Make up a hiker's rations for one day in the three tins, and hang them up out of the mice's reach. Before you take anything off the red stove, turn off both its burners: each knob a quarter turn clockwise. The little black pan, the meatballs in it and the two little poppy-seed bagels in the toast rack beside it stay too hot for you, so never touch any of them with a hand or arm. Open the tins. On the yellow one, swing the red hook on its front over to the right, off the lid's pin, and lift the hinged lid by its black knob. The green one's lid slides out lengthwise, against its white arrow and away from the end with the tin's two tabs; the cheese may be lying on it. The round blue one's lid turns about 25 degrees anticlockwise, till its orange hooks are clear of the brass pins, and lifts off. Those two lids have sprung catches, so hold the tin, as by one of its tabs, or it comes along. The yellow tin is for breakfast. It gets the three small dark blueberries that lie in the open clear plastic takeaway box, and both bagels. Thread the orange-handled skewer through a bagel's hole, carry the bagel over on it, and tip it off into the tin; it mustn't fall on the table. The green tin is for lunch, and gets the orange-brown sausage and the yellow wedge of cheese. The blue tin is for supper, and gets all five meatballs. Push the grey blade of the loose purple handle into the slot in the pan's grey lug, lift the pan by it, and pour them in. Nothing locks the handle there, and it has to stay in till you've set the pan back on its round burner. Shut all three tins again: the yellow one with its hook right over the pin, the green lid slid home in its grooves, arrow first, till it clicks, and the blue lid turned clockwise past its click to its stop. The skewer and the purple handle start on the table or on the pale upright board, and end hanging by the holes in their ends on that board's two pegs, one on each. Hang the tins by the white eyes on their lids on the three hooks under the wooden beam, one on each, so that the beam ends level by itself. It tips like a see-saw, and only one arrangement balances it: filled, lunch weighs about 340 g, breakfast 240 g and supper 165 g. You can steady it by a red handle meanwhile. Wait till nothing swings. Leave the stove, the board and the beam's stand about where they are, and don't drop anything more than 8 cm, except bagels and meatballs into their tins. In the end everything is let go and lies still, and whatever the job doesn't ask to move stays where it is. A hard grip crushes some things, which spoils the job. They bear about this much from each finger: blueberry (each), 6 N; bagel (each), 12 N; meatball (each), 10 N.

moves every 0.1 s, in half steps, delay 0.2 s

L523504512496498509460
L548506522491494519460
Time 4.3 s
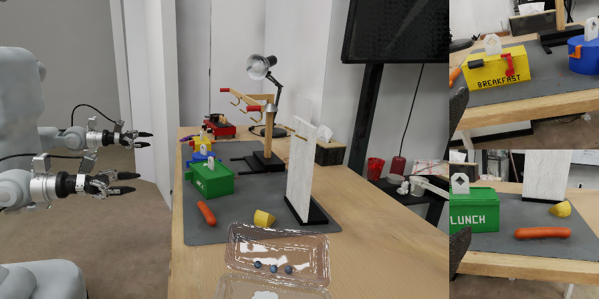C519 R448580420598504518518492402102e285578389 L431584528599509514513509401101e268579507

L563492529491492519460e579558555
L565490530490492517460e589558567
L542488513496498509465
L536488511495498506477
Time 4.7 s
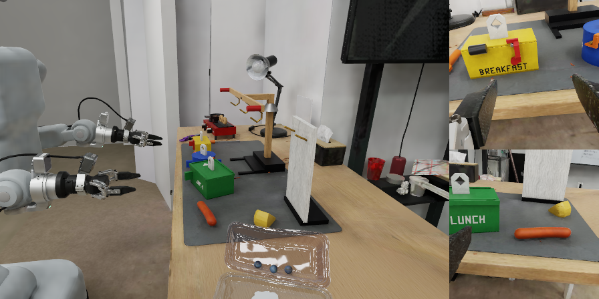C519 R448580420598504518518492402102e285578389 L442587534595526518517504402042e280587512

L535504516493496513491e563526546
L540496519495494511500e569524558
L526496509500498507500
L521498505498500506500
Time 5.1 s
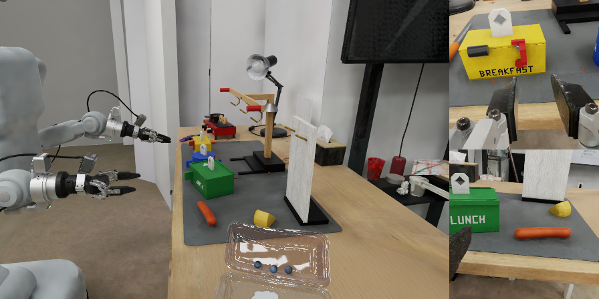C519 R448580420598504518518492402102e285578389 L448587537592533520520502402027e289592519

L520502507497498508500e536506536
L522498511496498505500e535498567
L518500506499500504500
L515502506498500506500
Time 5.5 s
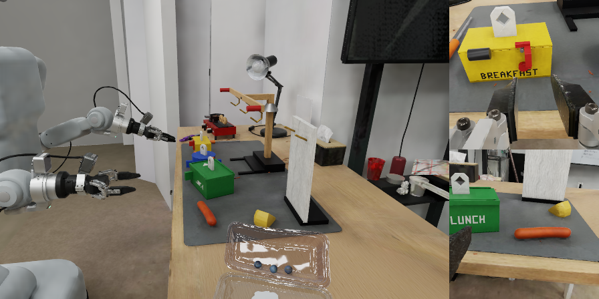C519 R448580420598504518518492402102e285578389 L451587538591537520521500402027e297593528

L516502505498498506500e530482581
L516500509501498506500
L513502502
L508500503e512490528
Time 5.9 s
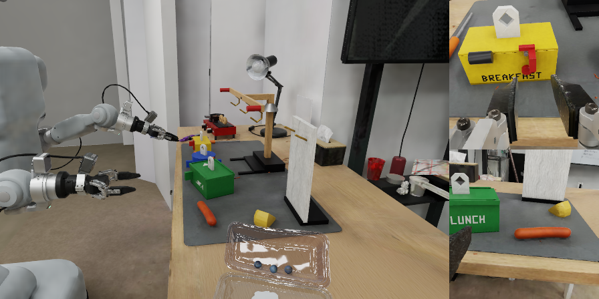C519 R448580420598504518518492402102e285578389 L454588540589541520522500403027e302591541

Le506492522
hold
hold
hold
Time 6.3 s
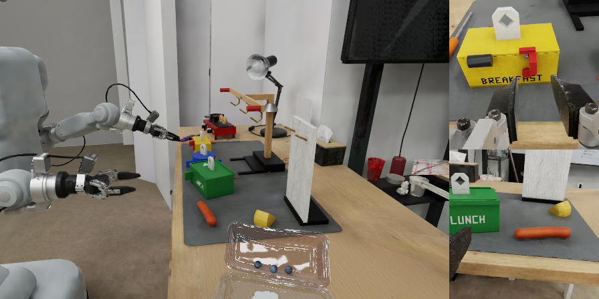C519 R448580420598504518518492402102e285578389 L455588540589542520522500402027e305589545

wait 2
L518508503
L533516506
L536518509e532486541
L525514506e525478550
L520510507
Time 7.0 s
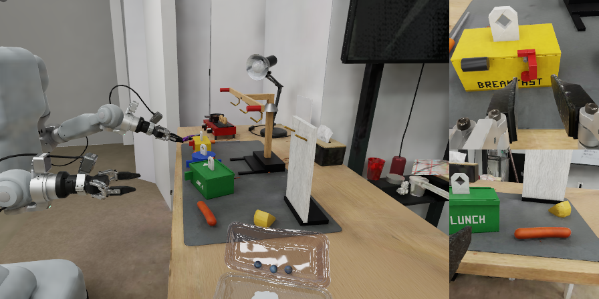C519 R448580420598504518518492402102e285578389 L460590541589542520522499403027e309589548

L517510500
L515508503e517480537
L513508502e519472548
L514506505
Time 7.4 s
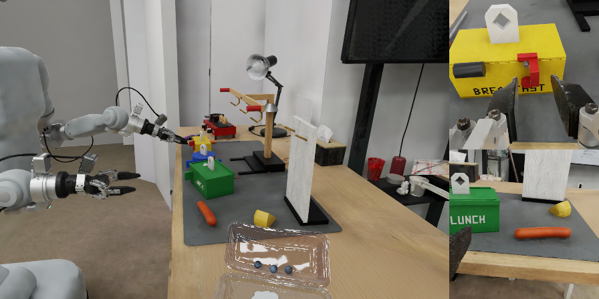C519 R448580420598504518518492402102e285578389 L463592541589542520522499403027e312586553

L514508501
L512506504e518480530
L509504501500502500473e513480529
L503502502502502501473
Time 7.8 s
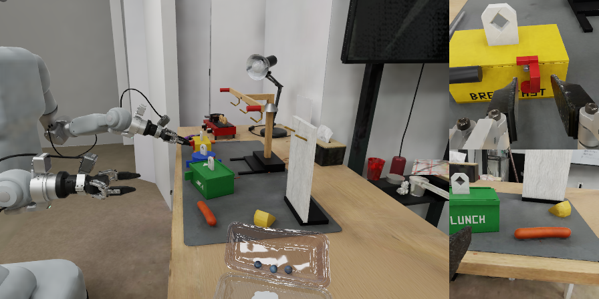C519 R448580420598504518518492402102e285578389 L466593542589542520522499403027e315583559

L500502500500500500483
L499500502500500500493
L500500500500500500493
L500500500500500500493
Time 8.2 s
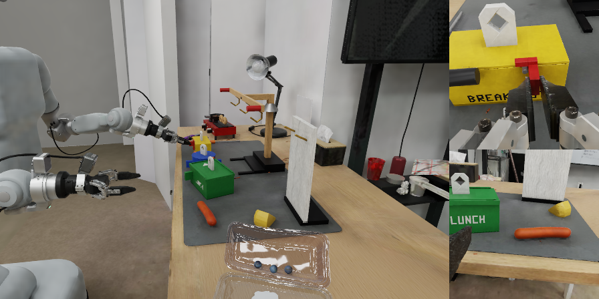C519 R448580420598504518518492402102e285578389 L466593542589542519521500402008e317582562

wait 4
L500502497515500503493
L501504496530500507493
L501504488536500509493e543482526
L502504487536500509493e549476531
L505504486536502509493
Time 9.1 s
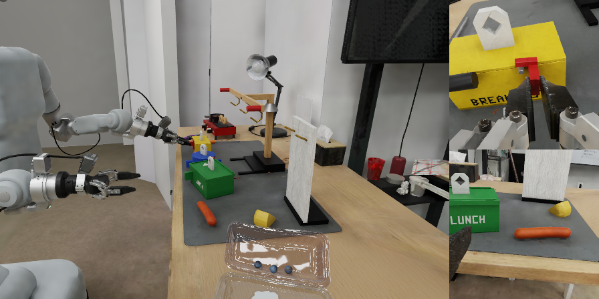C519 R448580420598504518518492402102e285578389 L466593542587541528522517404008e320581563

L505506486536502509493
L504506488534502507493e547486514
L504506488534502507493e563462536
L504506491537502510493
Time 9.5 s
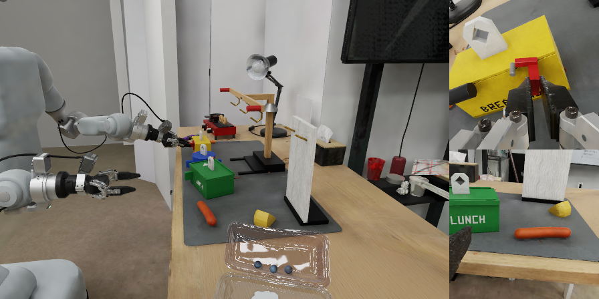C519 R448580420598504518518492402102e285578389 L466594541585538538521542412008e330577567

L504506491537502510493
L503504492523502506517
L504502495509502501517
L501500498503500500514
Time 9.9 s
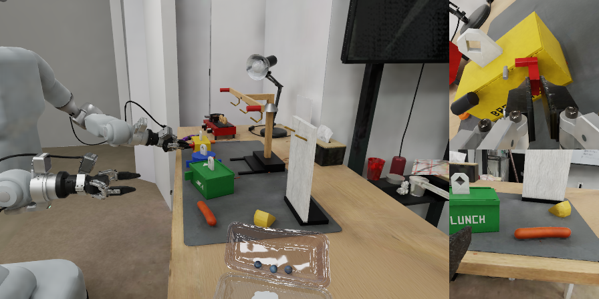C519 R448580420598504518518492402102e285578389 L467595540583534545517561423009e341570573

L500500503500500500505
hold
hold
hold
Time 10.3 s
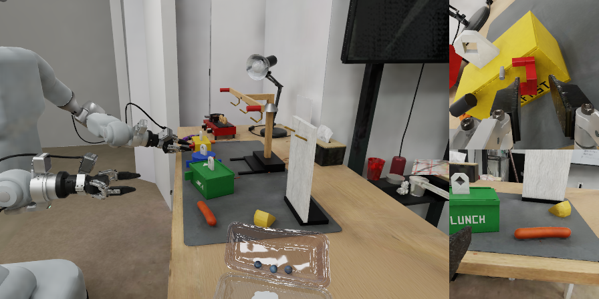C519 R448580420598504518518492402102e285578389 L467596540583534545517562423024e343568573

L494496495
L486494492
L484494491
L484498491e511482513
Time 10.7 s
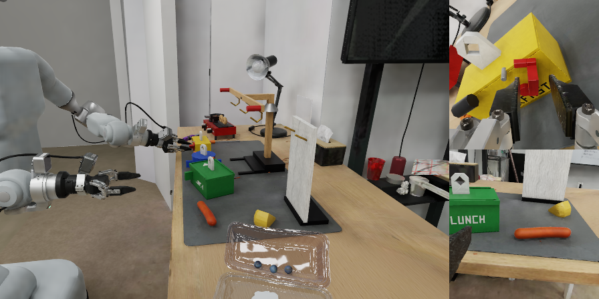C519 R448580420598504518518492402102e285578389 L466594539583533545517561423024e343567574

L486498492e515478513
L489492492
L489494492
L494500495
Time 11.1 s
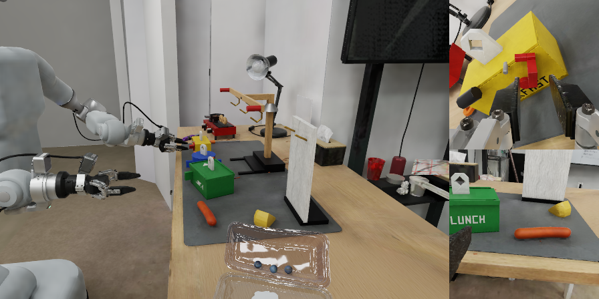C519 R448580420598504518518492402102e285578389 L463594538583533545517561423024e344565575

L496504499e505494504
L497506500e505494504
hold
hold
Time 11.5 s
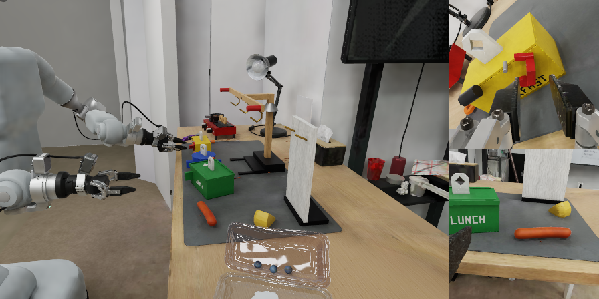C519 R448580420598504518518492402102e285578389 L462594537583534545517561423024e344565576

hold
L495496516485500497522
L492492531470498493522
L488486543465498490516
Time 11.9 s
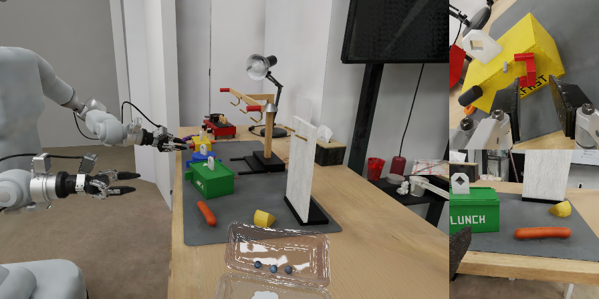C519 R448580420598504518518492402102e285578389 L462594537583535543517558420029e342562578

L490486537464500491505
L488488541466500493500
L491484540464498491500
L489488539464498491500
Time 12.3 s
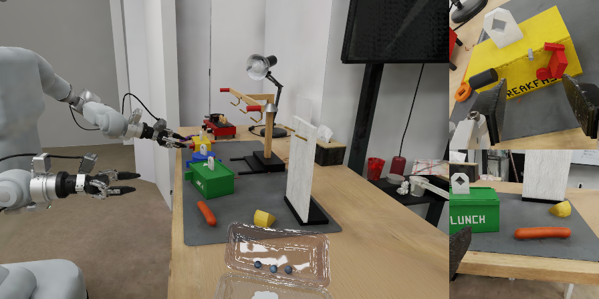C519 R448580420598504518518492402102e285578389 L461591546585539534521534408046e333553585

L489486542464500491500
L492492539466500493500
L495492538473498493500
L497498525484498495500
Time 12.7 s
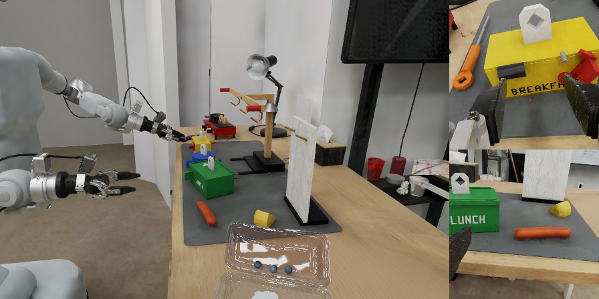C519 R448580420598504518518492402102e285578389 L459589553588542523522507403046e324542591

L507504517
L515510506
L516510505
L516506502
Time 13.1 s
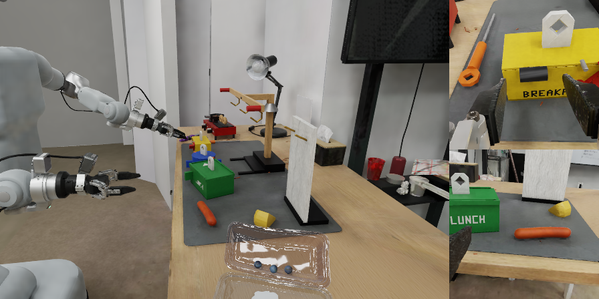C519 R448580420598504518518492402102e285578389 L460589557588542521523500403046e321538592

L515506503
L516506502
L515508503
L509504501500502500474
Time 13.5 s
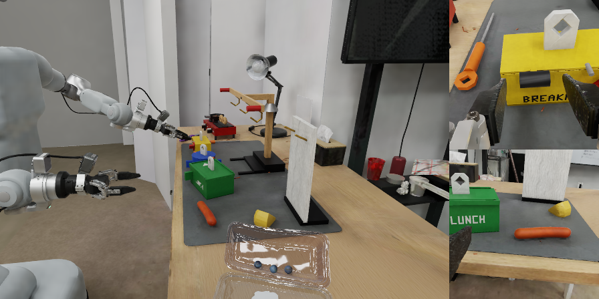C519 R448580420598504518518492402102e285578389 L463591557588542521523500403046e322540592

L503502500500502500474
L500500500500500500481
L500502500500500500495
L500502500500500500495
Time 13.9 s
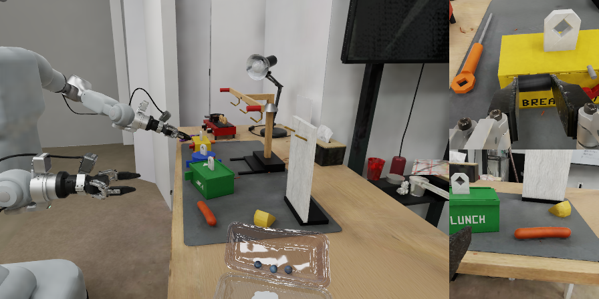C519 R448580420598504518518492402102e285578389 L464591557588542520523500403026e323541591

L500502500500500500495
L500502500502500501505
hold
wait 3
L503484502
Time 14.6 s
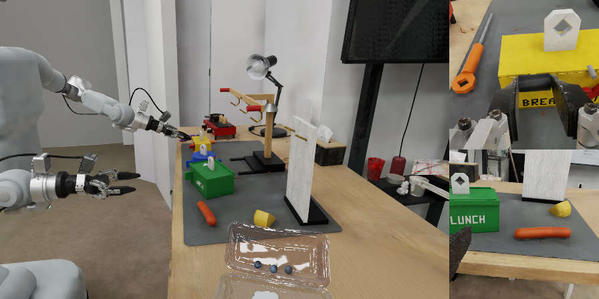C519 R448580420598504518518492402102e285578389 L464591557588542521523500403026e323540591

L506466502
L516442505
L528428506
L542426511
L551432512
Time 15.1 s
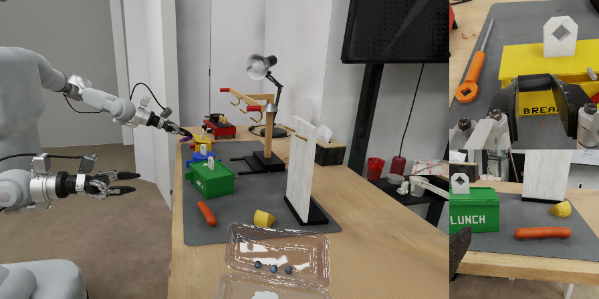C519 R448580420598504518518492402102e285578389 L466584558588543521523501403026e325540592

L558446515
L564456517
L566472518
L563484519e543534482
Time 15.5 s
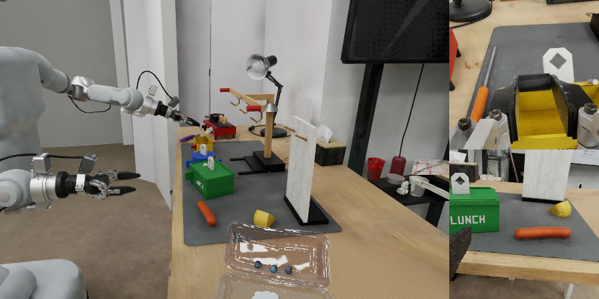C519 R448580420598504518518492402102e285578389 L477574560588543521522501403026e331543590

L544492514e531526485
L535500513
L532504511
L525506510
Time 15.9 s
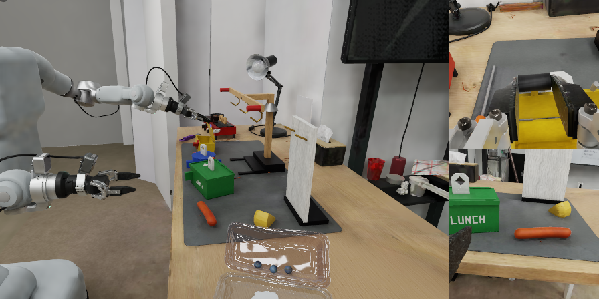C519 R448580420598504518518492402102e285578389 L488572563589542521522500403026e338548587

L510506507499498502519
L502506504499500502519
L500502500500500500515
hold
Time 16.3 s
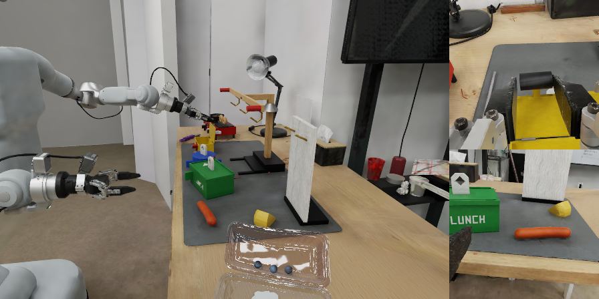C519 R448580420598504518518492402102e285578389 L490573564588542521523500403040e340549587

hold
hold
hold
L492494497
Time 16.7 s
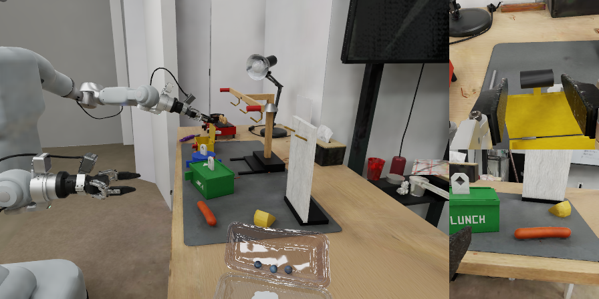C519 R448580420598504518518492402102e285578389 L490573564588542521523500403044e340549587

L486492495
L482492497
L485494497
L486494499
L485494497
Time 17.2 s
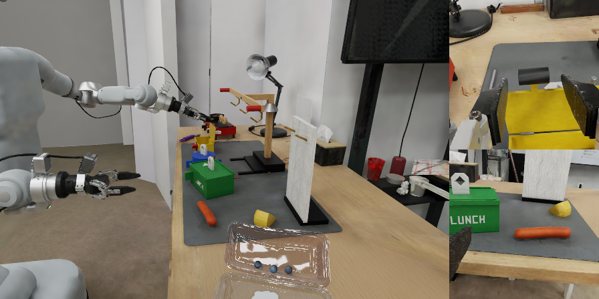C519 R448580420598504518518492402102e285578389 L487571563588542521523501403044e338548587

L486494499
L491496499e495486506
Le498488506
hold
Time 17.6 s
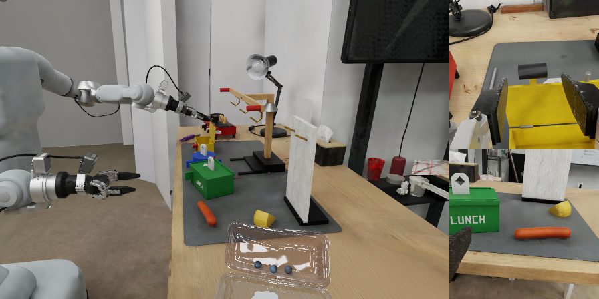C519 R448580420598504518518492402102e285578389 L485570562588542521523500403044e337547588

hold
hold
hold
L487512525498498499480
L473524547500496497480
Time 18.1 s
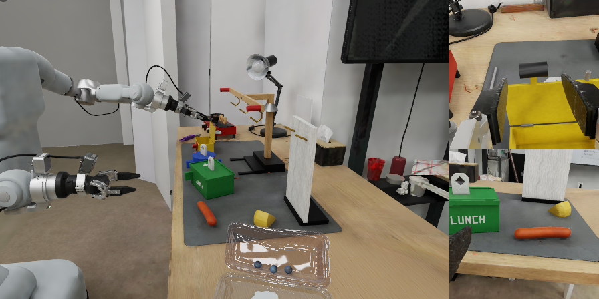C519 R448580420598504518518492402102e285578389 L485570562588542521523500403044e335545589

L464536560501496498485
L471534553503496500500
L477530552
L481528550501496498500
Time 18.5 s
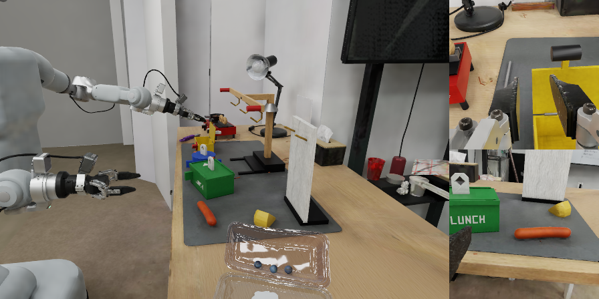C519 R448580420598504518518492402102e285578389 L479575572589540523525500403025e329541591

L481530558
L479534559501496498500
L479534564502494497500e474492501
L477538565501494498500e476494500
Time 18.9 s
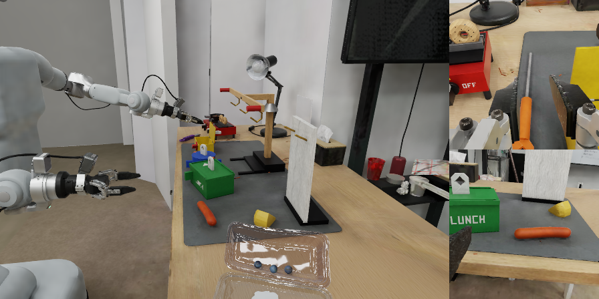C519 R448580420598504518518492402102e285578389 L476579582589538525527499404025e323537593

L478540568501494498500
L478534568503494500500
L481532558503496500500
L484526545
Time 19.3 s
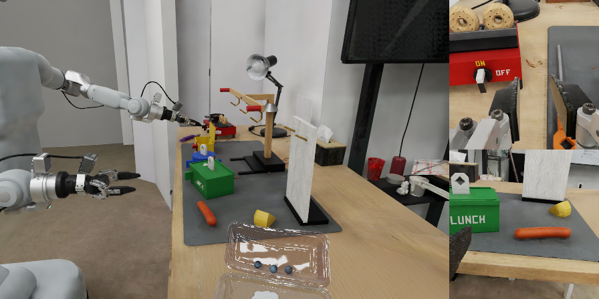C519 R448580420598504518518492402102e285578389 L472585594589536529531499405025e319535593

L490520527
L491516523502498501500
L492514521501498498500
L491516523
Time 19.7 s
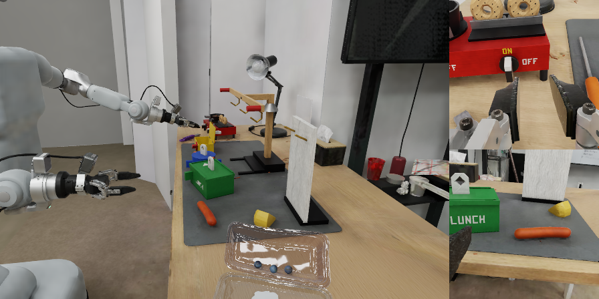C519 R448580420598504518518492402102e285578389 L471588600589535530532500405025e318533593

L491514519
L493512517
L493512517500498500500
L494512515
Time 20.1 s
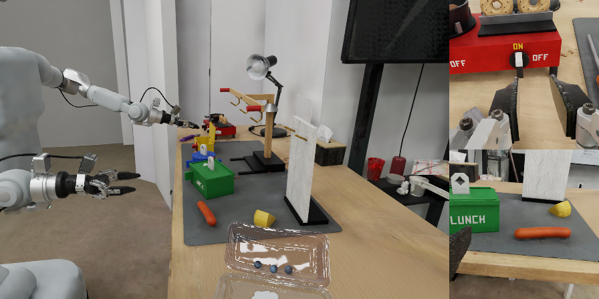C519 R448580420598504518518492402102e285578389 L469590604589534530532500405025e317533593

L494512515
L496510512
L497508508
L499504502
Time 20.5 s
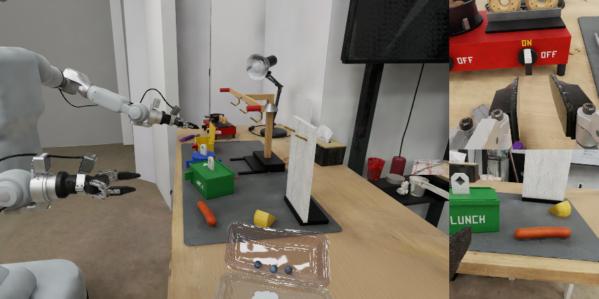C519 R448580420598504518518492402102e285578389 L469591606589534531533500406025e317533593

L497504500
L497504500
L497504500
hold
hold
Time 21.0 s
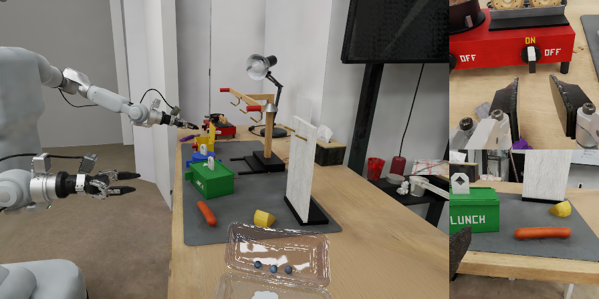C519 R448580420598504518518492402102e285578389 L468591606589534531533500406025e318534593

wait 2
L526508509
L550518516
L558516519
L548510522501496498500
L540508519
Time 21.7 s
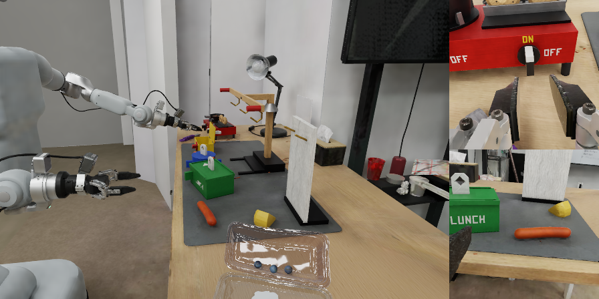C519 R448580420598504518518492402102e285578389 L475595608589535531533500406025e321539592

L537510514
L522506511500500500487
L509500504500500500487
L504498501500500500491
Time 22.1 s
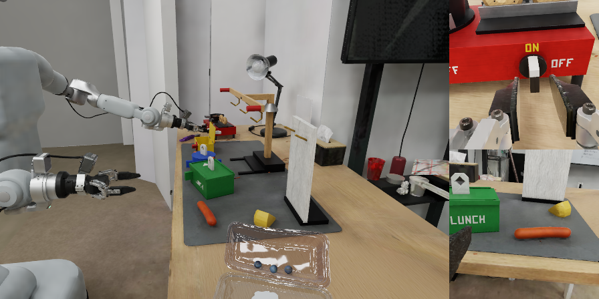C519 R448580420598504518518492402102e285578389 L482597611588534532534500406021e326545590

L503498500
hold
hold
hold
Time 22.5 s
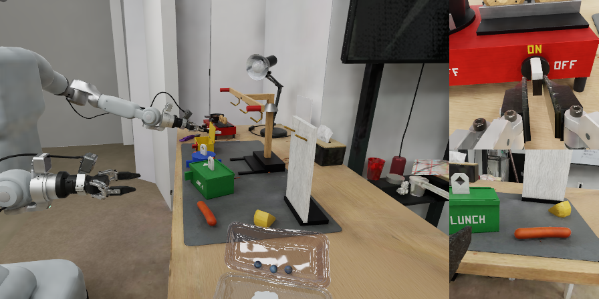C519 R448580420598504518518492402102e285578389 L482596611588534532532505405013e327544590

L501498498532512511500
L501498498564524521500
L499500502574528527500
L499500502573528528500
L499500502573528528500
L499500502574528527500e502486504
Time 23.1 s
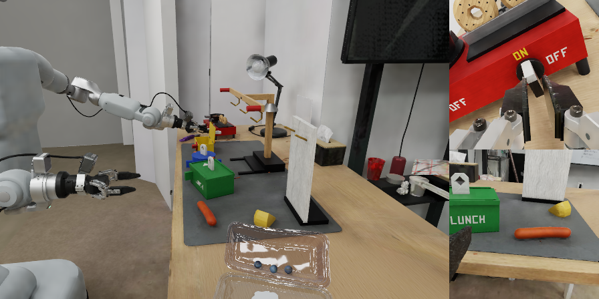C519 R448580420598504518518492402102e285578389 L482596611588534532512551414013e328542591

L499500502574528527500e502488504
L499500502572528527500
L499500502572528527500
L500500500573528528500
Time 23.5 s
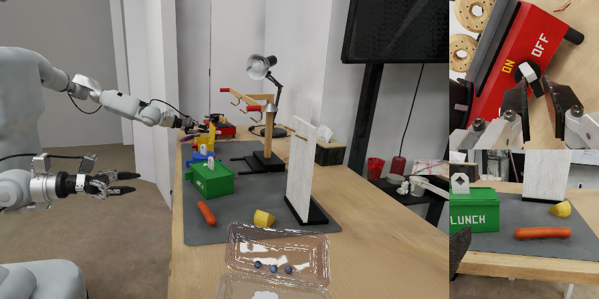C519 R448580420598504518518492402102e285578389 L482596611588534532480590461013e330537592

L500500500573528528500
L500500500572528527500
L498502499541518515510
L498502499511504505510
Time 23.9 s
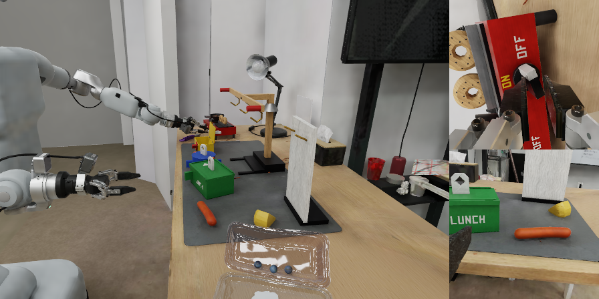C519 R448580420598504518518492402102e285578389 L482596611588534532461591511014e331534593

L499500502502500501508
hold
hold
hold
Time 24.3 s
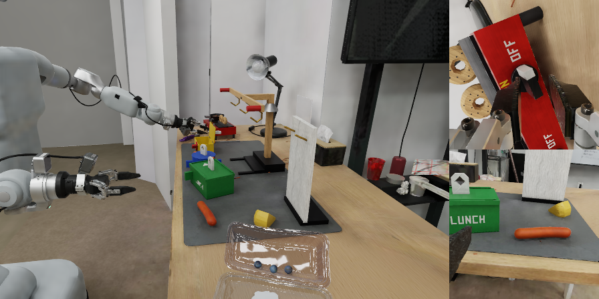C519 R448580420598504518518492402102e285578389 L482597611588535532459590516023e331532593

hold
L488500496
L479500492
L474504491
L484506491
L487504493e488504499
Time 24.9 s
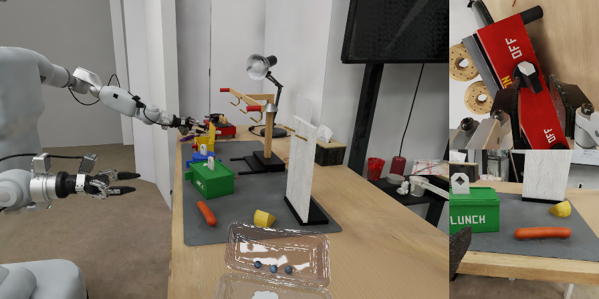C519 R448580420598504518518492402102e285578389 L479596610588534532459590517023e330532594

L486504495e487504501
L484504495
L484502495
L485500494
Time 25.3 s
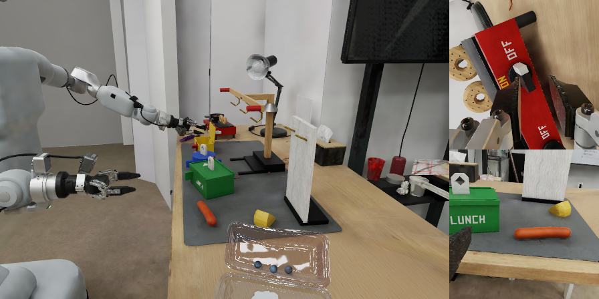C519 R448580420598504518518492402102e285578389 L477597609588534532459590517023e327531594

L491502496
L497502498
hold
hold
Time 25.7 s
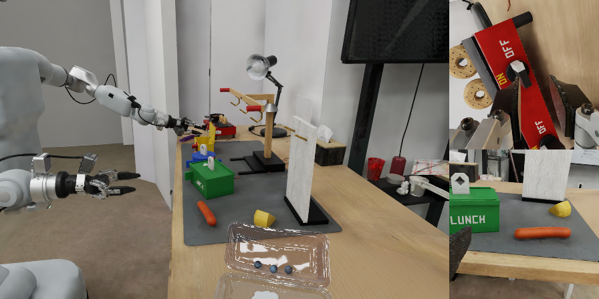C519 R448580420598504518518492402102e285578389 L475596609588534532459590517023e326530594

hold
L498502499488496496500
L500502500477492491500
L500500500473490490500
L500502500473490490500
L501500498473490490500
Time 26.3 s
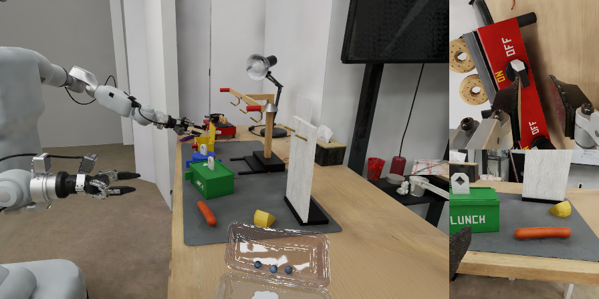C519 R448580420598504518518492402102e285578389 L475597609588534532464593500023e325531594

L501502498474490491500
L503500500474490491500
L502502497473490490500
L501502498473490490500
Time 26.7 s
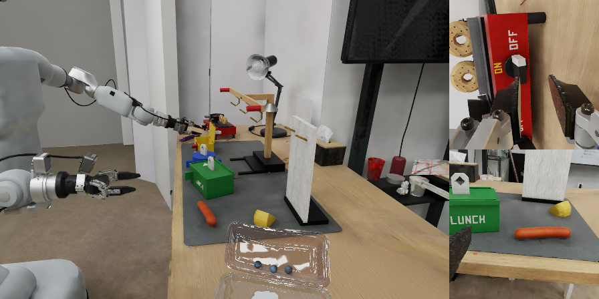C519 R448580420598504518518492402102e285578389 L475596609588535532471593479023e325532594

L500502500473490490500
L502500501474490488500
L502500501475490490500
L500502500474490491500
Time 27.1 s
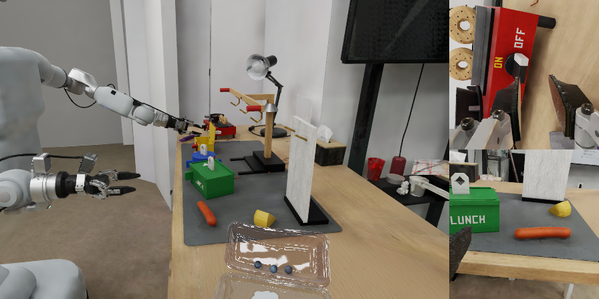C519 R448580420598504518518492402102e285578389 L475596608588534532480589459023e324533594

L500500500473490490500
L501502498473490490500
L501502498473490490500e495520494
L501500498473490490500e495520494
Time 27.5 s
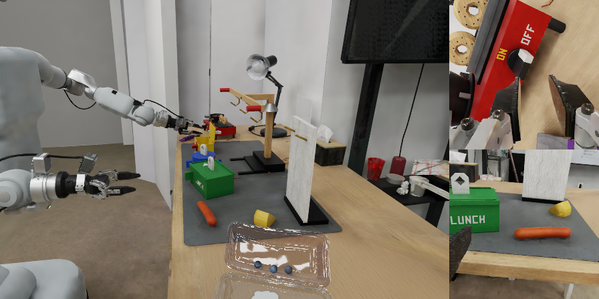C519 R448580420598504518518492402102e285578389 L475596608588534532490580441023e324535593

L500502500473488490500
L500500500473488490500
L502500497473490490500
L502500497474490488500
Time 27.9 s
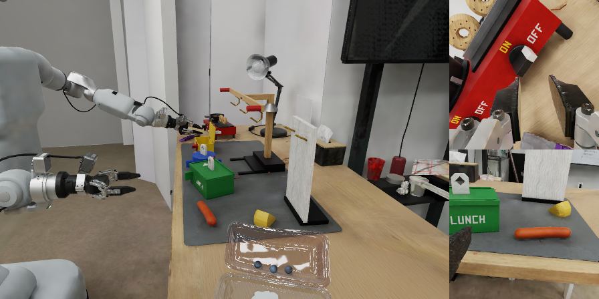C519 R448580420598504518518492402102e285578389 L475597609588535532500569427023e323537592

L501500498474490488500
L501502498473490490500
L502500501474490491500
L494498525473490490500
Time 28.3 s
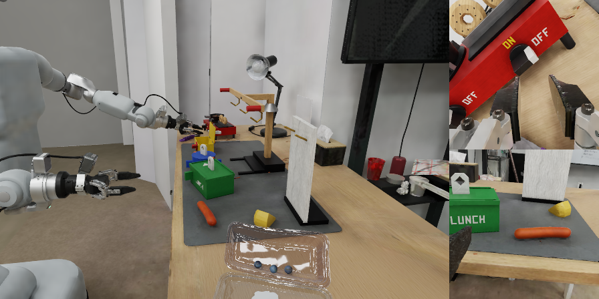C519 R448580420598504518518492402102e285578389 L475596609588534532510553416023e322539592

L486496549471488489500
L478494571471486489500
L480494569471488489500
L480496569473488490500
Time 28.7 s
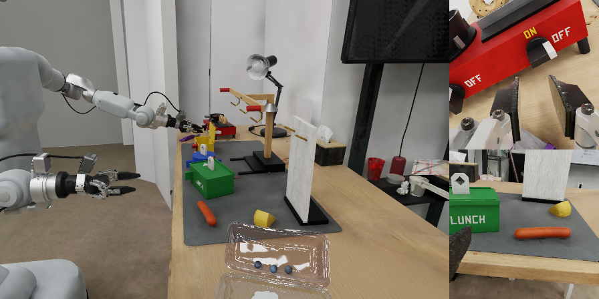C519 R448580420598504518518492402102e285578389 L473596615589534531520532408023e320538592

L478494571473486490500
L480494569473486490500
L481494570473488490500e488506496
L496500554480492493500e499520494
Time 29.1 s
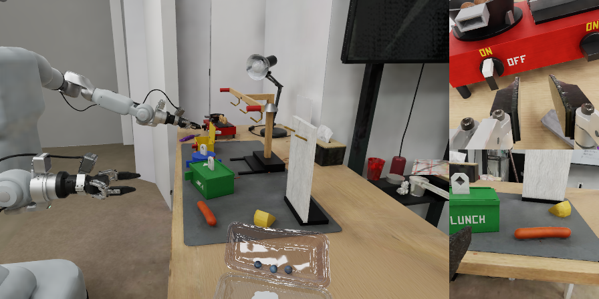C519 R448580420598504518518492402102e285578389 L469595627588534532530510405023e318537592

L509506539491494496500
L523512519
L530508517
L519504511498498499488
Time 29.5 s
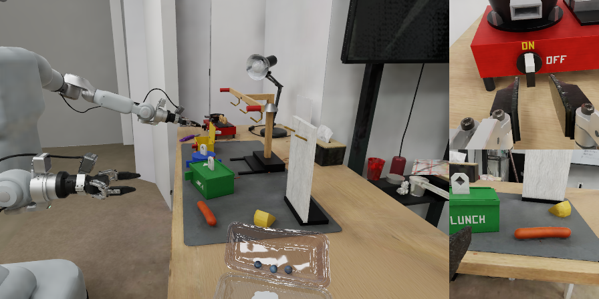C519 R448580420598504518518492402102e285578389 L470595635588534532533501406023e319540591

L508502506498498499488
L500500503500500500491
hold
hold
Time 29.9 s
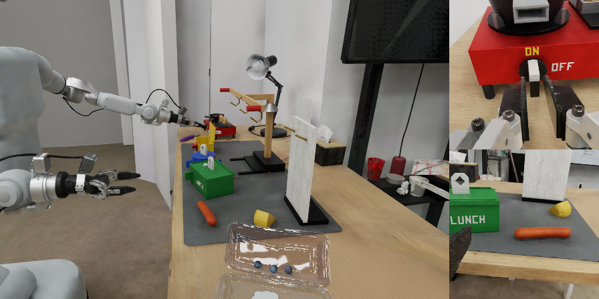C519 R448580420598504518518492402102e285578389 L473596636588534532534500406012e321543591

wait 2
L502500501532512511500
L502500501562524523500
L499498502574528527500
L499496502574528527500
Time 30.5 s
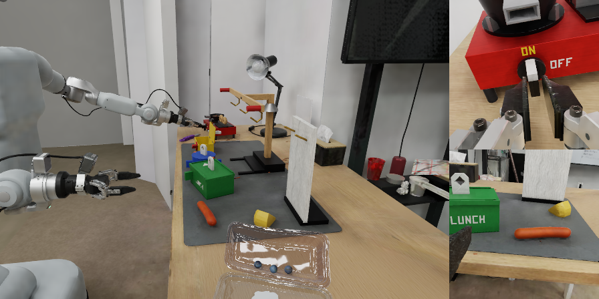C519 R448580420598504518518492402102e285578389 L473596636588534532525524406012e322541591

L500500500574528527500
L500500500572528527500
L500500500572528527500
L500498500574530527500
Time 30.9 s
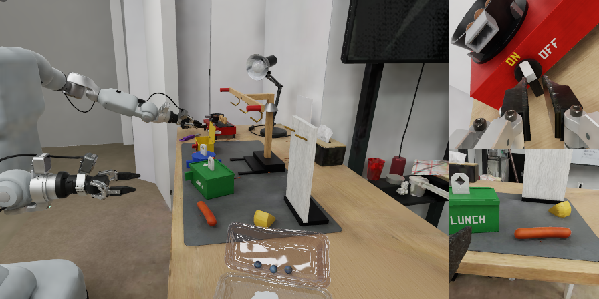C519 R448580420598504518518492402102e285578389 L473596636588534532493577437013e323537593

L500500500574530527500e502494501
L500500500572528527500e502496501
L500500500570526526500
L501500498573528526500
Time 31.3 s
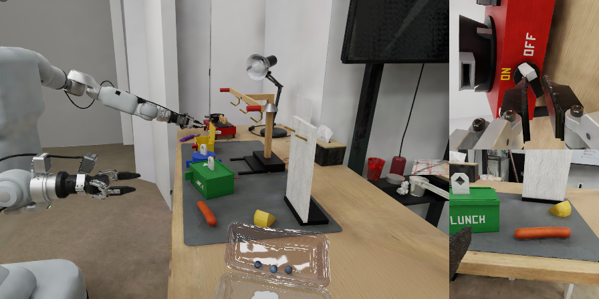C519 R448580420598504518518492402102e285578389 L473596636588534532467594490013e324534593

L501500498543518516511
L501500498509504504511
L500500500500500500508
hold
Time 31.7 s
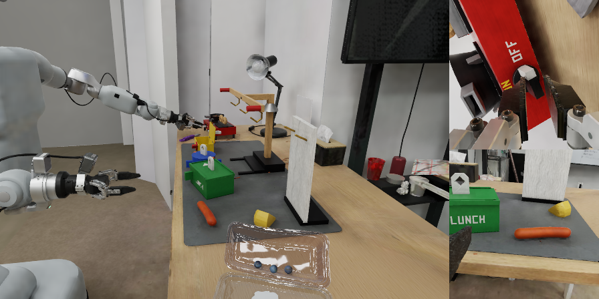C519 R448580420598504518518492402102e285578389 L473596636588534532459590516021e324533594

hold
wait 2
L489500495
L479500492
L477502491
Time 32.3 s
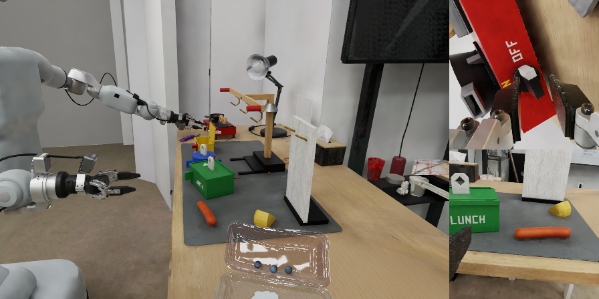C519 R448580420598504518518492402102e285578389 L472596636588534532459590517023e324532594

L487504491
L490504490
L487502493
L485502494
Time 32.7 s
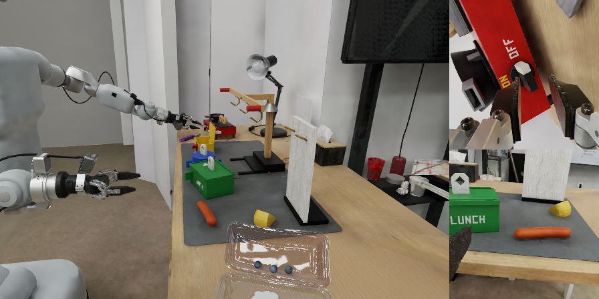C519 R448580420598504518518492402102e285578389 L469596635588534532459590517023e321530594

L486502492
L484502491
L490502493
L495502496
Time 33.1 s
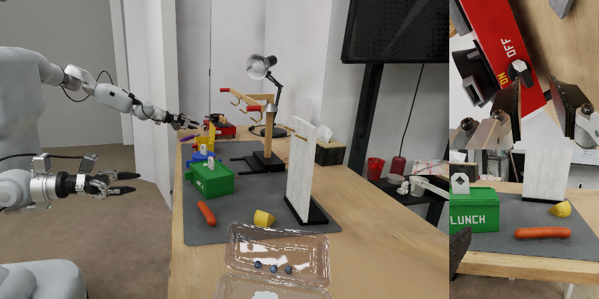C519 R448580420598504518518492402102e285578389 L466596634588534532459590517023e320528594

L500502497
hold
hold
hold
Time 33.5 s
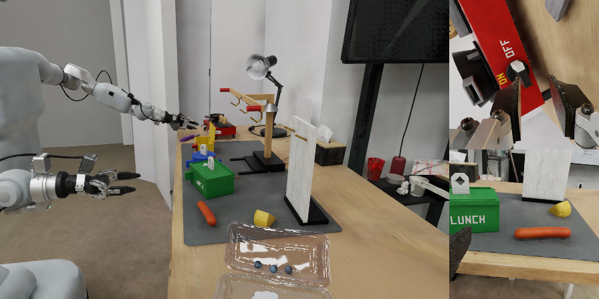C519 R448580420598504518518492402102e286578388 L466596634588534532459590517023e319528595

R520504482498494506460
R540510465495488514460
R552504449492486514460e571516391
R552502449493486513460e576508385
R554506450492486514464
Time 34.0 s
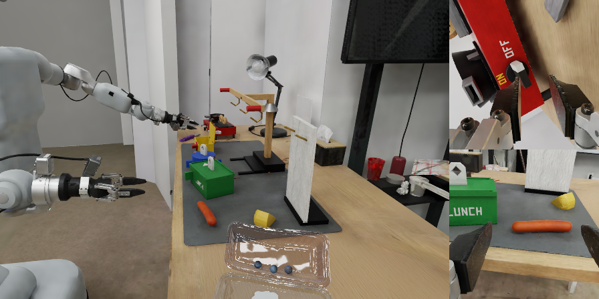C519 R454582415596513525526493404062e293580380 L466596634588534532459590517023e319528595

R554508450494486515476
R555504448493486513490
R554506446492488514500
R554508446494488515500
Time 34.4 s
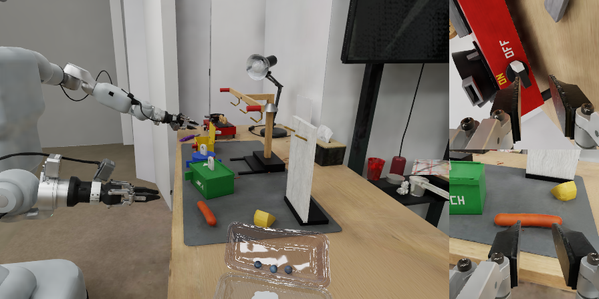C519 R464584406591524535538492408027e308581363 L466596634588534532459590517023e319528595

R555506448495488514500
R556508447494488515500e581464423
R553510447494486515500e581452418
R552510449494486515500
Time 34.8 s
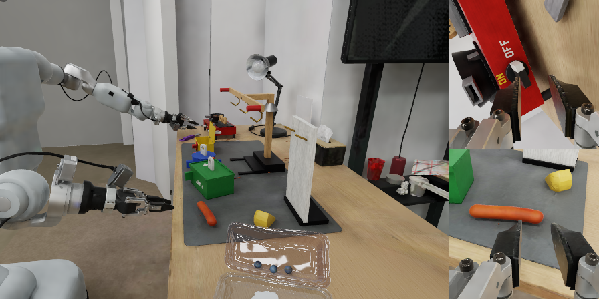C519 R474586397583535542547495412027e323578350 L466596634588534532459590517023e319528595

R550514452495488516500
R547510455495490514500
R546512457496490512500e567436445
R544512460496490512500e566428447
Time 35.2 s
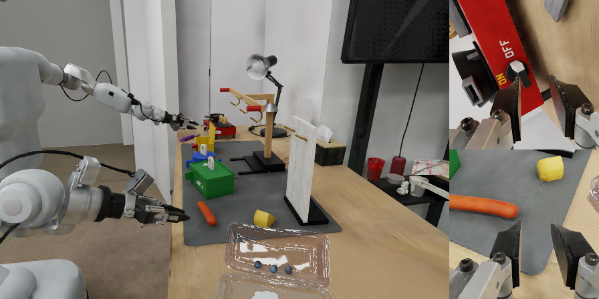C519 R483588389575545549556497417027e338569337 L466596634588534532459590517023e319528595

R542514456493490513500
R547514455495488514500
R556512449497488515500
R543506457496494509500e562456486
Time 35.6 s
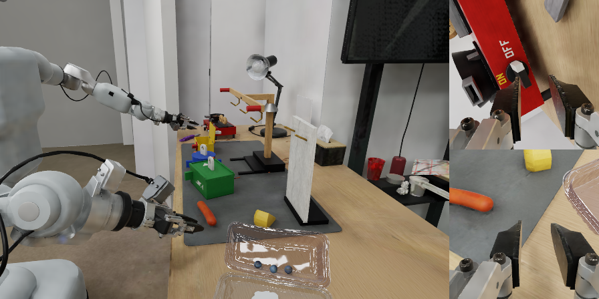C519 R491590382565553554564500423027e351558330 L466596634588534532459590517023e319528595

R544506460496494509500e564462494
R549514459495490514500
R549508456496494509500
R547502462498496506500
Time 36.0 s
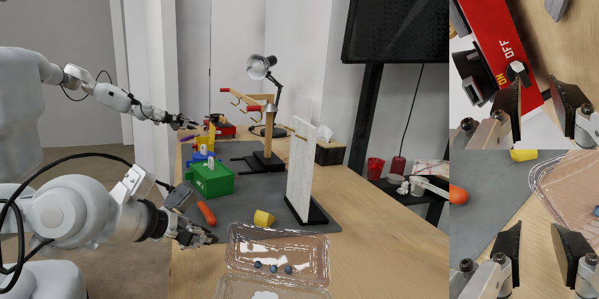C519 R499593374556560557569504428027e365551329 L466596634588534532459590517023e319528595

R541508471500494507500
R540506472500496507500
R526502482
R521500485499498502500
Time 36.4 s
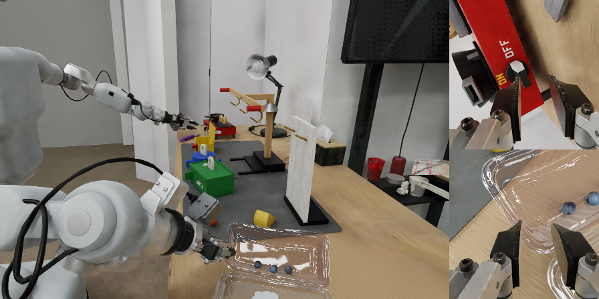C519 R507594368551563558572507430027e378549333 L466596634588534532459590517023e319528595

R517504487
R518504489500498503500
R515504489
R514502491500498503500
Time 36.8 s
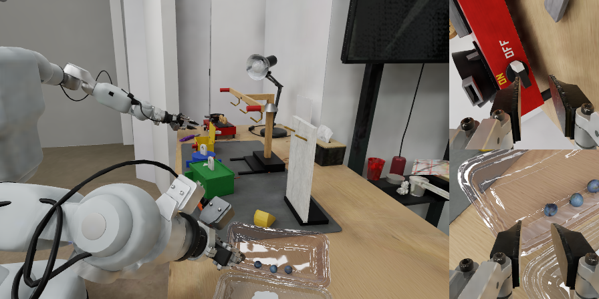C519 R511595365549565559573507432027e385548336 L466596634588534532459590517023e319528595

R513502489
R514502491499498502500
R511504491e523482506
R508502496e512484501
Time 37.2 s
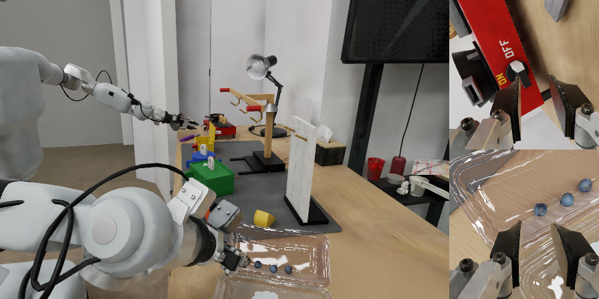C519 R513595363547565559573508433027e389546338 L466596634588534532459590517023e319528595

R502504494
R501500496
hold
hold
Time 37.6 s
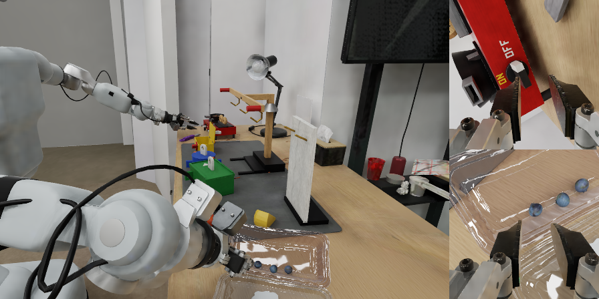C519 R514596363547566559574508433027e391545339 L466596634588534532459590517023e319528595

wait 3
R511514513
R519526521
R514526525
R511520518
R514518515
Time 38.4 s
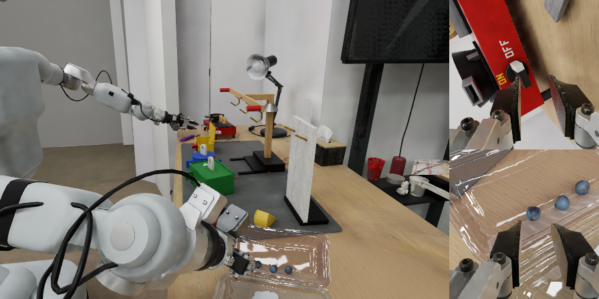C519 R517599366547565559574508433027e393546342 L466596634588534532459590517023e319528595

R513520519
R509516514
R505510506
R504508508
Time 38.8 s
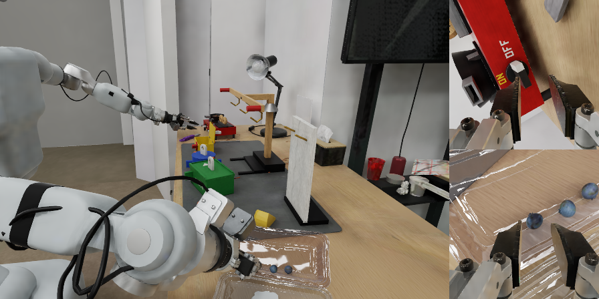C519 R519602368547565559574508433027e395547344 L466596634588534532459590517023e319528595

R507510510
R508512513
R506512512
R504508508
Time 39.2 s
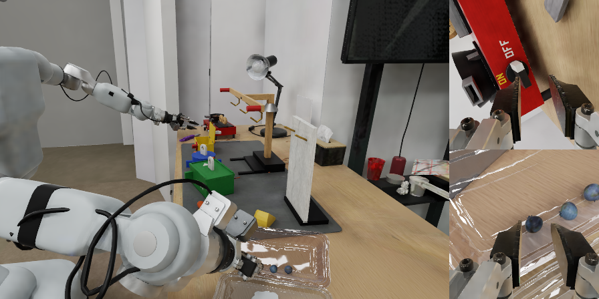C519 R520603370547565559574508433027e396547345 L466596634588534532459590517023e319528595

R501506506499500502487
R500504503499500502487
R500502503499500502491
R499502504
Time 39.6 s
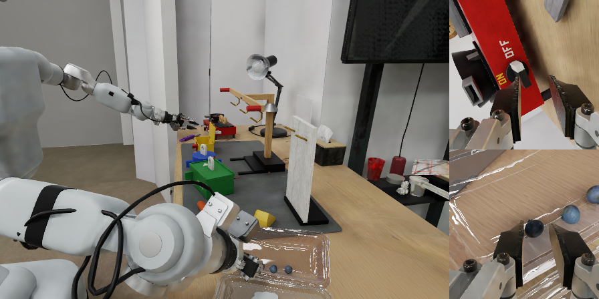C519 R521604370547566559573508432017e397547346 L466596634588534532459590517023e319528595

R499502504
R499502504
hold
hold
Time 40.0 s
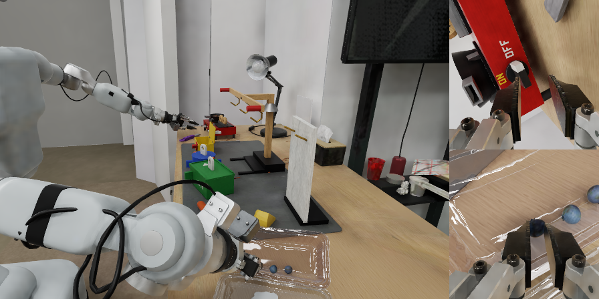C519 R521604371547566559573508432015e397547345 L466596634588534532459590517023e319528595

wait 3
R489478487
R478454472
R476422482
R479408505
R483422534
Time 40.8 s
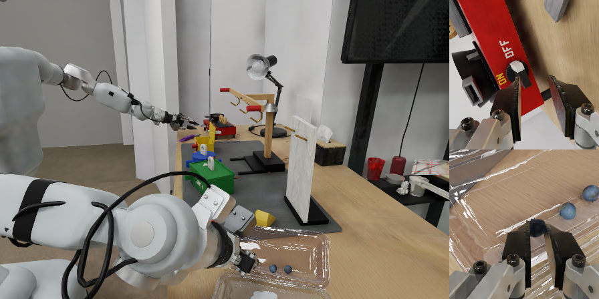C519 R517597367547567558573509432015e394546342 L466596634588534532459590517023e319528595

R486442544501496498500
R485454551
R488450548
R488460548500498497500
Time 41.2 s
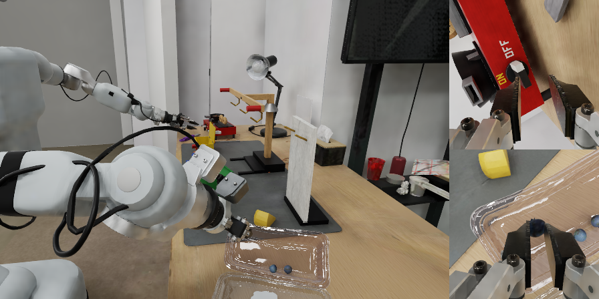C519 R514584375546566559574509433015e390544338 L466596634588534532459590517023e319528595

R487474552
R486486554501496498500e488494489
R487486552e490492490
R488492548498498499500
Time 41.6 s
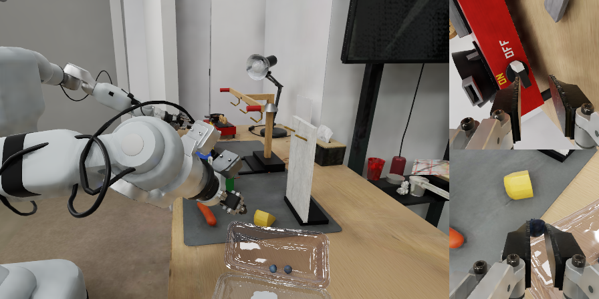C519 R512578386546565561575509434015e388544337 L466596634588534532459590517023e319528595

R486490557500496497500
R486492564
R485492568501496498500
R484494573e501496498
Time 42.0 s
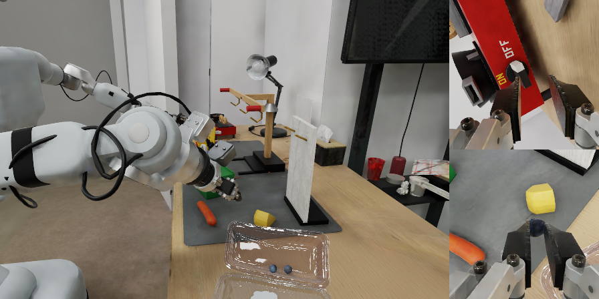C519 R510577396546565560575507435015e387544336 L466596634588534532459590517023e319528595

R484494573501496498500e501478491
R482498569498494499500
R482498569
R484496570500496497500
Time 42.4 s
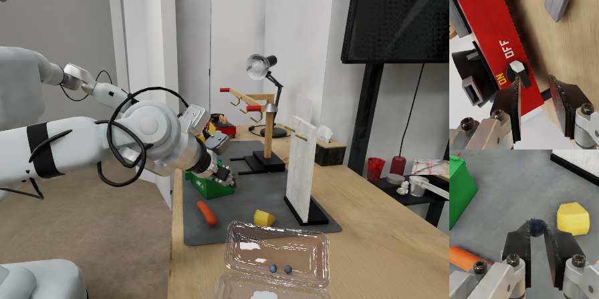C519 R507576411545564562577507437015e388543336 L466596634588534532459590517023e319528595

R484498570
R484496573501496498500
R482496573500494500500
R482496573e521478508
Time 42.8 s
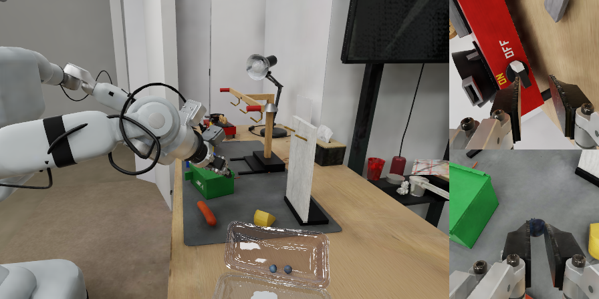C519 R504576426544564563578507438015e390539336 L466596634588534532459590517023e319528595

R484496573500496497500
R483496574500494497500
R483496574e525486516
R484496573500496500500
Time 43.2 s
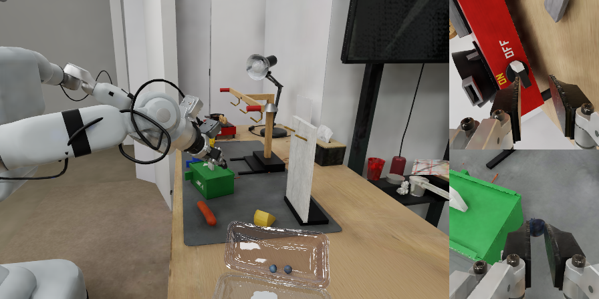C519 R501575440543563564580506440015e395537339 L466596634588534532459590517023e319528595

R484496573500496497500
R483496574501496498500
R482496573501494498500
R484496573
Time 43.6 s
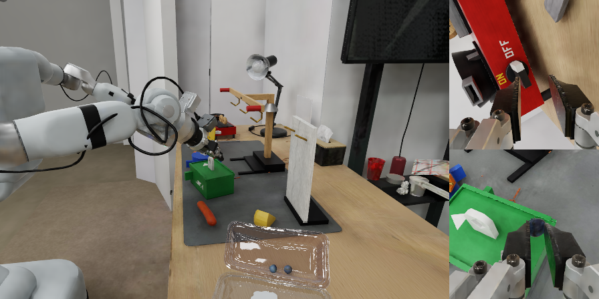C519 R498575455543563565581505442015e400536343 L466596634588534532459590517023e319528595

R484496573e530486527
R483496574500496500500e532484528
R484494573500494497500
R486494571
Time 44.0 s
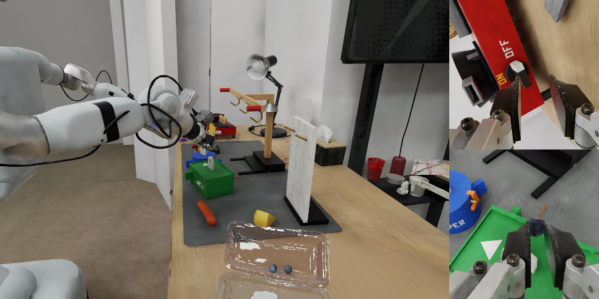C519 R496574467542563566582505443015e405536348 L466596634588534532459590517023e319528595

R486496571501496498500
R484496573e531482535
R486496571501496498500e531474535
R489496566
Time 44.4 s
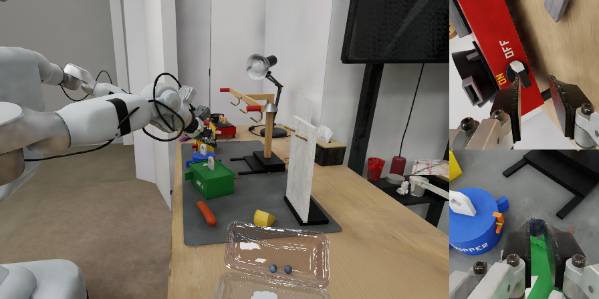C519 R493574482541562567584504446015e411535356 L466596634588534532459590517023e319528595

R489498566
R489500566500498500500
R487502565500496500500e528474540
R490504562e527466537
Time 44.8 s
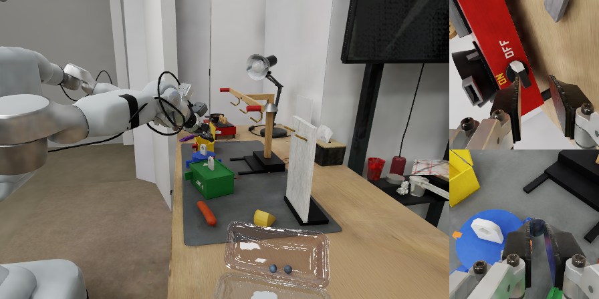C519 R490573496540561568585503447015e416533364 L466596634588534532459590517023e319528595

R495502558500498497500
R493504561
R491506560501498498500
R489510566500496500500e522474548
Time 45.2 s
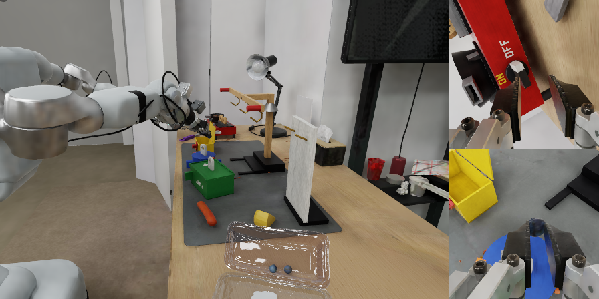C519 R488573508540561569586502449015e421530373 L466596634588534532459590517023e319528595

R491514567e523466554
R497506545500498497500
R496510546
R496516556501498498500e514486549
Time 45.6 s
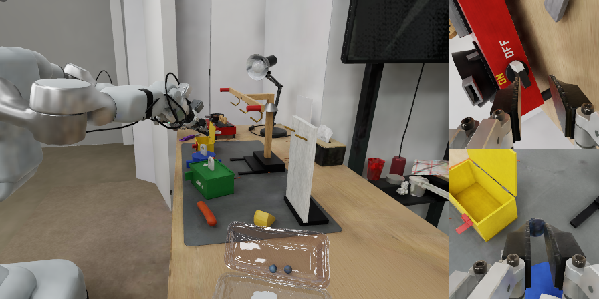C519 R484575521538560570587502451015e425527382 L466596634588534532459590517023e319528595

R492512546e512474541
R497514538
R500516552498500499500
R487524569500496500500
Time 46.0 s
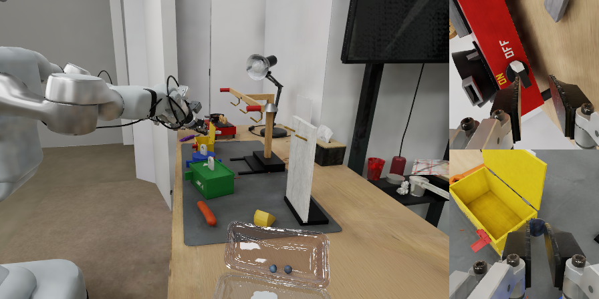C519 R484577530538560571588501452015e427526391 L466596634588534532459590517023e319528595

R492526566
R495528561501498498500e503500561
R493524561e501498560
R499516536
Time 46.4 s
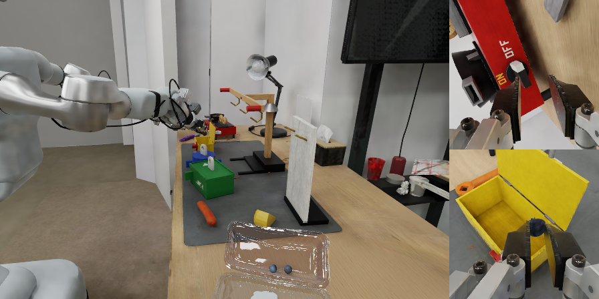C519 R480582544536559572589501455015e428527402 L466596634588534532459590517023e319528595

R504518525
R508526520
R504528522498498499500
R503516512
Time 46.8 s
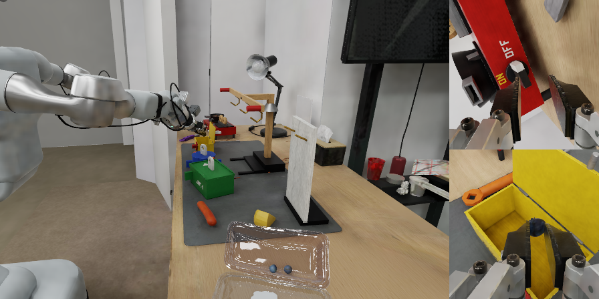C519 R480586551536559572589500455015e428527409 L466596634588534532459590517023e319528595

R508514506
R508518503
R505520504
R506516502
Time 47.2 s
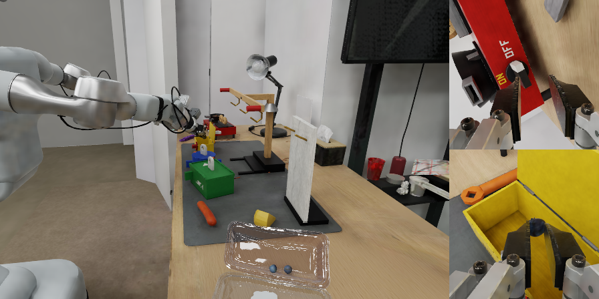C519 R480590554536559572590500456015e427529413 L466596634588534532459590517023e319528595

R506514505
R506516505
R505516504
R504510501
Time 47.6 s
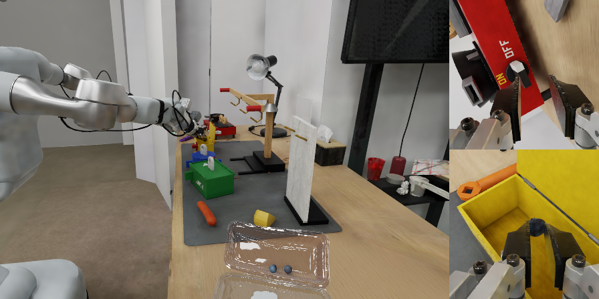C519 R480592555536559572590500456015e427530414 L466596634588534532459590517023e319528595

R504504498
R504500498
R504500498
hold
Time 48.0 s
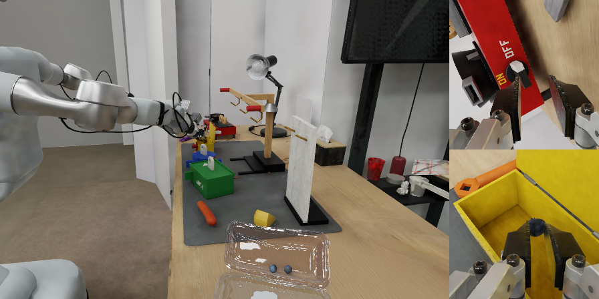C519 R481593555536559572590500455016e427531415 L466596634588534532459590517023e319528595

R504500498
R504500498
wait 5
R500500500500502500507
R500500500500502500507
R496500502502500501506
R496500502
hold
hold
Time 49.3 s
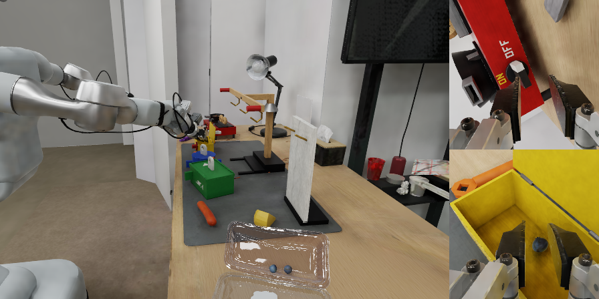C519 R481594555536559572589500455021e427530414 L466596634588534532459590517023e319528595

hold
R496464482
R493430463
R502430447
R503456441
R505480432
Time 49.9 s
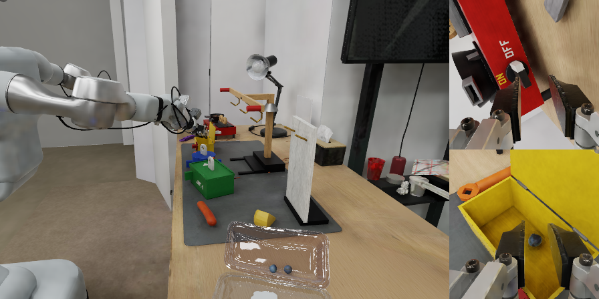C519 R481583547536559572589500455022e428527405 L466596634588534532459590517023e319528595

R506478430
R505476432
R506476430
R506478430497500500500
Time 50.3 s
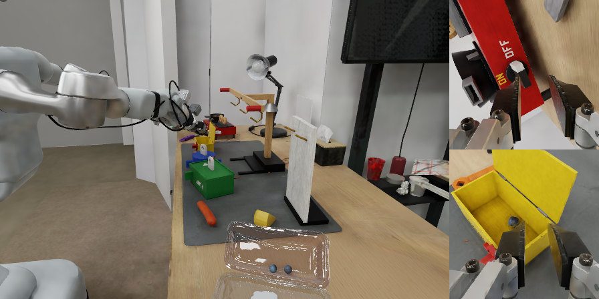C519 R482580534536559572589500455022e428523393 L466596634588534532459590517023e319528595

R507482429e491468441
R503486458
R507492453
R505492442499500502500
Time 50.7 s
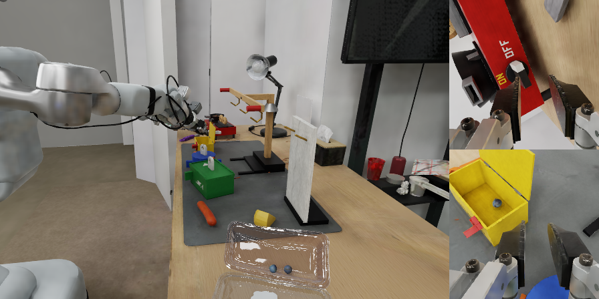C519 R484576521537560571589500454022e426519382 L466596634588534532459590517023e319528595

R513492448
R509494450498502499500
R506494440497502500500e484472457
R511498451e488468469
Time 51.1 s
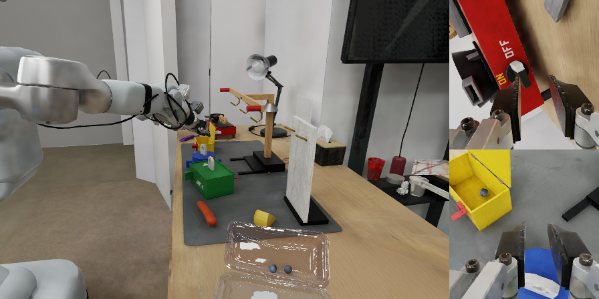C519 R485575512537560571589500454022e424516374 L466596634588534532459590517023e319528595

R509494460
R506498450
R516498430497504500500
R515498432
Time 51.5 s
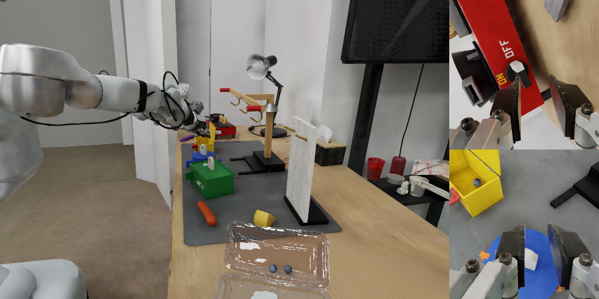C519 R487574502537561570588500453022e421512367 L466596634588534532459590517023e319528595

R513498435496502502500
R517500429
R517500429497502500500
R517502426497504500500
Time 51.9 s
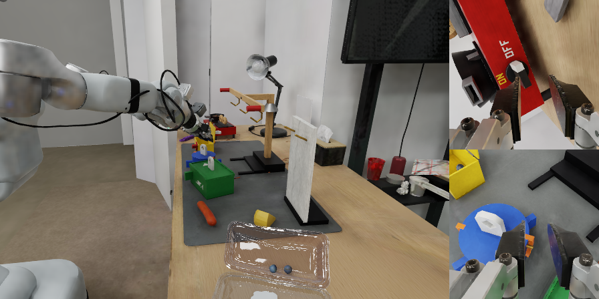C519 R490573488538562568587501451022e416511359 L466596634588534532459590517023e319528595

R517504426496504502500e476478465
R518504427e476478468
R521502426497504500500
R524502423496506502500
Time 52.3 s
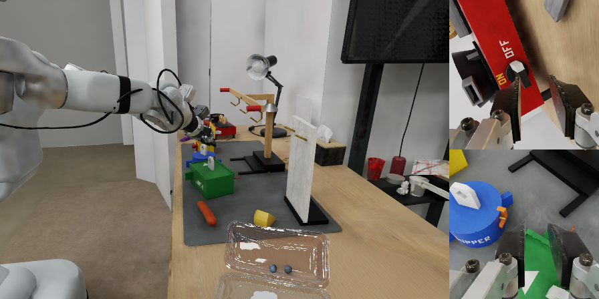C519 R494573472538564567586501449022e411508351 L466596634588534532459590517023e319528595

R521502424496506502500
R524500423
R522504422496504502500
R522504422496504502500
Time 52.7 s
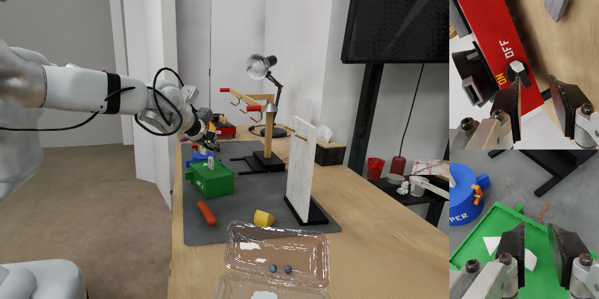C519 R497573458539566564585501447022e406506345 L466596634588534532459590517023e319528595

R522502422497506500500
R523502420497506500500
R521502424496504502500
R524500423
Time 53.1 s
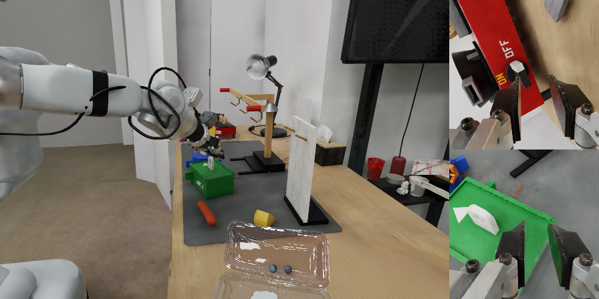C519 R500574445540567563584501445022e402506341 L466596634588534532459590517023e319528595

R523502420496506502500
R523502420496506502500
R521502424496504502500
R522504422497506500500
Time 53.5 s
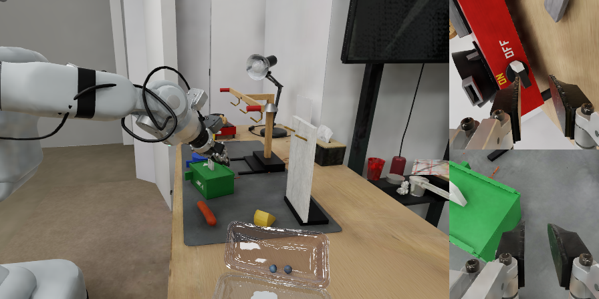C519 R504574429540569560582501443022e397505337 L466596634588534532459590517023e319528595

R522504422497506500500
R520506425
R521506426497504500500
R521510426496506502500
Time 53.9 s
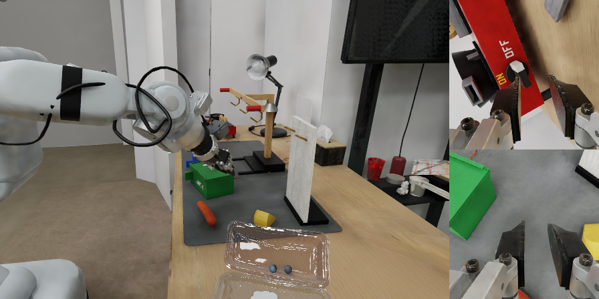C519 R507574417541570559581501442022e395505335 L466596634588534532459590517023e319528595

R520510431496506502500
R519510432
R518514427496504502500
R520520421496506502500
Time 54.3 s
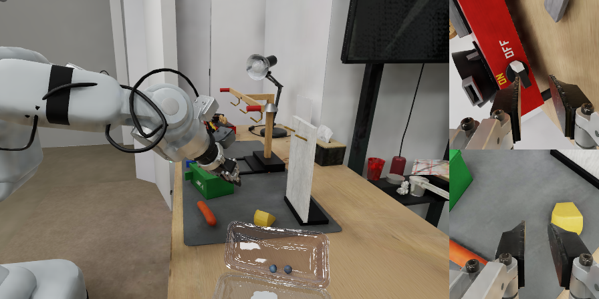C519 R511576405542571556580501440022e394505334 L466596634588534532459590517023e319528595

R514516446
R514520446496504502500
R516522437496504502500
R513518448
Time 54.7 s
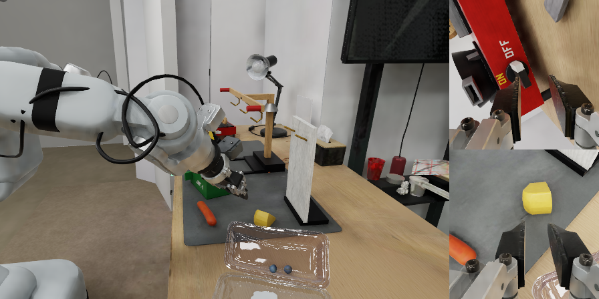C519 R514579394542572554578501438022e394506334 L466596634588534532459590517023e319528595

R512522449496504502500
R515528442
R512524452
R512528449496506502500
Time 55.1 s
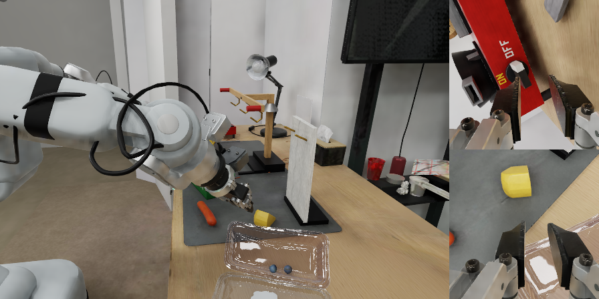C519 R516582383543573553577500436022e396507335 L466596634588534532459590517023e319528595

R513530448498504503500
R516536437496504505500
R515530442496504502500
R513524455497504500500
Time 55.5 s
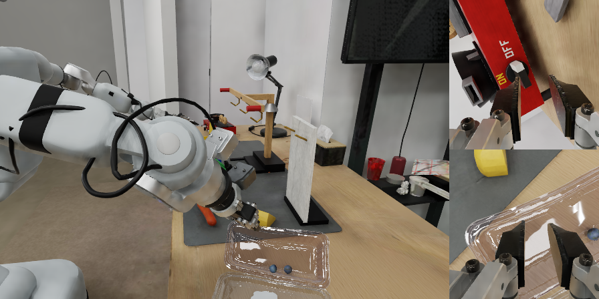C519 R519588372543575550575501434022e399509338 L466596634588534532459590517023e319528595

R506516472
R505514479
R505512479499502502500
R505512476
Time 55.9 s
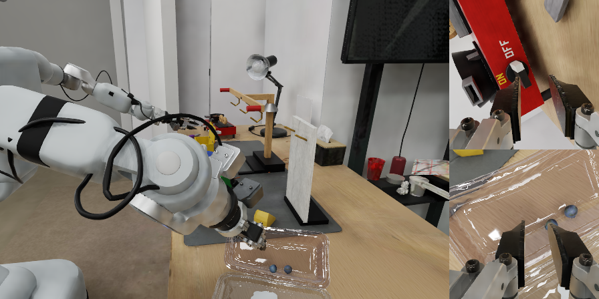C519 R521591367544575549575500433022e401511339 L466596634588534532459590517023e319528595

R504510481
R503510485
R503510485497500500500
R503508485
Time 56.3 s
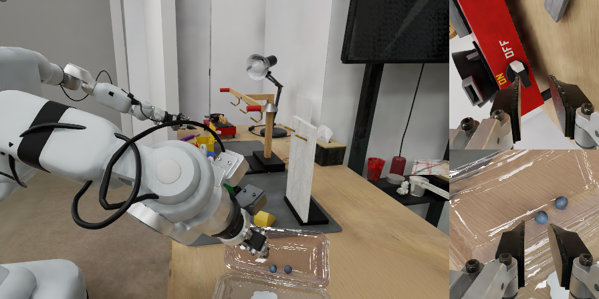C519 R522593364544576548574500432022e402512341 L466596634588534532459590517023e319528595

R503508485
R501508488
R502506494
hold
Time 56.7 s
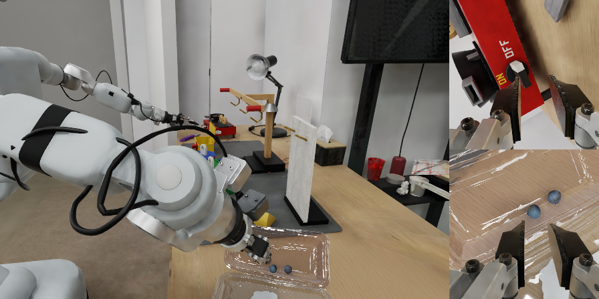C519 R522594361544576547574500432022e403513342 L466596634588534532459590517023e319528595

hold
hold
hold
R507518510
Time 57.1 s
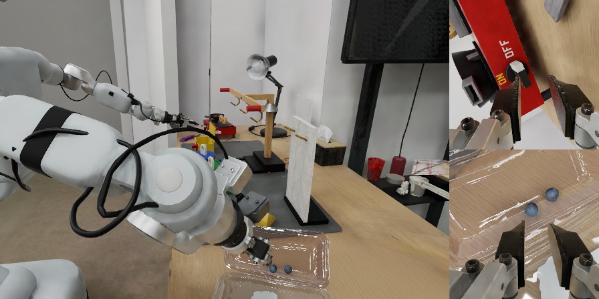C519 R522594361544576547574500432022e404514343 L466596634588534532459590517023e319528595

R515530521
R513528519
R513520512
R511518508
R512518511
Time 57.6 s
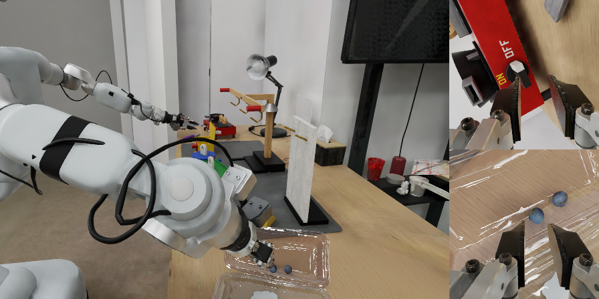C519 R525599364543577548574500433022e407516346 L466596634588534532459590517023e319528595

R510516510
R506508505
R505508504
R508508506
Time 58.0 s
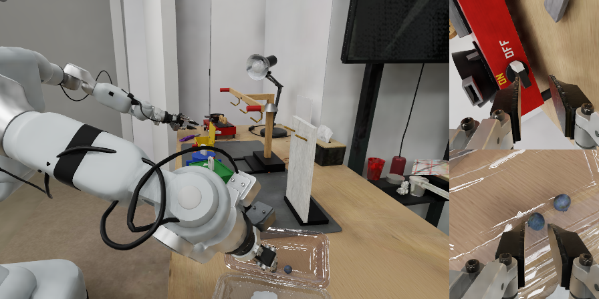C519 R526602366543577547574500433022e409518348 L466596634588534532459590517023e319528595

R509510509
R509510509
R505506504
R502502501500502500492
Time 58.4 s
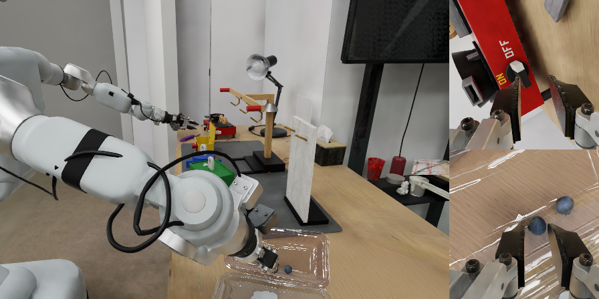C519 R528604368543577547574500433022e410519350 L466596634588534532459590517023e319528595

R503498500500502500492
R502498501500500500494
hold
hold
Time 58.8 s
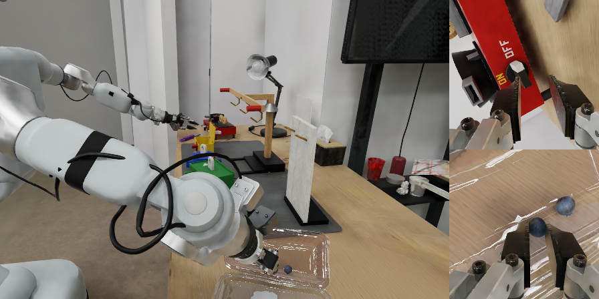C519 R528605368544577547573500432015e410520350 L466596634588534532459590517023e319528595

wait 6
R488474489
R478450479
R474438488
R472444514
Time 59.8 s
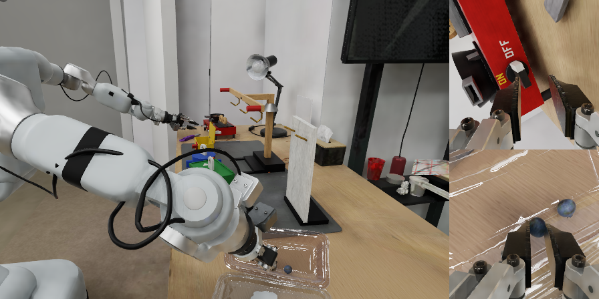C519 R526600366544577547574500432015e408517347 L466596634588534532459590517023e319528595

R468448544
R466452550
R464456560
R463456565
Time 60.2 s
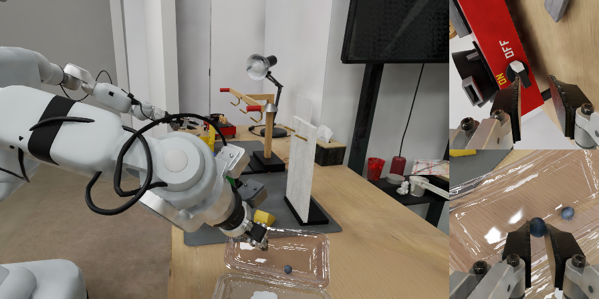C519 R521589370544577546573499432015e400509339 L466596634588534532459590517023e319528595

R466464571e469496475
R472470573503496500500e476502482
R477480562
R481486553
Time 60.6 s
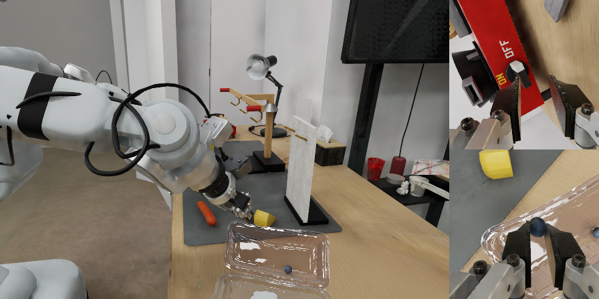C519 R515582383544577547574499432015e394506334 L466596634588534532459590517023e319528595

R484486550503498500500
R482488556
R482492556
R483492561503498500500
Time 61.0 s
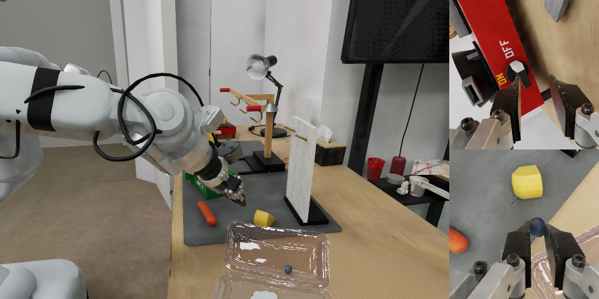C519 R512580393543576549574500433015e393506333 L466596634588534532459590517023e319528595

R482490566504496498500
R481494568
R477498572501496498500
R478498578503494500500
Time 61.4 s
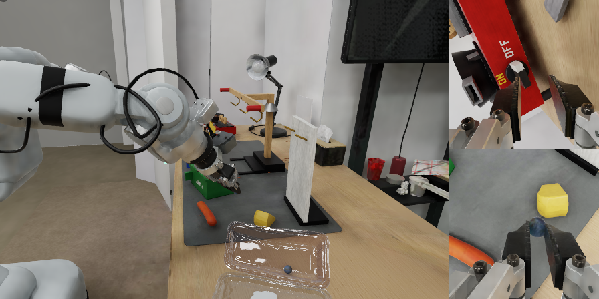C519 R509578405544575550575500434015e393506333 L466596634588534532459590517023e319528595

R479498576e515488513
R480498575502496501500e517486515
R479498574501494498500
R479498574
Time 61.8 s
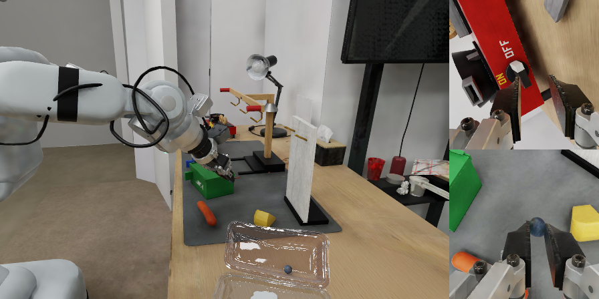C519 R506577419543573552577501436015e395506335 L466596634588534532459590517023e319528595

R479498576503496500500
R478498578
R479498574503496500500
R478498575e522484524
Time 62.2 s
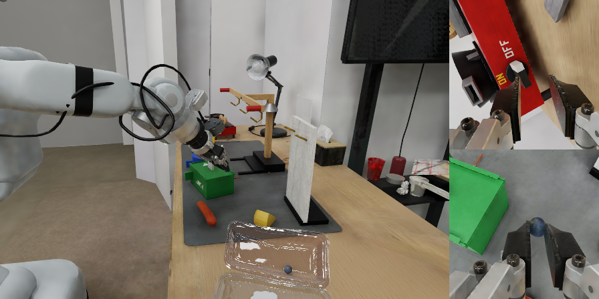C519 R503576433543572554578501437015e399504338 L466596634588534532459590517023e319528595

R480498575501496498500e526482526
R479498574501494498500
R480498572
R480498572501496498500
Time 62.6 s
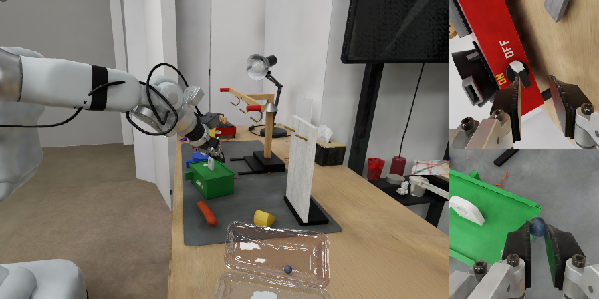C519 R500575448543571556579500439015e404503343 L466596634588534532459590517023e319528595

R478498575
R479498574503496500500e527486534
R479498576e527482537
R481500570500496500500
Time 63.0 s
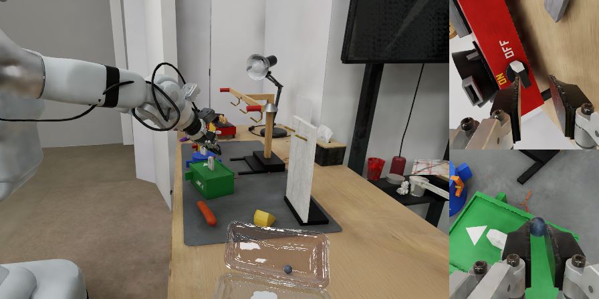C519 R497574463542569558581501441015e409502349 L466596634588534532459590517023e319528595

R480498572501494498500
R480496572
R480498572503496500500
R479498574
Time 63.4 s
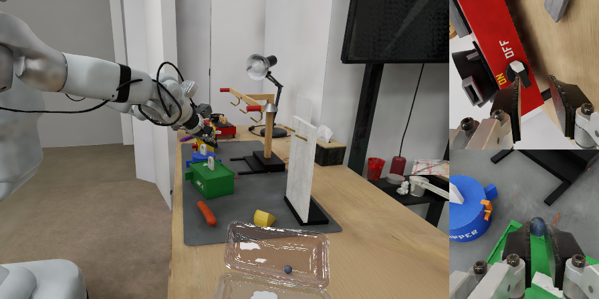C519 R494573479542568560582500443015e415500358 L466596634588534532459590517023e319528595

R483498571503498500500e525490548
R484496573503496500500e524488549
R485498568
R487500565501498498500
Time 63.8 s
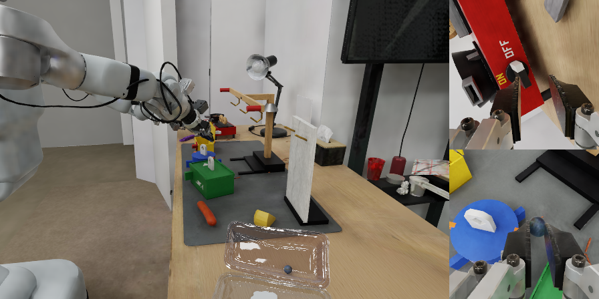C519 R490572494540567563584501445015e420500367 L466596634588534532459590517023e319528595

R484498570
R483500567503498500500
R485498565503496500500
R488504561
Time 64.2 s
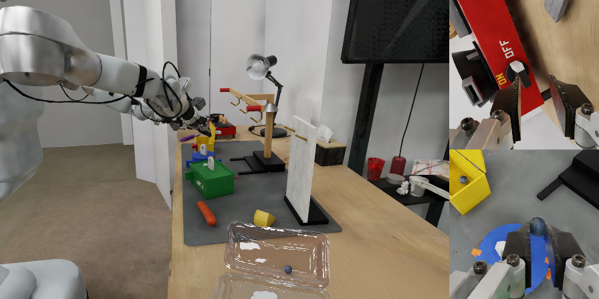C519 R487571506540566564585501447015e423500375 L466596634588534532459590517023e319528595

R488504561501498498500
R488504558
R488506553503498500500
R487510559503496500500
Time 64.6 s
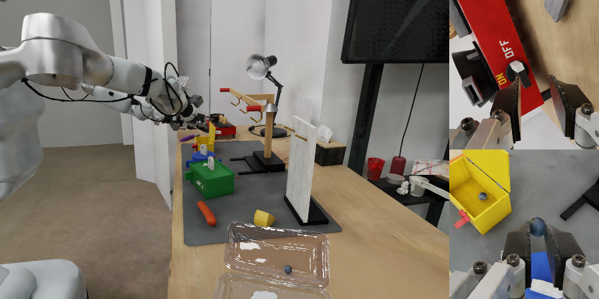C519 R485571518539565565586500448015e426501385 L466596634588534532459590517023e319528595

R486514567503496500500
R488510551
R490516547501498498500
R492522556502498497500
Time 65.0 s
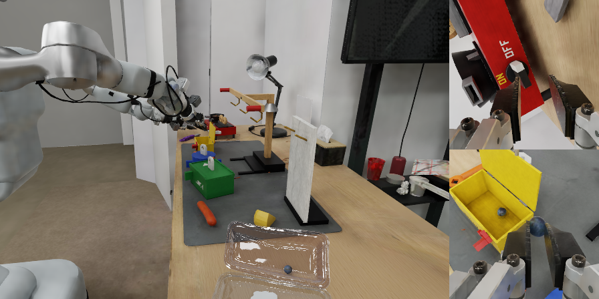C519 R481573530538563568587501451015e428504394 L466596634588534532459590517023e319528595

R488520548
R488526543501498498500
R491532550503496500500e502546538
R484544560503494500500e500558547
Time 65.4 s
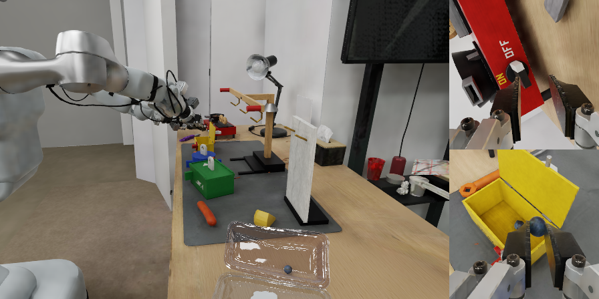C519 R480576540538561569588500452015e429508402 L466596634588534532459590517023e319528595

R484542555
R491526536503498500500
R497524525
R503532520
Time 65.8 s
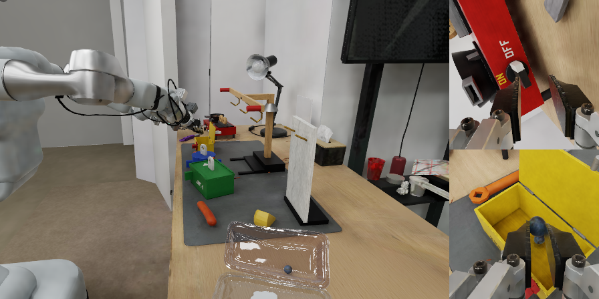C519 R476582551536559572589500455015e429516410 L466596634588534532459590517023e319528595

R496536522e495542521
R499522512e497538508
R502520504
R504518505
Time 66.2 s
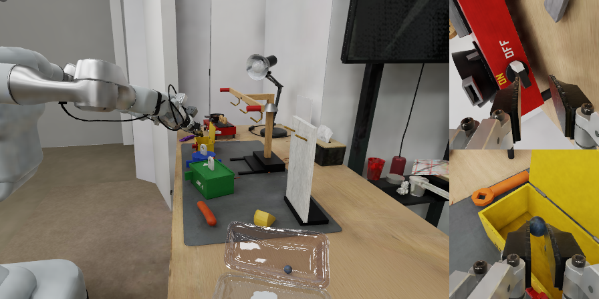C519 R477588554536559572589500455015e428521414 L466596634588534532459590517023e319528595

R501520506
R502520504
R503520502e496526502
R503520502e494530501
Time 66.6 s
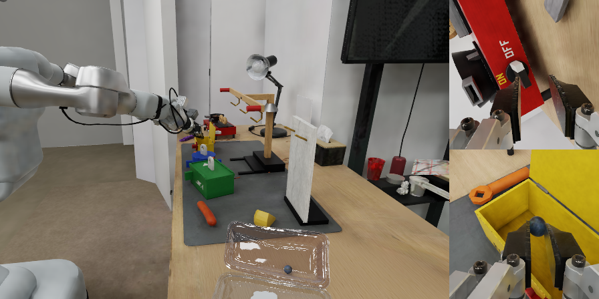C519 R477590556536559572589500455015e428524415 L466596634588534532459590517023e319528595

R500520503
R499512502
R500506500
hold
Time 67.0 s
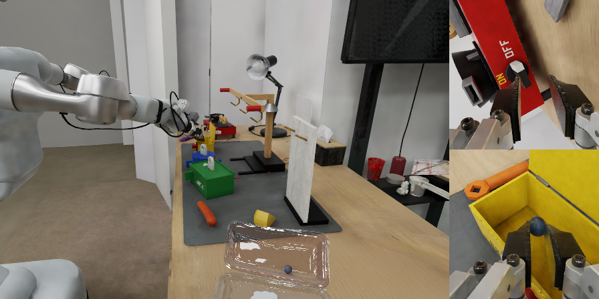C519 R478593556536559572589500455015e427527416 L466596634588534532459590517023e319528595

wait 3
R498502499500498500507
R498500499500498500507
R501502498500500500506
hold
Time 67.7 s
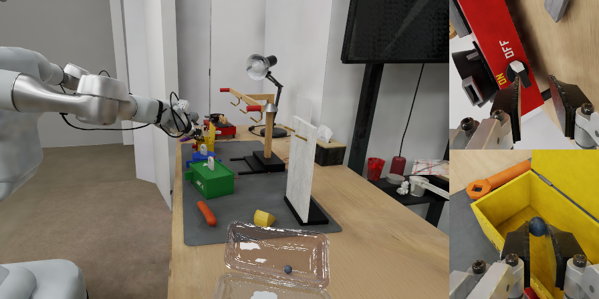C519 R477593557535559572590500456020e427528416 L466596634588534532459590517023e319528595

hold
hold
hold
R499466482500500500505
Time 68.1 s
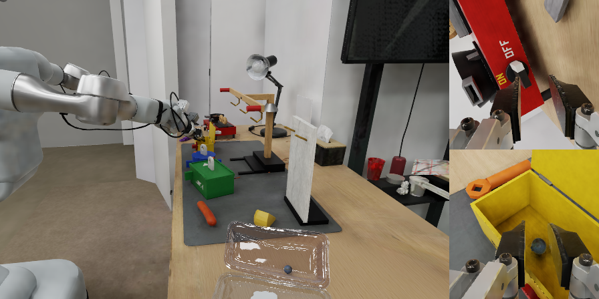C519 R477593556536559572590500456021e427526414 L466596634588534532459590517023e319528595

R494432464500502500505
R505432449
R507460446500500500500
R514484436
R514482436499502502500e499494440
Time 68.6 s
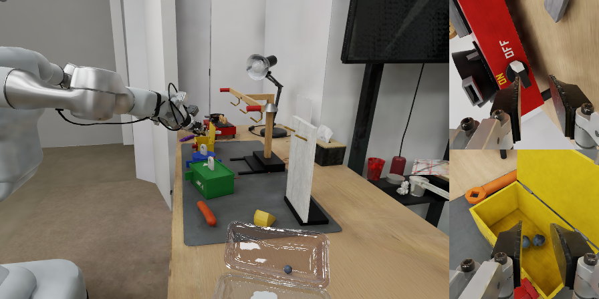C519 R480584545537560571589500454026e428522404 L466596634588534532459590517023e319528595

R515482435e498494442
R516482437499502502500
R517482436499504502500
R517480439
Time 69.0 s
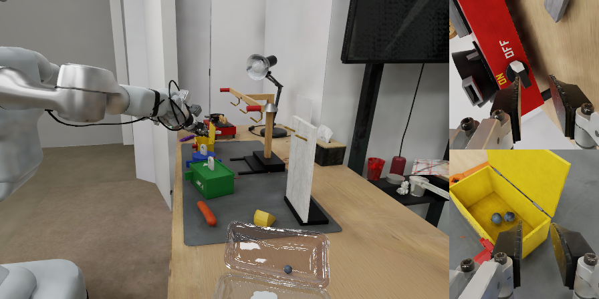C519 R483582532538561570588500452026e428520394 L466596634588534532459590517023e319528595

R517482436499502502500
R518482434
R517484436497502500500
R518486434497504500500
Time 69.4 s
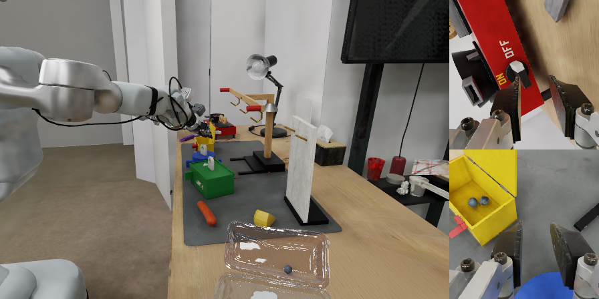C519 R488578518539562568587501450026e426517382 L466596634588534532459590517023e319528595

R516488437
R517490436499502502500e486470455
R519492432497504500500e484468457
R519488432
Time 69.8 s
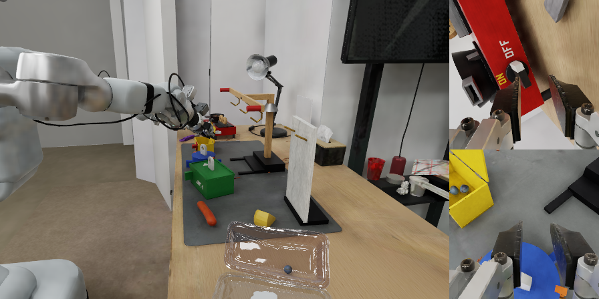C519 R492576506540563567585501448026e424515373 L466596634588534532459590517023e319528595

R515492435499504502500
R517494433
R514496436499504502500
R518498431496504502500
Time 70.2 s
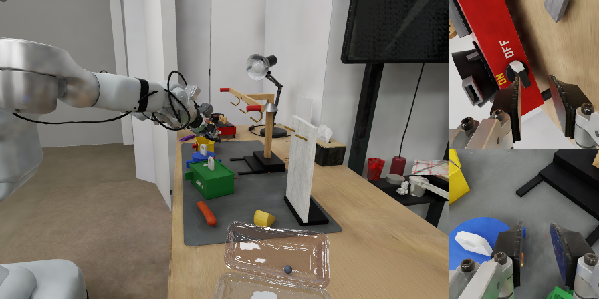C519 R497575490542563565584501445026e419510364 L466596634588534532459590517023e319528595

R514498433496504502500e480476466
R518498431e479476468
R517500433499504502500
R519502430497506500500
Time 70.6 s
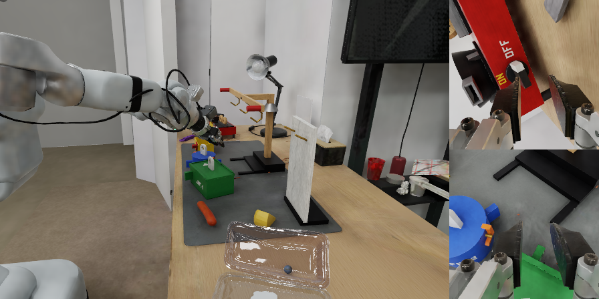C519 R500575478543565563582501443026e416508358 L466596634588534532459590517023e319528595

R519502430497506500500
R518504431498506503500
R518506431498506503500
R519506430497506500500
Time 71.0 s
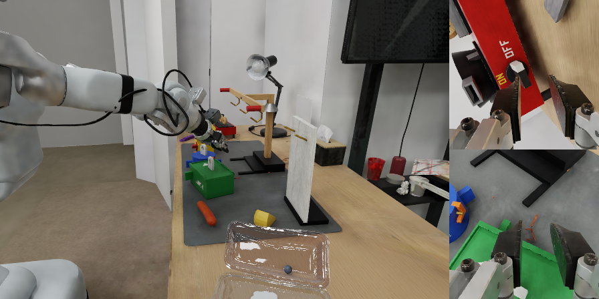C519 R503575465544566560580502440026e411507351 L466596634588534532459590517023e319528595

R518508427496504502500
R517506429496504502500e481484479
R521504426497506500500e481484481
R519504430499506502500
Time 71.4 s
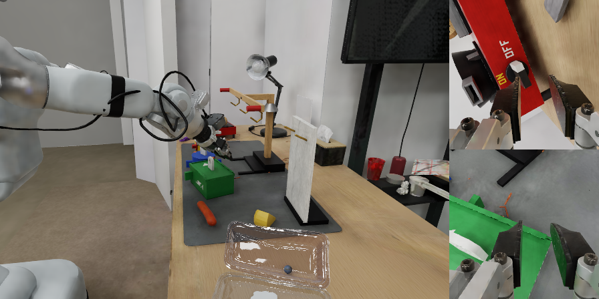C519 R507577451545568557578501437026e407506346 L466596634588534532459590517023e319528595

R520506428498506503500
R520506428496506502500
R520506428497506500500
R519506430497506500500
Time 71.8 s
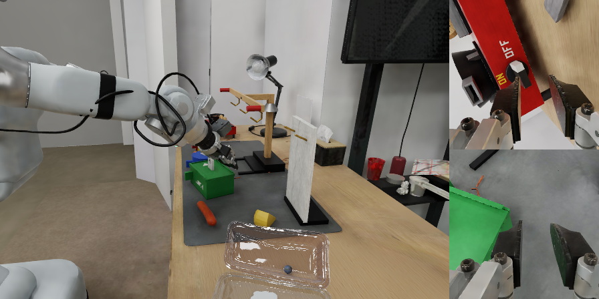C519 R511578435546570554575501434026e403504342 L466596634588534532459590517023e319528595

R520506428499506502500
R519504430499506502500
R521506426496508502500
R520504428496506502500
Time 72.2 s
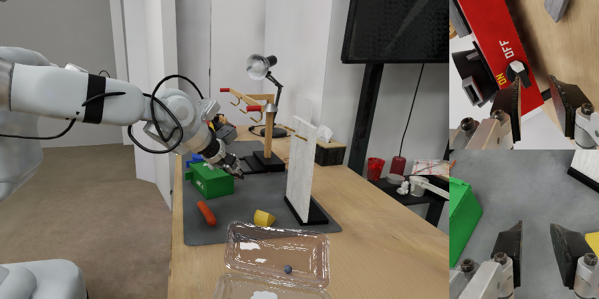C519 R514580423548571552573502431026e401504340 L466596634588534532459590517023e319528595

R520504428497506500500
R520506425497506500500
R517508429499506502500
R520506428499506502500
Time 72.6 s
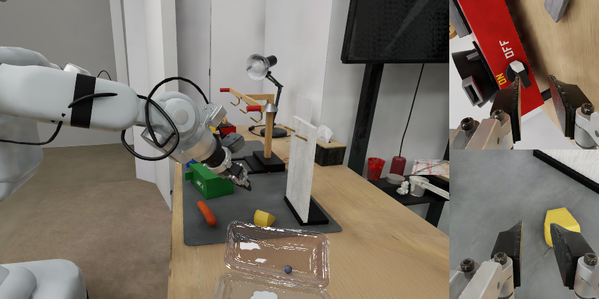C519 R517581409549573549570501429026e399504338 L466596634588534532459590517023e319528595

R521506426496506502500
R520508428496506502500
R519506432499506502500
R517506436499506502500
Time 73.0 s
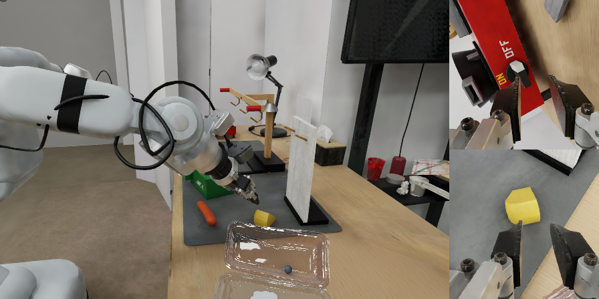C519 R521583395549574546567501426026e398505337 L466596634588534532459590517023e319528595

R515510439496506502500
R516508445
R514508451499504502500
R514510451
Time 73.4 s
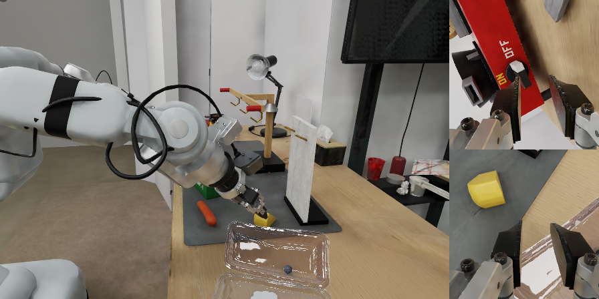C519 R524584383550575543565501424026e399505338 L466596634588534532459590517023e319528595

R514516446497504500500
R515518442496506502500
R512518447496506502500
R511512461
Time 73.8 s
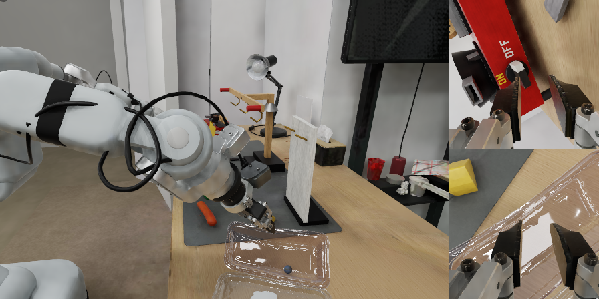C519 R526586372551576541562500422026e400506339 L466596634588534532459590517023e319528595

R507516473
R504520481
R502522484
R503518490
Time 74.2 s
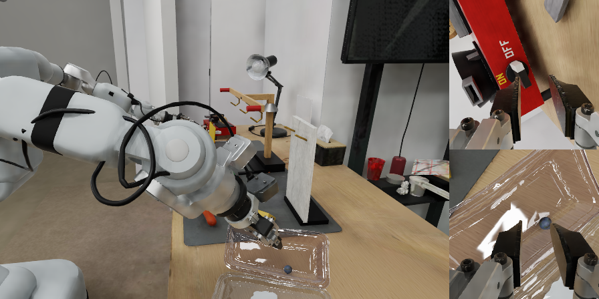C519 R528589365551576539561499421026e402508340 L466596634588534532459590517023e319528595

R502512494
R502512494502502501500
R502512494
R504512495
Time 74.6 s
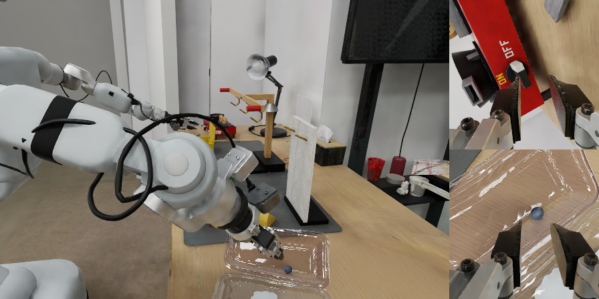C519 R528593362551577539560500420026e403510341 L466596634588534532459590517023e319528595

R503506500
hold
R501498506
R501498506
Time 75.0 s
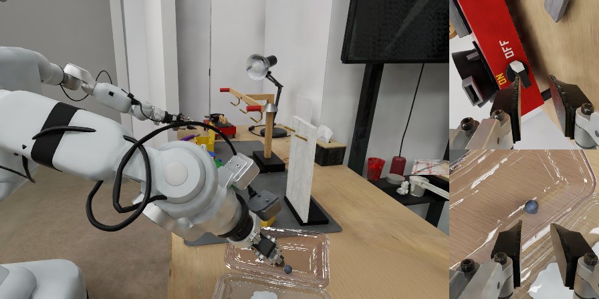C519 R528594361551577539560500420026e403510342 L466596634588534532459590517023e319528595

R501498506
R502498504
R502498504
hold
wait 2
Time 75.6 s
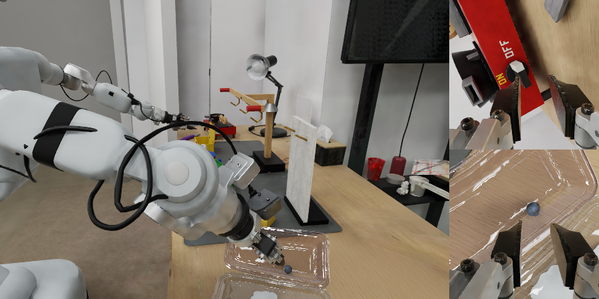C519 R529594362551577539560500420026e404511343 L466596634588534532459590517023e319528595

R511518508
R519532514
R514530515
R513522507
R515520506
R513522509
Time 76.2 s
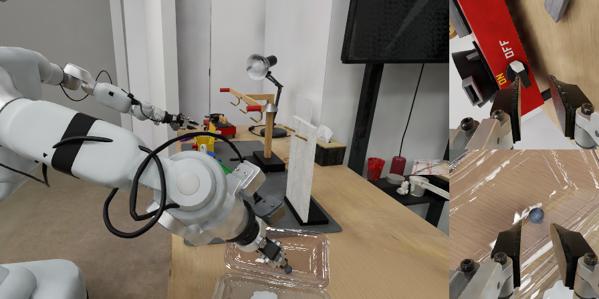C519 R532599364551576539560500420026e407514346 L466596634588534532459590517023e319528595

R510518507
R506510502
R505508504
R506510505
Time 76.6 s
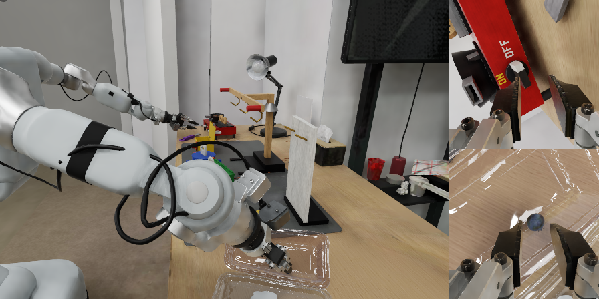C519 R534602366551577539560500420026e410517350 L466596634588534532459590517023e319528595

R508512506
R508512506
R504508501
R502504501497500500488
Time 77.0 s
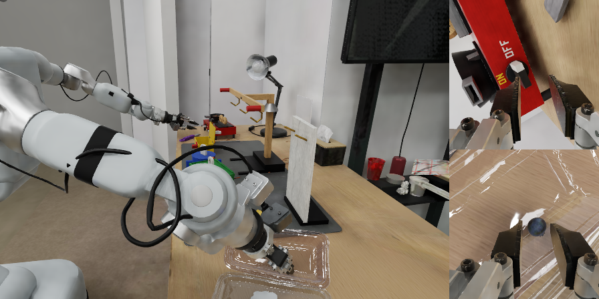C519 R535604367551577539560500420026e411518351 L466596634588534532459590517023e319528595

R500500500497500500488
R500500500500500500490
hold
R498502496
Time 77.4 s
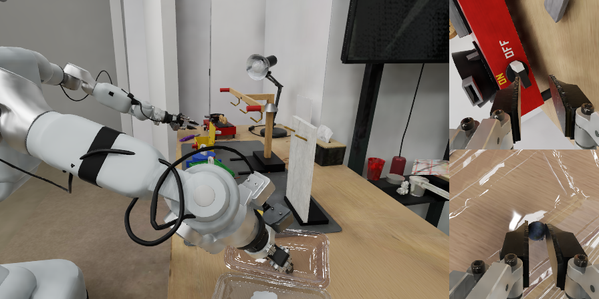C519 R536604367551577539560500420015e412518352 L466596634588534532459590517023e319528595

hold
hold
hold
hold
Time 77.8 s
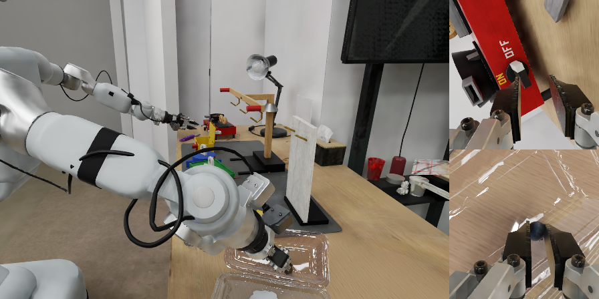C519 R535604367551577539560500420015e411518351 L466596634588534532459590517023e319528595

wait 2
R489474492
R477448484
R475436497
R475440521
R475444548500494500500
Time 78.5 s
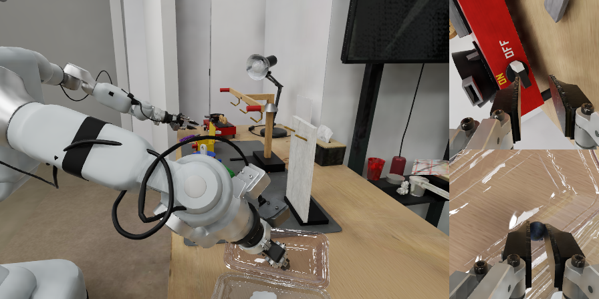C519 R532597364552577538559499420015e407513346 L466596634588534532459590517023e319528595

R476444554
R476452564503494500500
R475460568503494500500
R480470562
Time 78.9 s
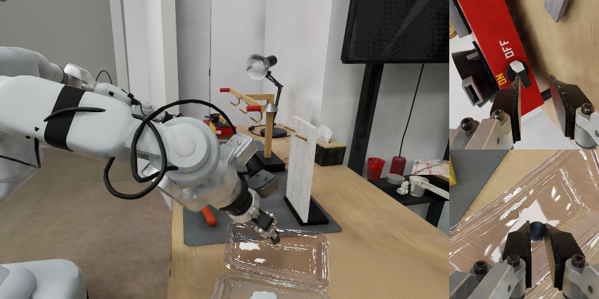C519 R527587373551577539562500421015e401506340 L466596634588534532459590517023e319528595

R481474563501496498500
R479480564503494500500
R479484564503494500500
R482486559
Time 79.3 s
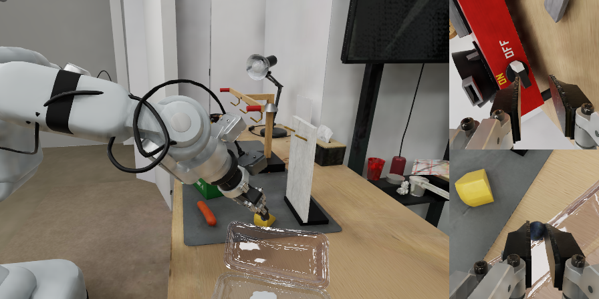C519 R523582385550576541564500423015e399504338 L466596634588534532459590517023e319528595

R481488560501496498500
R479490564503494500500
R478492568502494501500
R478492568502494501500
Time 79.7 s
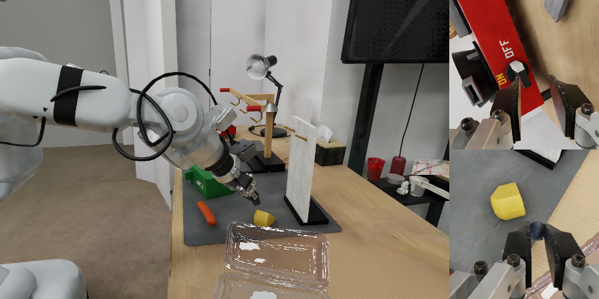C519 R520580396550575543566500425015e398503337 L466596634588534532459590517023e319528595

R476490577501492498500
R476492577501494498500
R475494578503494500500
R475494578503492500500
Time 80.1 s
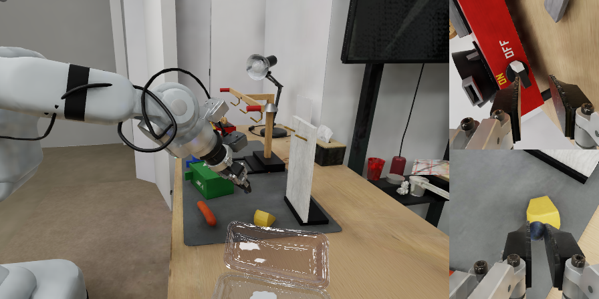C519 R516579409549575545568500426015e398502338 L466596634588534532459590517023e319528595

R475496578500492500500e515484516
R475496578500494500500e518480520
R474496577501492498500
R474498573502492501500
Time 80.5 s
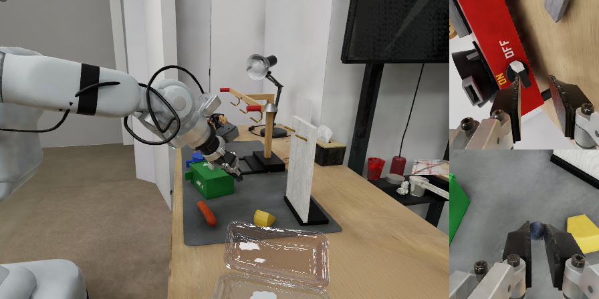C519 R511577426547574548571500430015e401501341 L466596634588534532459590517023e319528595

R476496574502494501500
R476494577501494498500
R474496577501494498500
R474498577502494501500e522482528
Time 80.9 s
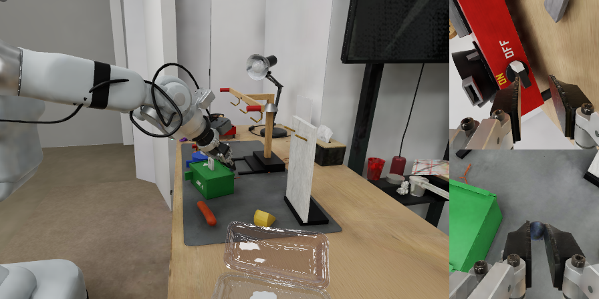C519 R507576438546574550573500432015e404499344 L466596634588534532459590517023e319528595

R474496577502492501500e524478532
R476496574500492497500
R476496571501494498500
R472496576502494501500
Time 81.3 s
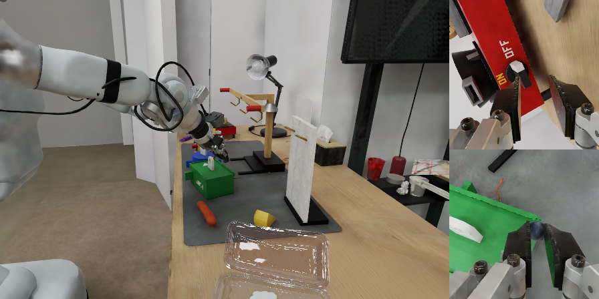C519 R503576452545573552576500435015e408497349 L466596634588534532459590517023e319528595

R475494576500494500500
R474496577501492498500e523482539
R475496576503492500500e522482541
R476498571
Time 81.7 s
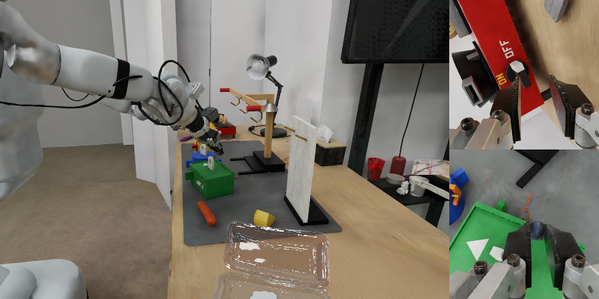C519 R498574467543572555578501438015e412496355 L466596634588534532459590517023e319528595

R478496571500496500500
R475494576501492498500
R476496574501492498500
R477498572
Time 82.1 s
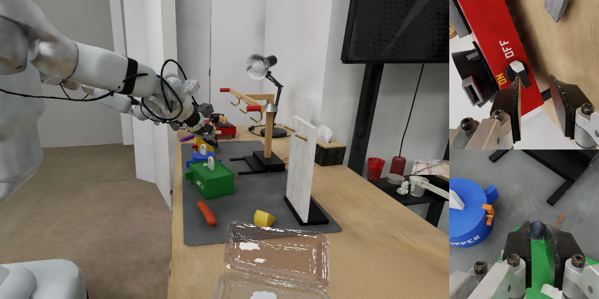C519 R494574480541572556581500441015e417494363 L466596634588534532459590517023e319528595

R480498572503496500500
R481500570503494500500e518490550
R483504564e518490550
R484504563498496499500
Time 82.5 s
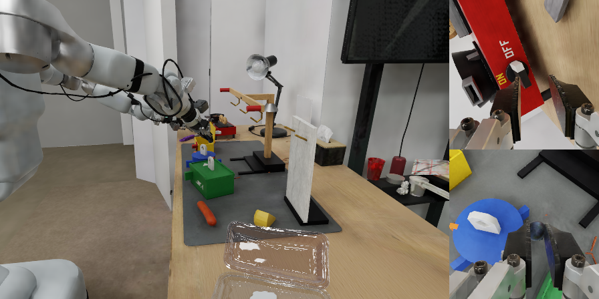C519 R489573495539571559583501444015e421494372 L466596634588534532459590517023e319528595

R483504567501494498500
R483504574503494500500
R483508574502494501500
R483508574501494498500
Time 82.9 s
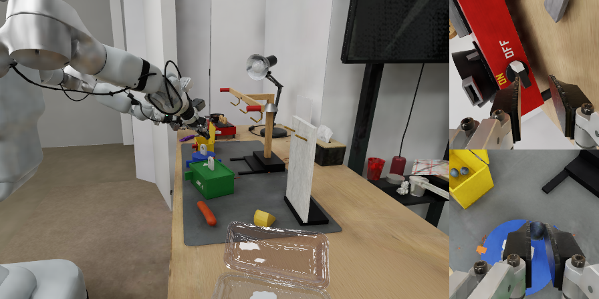C519 R486574507538570560585500447015e424493382 L466596634588534532459590517023e319528595

R491506550
R488510551
R491514560502498501500
R486510549
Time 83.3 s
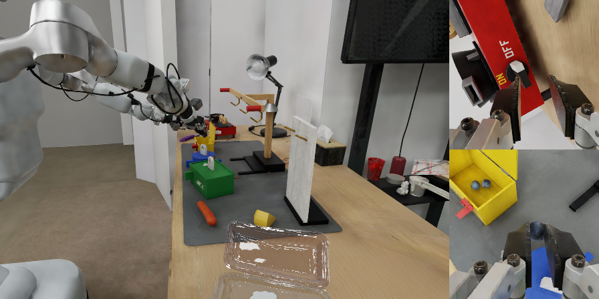C519 R484576519537570561586499448015e426495391 L466596634588534532459590517023e319528595

R493512547503496500500
R492514559
R482522576500494500500
R486522574500494500500
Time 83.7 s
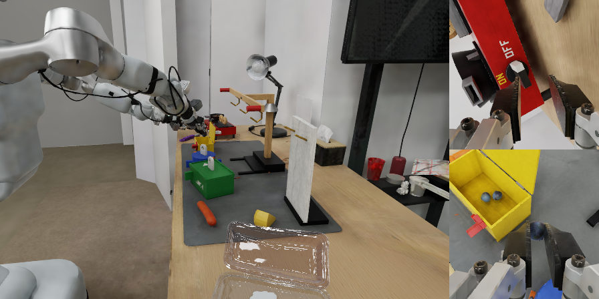C519 R481579530535569563587500451015e428498399 L466596634588534532459590517023e319528595

R488522571501494498500e503546554
R489520566e503548547
R491514543
R497518532502498501500
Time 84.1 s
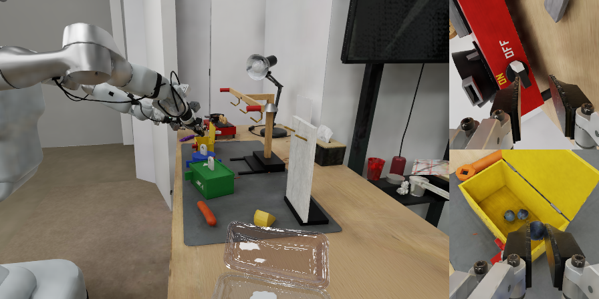C519 R478583544533569564589499455015e428504410 L466596634588534532459590517023e319528595

R503524527
R498528526
R499518514
R503516507e499526504
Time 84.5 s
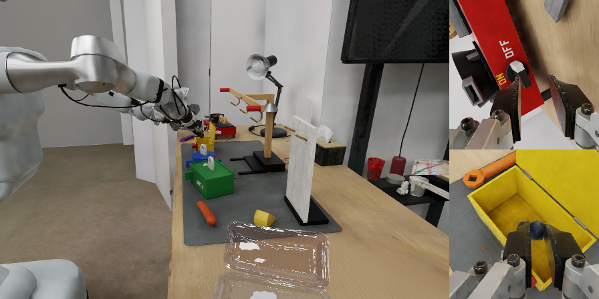C519 R477587549533569565589500455015e428509415 L466596634588534532459590517023e319528595

R504518505e500528503
R501520506
R503516507
R501514508
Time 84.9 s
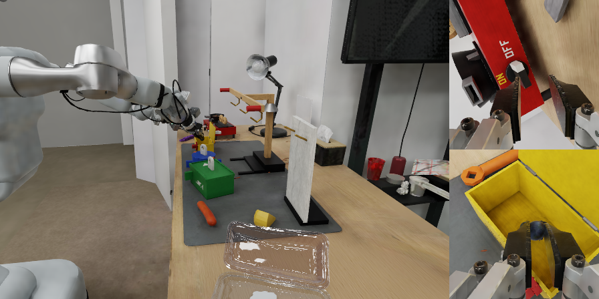C519 R478590550533569565589500455015e428512417 L466596634588534532459590517023e319528595

R501516506
R502518504
R499512504e499520502
R499506504e500516500
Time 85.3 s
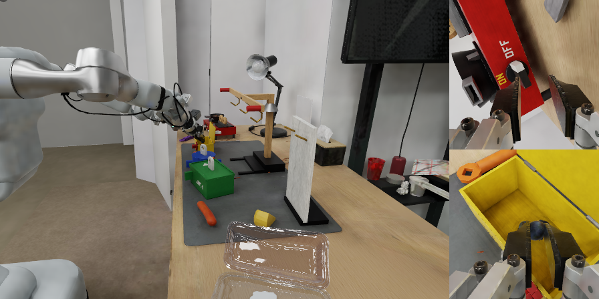C519 R478593551533569565589500455015e428514418 L466596634588534532459590517023e319528595

hold
hold
hold
hold
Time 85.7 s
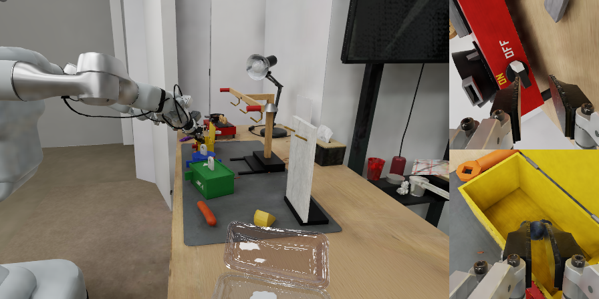C519 R478593552533569565590500455015e428516418 L466596634588534532459590517023e319527595

R500500500500500500508 L497494470491498496512
R500500500500500500508 L494488444480496493512
R497474488500500500534 L494488429479498492509
R492446474500500500530 L495486435481498491500
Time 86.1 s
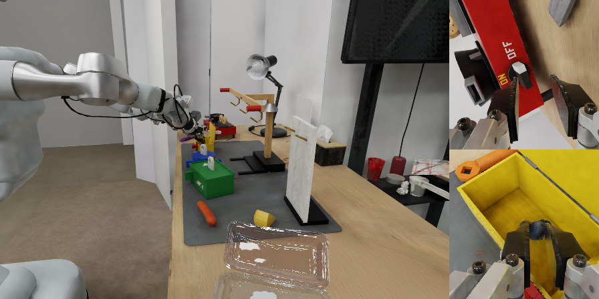C519 R478593552533569565589500455020e428515417 L465595629588534532461592509033e318526595

R493438475501502498521 L495492449485500494500
R491456464502504497506 L495488442483500493500
R489476447503508500500 L493486435479496492500
R493482435503510500500 L493486421476496492500
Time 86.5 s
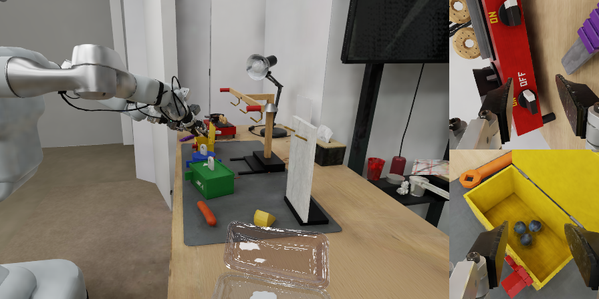C519 R477584546535568565589499454049e429511410 L464593619590533529467594497035e316523595

R489482437504508498500 L493488418477498491500
R488488462e499502457 L496492448485500494500
R491490461501506498500 L495496449486500495500
R492486453501508498500 L493490441481496491500
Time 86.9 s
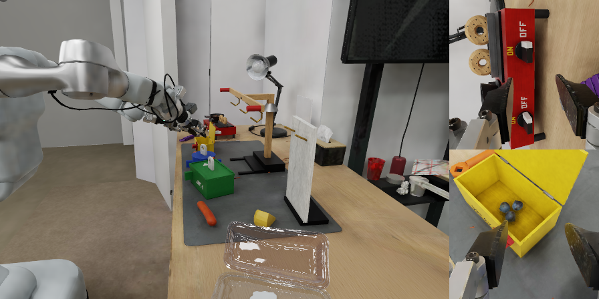C519 R477581534539567563585499448049e429510399 L463591605591532526472594482035e315521595

R492490460503506500500 L497494443485498494500
R493488458503506500500 L496498440484500495500
R492486447503508500500 L497496436480498493500
R497488460503506500500 L497498446486500495500
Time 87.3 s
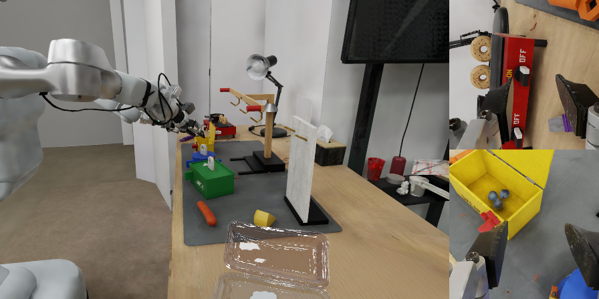C519 R476580526543566562583498444049e428510391 L462589596592531525477593471035e314521595

R494490461503506500500 L498500449488498496500
R494490446502510497500 L498498449485496494500
R499490430502512497500 L498500427480498493500
R494492434504512498500 L497500429480498493500
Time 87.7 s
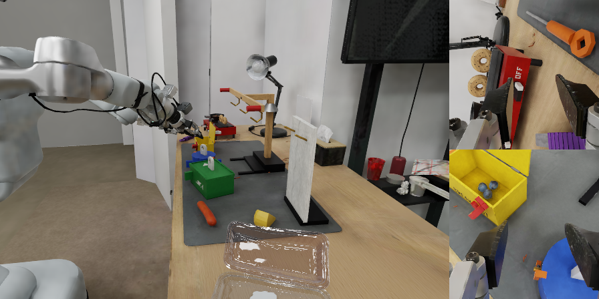C519 R477577515549564560579498438049e426510382 L462588585593529524482590461035e315524595

R498496432504512498500 L497500426481498491500
R497500433503512500500 L497502426481498491500e501544491
R500502431501514498500e477524444 L496504423480498493500e503550490
R499502433502514497500e476528445 L495504425479498495500
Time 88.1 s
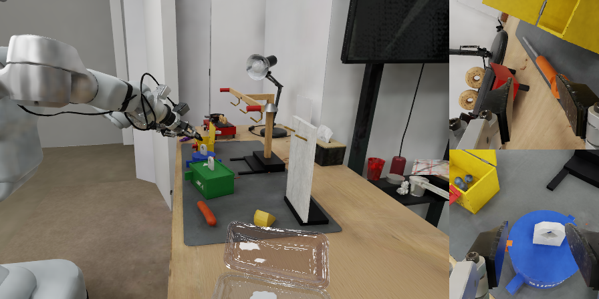C519 R477576501555562557573498431049e422511371 L461588571594527522488585449035e316530594

R498504434504514498500 L496502423480498493500
R501504434504514498500 L498502424479498492500
R504506434504514498500 L498504422479498492500
R505510432504516498500 L496504423480496493500
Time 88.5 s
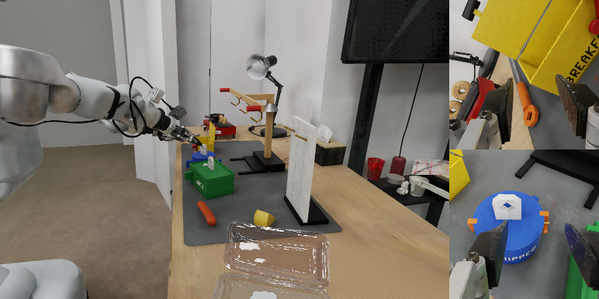C519 R479576488562559552565498424049e417514361 L461588557595525520493578437035e318540591

R506512430504516498500e468526455 L495506422480496493500
R505512432504516498500e466528455 L496506423480498493500
R505510432504516498500 L496506423479498495500
R505508435505514496500 L496504423479498495500
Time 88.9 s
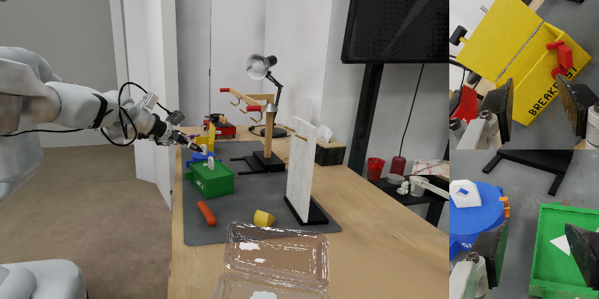C519 R481578473569556545556499417049e412517352 L460589542596522520499569428035e321552586

R508510431502516497500 L496504423480498493500
R506514430501516498500 L497506426480496493500
R501508461503508500500 L496508428480496493500
R498506486e488512489 L497508429480498493500
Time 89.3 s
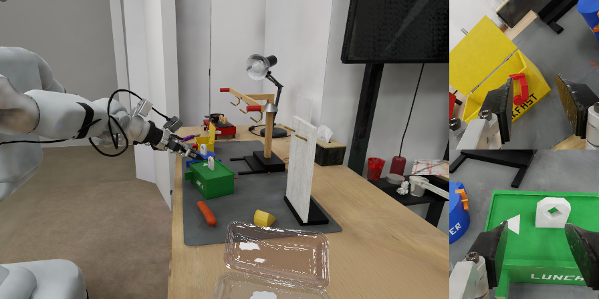C519 R483579460575553539546499411049e406519345 L460589528596520519504558419035e323564579

R494502501e497512498 L498508434482498494500
L498508434483498493500
L499508437485496494500
L499512440484496495500
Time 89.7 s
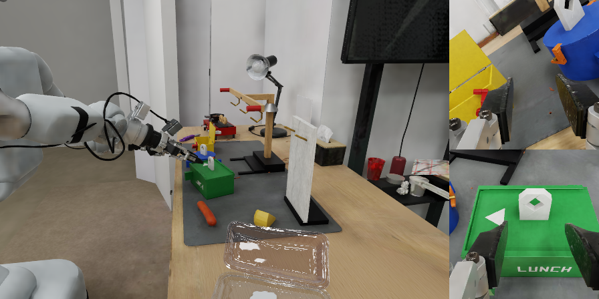C519 R483579458575553538545500411049e404520343 L460589514597516518509546412035e326575569

L501508434482498494500
L500510428480498493500
L498510454488498496500
L501512454488498496500
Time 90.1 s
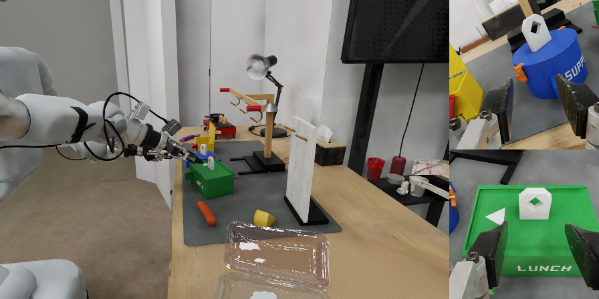C519 R483579458575553538545500411049e404521343 L460590501597514519513534407035e328584558

L504510444485496494500
L502512440484498495500
L502516442484498495500
L506516437482496494500
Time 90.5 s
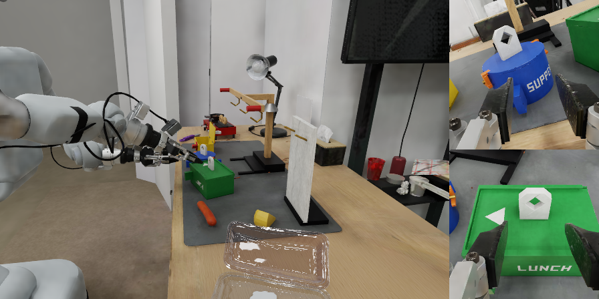C519 R483579458575553538545500411049e404521343 L461591491597513519515524404035e331590548

L502514452488498496500
L504514461491498496500
L504512461489496495500
L502512452488498496500
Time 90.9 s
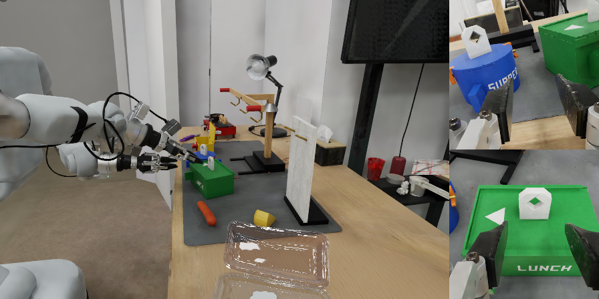C519 R483579458575553538545500411049e404521343 L462592482597510520519514403035e332594538

L502510474493498500500
L501510481496498499500
L502506480494500498500
L502508477494500498500
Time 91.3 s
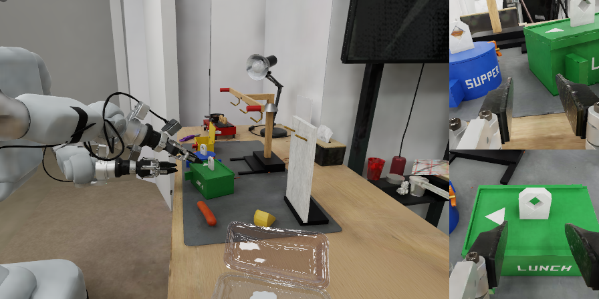C519 R483579458575553538545500411049e404521343 L462594475597510521520507402035e334596532

L501506481
L500506483496498499500e516500492
L501504486e516500495
L504502481497500498500
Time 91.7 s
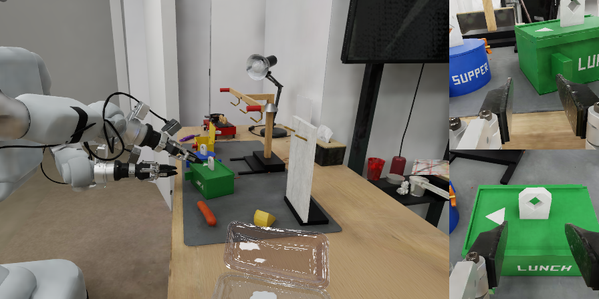C519 R483579458575553538545500411049e404521343 L462595472597509521521503402035e335597529

L503502482495500496500
L501502491
hold
hold
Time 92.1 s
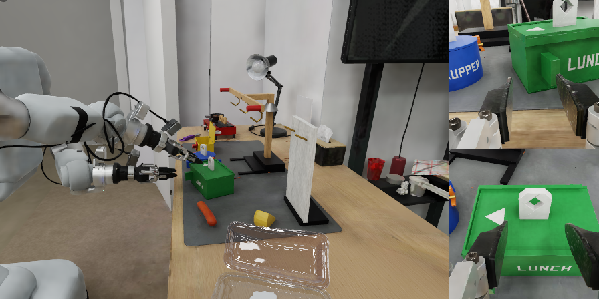C519 R483579458575553538545500411049e404521343 L463595469597509521521500402035e337597527

hold
R517510507
R529518514
R531520515
R523516509
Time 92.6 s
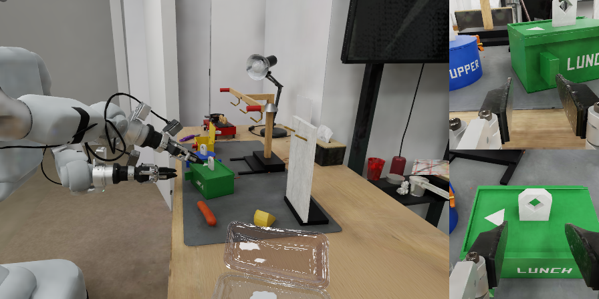C519 R486581460575553538546500411049e405521345 L463595469597508521521500402035e337597527

R519514509
R517514507
R514512508
R513512507
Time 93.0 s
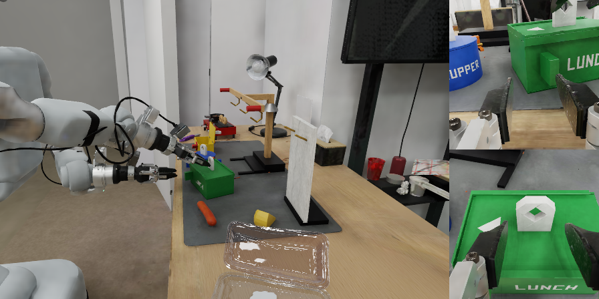C519 R489583461575553538545500411049e408522347 L463595469597508521521500402035e337597527

R513510507
R513510507
R513510507
R506508505500500500469
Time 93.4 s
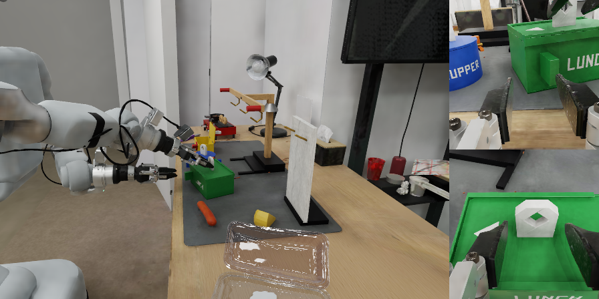C519 R492585463575553538545500411049e409523349 L463595469597508521521500402035e337597527

R502504501500500500469
R502502501500500500477
R502502501500500500487
R502502501500500500487
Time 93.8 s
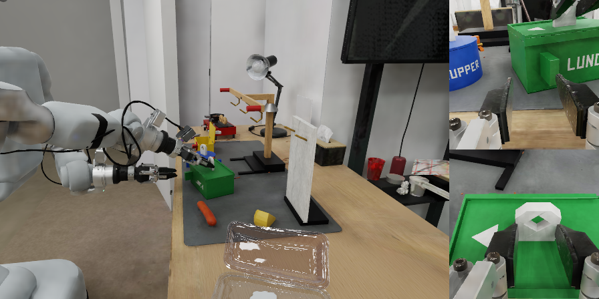C519 R492585463575553538545500411032e410524350 L463595469597508521521500402035e337597527

R500502500500500500487
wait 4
R500502500500510500490
R500502500500520500490
R496502505500522500490
R495502504502522501490
R495502504502520501490 L520502502
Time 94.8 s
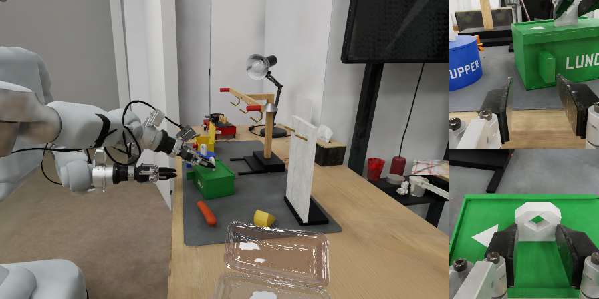C519 R493585462580553529535499406032e412525354 L463595469597508521521500402035e337597527

R496502505499516502490 L535504506
R498502503499512502490 L540504509
R499502502502508501490e505516514 L529504508e531494505
L523504506e530492507
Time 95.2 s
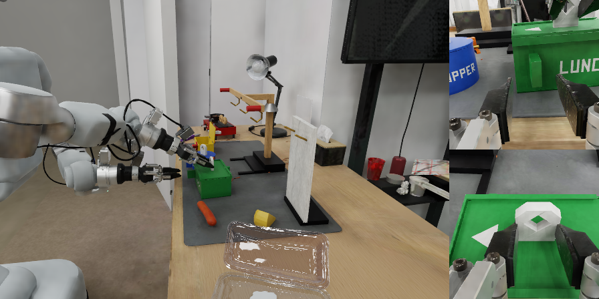C519 R493585463583553519523499403032e416528360 L468596469597508521521500402035e340597527

L521502505
L518504506
L516504505
L516504505
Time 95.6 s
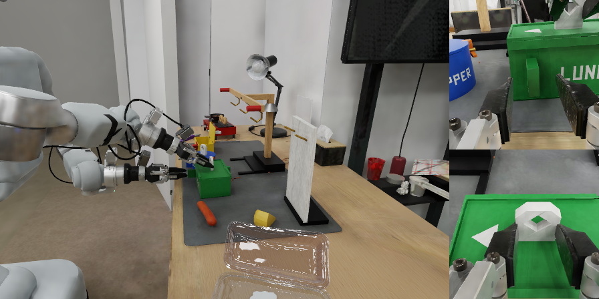C519 R493585463583553518522500402032e416529361 L472596470597508521521500402035e344596527

L516504505e523492506
L514504505e526492509
L509500504502500501465
L503502502502498501465
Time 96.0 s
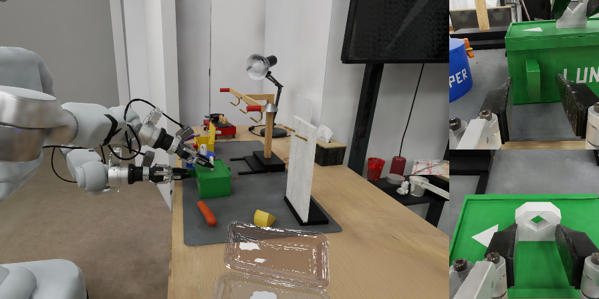C519 R493585463583553518522500402032e416529361 L475596471597508521521500402035e346595527

L500502503500498500476
L500502500500500500491
L499502502500500500491
L499502502500500500491
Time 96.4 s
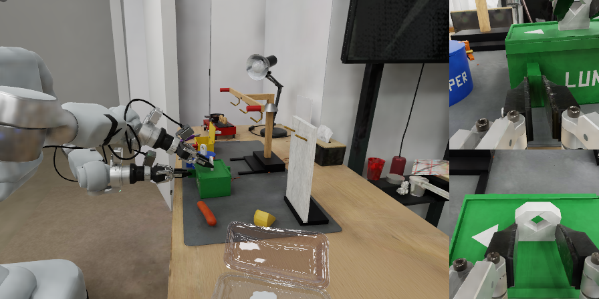C519 R493585463583553518521500402032e416529361 L475596471597508522522500402010e348595528

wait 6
R501500488
R505500476
R510500455
R515500439
R515500432
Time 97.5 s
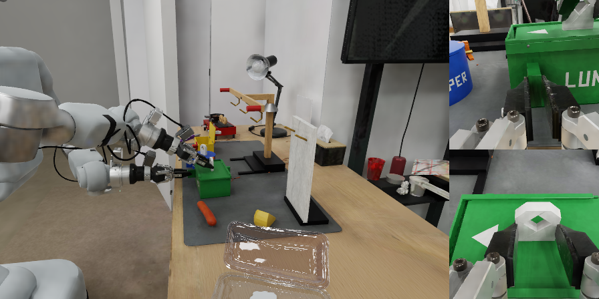C519 R494585459583553519522501402032e414528357 L475596471597508521521500402010e348595528

R517500426
R516500423e456500446
R516500423e453502449
R515498432
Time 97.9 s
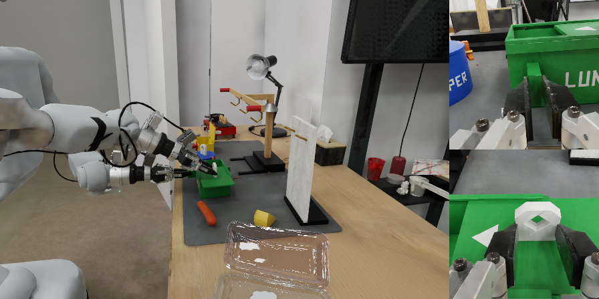C519 R497586445583553519522500402032e407526347 L475596471597508521521500402010e348595528

R512498442
R510498455
R507498473
R506498477
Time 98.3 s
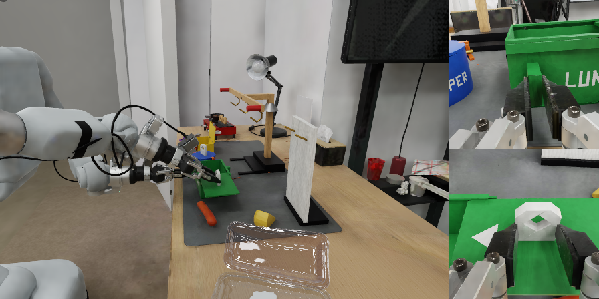C519 R499586434582553519521501402032e400526340 L475596471597508521522500402010e348595528

R506498475
R507498473
R506498477
R506498482
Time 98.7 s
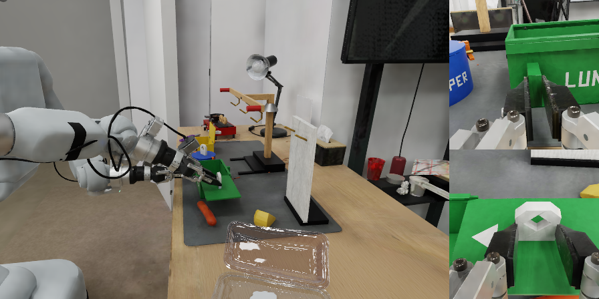C519 R500586430582553518521501402032e397525337 L475596471597508522522500402010e348595528

R507498480
R507494483
R507488487
R506488495
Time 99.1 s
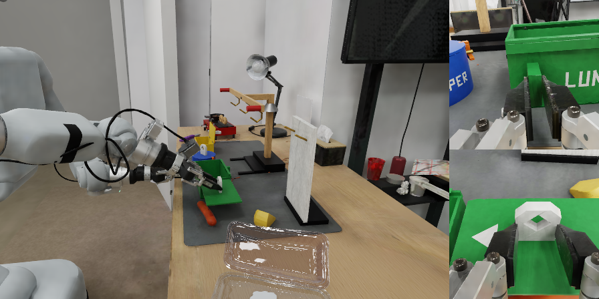C519 R500587426582554518521500402032e396524336 L475596471597508522522500402010e348595528

R506488499
R505488504
R505488504
R505488504
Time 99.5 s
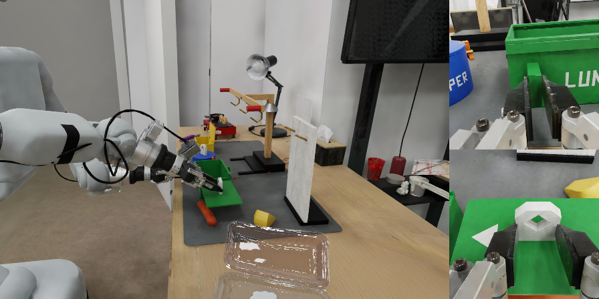C519 R500587425582554518521500402032e395524335 L475596471597508522522500402010e348595528

R505488504
R503490502
R502492501
R502494501
R502496501e497510500
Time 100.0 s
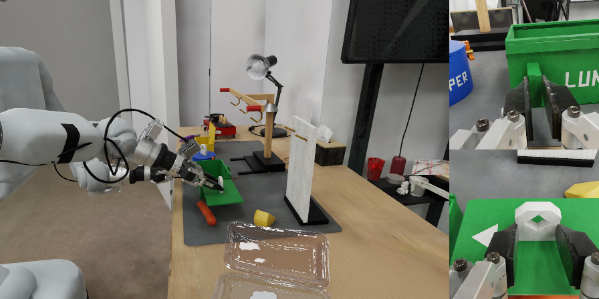C519 R501586425583554518521500402032e395524335 L475596471597508522522500402010e348595528

Re497510500
hold
hold
hold
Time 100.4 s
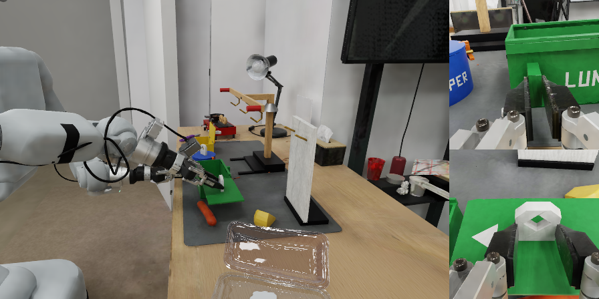C519 R501586426583553518521500402032e394524335 L475596471597508522522500402010e348595528

hold
R496460505500498500490
R496418509500494500490
R521420525501484496490
R541454539501476496490
R544488532500478500490
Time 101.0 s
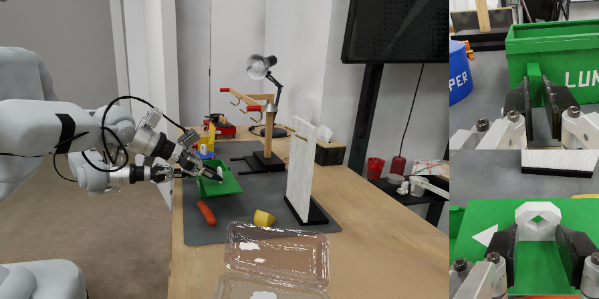C519 R501575429581553523528500404032e394522334 L475596471597508522522500402010e348595528

R543494526500480500490
R544500527498480499490e518512516
R548504530498478499490e522514521
R550508534500476500490
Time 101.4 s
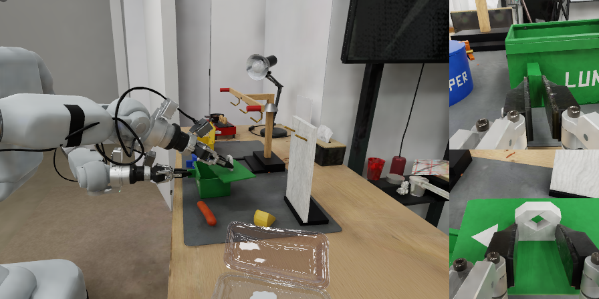C519 R510574437575553539546500411032e397521337 L475596471597508522522500402010e348595528

R555510533500474500490
R555512533500474500490
R553516529500478500490
R548516525498478499490
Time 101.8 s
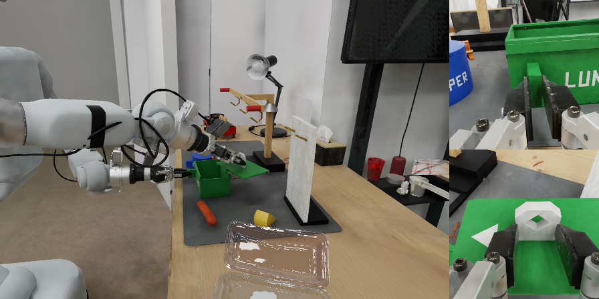C519 R518576445567553552561500421032e403522342 L475596471597508522522500402010e348595528

R544516527498478499490
R547522527500478500490
R549526531500476500490
R548542525498474499490
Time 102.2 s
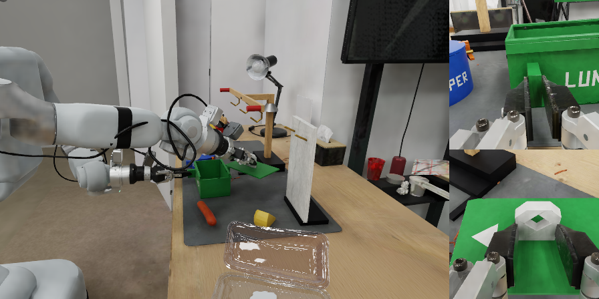C519 R525579452557553563574500433032e411523352 L475596471597508522522500402010e348595528

R547552524498474499490
R531540508497488500490
R523542502497490500490
R517544507500486500490e521532557
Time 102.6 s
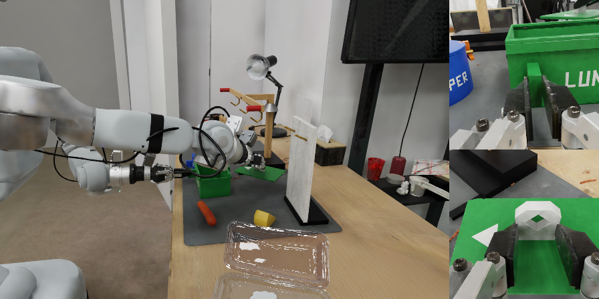C519 R532587458544553572585500448032e419527366 L475596471597508522522500402010e348595528

R514548508499490502490e516534556
R514538501500494500490
R512528501
R509528501500496500490
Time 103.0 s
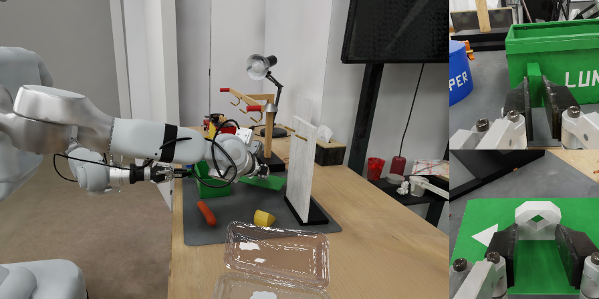C519 R534594460539553575589499455032e422530374 L475596471597508522522500402010e348595528

R503524502
R506520499
R501520498
R500520500
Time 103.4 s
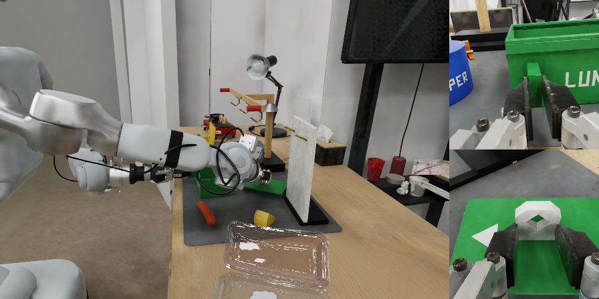C519 R535598460537553576590500456032e423533379 L475596471597508522522500402010e348595528

R499520502
R499518502
R500512500
R500508500
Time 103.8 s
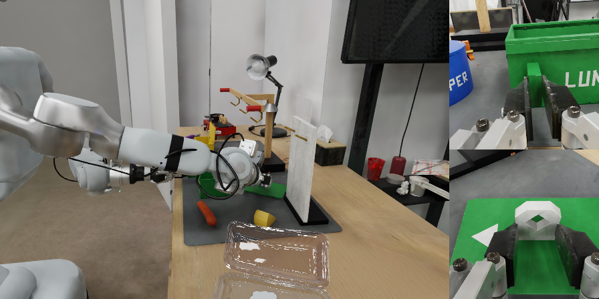C519 R535601460538553576590500456032e423534381 L475596471597508522522500402010e348595528

R500504500
R499504502
R499504502
R499504502
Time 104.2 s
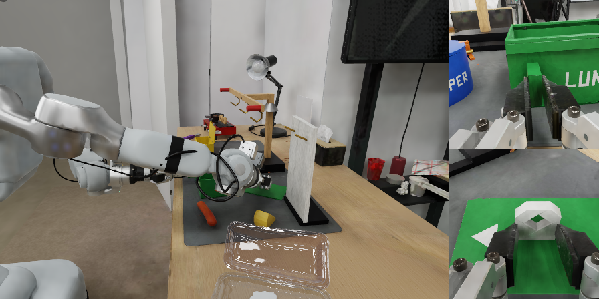C519 R535601460538553576590499456032e423535382 L475596471597508522522500402010e348595528

R499504502
R497504500
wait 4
R498502499500498500519
R500502500500498500519
R503500500500500500516
R504492501500500500505
R504492501
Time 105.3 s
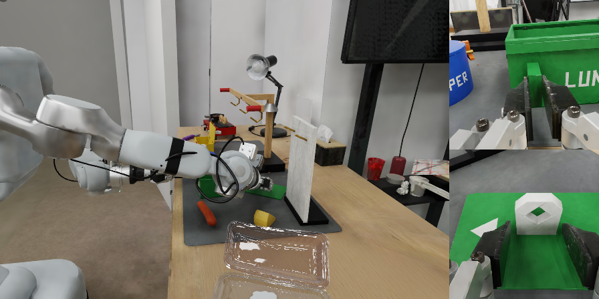C519 R535603460537553576590500457049e423535382 L475596471597508522522500402010e348595528

R502494501
hold
R490482480
R481466459
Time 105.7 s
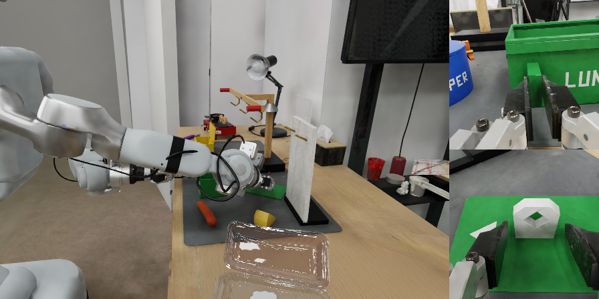C519 R534602460536553576590500457049e423534379 L475596471597508522522500402010e348595528

R469468448491490499500
R455480457484478501500
R449488461480474500500
R451492452476474500500
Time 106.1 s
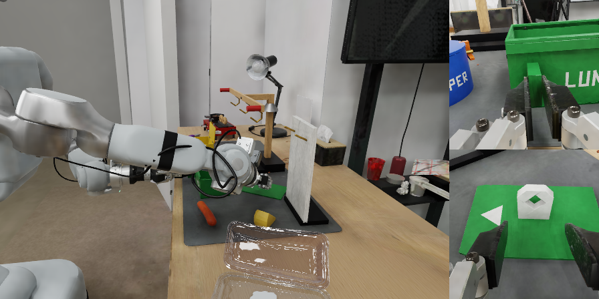C519 R528598452531558576593498464049e421529372 L475596471597508522522500402010e348595528

R448494452476470500500
R448492455476470500500
R452494450476472500500
R452492450476470500500
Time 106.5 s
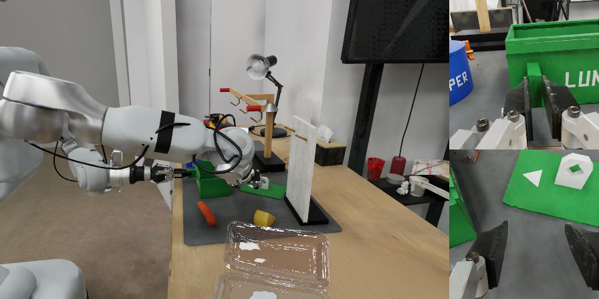C519 R517597442516570569599494484049e421522368 L475596471597508522522500402010e348595528

R450494454476470500500e497476490
R451494455476472500500e497476488
R450490456478470499500
R450490456478470499500
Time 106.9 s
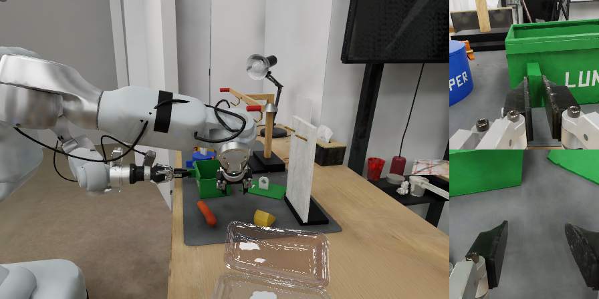C519 R506596431501583556599493509049e421515366 L475596471597508522522500402010e348595528

R471496472487484501500
R473496476487484501500
R467500471484480501500
R470494473486482499500
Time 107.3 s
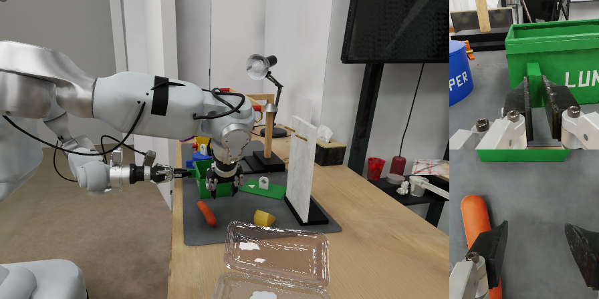C519 R499596425494588547597495522049e420512365 L475596471597508522522500402010e348595528

R483498483491490499500
R483498485493492500500
R482500484492490501500e499474502
R483498485493490500500e499470504
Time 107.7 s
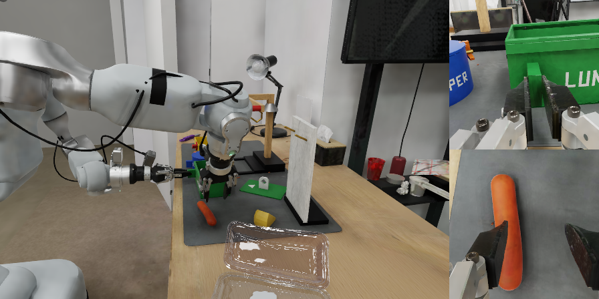C519 R495595421490591539595497531049e419508364 L475596471597508522522500402010e348595528

R488498486493492500500
R487498491494492501500
R488500489494492501500
R487500491494492501500
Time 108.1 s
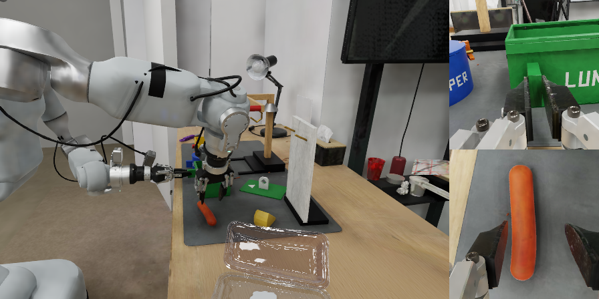C519 R492595418488593535593499537049e419504364 L475596471597508522522500402010e348595528

R489498492494494501500e498476503
R494498495e498480503
R498500496
hold
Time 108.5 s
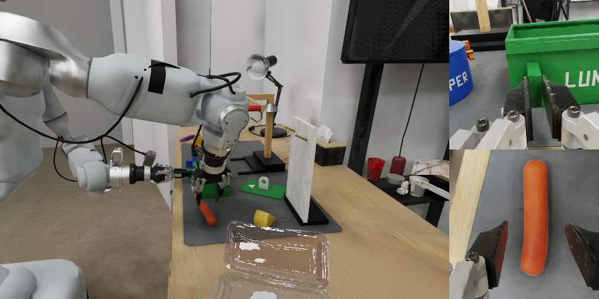C519 R490595417486594531591500540049e419503364 L475596471597508522522500402010e348595528

hold
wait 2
R500516503
R501526506
R500532507
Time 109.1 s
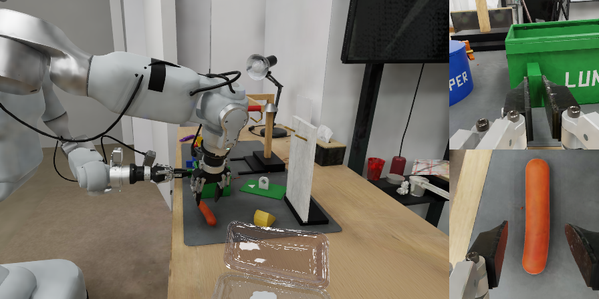C519 R490596417486594531591500541049e419502365 L475596471597508522522500402010e348595528

R502522504
R500518503
R500516503e503492507
R498516506e503490510
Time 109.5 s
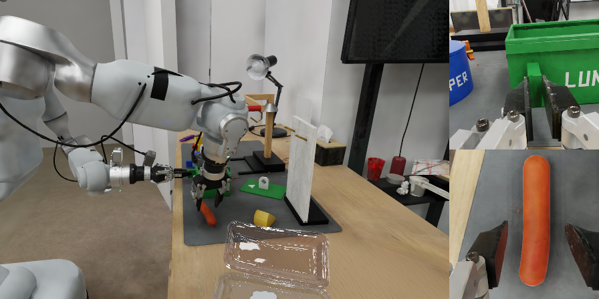C519 R490601418486594531591500541049e420504366 L475596471597508522522500402010e348595528

R499514504
R499512504
R498512506
R498508503500500500466
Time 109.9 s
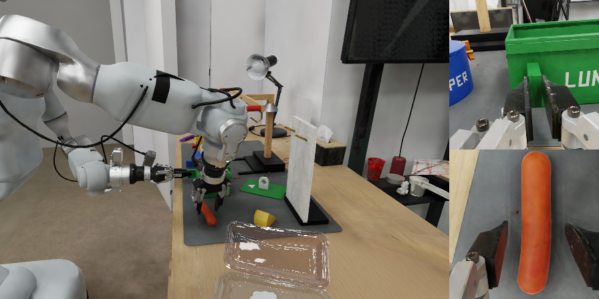C519 R490603419486594531591500541049e421504367 L475596471597508522522500402010e348595528

R499504504500500500466
R499502502500500500474
R499502502500500500490
R499500502500500500491
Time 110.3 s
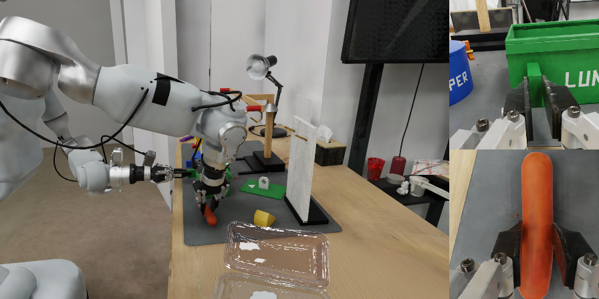C519 R490604419486594531591500541025e421503367 L475596471597508522522500402010e348595528

R500500500500500500491
R500502500
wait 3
R500472500
R500442503501502498490
R511418518506508485490
R516414536510514473490
R509426559511512471490
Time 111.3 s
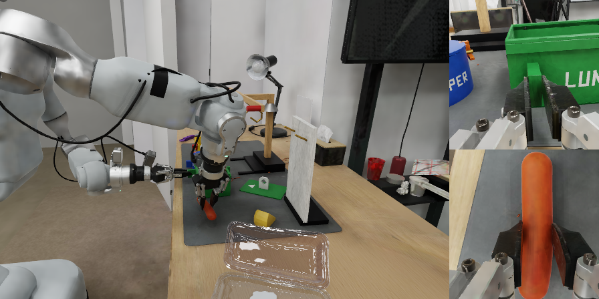C519 R492594421494594533593493536025e417498363 L475596471597508522522500402010e348595528

R506438581510510473490
R501460577507506480490
R499472563504502488490
R502484558503502492490
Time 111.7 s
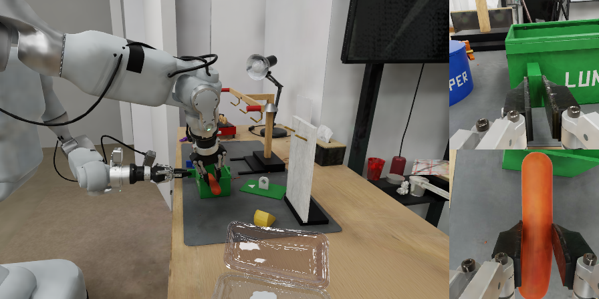C519 R494585432512592538593476528025e413493357 L475596471597508522522500402010e348595528

R505484568504502491490
R503488574504504491490e514510515
R501492577503504492490e516514519
R500492582505502494490
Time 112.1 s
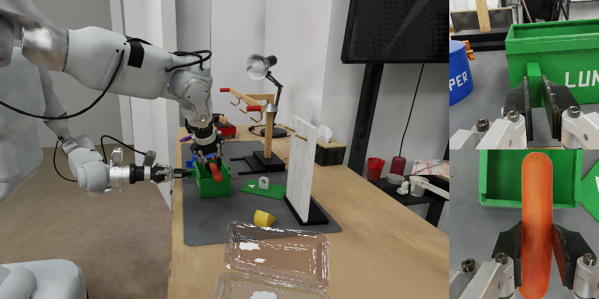C519 R496582444520590538592470524025e414492359 L475596471597508522522500402010e348595528

R502490583505500494490
R503498574503502492490
R502504568503502492490
R496518546
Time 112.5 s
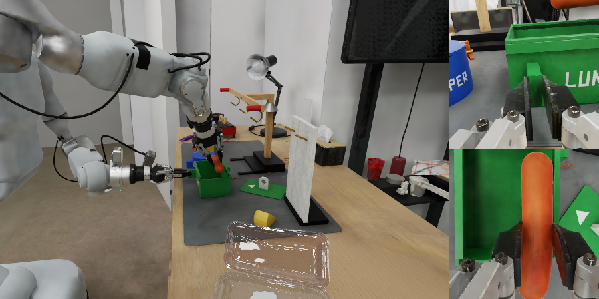C519 R498582458526588540591464521025e417494364 L475596471597508522522500402010e348595528

R496528526
R497540510
R499546504e507534500
R500550500e506538499
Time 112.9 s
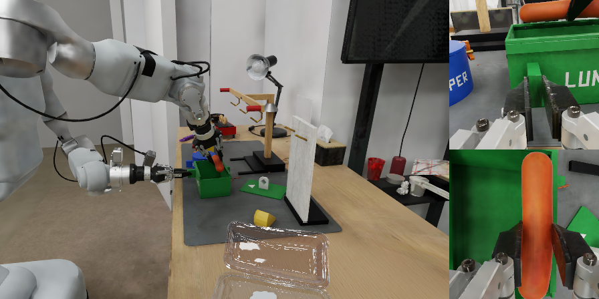C519 R497587465527587541590462521025e420497367 L475596471597508522522500402010e348595528

R500548503
R502526501502502501514
R500508503500500500508
R503496502501500498506
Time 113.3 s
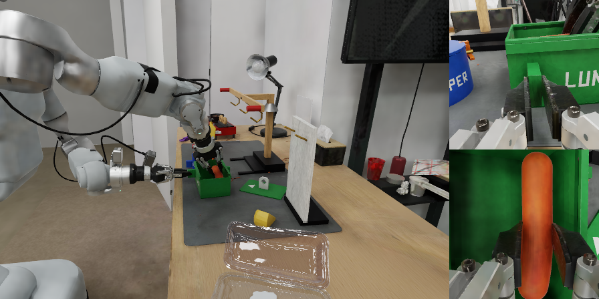C519 R497596464527587540591463521026e421502368 L475596471597508522522500402010e348595528

R503496502
hold
hold
R495468496
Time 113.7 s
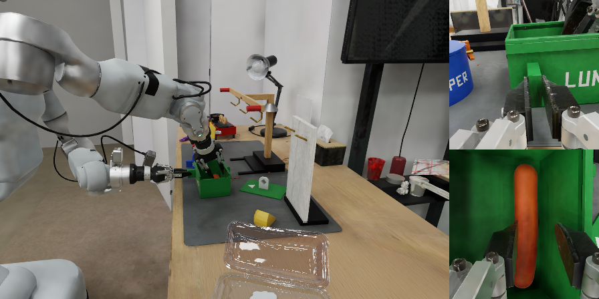C519 R497596464527587541590462520033e420502367 L475596471597508522522500402010e348595528

R491442489
R492422487
R492424487
R495454494
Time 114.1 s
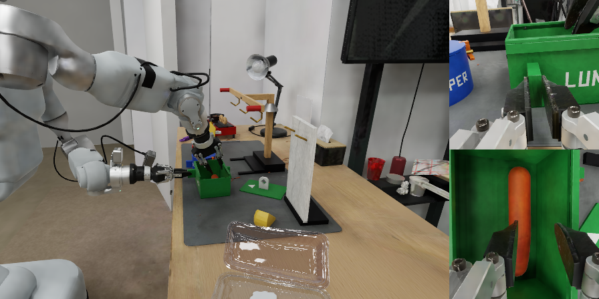C519 R496588462527587541590462521033e419499365 L475596471597508522522500402010e348595528

R498482499
hold
hold
hold
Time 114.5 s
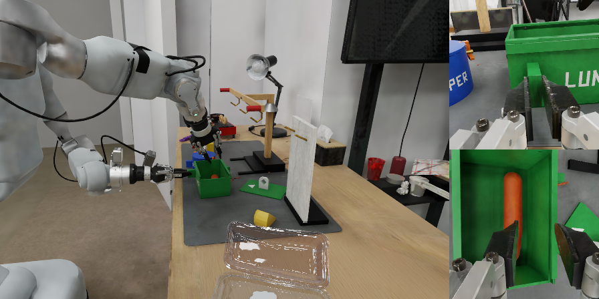C519 R495582462527587541590462521033e417496363 L475596471597508522522500402010e348595528

hold
R513502472503514507531
R526504450505526511531
R538504434505532511523
R537502438507530510507
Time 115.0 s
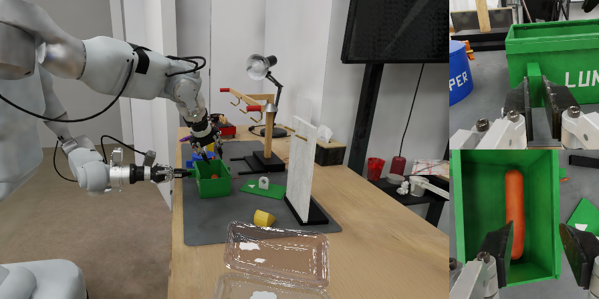C519 R497582457527588540593466512057e417497362 L475596471597508522522500402010e348595528

R539502437507530510500
R538506434506532512500
R540508435506532512500
R541508433507532510500
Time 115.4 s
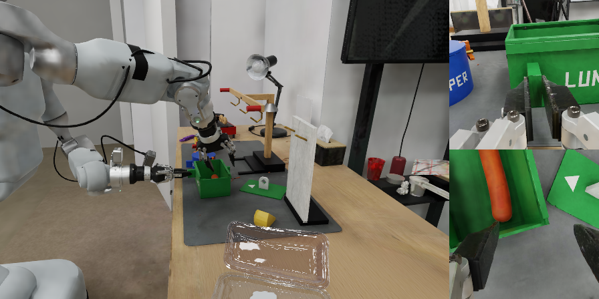C519 R504583445528588538596474490063e415499358 L475596471597508522522500402010e348595528

R526504457504520505500
R524506460504518505500
R528508458504522508500e502496504
R537512438505528511500e502496504
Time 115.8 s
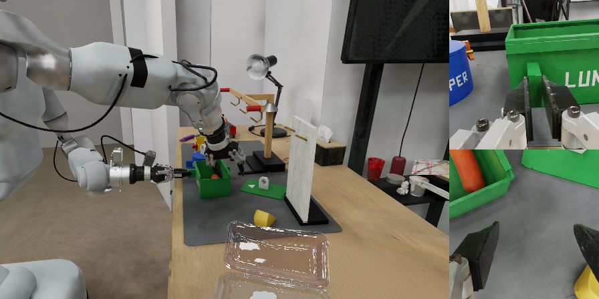C519 R510585434529589536594481471063e414501356 L475596471597508522522500402010e348595528

R540512435503528510500
R537514438505528511500
R536518440505528511500
R536514444506526509500
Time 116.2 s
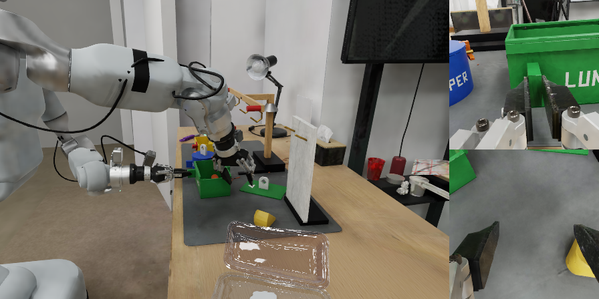C519 R516587422529590534588490453063e415501357 L475596471597508522522500402010e348595528

R530512455504522508500e508496513
R524510463503518507500e508490516
R516506475499510502500
R515504476500510500500
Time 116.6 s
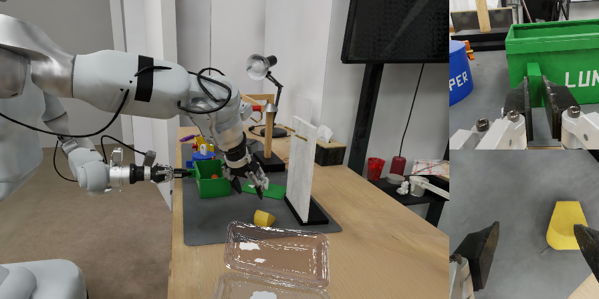C519 R521590414528590532581496441063e416503358 L475596471597508522522500402010e348595528

R512504479502510504500
R514506478502510504500e507486515
R512504484500508503500e507482517
R511504481497506500500
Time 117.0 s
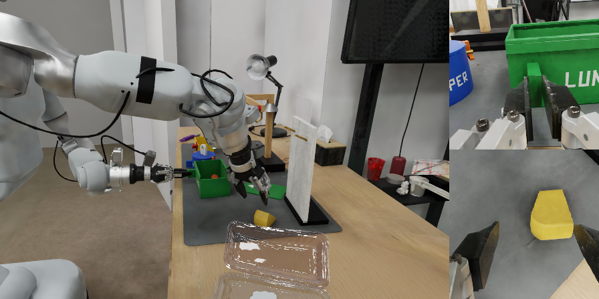C519 R523590411528590533577499436063e417502360 L475596471597508522522500402010e348595528

R512502484500506500500
R509504484500506503500
R508504486500506503500e507488517
R507502493e505486514
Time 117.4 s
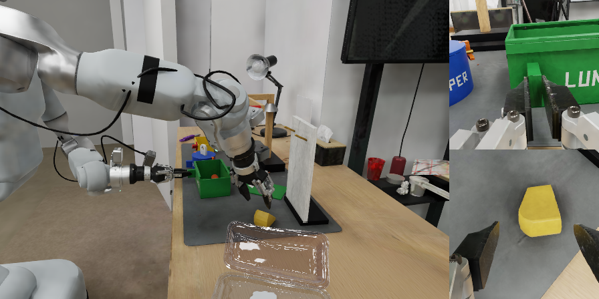C519 R525591408528591531574499433063e417500362 L475596471597508522522500402010e348595528

R506500492
R504498498
hold
hold
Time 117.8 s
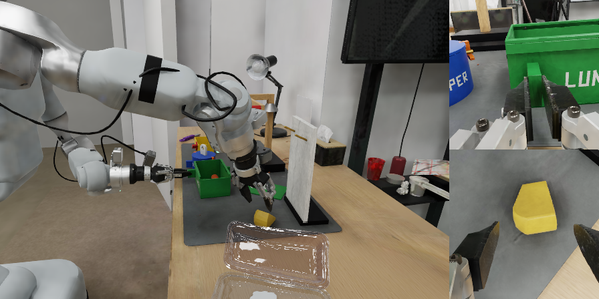C519 R525591407528591531573500432063e419500364 L475596471597508522522500402010e348595528

hold
R506518505500494500500
R510532510500490500500
R507542507500492500500
R506530502
R503522502499498502500e510506520
R505518506e511502523
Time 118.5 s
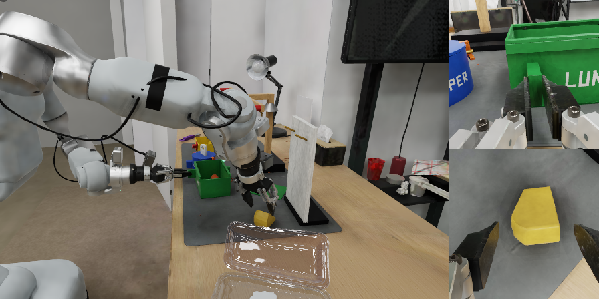C519 R527597409527591533577500436063e421503368 L475596471597508522522500402010e348595528

R504518505
R504516501
R505516504
R503516507
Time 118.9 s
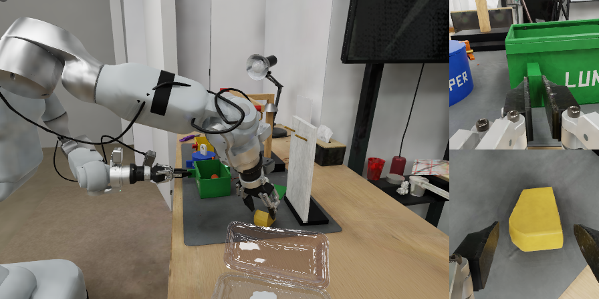C519 R528600410527591532577500437063e422504371 L475596471597508522522500402010e348595528

R503514507501498498500
R502508504501498498469
R500502503500500500469e503494510
R500500503500500500477e503494510
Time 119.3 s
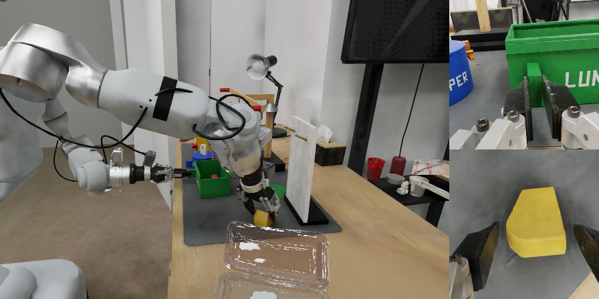C519 R528603411527591532578499437056e423506372 L475596471597508522522500402010e348595528

R501500498500500500491
R500500500500500500491
R500500500500500500491
hold
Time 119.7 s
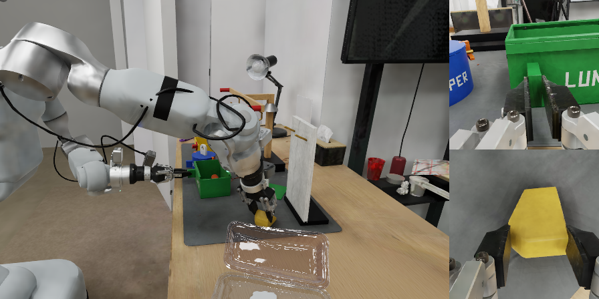C519 R528603411527591532578500437041e423504373 L475596471597508522522500402010e348595528

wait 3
R498472503
R496444505
R488440523502492501490
R475456538500486503490
R465470551499482504490
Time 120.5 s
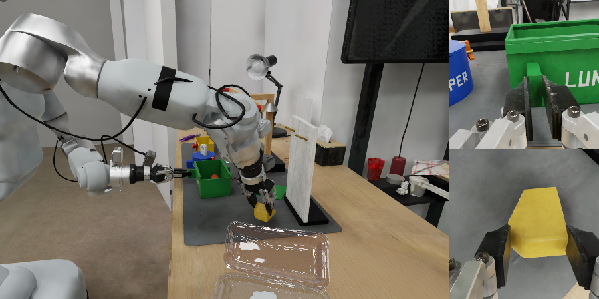C519 R527595413526591533579500438041e422500372 L475596471597508522522500402010e348595528

R461468558500482503490
R461468558500482503490
R462470556502482504490
R463472555499482504490
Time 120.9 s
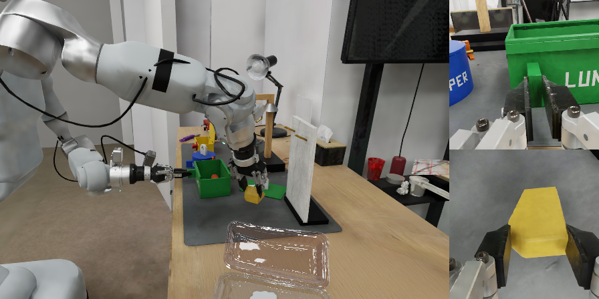C519 R520589423519591536586503448041e422494373 L475596471597508522522500402010e348595528

R463472555499480504490e500468524
R463474555500480503490e501470526
R466478550500482503490
R465482549501482506490
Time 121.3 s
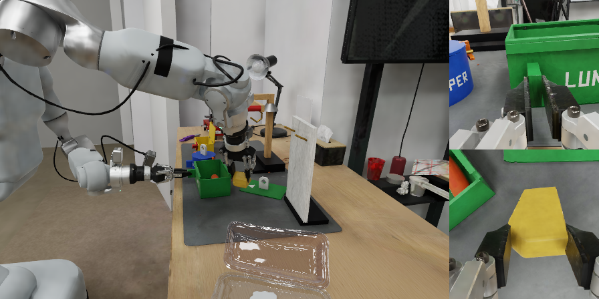C519 R513583434512591539592505460041e421490376 L475596471597508522522500402010e348595528

R468484548499480504490
R465488551500476503490
R462488556502474504490
R472492542500482503490
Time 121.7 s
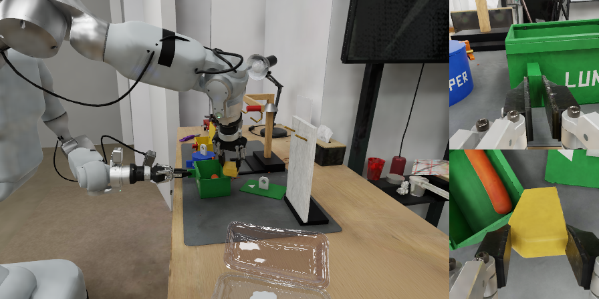C519 R504580446501591541597509477041e422487382 L475596471597508522522500402010e348595528

R474496543499478504490
R464500550501472506490
R477504538500482503490
R475506534500480503490
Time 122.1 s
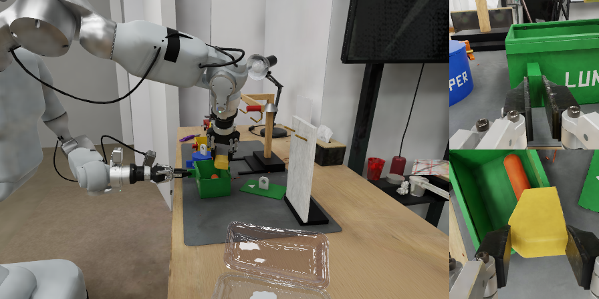C519 R497579455491591541599513493041e424487388 L475596471597508522522500402010e348595528

R466508544501472506490
R464518553501472506490
R472524542501478506490
R485532521500486503490
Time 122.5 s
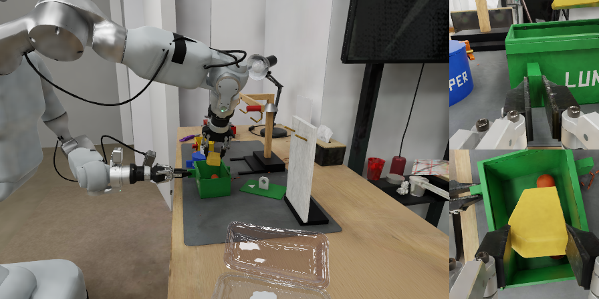C519 R490581464481590539598516510041e426490395 L475596471597508522522500402010e348595528

R493540513500494500490
R499546502
R497550500e506538495
R496552499e506540495
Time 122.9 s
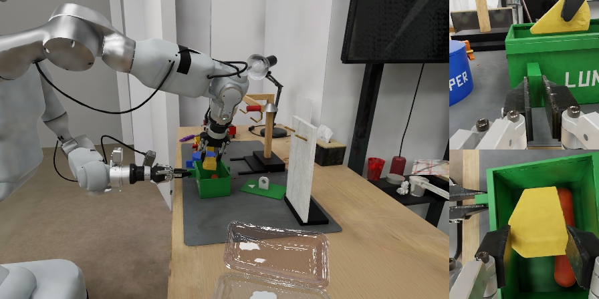C519 R489589466479590538598516515041e427496398 L475596471597508522522500402010e348595528

R496550502
R500530500502500501514
R501510498500500500506
hold
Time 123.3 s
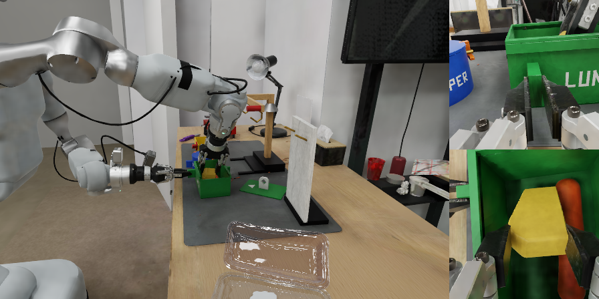C519 R488597466478590538597517515043e428500398 L475596471597508522522500402010e348595528

hold
hold
hold
R504470495
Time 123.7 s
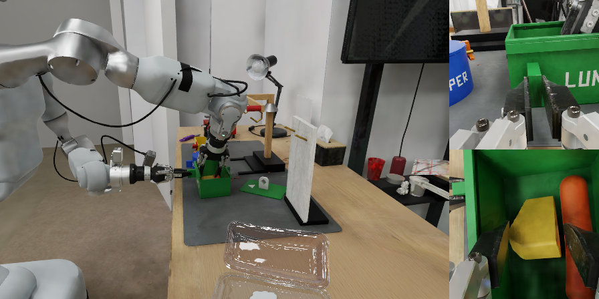C519 R488597466479590538597517515047e428500398 L475596471597508522522500402010e348595528

R507440487
R513420482
R514420481
R511452488
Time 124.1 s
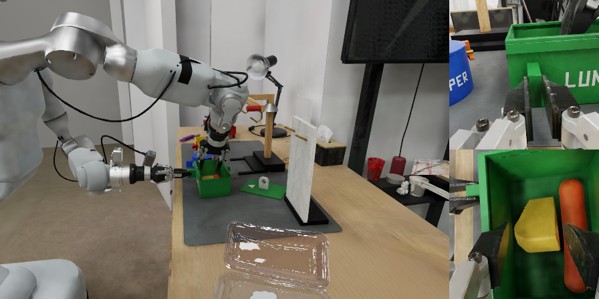C519 R489588464478590538597517515047e427497397 L475596471597508522522500402010e348595528

R509480494e499502494
Re502510494
hold
hold
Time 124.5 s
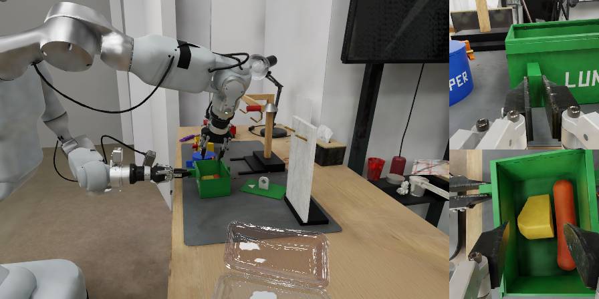C519 R490582463479590538597517515047e427494396 L475596471597508522522500402010e348595528

hold
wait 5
R524500490510510497500
R551500480519522491500
R564502470523528489500
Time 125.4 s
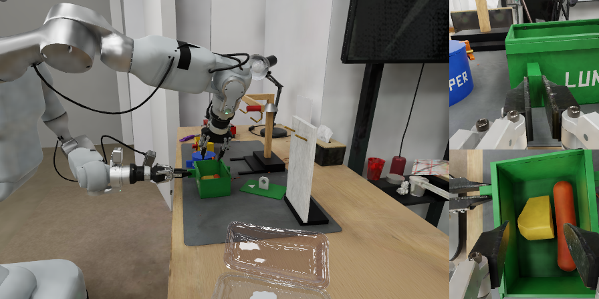C519 R492581463480589541598516513047e427495393 L475596471597508522522500402010e348595528

R556502477524524490500
R553504482524522490500
R554506480524524490500
R552510483521524491500
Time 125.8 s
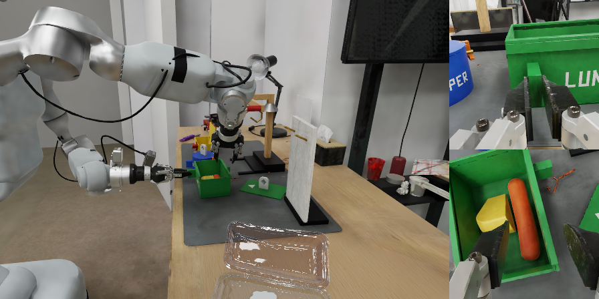C519 R505581457497582557600507496047e425499383 L475596471597508522522500402010e348595528

R549514486521522491500
R550522489524524490500
R554532487524526490500
R527524493514514495500
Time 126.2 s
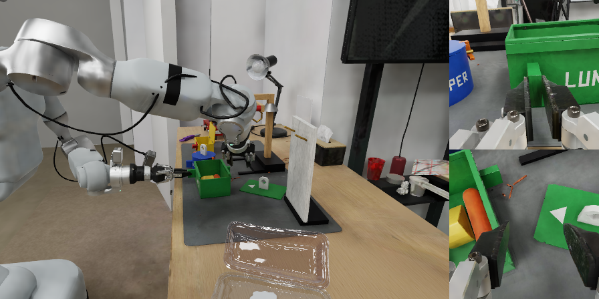C519 R517583453514571569598501479047e424506375 L475596471597508522522500402010e348595528

R520524500511510495500e495540486
R532520501515514493500e495544486
R528530496515516496500
R516518499510508497500
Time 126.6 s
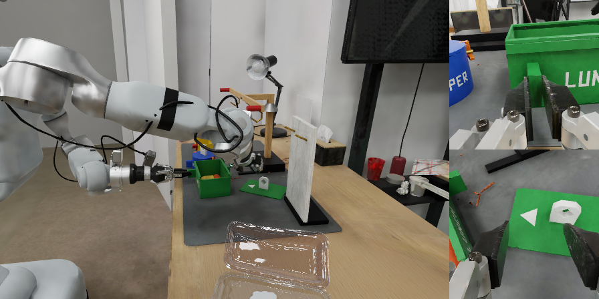C519 R524589452525563573595500468047e423513371 L475596471597508522522500402010e348595528

R514512501507506497500
R517510500508508496500
R513514502505508496500
R509512501505506496500
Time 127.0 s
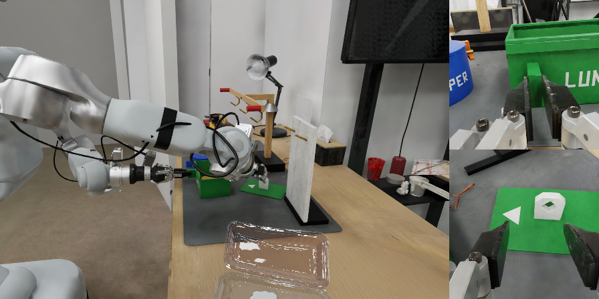C519 R528593451532558575592500461047e422519370 L475596471597508522522500402010e348595528

R509508504507504497500
R509510501506504499500
R512510501504506498500
R509506504505504496500
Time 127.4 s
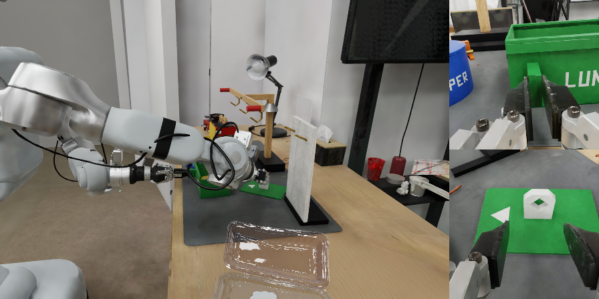C519 R530595450535555576591500458047e422521370 L475596471597508522522500402010e348595528

R503504507
hold
R501496506
R501496506
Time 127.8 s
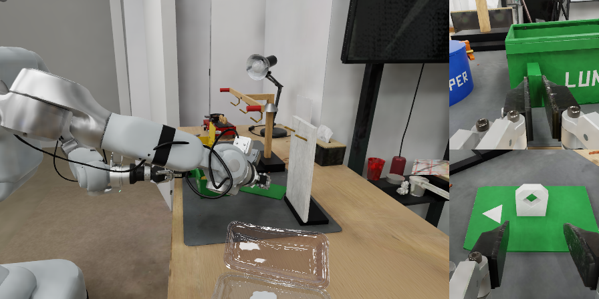C519 R531596450537553576590500457047e422523370 L475596471597508522522500402010e348595528

R501496506
R499498504
hold
hold
hold
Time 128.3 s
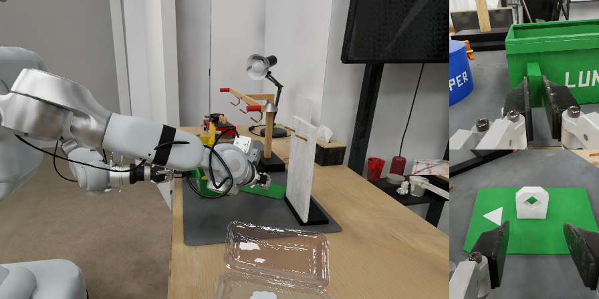C519 R531596451537553576590500457047e422523371 L475596471597508522522500402010e348595528

hold
R508508516
R513516529
R513520534
R509516519
R509512511
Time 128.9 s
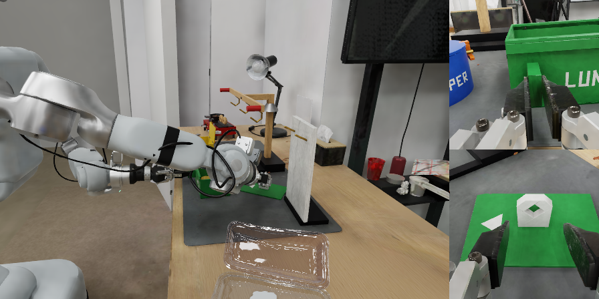C519 R532598456537553577590500457047e423525375 L475596471597508522522500402010e348595528

R508512513
R507512515
R506510509
R507508507
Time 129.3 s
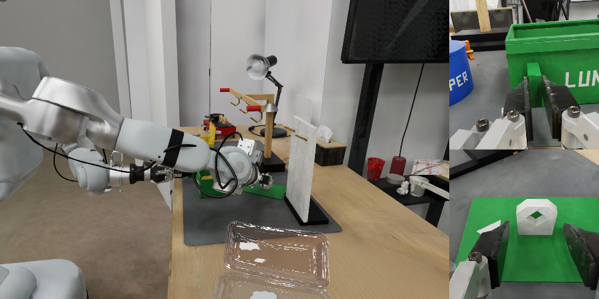C519 R534600459537553576590499457047e425528380 L475596471597508522522500402010e348595528

R506508509
R505508511
R504506505500502500471
R502504501500502500471
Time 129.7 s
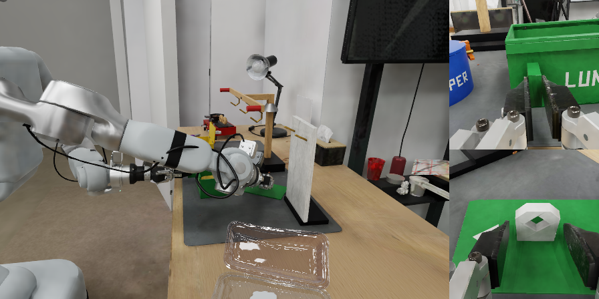C519 R535601461537553576590499457047e425529383 L475596471597508522522500402010e348595528

R498502499499500502479
R500502497499500502487
R500502497499500502487
R500502500500500500487
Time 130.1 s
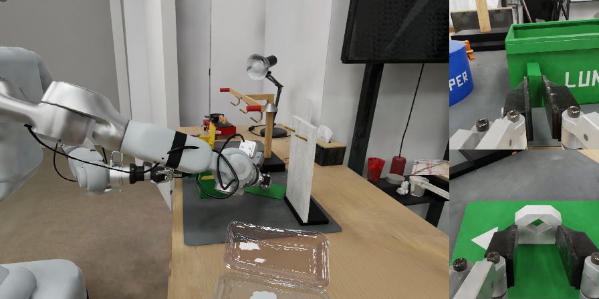C519 R535601461537553576590500456032e425529383 L475596471597508522522500402010e348595528

R500502500
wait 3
R498478499
R498454499
R495414494
R488390489
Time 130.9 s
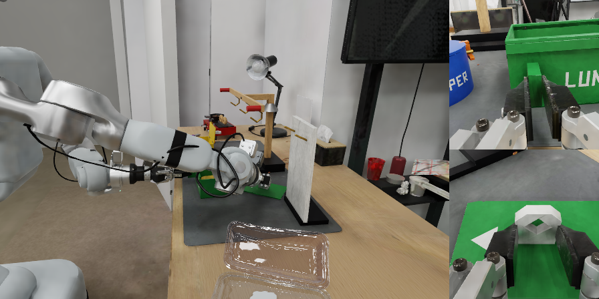C519 R535598461537553576590500456032e424526380 L475596471597508522522500402010e348595528

R472392474501512498490
R457408467501524498490
R444440474502522501490e442472389
R447456488503520500490e448494418
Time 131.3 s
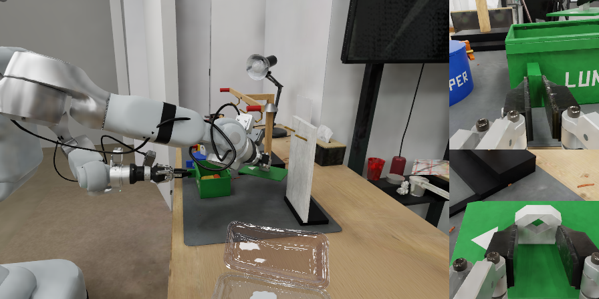C519 R532580453546554571584499446032e419515365 L475596471597508522522500402010e348595528

R450468484503524500490
R446476476501528498490
R444474474501530498490
R441478472503532500490
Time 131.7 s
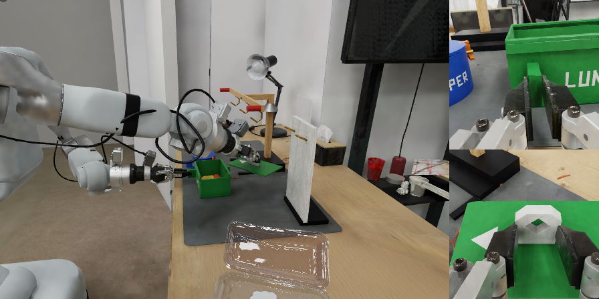C519 R524575447559554560572499431032e409512348 L475596471597508522522500402010e348595528

R446482473503530500490
R449488475501528498490
R450496474501528498490e470520473
R450500471501530498490e472522477
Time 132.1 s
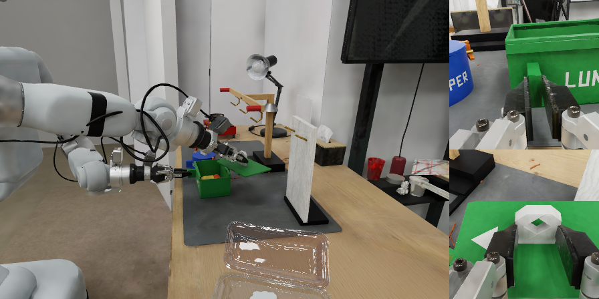C519 R515572439572553545553499415032e401513339 L475596471597508522522500402010e348595528

R450516466503532500490
R453528466503530500490
R459544468502526501490
R466546475500520500490
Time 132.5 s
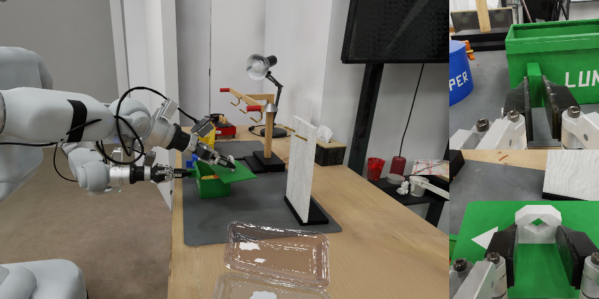C519 R506575431581552527532499405032e397516336 L475596471597508522522500402010e348595528

R478536486500512500490
R485522511
R490514520
R493510520
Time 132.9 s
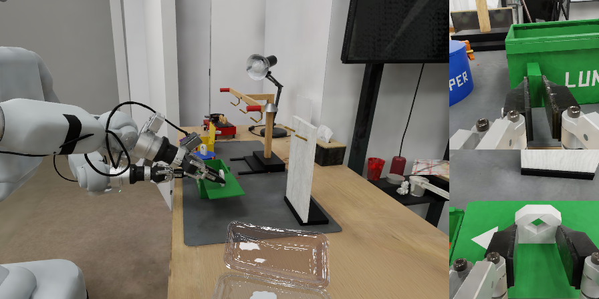C519 R502583428583552518522499402032e397520336 L475596471597508522522500402010e348595528

R497508508e504514505
R500506503
R500508500
R503506500
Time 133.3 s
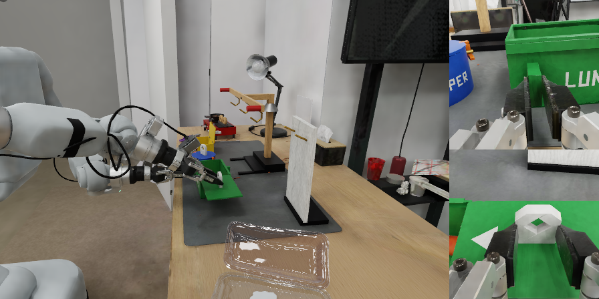C519 R501585430583552519523499403032e398521338 L475596471597508522522500402010e348595528

R501504506
R497504510
R496504512
R495502514
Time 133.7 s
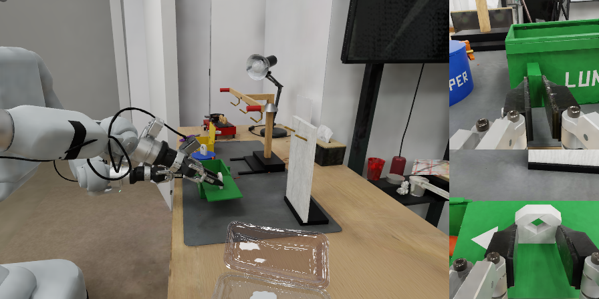C519 R501585431584552519522499402032e399522338 L475596471597508522522500402010e348595528

R494502515
R494504515
R493504513
R494502508 L501500496
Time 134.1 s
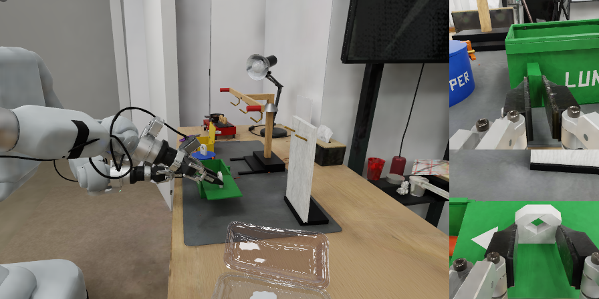C519 R501585432584552518522499402032e400522339 L475596471597508522522500402010e348595528

R494502508 L501500496
R494502508 L501500496
R495502506 L501500496
R498502503 L501500496
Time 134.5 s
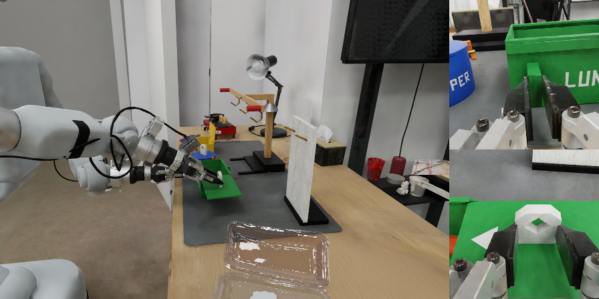C519 R501585433584552518522499402032e400522339 L475596472597508522522500402010e348595528

L501500496
L501500496
R495500521 L501500496
R491500540 L501500496
R485498561 L501500496
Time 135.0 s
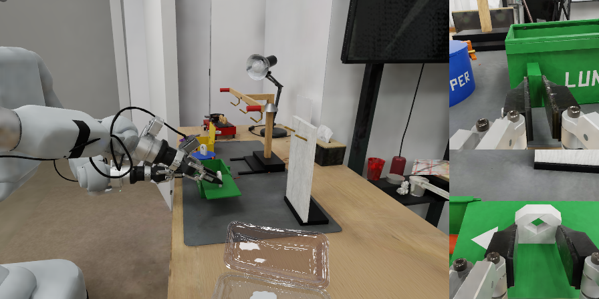C519 R500585435583552518522499402032e402523342 L475596472597508522522500402010e348595528

R485498565 L501500496
R484498573 L501500496
R484500573 L501500496
R491500543e519524531 L501500496
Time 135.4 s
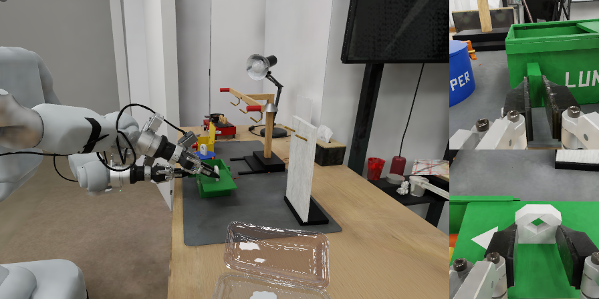C519 R497585447583552518522499403032e407525348 L475596472597508522522500402010e348595528

R494500535e514526528 L501500496
R494500535 L501500496
R493500544 L501500496
R496498526 L501500496
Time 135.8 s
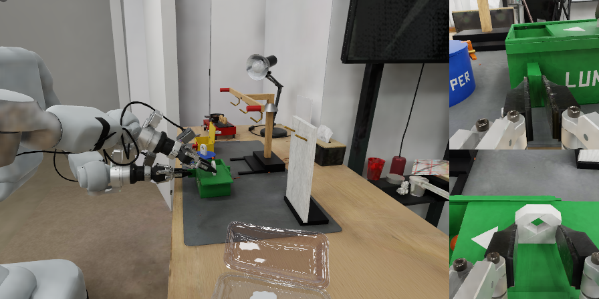C519 R495585457583552519523499403032e412529355 L475596472597508522522500402010e348595528

R498500520 L501500496
R499500519 L501500496
R499500519 L501500496
R500500510 L501500496
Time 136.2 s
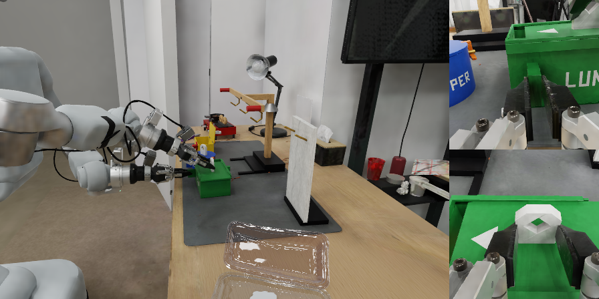C519 R494585461583552519523499403032e415530359 L475596472597508522522500402010e348595528

R499500512 L501500496
R498500513 L501500496
R497500515 L501500496
R498500513 L501500496
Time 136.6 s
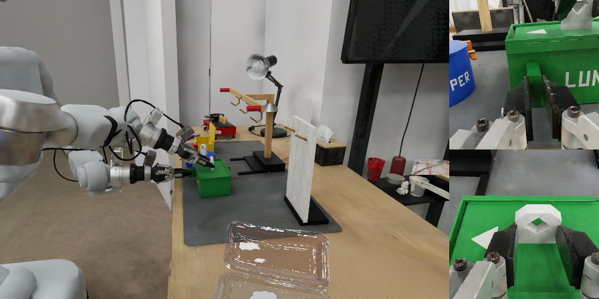C519 R493585464583552519523499403032e416530361 L475596472597508522522500402010e348595528

R498500513 L501500496
R497500510 L499500494
R496500509 L500500493
R496500509 L500500493
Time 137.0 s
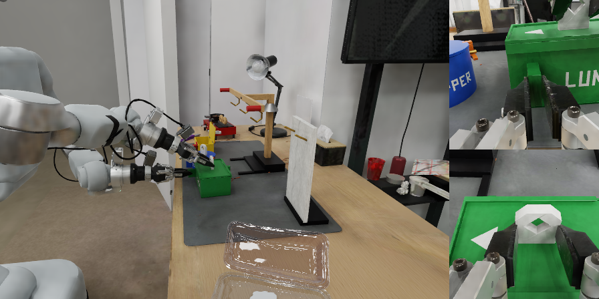C519 R493585464584552518522498402032e416531362 L475596472597508522522500403010e348595528

R496500509 L500500493
R496500509 L500500493
R496500509 L500500493
R496500509 L500500493
R496500509 L500500493
R500500497 L500500493
R502500487 L500500493
R501500488502500501519 L500500493500502500521
R501500491500502500519 L500500493499502502521
R504498495500502500516 L499498494500502500518
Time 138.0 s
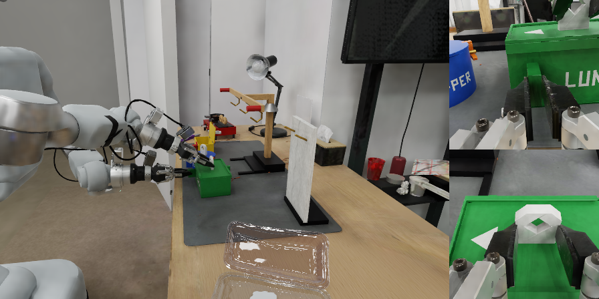C519 R493586464583552519523500403034e416531361 L475597472597508522522500402012e348595528

R504496495498502499505 L500490497500500497505
R505494496 L500490497
R505494496 L500494497
R505494496 L500496497
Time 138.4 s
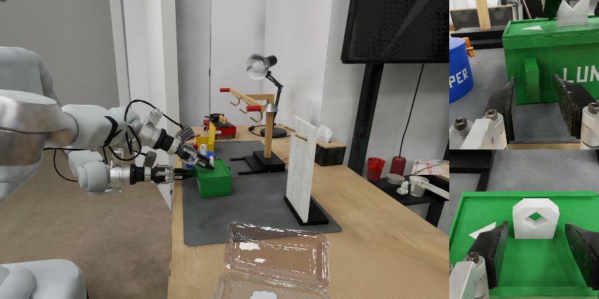C519 R493586463583553518522499402050e416530361 L475597471597509522522500402030e348595528

R495488494 L488496496
R486482492 L479496495
R481482496 L477498494
R488488499 L487500498
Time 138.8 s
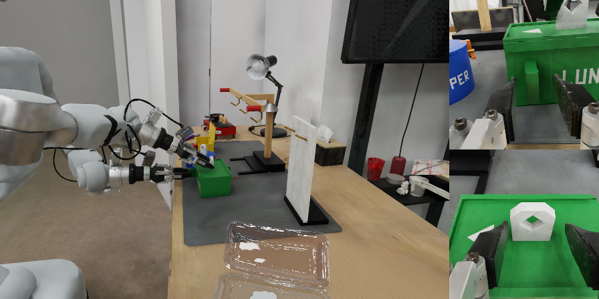C519 R492584462583552518522499402050e416530361 L473596470597508522522500402030e347595528

R490490497 L488500499
R490490497 L487500501e499498509
R487488498 L486502499e497498510
R487488498 L487500498
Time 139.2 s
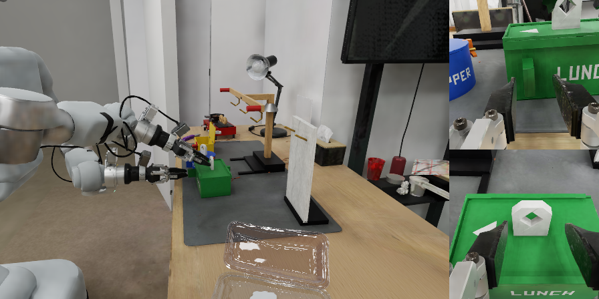C519 R489582462583552518522499402050e415529359 L470596470597508522522500402030e346595528

R488488496 L487498498
R491492499 L490500500
R496496499 L494502501
hold
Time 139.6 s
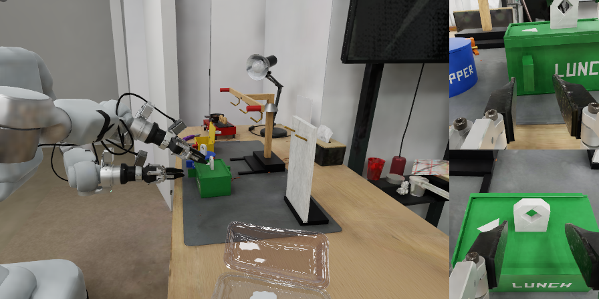C519 R487581462583552518522499402050e415529359 L468596469597508522522500402030e345595529

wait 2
R492500524502490501500 L490502527500502500505
R485502548501480498500 L482504551499504502505
R481502558501478498500 L479508566500506503500
R477506560500476500500 L480502562
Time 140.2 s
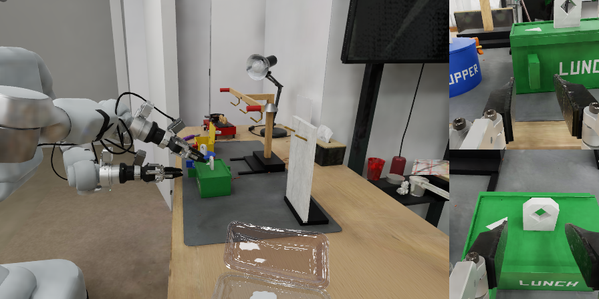C519 R486580466582552524528500404050e415528359 L466597474598509520520500402033e342594534

R480504562500476500500 L480502562499504502500e453484558
R481504560501476498500e503516510 L478502561497506500500e450480555
R481506560500476497500e502518511 L477504565
R481508558500478500500 L479506564499504502500
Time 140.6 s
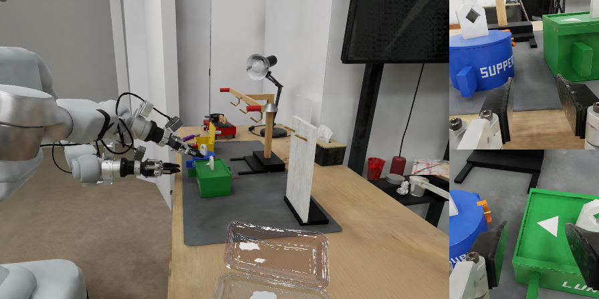C519 R482580479577551538544500410050e416529360 L462597486598509516516500401034e335590547

R490504535500488500500 L489502536
R494502528500490500500 L490498535
R490504535501486498500 L489500532500504500500
R490504537501486498500 L489504539
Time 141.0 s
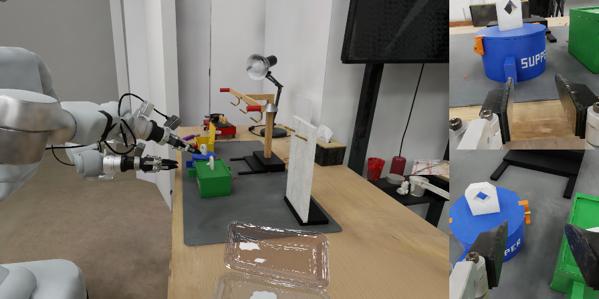C519 R479581487572551547554500416050e416530362 L459598495598510514514500401034e329585557

R495506521498492499500 L492502524
R494504518498494499500 L497500508
R493504520500492500500
R495504521500492500500
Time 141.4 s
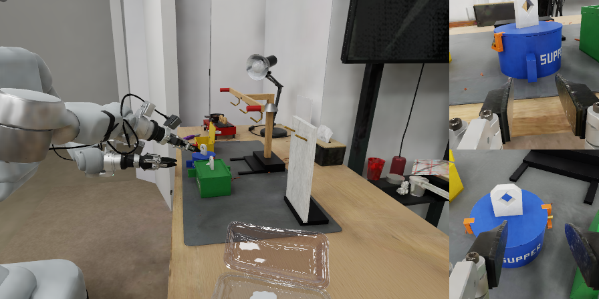C519 R477582492569550552560500420050e417530364 L457599501599510513513501401034e326582561

R499502514498494499500e499510504
R497502515500494500500e499512504
R495502516502494501500
R495502516500494500500
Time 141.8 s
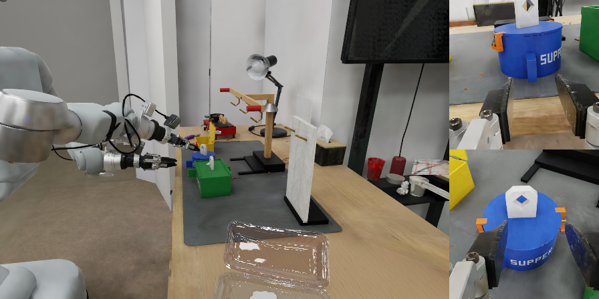C519 R476582496566550555564500423050e418531364 L457598501599510513513501401034e326582561

R497502510
R501502506
hold
hold
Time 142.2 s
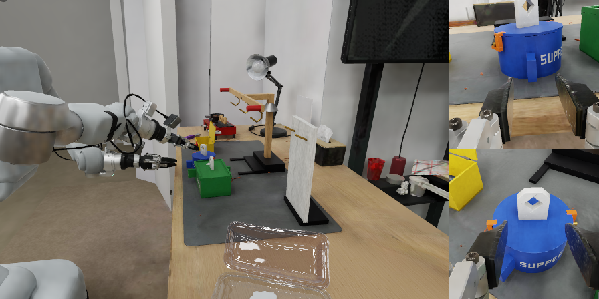C519 R475582498565550557566500425050e418531365 L457599501599510513513501401034e326582561

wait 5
R512508511 L518502503
R522516521 L534504505
R526520522 L541500508
R519514514 L531500505
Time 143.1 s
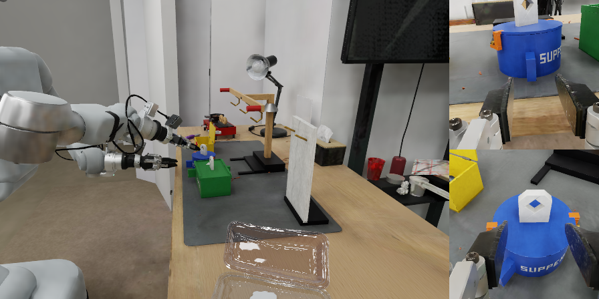C519 R477583500565550557566500425050e419532367 L460599501599510513513500401034e327582561

R515510511 L525500503
R513510509 L522502501
R513510509 L520500502
R511508508 L519502501
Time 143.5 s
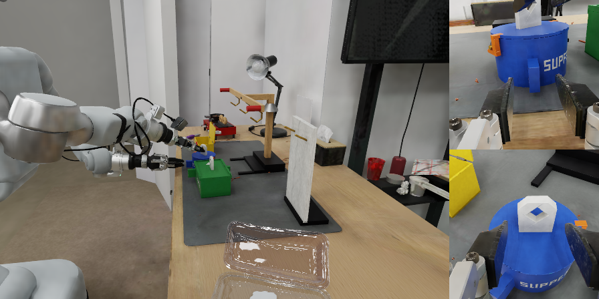C519 R480586503565550557566500425050e420533371 L465599502599510513513500401034e330583560

R511508508 L519502501
R511508508 L519500501500502500500
R510508507 L518500503
R505504504500502500469 L509498504500500500466
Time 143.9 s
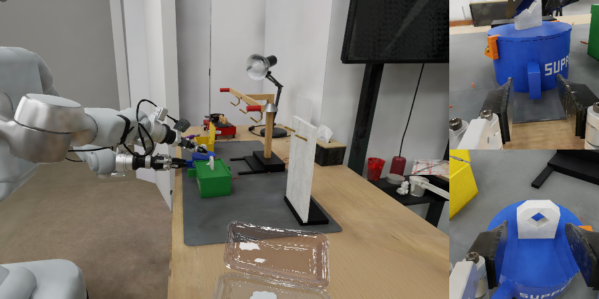C519 R483588505565551557566500425050e421534373 L468600502599510512512500401034e332583559

R502502501500500500469 L505500504500498500466e497506493
R500500500500500500476 L502500501500500500476
R501500498500500500487e497510498 L501500498500500500491
R501500498500500500487e497510498 L501500498500500500491
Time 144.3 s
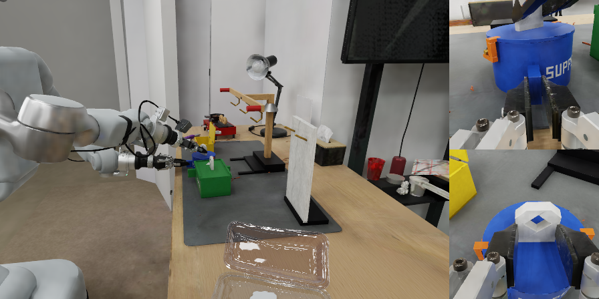C519 R483588506565550557566499425032e421534374 L469600502599511512512500401010e332584559

R501500498502502501487 L501500498500500500491
hold
hold
hold
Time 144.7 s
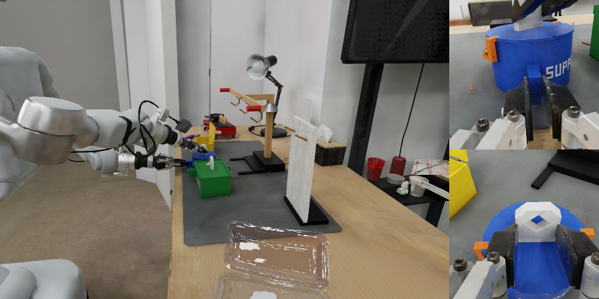C519 R483588505565550557566500425032e421535374 L469600502599511512512500401010e332584559

hold
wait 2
R499500502500486500490
R499500502500472500490
R498500499498466499490
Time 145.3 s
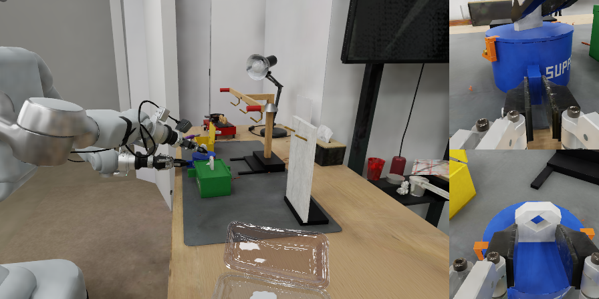C519 R483588506563550559568500427032e420534372 L469600502599511512512500401010e332584559

R500500500498466499490
R501500498500468500490
R501502498500468500490
R501502498500466500490
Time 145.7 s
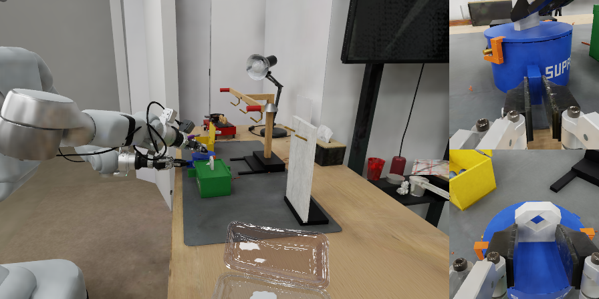C519 R482588506545550574586500448032e419530367 L469600502599511512512500401010e332584559

R501502498498466499490e502492501
R503486500498482499490e500496500
R503470500
R500456503
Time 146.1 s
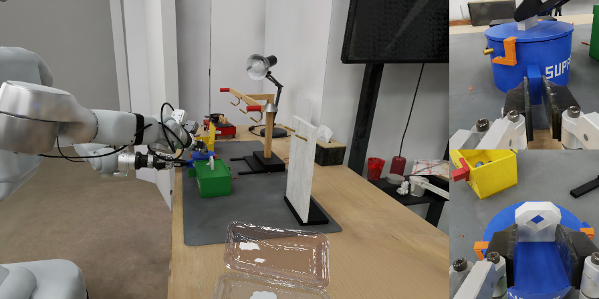C519 R483588505531551580593499464032e419527366 L470600502599511512512500401010e332584559

R502450504
R500468503
R500482503
R500494500
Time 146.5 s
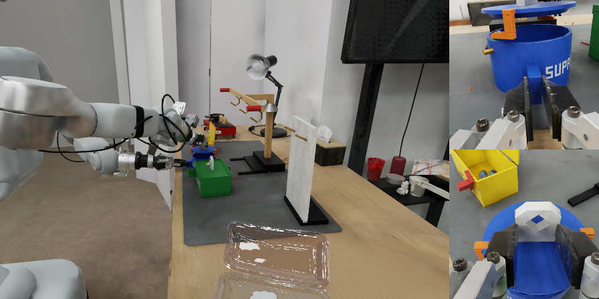C519 R483581506531551580593499464032e419525365 L470600502599511512512500401010e332584559

R499496502
R499496502
R500496503
R502496501
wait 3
R517472497 L500500500500500500521
R531448495 L500500500500500500521
R543430492 L500500500500500500518
R529454494 L500500500500500500506
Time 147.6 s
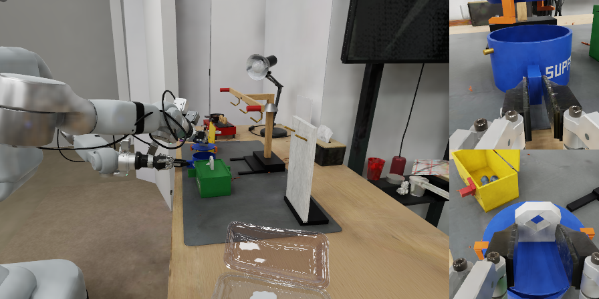C519 R485576505531551580593500464032e419523365 L470600502599511512512500401025e332584559

R532458493 L488498499
R537454490 L480498498
R547440487 L474498496
R552454479 L466498495
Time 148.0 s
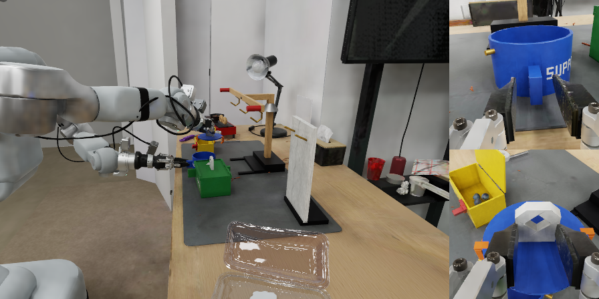C519 R492565503531551581593500465032e420518366 L467599502599511512513500401030e331584559

R556474471 L462498495
R555496466 L475500494
R546510467 L490500497
R541526468
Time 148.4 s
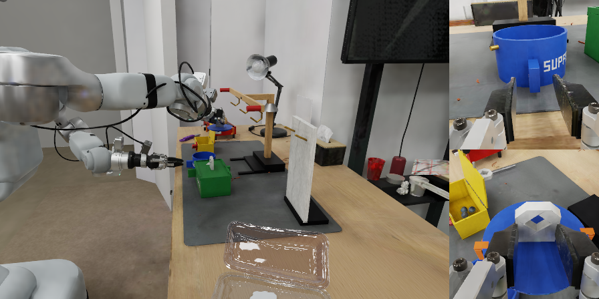C519 R501559499531550581593499464032e421515367 L462599501599511512512500401030e328583560

R541536463
R542548459
R542552456
R538554454
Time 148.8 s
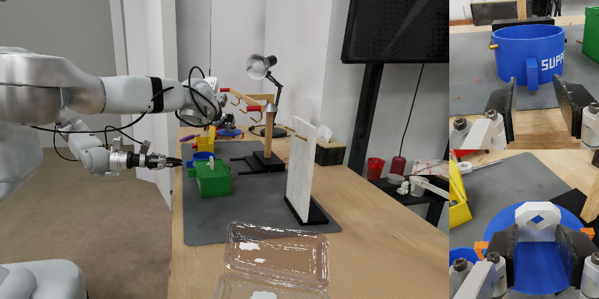C519 R509564492531550581594499465032e421516367 L462599501599511512512500401030e328583560

R537552453
R534550450e498530503
R533548447e498532503
R533544445
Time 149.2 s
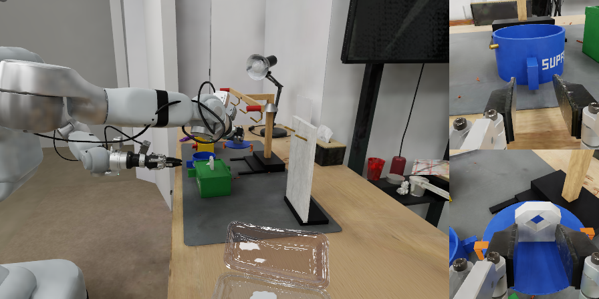C519 R515573483531550581594499465032e421520368 L462599501599511512512500401030e328583560

R532542442
R527542438
R524544436
R522542432
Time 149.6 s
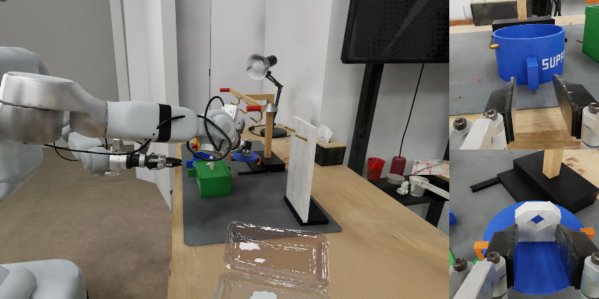C519 R521580473531550581594499465032e421524368 L462599501599511512512500401030e328583560

R522542429
R520540431
R519536437
R512528452
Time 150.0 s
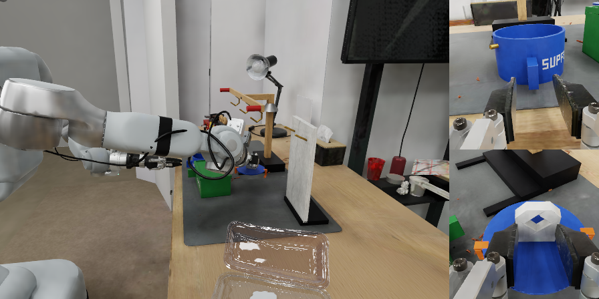C519 R525587461531550581594499465032e420527368 L462599501599511512512500401030e328583560

R509526467e498522506
R505526476e500522510
R507522480
R505518484
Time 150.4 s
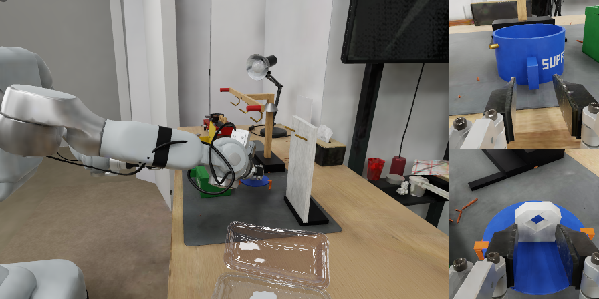C519 R527592453531550581593499464032e420530368 L462599501599511512512500401030e328583560

R503518492
R500518497
R499520502
R498520499
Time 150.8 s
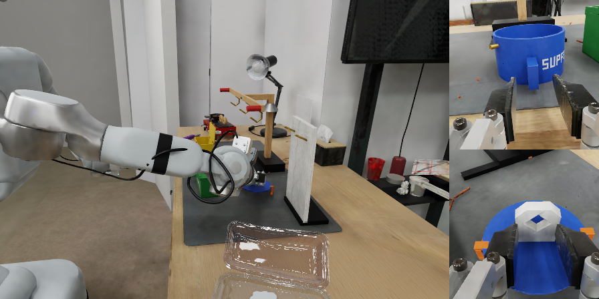C519 R528594451532550581593499464032e420532369 L462599501599511512512500401030e328583560

R498520499
R498514499
R500508500
R499504502
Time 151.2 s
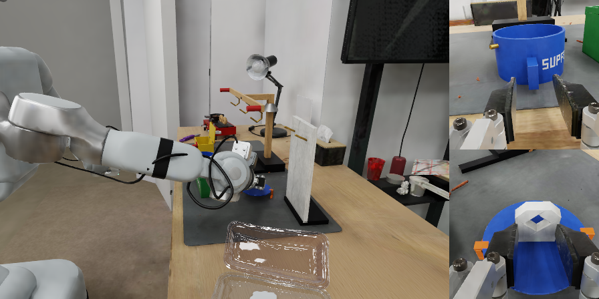C519 R528597451532550581593499464032e420533370 L462599501599511512512500401030e328583560

R497506500
R498506499
R498506499
R498504499
R498504499
R498504499
R498504499
R498504499
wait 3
R498504499499500502519 L479500519499498512508
R498504499499500502519 L459500539497496525508
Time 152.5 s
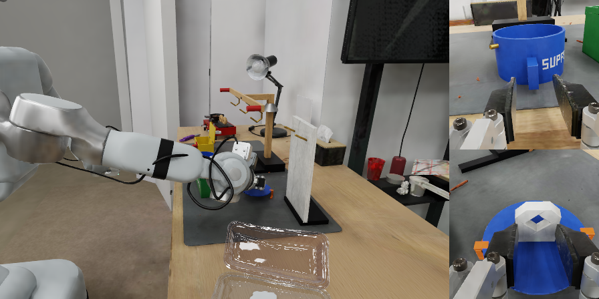C519 R528597451532550581593499464032e420533371 L462599501599511512512500401030e327582562

R494488488500500500516 L462488556496496522506
R490470476501500498505 L475480561497498515500
R490464466 L480486569497498515500
R494474481 L487488542497500508500
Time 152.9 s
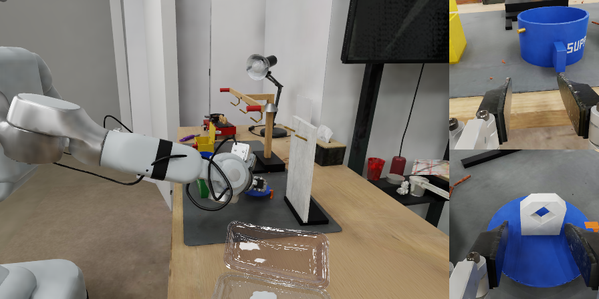C519 R526597449531551580593500464049e419532368 L455599512595526514515501401037e323576568

R479470482501506498500 L494488533499500502500e478480516
R462462475503512500500 L495496534498500503500e478480516
R446454468504514498500 L495496548
R441452482504514498500 L496492549499500504500
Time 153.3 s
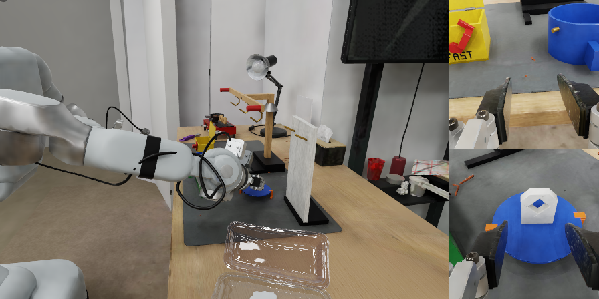C519 R522592442536551578591499459049e413529357 L453598521594531514515500401037e318569575

R436454486504514498500 L496494554
R439454483504514498500 L499490559500498503500
R438456480504514498500e428494436 L498494560
R438456480504514498500e428496443 L500490562
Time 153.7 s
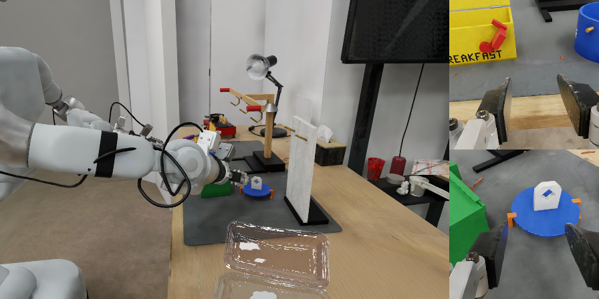C519 R512585436546549574585499448049e399525340 L453596532593533514515500401037e315560581

R438456480504514498500 L501492567500500503500
R439458478504516498500 L502494573
R439458478504516498500 L503492571e480448520
R439460478501516498500 L502496568500498503500e483454517
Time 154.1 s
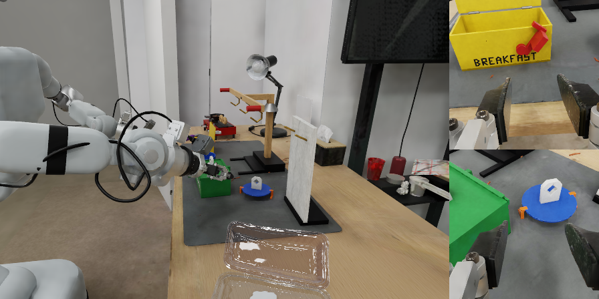C519 R501578429555548568578499438049e385523329 L453594544593534514515500401037e312549587

R439458478501516498500 L505498565
R441458479504514498500 L507496565
R440460477504514498500 L508500560
R442460475502516497500 L508502557500498503500
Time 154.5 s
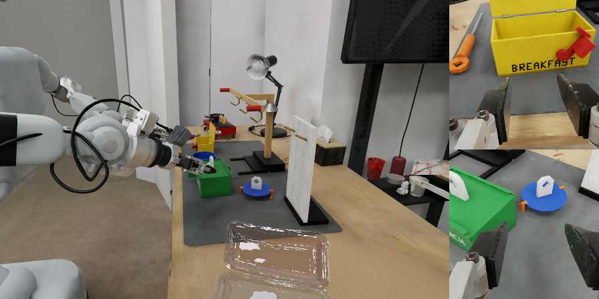C519 R489571423564547561570499428049e371518322 L454593556593535514515500401037e310539590

R442458478502516497500 L512502555
R441458479504516498500 L517498555
R442460478504516498500 L527502562
R443460476502516497500 L537504569499498502500
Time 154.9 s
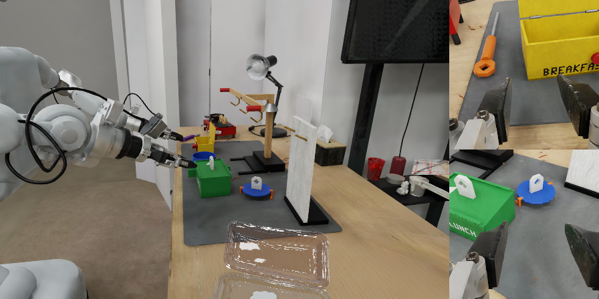C519 R477564416573545552559499419049e356513318 L456594567592537514515500401037e310534592

R464472489501508498500 L527504552
R464470489502508497500 L533504539
R456464478502514497500 L547512531
R466472485501510498500 L536508529e511546488
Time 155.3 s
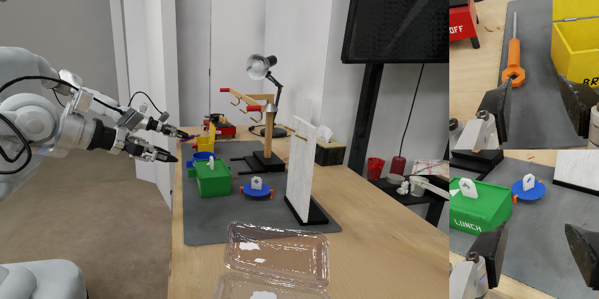C519 R469559411577544546551499414049e345509317 L463595575592538514515500401037e311537591

R488484503e489484502 L535508523e513546485
R502492501e502488501 L539510518
L540510519
L525504516
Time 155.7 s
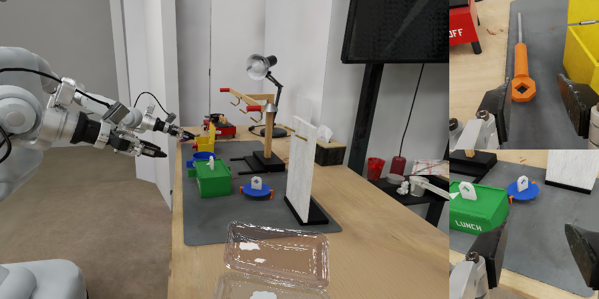C519 R466556411579544544549499413049e341507317 L469597579592538514515500401037e314544589

R502494501 L520506510
L521508508
L521508508
L519506509
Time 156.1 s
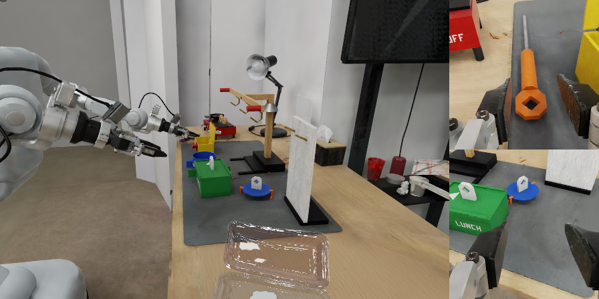C519 R466556411579543544549499413049e341506317 L474598581592537515516500401037e317549588

L515504506
L515506506
L515506506
L514506505
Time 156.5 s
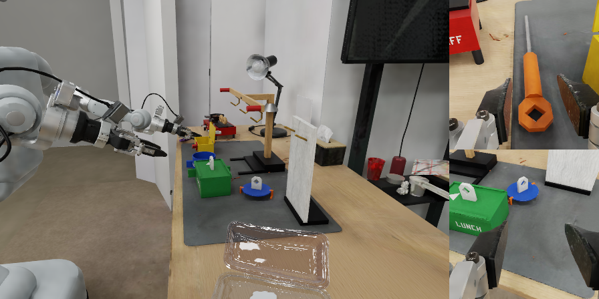C519 R466556411579543544549499413049e341506317 L477599582592537515516500401037e319551587

L509502501
L504502501
hold
hold
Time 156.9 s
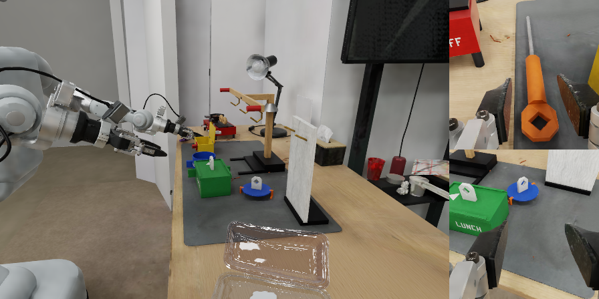C519 R466556411579543544549499413049e341506317 L478599583592537515516500401037e321553586

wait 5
L519504501
L533508502
L532510503
L526508509
L521508508500502500500
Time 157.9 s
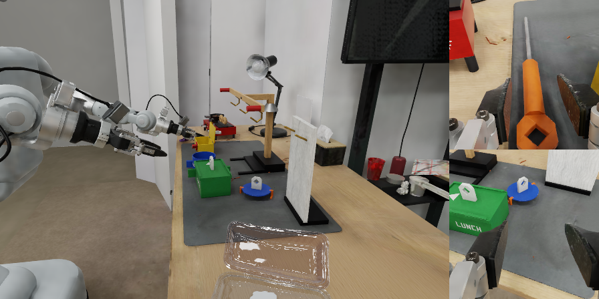C519 R466556411579543544549499413049e341506317 L483601583592537514516500401037e324556585

L518508506
L513506507
L513506502
L513506502
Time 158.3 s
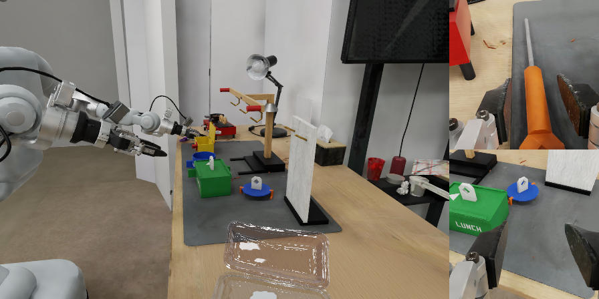C519 R466556411579543544549499413049e341506317 L487602584592537514515500401037e328558583

L513506502
L512506504
L508504503500500500472
L503504502500500500472
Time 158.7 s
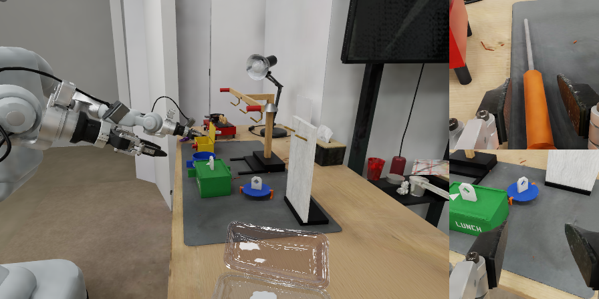C519 R466556411579543544549499413049e341506317 L490603584592537514515500401037e330559582

L500502503502500501480
L500500500500500500494
L500500500500498500494
L499500502500498500494
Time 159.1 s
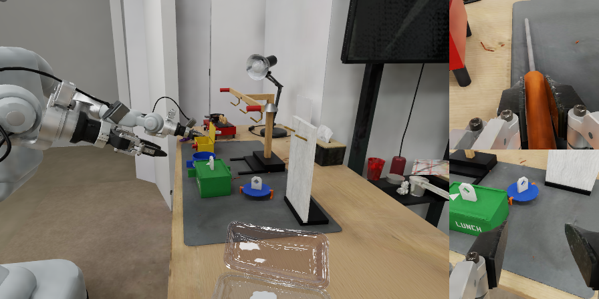C519 R466556411579543544549499413049e341506317 L490603584592537514515500401016e330560582

L498500499500500500504
hold
hold
hold
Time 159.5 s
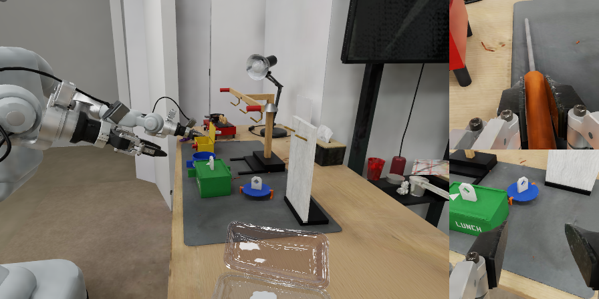C519 R466556411579543544549499413049e341506317 L490603584592537514515500401016e330559582

hold
L481468499
L462436497
L455426504502498497500
L455442507501498496500
L452460515501498496500
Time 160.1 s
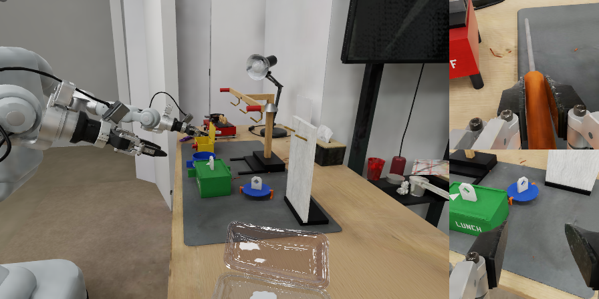C519 R466556411579543544549499413049e341506317 L484594586592536516516501401016e325553586

L452460525501496496500
L454468526501494496500
L457472526502494494500e462460512
L454486536502492494500e464462509
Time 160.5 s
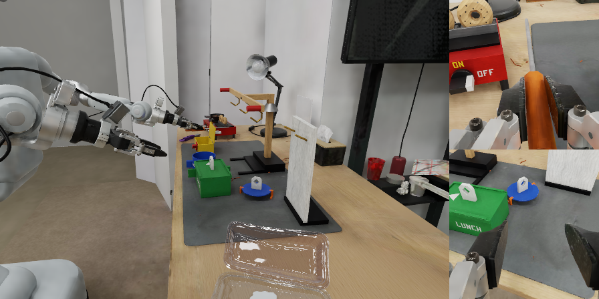C519 R466556411579543544549499413049e341506317 L474585591593533519520500402016e315543590

L453496548503490492500
L469504532502494497500
L479512529502494497500
L484506535500492493500
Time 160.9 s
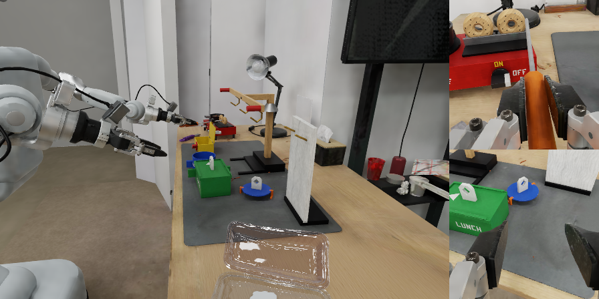C519 R466556411579543544549499413049e341506317 L467584598593529524525501403016e310537591

L479512542502492494500
L487508528
L494508523502496497500
L496502522502496497500
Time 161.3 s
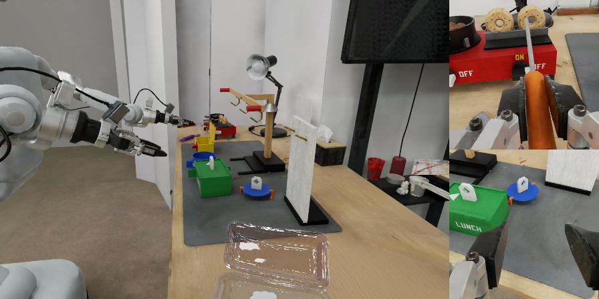C519 R466556411579543544549499413049e341506317 L464586603593525528529500404016e309536591

L494508523500494497500
L493506520
L494506518501496496500
L496506519
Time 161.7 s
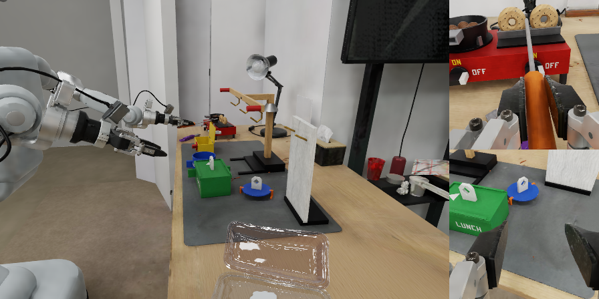C519 R466556411579543544549499413049e341506317 L463586607593522531531500405016e308536591

L495508516501496498500
L497506515
L497504508
L499502504
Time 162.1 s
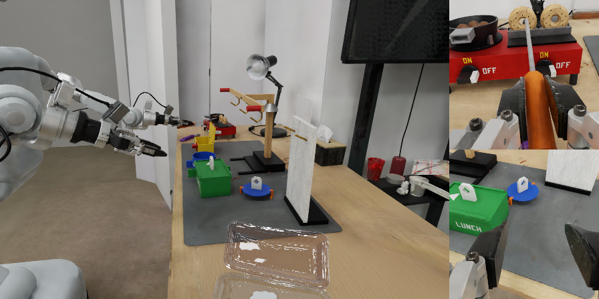C519 R466556411579543544549499413049e341506317 L462586610592521533533500406016e308537591

Le498510496
hold
hold
hold
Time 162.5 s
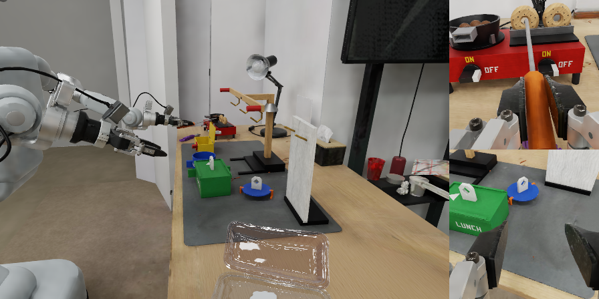C519 R466556411579543544549499413049e341506317 L462587610592521533533500406016e308538591

hold
hold
hold
hold
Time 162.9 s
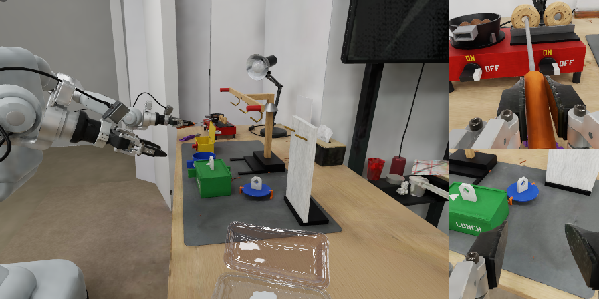C519 R466556411579543544549499413049e341506317 L462587610592521533533500406016e308537591

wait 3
L506490502495500514500
L512478504489500529500
L525458506493500520500
L528462506499502509500
L523492506
L525494510
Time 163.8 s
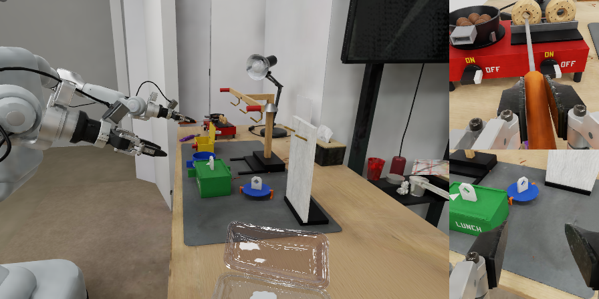C519 R466556411579543544549499413049e341506317 L465584611588537531533501406016e310534592

L527500510
L527500510
L522496511
L519496509
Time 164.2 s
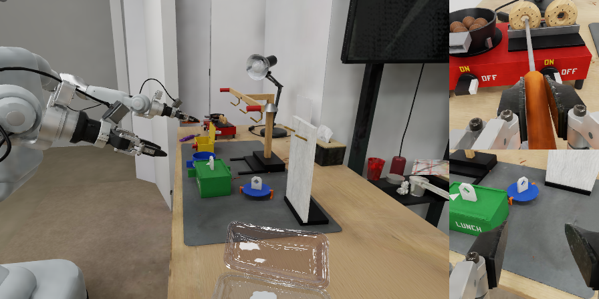C519 R466556411579543544549499413049e341506317 L471584613588537531533500406016e314540591

L517498507
L515500506
L515500506
L515498506
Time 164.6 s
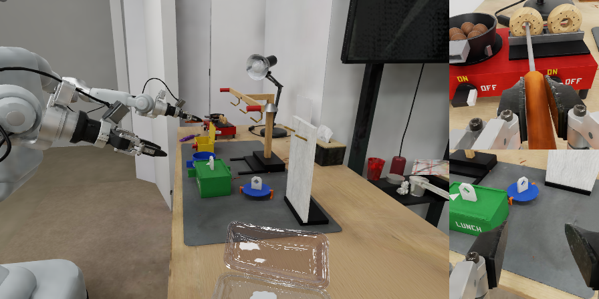C519 R466556411579543544549499413049e341506317 L473583615588537531533500406016e316543590

L514498505
L509498504
L504500501
hold
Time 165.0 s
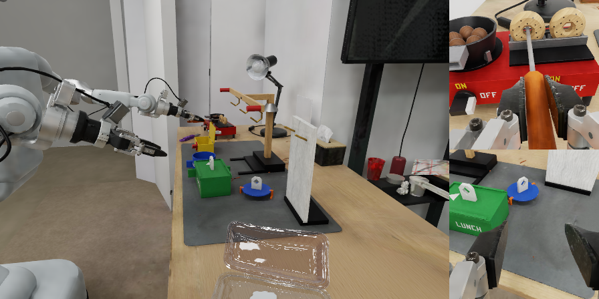C519 R466556411579543544549499413049e341506317 L476583616588537531533500406016e318545590

hold
hold
L497482498504500488500
L495464496508500476500
L471476486506502485500
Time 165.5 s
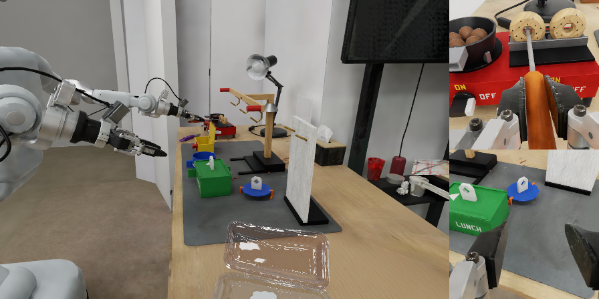C519 R466556411579543544549499413049e341506317 L476581616589533531533500406016e317544590

L450486476502504494500
L446492458501506498500
L448504442502508501500
L463510449500508503500
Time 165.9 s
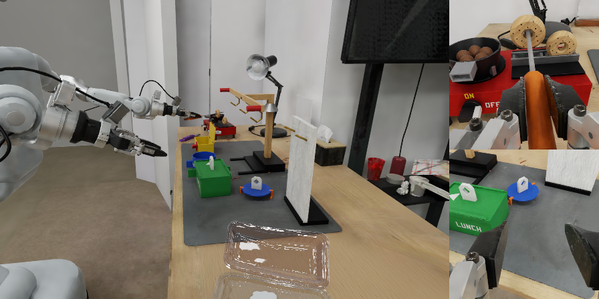C519 R466556411579543544549499413049e341506317 L469577612592525531532500405016e311537591

L473510458500506503500e486466505
L475508460499504502500e489468505
L472510450499506502500
L471512444499508502500
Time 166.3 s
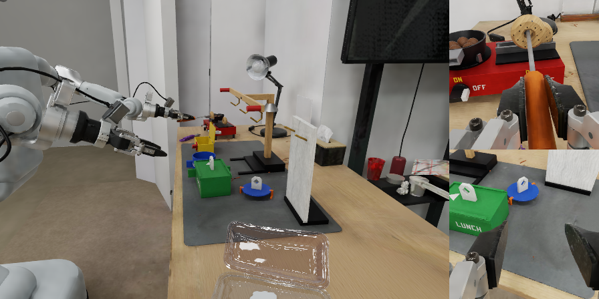C519 R466556411579543544549499413049e341506317 L462578603593526527528500404016e308527593

L469516440499508502500
L469518438500508503500
L471520437500510503500
L474520437499510502500
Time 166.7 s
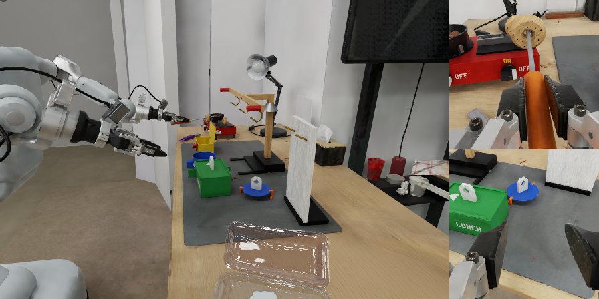C519 R466556411579543544549499413049e341506317 L457580593594525523523500403016e309517594

L472520443499506502500
L475516442499506502500
L477514434499508502500
L477514429499510502500
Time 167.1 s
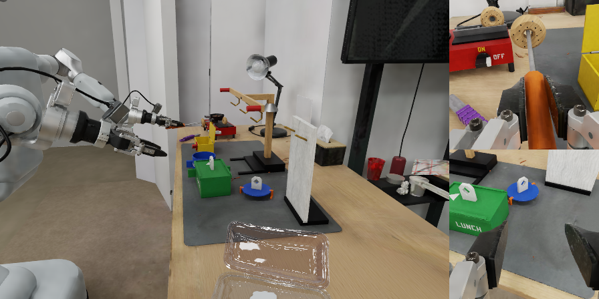C519 R466556411579543544549499413049e341506317 L452583582595526518518500402016e312511595

L483510448499506502500
L488508455499504502500
L492506453499504502500
L495502452497504500500
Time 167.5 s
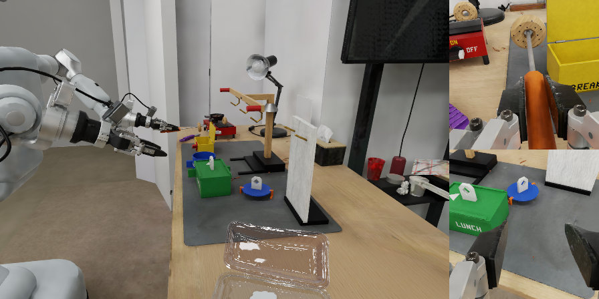C519 R466556411579543544549499413049e341506317 L449585571595527514514501401016e310513595

L500494470
L499496477498502499500
L499498477
L498500476500504500500
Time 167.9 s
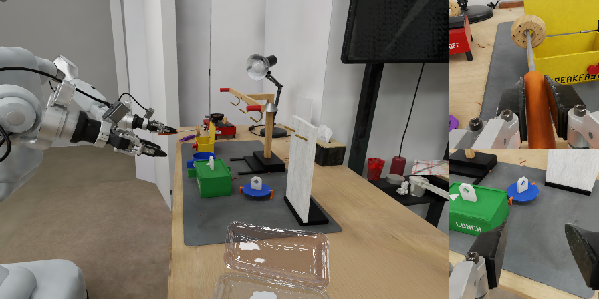C519 R466556411579543544549499413049e341506317 L448585565596527511512500401016e307520594

L498498479
L499500482e489522495
L499500482e487526493
L499498484
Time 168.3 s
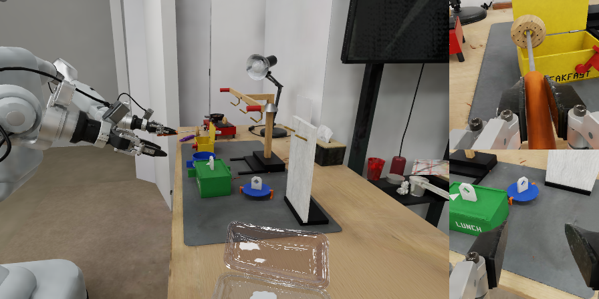C519 R466556411579543544549499413049e341506317 L448586561596528510510501400016e305523593

L501498486498502499500
L500498490
L501498496
hold
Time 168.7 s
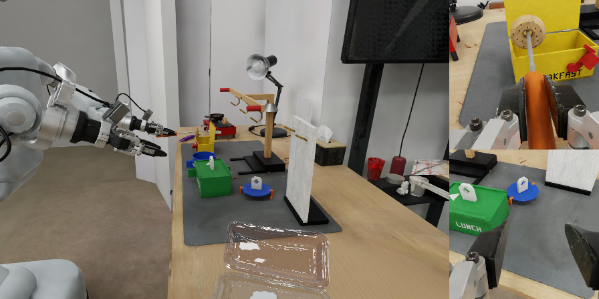C519 R466556411579543544549499413049e341506317 L448586559596527509509500400016e305525593

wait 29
L502490501499500514500
L504480501498500530500
L511460495500504534500
L509464494501504536500e573332488
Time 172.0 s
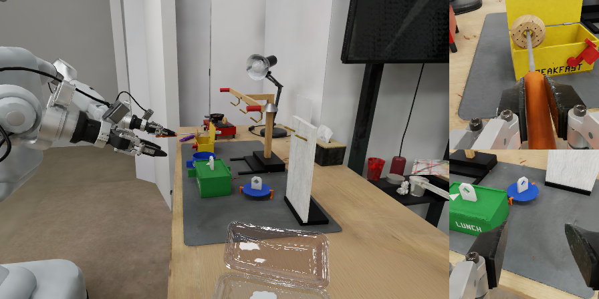C519 R466556411579543544549499413049e341506317 L448585559591541509510498401016e311510593

L508464499501504536500
L510462500498502533500
L521458505499502532500
L527464507500502534500
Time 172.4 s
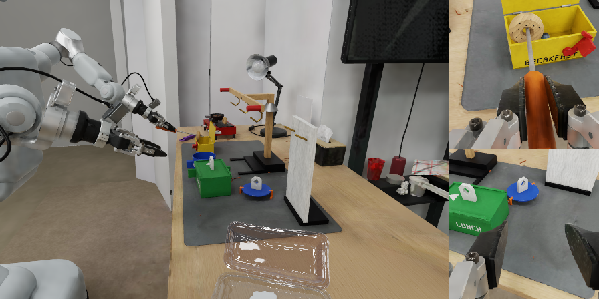C519 R466556411579543544549499413049e341506317 L448581558578562506509499400016e322487592

L530466510500500534500
L530468510500500534500e563434467
L521478508501500518500e540464479
L516486509
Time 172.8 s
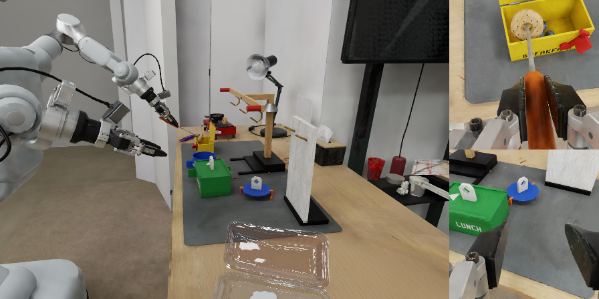C519 R466556411579543544549499413049e341506317 L451576558558581504508499400016e329475587

L499504504
L499504504
L487500501501500491500
L477494498502500484500
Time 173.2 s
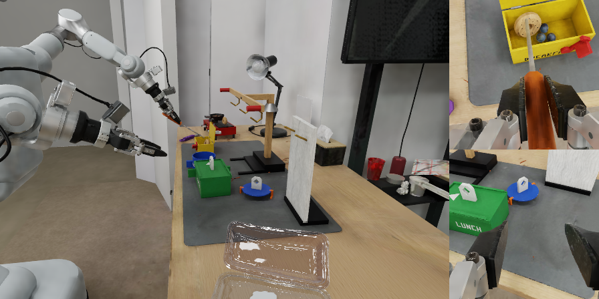C519 R466556411579543544549499413049e341506317 L453574559558582504509499400016e330473586

L469498488499500484500
L483496490499500492500
L486498492499500494500
L488494496501500491500
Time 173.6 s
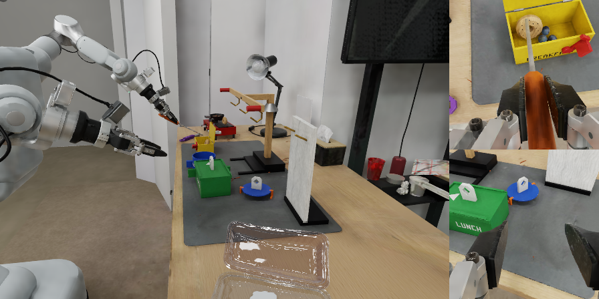C519 R466556411579543544549499413049e341506317 L449574558565576505509499400016e323478589

L482496494501502491500
L483496493501502491500
L485494494500500490500
L485498494499500492500
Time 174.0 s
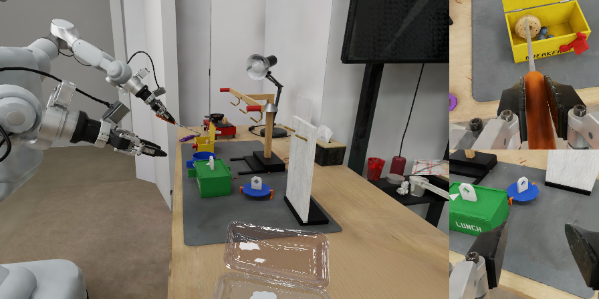C519 R466556411579543544549499413049e341506317 L446572558570571506508500400016e318482590

L491498496
L498498496
hold
hold
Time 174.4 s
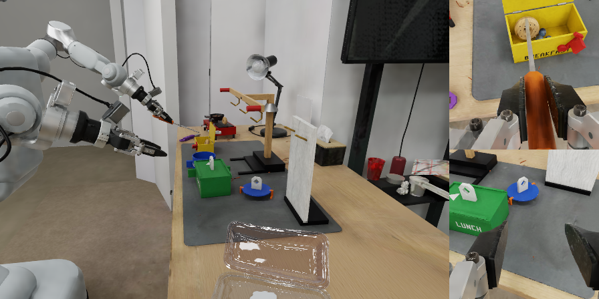C519 R466556411579543544549499413049e341506317 L444572558572569506508500400016e315483590

hold
hold
L514510522501496491500
L526518546503492482500
L525530560504488481500
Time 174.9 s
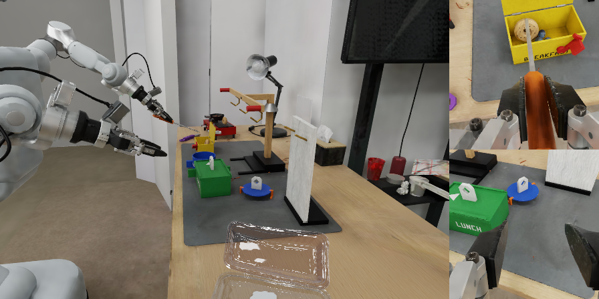C519 R466556411579543544549499413049e341506317 L446572558574566506509500400016e315485591

L526530563504488481500
L527532562504488481500
L527530564504488481500
L529528563504488481500
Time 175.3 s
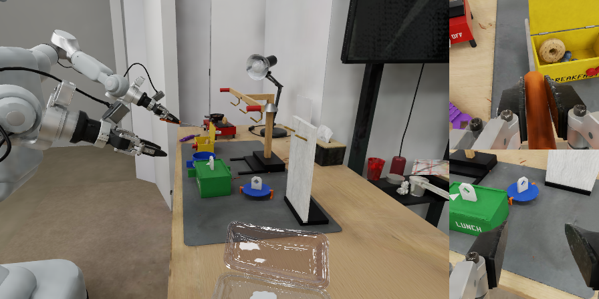C519 R466556411579543544549499413049e341506317 L452576570583554514516502401016e313499593

L529526566505488479500e445692490
L527526569501486478500e461658479
L532520565502488480500
L528518560502488480500
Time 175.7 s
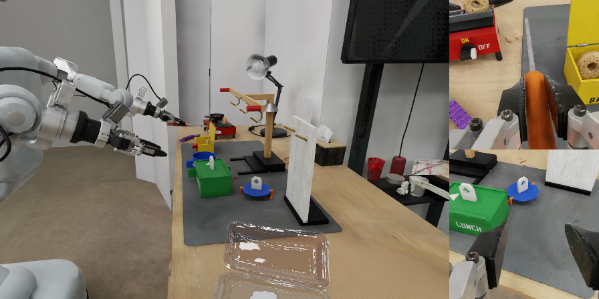C519 R466556411579543544549499413049e341506317 L458581581589541522523502403016e308526593

L525518550503490482500
L519518541502492487500
L511510525502496494500
L509508521502496494500
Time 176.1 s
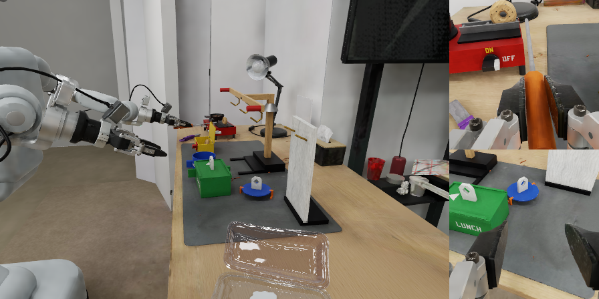C519 R466556411579543544549499413049e341506317 L463585592591529529530501405016e307542589

L510504520503498492500
L510510520502496494500
L509506519
L508504516501498496500
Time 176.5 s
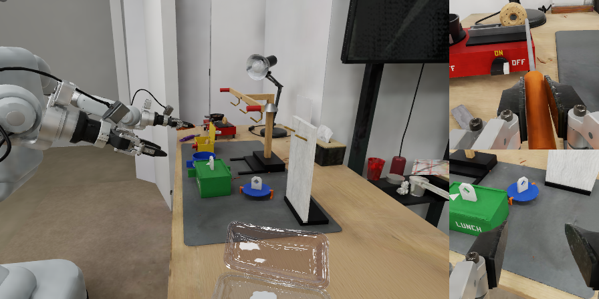C519 R466556411579543544549499413049e341506317 L465586595592525531532501405016e308547587

L508502516502498494500
L507506515501496496500
L505504514501498496500
L505500511
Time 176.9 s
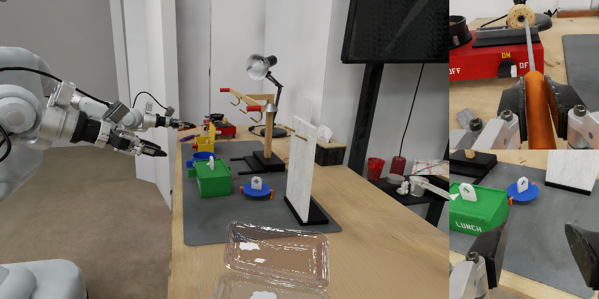C519 R466556411579543544549499413049e341506317 L466587597592522532533500406016e308549586

L503502507
hold
hold
hold
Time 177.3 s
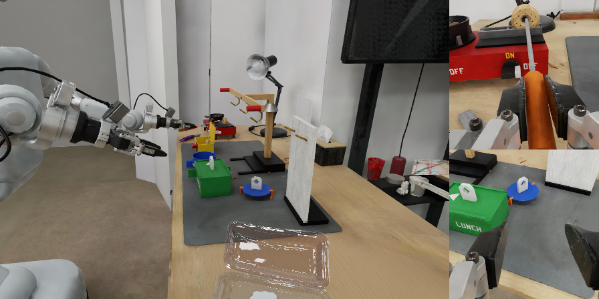C519 R466556411579543544549499413049e341506317 L467587598592520533533500406016e310549586

L506486502494500515500
L512476504489500529500
L524452508493500520500
L527464507497500510500
L523488506
L522496511
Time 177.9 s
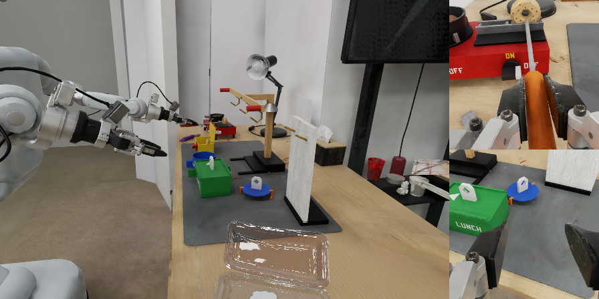C519 R466556411579543544549499413049e341506317 L470584599588537531533500406016e313547588

L526502512
L528500513
L522498511
L517498510
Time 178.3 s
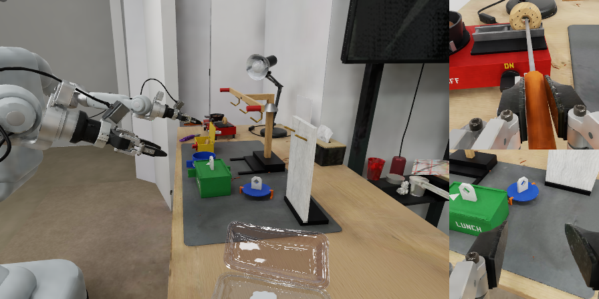C519 R466556411579543544549499413049e341506317 L475583601587537531533500406016e317549587

L515500506
L515500506
L515500506
L514500508
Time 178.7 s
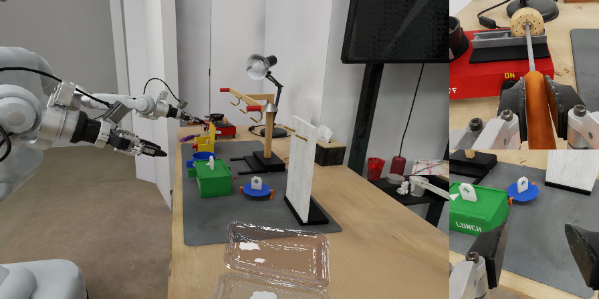C519 R466556411579543544549499413049e341506317 L478583602587537531533500406016e320552587

L514500508
L509502504
L503502502
hold
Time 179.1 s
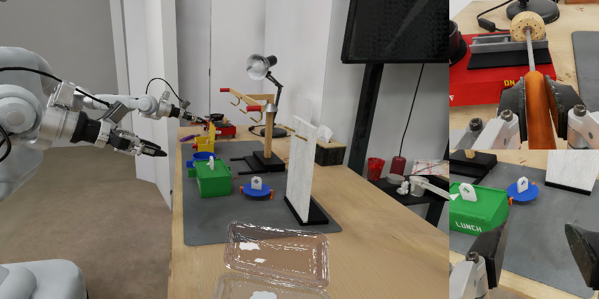C519 R466556411579543544549499413049e341506317 L480583603587537531533500406016e322553586

hold
hold
L498484496504500488500
L496466492506500475500
L477484471500502483500
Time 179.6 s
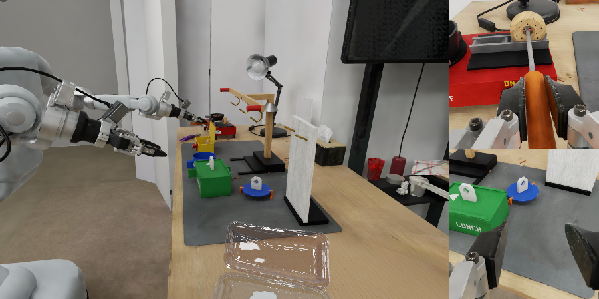C519 R466556411579543544549499413049e341506317 L481581604589534532534500406016e321553586

L462500457493504493500
L454504447491506496500
L452504448490506497500
L449508444490506497500
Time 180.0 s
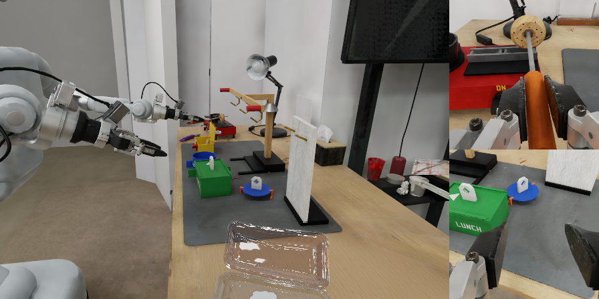C519 R466556411579543544549499413049e341506317 L475579597592526529532494405016e315551586

L451504445490504497500e456484500
L451508442488504499500e458486497
L452506443487506498500
L454506444488506496500
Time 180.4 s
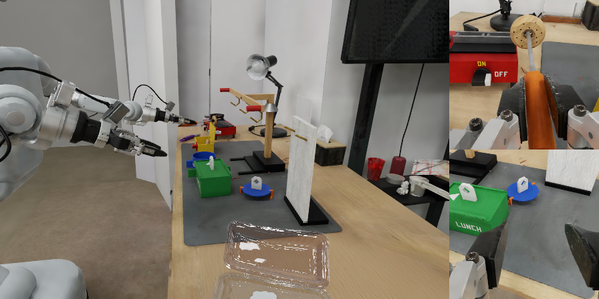C519 R466556411579543544549499413049e341506317 L464581585594526524528485405016e306547587

L458506445490506497500
L461508445490504500500
L464506447491504499500
L469504448490504497500
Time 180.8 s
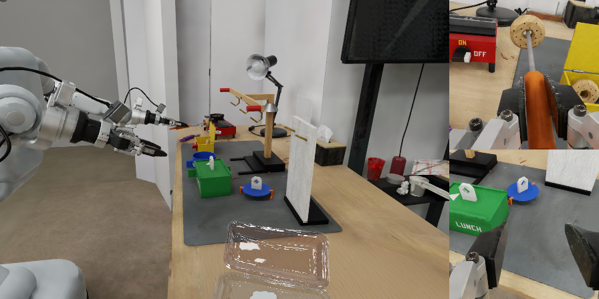C519 R466556411579543544549499413049e341506317 L457582576595526519525479406016e300544586

L472506450490504497500
L475506440490506497500e477520484
L476508428490506497500e478528479
L483504448491504499500
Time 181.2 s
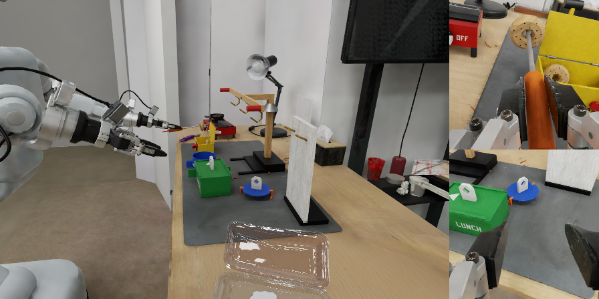C519 R466556411579543544549499413049e341506317 L452583566596525515522472406016e296544585

L493504448491502499500
L497506439491502499500
L500502448492504497500
L504498456494504498500
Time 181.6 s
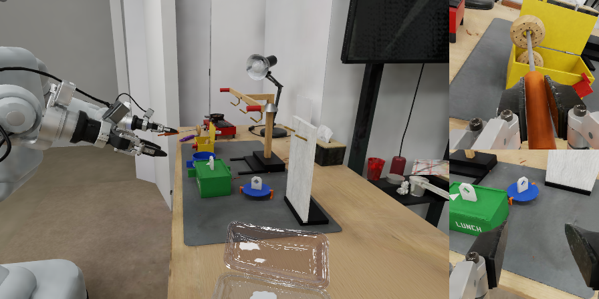C519 R466556411579543544549499413049e341506317 L449585555596525512520467408016e294549582

L508500459494502498500
L508502454494502498500
L506500472
L505498476
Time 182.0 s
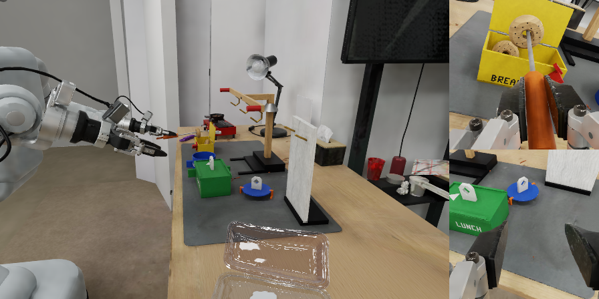C519 R466556411579543544549499413049e341506317 L451585547596525509518463409016e296555579

L504498478498502499500
L503498475
L504498481496502499500e501522486
L504498481e501522486
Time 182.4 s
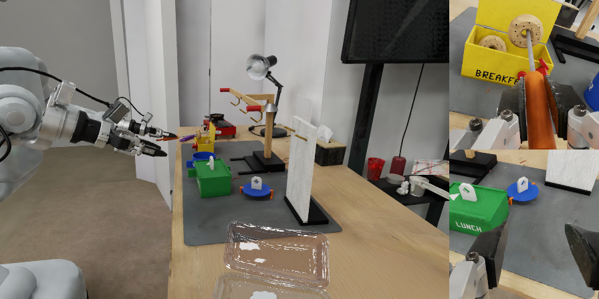C519 R466556411579543544549499413049e341506317 L451585543597524508517462409016e297559577

L503496485
L503498485
L502500484
L501498488
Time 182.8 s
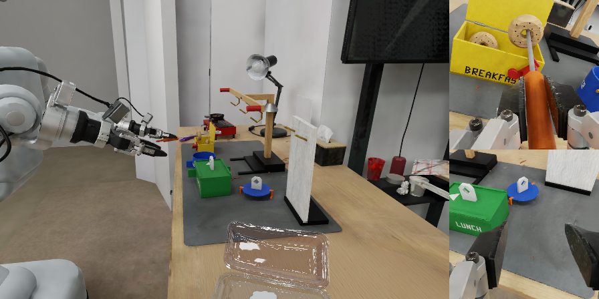C519 R466556411579543544549499413049e341506317 L452586540597524507517461410016e298562575

L501496496
hold
hold
hold
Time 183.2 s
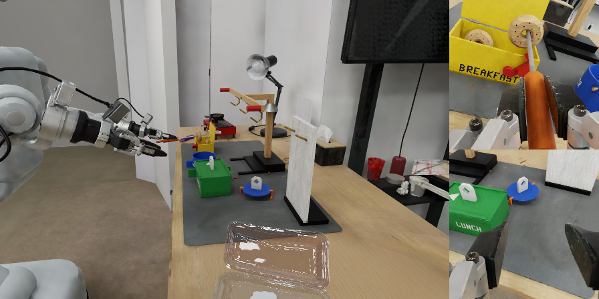C519 R466556411579543544549499413049e341506317 L452586539597525507516460410016e298563575

hold
hold
hold
hold
hold
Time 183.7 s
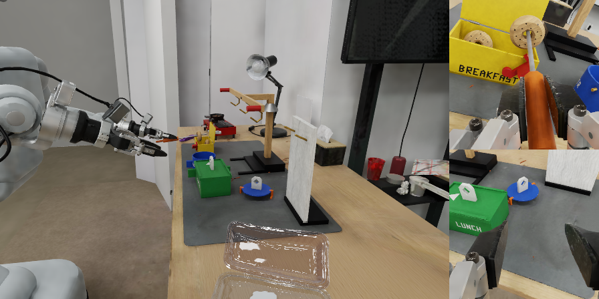C519 R466556411579543544549499413049e341506317 L452586539596527507517459410016e299563575

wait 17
L503492500490500510500
L503484500480498520500
L507464500480498520500
L508464499479500522500
L510464503479500522500
L511462505482498521500
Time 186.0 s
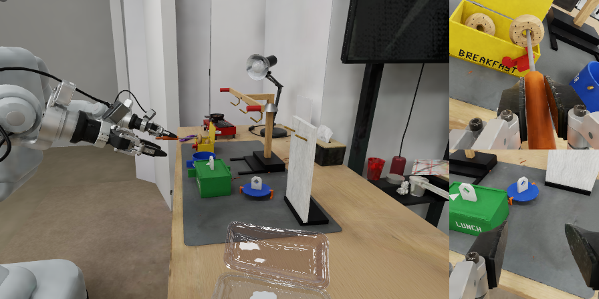C519 R466556411579543544549499413049e341506317 L452584538590543502526450417016e303562577

L511464505482496521500
L514464505482498521500
L519468509482496524500
L523472512486494527500e592506503
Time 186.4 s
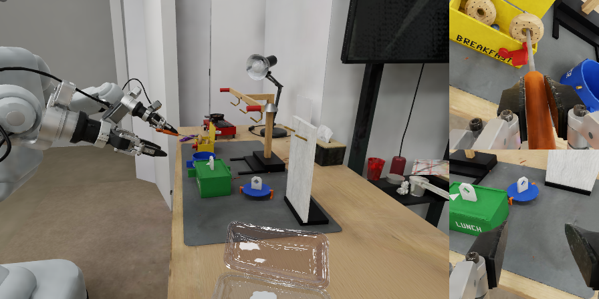C519 R466556411579543544549499413049e341506317 L453579538581559496536445425016e314563579

L526472509486496527500
L527472507486496527500
L520480510492496514500
L514490505e516478512
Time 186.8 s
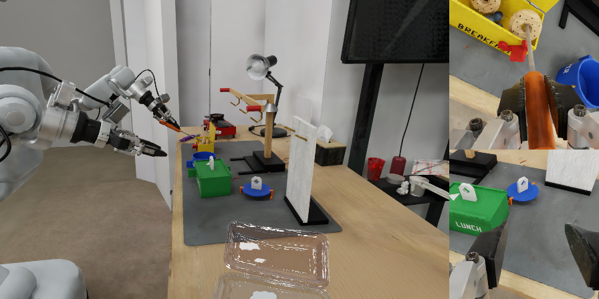C519 R466556411579543544549499413049e341506317 L455575539567574491550446432016e329562580

L503504500e496482512
L502504501
L488500496503502492500
L476498495508502486500
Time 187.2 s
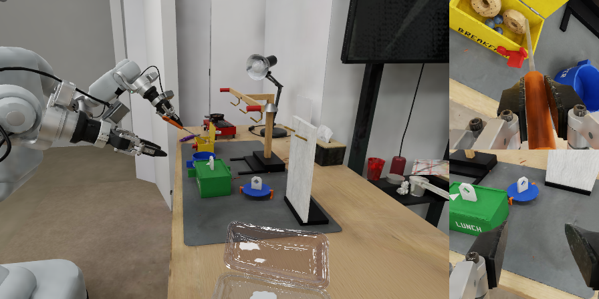C519 R466556411579543544549499413049e341506317 L457574540566574491551446433016e332560582

L469500492509502487500
L480502490505502494500e463472517
L485500494505502494500e467470518
L485500497505502494500
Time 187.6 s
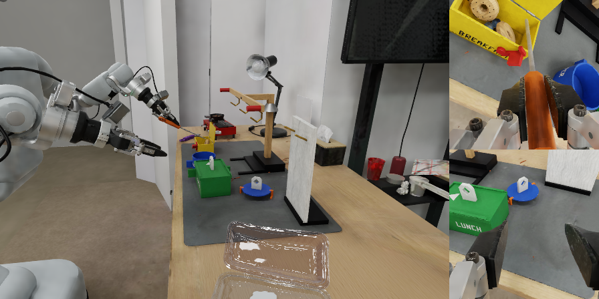C519 R466556411579543544549499413049e341506317 L453573539572569493546445430016e325558583

L483502493505502494500
L484500495506502492500
L482500494506502492500
L484502495505502494500
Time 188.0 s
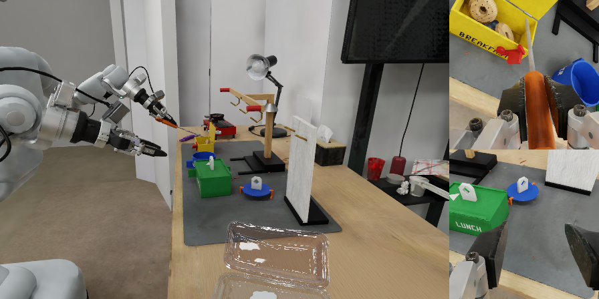C519 R466556411579543544549499413049e341506317 L451572538576565495542445427016e319555585

L491502496
L496502499
hold
hold
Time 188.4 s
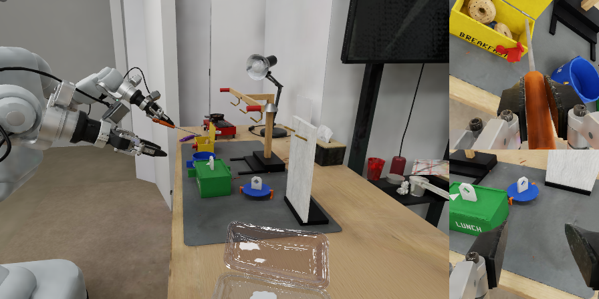C519 R466556411579543544549499413049e341506317 L449572538578563496540446426016e316554585

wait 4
R499494519496492485500 L510494473494502501500
R495488538493486473500 L522484446489506502500
R487496552491482471500 L529476432484508501500
R490494552490482470500 L531476436484506501500
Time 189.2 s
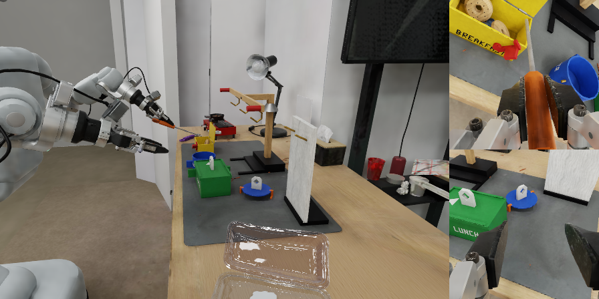C519 R466553415581534547553489416049e343506317 L451570531577563491538442428016e321557584

R491494550491482469500 L530478435484506501500
R491494550492482470500 L530476435484506501500
R492498546491482471500 L530476435483506503500
R494494545490484470500 L530478435483506503500
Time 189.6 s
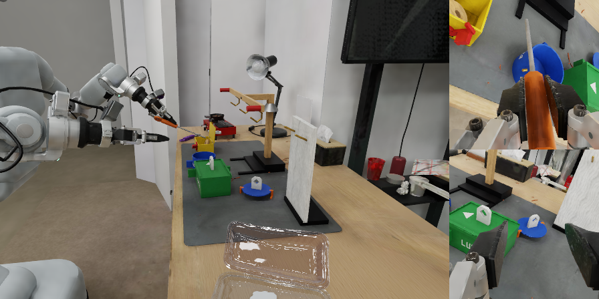C519 R464551424581520555558472424049e347508317 L456567520576563482536436432016e332562580

R496494544491484469500 L531478436484506501500e562504483
R494492545491482469500 L530478435486506502500e559498486
R496496544490484470500 L530478435486506502500
R497492545491484469500 L528478434486506502500
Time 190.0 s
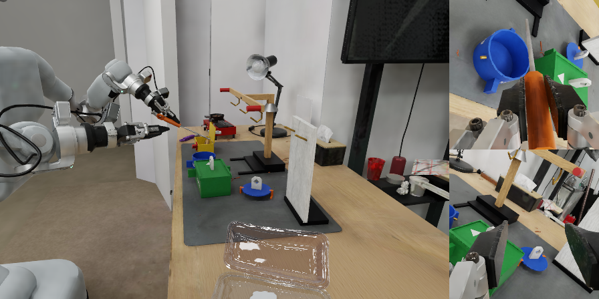C519 R463548434576505564558452434049e354512317 L461563507574561472535430438016e344565575

R496492546491482469500 L530480435486506502500
R498494543491484469500 L530478435483506503500e551494480
R498492543491484469500 L528480434483506503500e549490484
R497492545491482469500 L529478437486506502500
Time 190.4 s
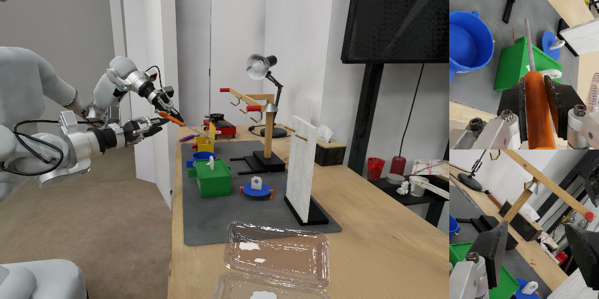C519 R461545443568493573552434445049e362517319 L466559493571559462534424445016e355567570

R497490545489484467500 L528478431486508502500
R498486543489484467500 L530478435486506502500
R497484545492482467500 L530480435483506503500
R500484544492484467500e536538519 L528480434483506503500e542494473
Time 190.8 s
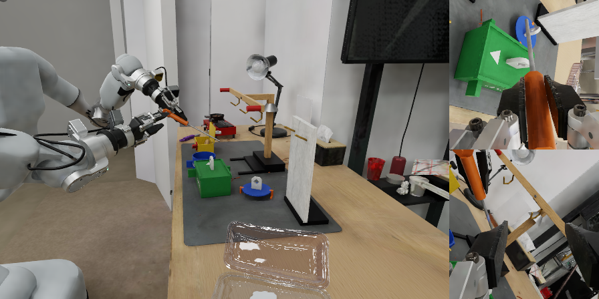C519 R459543453555485582541419457049e370522322 L472555481569556454532419451016e364566565

R504492525494492481500e519528511 L525482442486506502500e539490477
R504496505 L522484449490506503500
L518486459490504503500
L512490477494502501500
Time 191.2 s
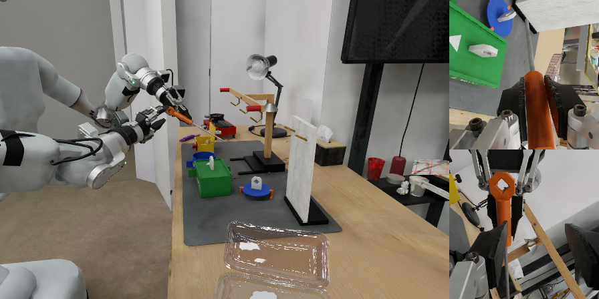C519 R460541458547481586532413463049e374526324 L476551469566552446532415457016e371566559

L510494480494502501500
L509492477
L508492476494502501500
L507492480
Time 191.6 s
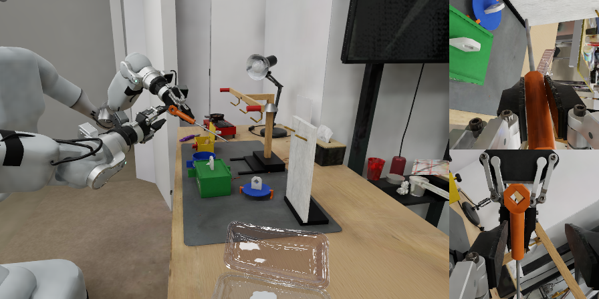C519 R460541458547481586532413463049e374526324 L478550464565550443532414460016e375566556

L506496485497502500500e510492500
L507494483497502500500e510490500
L508494489497502500500
L508494486
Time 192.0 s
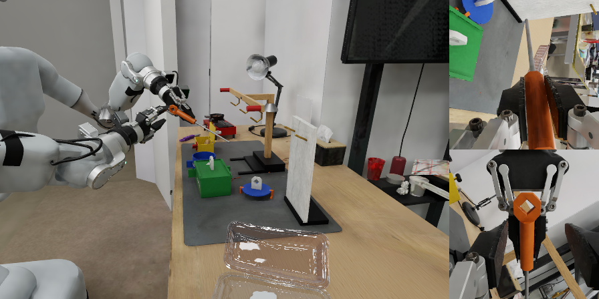C519 R460541458547481586532413463050e374526324 L479549461564549441532413462016e376566554

L504496488
L502496494
hold
hold
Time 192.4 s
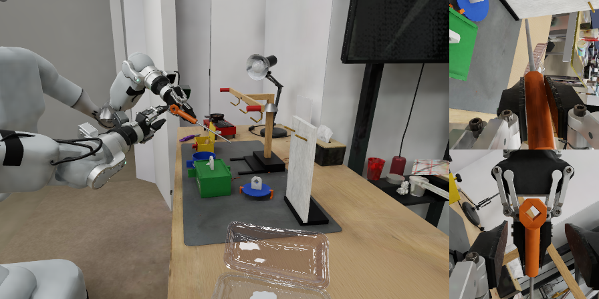C519 R459541458547481586532413463050e375527324 L480549460564549440531413462016e377565554

R507498515503500500500
R512496524504500498500
R516494526
R515496516501504498500
R512496514
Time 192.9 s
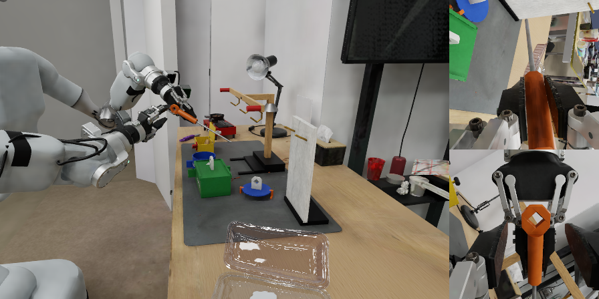C519 R461541462546479586531413462050e378529326 L480548460564549440531413462016e378565554

R509496514
R509494514
R512494511
R512496511
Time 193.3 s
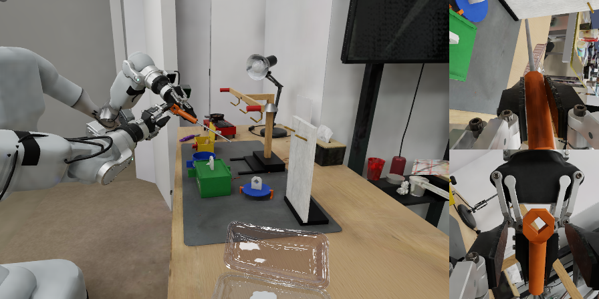C519 R462540465547479586530413462050e380530327 L480548460564549440531413462016e378565554

R512498511
R508498506501500498470
R507498500501500498470
R506500499500500500478
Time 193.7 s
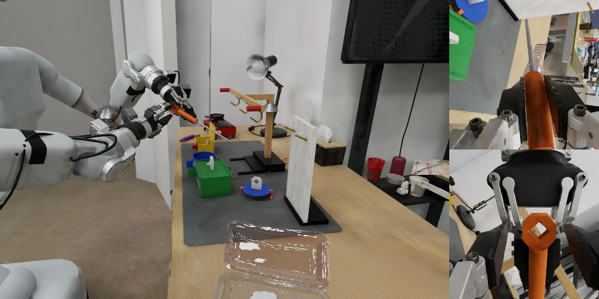C519 R463539467547478586530413461035e381531328 L480548460564549440531413462016e378565554

R503502500500500500493
R503502500500502500493
R503502500500502500493
hold
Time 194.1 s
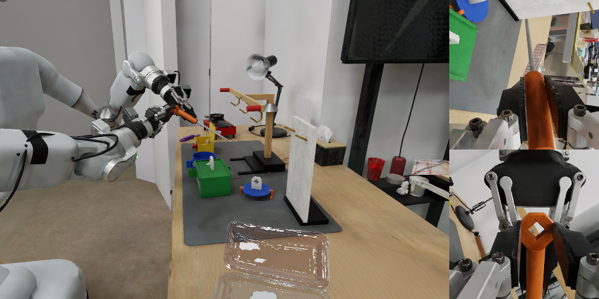C519 R463539466546478586530413461028e382531328 L480548460564549440532413462016e378565554

hold
hold
hold
L498500499497500500521
L498500499497500500521
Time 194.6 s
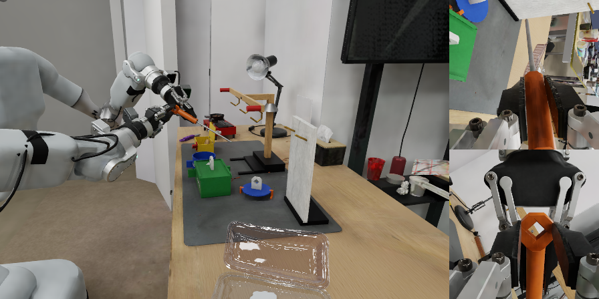C519 R464539467547478586530413461028e382532329 L481548460564549440532413462016e378565554

L500502500500500500516
hold
hold
hold
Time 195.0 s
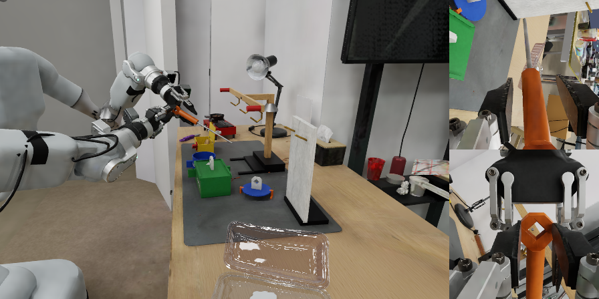C519 R464540466547478585530413461028e382532329 L480548459564548440531412463035e377565554

hold
L491496509
L484490515
L481486519
L489490512
L490494510
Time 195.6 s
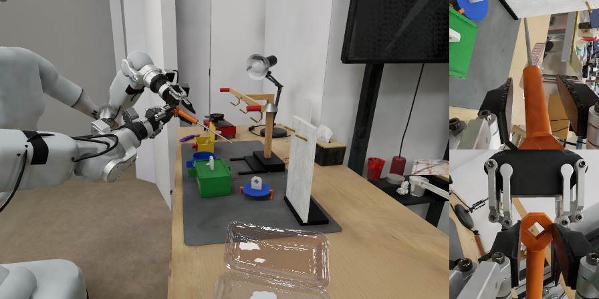C519 R464540466547478585530413461028e382532329 L478546461564548440531413463035e377565555

L490494510
L489492512
L490492510
L489492512
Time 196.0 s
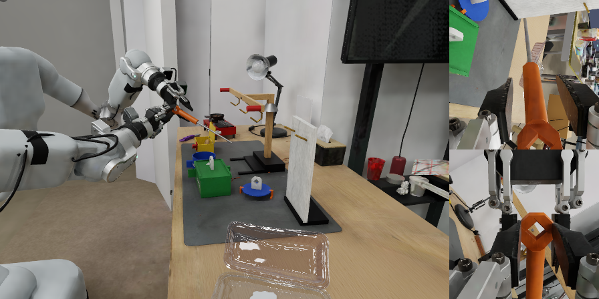C519 R464540466547478585530413461028e382532329 L476545463564548440531413463035e376565557

L490494510
L494496505
hold
hold
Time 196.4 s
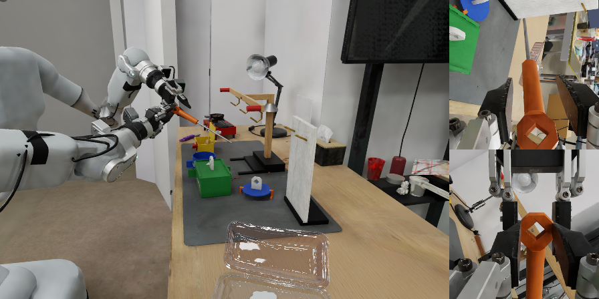C519 R464540466547478585530413461028e382532329 L475544464564548440531413463035e375564558

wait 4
R525502489507508510490 L502508528510498497511
R554504477516516519490 L502514556521498495511
R566508471519520521490 L504516570526496492508
R567512469518520523490 L503510567526496492500
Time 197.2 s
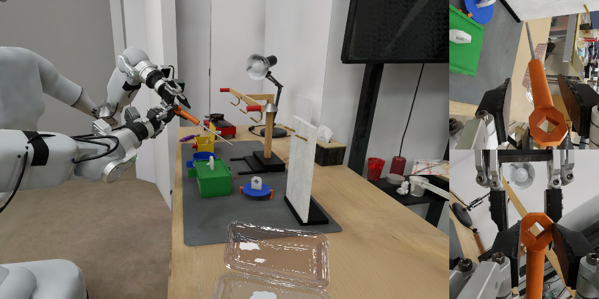C519 R470540463555476580534419452028e383533329 L475546472565552445530416456045e373563562

R566512471518520523490 L502514566526498492500
R567508472518520523490 L503512567527498490500
R567510472518520523490 L503514567526498492500e473468544
R566508471519522521490e510528517 L503514564526498492500e472466542
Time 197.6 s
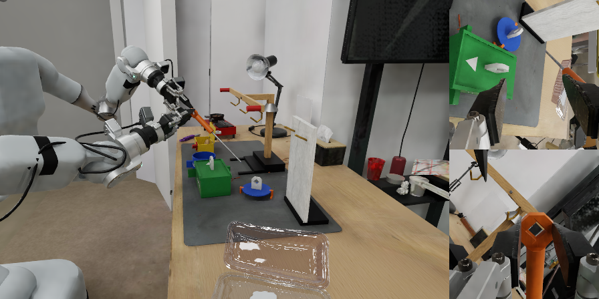C519 R482541458568477569539431439028e385536331 L476549484569557455527422443046e369559568

R566510471519522521490e510530517 L503512567526498492500
R564508473518520523490 L501512563524498490500
R567508469516520522490 L503512567524498490500
R566504471518520520490 L500518564526498492500
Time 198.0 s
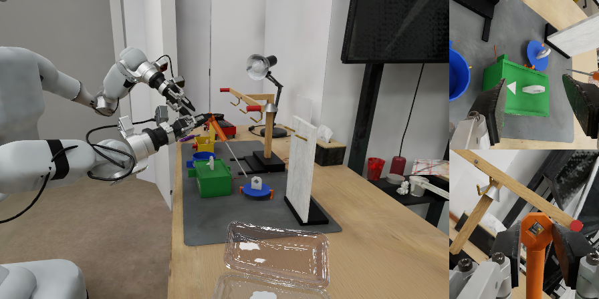C519 R495543452581481555539447424028e388540335 L476551498574559467524432431046e363554575

R567504469519520521490 L502518566526496492500
R566504471519520521490 L500518562525498493500
R567504469518522520490e520528530 L500518564525498493500
R566504471516522522490e523530534 L502518566526498492500
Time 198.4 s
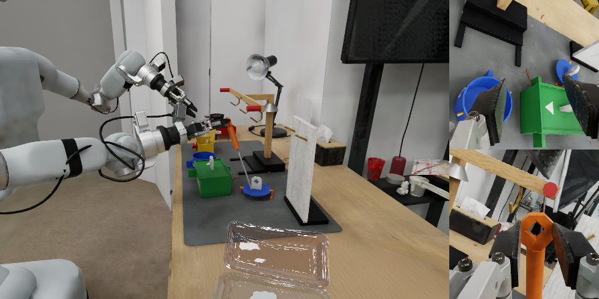C519 R510545445591489539534466412028e392545340 L477555513578559481522446419046e355550581

R567506469518522523490 L500520564525498493500
R567504469519520521490 L499520563526498494500
R567502469519520521490 L500518564526498494500
R569502466519522521490 L501518563525498493500
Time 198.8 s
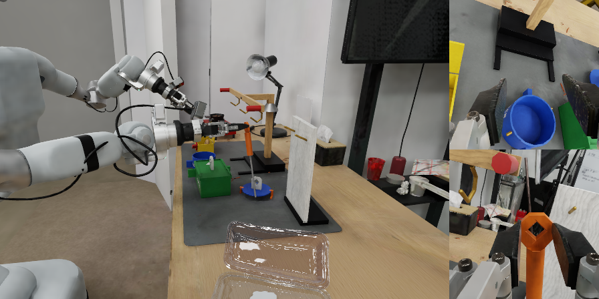C519 R521547440596500526526482405028e396549346 L477557526581558492521459411046e349547585

R568500468519522521490 L502520566525498493500
R567502469519520521490 L500522564525498493500
R542498479509512511490 L500522564525496493500
R517496490502506501490e507510515 L499522566525496493500
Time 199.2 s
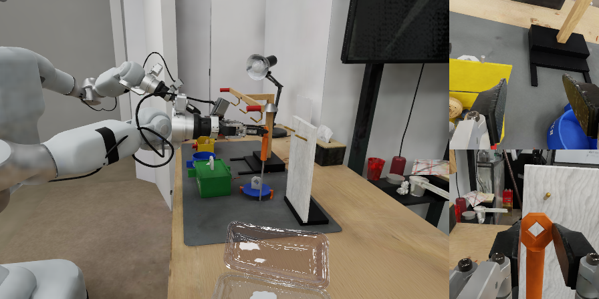C519 R534549434598513513513499401028e402551353 L478560539585553503520474406046e342544588

R502500497e498510506 L500522562524498495500
R500504500 L500520554520498497500
L501518543514498498500
L500512524508498499500
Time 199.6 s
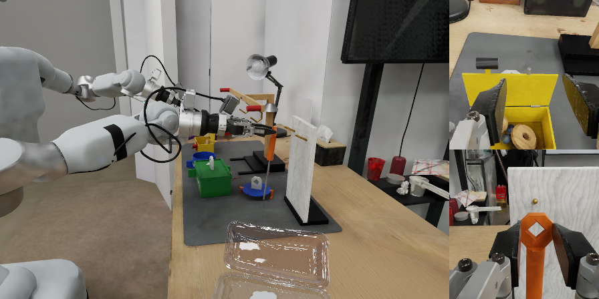C519 R536548433598514511511500401028e404552356 L478563551587547513521489403046e337542590

L500510520508498499500
L502506521508500499500
L501508523507500497500
L501508523507498497500
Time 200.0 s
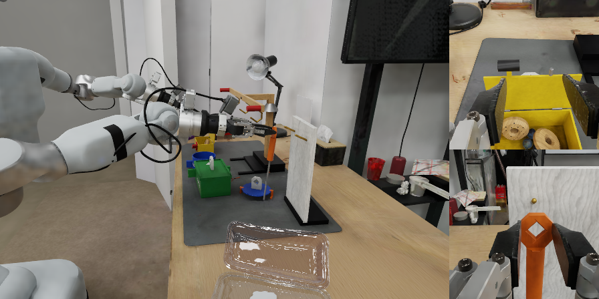C519 R536548433598514511511500401028e404552356 L478564556588545517522494403046e334540591

L500510517506498499500
L501508516506500499500
L500506517506500499500
L501506516506500499500
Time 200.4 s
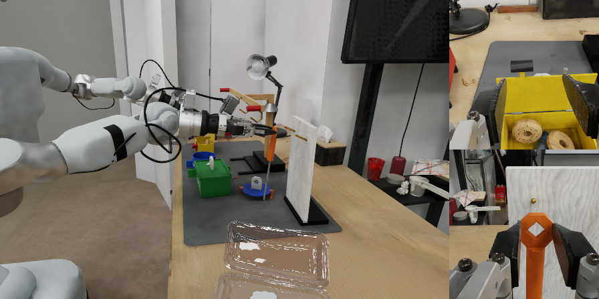C519 R536548433598514511511499401028e404552356 L478565559588543519522498403046e333539591

L501504508
L499504504
hold
hold
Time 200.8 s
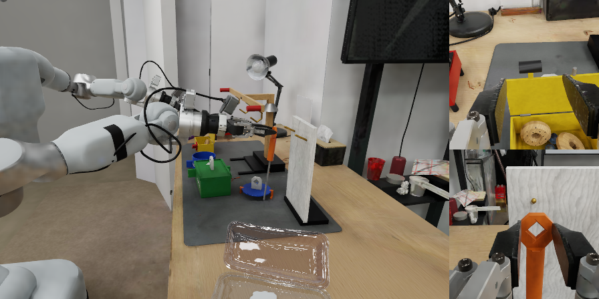C519 R536548433598514511511499401028e404552356 L478565561589542520522500403046e332539592

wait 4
R516484502
R532468503
R536472504
R530488502500500500490
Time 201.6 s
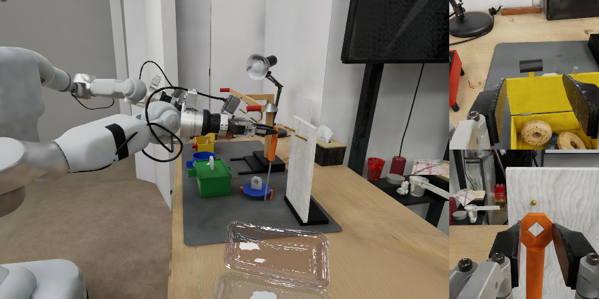C519 R539546434598514511511499401028e405551358 L478565561589542520522500403046e332539592

R526504502
R522506504
R515508503
R512506504
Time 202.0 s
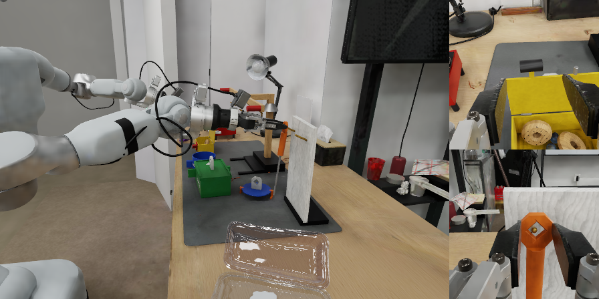C519 R545546434598514510511499401028e408550361 L478565561589542520522500403046e332539592

R513504502
R515504503
R510504503
R506504502
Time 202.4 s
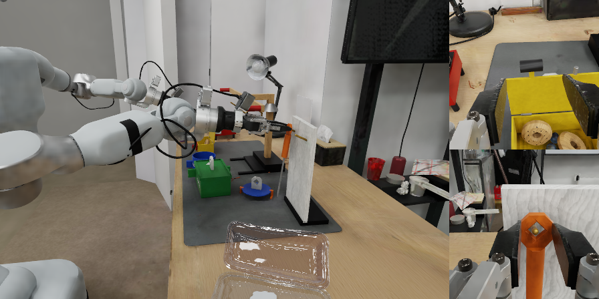C519 R547547434598514510511499401028e409550362 L478565561589542520522500403046e332539592

R503506502
R503504502
R500502503
hold
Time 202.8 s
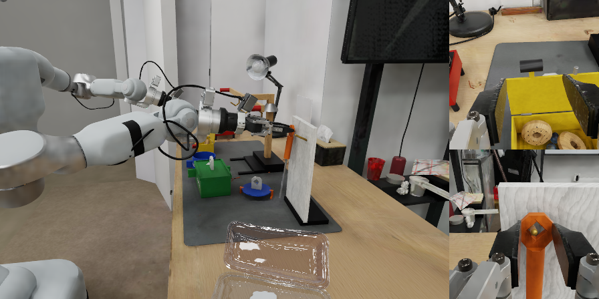C519 R548547434598514510511499401028e409550363 L478565561589542520522500403046e332539592

hold
R499500502500500500514 L519510504
R499500502500500500513 L537520507
R499500502500500500511 L546524508
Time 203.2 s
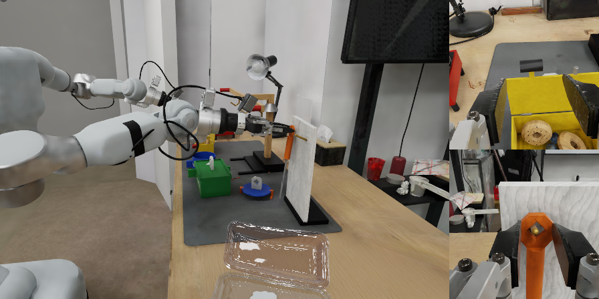C519 R548548434598514510511499401029e409550363 L479566561589542520522500402046e333540591

L546522511
L529512508
R484498501 L521510505
R471496499 L523506502
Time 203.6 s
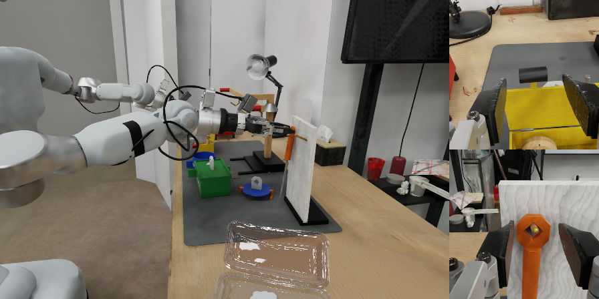C519 R548548434598514510511499401040e409550362 L487571563588542520522500403046e338544589

R468498497 L525508503
R482498497 L516504502
R485498497 L507500500500498500474
R486498495 L502498497500500500474
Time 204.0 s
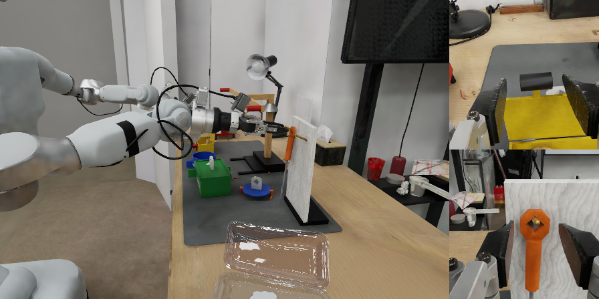C519 R543547434598514511511499401040e407550360 L490572564588542521523500403043e341545588

R485498494 L501496496500500500481
R485500497 L502498497500500500495
R484500495 L502498497500500500495
R485500497 L502498497500500500494
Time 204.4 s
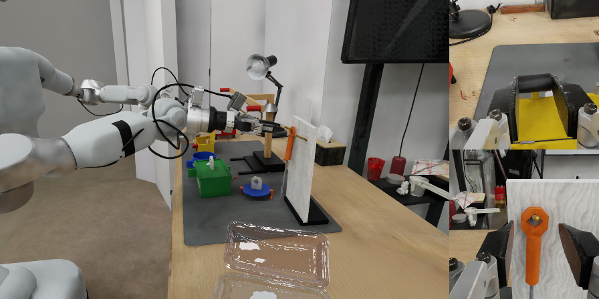C519 R540546434598514510511499401040e406551359 L491572564588542521523500403026e341545588

R489498495 L501498498500500500504
R495500496
R500502497
hold
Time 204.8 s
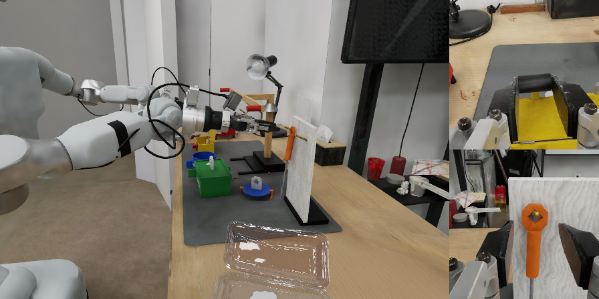C519 R538546434598514511511499401040e405551358 L491572564588542521523500403026e341545588

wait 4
L473498493
L447498488
L433508483
L434518482
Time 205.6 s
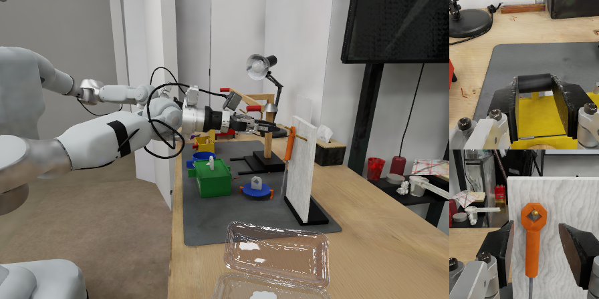C519 R538546434598514511511499401040e405551357 L486572563588542521523500403026e338544589

L437534481
L441542482
L449554485
L455560487
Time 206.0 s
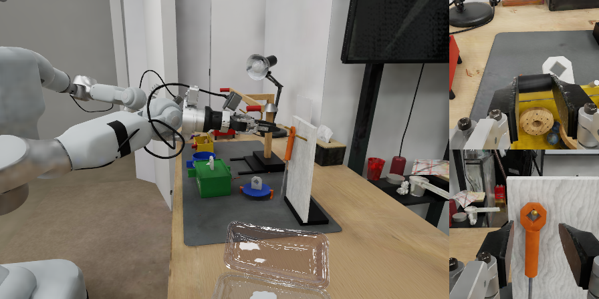C519 R538546433598514510511499401040e405551357 L475576560589541521523500403026e330540591

L465562490e477510498
L473556493e482516494
L484548495
L490542497
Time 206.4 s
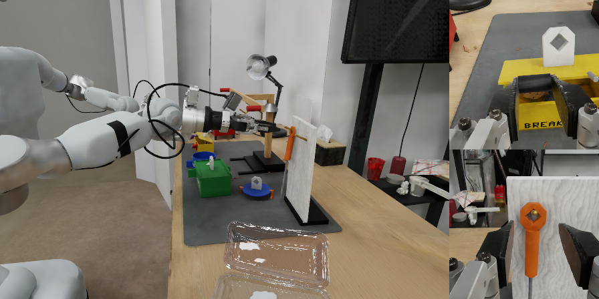C519 R538546433598514510511499401040e405551357 L468585558588542521523500403026e326541591

L494530498
L496516499499500502519
L497508500500500500519
L497506500500500500515
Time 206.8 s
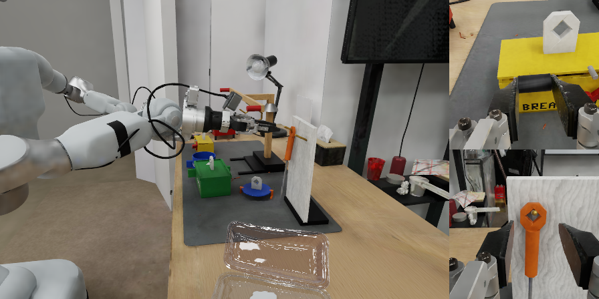C519 R538546433598514510511499401040e405551357 L467590558588542521523500403029e325542591

L497508500
L497508500
L497508500
L498504499
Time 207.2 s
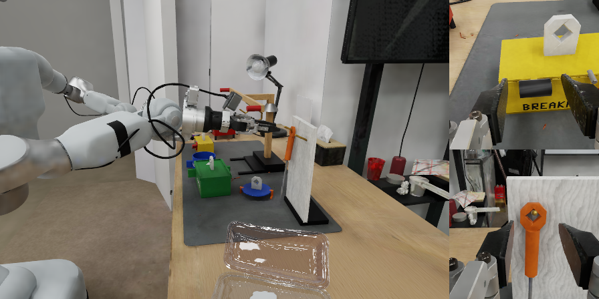C519 R538546433598514510511499401040e405551357 L467591558588542521523500403044e325542591

L491498499
L485494497
L484492495
L485492497
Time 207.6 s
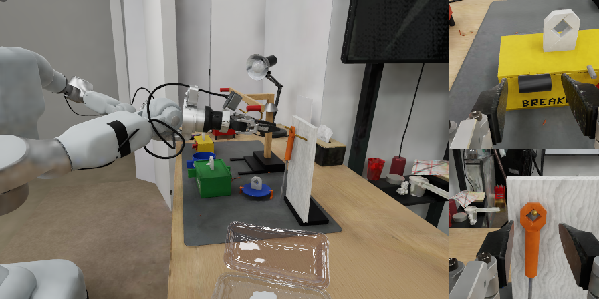C519 R538546433598514510511499401040e405551357 L466591558588542521523500403044e324542591

L485492497
L486492499
L487492498
L493494500
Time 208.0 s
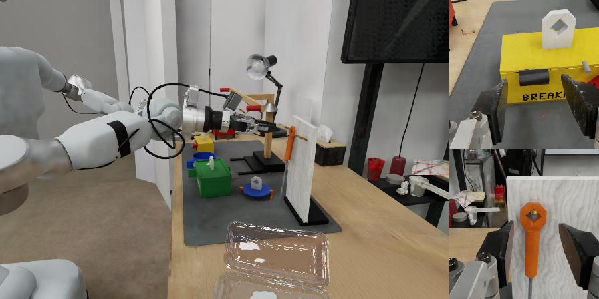C519 R538546433598514510511499401040e405551357 L463589557588542521523500403044e323540592

L497496498
L497498500
hold
L499500502
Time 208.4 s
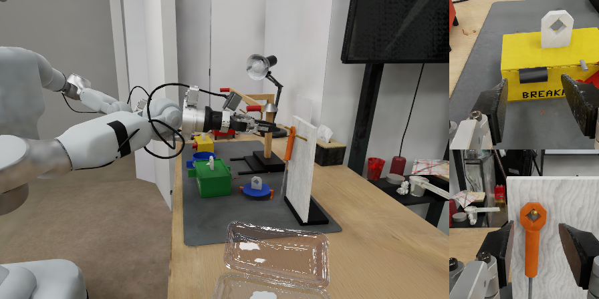C519 R538546433598514510511499401040e405551357 L462589557588542521523500403044e323540592

hold
L502502487514500505482
L506506472529500508482
L511506451534502507487
L510508453534500507500
L511508454531500508500
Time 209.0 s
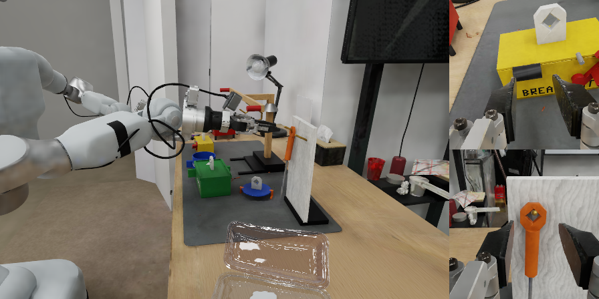C519 R538546433598514510511499401040e405551357 L463590553586542529523518404027e328546589

L512508457533500509500
L511508461534500507500
L511510458534502507500
L506508475521500505500
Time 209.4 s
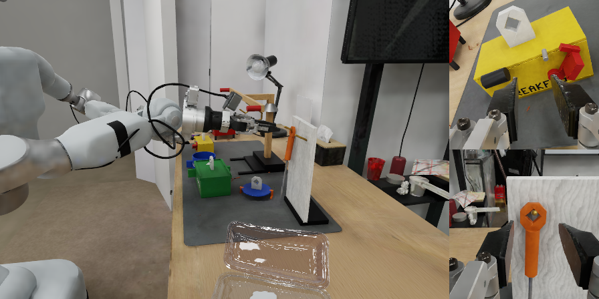C519 R538546433598514510511499401040e405551357 L464591545584538539522542412027e338557583

L509506477516500505500
L510504480521500505500e541510481
L510508475519500504500e542506483
L511506491512500501500
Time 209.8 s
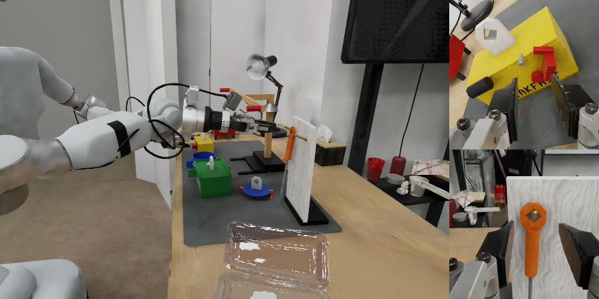C519 R538546433598514510511499401040e405551357 L465593540582535546520557421027e345562578

L514506501
L515504506503500500500
L516504505
L516504502502500501500e522482504
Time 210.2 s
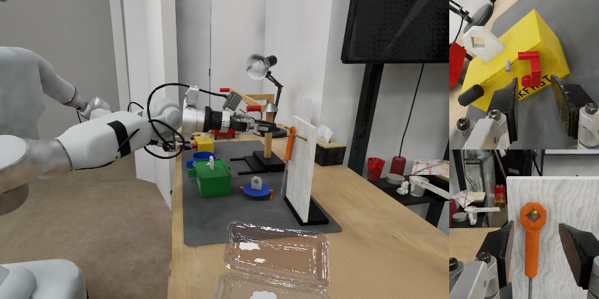C519 R538546433598514510511499401040e405551357 L467594540582534547520560423027e350562576

L515504503e525478506
L511498505503500500473
L504500505503500500473
L500500503503500500483
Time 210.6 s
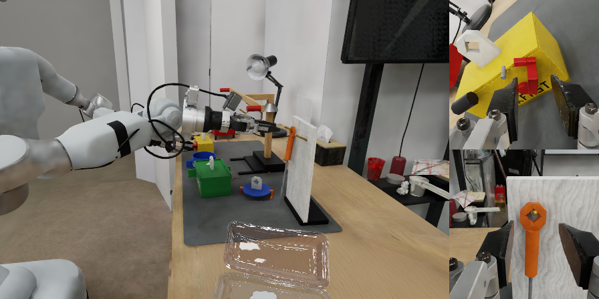C519 R538546433598514510511499401040e405551357 L470595540581534547519561423018e352560576

L502500501503500500493
L502498501502500501493
L502498501500500500493
hold
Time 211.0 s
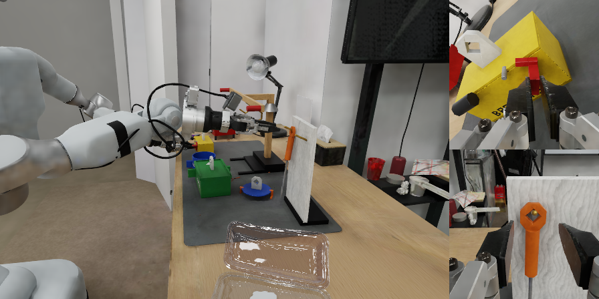C519 R538546433598514510511499401040e405551357 L470595540581533547519562424008e352560577

hold
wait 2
L500498503488500496493
L499496504473500493493
L497494508466500493493
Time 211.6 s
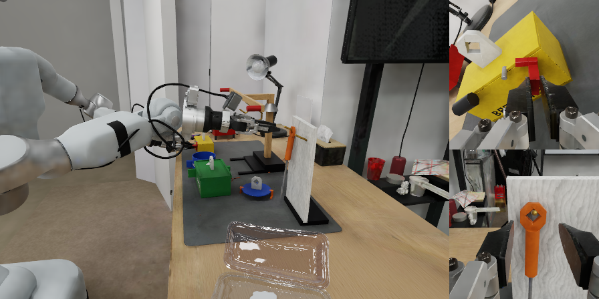C519 R538546433598514510511499401040e405551357 L470595540582535545520556420008e351559578

L495494506466500493493
L495494506469500492493
L496496505469500492493
L496496505467500491493
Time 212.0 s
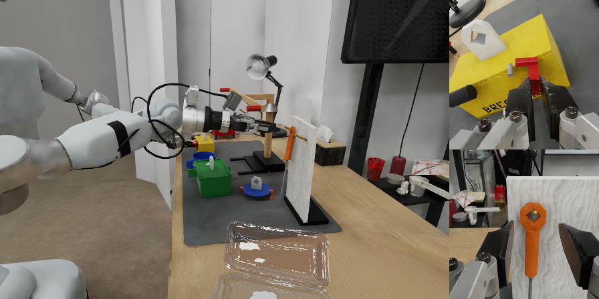C519 R538546433598514510511499401040e405551357 L470594542584539537523537410008e346556581

L496496505466500493493
L495496506467500494493
L495496506469500492493
L495498506467500491493
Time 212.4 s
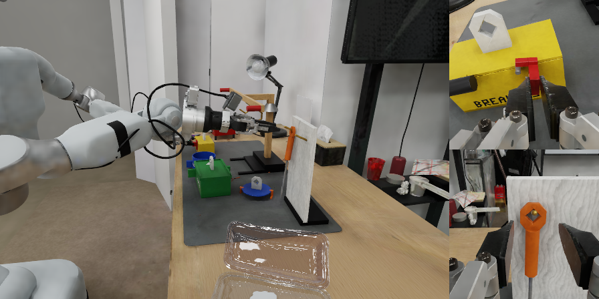C519 R538546433598514510511499401040e405551357 L470593543587542527524511404008e338551586

L495498506466500493493
L496498505481500496517
L497504500496500499517
L498506496499500502514
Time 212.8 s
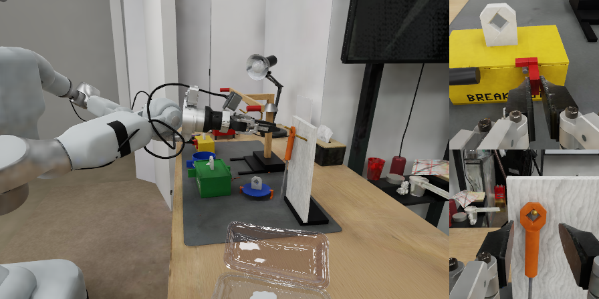C519 R538546433598514510511499401040e405551357 L469592544589542519524493403009e334549588

L498504496499500502505
L498504496
hold
hold
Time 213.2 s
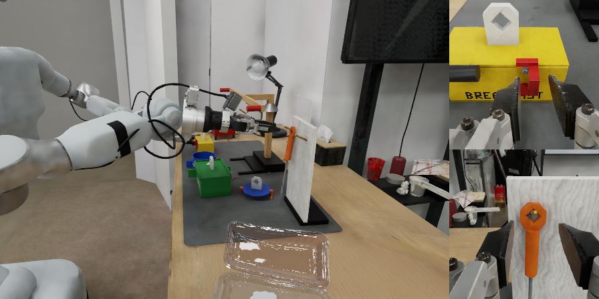C519 R538546433598514510511499401040e405551357 L469592544589542520524494403024e333548588

L491498496
L485494497
L482492497
L486492499
L485492497
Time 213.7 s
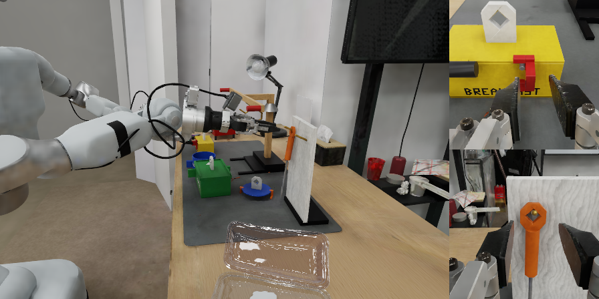C519 R538546433598514510511499401040e405551357 L467592543589542519524493403024e332548588

L486492499
L487494498
L493496500
hold
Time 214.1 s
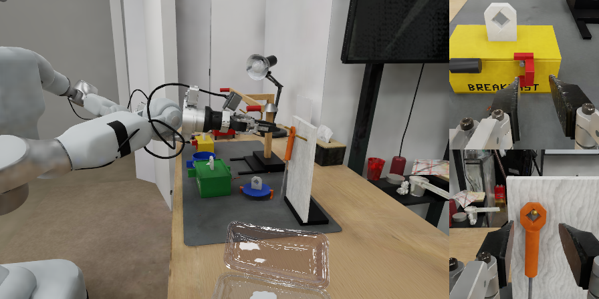C519 R538546433598514510511499401040e405551357 L464590543589542519524493403024e331546589

hold
L499500504
hold
hold
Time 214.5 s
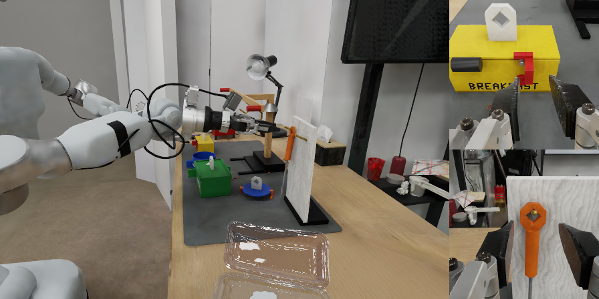C519 R538546433598514510511499401040e405551357 L464590543589542519524493403024e331546589

hold
hold
L487504528500488500518
L473506554500474503518
L476506544500478503513
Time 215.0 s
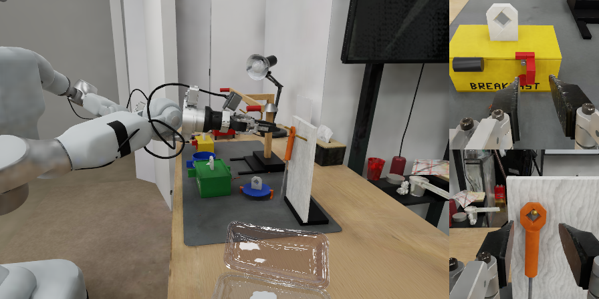C519 R538546433598514510511499401040e405551357 L463590545588542522528493404028e330546589

L484504543500482503500
L483506557500478503500
L490504545502482501500
L492506539502486501500
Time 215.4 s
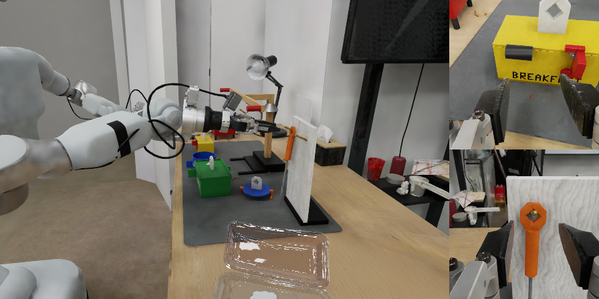C519 R538546433598514510511499401040e405551357 L459592556582544537543494410041e330547589

L492506541499486502500
L490506555500482503500e495514494
L490504562502478501500e496518492
L490508562502478501500
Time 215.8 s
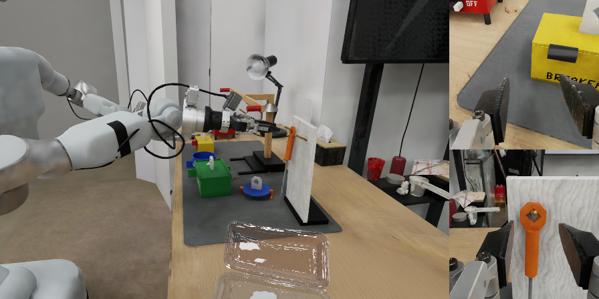C519 R538546433598514510511499401040e405551357 L456593567576545547555496416041e330548588

L490508565500478503500
L490508565500478503500
L493504561502478501500
L493504557502480501500
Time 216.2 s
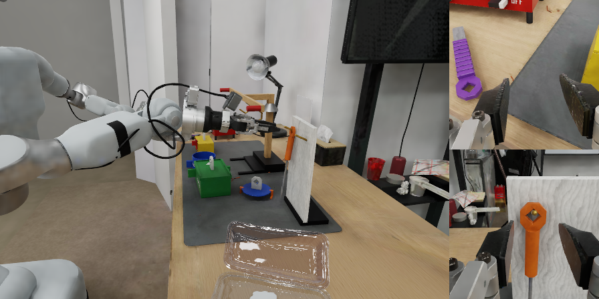C519 R538546433598514510511499401040e405551357 L454594578568546557565497424041e330549588

L496504554499482502500
L497504555499482502500e504522488
L497504555502482501500e505526486
L495508534502488501500
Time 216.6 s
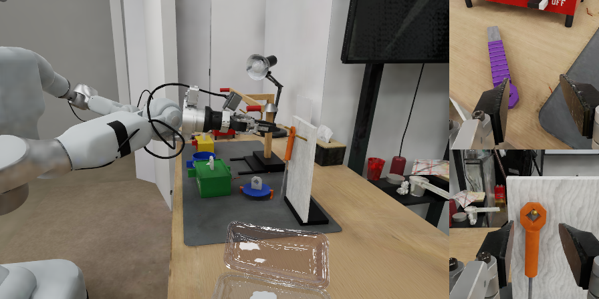C519 R538546433598514510511499401040e405551357 L453595589559547566575498434041e331551587

L500508530502490501500
L507508527500490500500
L508508530500490500500
L507506525502492501500
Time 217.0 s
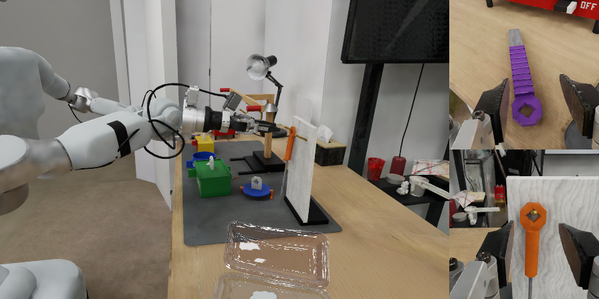C519 R538546433598514510511499401040e405551357 L452597596553547570580499440041e332554585

L506504519502494501500
L507502515500494500500
L505502516e505518489
L507502515500496500500e504518488
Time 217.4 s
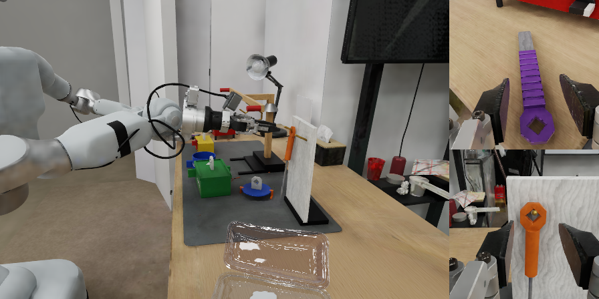C519 R538546433598514510511499401040e405551357 L453598600550547573583500444041e334556584

L504506515500494500500
L503506510
L503500507
L503496502
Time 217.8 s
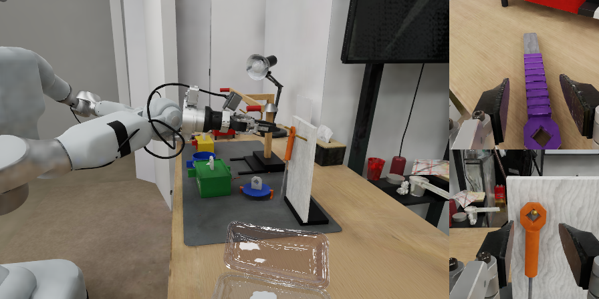C519 R538546433598514510511499401040e405551357 L454599602548547574584500446041e335558583

L503496500
L503496500
hold
hold
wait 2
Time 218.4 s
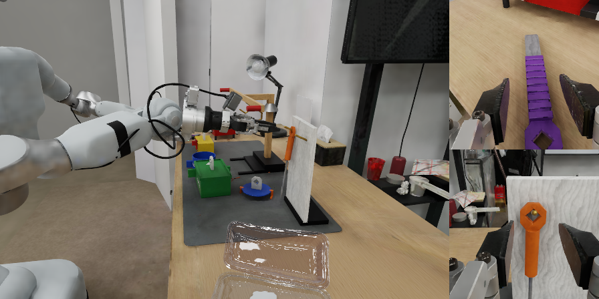C519 R538546433598514510511499401040e405551357 L454599603548547574584499446041e335558582

hold
L511510513
L518516523
L517516525
L513514519
L511512515502502501500
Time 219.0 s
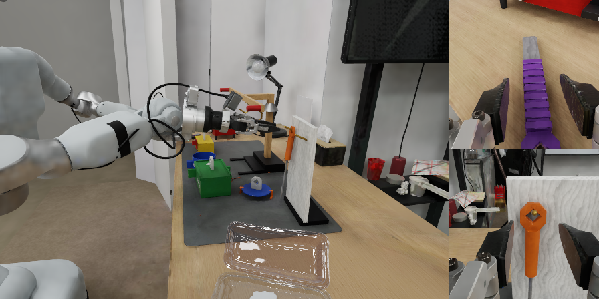C519 R538546433598514510511499401040e405551357 L457601606548547574584499446041e336559582

L508510513
L506508509
L506506509e497510493
L506508509e499512492
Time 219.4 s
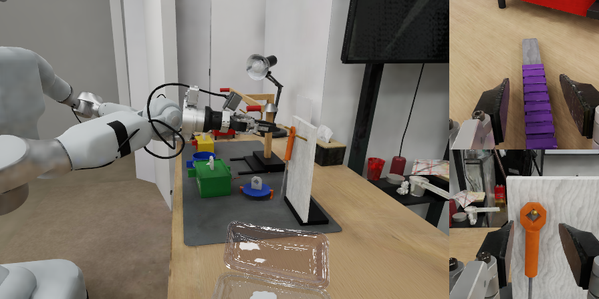C519 R538546433598514510511499401040e405551357 L458602609548547574584500446041e337559581

L505512511
L505512511
L504506505499500502467
L502502501500500500467
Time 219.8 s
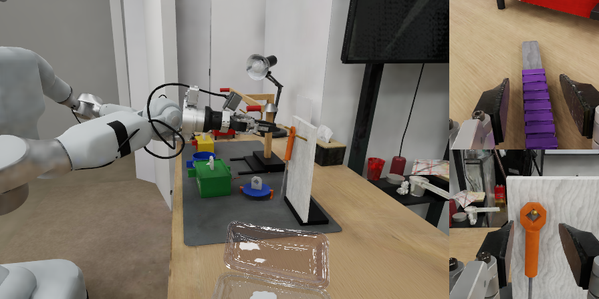C519 R538546433598514510511499401040e405551357 L460604611548547574584500446037e337560581

L500500500498500499476
L498502499500500500489
L498502499500500500489
L498502499500500500489
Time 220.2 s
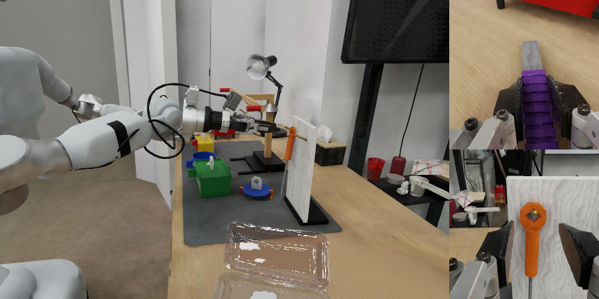C519 R538546433598514510511499401040e405551357 L460604611548547574584500446020e336559581

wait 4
L499472502500504500490
L498440506500506500490
L500432520501514498490
L503444527500524497490
L493464540500530500490
L491468543502534501490e426414538
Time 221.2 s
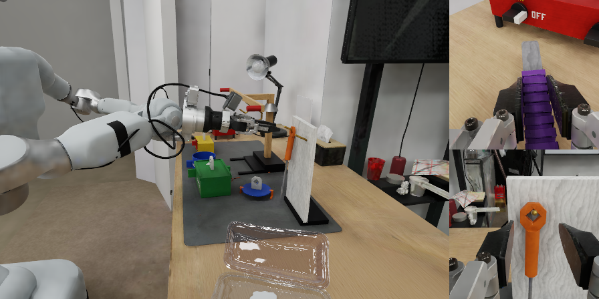C519 R538546433598514510511499401040e405551357 L460594614558547567576499435020e329549587

L489470546503534500490
L489472546501534498490
L489474549502534501490
L488474553503534502490
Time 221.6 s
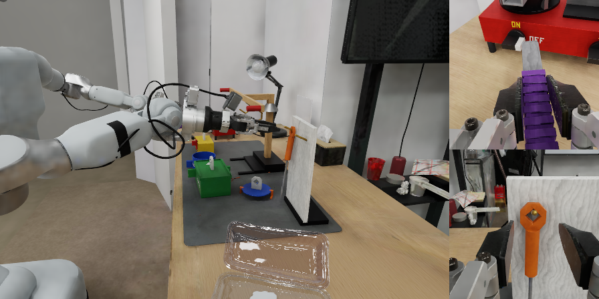C519 R538546433598514510511499401040e405551357 L459588621574547549556499417020e317531593

L487472555502532501490
L486474557502532501490
L489484542503518500490
L492494529
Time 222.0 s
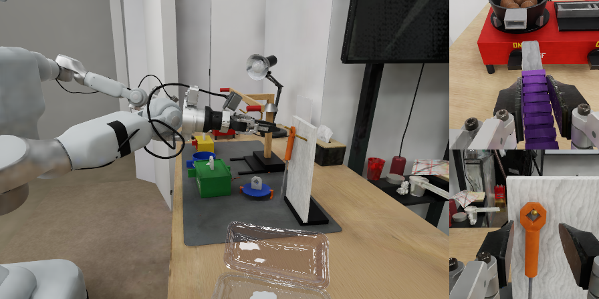C519 R538546433598514510511499401040e405551357 L458583627583547531535499406020e312517595

hold
hold
hold
hold
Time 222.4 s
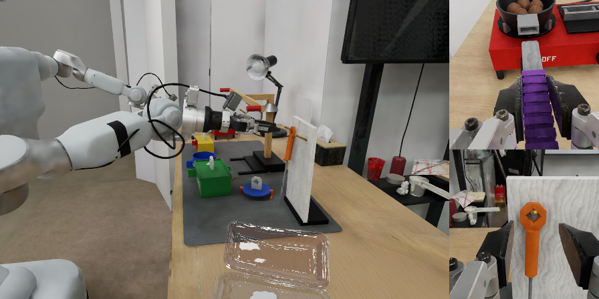C519 R538546433598514510511499401040e405551357 L457583631583547530534500406020e311514595

L509498504
L514498508
L517496507
L517494507
L516494505
L512496504
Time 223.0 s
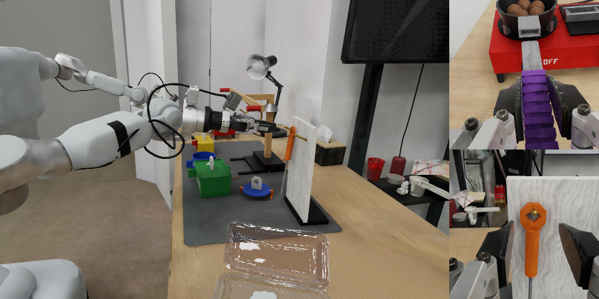C519 R538546433598514510511499401040e405551357 L460583632583547530534501406020e312517595

L511496505
L512496504
L509496501
L504496501
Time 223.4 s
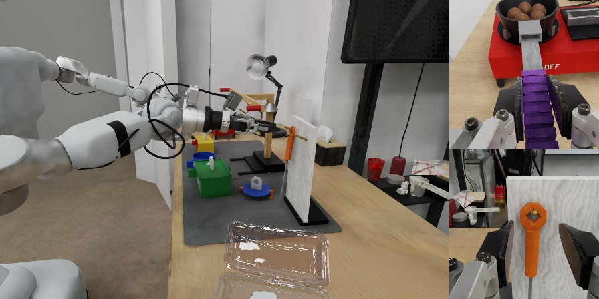C519 R538546433598514510511499401040e405551357 L462583632583547530534500406020e313520595

hold
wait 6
L506500502
L512500504
L509498504
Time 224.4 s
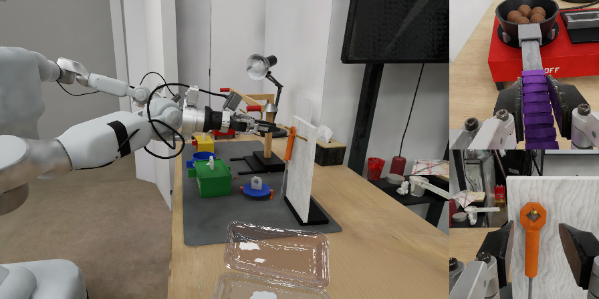C519 R538546433598514510511499401040e405551357 L463583633583546530534500406020e313522595

L509498504
L511498505
L509500504
L509498504
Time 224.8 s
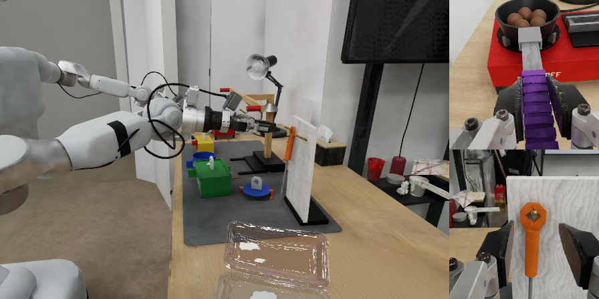C519 R538546433598514510511499401040e405551357 L465583633583546530534500406020e314525595

L511500505
L509498504
L509498504
L512498504
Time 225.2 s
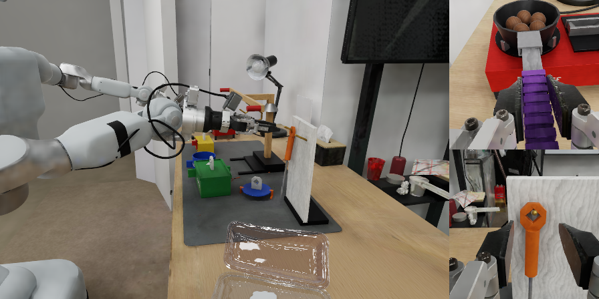C519 R538546433598514510511499401040e405551357 L467583634583546530534500406020e316528594

L509500501
L503500502
hold
hold
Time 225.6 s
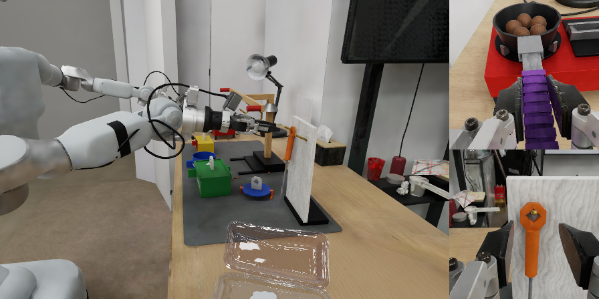C519 R538546433598514510511499401040e405551357 L468583634583546530534500406020e317529594

hold
L499484502502500497490
L497468500505500489490
L498464486504502488490
L498476469503504492490
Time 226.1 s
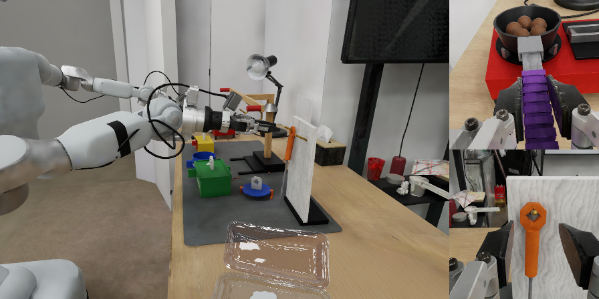C519 R538546433598514510511499401040e405551357 L468579635585542531534500406020e316528594

L500484446501508496490
L500492431501510498490
L502496422500510500490
L502498420499510502490
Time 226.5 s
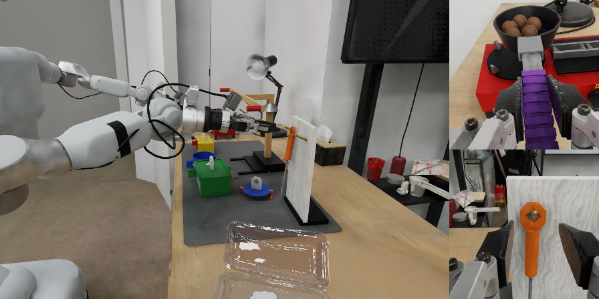C519 R538546433598514510511499401040e405551357 L468575626588538528530500405020e314524595

L502496420500512500490
L500494421500512500490
L500498421500512500490
L500496421500512500490
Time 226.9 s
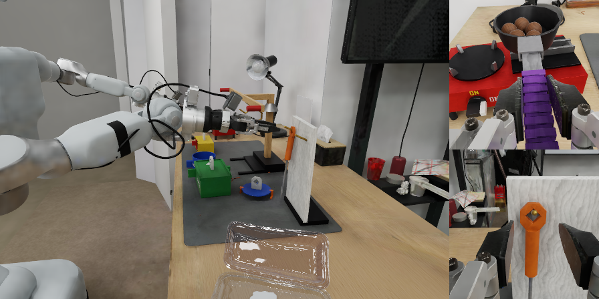C519 R538546433598514510511499401040e405551357 L469574611590539522523500403020e313521595

L500496421500510500490
L500494421502510501490
L500496421499512502490
L502494422500512500490
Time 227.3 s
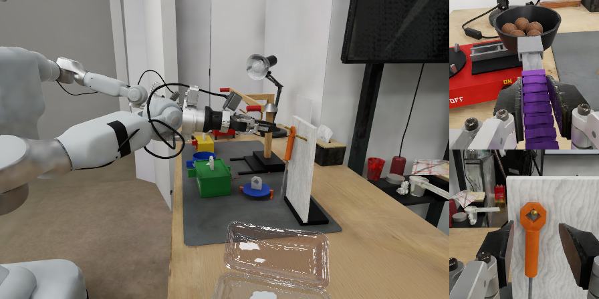C519 R538546433598514510511499401040e405551357 L469574597591539515516501401020e313521595

L502496425500512500490
L502498422498512499490
L501498427498512499490
L500498428500512500490
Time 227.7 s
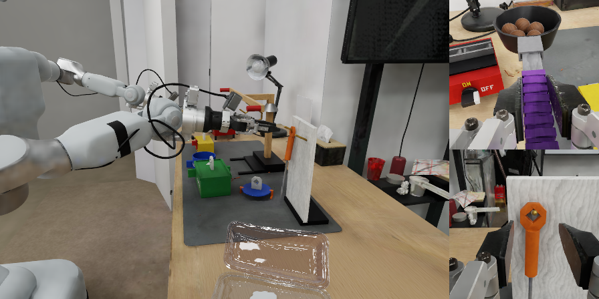C519 R538546433598514510511499401040e405551357 L470573582592539508508500400020e313522595

L499500433500514500490e501526496
L499500433500514500490e501528496
L497506429499514502490
L498506422498516499490
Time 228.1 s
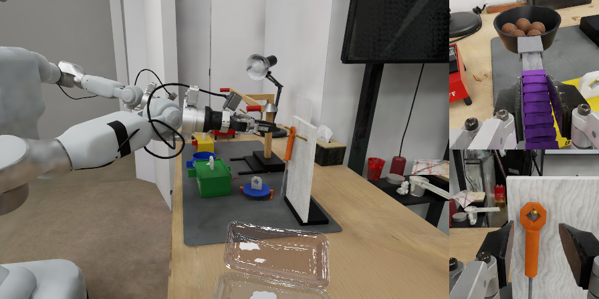C519 R538546433598514510511499401040e405551357 L470573569592539500500501400020e314526594

L499502437498514499490
L497508439500516500490
L498508432500518500490
L496508445497514500490
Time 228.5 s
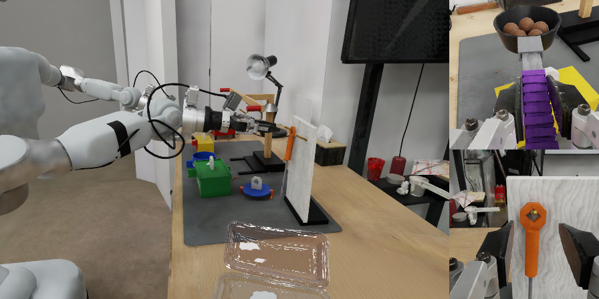C519 R538546433598514510511499401040e405551357 L470574557592539490489501401020e315530594

L496510445498516499490
L496514438501520498490
L497514456499512502490
L499510464499510502490
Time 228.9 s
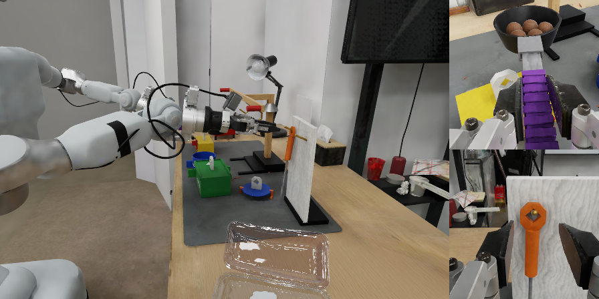C519 R538546433598514510511499401040e405551357 L469577544590539478476501403020e316534593

L498510459500514500490
L496514455500514500490
L499508477500508500490
L500504480498506499490
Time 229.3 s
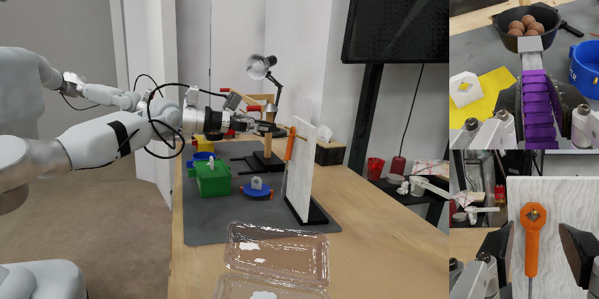C519 R538546433598514510511499401040e405551357 L468579536587539471468500405020e318537592

L499506482500506500490
L498508476500508500490
L499504482500506500490e502518494
L499504484498504499490e499518494
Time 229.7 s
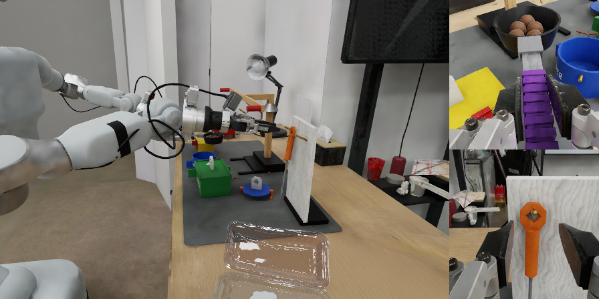C519 R538546433598514510511499401040e405551357 L468580532586539467463501407020e318539592

L498504486498504499490
L498506486500504500490
L499506484500504500490
L498502489
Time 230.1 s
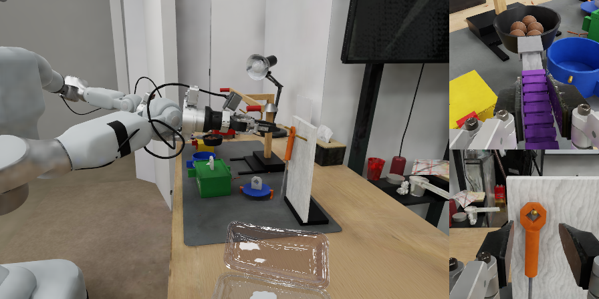C519 R538546433598514510511499401040e405551357 L467581529585539464461501408020e319541591

hold
hold
hold
hold
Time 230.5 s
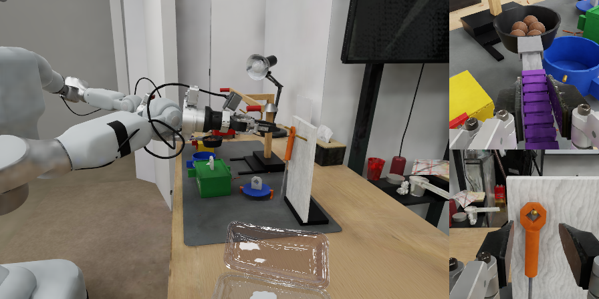C519 R538546433598514510511499401040e405551357 L467582528584539463460500408020e319542591

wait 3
L498502499514500495490
L498502499528500488490
L496502495533502485490
L496498495533502482490
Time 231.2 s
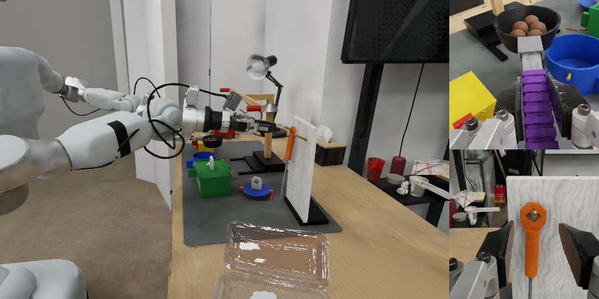C519 R538546433598514510511499401040e405551357 L467582529587539468460515409020e319542591

L498500496533500482490
L496504495533500485490
L496504492533500485490
L496500492532498483490
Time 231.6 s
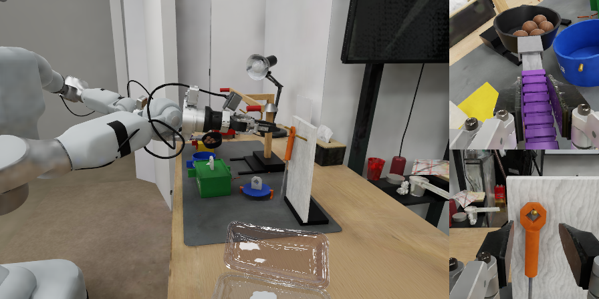C519 R538546433598514510511499401040e405551357 L467582529591535476463539415020e319542591

L495500489532498483490
L493502485532498483490
L493502485532500483490
L495500486532500483490
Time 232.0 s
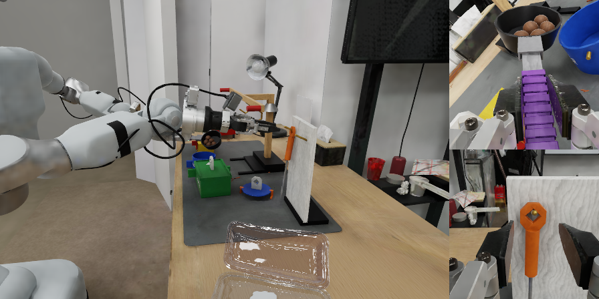C519 R538546433598514510511499401040e405551357 L467582528595528486471563428020e320544590

L495502489532498483490
L495500489532498483490
L495500489524498488490
L499500492519498491490e501520491
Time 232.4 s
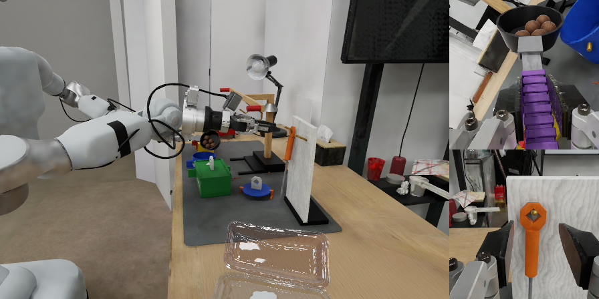C519 R538546433598514510511499401040e405551357 L465582526598518493481582446020e321548588

L500500493516498492490
L498502496515498493490
L497504498517498493490
L498502496517498493490
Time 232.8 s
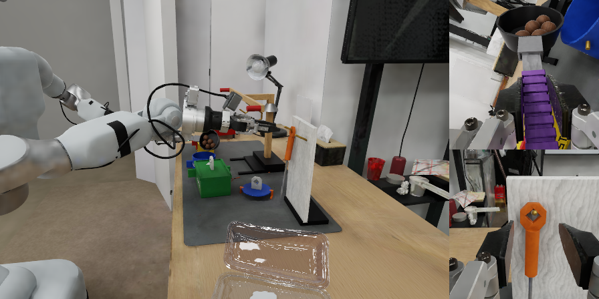C519 R538546433598514510511499401040e405551357 L465581525599513495486588455020e322551587

L499502494516498492490
L501498496516498492490
L501500496516498492490
L499498494517498490490
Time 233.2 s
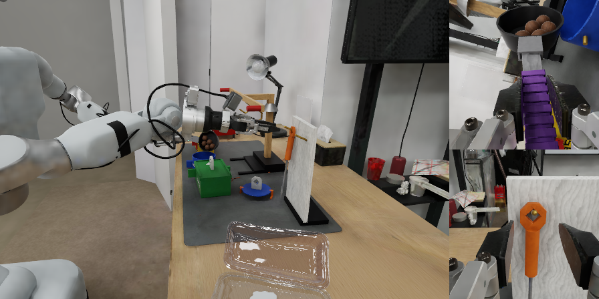C519 R538546433598514510511499401040e405551357 L464582524600509497491594466020e323553586

L499500494517498493490
L499500494517498493490
L499496494516498492490e497520488
L499498494516498492490e495524486
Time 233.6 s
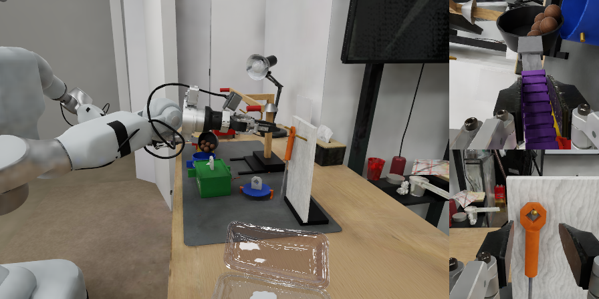C519 R538546433598514510511499401040e405551357 L464582523600503499497598478020e323555585

L498502496517498493490
L500502497517498493490
L498502496517498493490
L499498494516498492490e495522486
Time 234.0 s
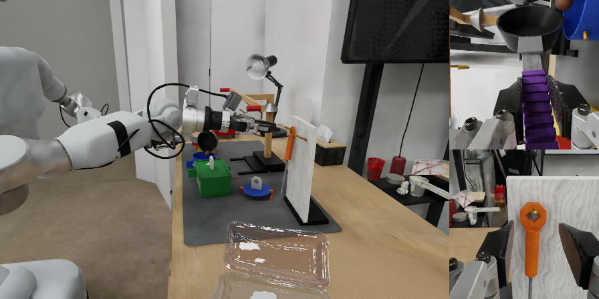C519 R538546433598514510511499401040e405551357 L463581522600498500502600491020e323558583

L500498497509498494490e492520487
L500504503
L502502504
hold
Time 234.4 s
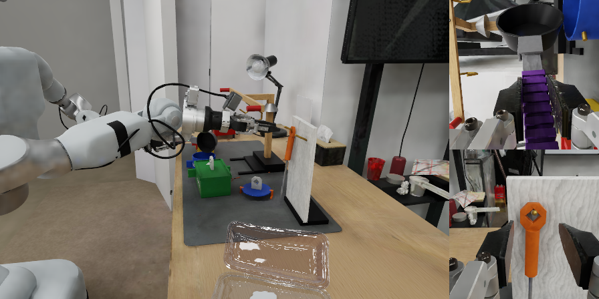C519 R538546433598514510511499401040e405551357 L463581521600494500506600498020e323560582

hold
hold
hold
hold
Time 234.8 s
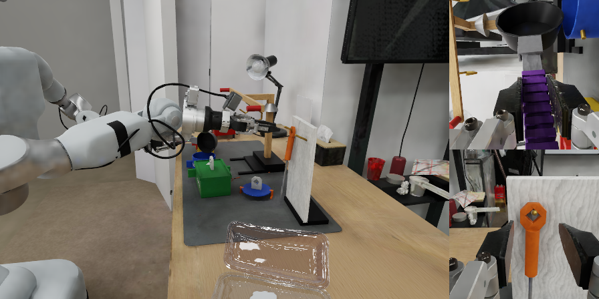C519 R538546433598514510511499401040e405551357 L463581521600494501506600498020e323560582

hold
hold
hold
hold
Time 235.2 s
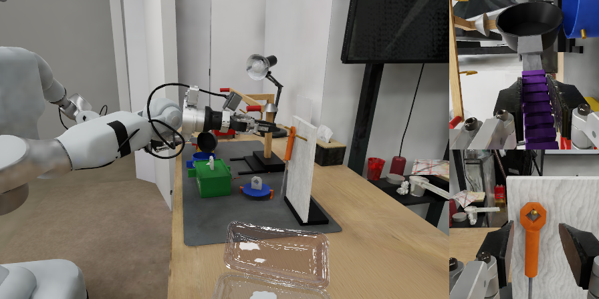C519 R538546433598514510511499401040e405551357 L463581521600494501506600498020e323561582

hold
hold
hold
hold
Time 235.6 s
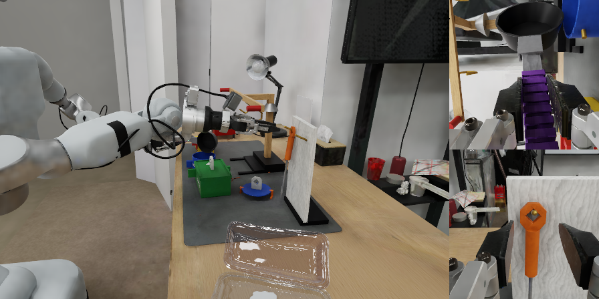C519 R538546433598514510511499401040e405551357 L463581521600494501506600498020e323561582

hold
hold
hold
hold
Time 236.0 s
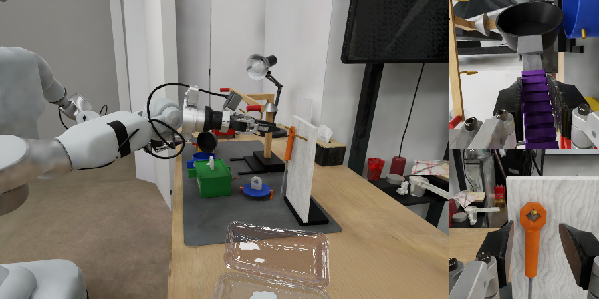C519 R538546433598514510511499401040e405551357 L463581521600494501506600498020e323561582

hold
hold
hold
hold
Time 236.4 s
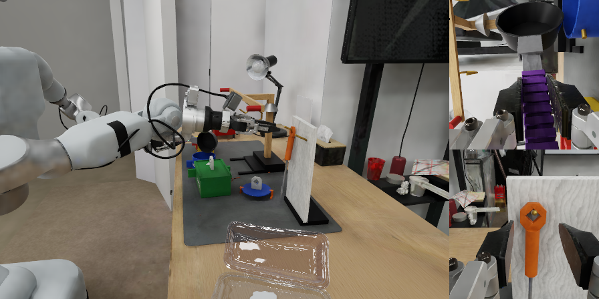C519 R538546433598514510511499401040e405551357 L463581521600495501505600496020e322560582

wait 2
L502496504485502507490
L503492510471502513490
L503484512467504515490
L503484510465504514490
L505484511465502514490e476496500
L504486508465504514490e476498500
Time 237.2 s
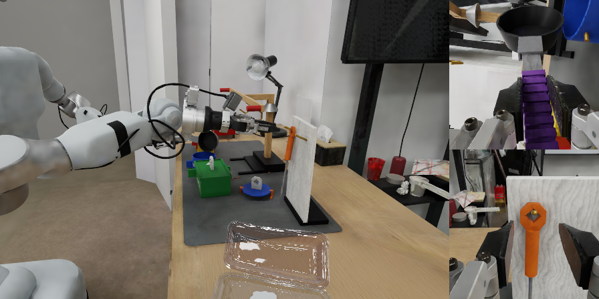C519 R538546433598514510511499401040e405551357 L464580524600505499495597475020e320558583

L504486515468502514490
L504486525472502512490
L506486544481498506490
L507490562489496502490
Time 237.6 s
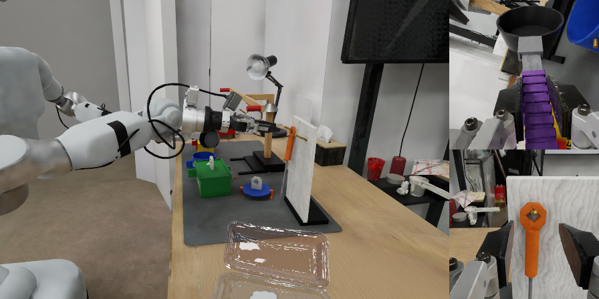C519 R538546433598514510511499401040e405551357 L465578527599514495485587453020e317556584

L507494572492494501490
L506496576492492501490
L506494576490492500490
L506496576489494502490
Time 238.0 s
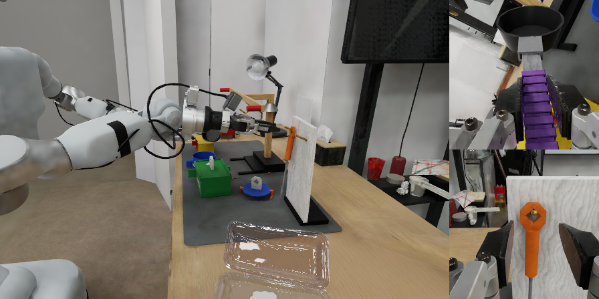C519 R538546433598514510511499401040e405551357 L467576539599515498487583446020e314550587

L505496578486492502490
L502496578484490501490e480486503
L500498552490492500490e484498498
L498500553489490502490
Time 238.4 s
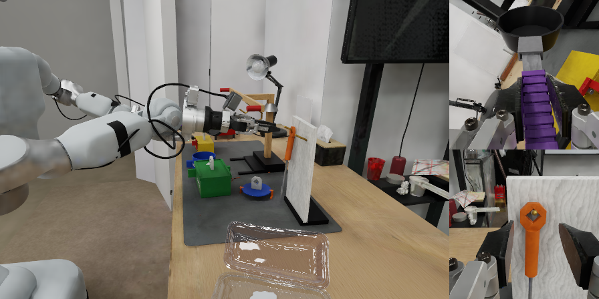C519 R538546433598514510511499401040e405551357 L468575554599515502489577437020e311545589

L500500562480490503490
L502498548489492502490
L500498544489492502490
L496498549482490501490
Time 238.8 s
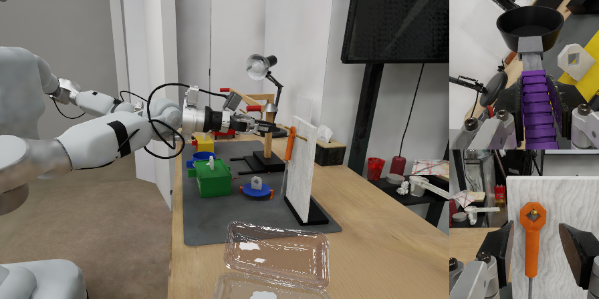C519 R538546433598514510511499401040e405551357 L468575565598517507493570429020e308543589

L496496566480486500490
L497496569479486502490
L497498569476486502490
L496494571476484502490e486506495
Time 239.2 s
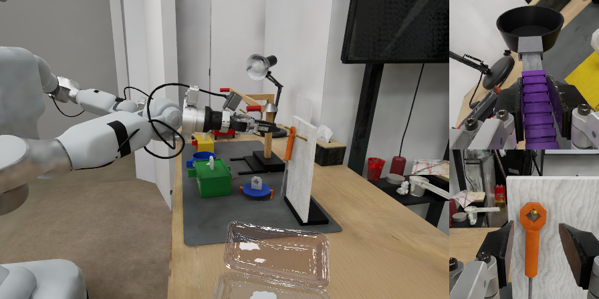C519 R538546433598514510511499401040e405551357 L467574578597520513500557418020e307542589

L496498571474484501490e487514493
L496498571473484500490
L496498571474484501490
L496498566476484502490
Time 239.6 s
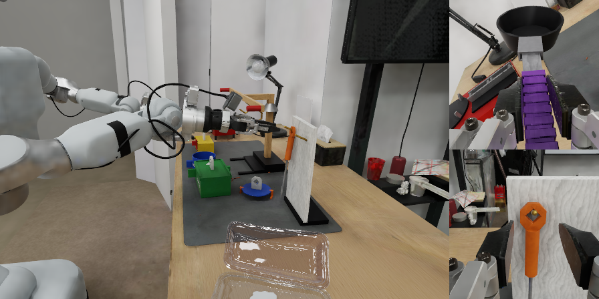C519 R538546433598514510511499401040e405551357 L467574590595523520508543410020e305543588

L497498562476486502490
L498498560477486501490
L500494564478486499490
L500496564477486501490
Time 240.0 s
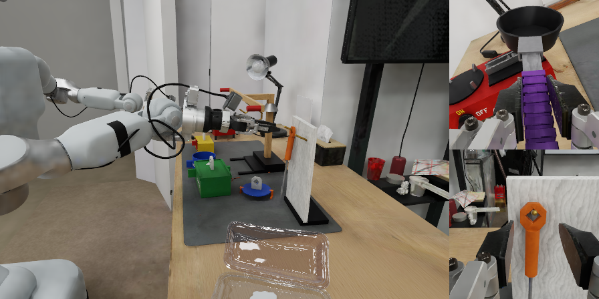C519 R538546433598514510511499401040e405551357 L466574603592529525517528406020e305544588

L503496571477486501490
L505496575478486499490e517524493
L505500565483488500490e517522493
L506500556486492499490
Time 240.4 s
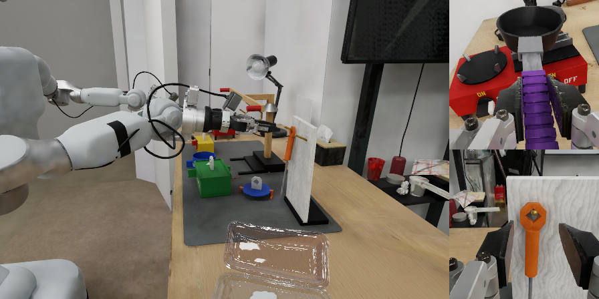C519 R538546433598514510511499401040e405551357 L466575616589534529526513404020e307547587

L509500549490494500490
L509506546493494500490
L507502525494498498490
L506502519494498498490
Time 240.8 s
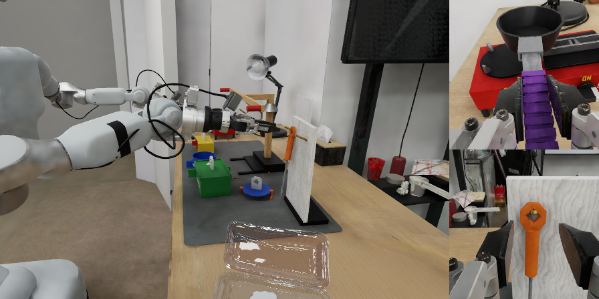C519 R538546433598514510511499401040e405551357 L467576627587537531531506405020e310549587

L506500519496498499490
L505502521494498501490
L504502515
L505500514496498499490
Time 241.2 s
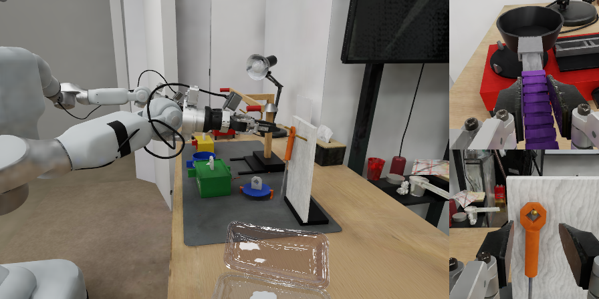C519 R538546433598514510511499401040e405551357 L468577631587538531533503406020e312550587

L503500512
L503500512
L503502512496500499490
L504498508
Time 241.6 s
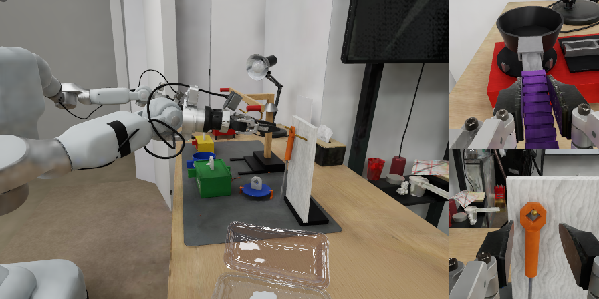C519 R538546433598514510511499401040e405551357 L468577634587539532534502406020e313550587

L503498502e502490504
L504498495e499490504
hold
L503494500
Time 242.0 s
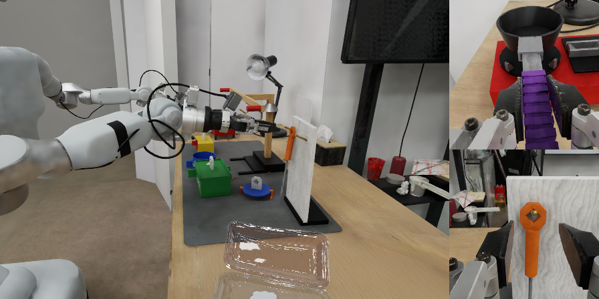C519 R538546433598514510511499401040e405551357 L468578635586539531534500406020e314550587

L503494500
L501496498
hold
hold
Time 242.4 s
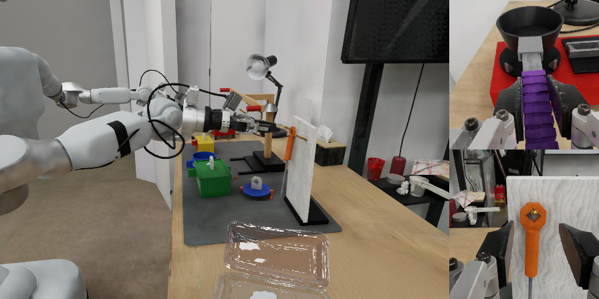C519 R538546433598514510511499401040e405551357 L468577635587539531534500406020e314549587

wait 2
L498510499
L498516499500500503490
L497522500499498504490
L498518503
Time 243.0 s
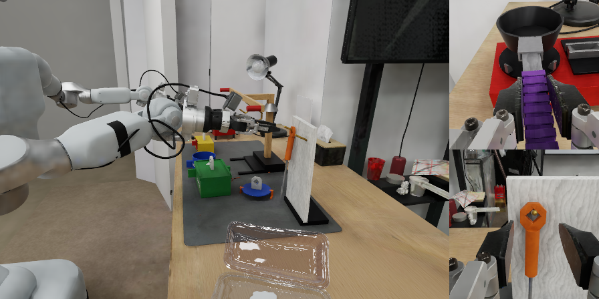C519 R538546433598514510511499401040e405551357 L468578634587539531534500406020e314549587

L499514502498500506490
L499516502497500510490e509484509
L499512504496500512490
L499506504498498506490
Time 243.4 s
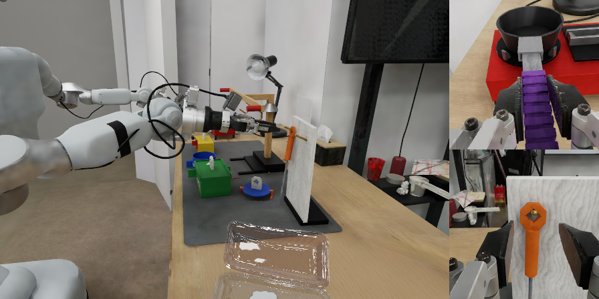C519 R538546433598514510511499401040e405551357 L468582634585544530534500406020e315549588

L499502504
Le500492503
Le500492503
hold
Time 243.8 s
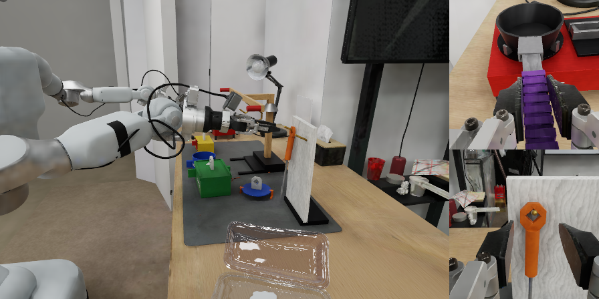C519 R538546433598514510511499401040e405551357 L468583634583546530534500406020e316547589

hold
hold
R479502519495488494508 L490502497
R456504540491478486508 L479502492
R443512548489476485506 L465502487
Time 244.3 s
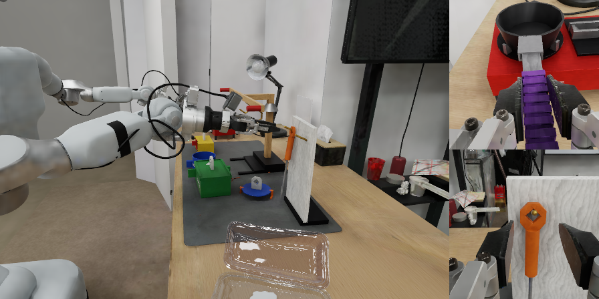C519 R537545435598512513514498401042e404551356 L467583635583546531535500406020e314545589

R440516553489474485500 L459500482
R441512551489474485500 L469498465495502504490e467464508
R442514549489476485500 L484496451489500505490e481472506
R442512552489474485500e476508482 L501488437486500505490
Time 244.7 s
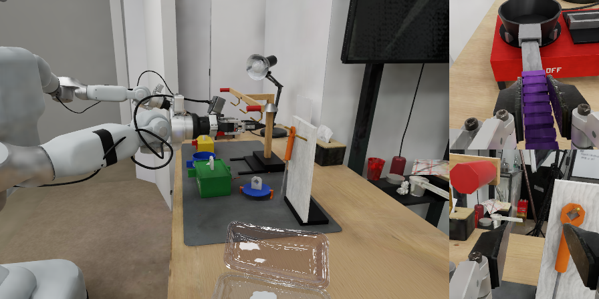C519 R526547445595502530530487405047e399551350 L460583631583548530535498406020e309542589

R442514552489474485500e477510484 L511488427484500505490
R446510544489476485500 L520482425480500503490
R443510548489476485500 L521482424480500503490e519488509
R443512548489476485500 L520482425480500503490e519478511
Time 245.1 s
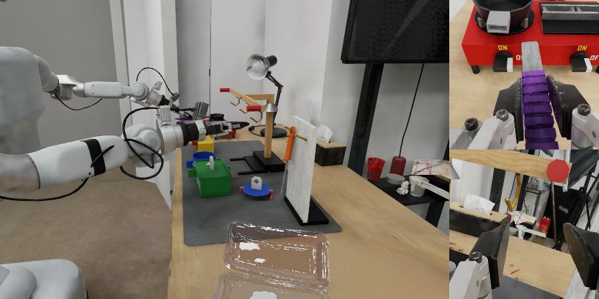C519 R515548455588494547544476414047e395551347 L461582619580554525537489408020e309540590

R442514549489474485500 L517482429485500504490
R443512548489474485500 L516486427482500504490
R444512546489476485500 L519484422480500503490e528500503
R447512546489476485500e493510500 L520480425482498504490e530490507
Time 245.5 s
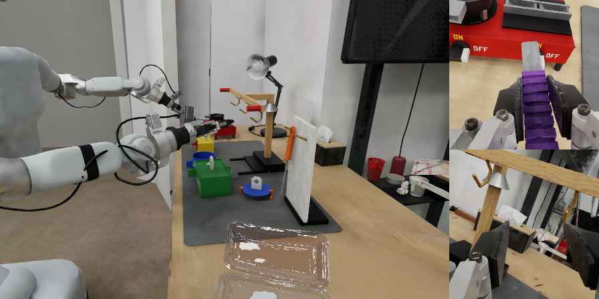C519 R503549466577488563555464425047e393551345 L464580605578560519539478410020e314540591

R447512546490476483500e495510504 L516482430484498505490
R448510544492476484500 L518482427482500504490
R446512547489476485500 L520486425480500503490
R448510548489476485500 L518482427480500503490e533498502
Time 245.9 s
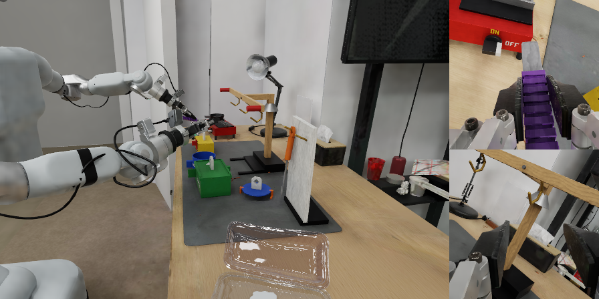C519 R490551477561484578563450441047e393551345 L467577589574566511542467415020e321541591

R446508550490476483500 L517484426480500503490e534488505
R448508548490476483500 L515484435482498504490
R448510548489474485500 L516486430482498504490
R448508548487474483500 L517486429480498503490
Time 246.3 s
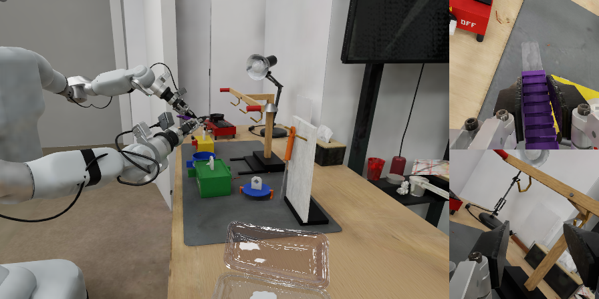C519 R480553486547484587565440454047e395551346 L470575577572569503544458420020e327544590

R448508548489476482500e510512520 L516486430480498503490e538502495
R446506547490476483500e511514523 L515488432481498506490e537498497
R449506547492476484500 L514488436481498506490
R473502527495486489500 L518488431479498505490
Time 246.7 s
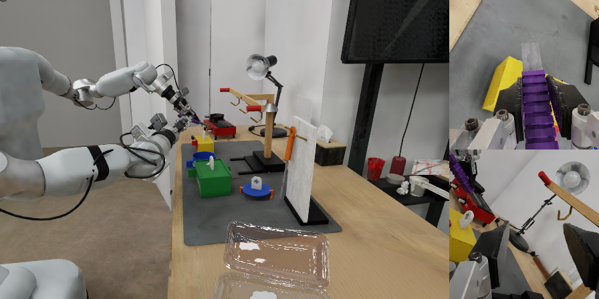C519 R468555496528487595564429472047e398552350 L472573563570572495547449428020e335548588

R494502508 L515492432478498506490
L516490427476498505490
L516492430476496505490
L511496454485498504490
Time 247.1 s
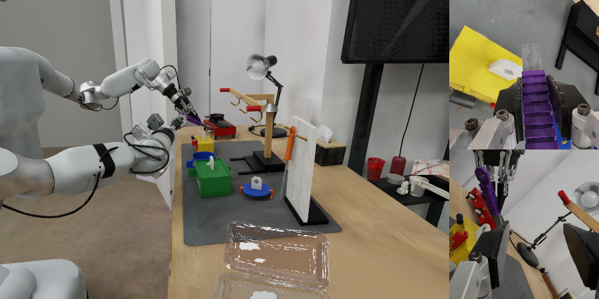C519 R465555499521488597562425477047e399553352 L475571549567573485550441437020e343550585

L510496453484498505490
L512496442478496506490e531506485
L510496453483500503490e520502492
L509498457485500504490
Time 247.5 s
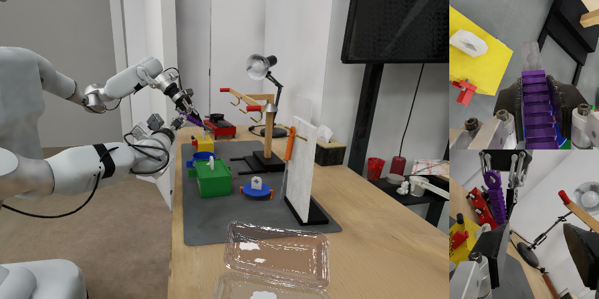C519 R465555499521488597562425477047e399553352 L478570537565572476553435447020e350553582

L510498445478496506490
L513496428474496508490
L513498431474498508490
L514496436475498507490
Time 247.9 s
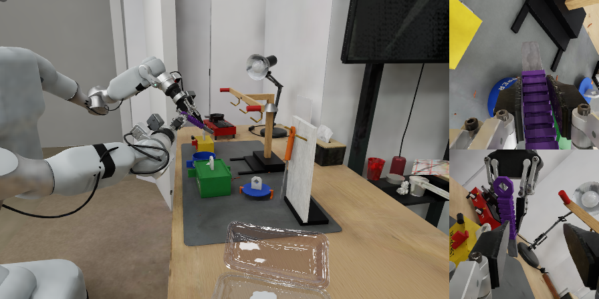C519 R465555499521488597562425477047e399553352 L480569526563571467557430457020e355556578

L512498447478496506490
Re494510501 L509498457484498505490
Re494510501 L506498477490500503490
L505500484493498503490e511516481
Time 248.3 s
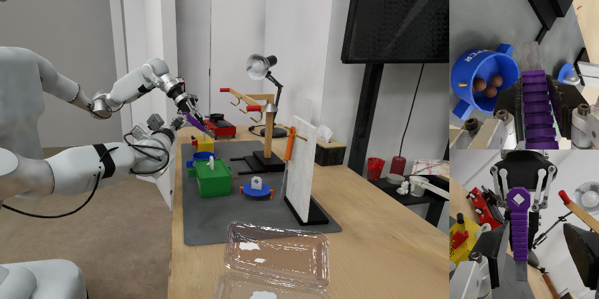C519 R465555499521488597562425477047e399553352 L482568514560568457560427468020e360560573

L504500481490498503490e511520478
L503502475490498503490
L503502485493498503490
L502502484493500503490
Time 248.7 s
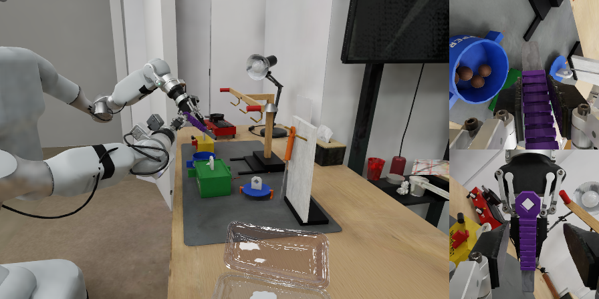C519 R465555499521488597562425477047e399554352 L483568511560566455561426472020e362562570

L502502487493500503490
L503502485493498503490
L503502485493498503490
L500502490
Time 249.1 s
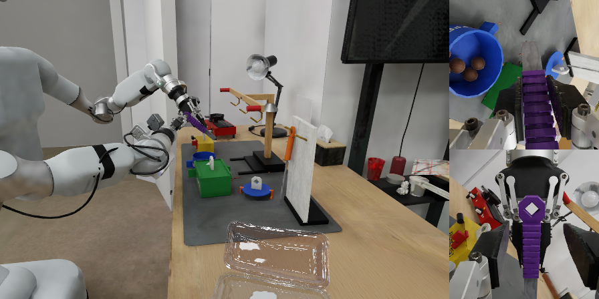C519 R465555499521488597562425477047e399554352 L483568508559565453562426475020e363563568

Le503510490
Le501508491
hold
hold
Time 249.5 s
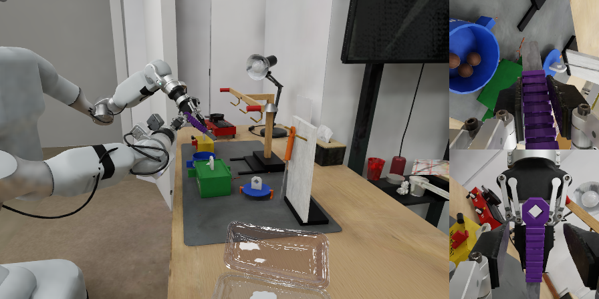C519 R465555499521488597562425477047e399554352 L484568506559565452562425477020e364564567

hold
R504496515
R507494527
R506492529
R506496519
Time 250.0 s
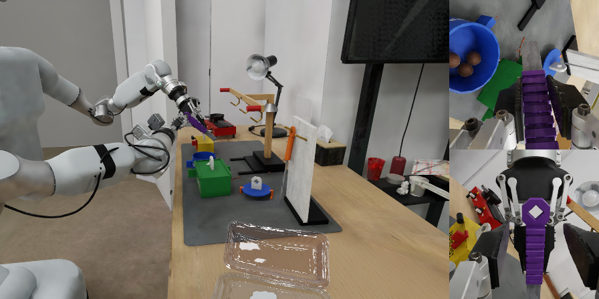C519 R466555502521488597562425477047e400555354 L483568506559565451563426477020e364564567

R505498516
R504498515
R503498517
R504500515
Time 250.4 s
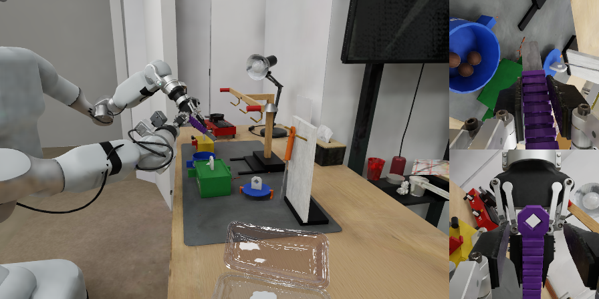C519 R467554505521488597562425477047e402555357 L483568507559565451563426477020e364564567

R504500515
R503500512
R501502508498500499473
R500502503498500499473
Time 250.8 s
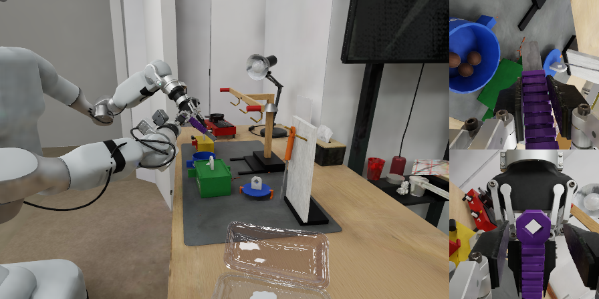C519 R467553508521488597562425477044e403556359 L483568507559565451563426477020e364564567

R500502500499500502480
R501500498500500500493
R501498498500500500493
R501498498500500500493
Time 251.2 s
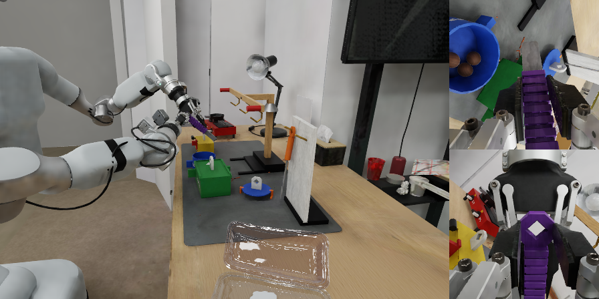C519 R467554509521489597562425478028e403556360 L484568507559565451563426477020e364564567

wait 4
L500500500500500500517
L500500500500500500517
L500500500500500500514
L502500501500500500505
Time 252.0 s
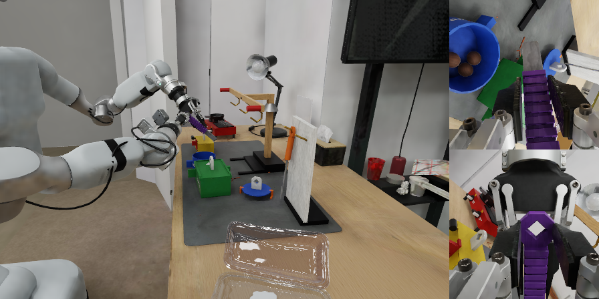C519 R467553508521489597562425478028e403556359 L483568507559565451563426477032e364564567

L502500501
L502498501
L501498498
L491486509
L481476516
L476466522
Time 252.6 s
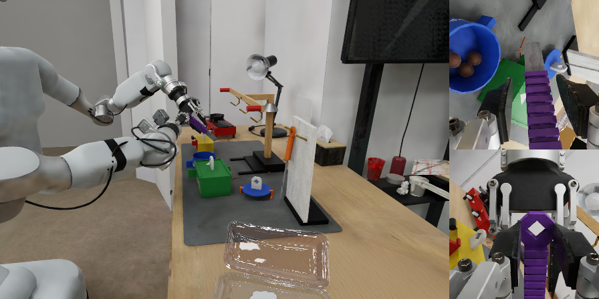C519 R468553508521489597562425478028e403555359 L483568507558565451563426477036e363564568

L473468520
L483480513
L495494504
L498500496
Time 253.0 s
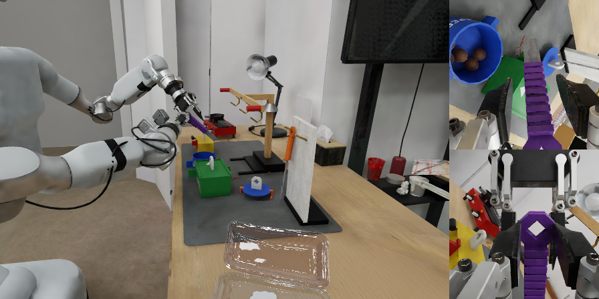C519 R467553508521489597562425478028e403556359 L479562511559565452563426477036e361562570

L498500496
L498502496
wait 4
R518500476504510505490 L494506515513502492500
R537498453506518512490 L489512532526502484500
R542500439507520515490 L487514532529502484500
R542496439508520513490 L486512519522502486500
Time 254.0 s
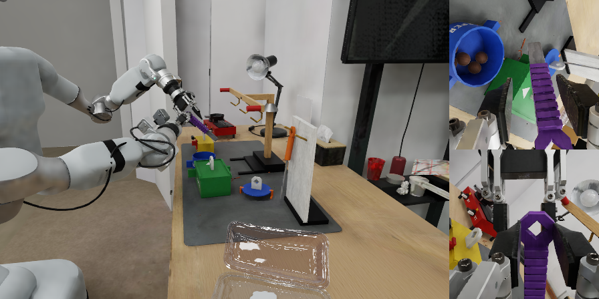C519 R471553504528487595564428472028e402556357 L478563514562565457559425470036e359562572

R541496441509520514490 L488510516520502490500
R541498441509520514490 L489512519520502490500
R541498441508520513490 L491512513522502486500
R542498439508520513490e471510479 L489518509524502488500e470488520
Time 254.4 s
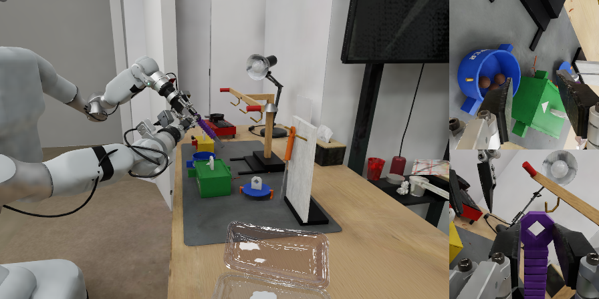C519 R480552492543485589565437458028e396556351 L476565518567566466552425458036e353561575

R542496439508520513490e471512482 L487520501524502488500e472488519
R543496440509520514490 L486520505525502486500
R543496440508520513490 L485522497525504486500
R541496441508520513490 L485522497525502486500
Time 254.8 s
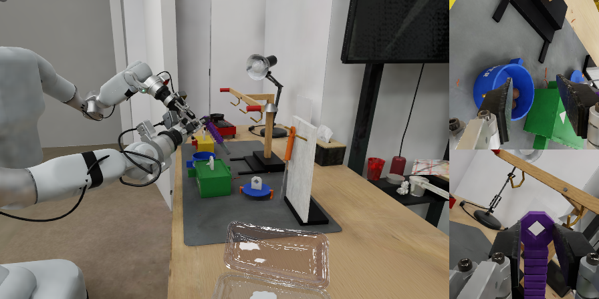C519 R489551480557484581564446445028e392557348 L474568519574563476544429446036e348560578

R541496441508520513490 L486522492525502486500
R541496441508520513490 L484524491525504486500
R542494439508520513490 L484526491528504486500
R541494441508520513490 L484530491528502486500
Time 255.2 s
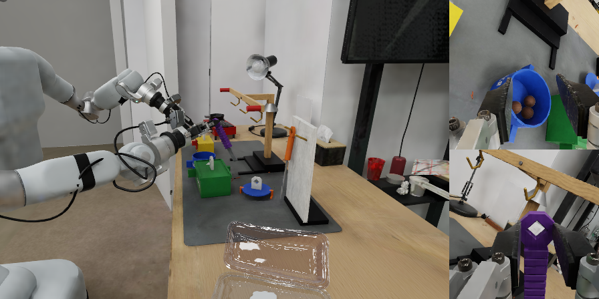C519 R498551468569486571560456433028e389557345 L472572519580558486536435433036e343561579

R541494441508520513490e485510497 L483532483529504484500
R541496441509520514490e487512498 L481534481532504483500
R543494440509520514490 L480536480531504485500
R541494443508518513490 L481536479528504486500
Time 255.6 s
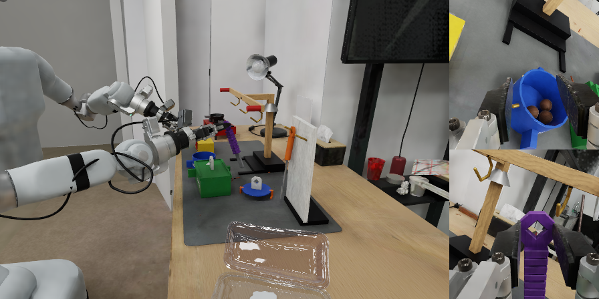C519 R507550456580490559553466422028e387557343 L470577518587549498527448419036e339562579

R541492441508520513490 L482534480528504486500
R543494437508520513490 L482534480527504487500e485524484
R542492442509520511490 L484532481524502488500e486524482
R545492438509520511490e502512511 L485534484524502488500
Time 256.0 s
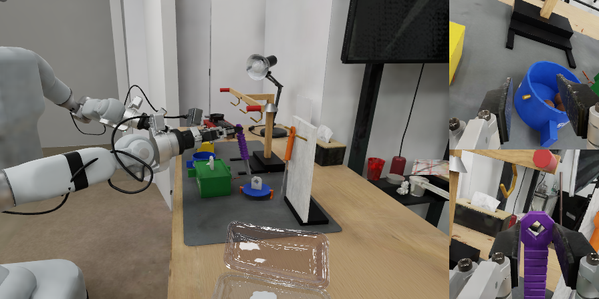C519 R515550444588495547545477414028e386558344 L467582514592538505520463409036e337565577

R543494440508520513490e503514512 L486534485523502489500
R546494437509522514490 L486536485521502491500
R545494438508520513490 L486534482523502489500
R545490441509520511490 L482538480524502488500
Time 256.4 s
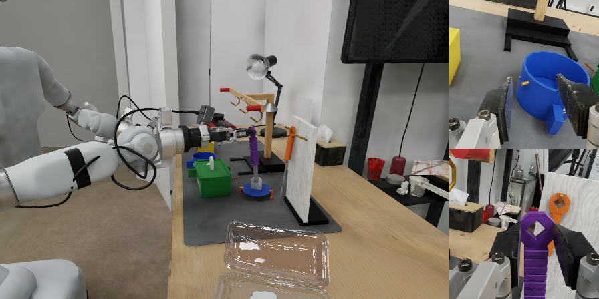C519 R524549432594502533533486407028e387559345 L465586511596527509516476404036e335569574

R542492442509520511490 L481540479523500489500
R536494454507516510490 L483538483519500494500
R528494461504512508490 L489528485514500495500
R516494477502506504490 L495516494508500496500
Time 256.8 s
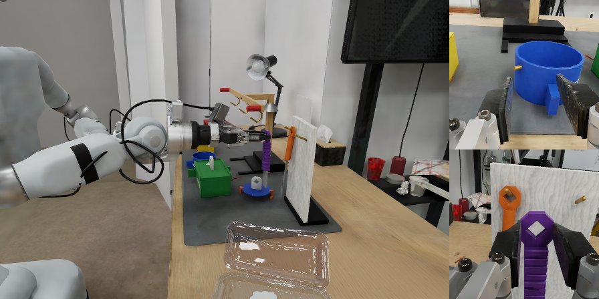C519 R532549421597509521521494402028e390560348 L461592507598518512513490401036e334573571

R514496481502506504490 L494516491507500497500
R514498481504506505490e506508512 L493514490508500496500
R516496482503506502490e507508515 L491518486507500497500
R512498484503506502490 L491516491507500497500
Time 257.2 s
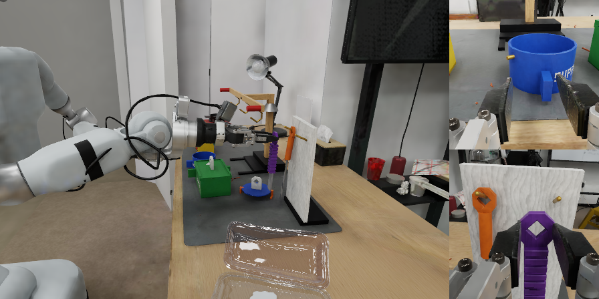C519 R535548417598512516517496401028e391560349 L460594504598514512513495401036e334575569

R511502485500506503490 L493512493507500497500
R509496487500504503490 L495512494
R511496485502504504490 L494512491504500498500
R511496485502504504490 L493510493505500496500e491512489
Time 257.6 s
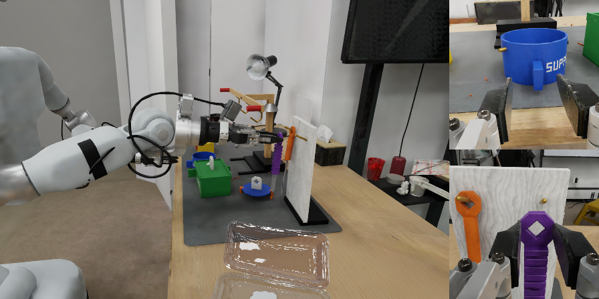C519 R538548413598514512513498401028e392561351 L458597502599512512513498401036e333577567

R507498490 L495510496
R502500497 L499506502
L503500502
hold
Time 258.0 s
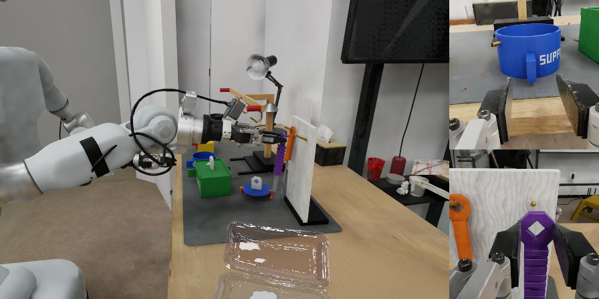C519 R539548412598515511512499401028e393560352 L457598501599511513513499401036e333578566

hold
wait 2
R522488504
R543474506
R544482507
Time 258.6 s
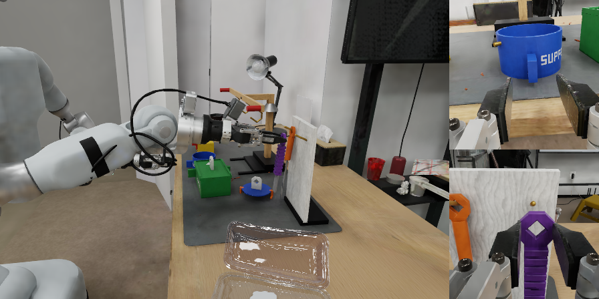C519 R540547412598515511511499401028e394560353 L457598501599510513513500401036e333578566

R533498502
R520510502
R516506502
R515506503
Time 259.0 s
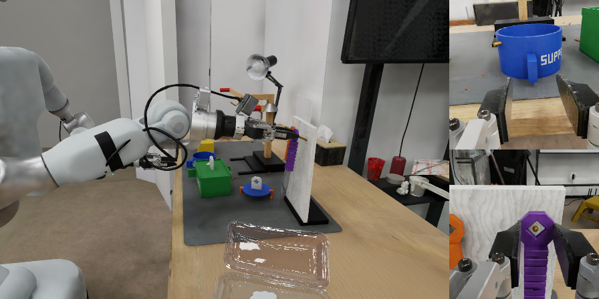C519 R547546413598515511511499401028e399559356 L457598501599510513513500401036e333578566

R513506502
R513506502
R510502503
R506504502
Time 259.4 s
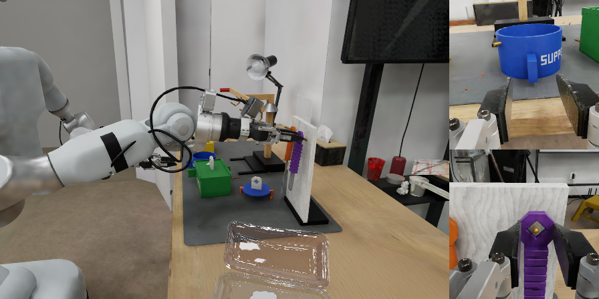C519 R549547413598515511511499401028e400559358 L457598501599510513513500401036e333578566

R504506501
R503506502
R500504503
hold
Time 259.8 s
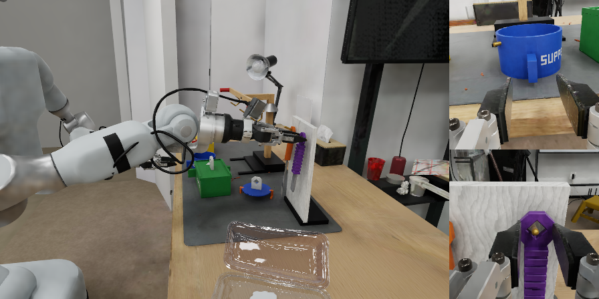C519 R550548413598515511511499401028e401559359 L457598501599510513513500401036e333578566

hold
hold
R499500502498500499514
R499500502500500500513
R499500502500500500511
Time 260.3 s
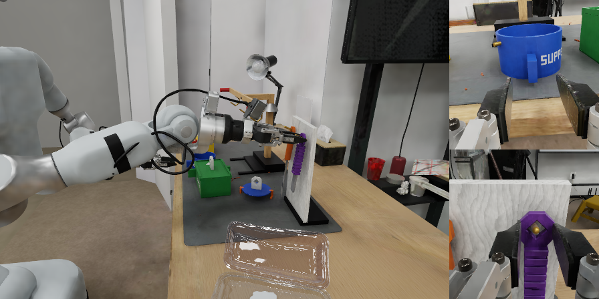C519 R550548413598515511511498401029e401559359 L457598501599510513513500401036e333578566

hold
hold
hold
hold
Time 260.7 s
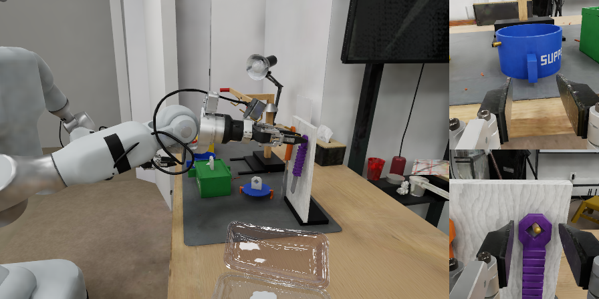C519 R550548414598515511511499401040e400559357 L457598501599510513513500401036e333578566

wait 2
R475496497
R447494494
R443504501499490502510
R452516512496482505510
R467534518494476508508
R476542527493470510500
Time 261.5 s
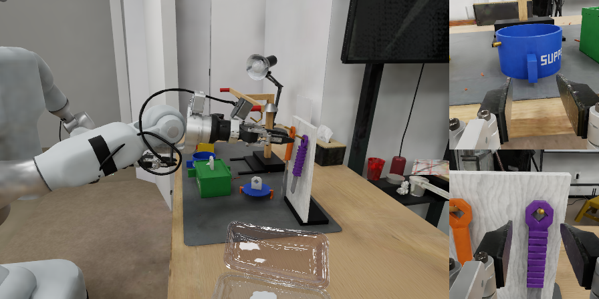C519 R541549415597517517517498402047e395559352 L457598501599510513513500401036e333578566

R481552526492468511500
R485556521492468511500
R488554521492468511500
R488554521490468510500
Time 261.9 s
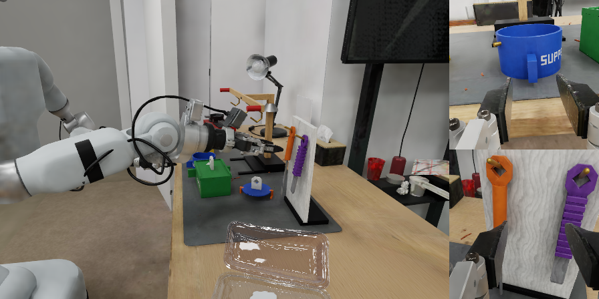C519 R535558422589525538541495409050e392555346 L457598501599510513513500401036e333578566

R488552521491468509500
R488552521493468510500
R489552519492468511500
R489550519492468511500
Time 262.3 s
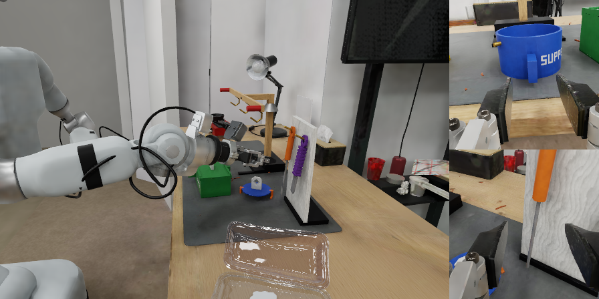C519 R531571429573534560565494424050e395550346 L457598501599510513513500401036e333578566

R488550523493468510500
R488552523493468510500
R490548520491472509500
R497540515493478507500
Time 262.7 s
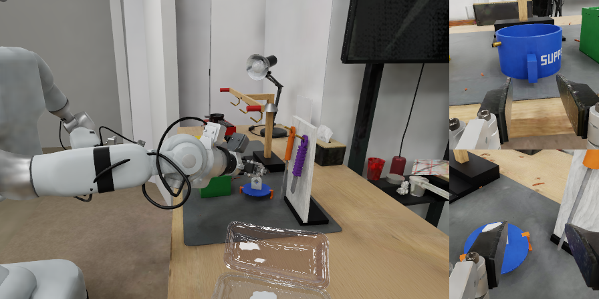C519 R527580435555542572580496441050e400548349 L457598501599510513513500401036e333578566

R496530512495482506500
R499518504496490505500
R500514503498492503500
R498514506498490503500
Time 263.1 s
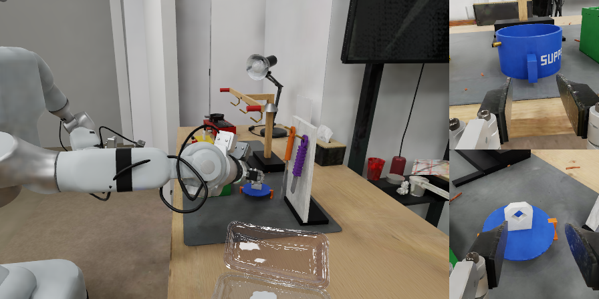C519 R525586438544547577588497452050e406546355 L457598501599510513513500401036e333578566

R498516506498490503500
R500512503498492503500
R500512503498492503500
R499512504499492502500
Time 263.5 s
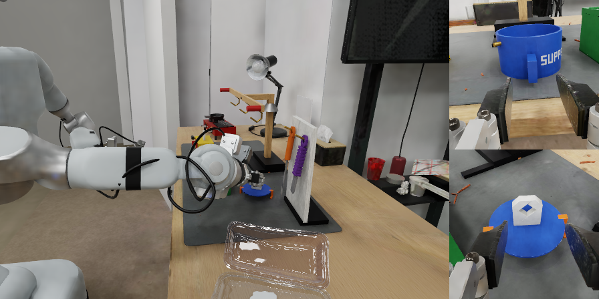C519 R524589440536549579591499459050e409545359 L457598501599510513513500401036e333578566

R498512503499492502500
R500510500
R503504500
R501500498
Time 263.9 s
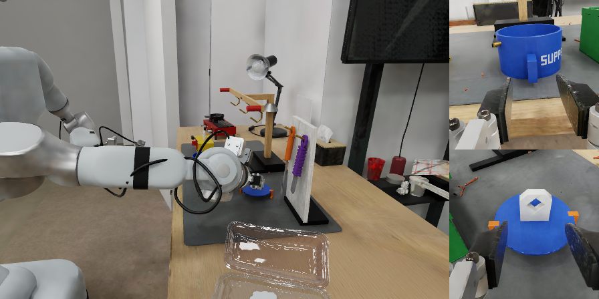C519 R524591442532550581593500463050e411544362 L457598501599510513513500401036e333578566

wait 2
R508508513 L520502502
R513516527 L536504504
R513518534 L539502508
R510512520 L527504507
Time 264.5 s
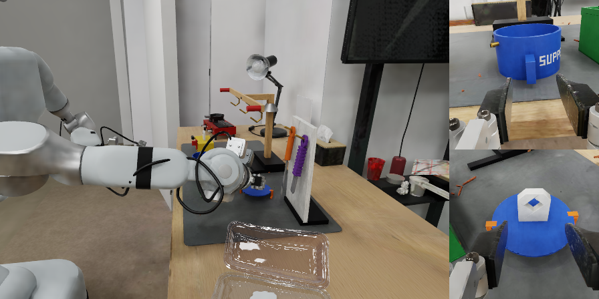C519 R525593445532550581593500464050e413545365 L462598501599510512512500401036e335578565

R511510513 L521504505
R509510511 L519504504
R508508513 L518502503
R506508512 L518502503
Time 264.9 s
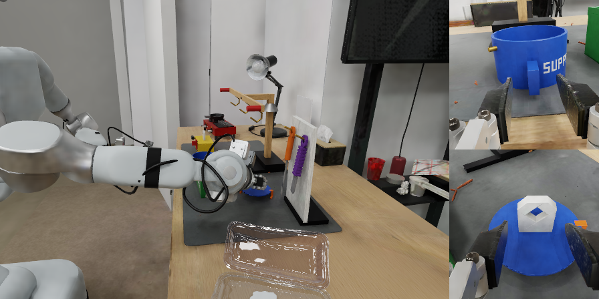C519 R526595448532550581593500464050e415545369 L466599502599510513513500401036e337579564

R507506510 L515502503
R506508509 L515502503
R506506509 L515504503
R504504505498500499468 L509504501500500500464
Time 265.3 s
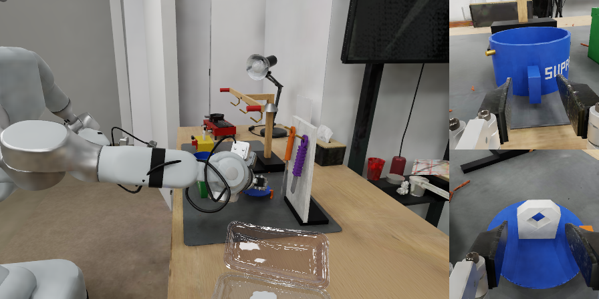C519 R527597451532550581593500464050e416545371 L469599502599510513513500401036e339579564

R503500502498500499469 L503502502500500500464
R503498500500500500477 L500500500499500502474
R501498498500500500487 L500500500499500502491
R501498498500500500487 L500500500500500500491
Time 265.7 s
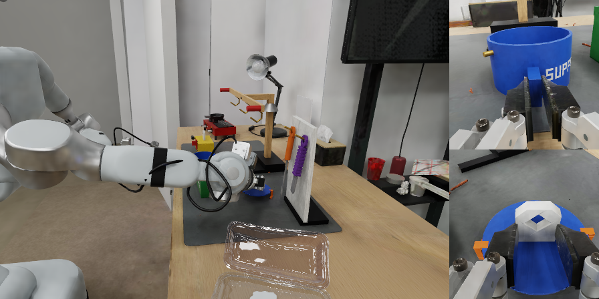C519 R528597451532550580593499464032e416545372 L470599502599510513513500401010e339579563

R501498498500500500487 L499502502500500500491
L499502502
hold
L500500500
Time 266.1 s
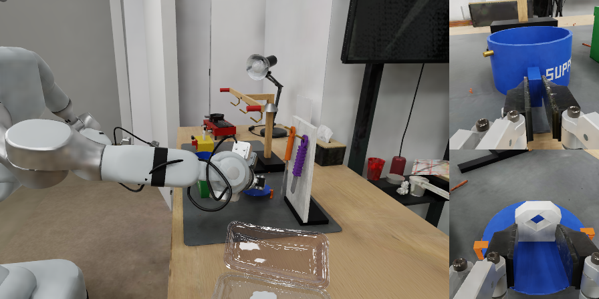C519 R528597451532550580593499464032e416545373 L470599502599510513513500401010e339579563

L500500500
hold
hold
hold
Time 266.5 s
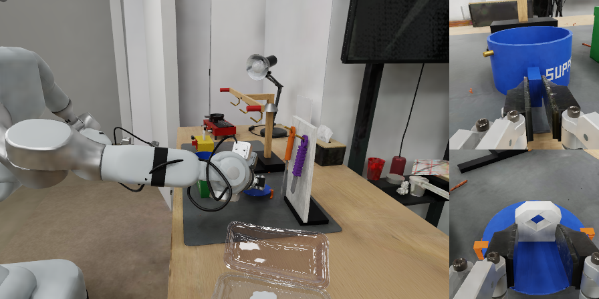C519 R528597451532550580593499464032e417545373 L470599502599510513513500401010e339579563

hold
hold
hold
hold
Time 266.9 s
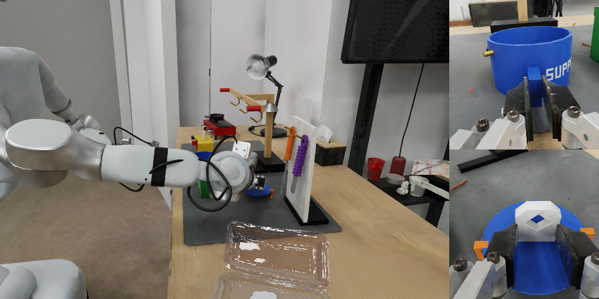C519 R528597451532550580593499464032e417545373 L470599502599510513513500401010e339579563

hold
hold
hold
hold
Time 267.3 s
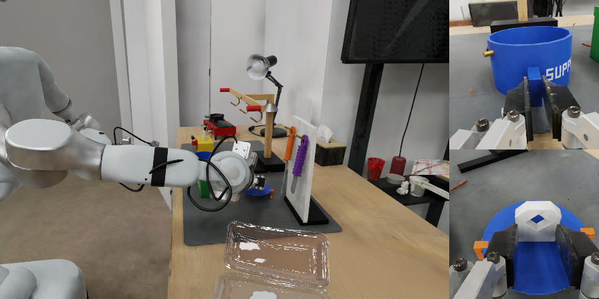C519 R528597451532550580593499464032e417545373 L470599502599510513513500401010e339579563

hold
hold
hold
hold
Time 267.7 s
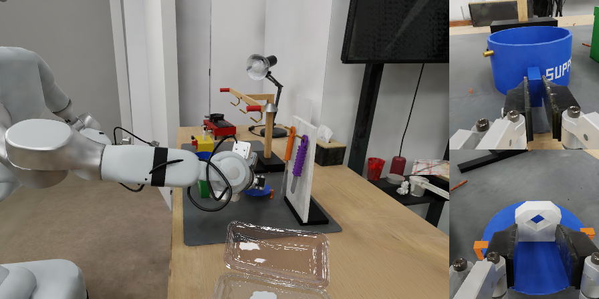C519 R528597451532550580593499464032e417545373 L470599502599510513513500401010e339579563

hold
hold
hold
hold
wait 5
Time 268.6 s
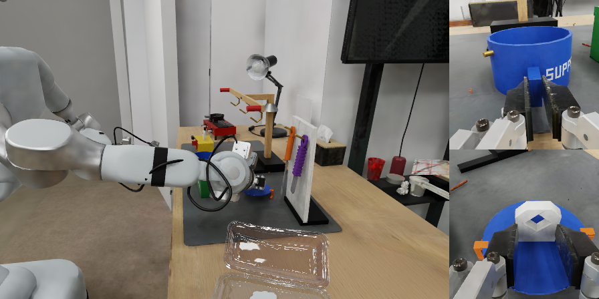C519 R528597451532550580593499464032e417545373 L470599502599510513513500401010e339579563

hold
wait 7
R499476502
R499452502
R494412505
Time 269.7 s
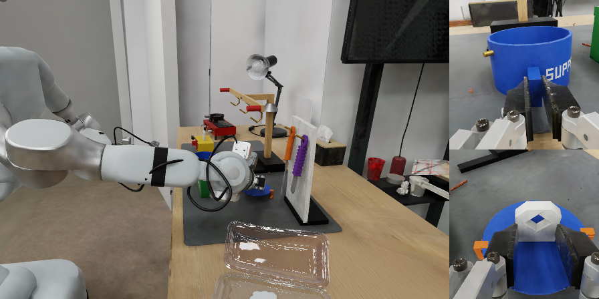C519 R527596451531551580593500464032e416544371 L470599502599510513513500401010e339579563

R485388511
R463394537
R445416562499498494490
R444452563499496494490
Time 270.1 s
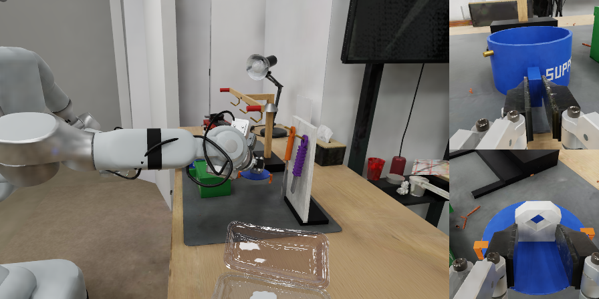C519 R525578453533551580593500462032e414541365 L470599502599510513513500401010e339579563

R454474550
R463488540
R462488542500500497490
R460486548
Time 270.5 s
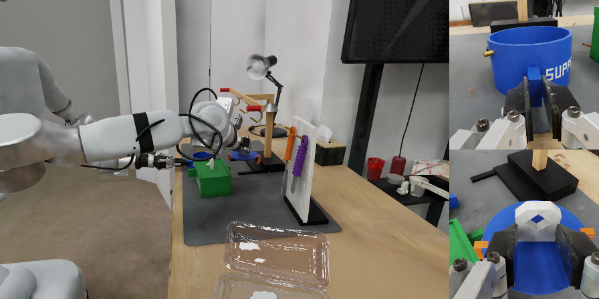C519 R516572463533551580593497463032e412542360 L470599502599510513513500401010e339579563

R455490552500498497490
R453490555
R451492558500498497490
R452492559498498496490
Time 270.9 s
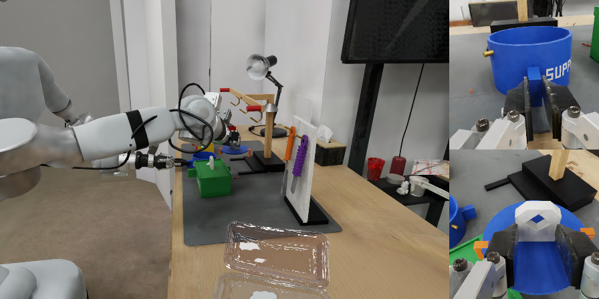C519 R509570472534551579593495463032e410544360 L470599502599510513513500401010e339579563

R452494559
R454494556500498497490
R458498551e503498502
R458500548500498497490e504492501
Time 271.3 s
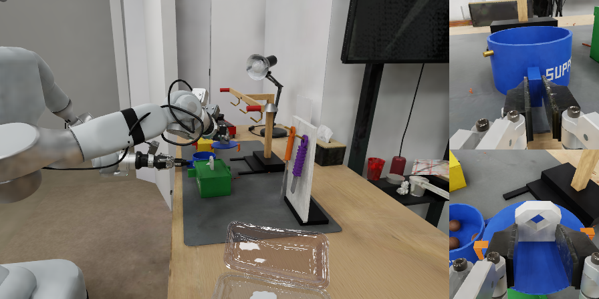C519 R501569483535551578593492463032e410546361 L470599502599510513513500401010e339579563

R461502543
R458508548498498496490
R451512558
R455514549e507496507
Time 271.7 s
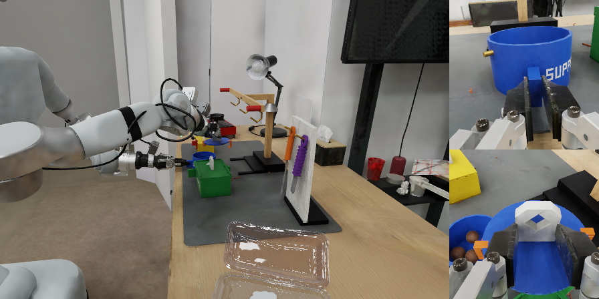C519 R494569491536551578593490463032e410546362 L470599502599510513513500401010e339579563

R461520541500498497490e508490503
R470526530
R468528531
R476518522
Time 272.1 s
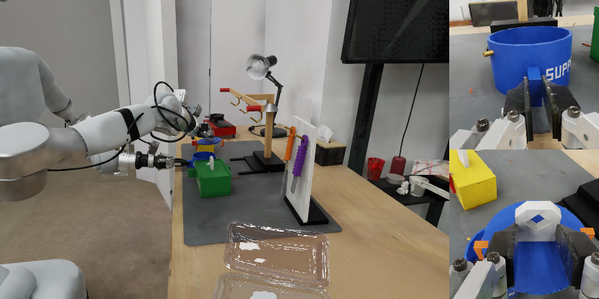C519 R487573500537550578592488464032e411547364 L470599502599510513513500401010e339579563

R483514517498498499490e507484500
R487516515e510478497
R486516512
R489514509
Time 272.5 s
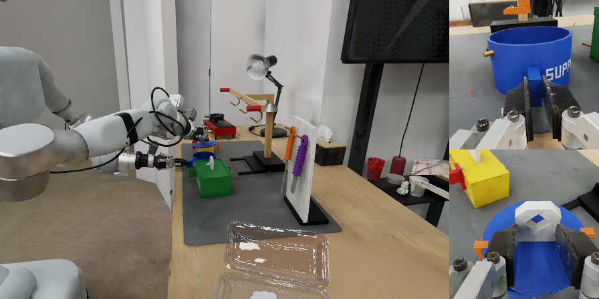C519 R483577504536551578593488465032e412547365 L470599502599510513513500401010e339579563

R490510510
R489510512e507484500
R490510510e508478499
R490510507500498497490
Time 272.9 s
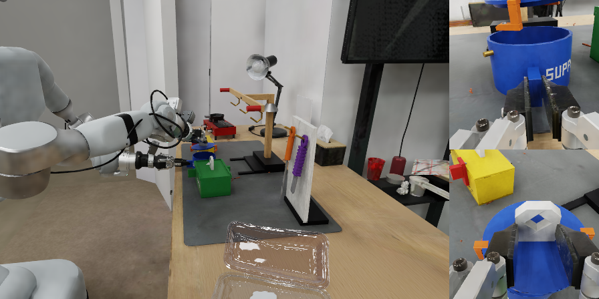C519 R482579506536551578593488465032e413546365 L470599502599510513513500401010e339579563

R495506504
R497504500
hold
hold
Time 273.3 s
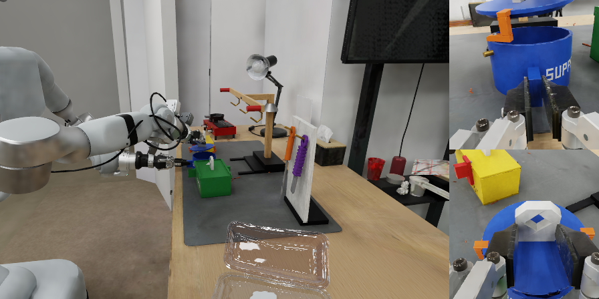C519 R481581506536550579593487465032e413544365 L470599502599510513513500401010e339579563

R500510500499500502490
R500518500499498504490
R504518498
R510514497
R511510498501500506490e509482501
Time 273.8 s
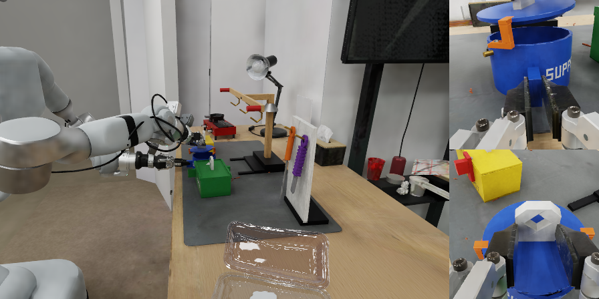C519 R481583506534551579594489466032e414544365 L470599502599510513513500401010e339579563

R510510497503500510490e509480501
R512510497505500514490
R508514496505500516490
R507510497505500511490
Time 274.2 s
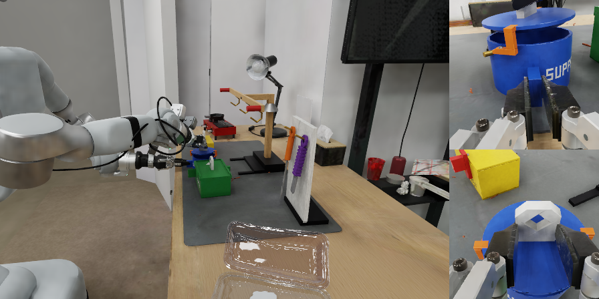C519 R482585506531551580594496467032e415542366 L470599502599510513513500401010e339579563

R503508500
R498510503
R498514503e504492501
R498512503e504488501
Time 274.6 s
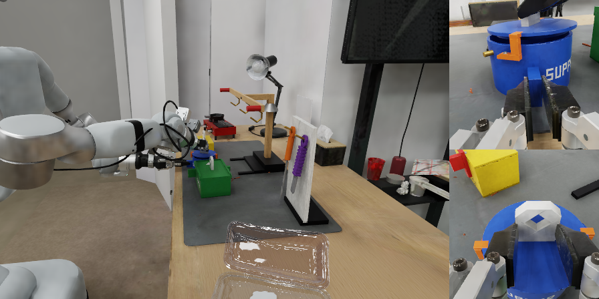C519 R483587505528551581594501467032e415542366 L470599502599510513513500401010e339579563

R500506500
R500504500
R500504500
R500504500
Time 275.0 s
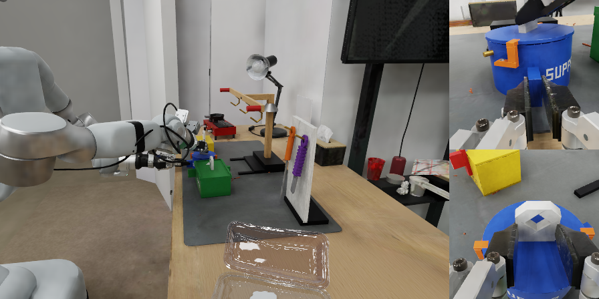C519 R483588506528551581594501467032e415542366 L470599502599510513513500401010e339579563

R500504500
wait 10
R498502499498508499490
R498500499498516499490
R496500499498522499490
R497500498500526500490
R496500499500528500490
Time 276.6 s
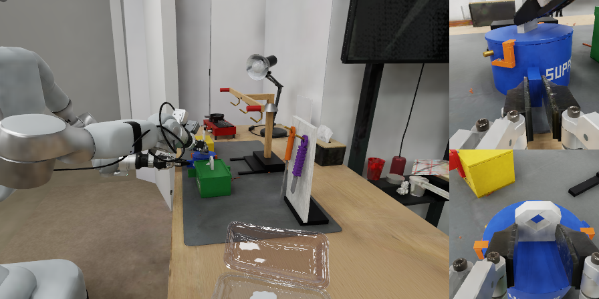C519 R483588506537551577590500457032e414544366 L470599503599510513513500401010e339579563

R497500500500528500490e497516508
R497500500500526500490e502510511
R496500499500524500490
R496500499500522500490
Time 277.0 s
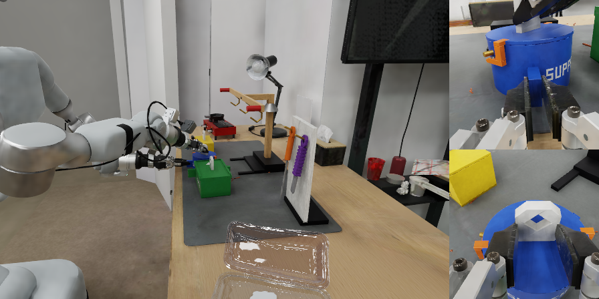C519 R483588506552552568580499440032e413548368 L470599502599510513513500401010e339579563

R497500500502522501490
R500500500502522501490
R498500499503524500490e506512526
R497500500502514501490e505500516
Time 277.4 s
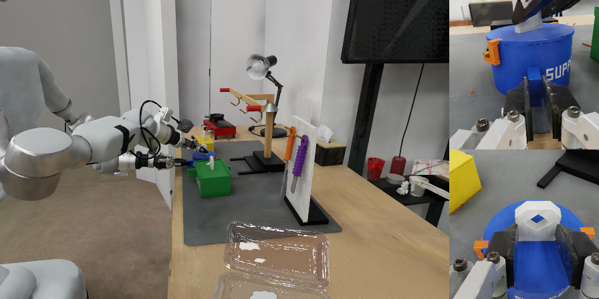C519 R484588505563552559569499427032e413551372 L470599502599510513513500401010e339579563

hold
hold
hold
hold
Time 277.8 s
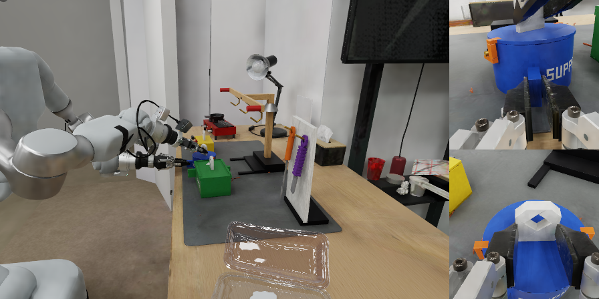C519 R484588505566551555564500423032e414552375 L470599503599511513513500401010e339579563

hold
hold
R499500502500504500490
R499498502499508502490
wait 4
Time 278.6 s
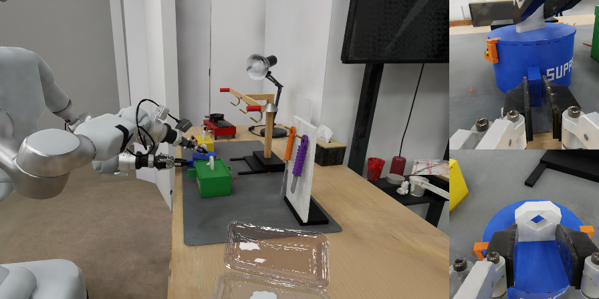C519 R484588505568552552561499421032e414553376 L470599503599511513513500401010e339579563

L498500499500500500520
L498500499500500500520
L500500500500500500518
L499502502500500500506
hold
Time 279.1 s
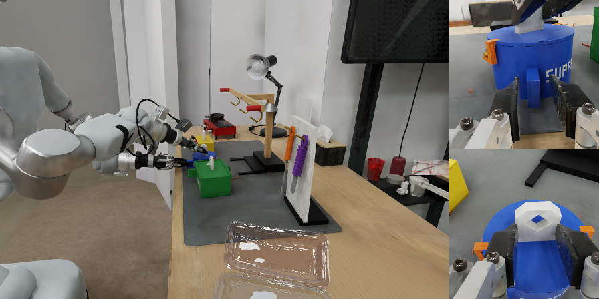C519 R484588505568552552561500421032e414553376 L470599502599510512513500401029e339579563

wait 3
L489500502
L478498499
L475498497
L485498497
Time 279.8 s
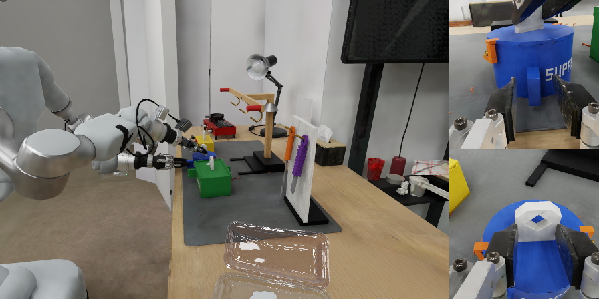C519 R483588505567552552561500421032e414553376 L468599503599510513513500401029e339579564

L488498499
L488498499
L485498497
L484498498
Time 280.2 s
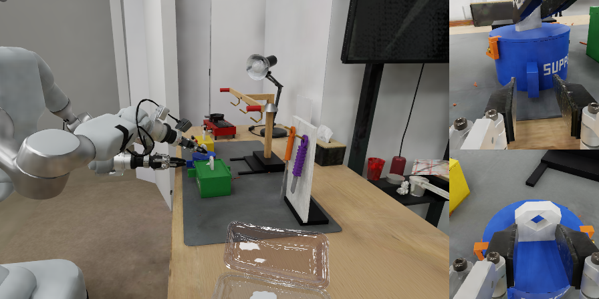C519 R483588505567552552561500421032e414553376 L465599502599510512513500401029e337579565

L484498498
L490498500
L496498499
hold
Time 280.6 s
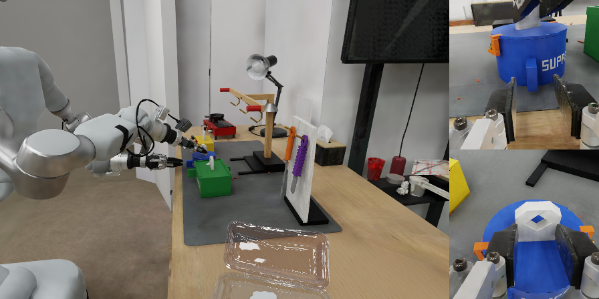C519 R483588505567552552561500421032e414553376 L463599501599510512512500401029e336578565

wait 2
R501472498
R502444497
R515424483502504497490
R527424470502508497490
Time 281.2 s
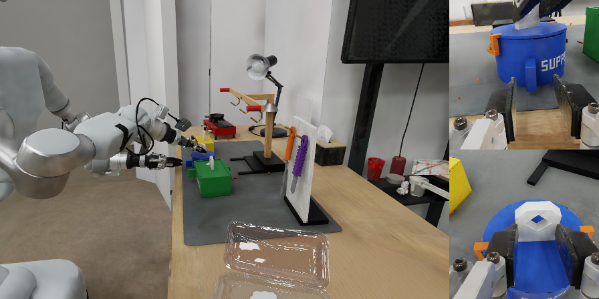C519 R482585505566554552562500421032e415551376 L462599502599510512513500401029e335578565

R530432462500508497490e514452478
R533430462500508497490e515446476
R537432455501510496490
R536440454500512497490
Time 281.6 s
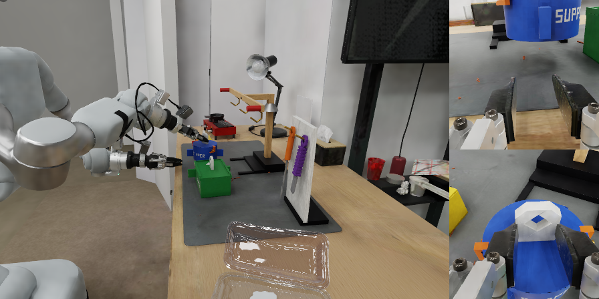C519 R487572499569553549558501418032e417546374 L462599502599510512513500401029e335578565

R539446449500514497490
R544448450501514496490e507454480
R545460448500516497490e507452480
R546464447500516497490
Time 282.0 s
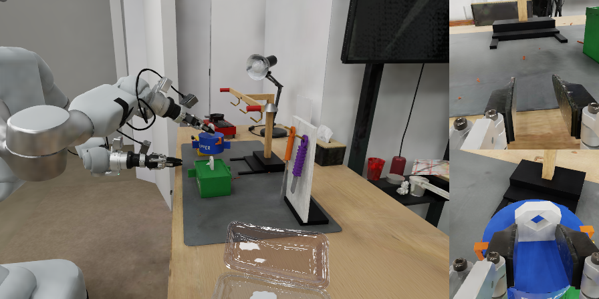C519 R494562489574553542549501413032e418539370 L462599502599510512513500401029e335578565

R546474447498518499490
R548476444500520500490
R551474443501520498490
R553476440500522497490e503474492
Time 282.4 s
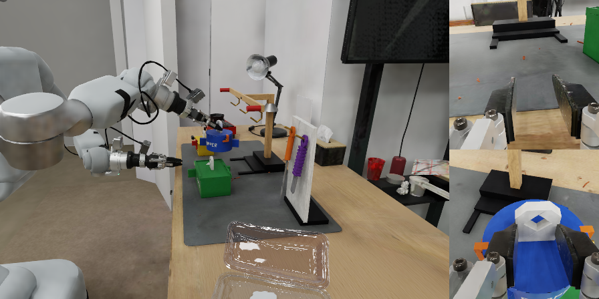C519 R502559480578554533539500408032e419533368 L462599502599510512513500401029e335578565

R551480440500522497490e505472494
R542482452500518497490
R535488459500514500490
R523490475500508500490
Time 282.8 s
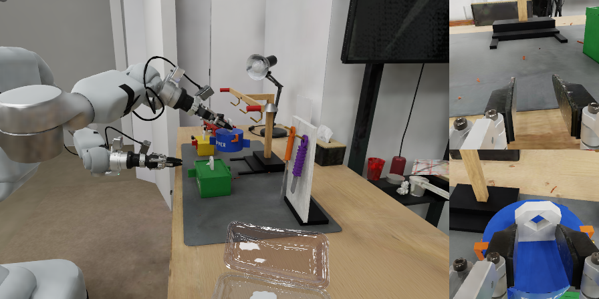C519 R509556471581553524528500404032e419531368 L462599502599510512513500401029e335578565

R521486478500508497490
R519488477500508497490
R521488478501508498490e502482497
R519486481501506498490e502480497
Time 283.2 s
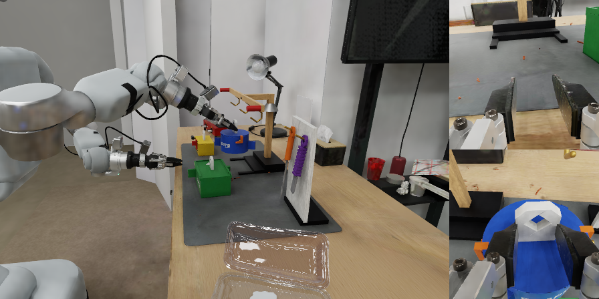C519 R512556467582554519523500403032e419530368 L462599502599510512513500401029e335578565

R518488479500506497490
R517492480498506499490
R516492482498506499490
R515490483
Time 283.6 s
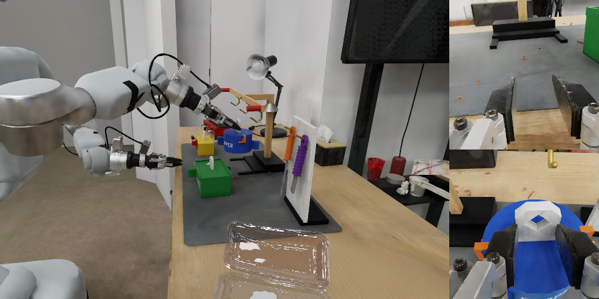C519 R515555464583553517520500402032e420528367 L462599502599510512513500401029e335578565

R510492490
R509494491
R507494493
R506492492
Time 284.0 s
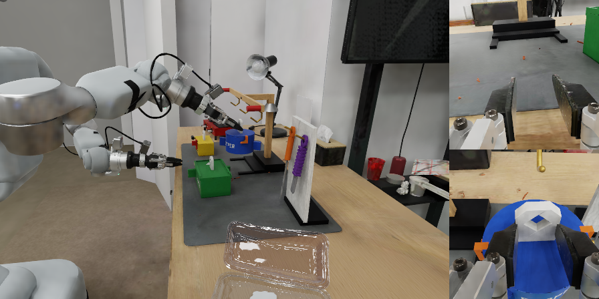C519 R516555463583553516519500402032e420528367 L462599502599510512513500401029e335578565

R506492492
R505492494
R505494496
R502496497
hold
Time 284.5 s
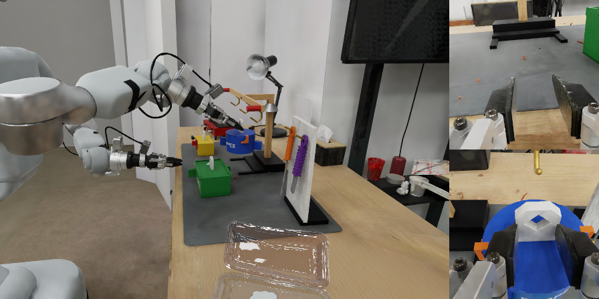C519 R516554462583553515518499402032e420527367 L462599502599510512513500401029e335578565

hold
hold
hold
hold
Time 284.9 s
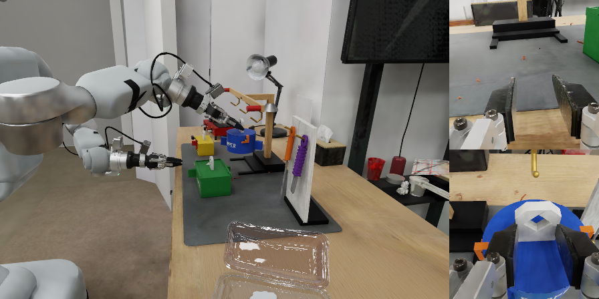C519 R516554462583553515518499402032e420527367 L462599502599510512513500401029e335578565

hold
hold
hold
hold
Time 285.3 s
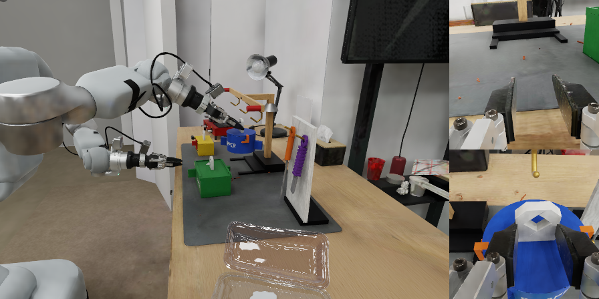C519 R516554462583553515518499402032e420527367 L462599502599510512513500401029e335578565

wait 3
R510486503500502500490
R522472504500504500490
R527470507
R527480507
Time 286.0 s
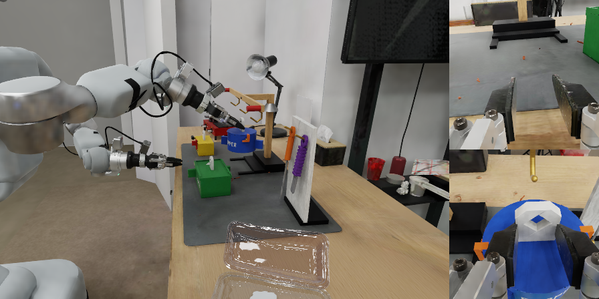C519 R518551462584553514517499401032e420526368 L462599502599510512513500401029e335578565

R523496506
R516506505
R512510504e504484505
R512512504e505482506
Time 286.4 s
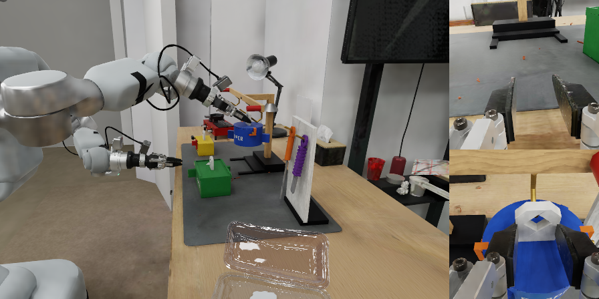C519 R523549463584553514516499401032e422524371 L462599502599510512513500401029e335578565

R512512504
R513512502
R509510504
R503506502
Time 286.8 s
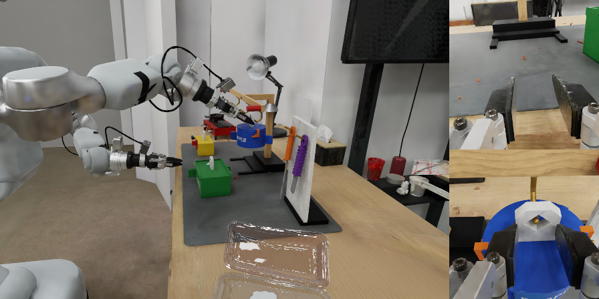C519 R525550464584553514516499401032e422523372 L462599502599510512513500401029e335578565

R500506503
R500506503
R500506503
R500506503
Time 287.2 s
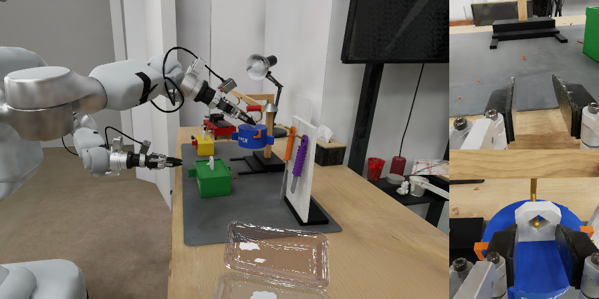C519 R525550464584553513516499401032e422523372 L462599502599510512513500401029e335578565

R499504502
hold
hold
hold
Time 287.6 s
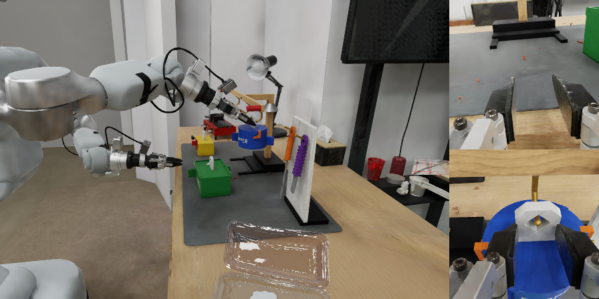C519 R525551464584553513516499401032e423523372 L462599502599510512513500401029e335578565

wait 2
R509506501
R516512505
R516522505
R511530505
R505536506
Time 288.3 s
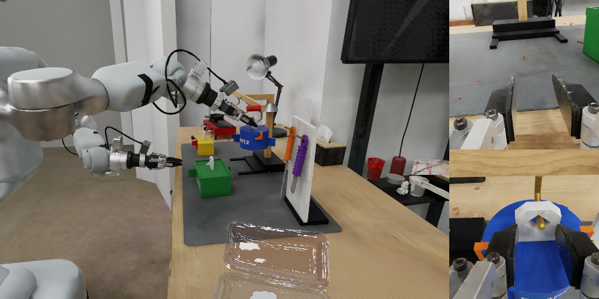C519 R528554465584553514516500401032e423524374 L462599502599510512513500401029e335578565

R501536508
R500536510
R498536513
R498532513
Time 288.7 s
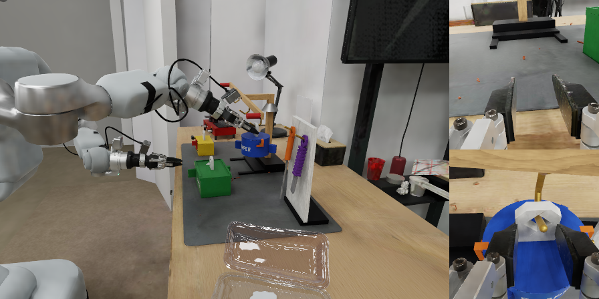C519 R528560467584553514516500401032e423526375 L462599502599510512513500401029e335578565

R497526510
R499520509
R499514504
R499512504
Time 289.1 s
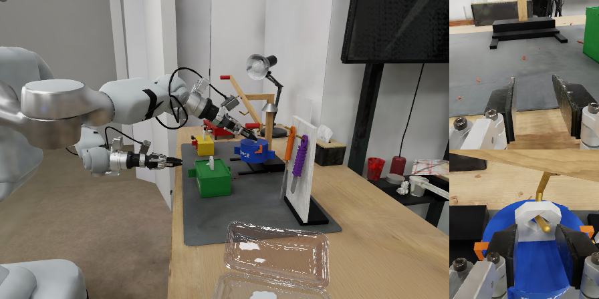C519 R527565469584553514516499401032e423529377 L462599502599510512513500401029e335578565

R501510506
R500514507
R500514507
R499512504
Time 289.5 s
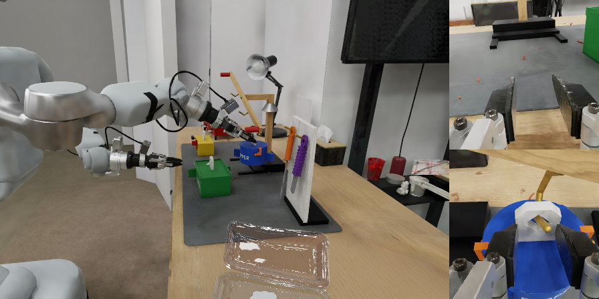C519 R527567470584553514516499401032e424530378 L462599502599510512513500401029e335578565

R500508503
hold
hold
hold
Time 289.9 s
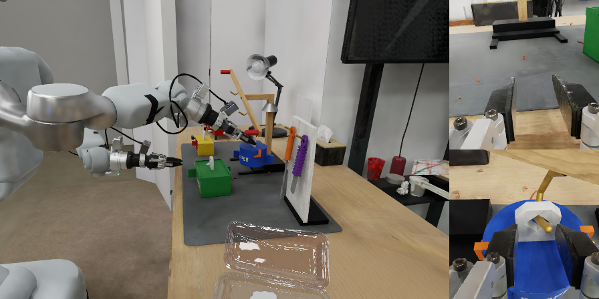C519 R527569471584553514516500401032e424530379 L462599502599510512513500401029e335578566

hold
R500502500500502500519 L504492525500498507521
R500502500500502500519 L505482551499498512521
R498502499499500502516 L510466564497498510515
R500500497500500500505 L511464560496498512500
R474498491 L511464560496496512500
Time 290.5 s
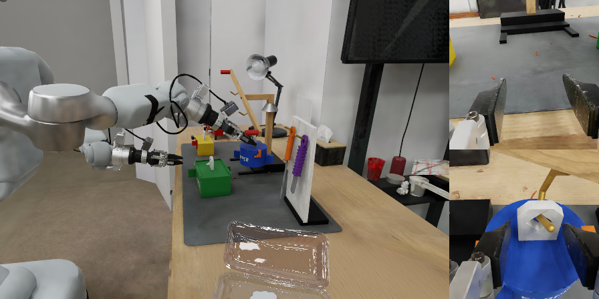C519 R527569472584553513516499401049e423530379 L463597510597518514514500401049e334573570

R447494488 L511462560497496510500e486468529
R435494485 L511466560499498512500e484468528
R437492481502496501500 L510470561498498513500
R446488466501494498500 L509470563496496512500
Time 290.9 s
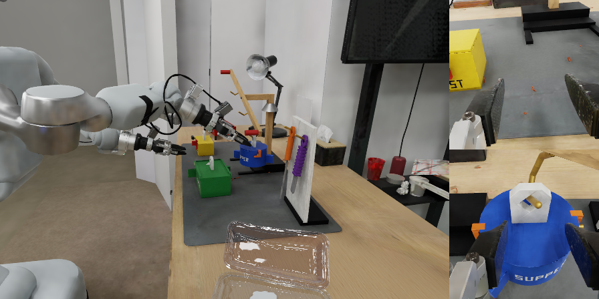C519 R518568468584553513516499401049e421531372 L465592523594530515516500401049e332565578

R453486456501492498500e465512433 L511464563497496510500
R458486449502492497500e458510428 L511464563499498512500
R458486449502490497500 L511464563499498512500
R458486449502490497500 L511464563497496510500
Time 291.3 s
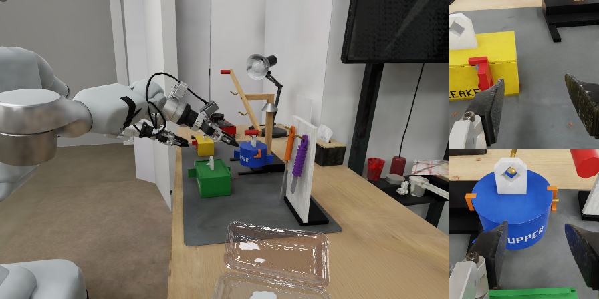C519 R509566459584551518521500402049e414531360 L466588536590540517518500402049e330556584

R456484448500492497500 L511466563497496510500
R456484448500492497500 L513466564499496512500
R458484449501492496500 L512468568499496512500e495474514
R459484448502492497500e438496435 L511476543498498506500e495488506
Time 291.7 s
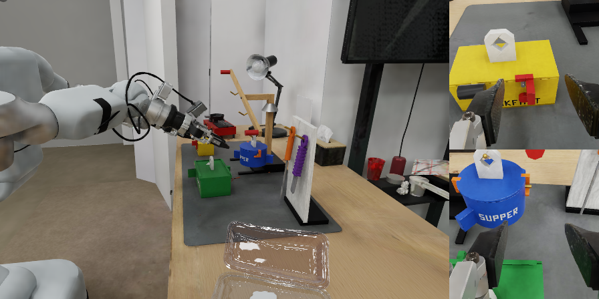C519 R502564449584550522526500403049e406530348 L467584546586548518520500402049e328550588

R458486449501492498500 L506488519
R457484447500492497500
R457484447501492496500
R457486447501492496500
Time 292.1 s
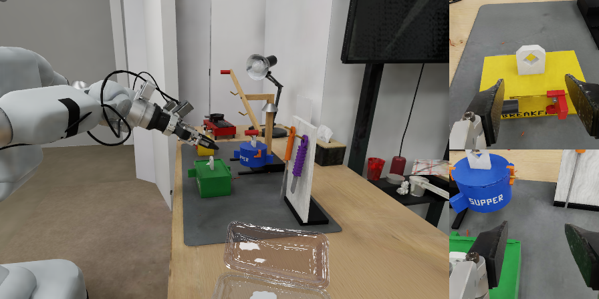C519 R495561438583548527531500405049e393527335 L468580552585550518521500402049e328547589

R459486448501492498500
R464486451501492498500
R469486458500494497500
R473490466
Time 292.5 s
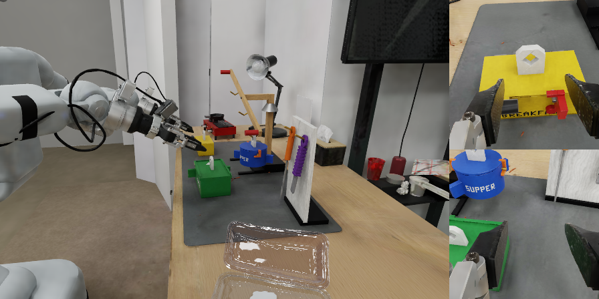C519 R487559428583546533537500407049e379522326 L468581552585550518521500402049e328547589

R483494483501498498500
R488494486501496498500
R486494485
R489494482 Le505490504
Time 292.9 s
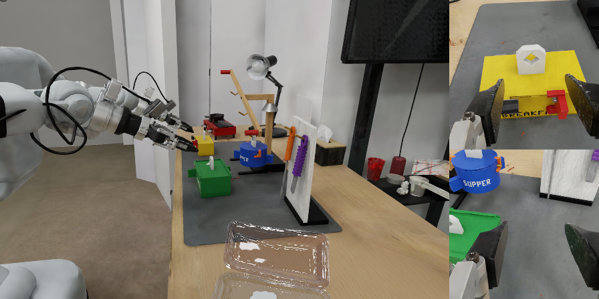C519 R483557423582545535539500408049e370519321 L468581552585550518521500402049e328547589

R488496489500498497500 Le504490505
R490496490
R488498489
R488496489500498500500
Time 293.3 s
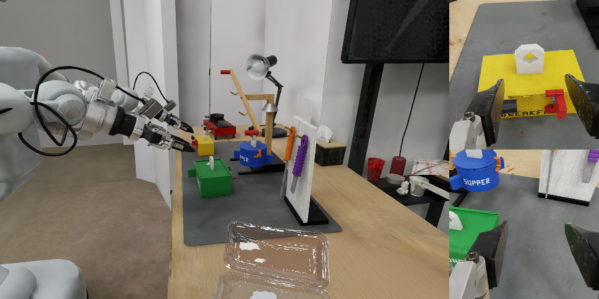C519 R481557420583544535540499408049e365517320 L468581551585550518521500402049e328546589

R490496490
R495498494
hold
hold
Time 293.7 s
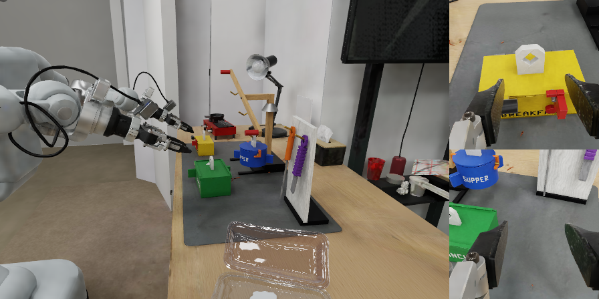C519 R480556418582544536540499408049e362515319 L468581552585550518521500402049e328546589

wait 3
L518512506
L534522507
L528518506
L524514505
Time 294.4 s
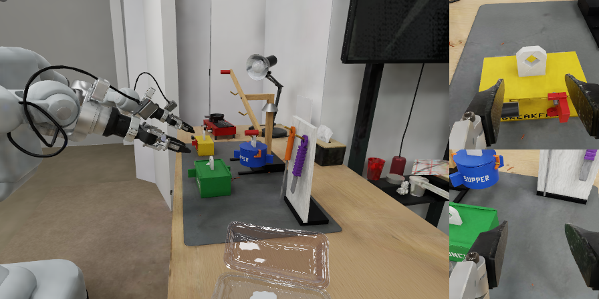C519 R479556418582544536540499409049e362515319 L471582552585550518521500402049e330547589

L526514504
L526518504
L518512503
L516508502
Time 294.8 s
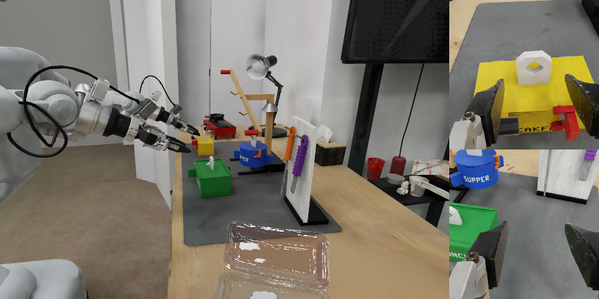C519 R479556418582544536540499409049e362515319 L476585554585550518521500402049e333550587

L516508499
L514508501
L514508501
L514508501
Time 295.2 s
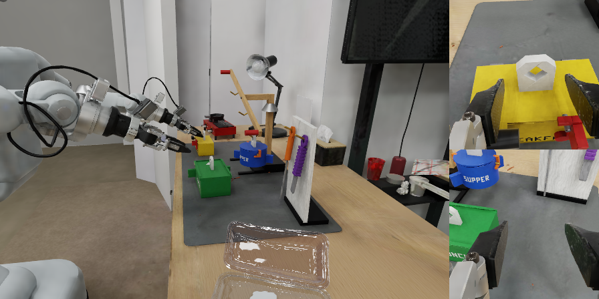C519 R479556418582544536540499409049e362515319 L479587554585550518521500402049e335552586

L513508499
L507504497500500500469
L502502497501500498469
L501500496501500498477e505494504
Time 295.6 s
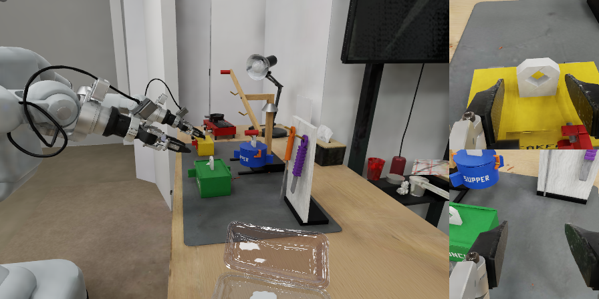C519 R479556418582544536540499409049e362515319 L481588555584550518521499402042e336553585

L500502497500500500487e505492504
L500502497500500503487
L500502497502500501487
hold
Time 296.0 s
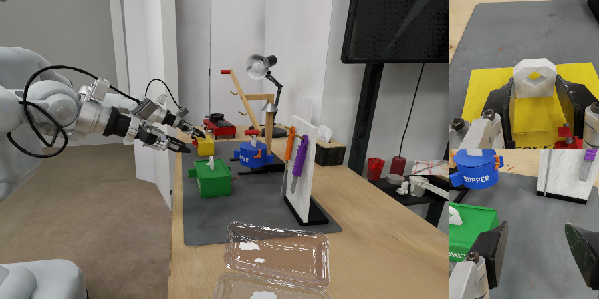C519 R479556418582544536540499409049e362515319 L481588555585550519522500402032e337552586

hold
hold
hold
L501474496
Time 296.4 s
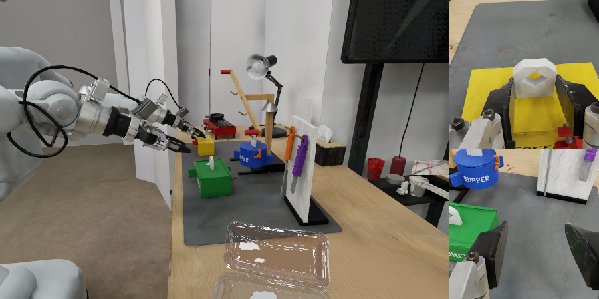C519 R479556418582544536540499409049e362515319 L481588555585550519522500402032e338552585

L503446492
L516436475
L531436461
L536452440
L537456438e561506480
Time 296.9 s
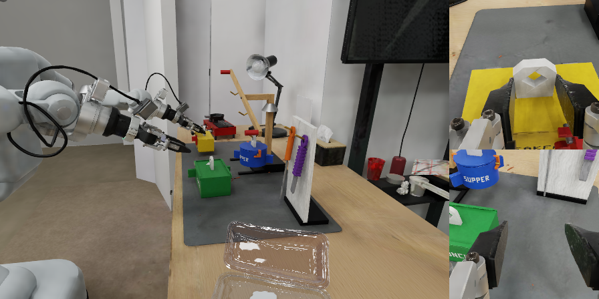C519 R479556418582544536540499409049e362515319 L483581550584551520522501402032e342552584

L538458441498502496490e563496481
L538456444
L537458445
L538460441
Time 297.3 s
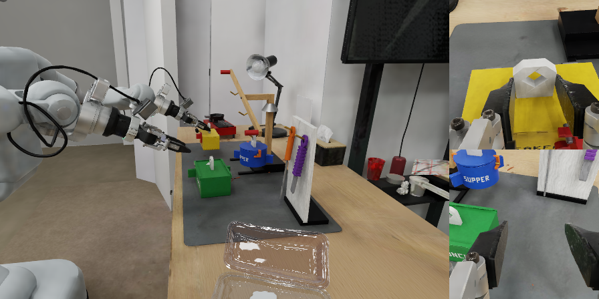C519 R479556418582544536540499409049e362515319 L490574536584551518521500402032e356555578

L538460444e566484474
L537460443e566474477
L539456447
L537458443500502497490
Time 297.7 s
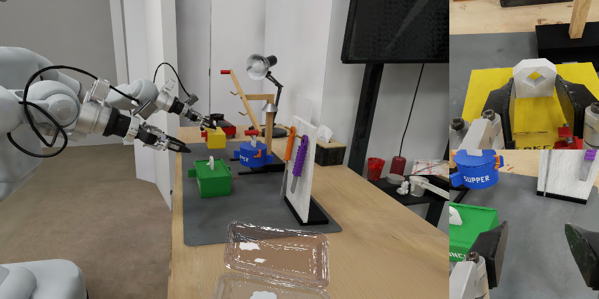C519 R479556418582544536540499409049e362515319 L495569526584551518521500402032e367555572

L537462443
L537460445e561468467
L535464449e557458472
L529464460
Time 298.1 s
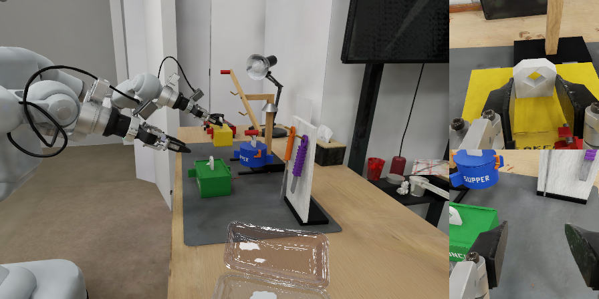C519 R479556418582544536540499409049e362515319 L502564513584551517519500402032e378552565

L525470469
L516480482
L514482488e520464500
L514484488e520458502
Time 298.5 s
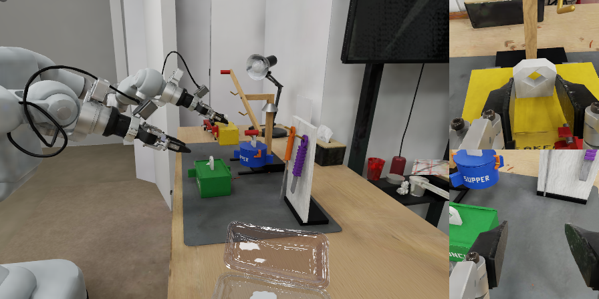C519 R479556418582544536540499409049e362515319 L506560506585550517519500402032e385547561

L514476488
L511480491
L509484487
L510484490e514472498
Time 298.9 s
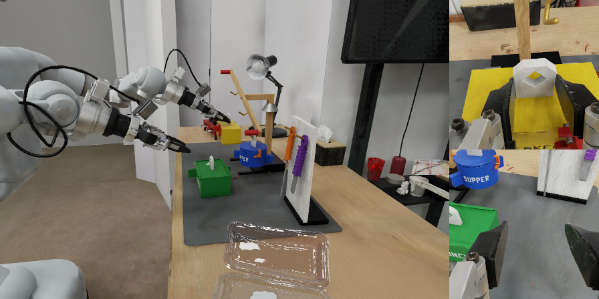C519 R479556418582544536540499409049e362515319 L508558503585551517519500402032e389542560

L510484490e514466501
L512480494
L510484497
L505488496
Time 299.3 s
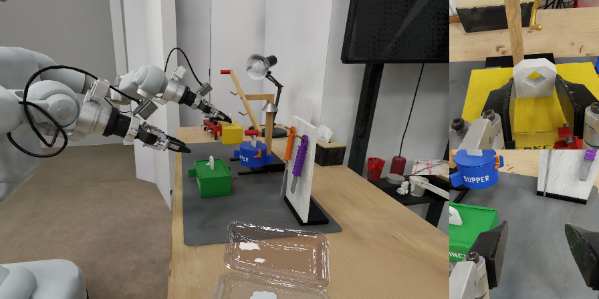C519 R479556418582544536540499409049e362515319 L509557501585551517520500402032e391540559

L503490502
L503490502
L503490502
L503492502
L502494501
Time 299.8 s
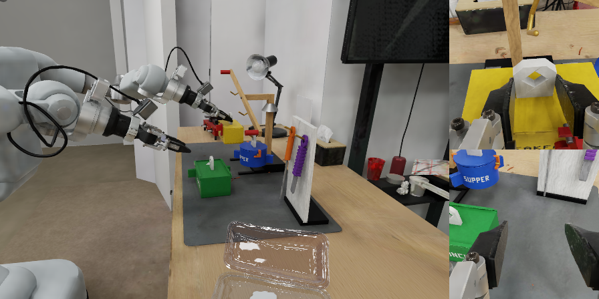C519 R479556418582544536540499409049e362515319 L509557500585550517520500402032e391539558

L502496501
hold
hold
hold
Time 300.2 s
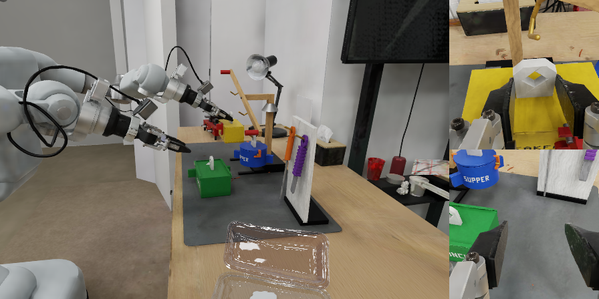C519 R479556418582544536540499409049e362515319 L510556501585550517520500402032e392538558

hold
L515482496
L530464492500502500490
L531472495
L524492505
L515510506e504476505
L514510505e504474505
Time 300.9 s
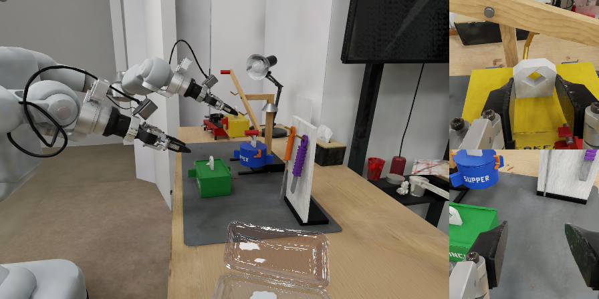C519 R479556418582544536540499409049e362515319 L515551500585550516519499402032e394535557

L511508508
L513508512
L511508508
L505506506
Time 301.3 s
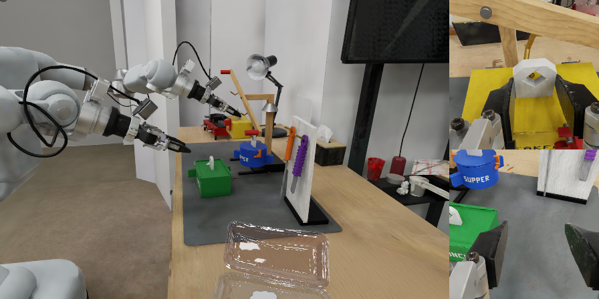C519 R479556418582544536540499409049e362515319 L517553501585550516519499402032e395533557

L502504501
L501504498
hold
Le500492503
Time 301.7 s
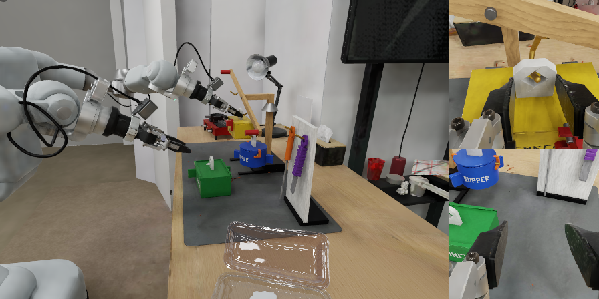C519 R479556418582544536540499409049e362515319 L518553502585550517519500402032e395533557

Le500492503
hold
hold
hold
L504506505
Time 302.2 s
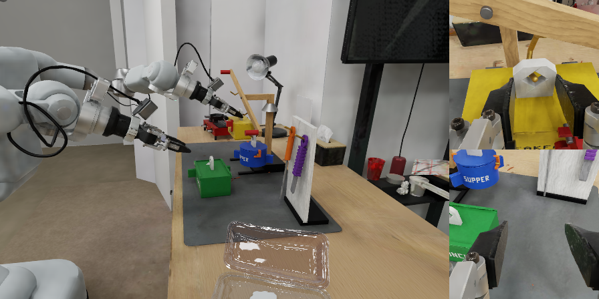C519 R479556418582544536540499409049e362515319 L518553501585550516519500402032e395532557

L508508506
L510508507
L511510505
L510512503
L510514500
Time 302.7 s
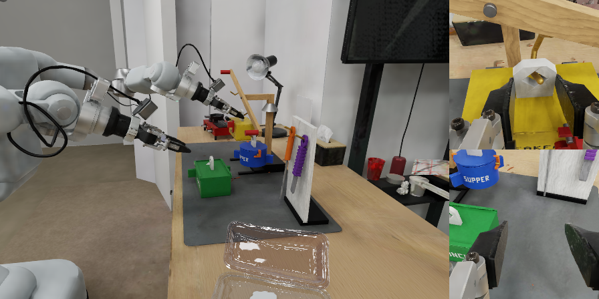C519 R479556418582544536540499409049e362515319 L520555503585550516519500402032e395532557

L506510499
L501506498e502490501
L500504497e502490501
hold
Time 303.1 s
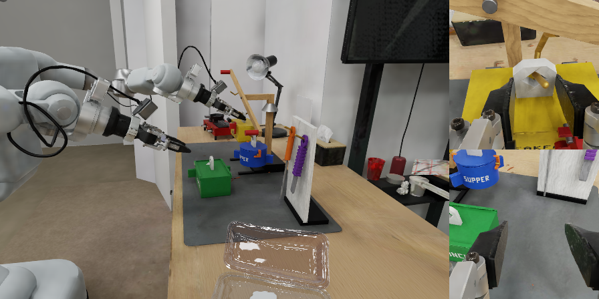C519 R479556418582544536540499409049e362515319 L521556503585550516519499402032e395532556

hold
hold
hold
L500500500500500500519
L500500500500500500519
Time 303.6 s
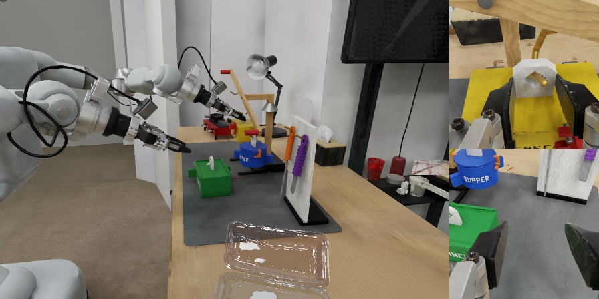C519 R479556418582544536540499409049e362515319 L521557503585550516519500402032e395531557

L500502500500500500516
L500504500500500500505
L500504500
L500504500
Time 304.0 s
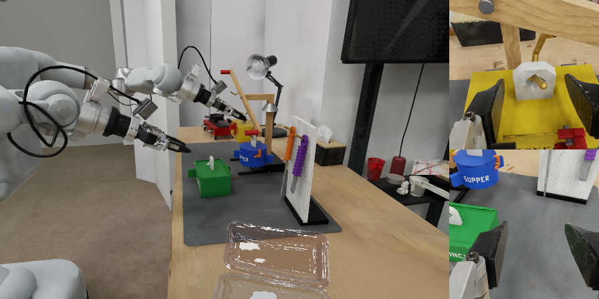C519 R479556418582544536540499409049e362515319 L521556503585550516519499402050e395531557

L500504500
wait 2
L472498494
L444496489
L434496472
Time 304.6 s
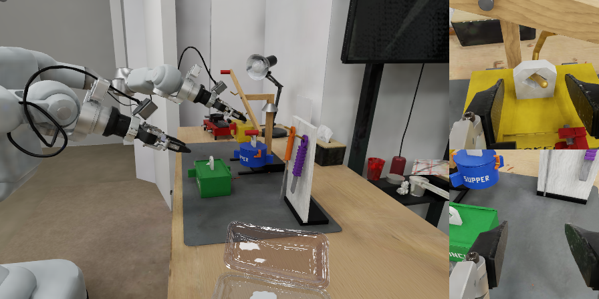C519 R479556418582544536540499409049e362515319 L520556503585550517520500402050e395531557

L439494461
L446504448499502494500
L451514442501500491500
L450526432503502492500
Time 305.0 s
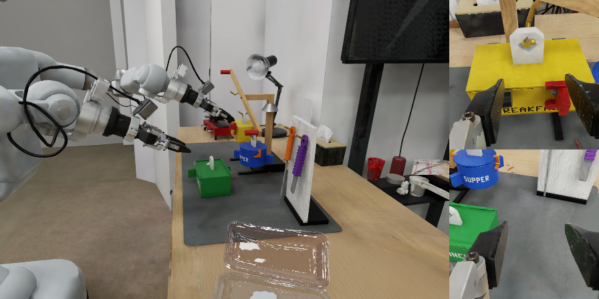C519 R479556418582544536540499409049e362515319 L508555498586548518521499402050e393534559

L469516450501504496500
L477514466501502496500
L480514473502498494500
L470528456501502496500
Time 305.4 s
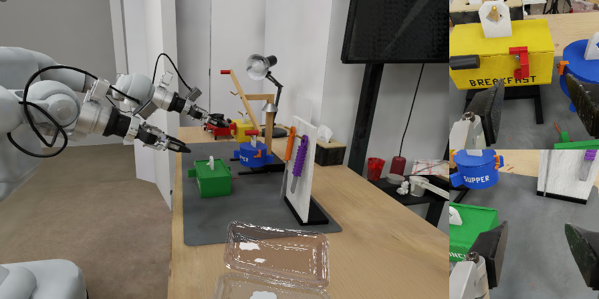C519 R479556418582544536540499409049e362515319 L502558490588543519521500402050e394538555

L468530455502502494500
L467532457502500494500
L464536451502500494500
L462536450500500493500
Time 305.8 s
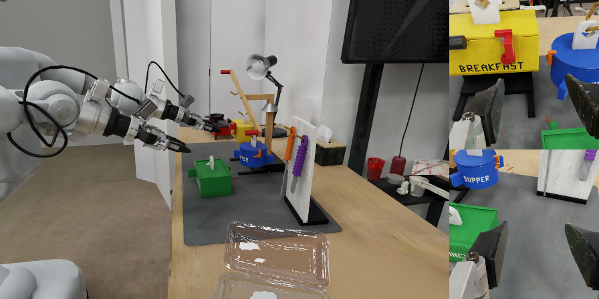C519 R479556418582544536540499409049e362515319 L497564483590539520521500402050e395542552

L462540447500502493500
L460542446503502492500e475592452
L460544449503500492500e447636440
L458554455500498497500
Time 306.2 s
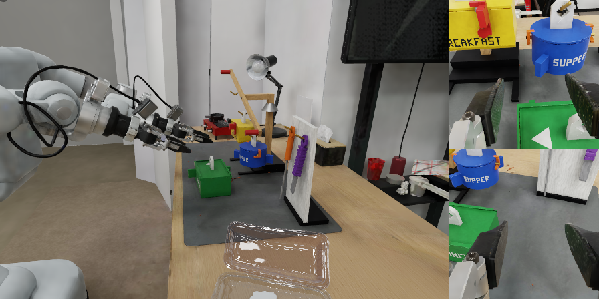C519 R479556418582544536540499409049e362515319 L490568473593530520521501402050e393551544

L466546465498498499500
L476530472500498497500
L487518483
L489516487
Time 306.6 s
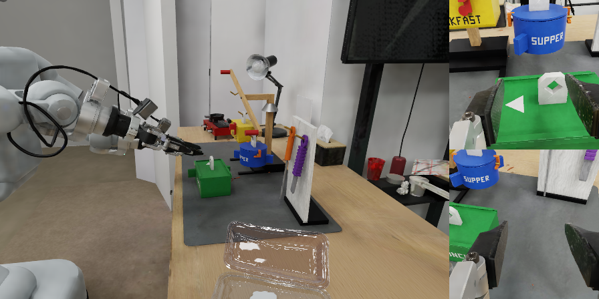C519 R479556418582544536540499409049e362515319 L484576466594527521522500402050e386569536

L489510487500500497500e472536477
L487512483e466542473
L488518486500498500500
L491510489
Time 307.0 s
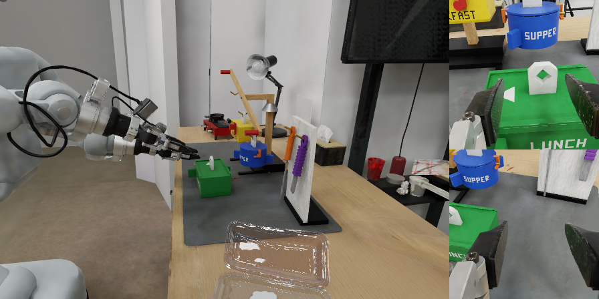C519 R479556418582544536540499409049e362515319 L482579463594526521522500402050e382575531

L491510489e474528478
L493510490500500497500e466534478
L490514490
L496508495
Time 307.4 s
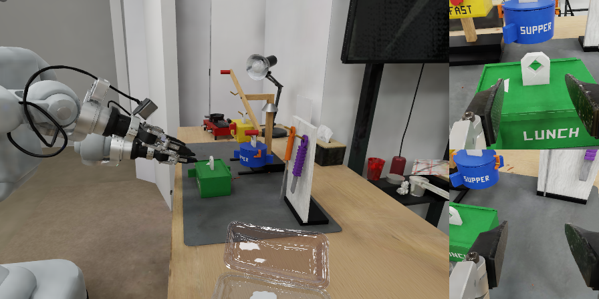C519 R479556418582544536540499409049e362515319 L480581461595524522522500403050e377580528

Le491508491
Le492508494
hold
hold
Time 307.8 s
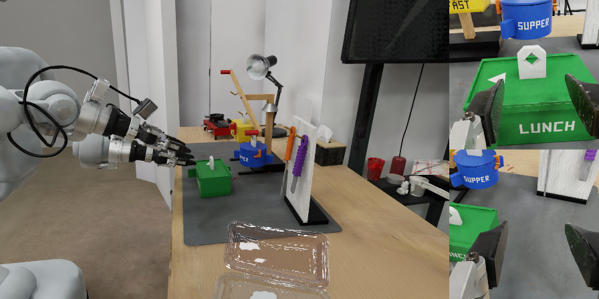C519 R479556418582544536540499409049e362515319 L480581460595524522523500403050e375582526

hold
L519506504
L539510508
L532508511e493508490
L527506510e488512486
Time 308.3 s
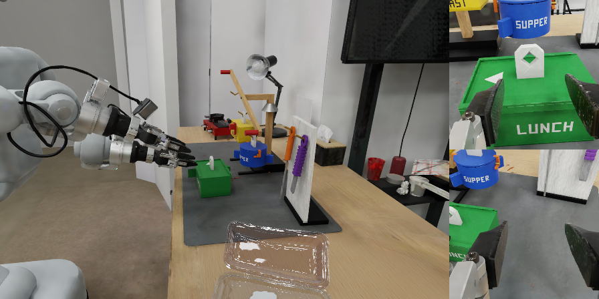C519 R479556418582544536540499409049e362515319 L483582461595524521522500402050e374582525

L525512506
L527510510
L521504505
L516502505
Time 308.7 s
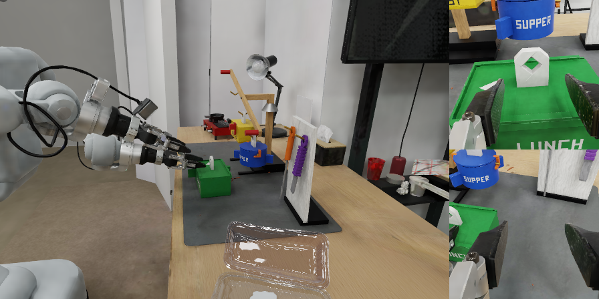C519 R479556418582544536540499409049e362515319 L488584462595524522522500403050e374583524

L516504505e495506494
L516502505e494506491
L514506505
L514506505
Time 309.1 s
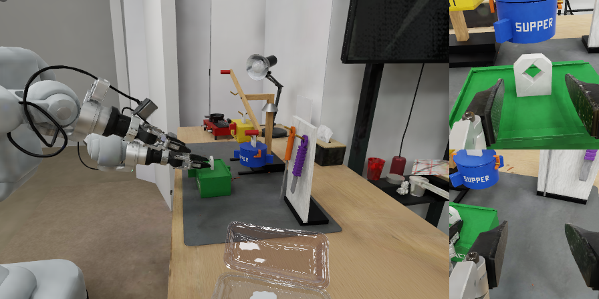C519 R479556418582544536540499409049e362515319 L492584463595524522522500403050e375583524

L512502504
L509498501500500500468
L503498500500500500468
L501498498500500500477
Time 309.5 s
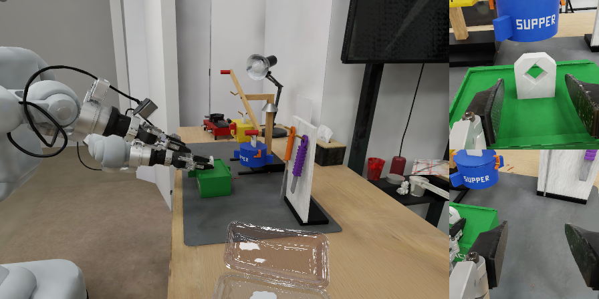C519 R479556418582544536540499409049e362515319 L494585463595524522523500403042e375583523

L500498500500500500487
L500498500500500500487
L500498500500500500487
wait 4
L500472503
L498444506
L490436527
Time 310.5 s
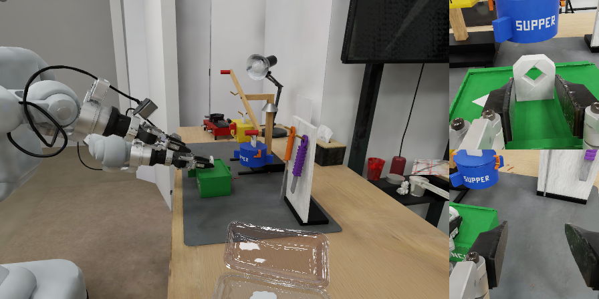C519 R479556418582544536540499409049e362515319 L493585463594525522522501403032e375582524

L483446547
L476464564
L474468563e463512547
L473466562e458512544
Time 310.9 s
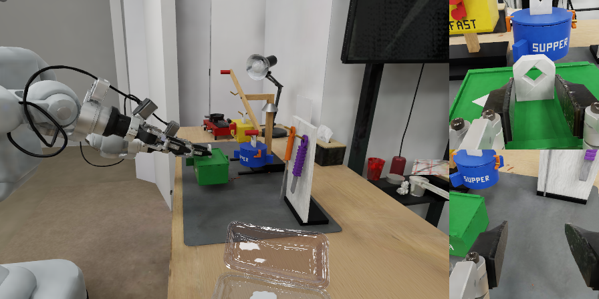C519 R479556418582544536540499409049e362515319 L491575471594525522523501403032e373582529

L473466564
L473466564
L474468563
L477466562
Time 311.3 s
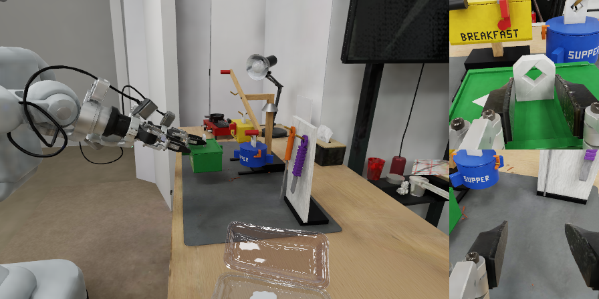C519 R479556418582544536540499409049e362515319 L485570484594525522523501403032e367582539

L480466562
L483464561e466494544
L485466561e466492544
L489464563498502499490
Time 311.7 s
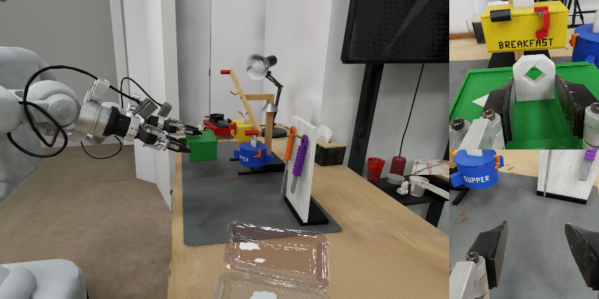C519 R479556418582544536540499409049e362515319 L481565496594525522522501403032e362580549

L491462567
L496456571
L500458569
L504458570
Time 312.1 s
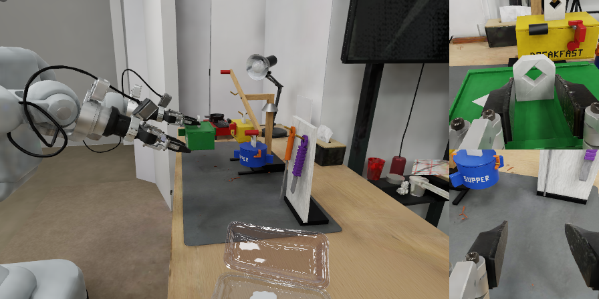C519 R479556418582544536540499409049e362515319 L480559509594526520521500402032e356577558

L508454570e486448564
L512454565e493440564
L516452563504500495490
L518460553
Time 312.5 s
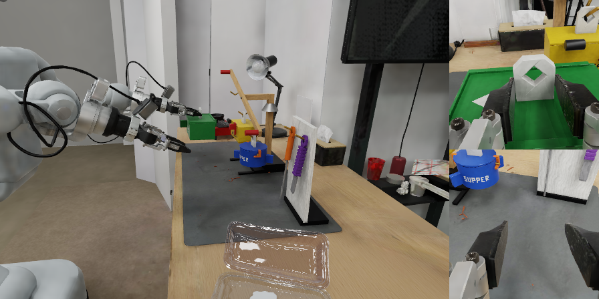C519 R479556418582544536540499409049e362515319 L481553522594526521521500402032e353570568

L520466554
L530466551e501452536
L537464554501500498490e506446536
L550466544
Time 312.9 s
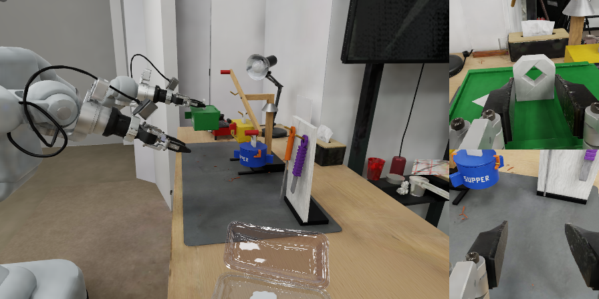C519 R479556418582544536540499409049e362515319 L485548530595526519520500402032e353562574

L549478528
L545486516
L526488512e516474509
L521490508e513470512
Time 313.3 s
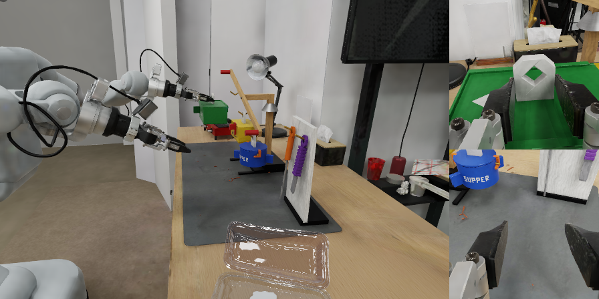C519 R479556418582544536540499409049e362515319 L494544536595525519520501402032e356556577

L523490506
L525492506
L520492502
L518490506e508482506
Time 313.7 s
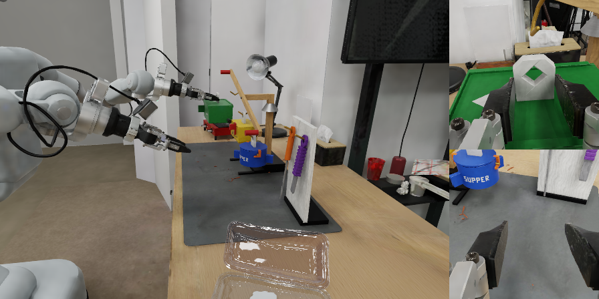C519 R479556418582544536540499409049e362515319 L498543536595526519520501402032e360553578

L516490505e509478509
L517490507
L517492507
L511492505
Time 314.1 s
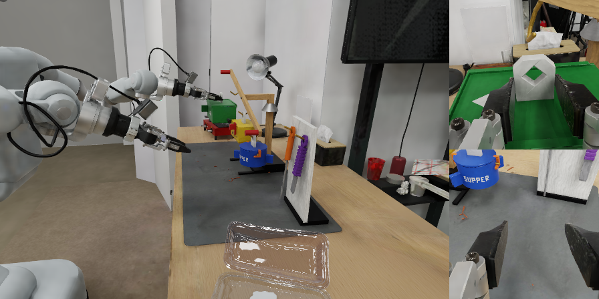C519 R479556418582544536540499409049e362515319 L501543537595525519520501402032e362551578

L506492502
L503492502e497488508
L502494501e497490508
L501492506
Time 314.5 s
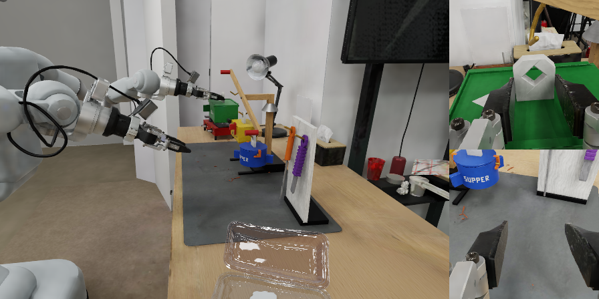C519 R479556418582544536540499409049e362515319 L502543536595526519520501402032e363550578

L500492507
L501494506
hold
hold
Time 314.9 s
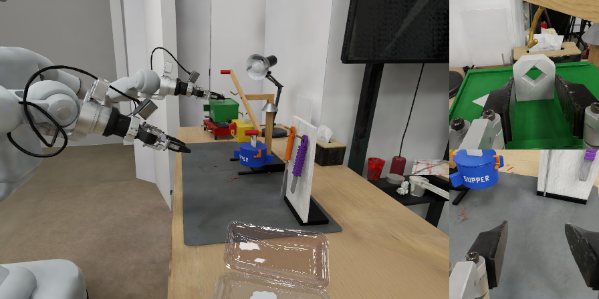C519 R479556418582544536540499409049e362515319 L502542537595525520520501402032e363549578

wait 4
L515482496498502499490
L530466490
L532474493
L524492498
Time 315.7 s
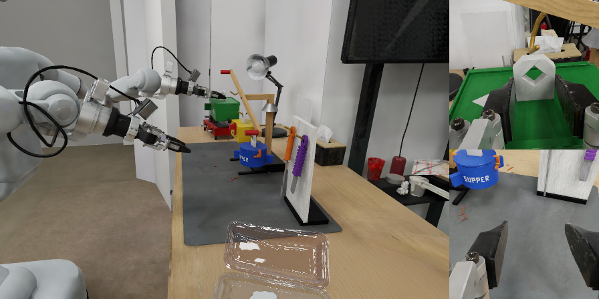C519 R479556418582544536540499409049e362515319 L505539537595524519519501402032e364548578

L517506507e506484505
L515506503e505482506
L512506504
L512510504
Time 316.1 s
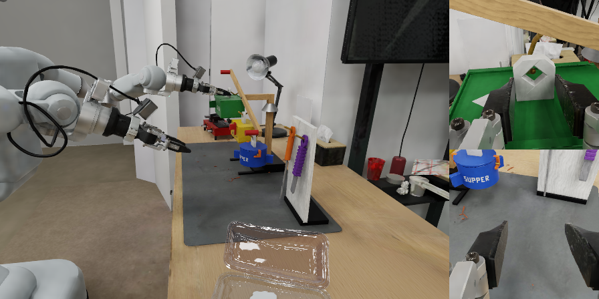C519 R479556418582544536540499409049e362515319 L509538537595524519519500402032e368547577

L512510504
L508504499
L504502498
hold
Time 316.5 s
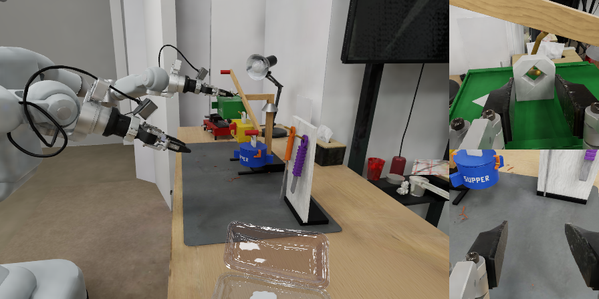C519 R479556418582544536540499409049e362515319 L511539538595524519519500402032e368546577

L501500496
L501500496
L501500496
hold
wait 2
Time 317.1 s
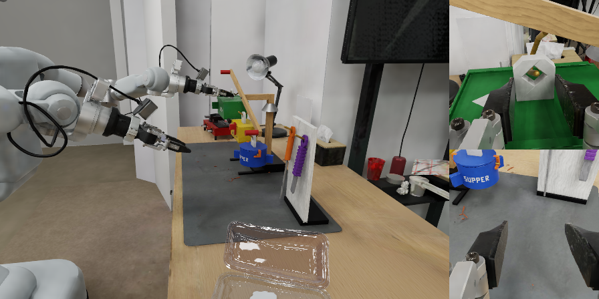C519 R479556418582544536540499409049e362515319 L511539538595524519519500402032e369546576

hold
L508506503
L515512506
L515520506
L511524505
L507532500
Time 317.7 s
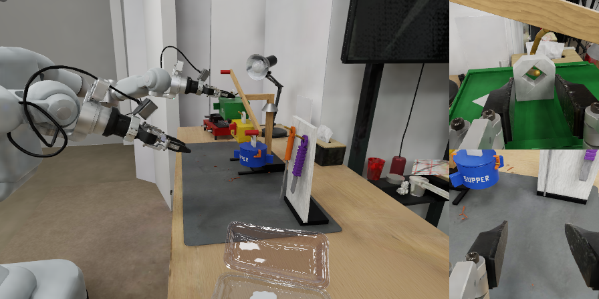C519 R479556418582544536540499409049e362515319 L513541538595524519519500402032e369546576

L504540498
L500534497
L499534494
L500530493
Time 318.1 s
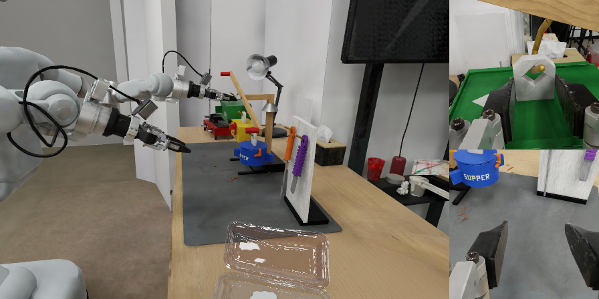C519 R479556418582544536540499409049e362515319 L514545539595523519520500402032e369547575

L500534493
L499528494
L499524492
L499524492
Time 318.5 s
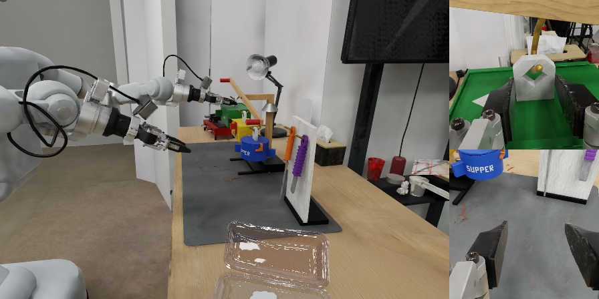C519 R479556418582544536540499409049e362515319 L515548538595523519520500402032e369549575

L500528490
L500530490
L499526492
L499520492
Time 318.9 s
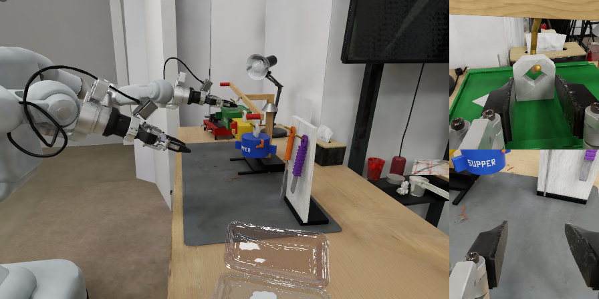C519 R479556418582544536540499409049e362515319 L515551538595523519520500402032e369549574

L497516493
L499512494
L499512494
L499512494
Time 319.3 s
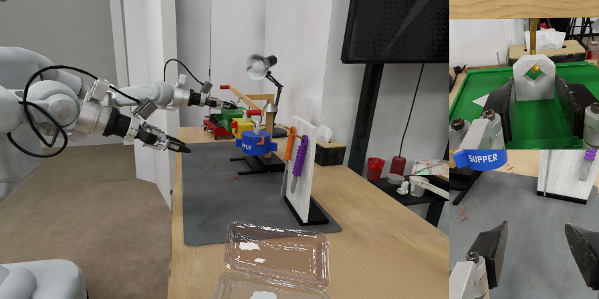C519 R479556418582544536540499409049e362515319 L515552537595523519520500402032e369550574

L498512496
L498510496
L498506496
hold
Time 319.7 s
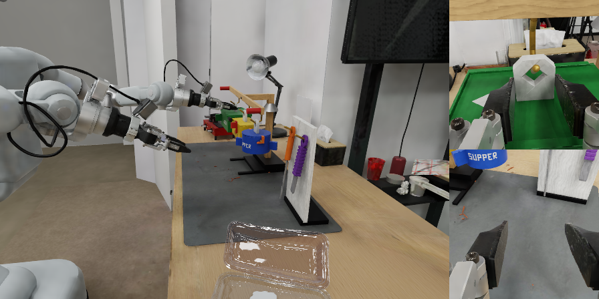C519 R479556418582544536540499409049e362515319 L515553537595524519520500402032e369550574

hold
hold
hold
hold
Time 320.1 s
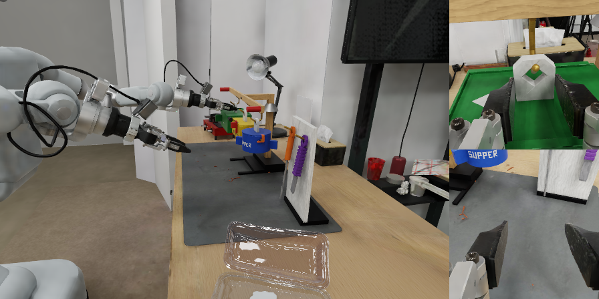C519 R479556418582544536540499409049e362515319 L515553537595524519519500402032e369550574

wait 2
L500500500500502500519
L500500500500502500519
L500500503500500500516
L500502507500498500505
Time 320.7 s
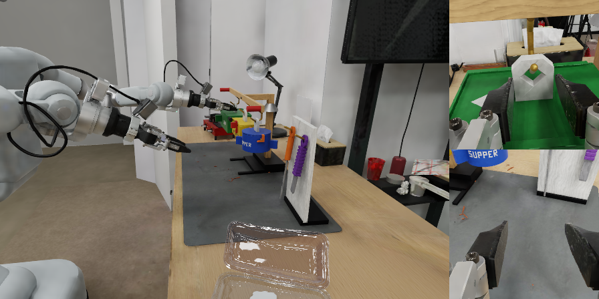C519 R479556418582544536540499409049e362515319 L515553536595524517518500402045e368550574

L501502506
L502502504
L502502504
hold
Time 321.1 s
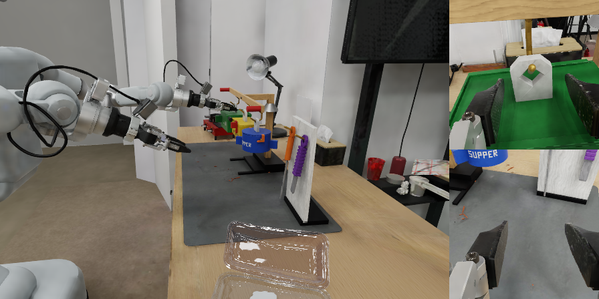C519 R479556418582544536540499409049e362515319 L515553536595524518519500402050e368550574

hold
L472498494
L444496489
L457494488
L463494486
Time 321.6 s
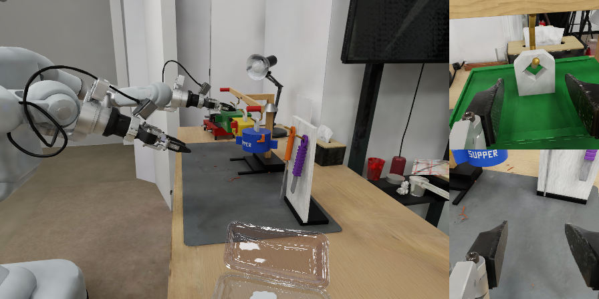C519 R479556418582544536540499409049e362515319 L509553536595524519519500402050e366550576

L457496491
L455496490
L474496491
L479496495e486510502
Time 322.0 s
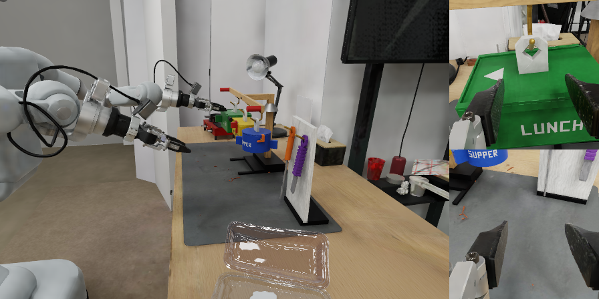C519 R479556418582544536540499409049e362515319 L502553534595524519519500402050e362551578

L478498496
L476498495
L481496496
L484496498
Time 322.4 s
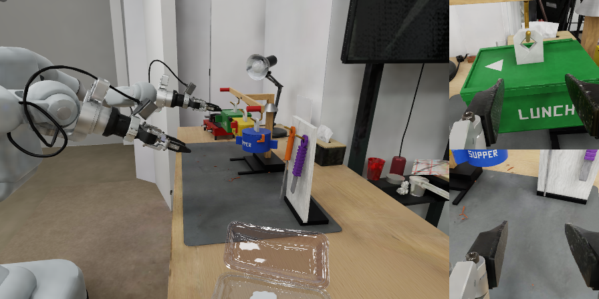C519 R479556418582544536540499409049e362515319 L498553533595524518519500402050e359552579

L484496498
L484496498
L484496498
L490498500
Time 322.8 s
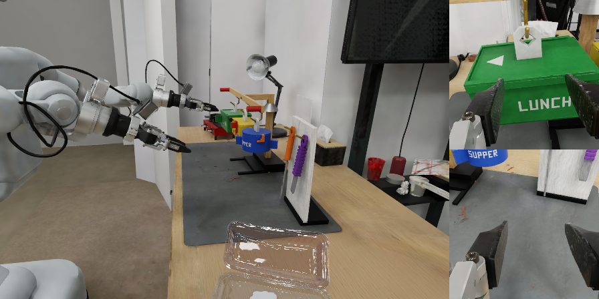C519 R479556418582544536540499409049e362515319 L495553532595524518519500402050e357552580

L496498499
hold
hold
hold
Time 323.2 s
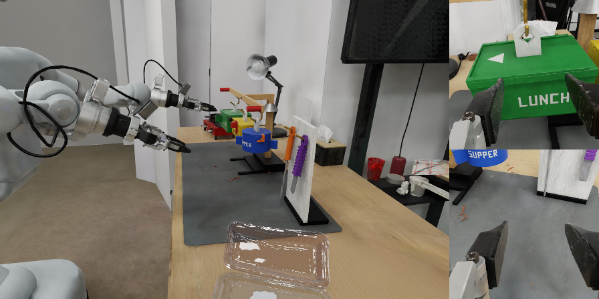C519 R479556418582544536540499409049e362515319 L494553532595524518519500402050e356552580

hold
hold
hold
hold
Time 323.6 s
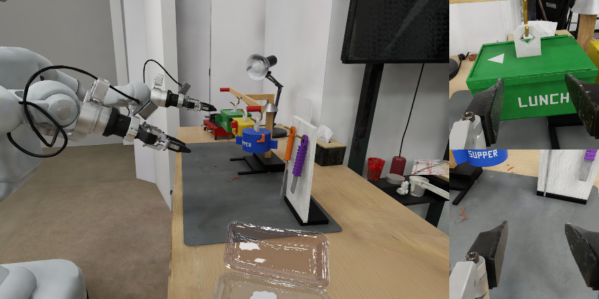C519 R479556418582544536540499409049e362515319 L494552532595524518519500402050e356552580

hold
hold
hold
hold
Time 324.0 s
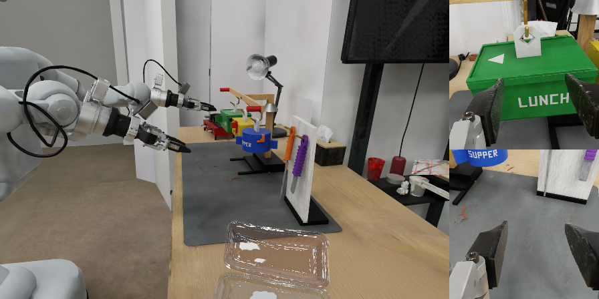C519 R479556418582544536540499409049e362515319 L494552532595524518519500402050e356552580

hold
hold
hold
hold
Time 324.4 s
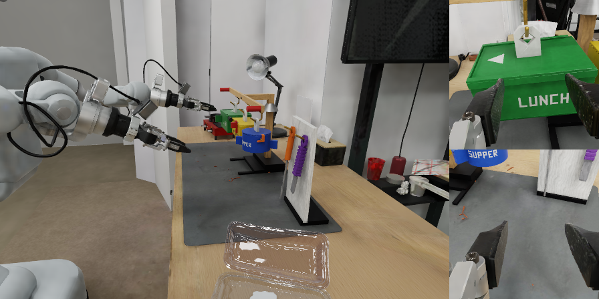C519 R479556418582544536540499409049e362515319 L494552532595524518519500402050e356552580

done
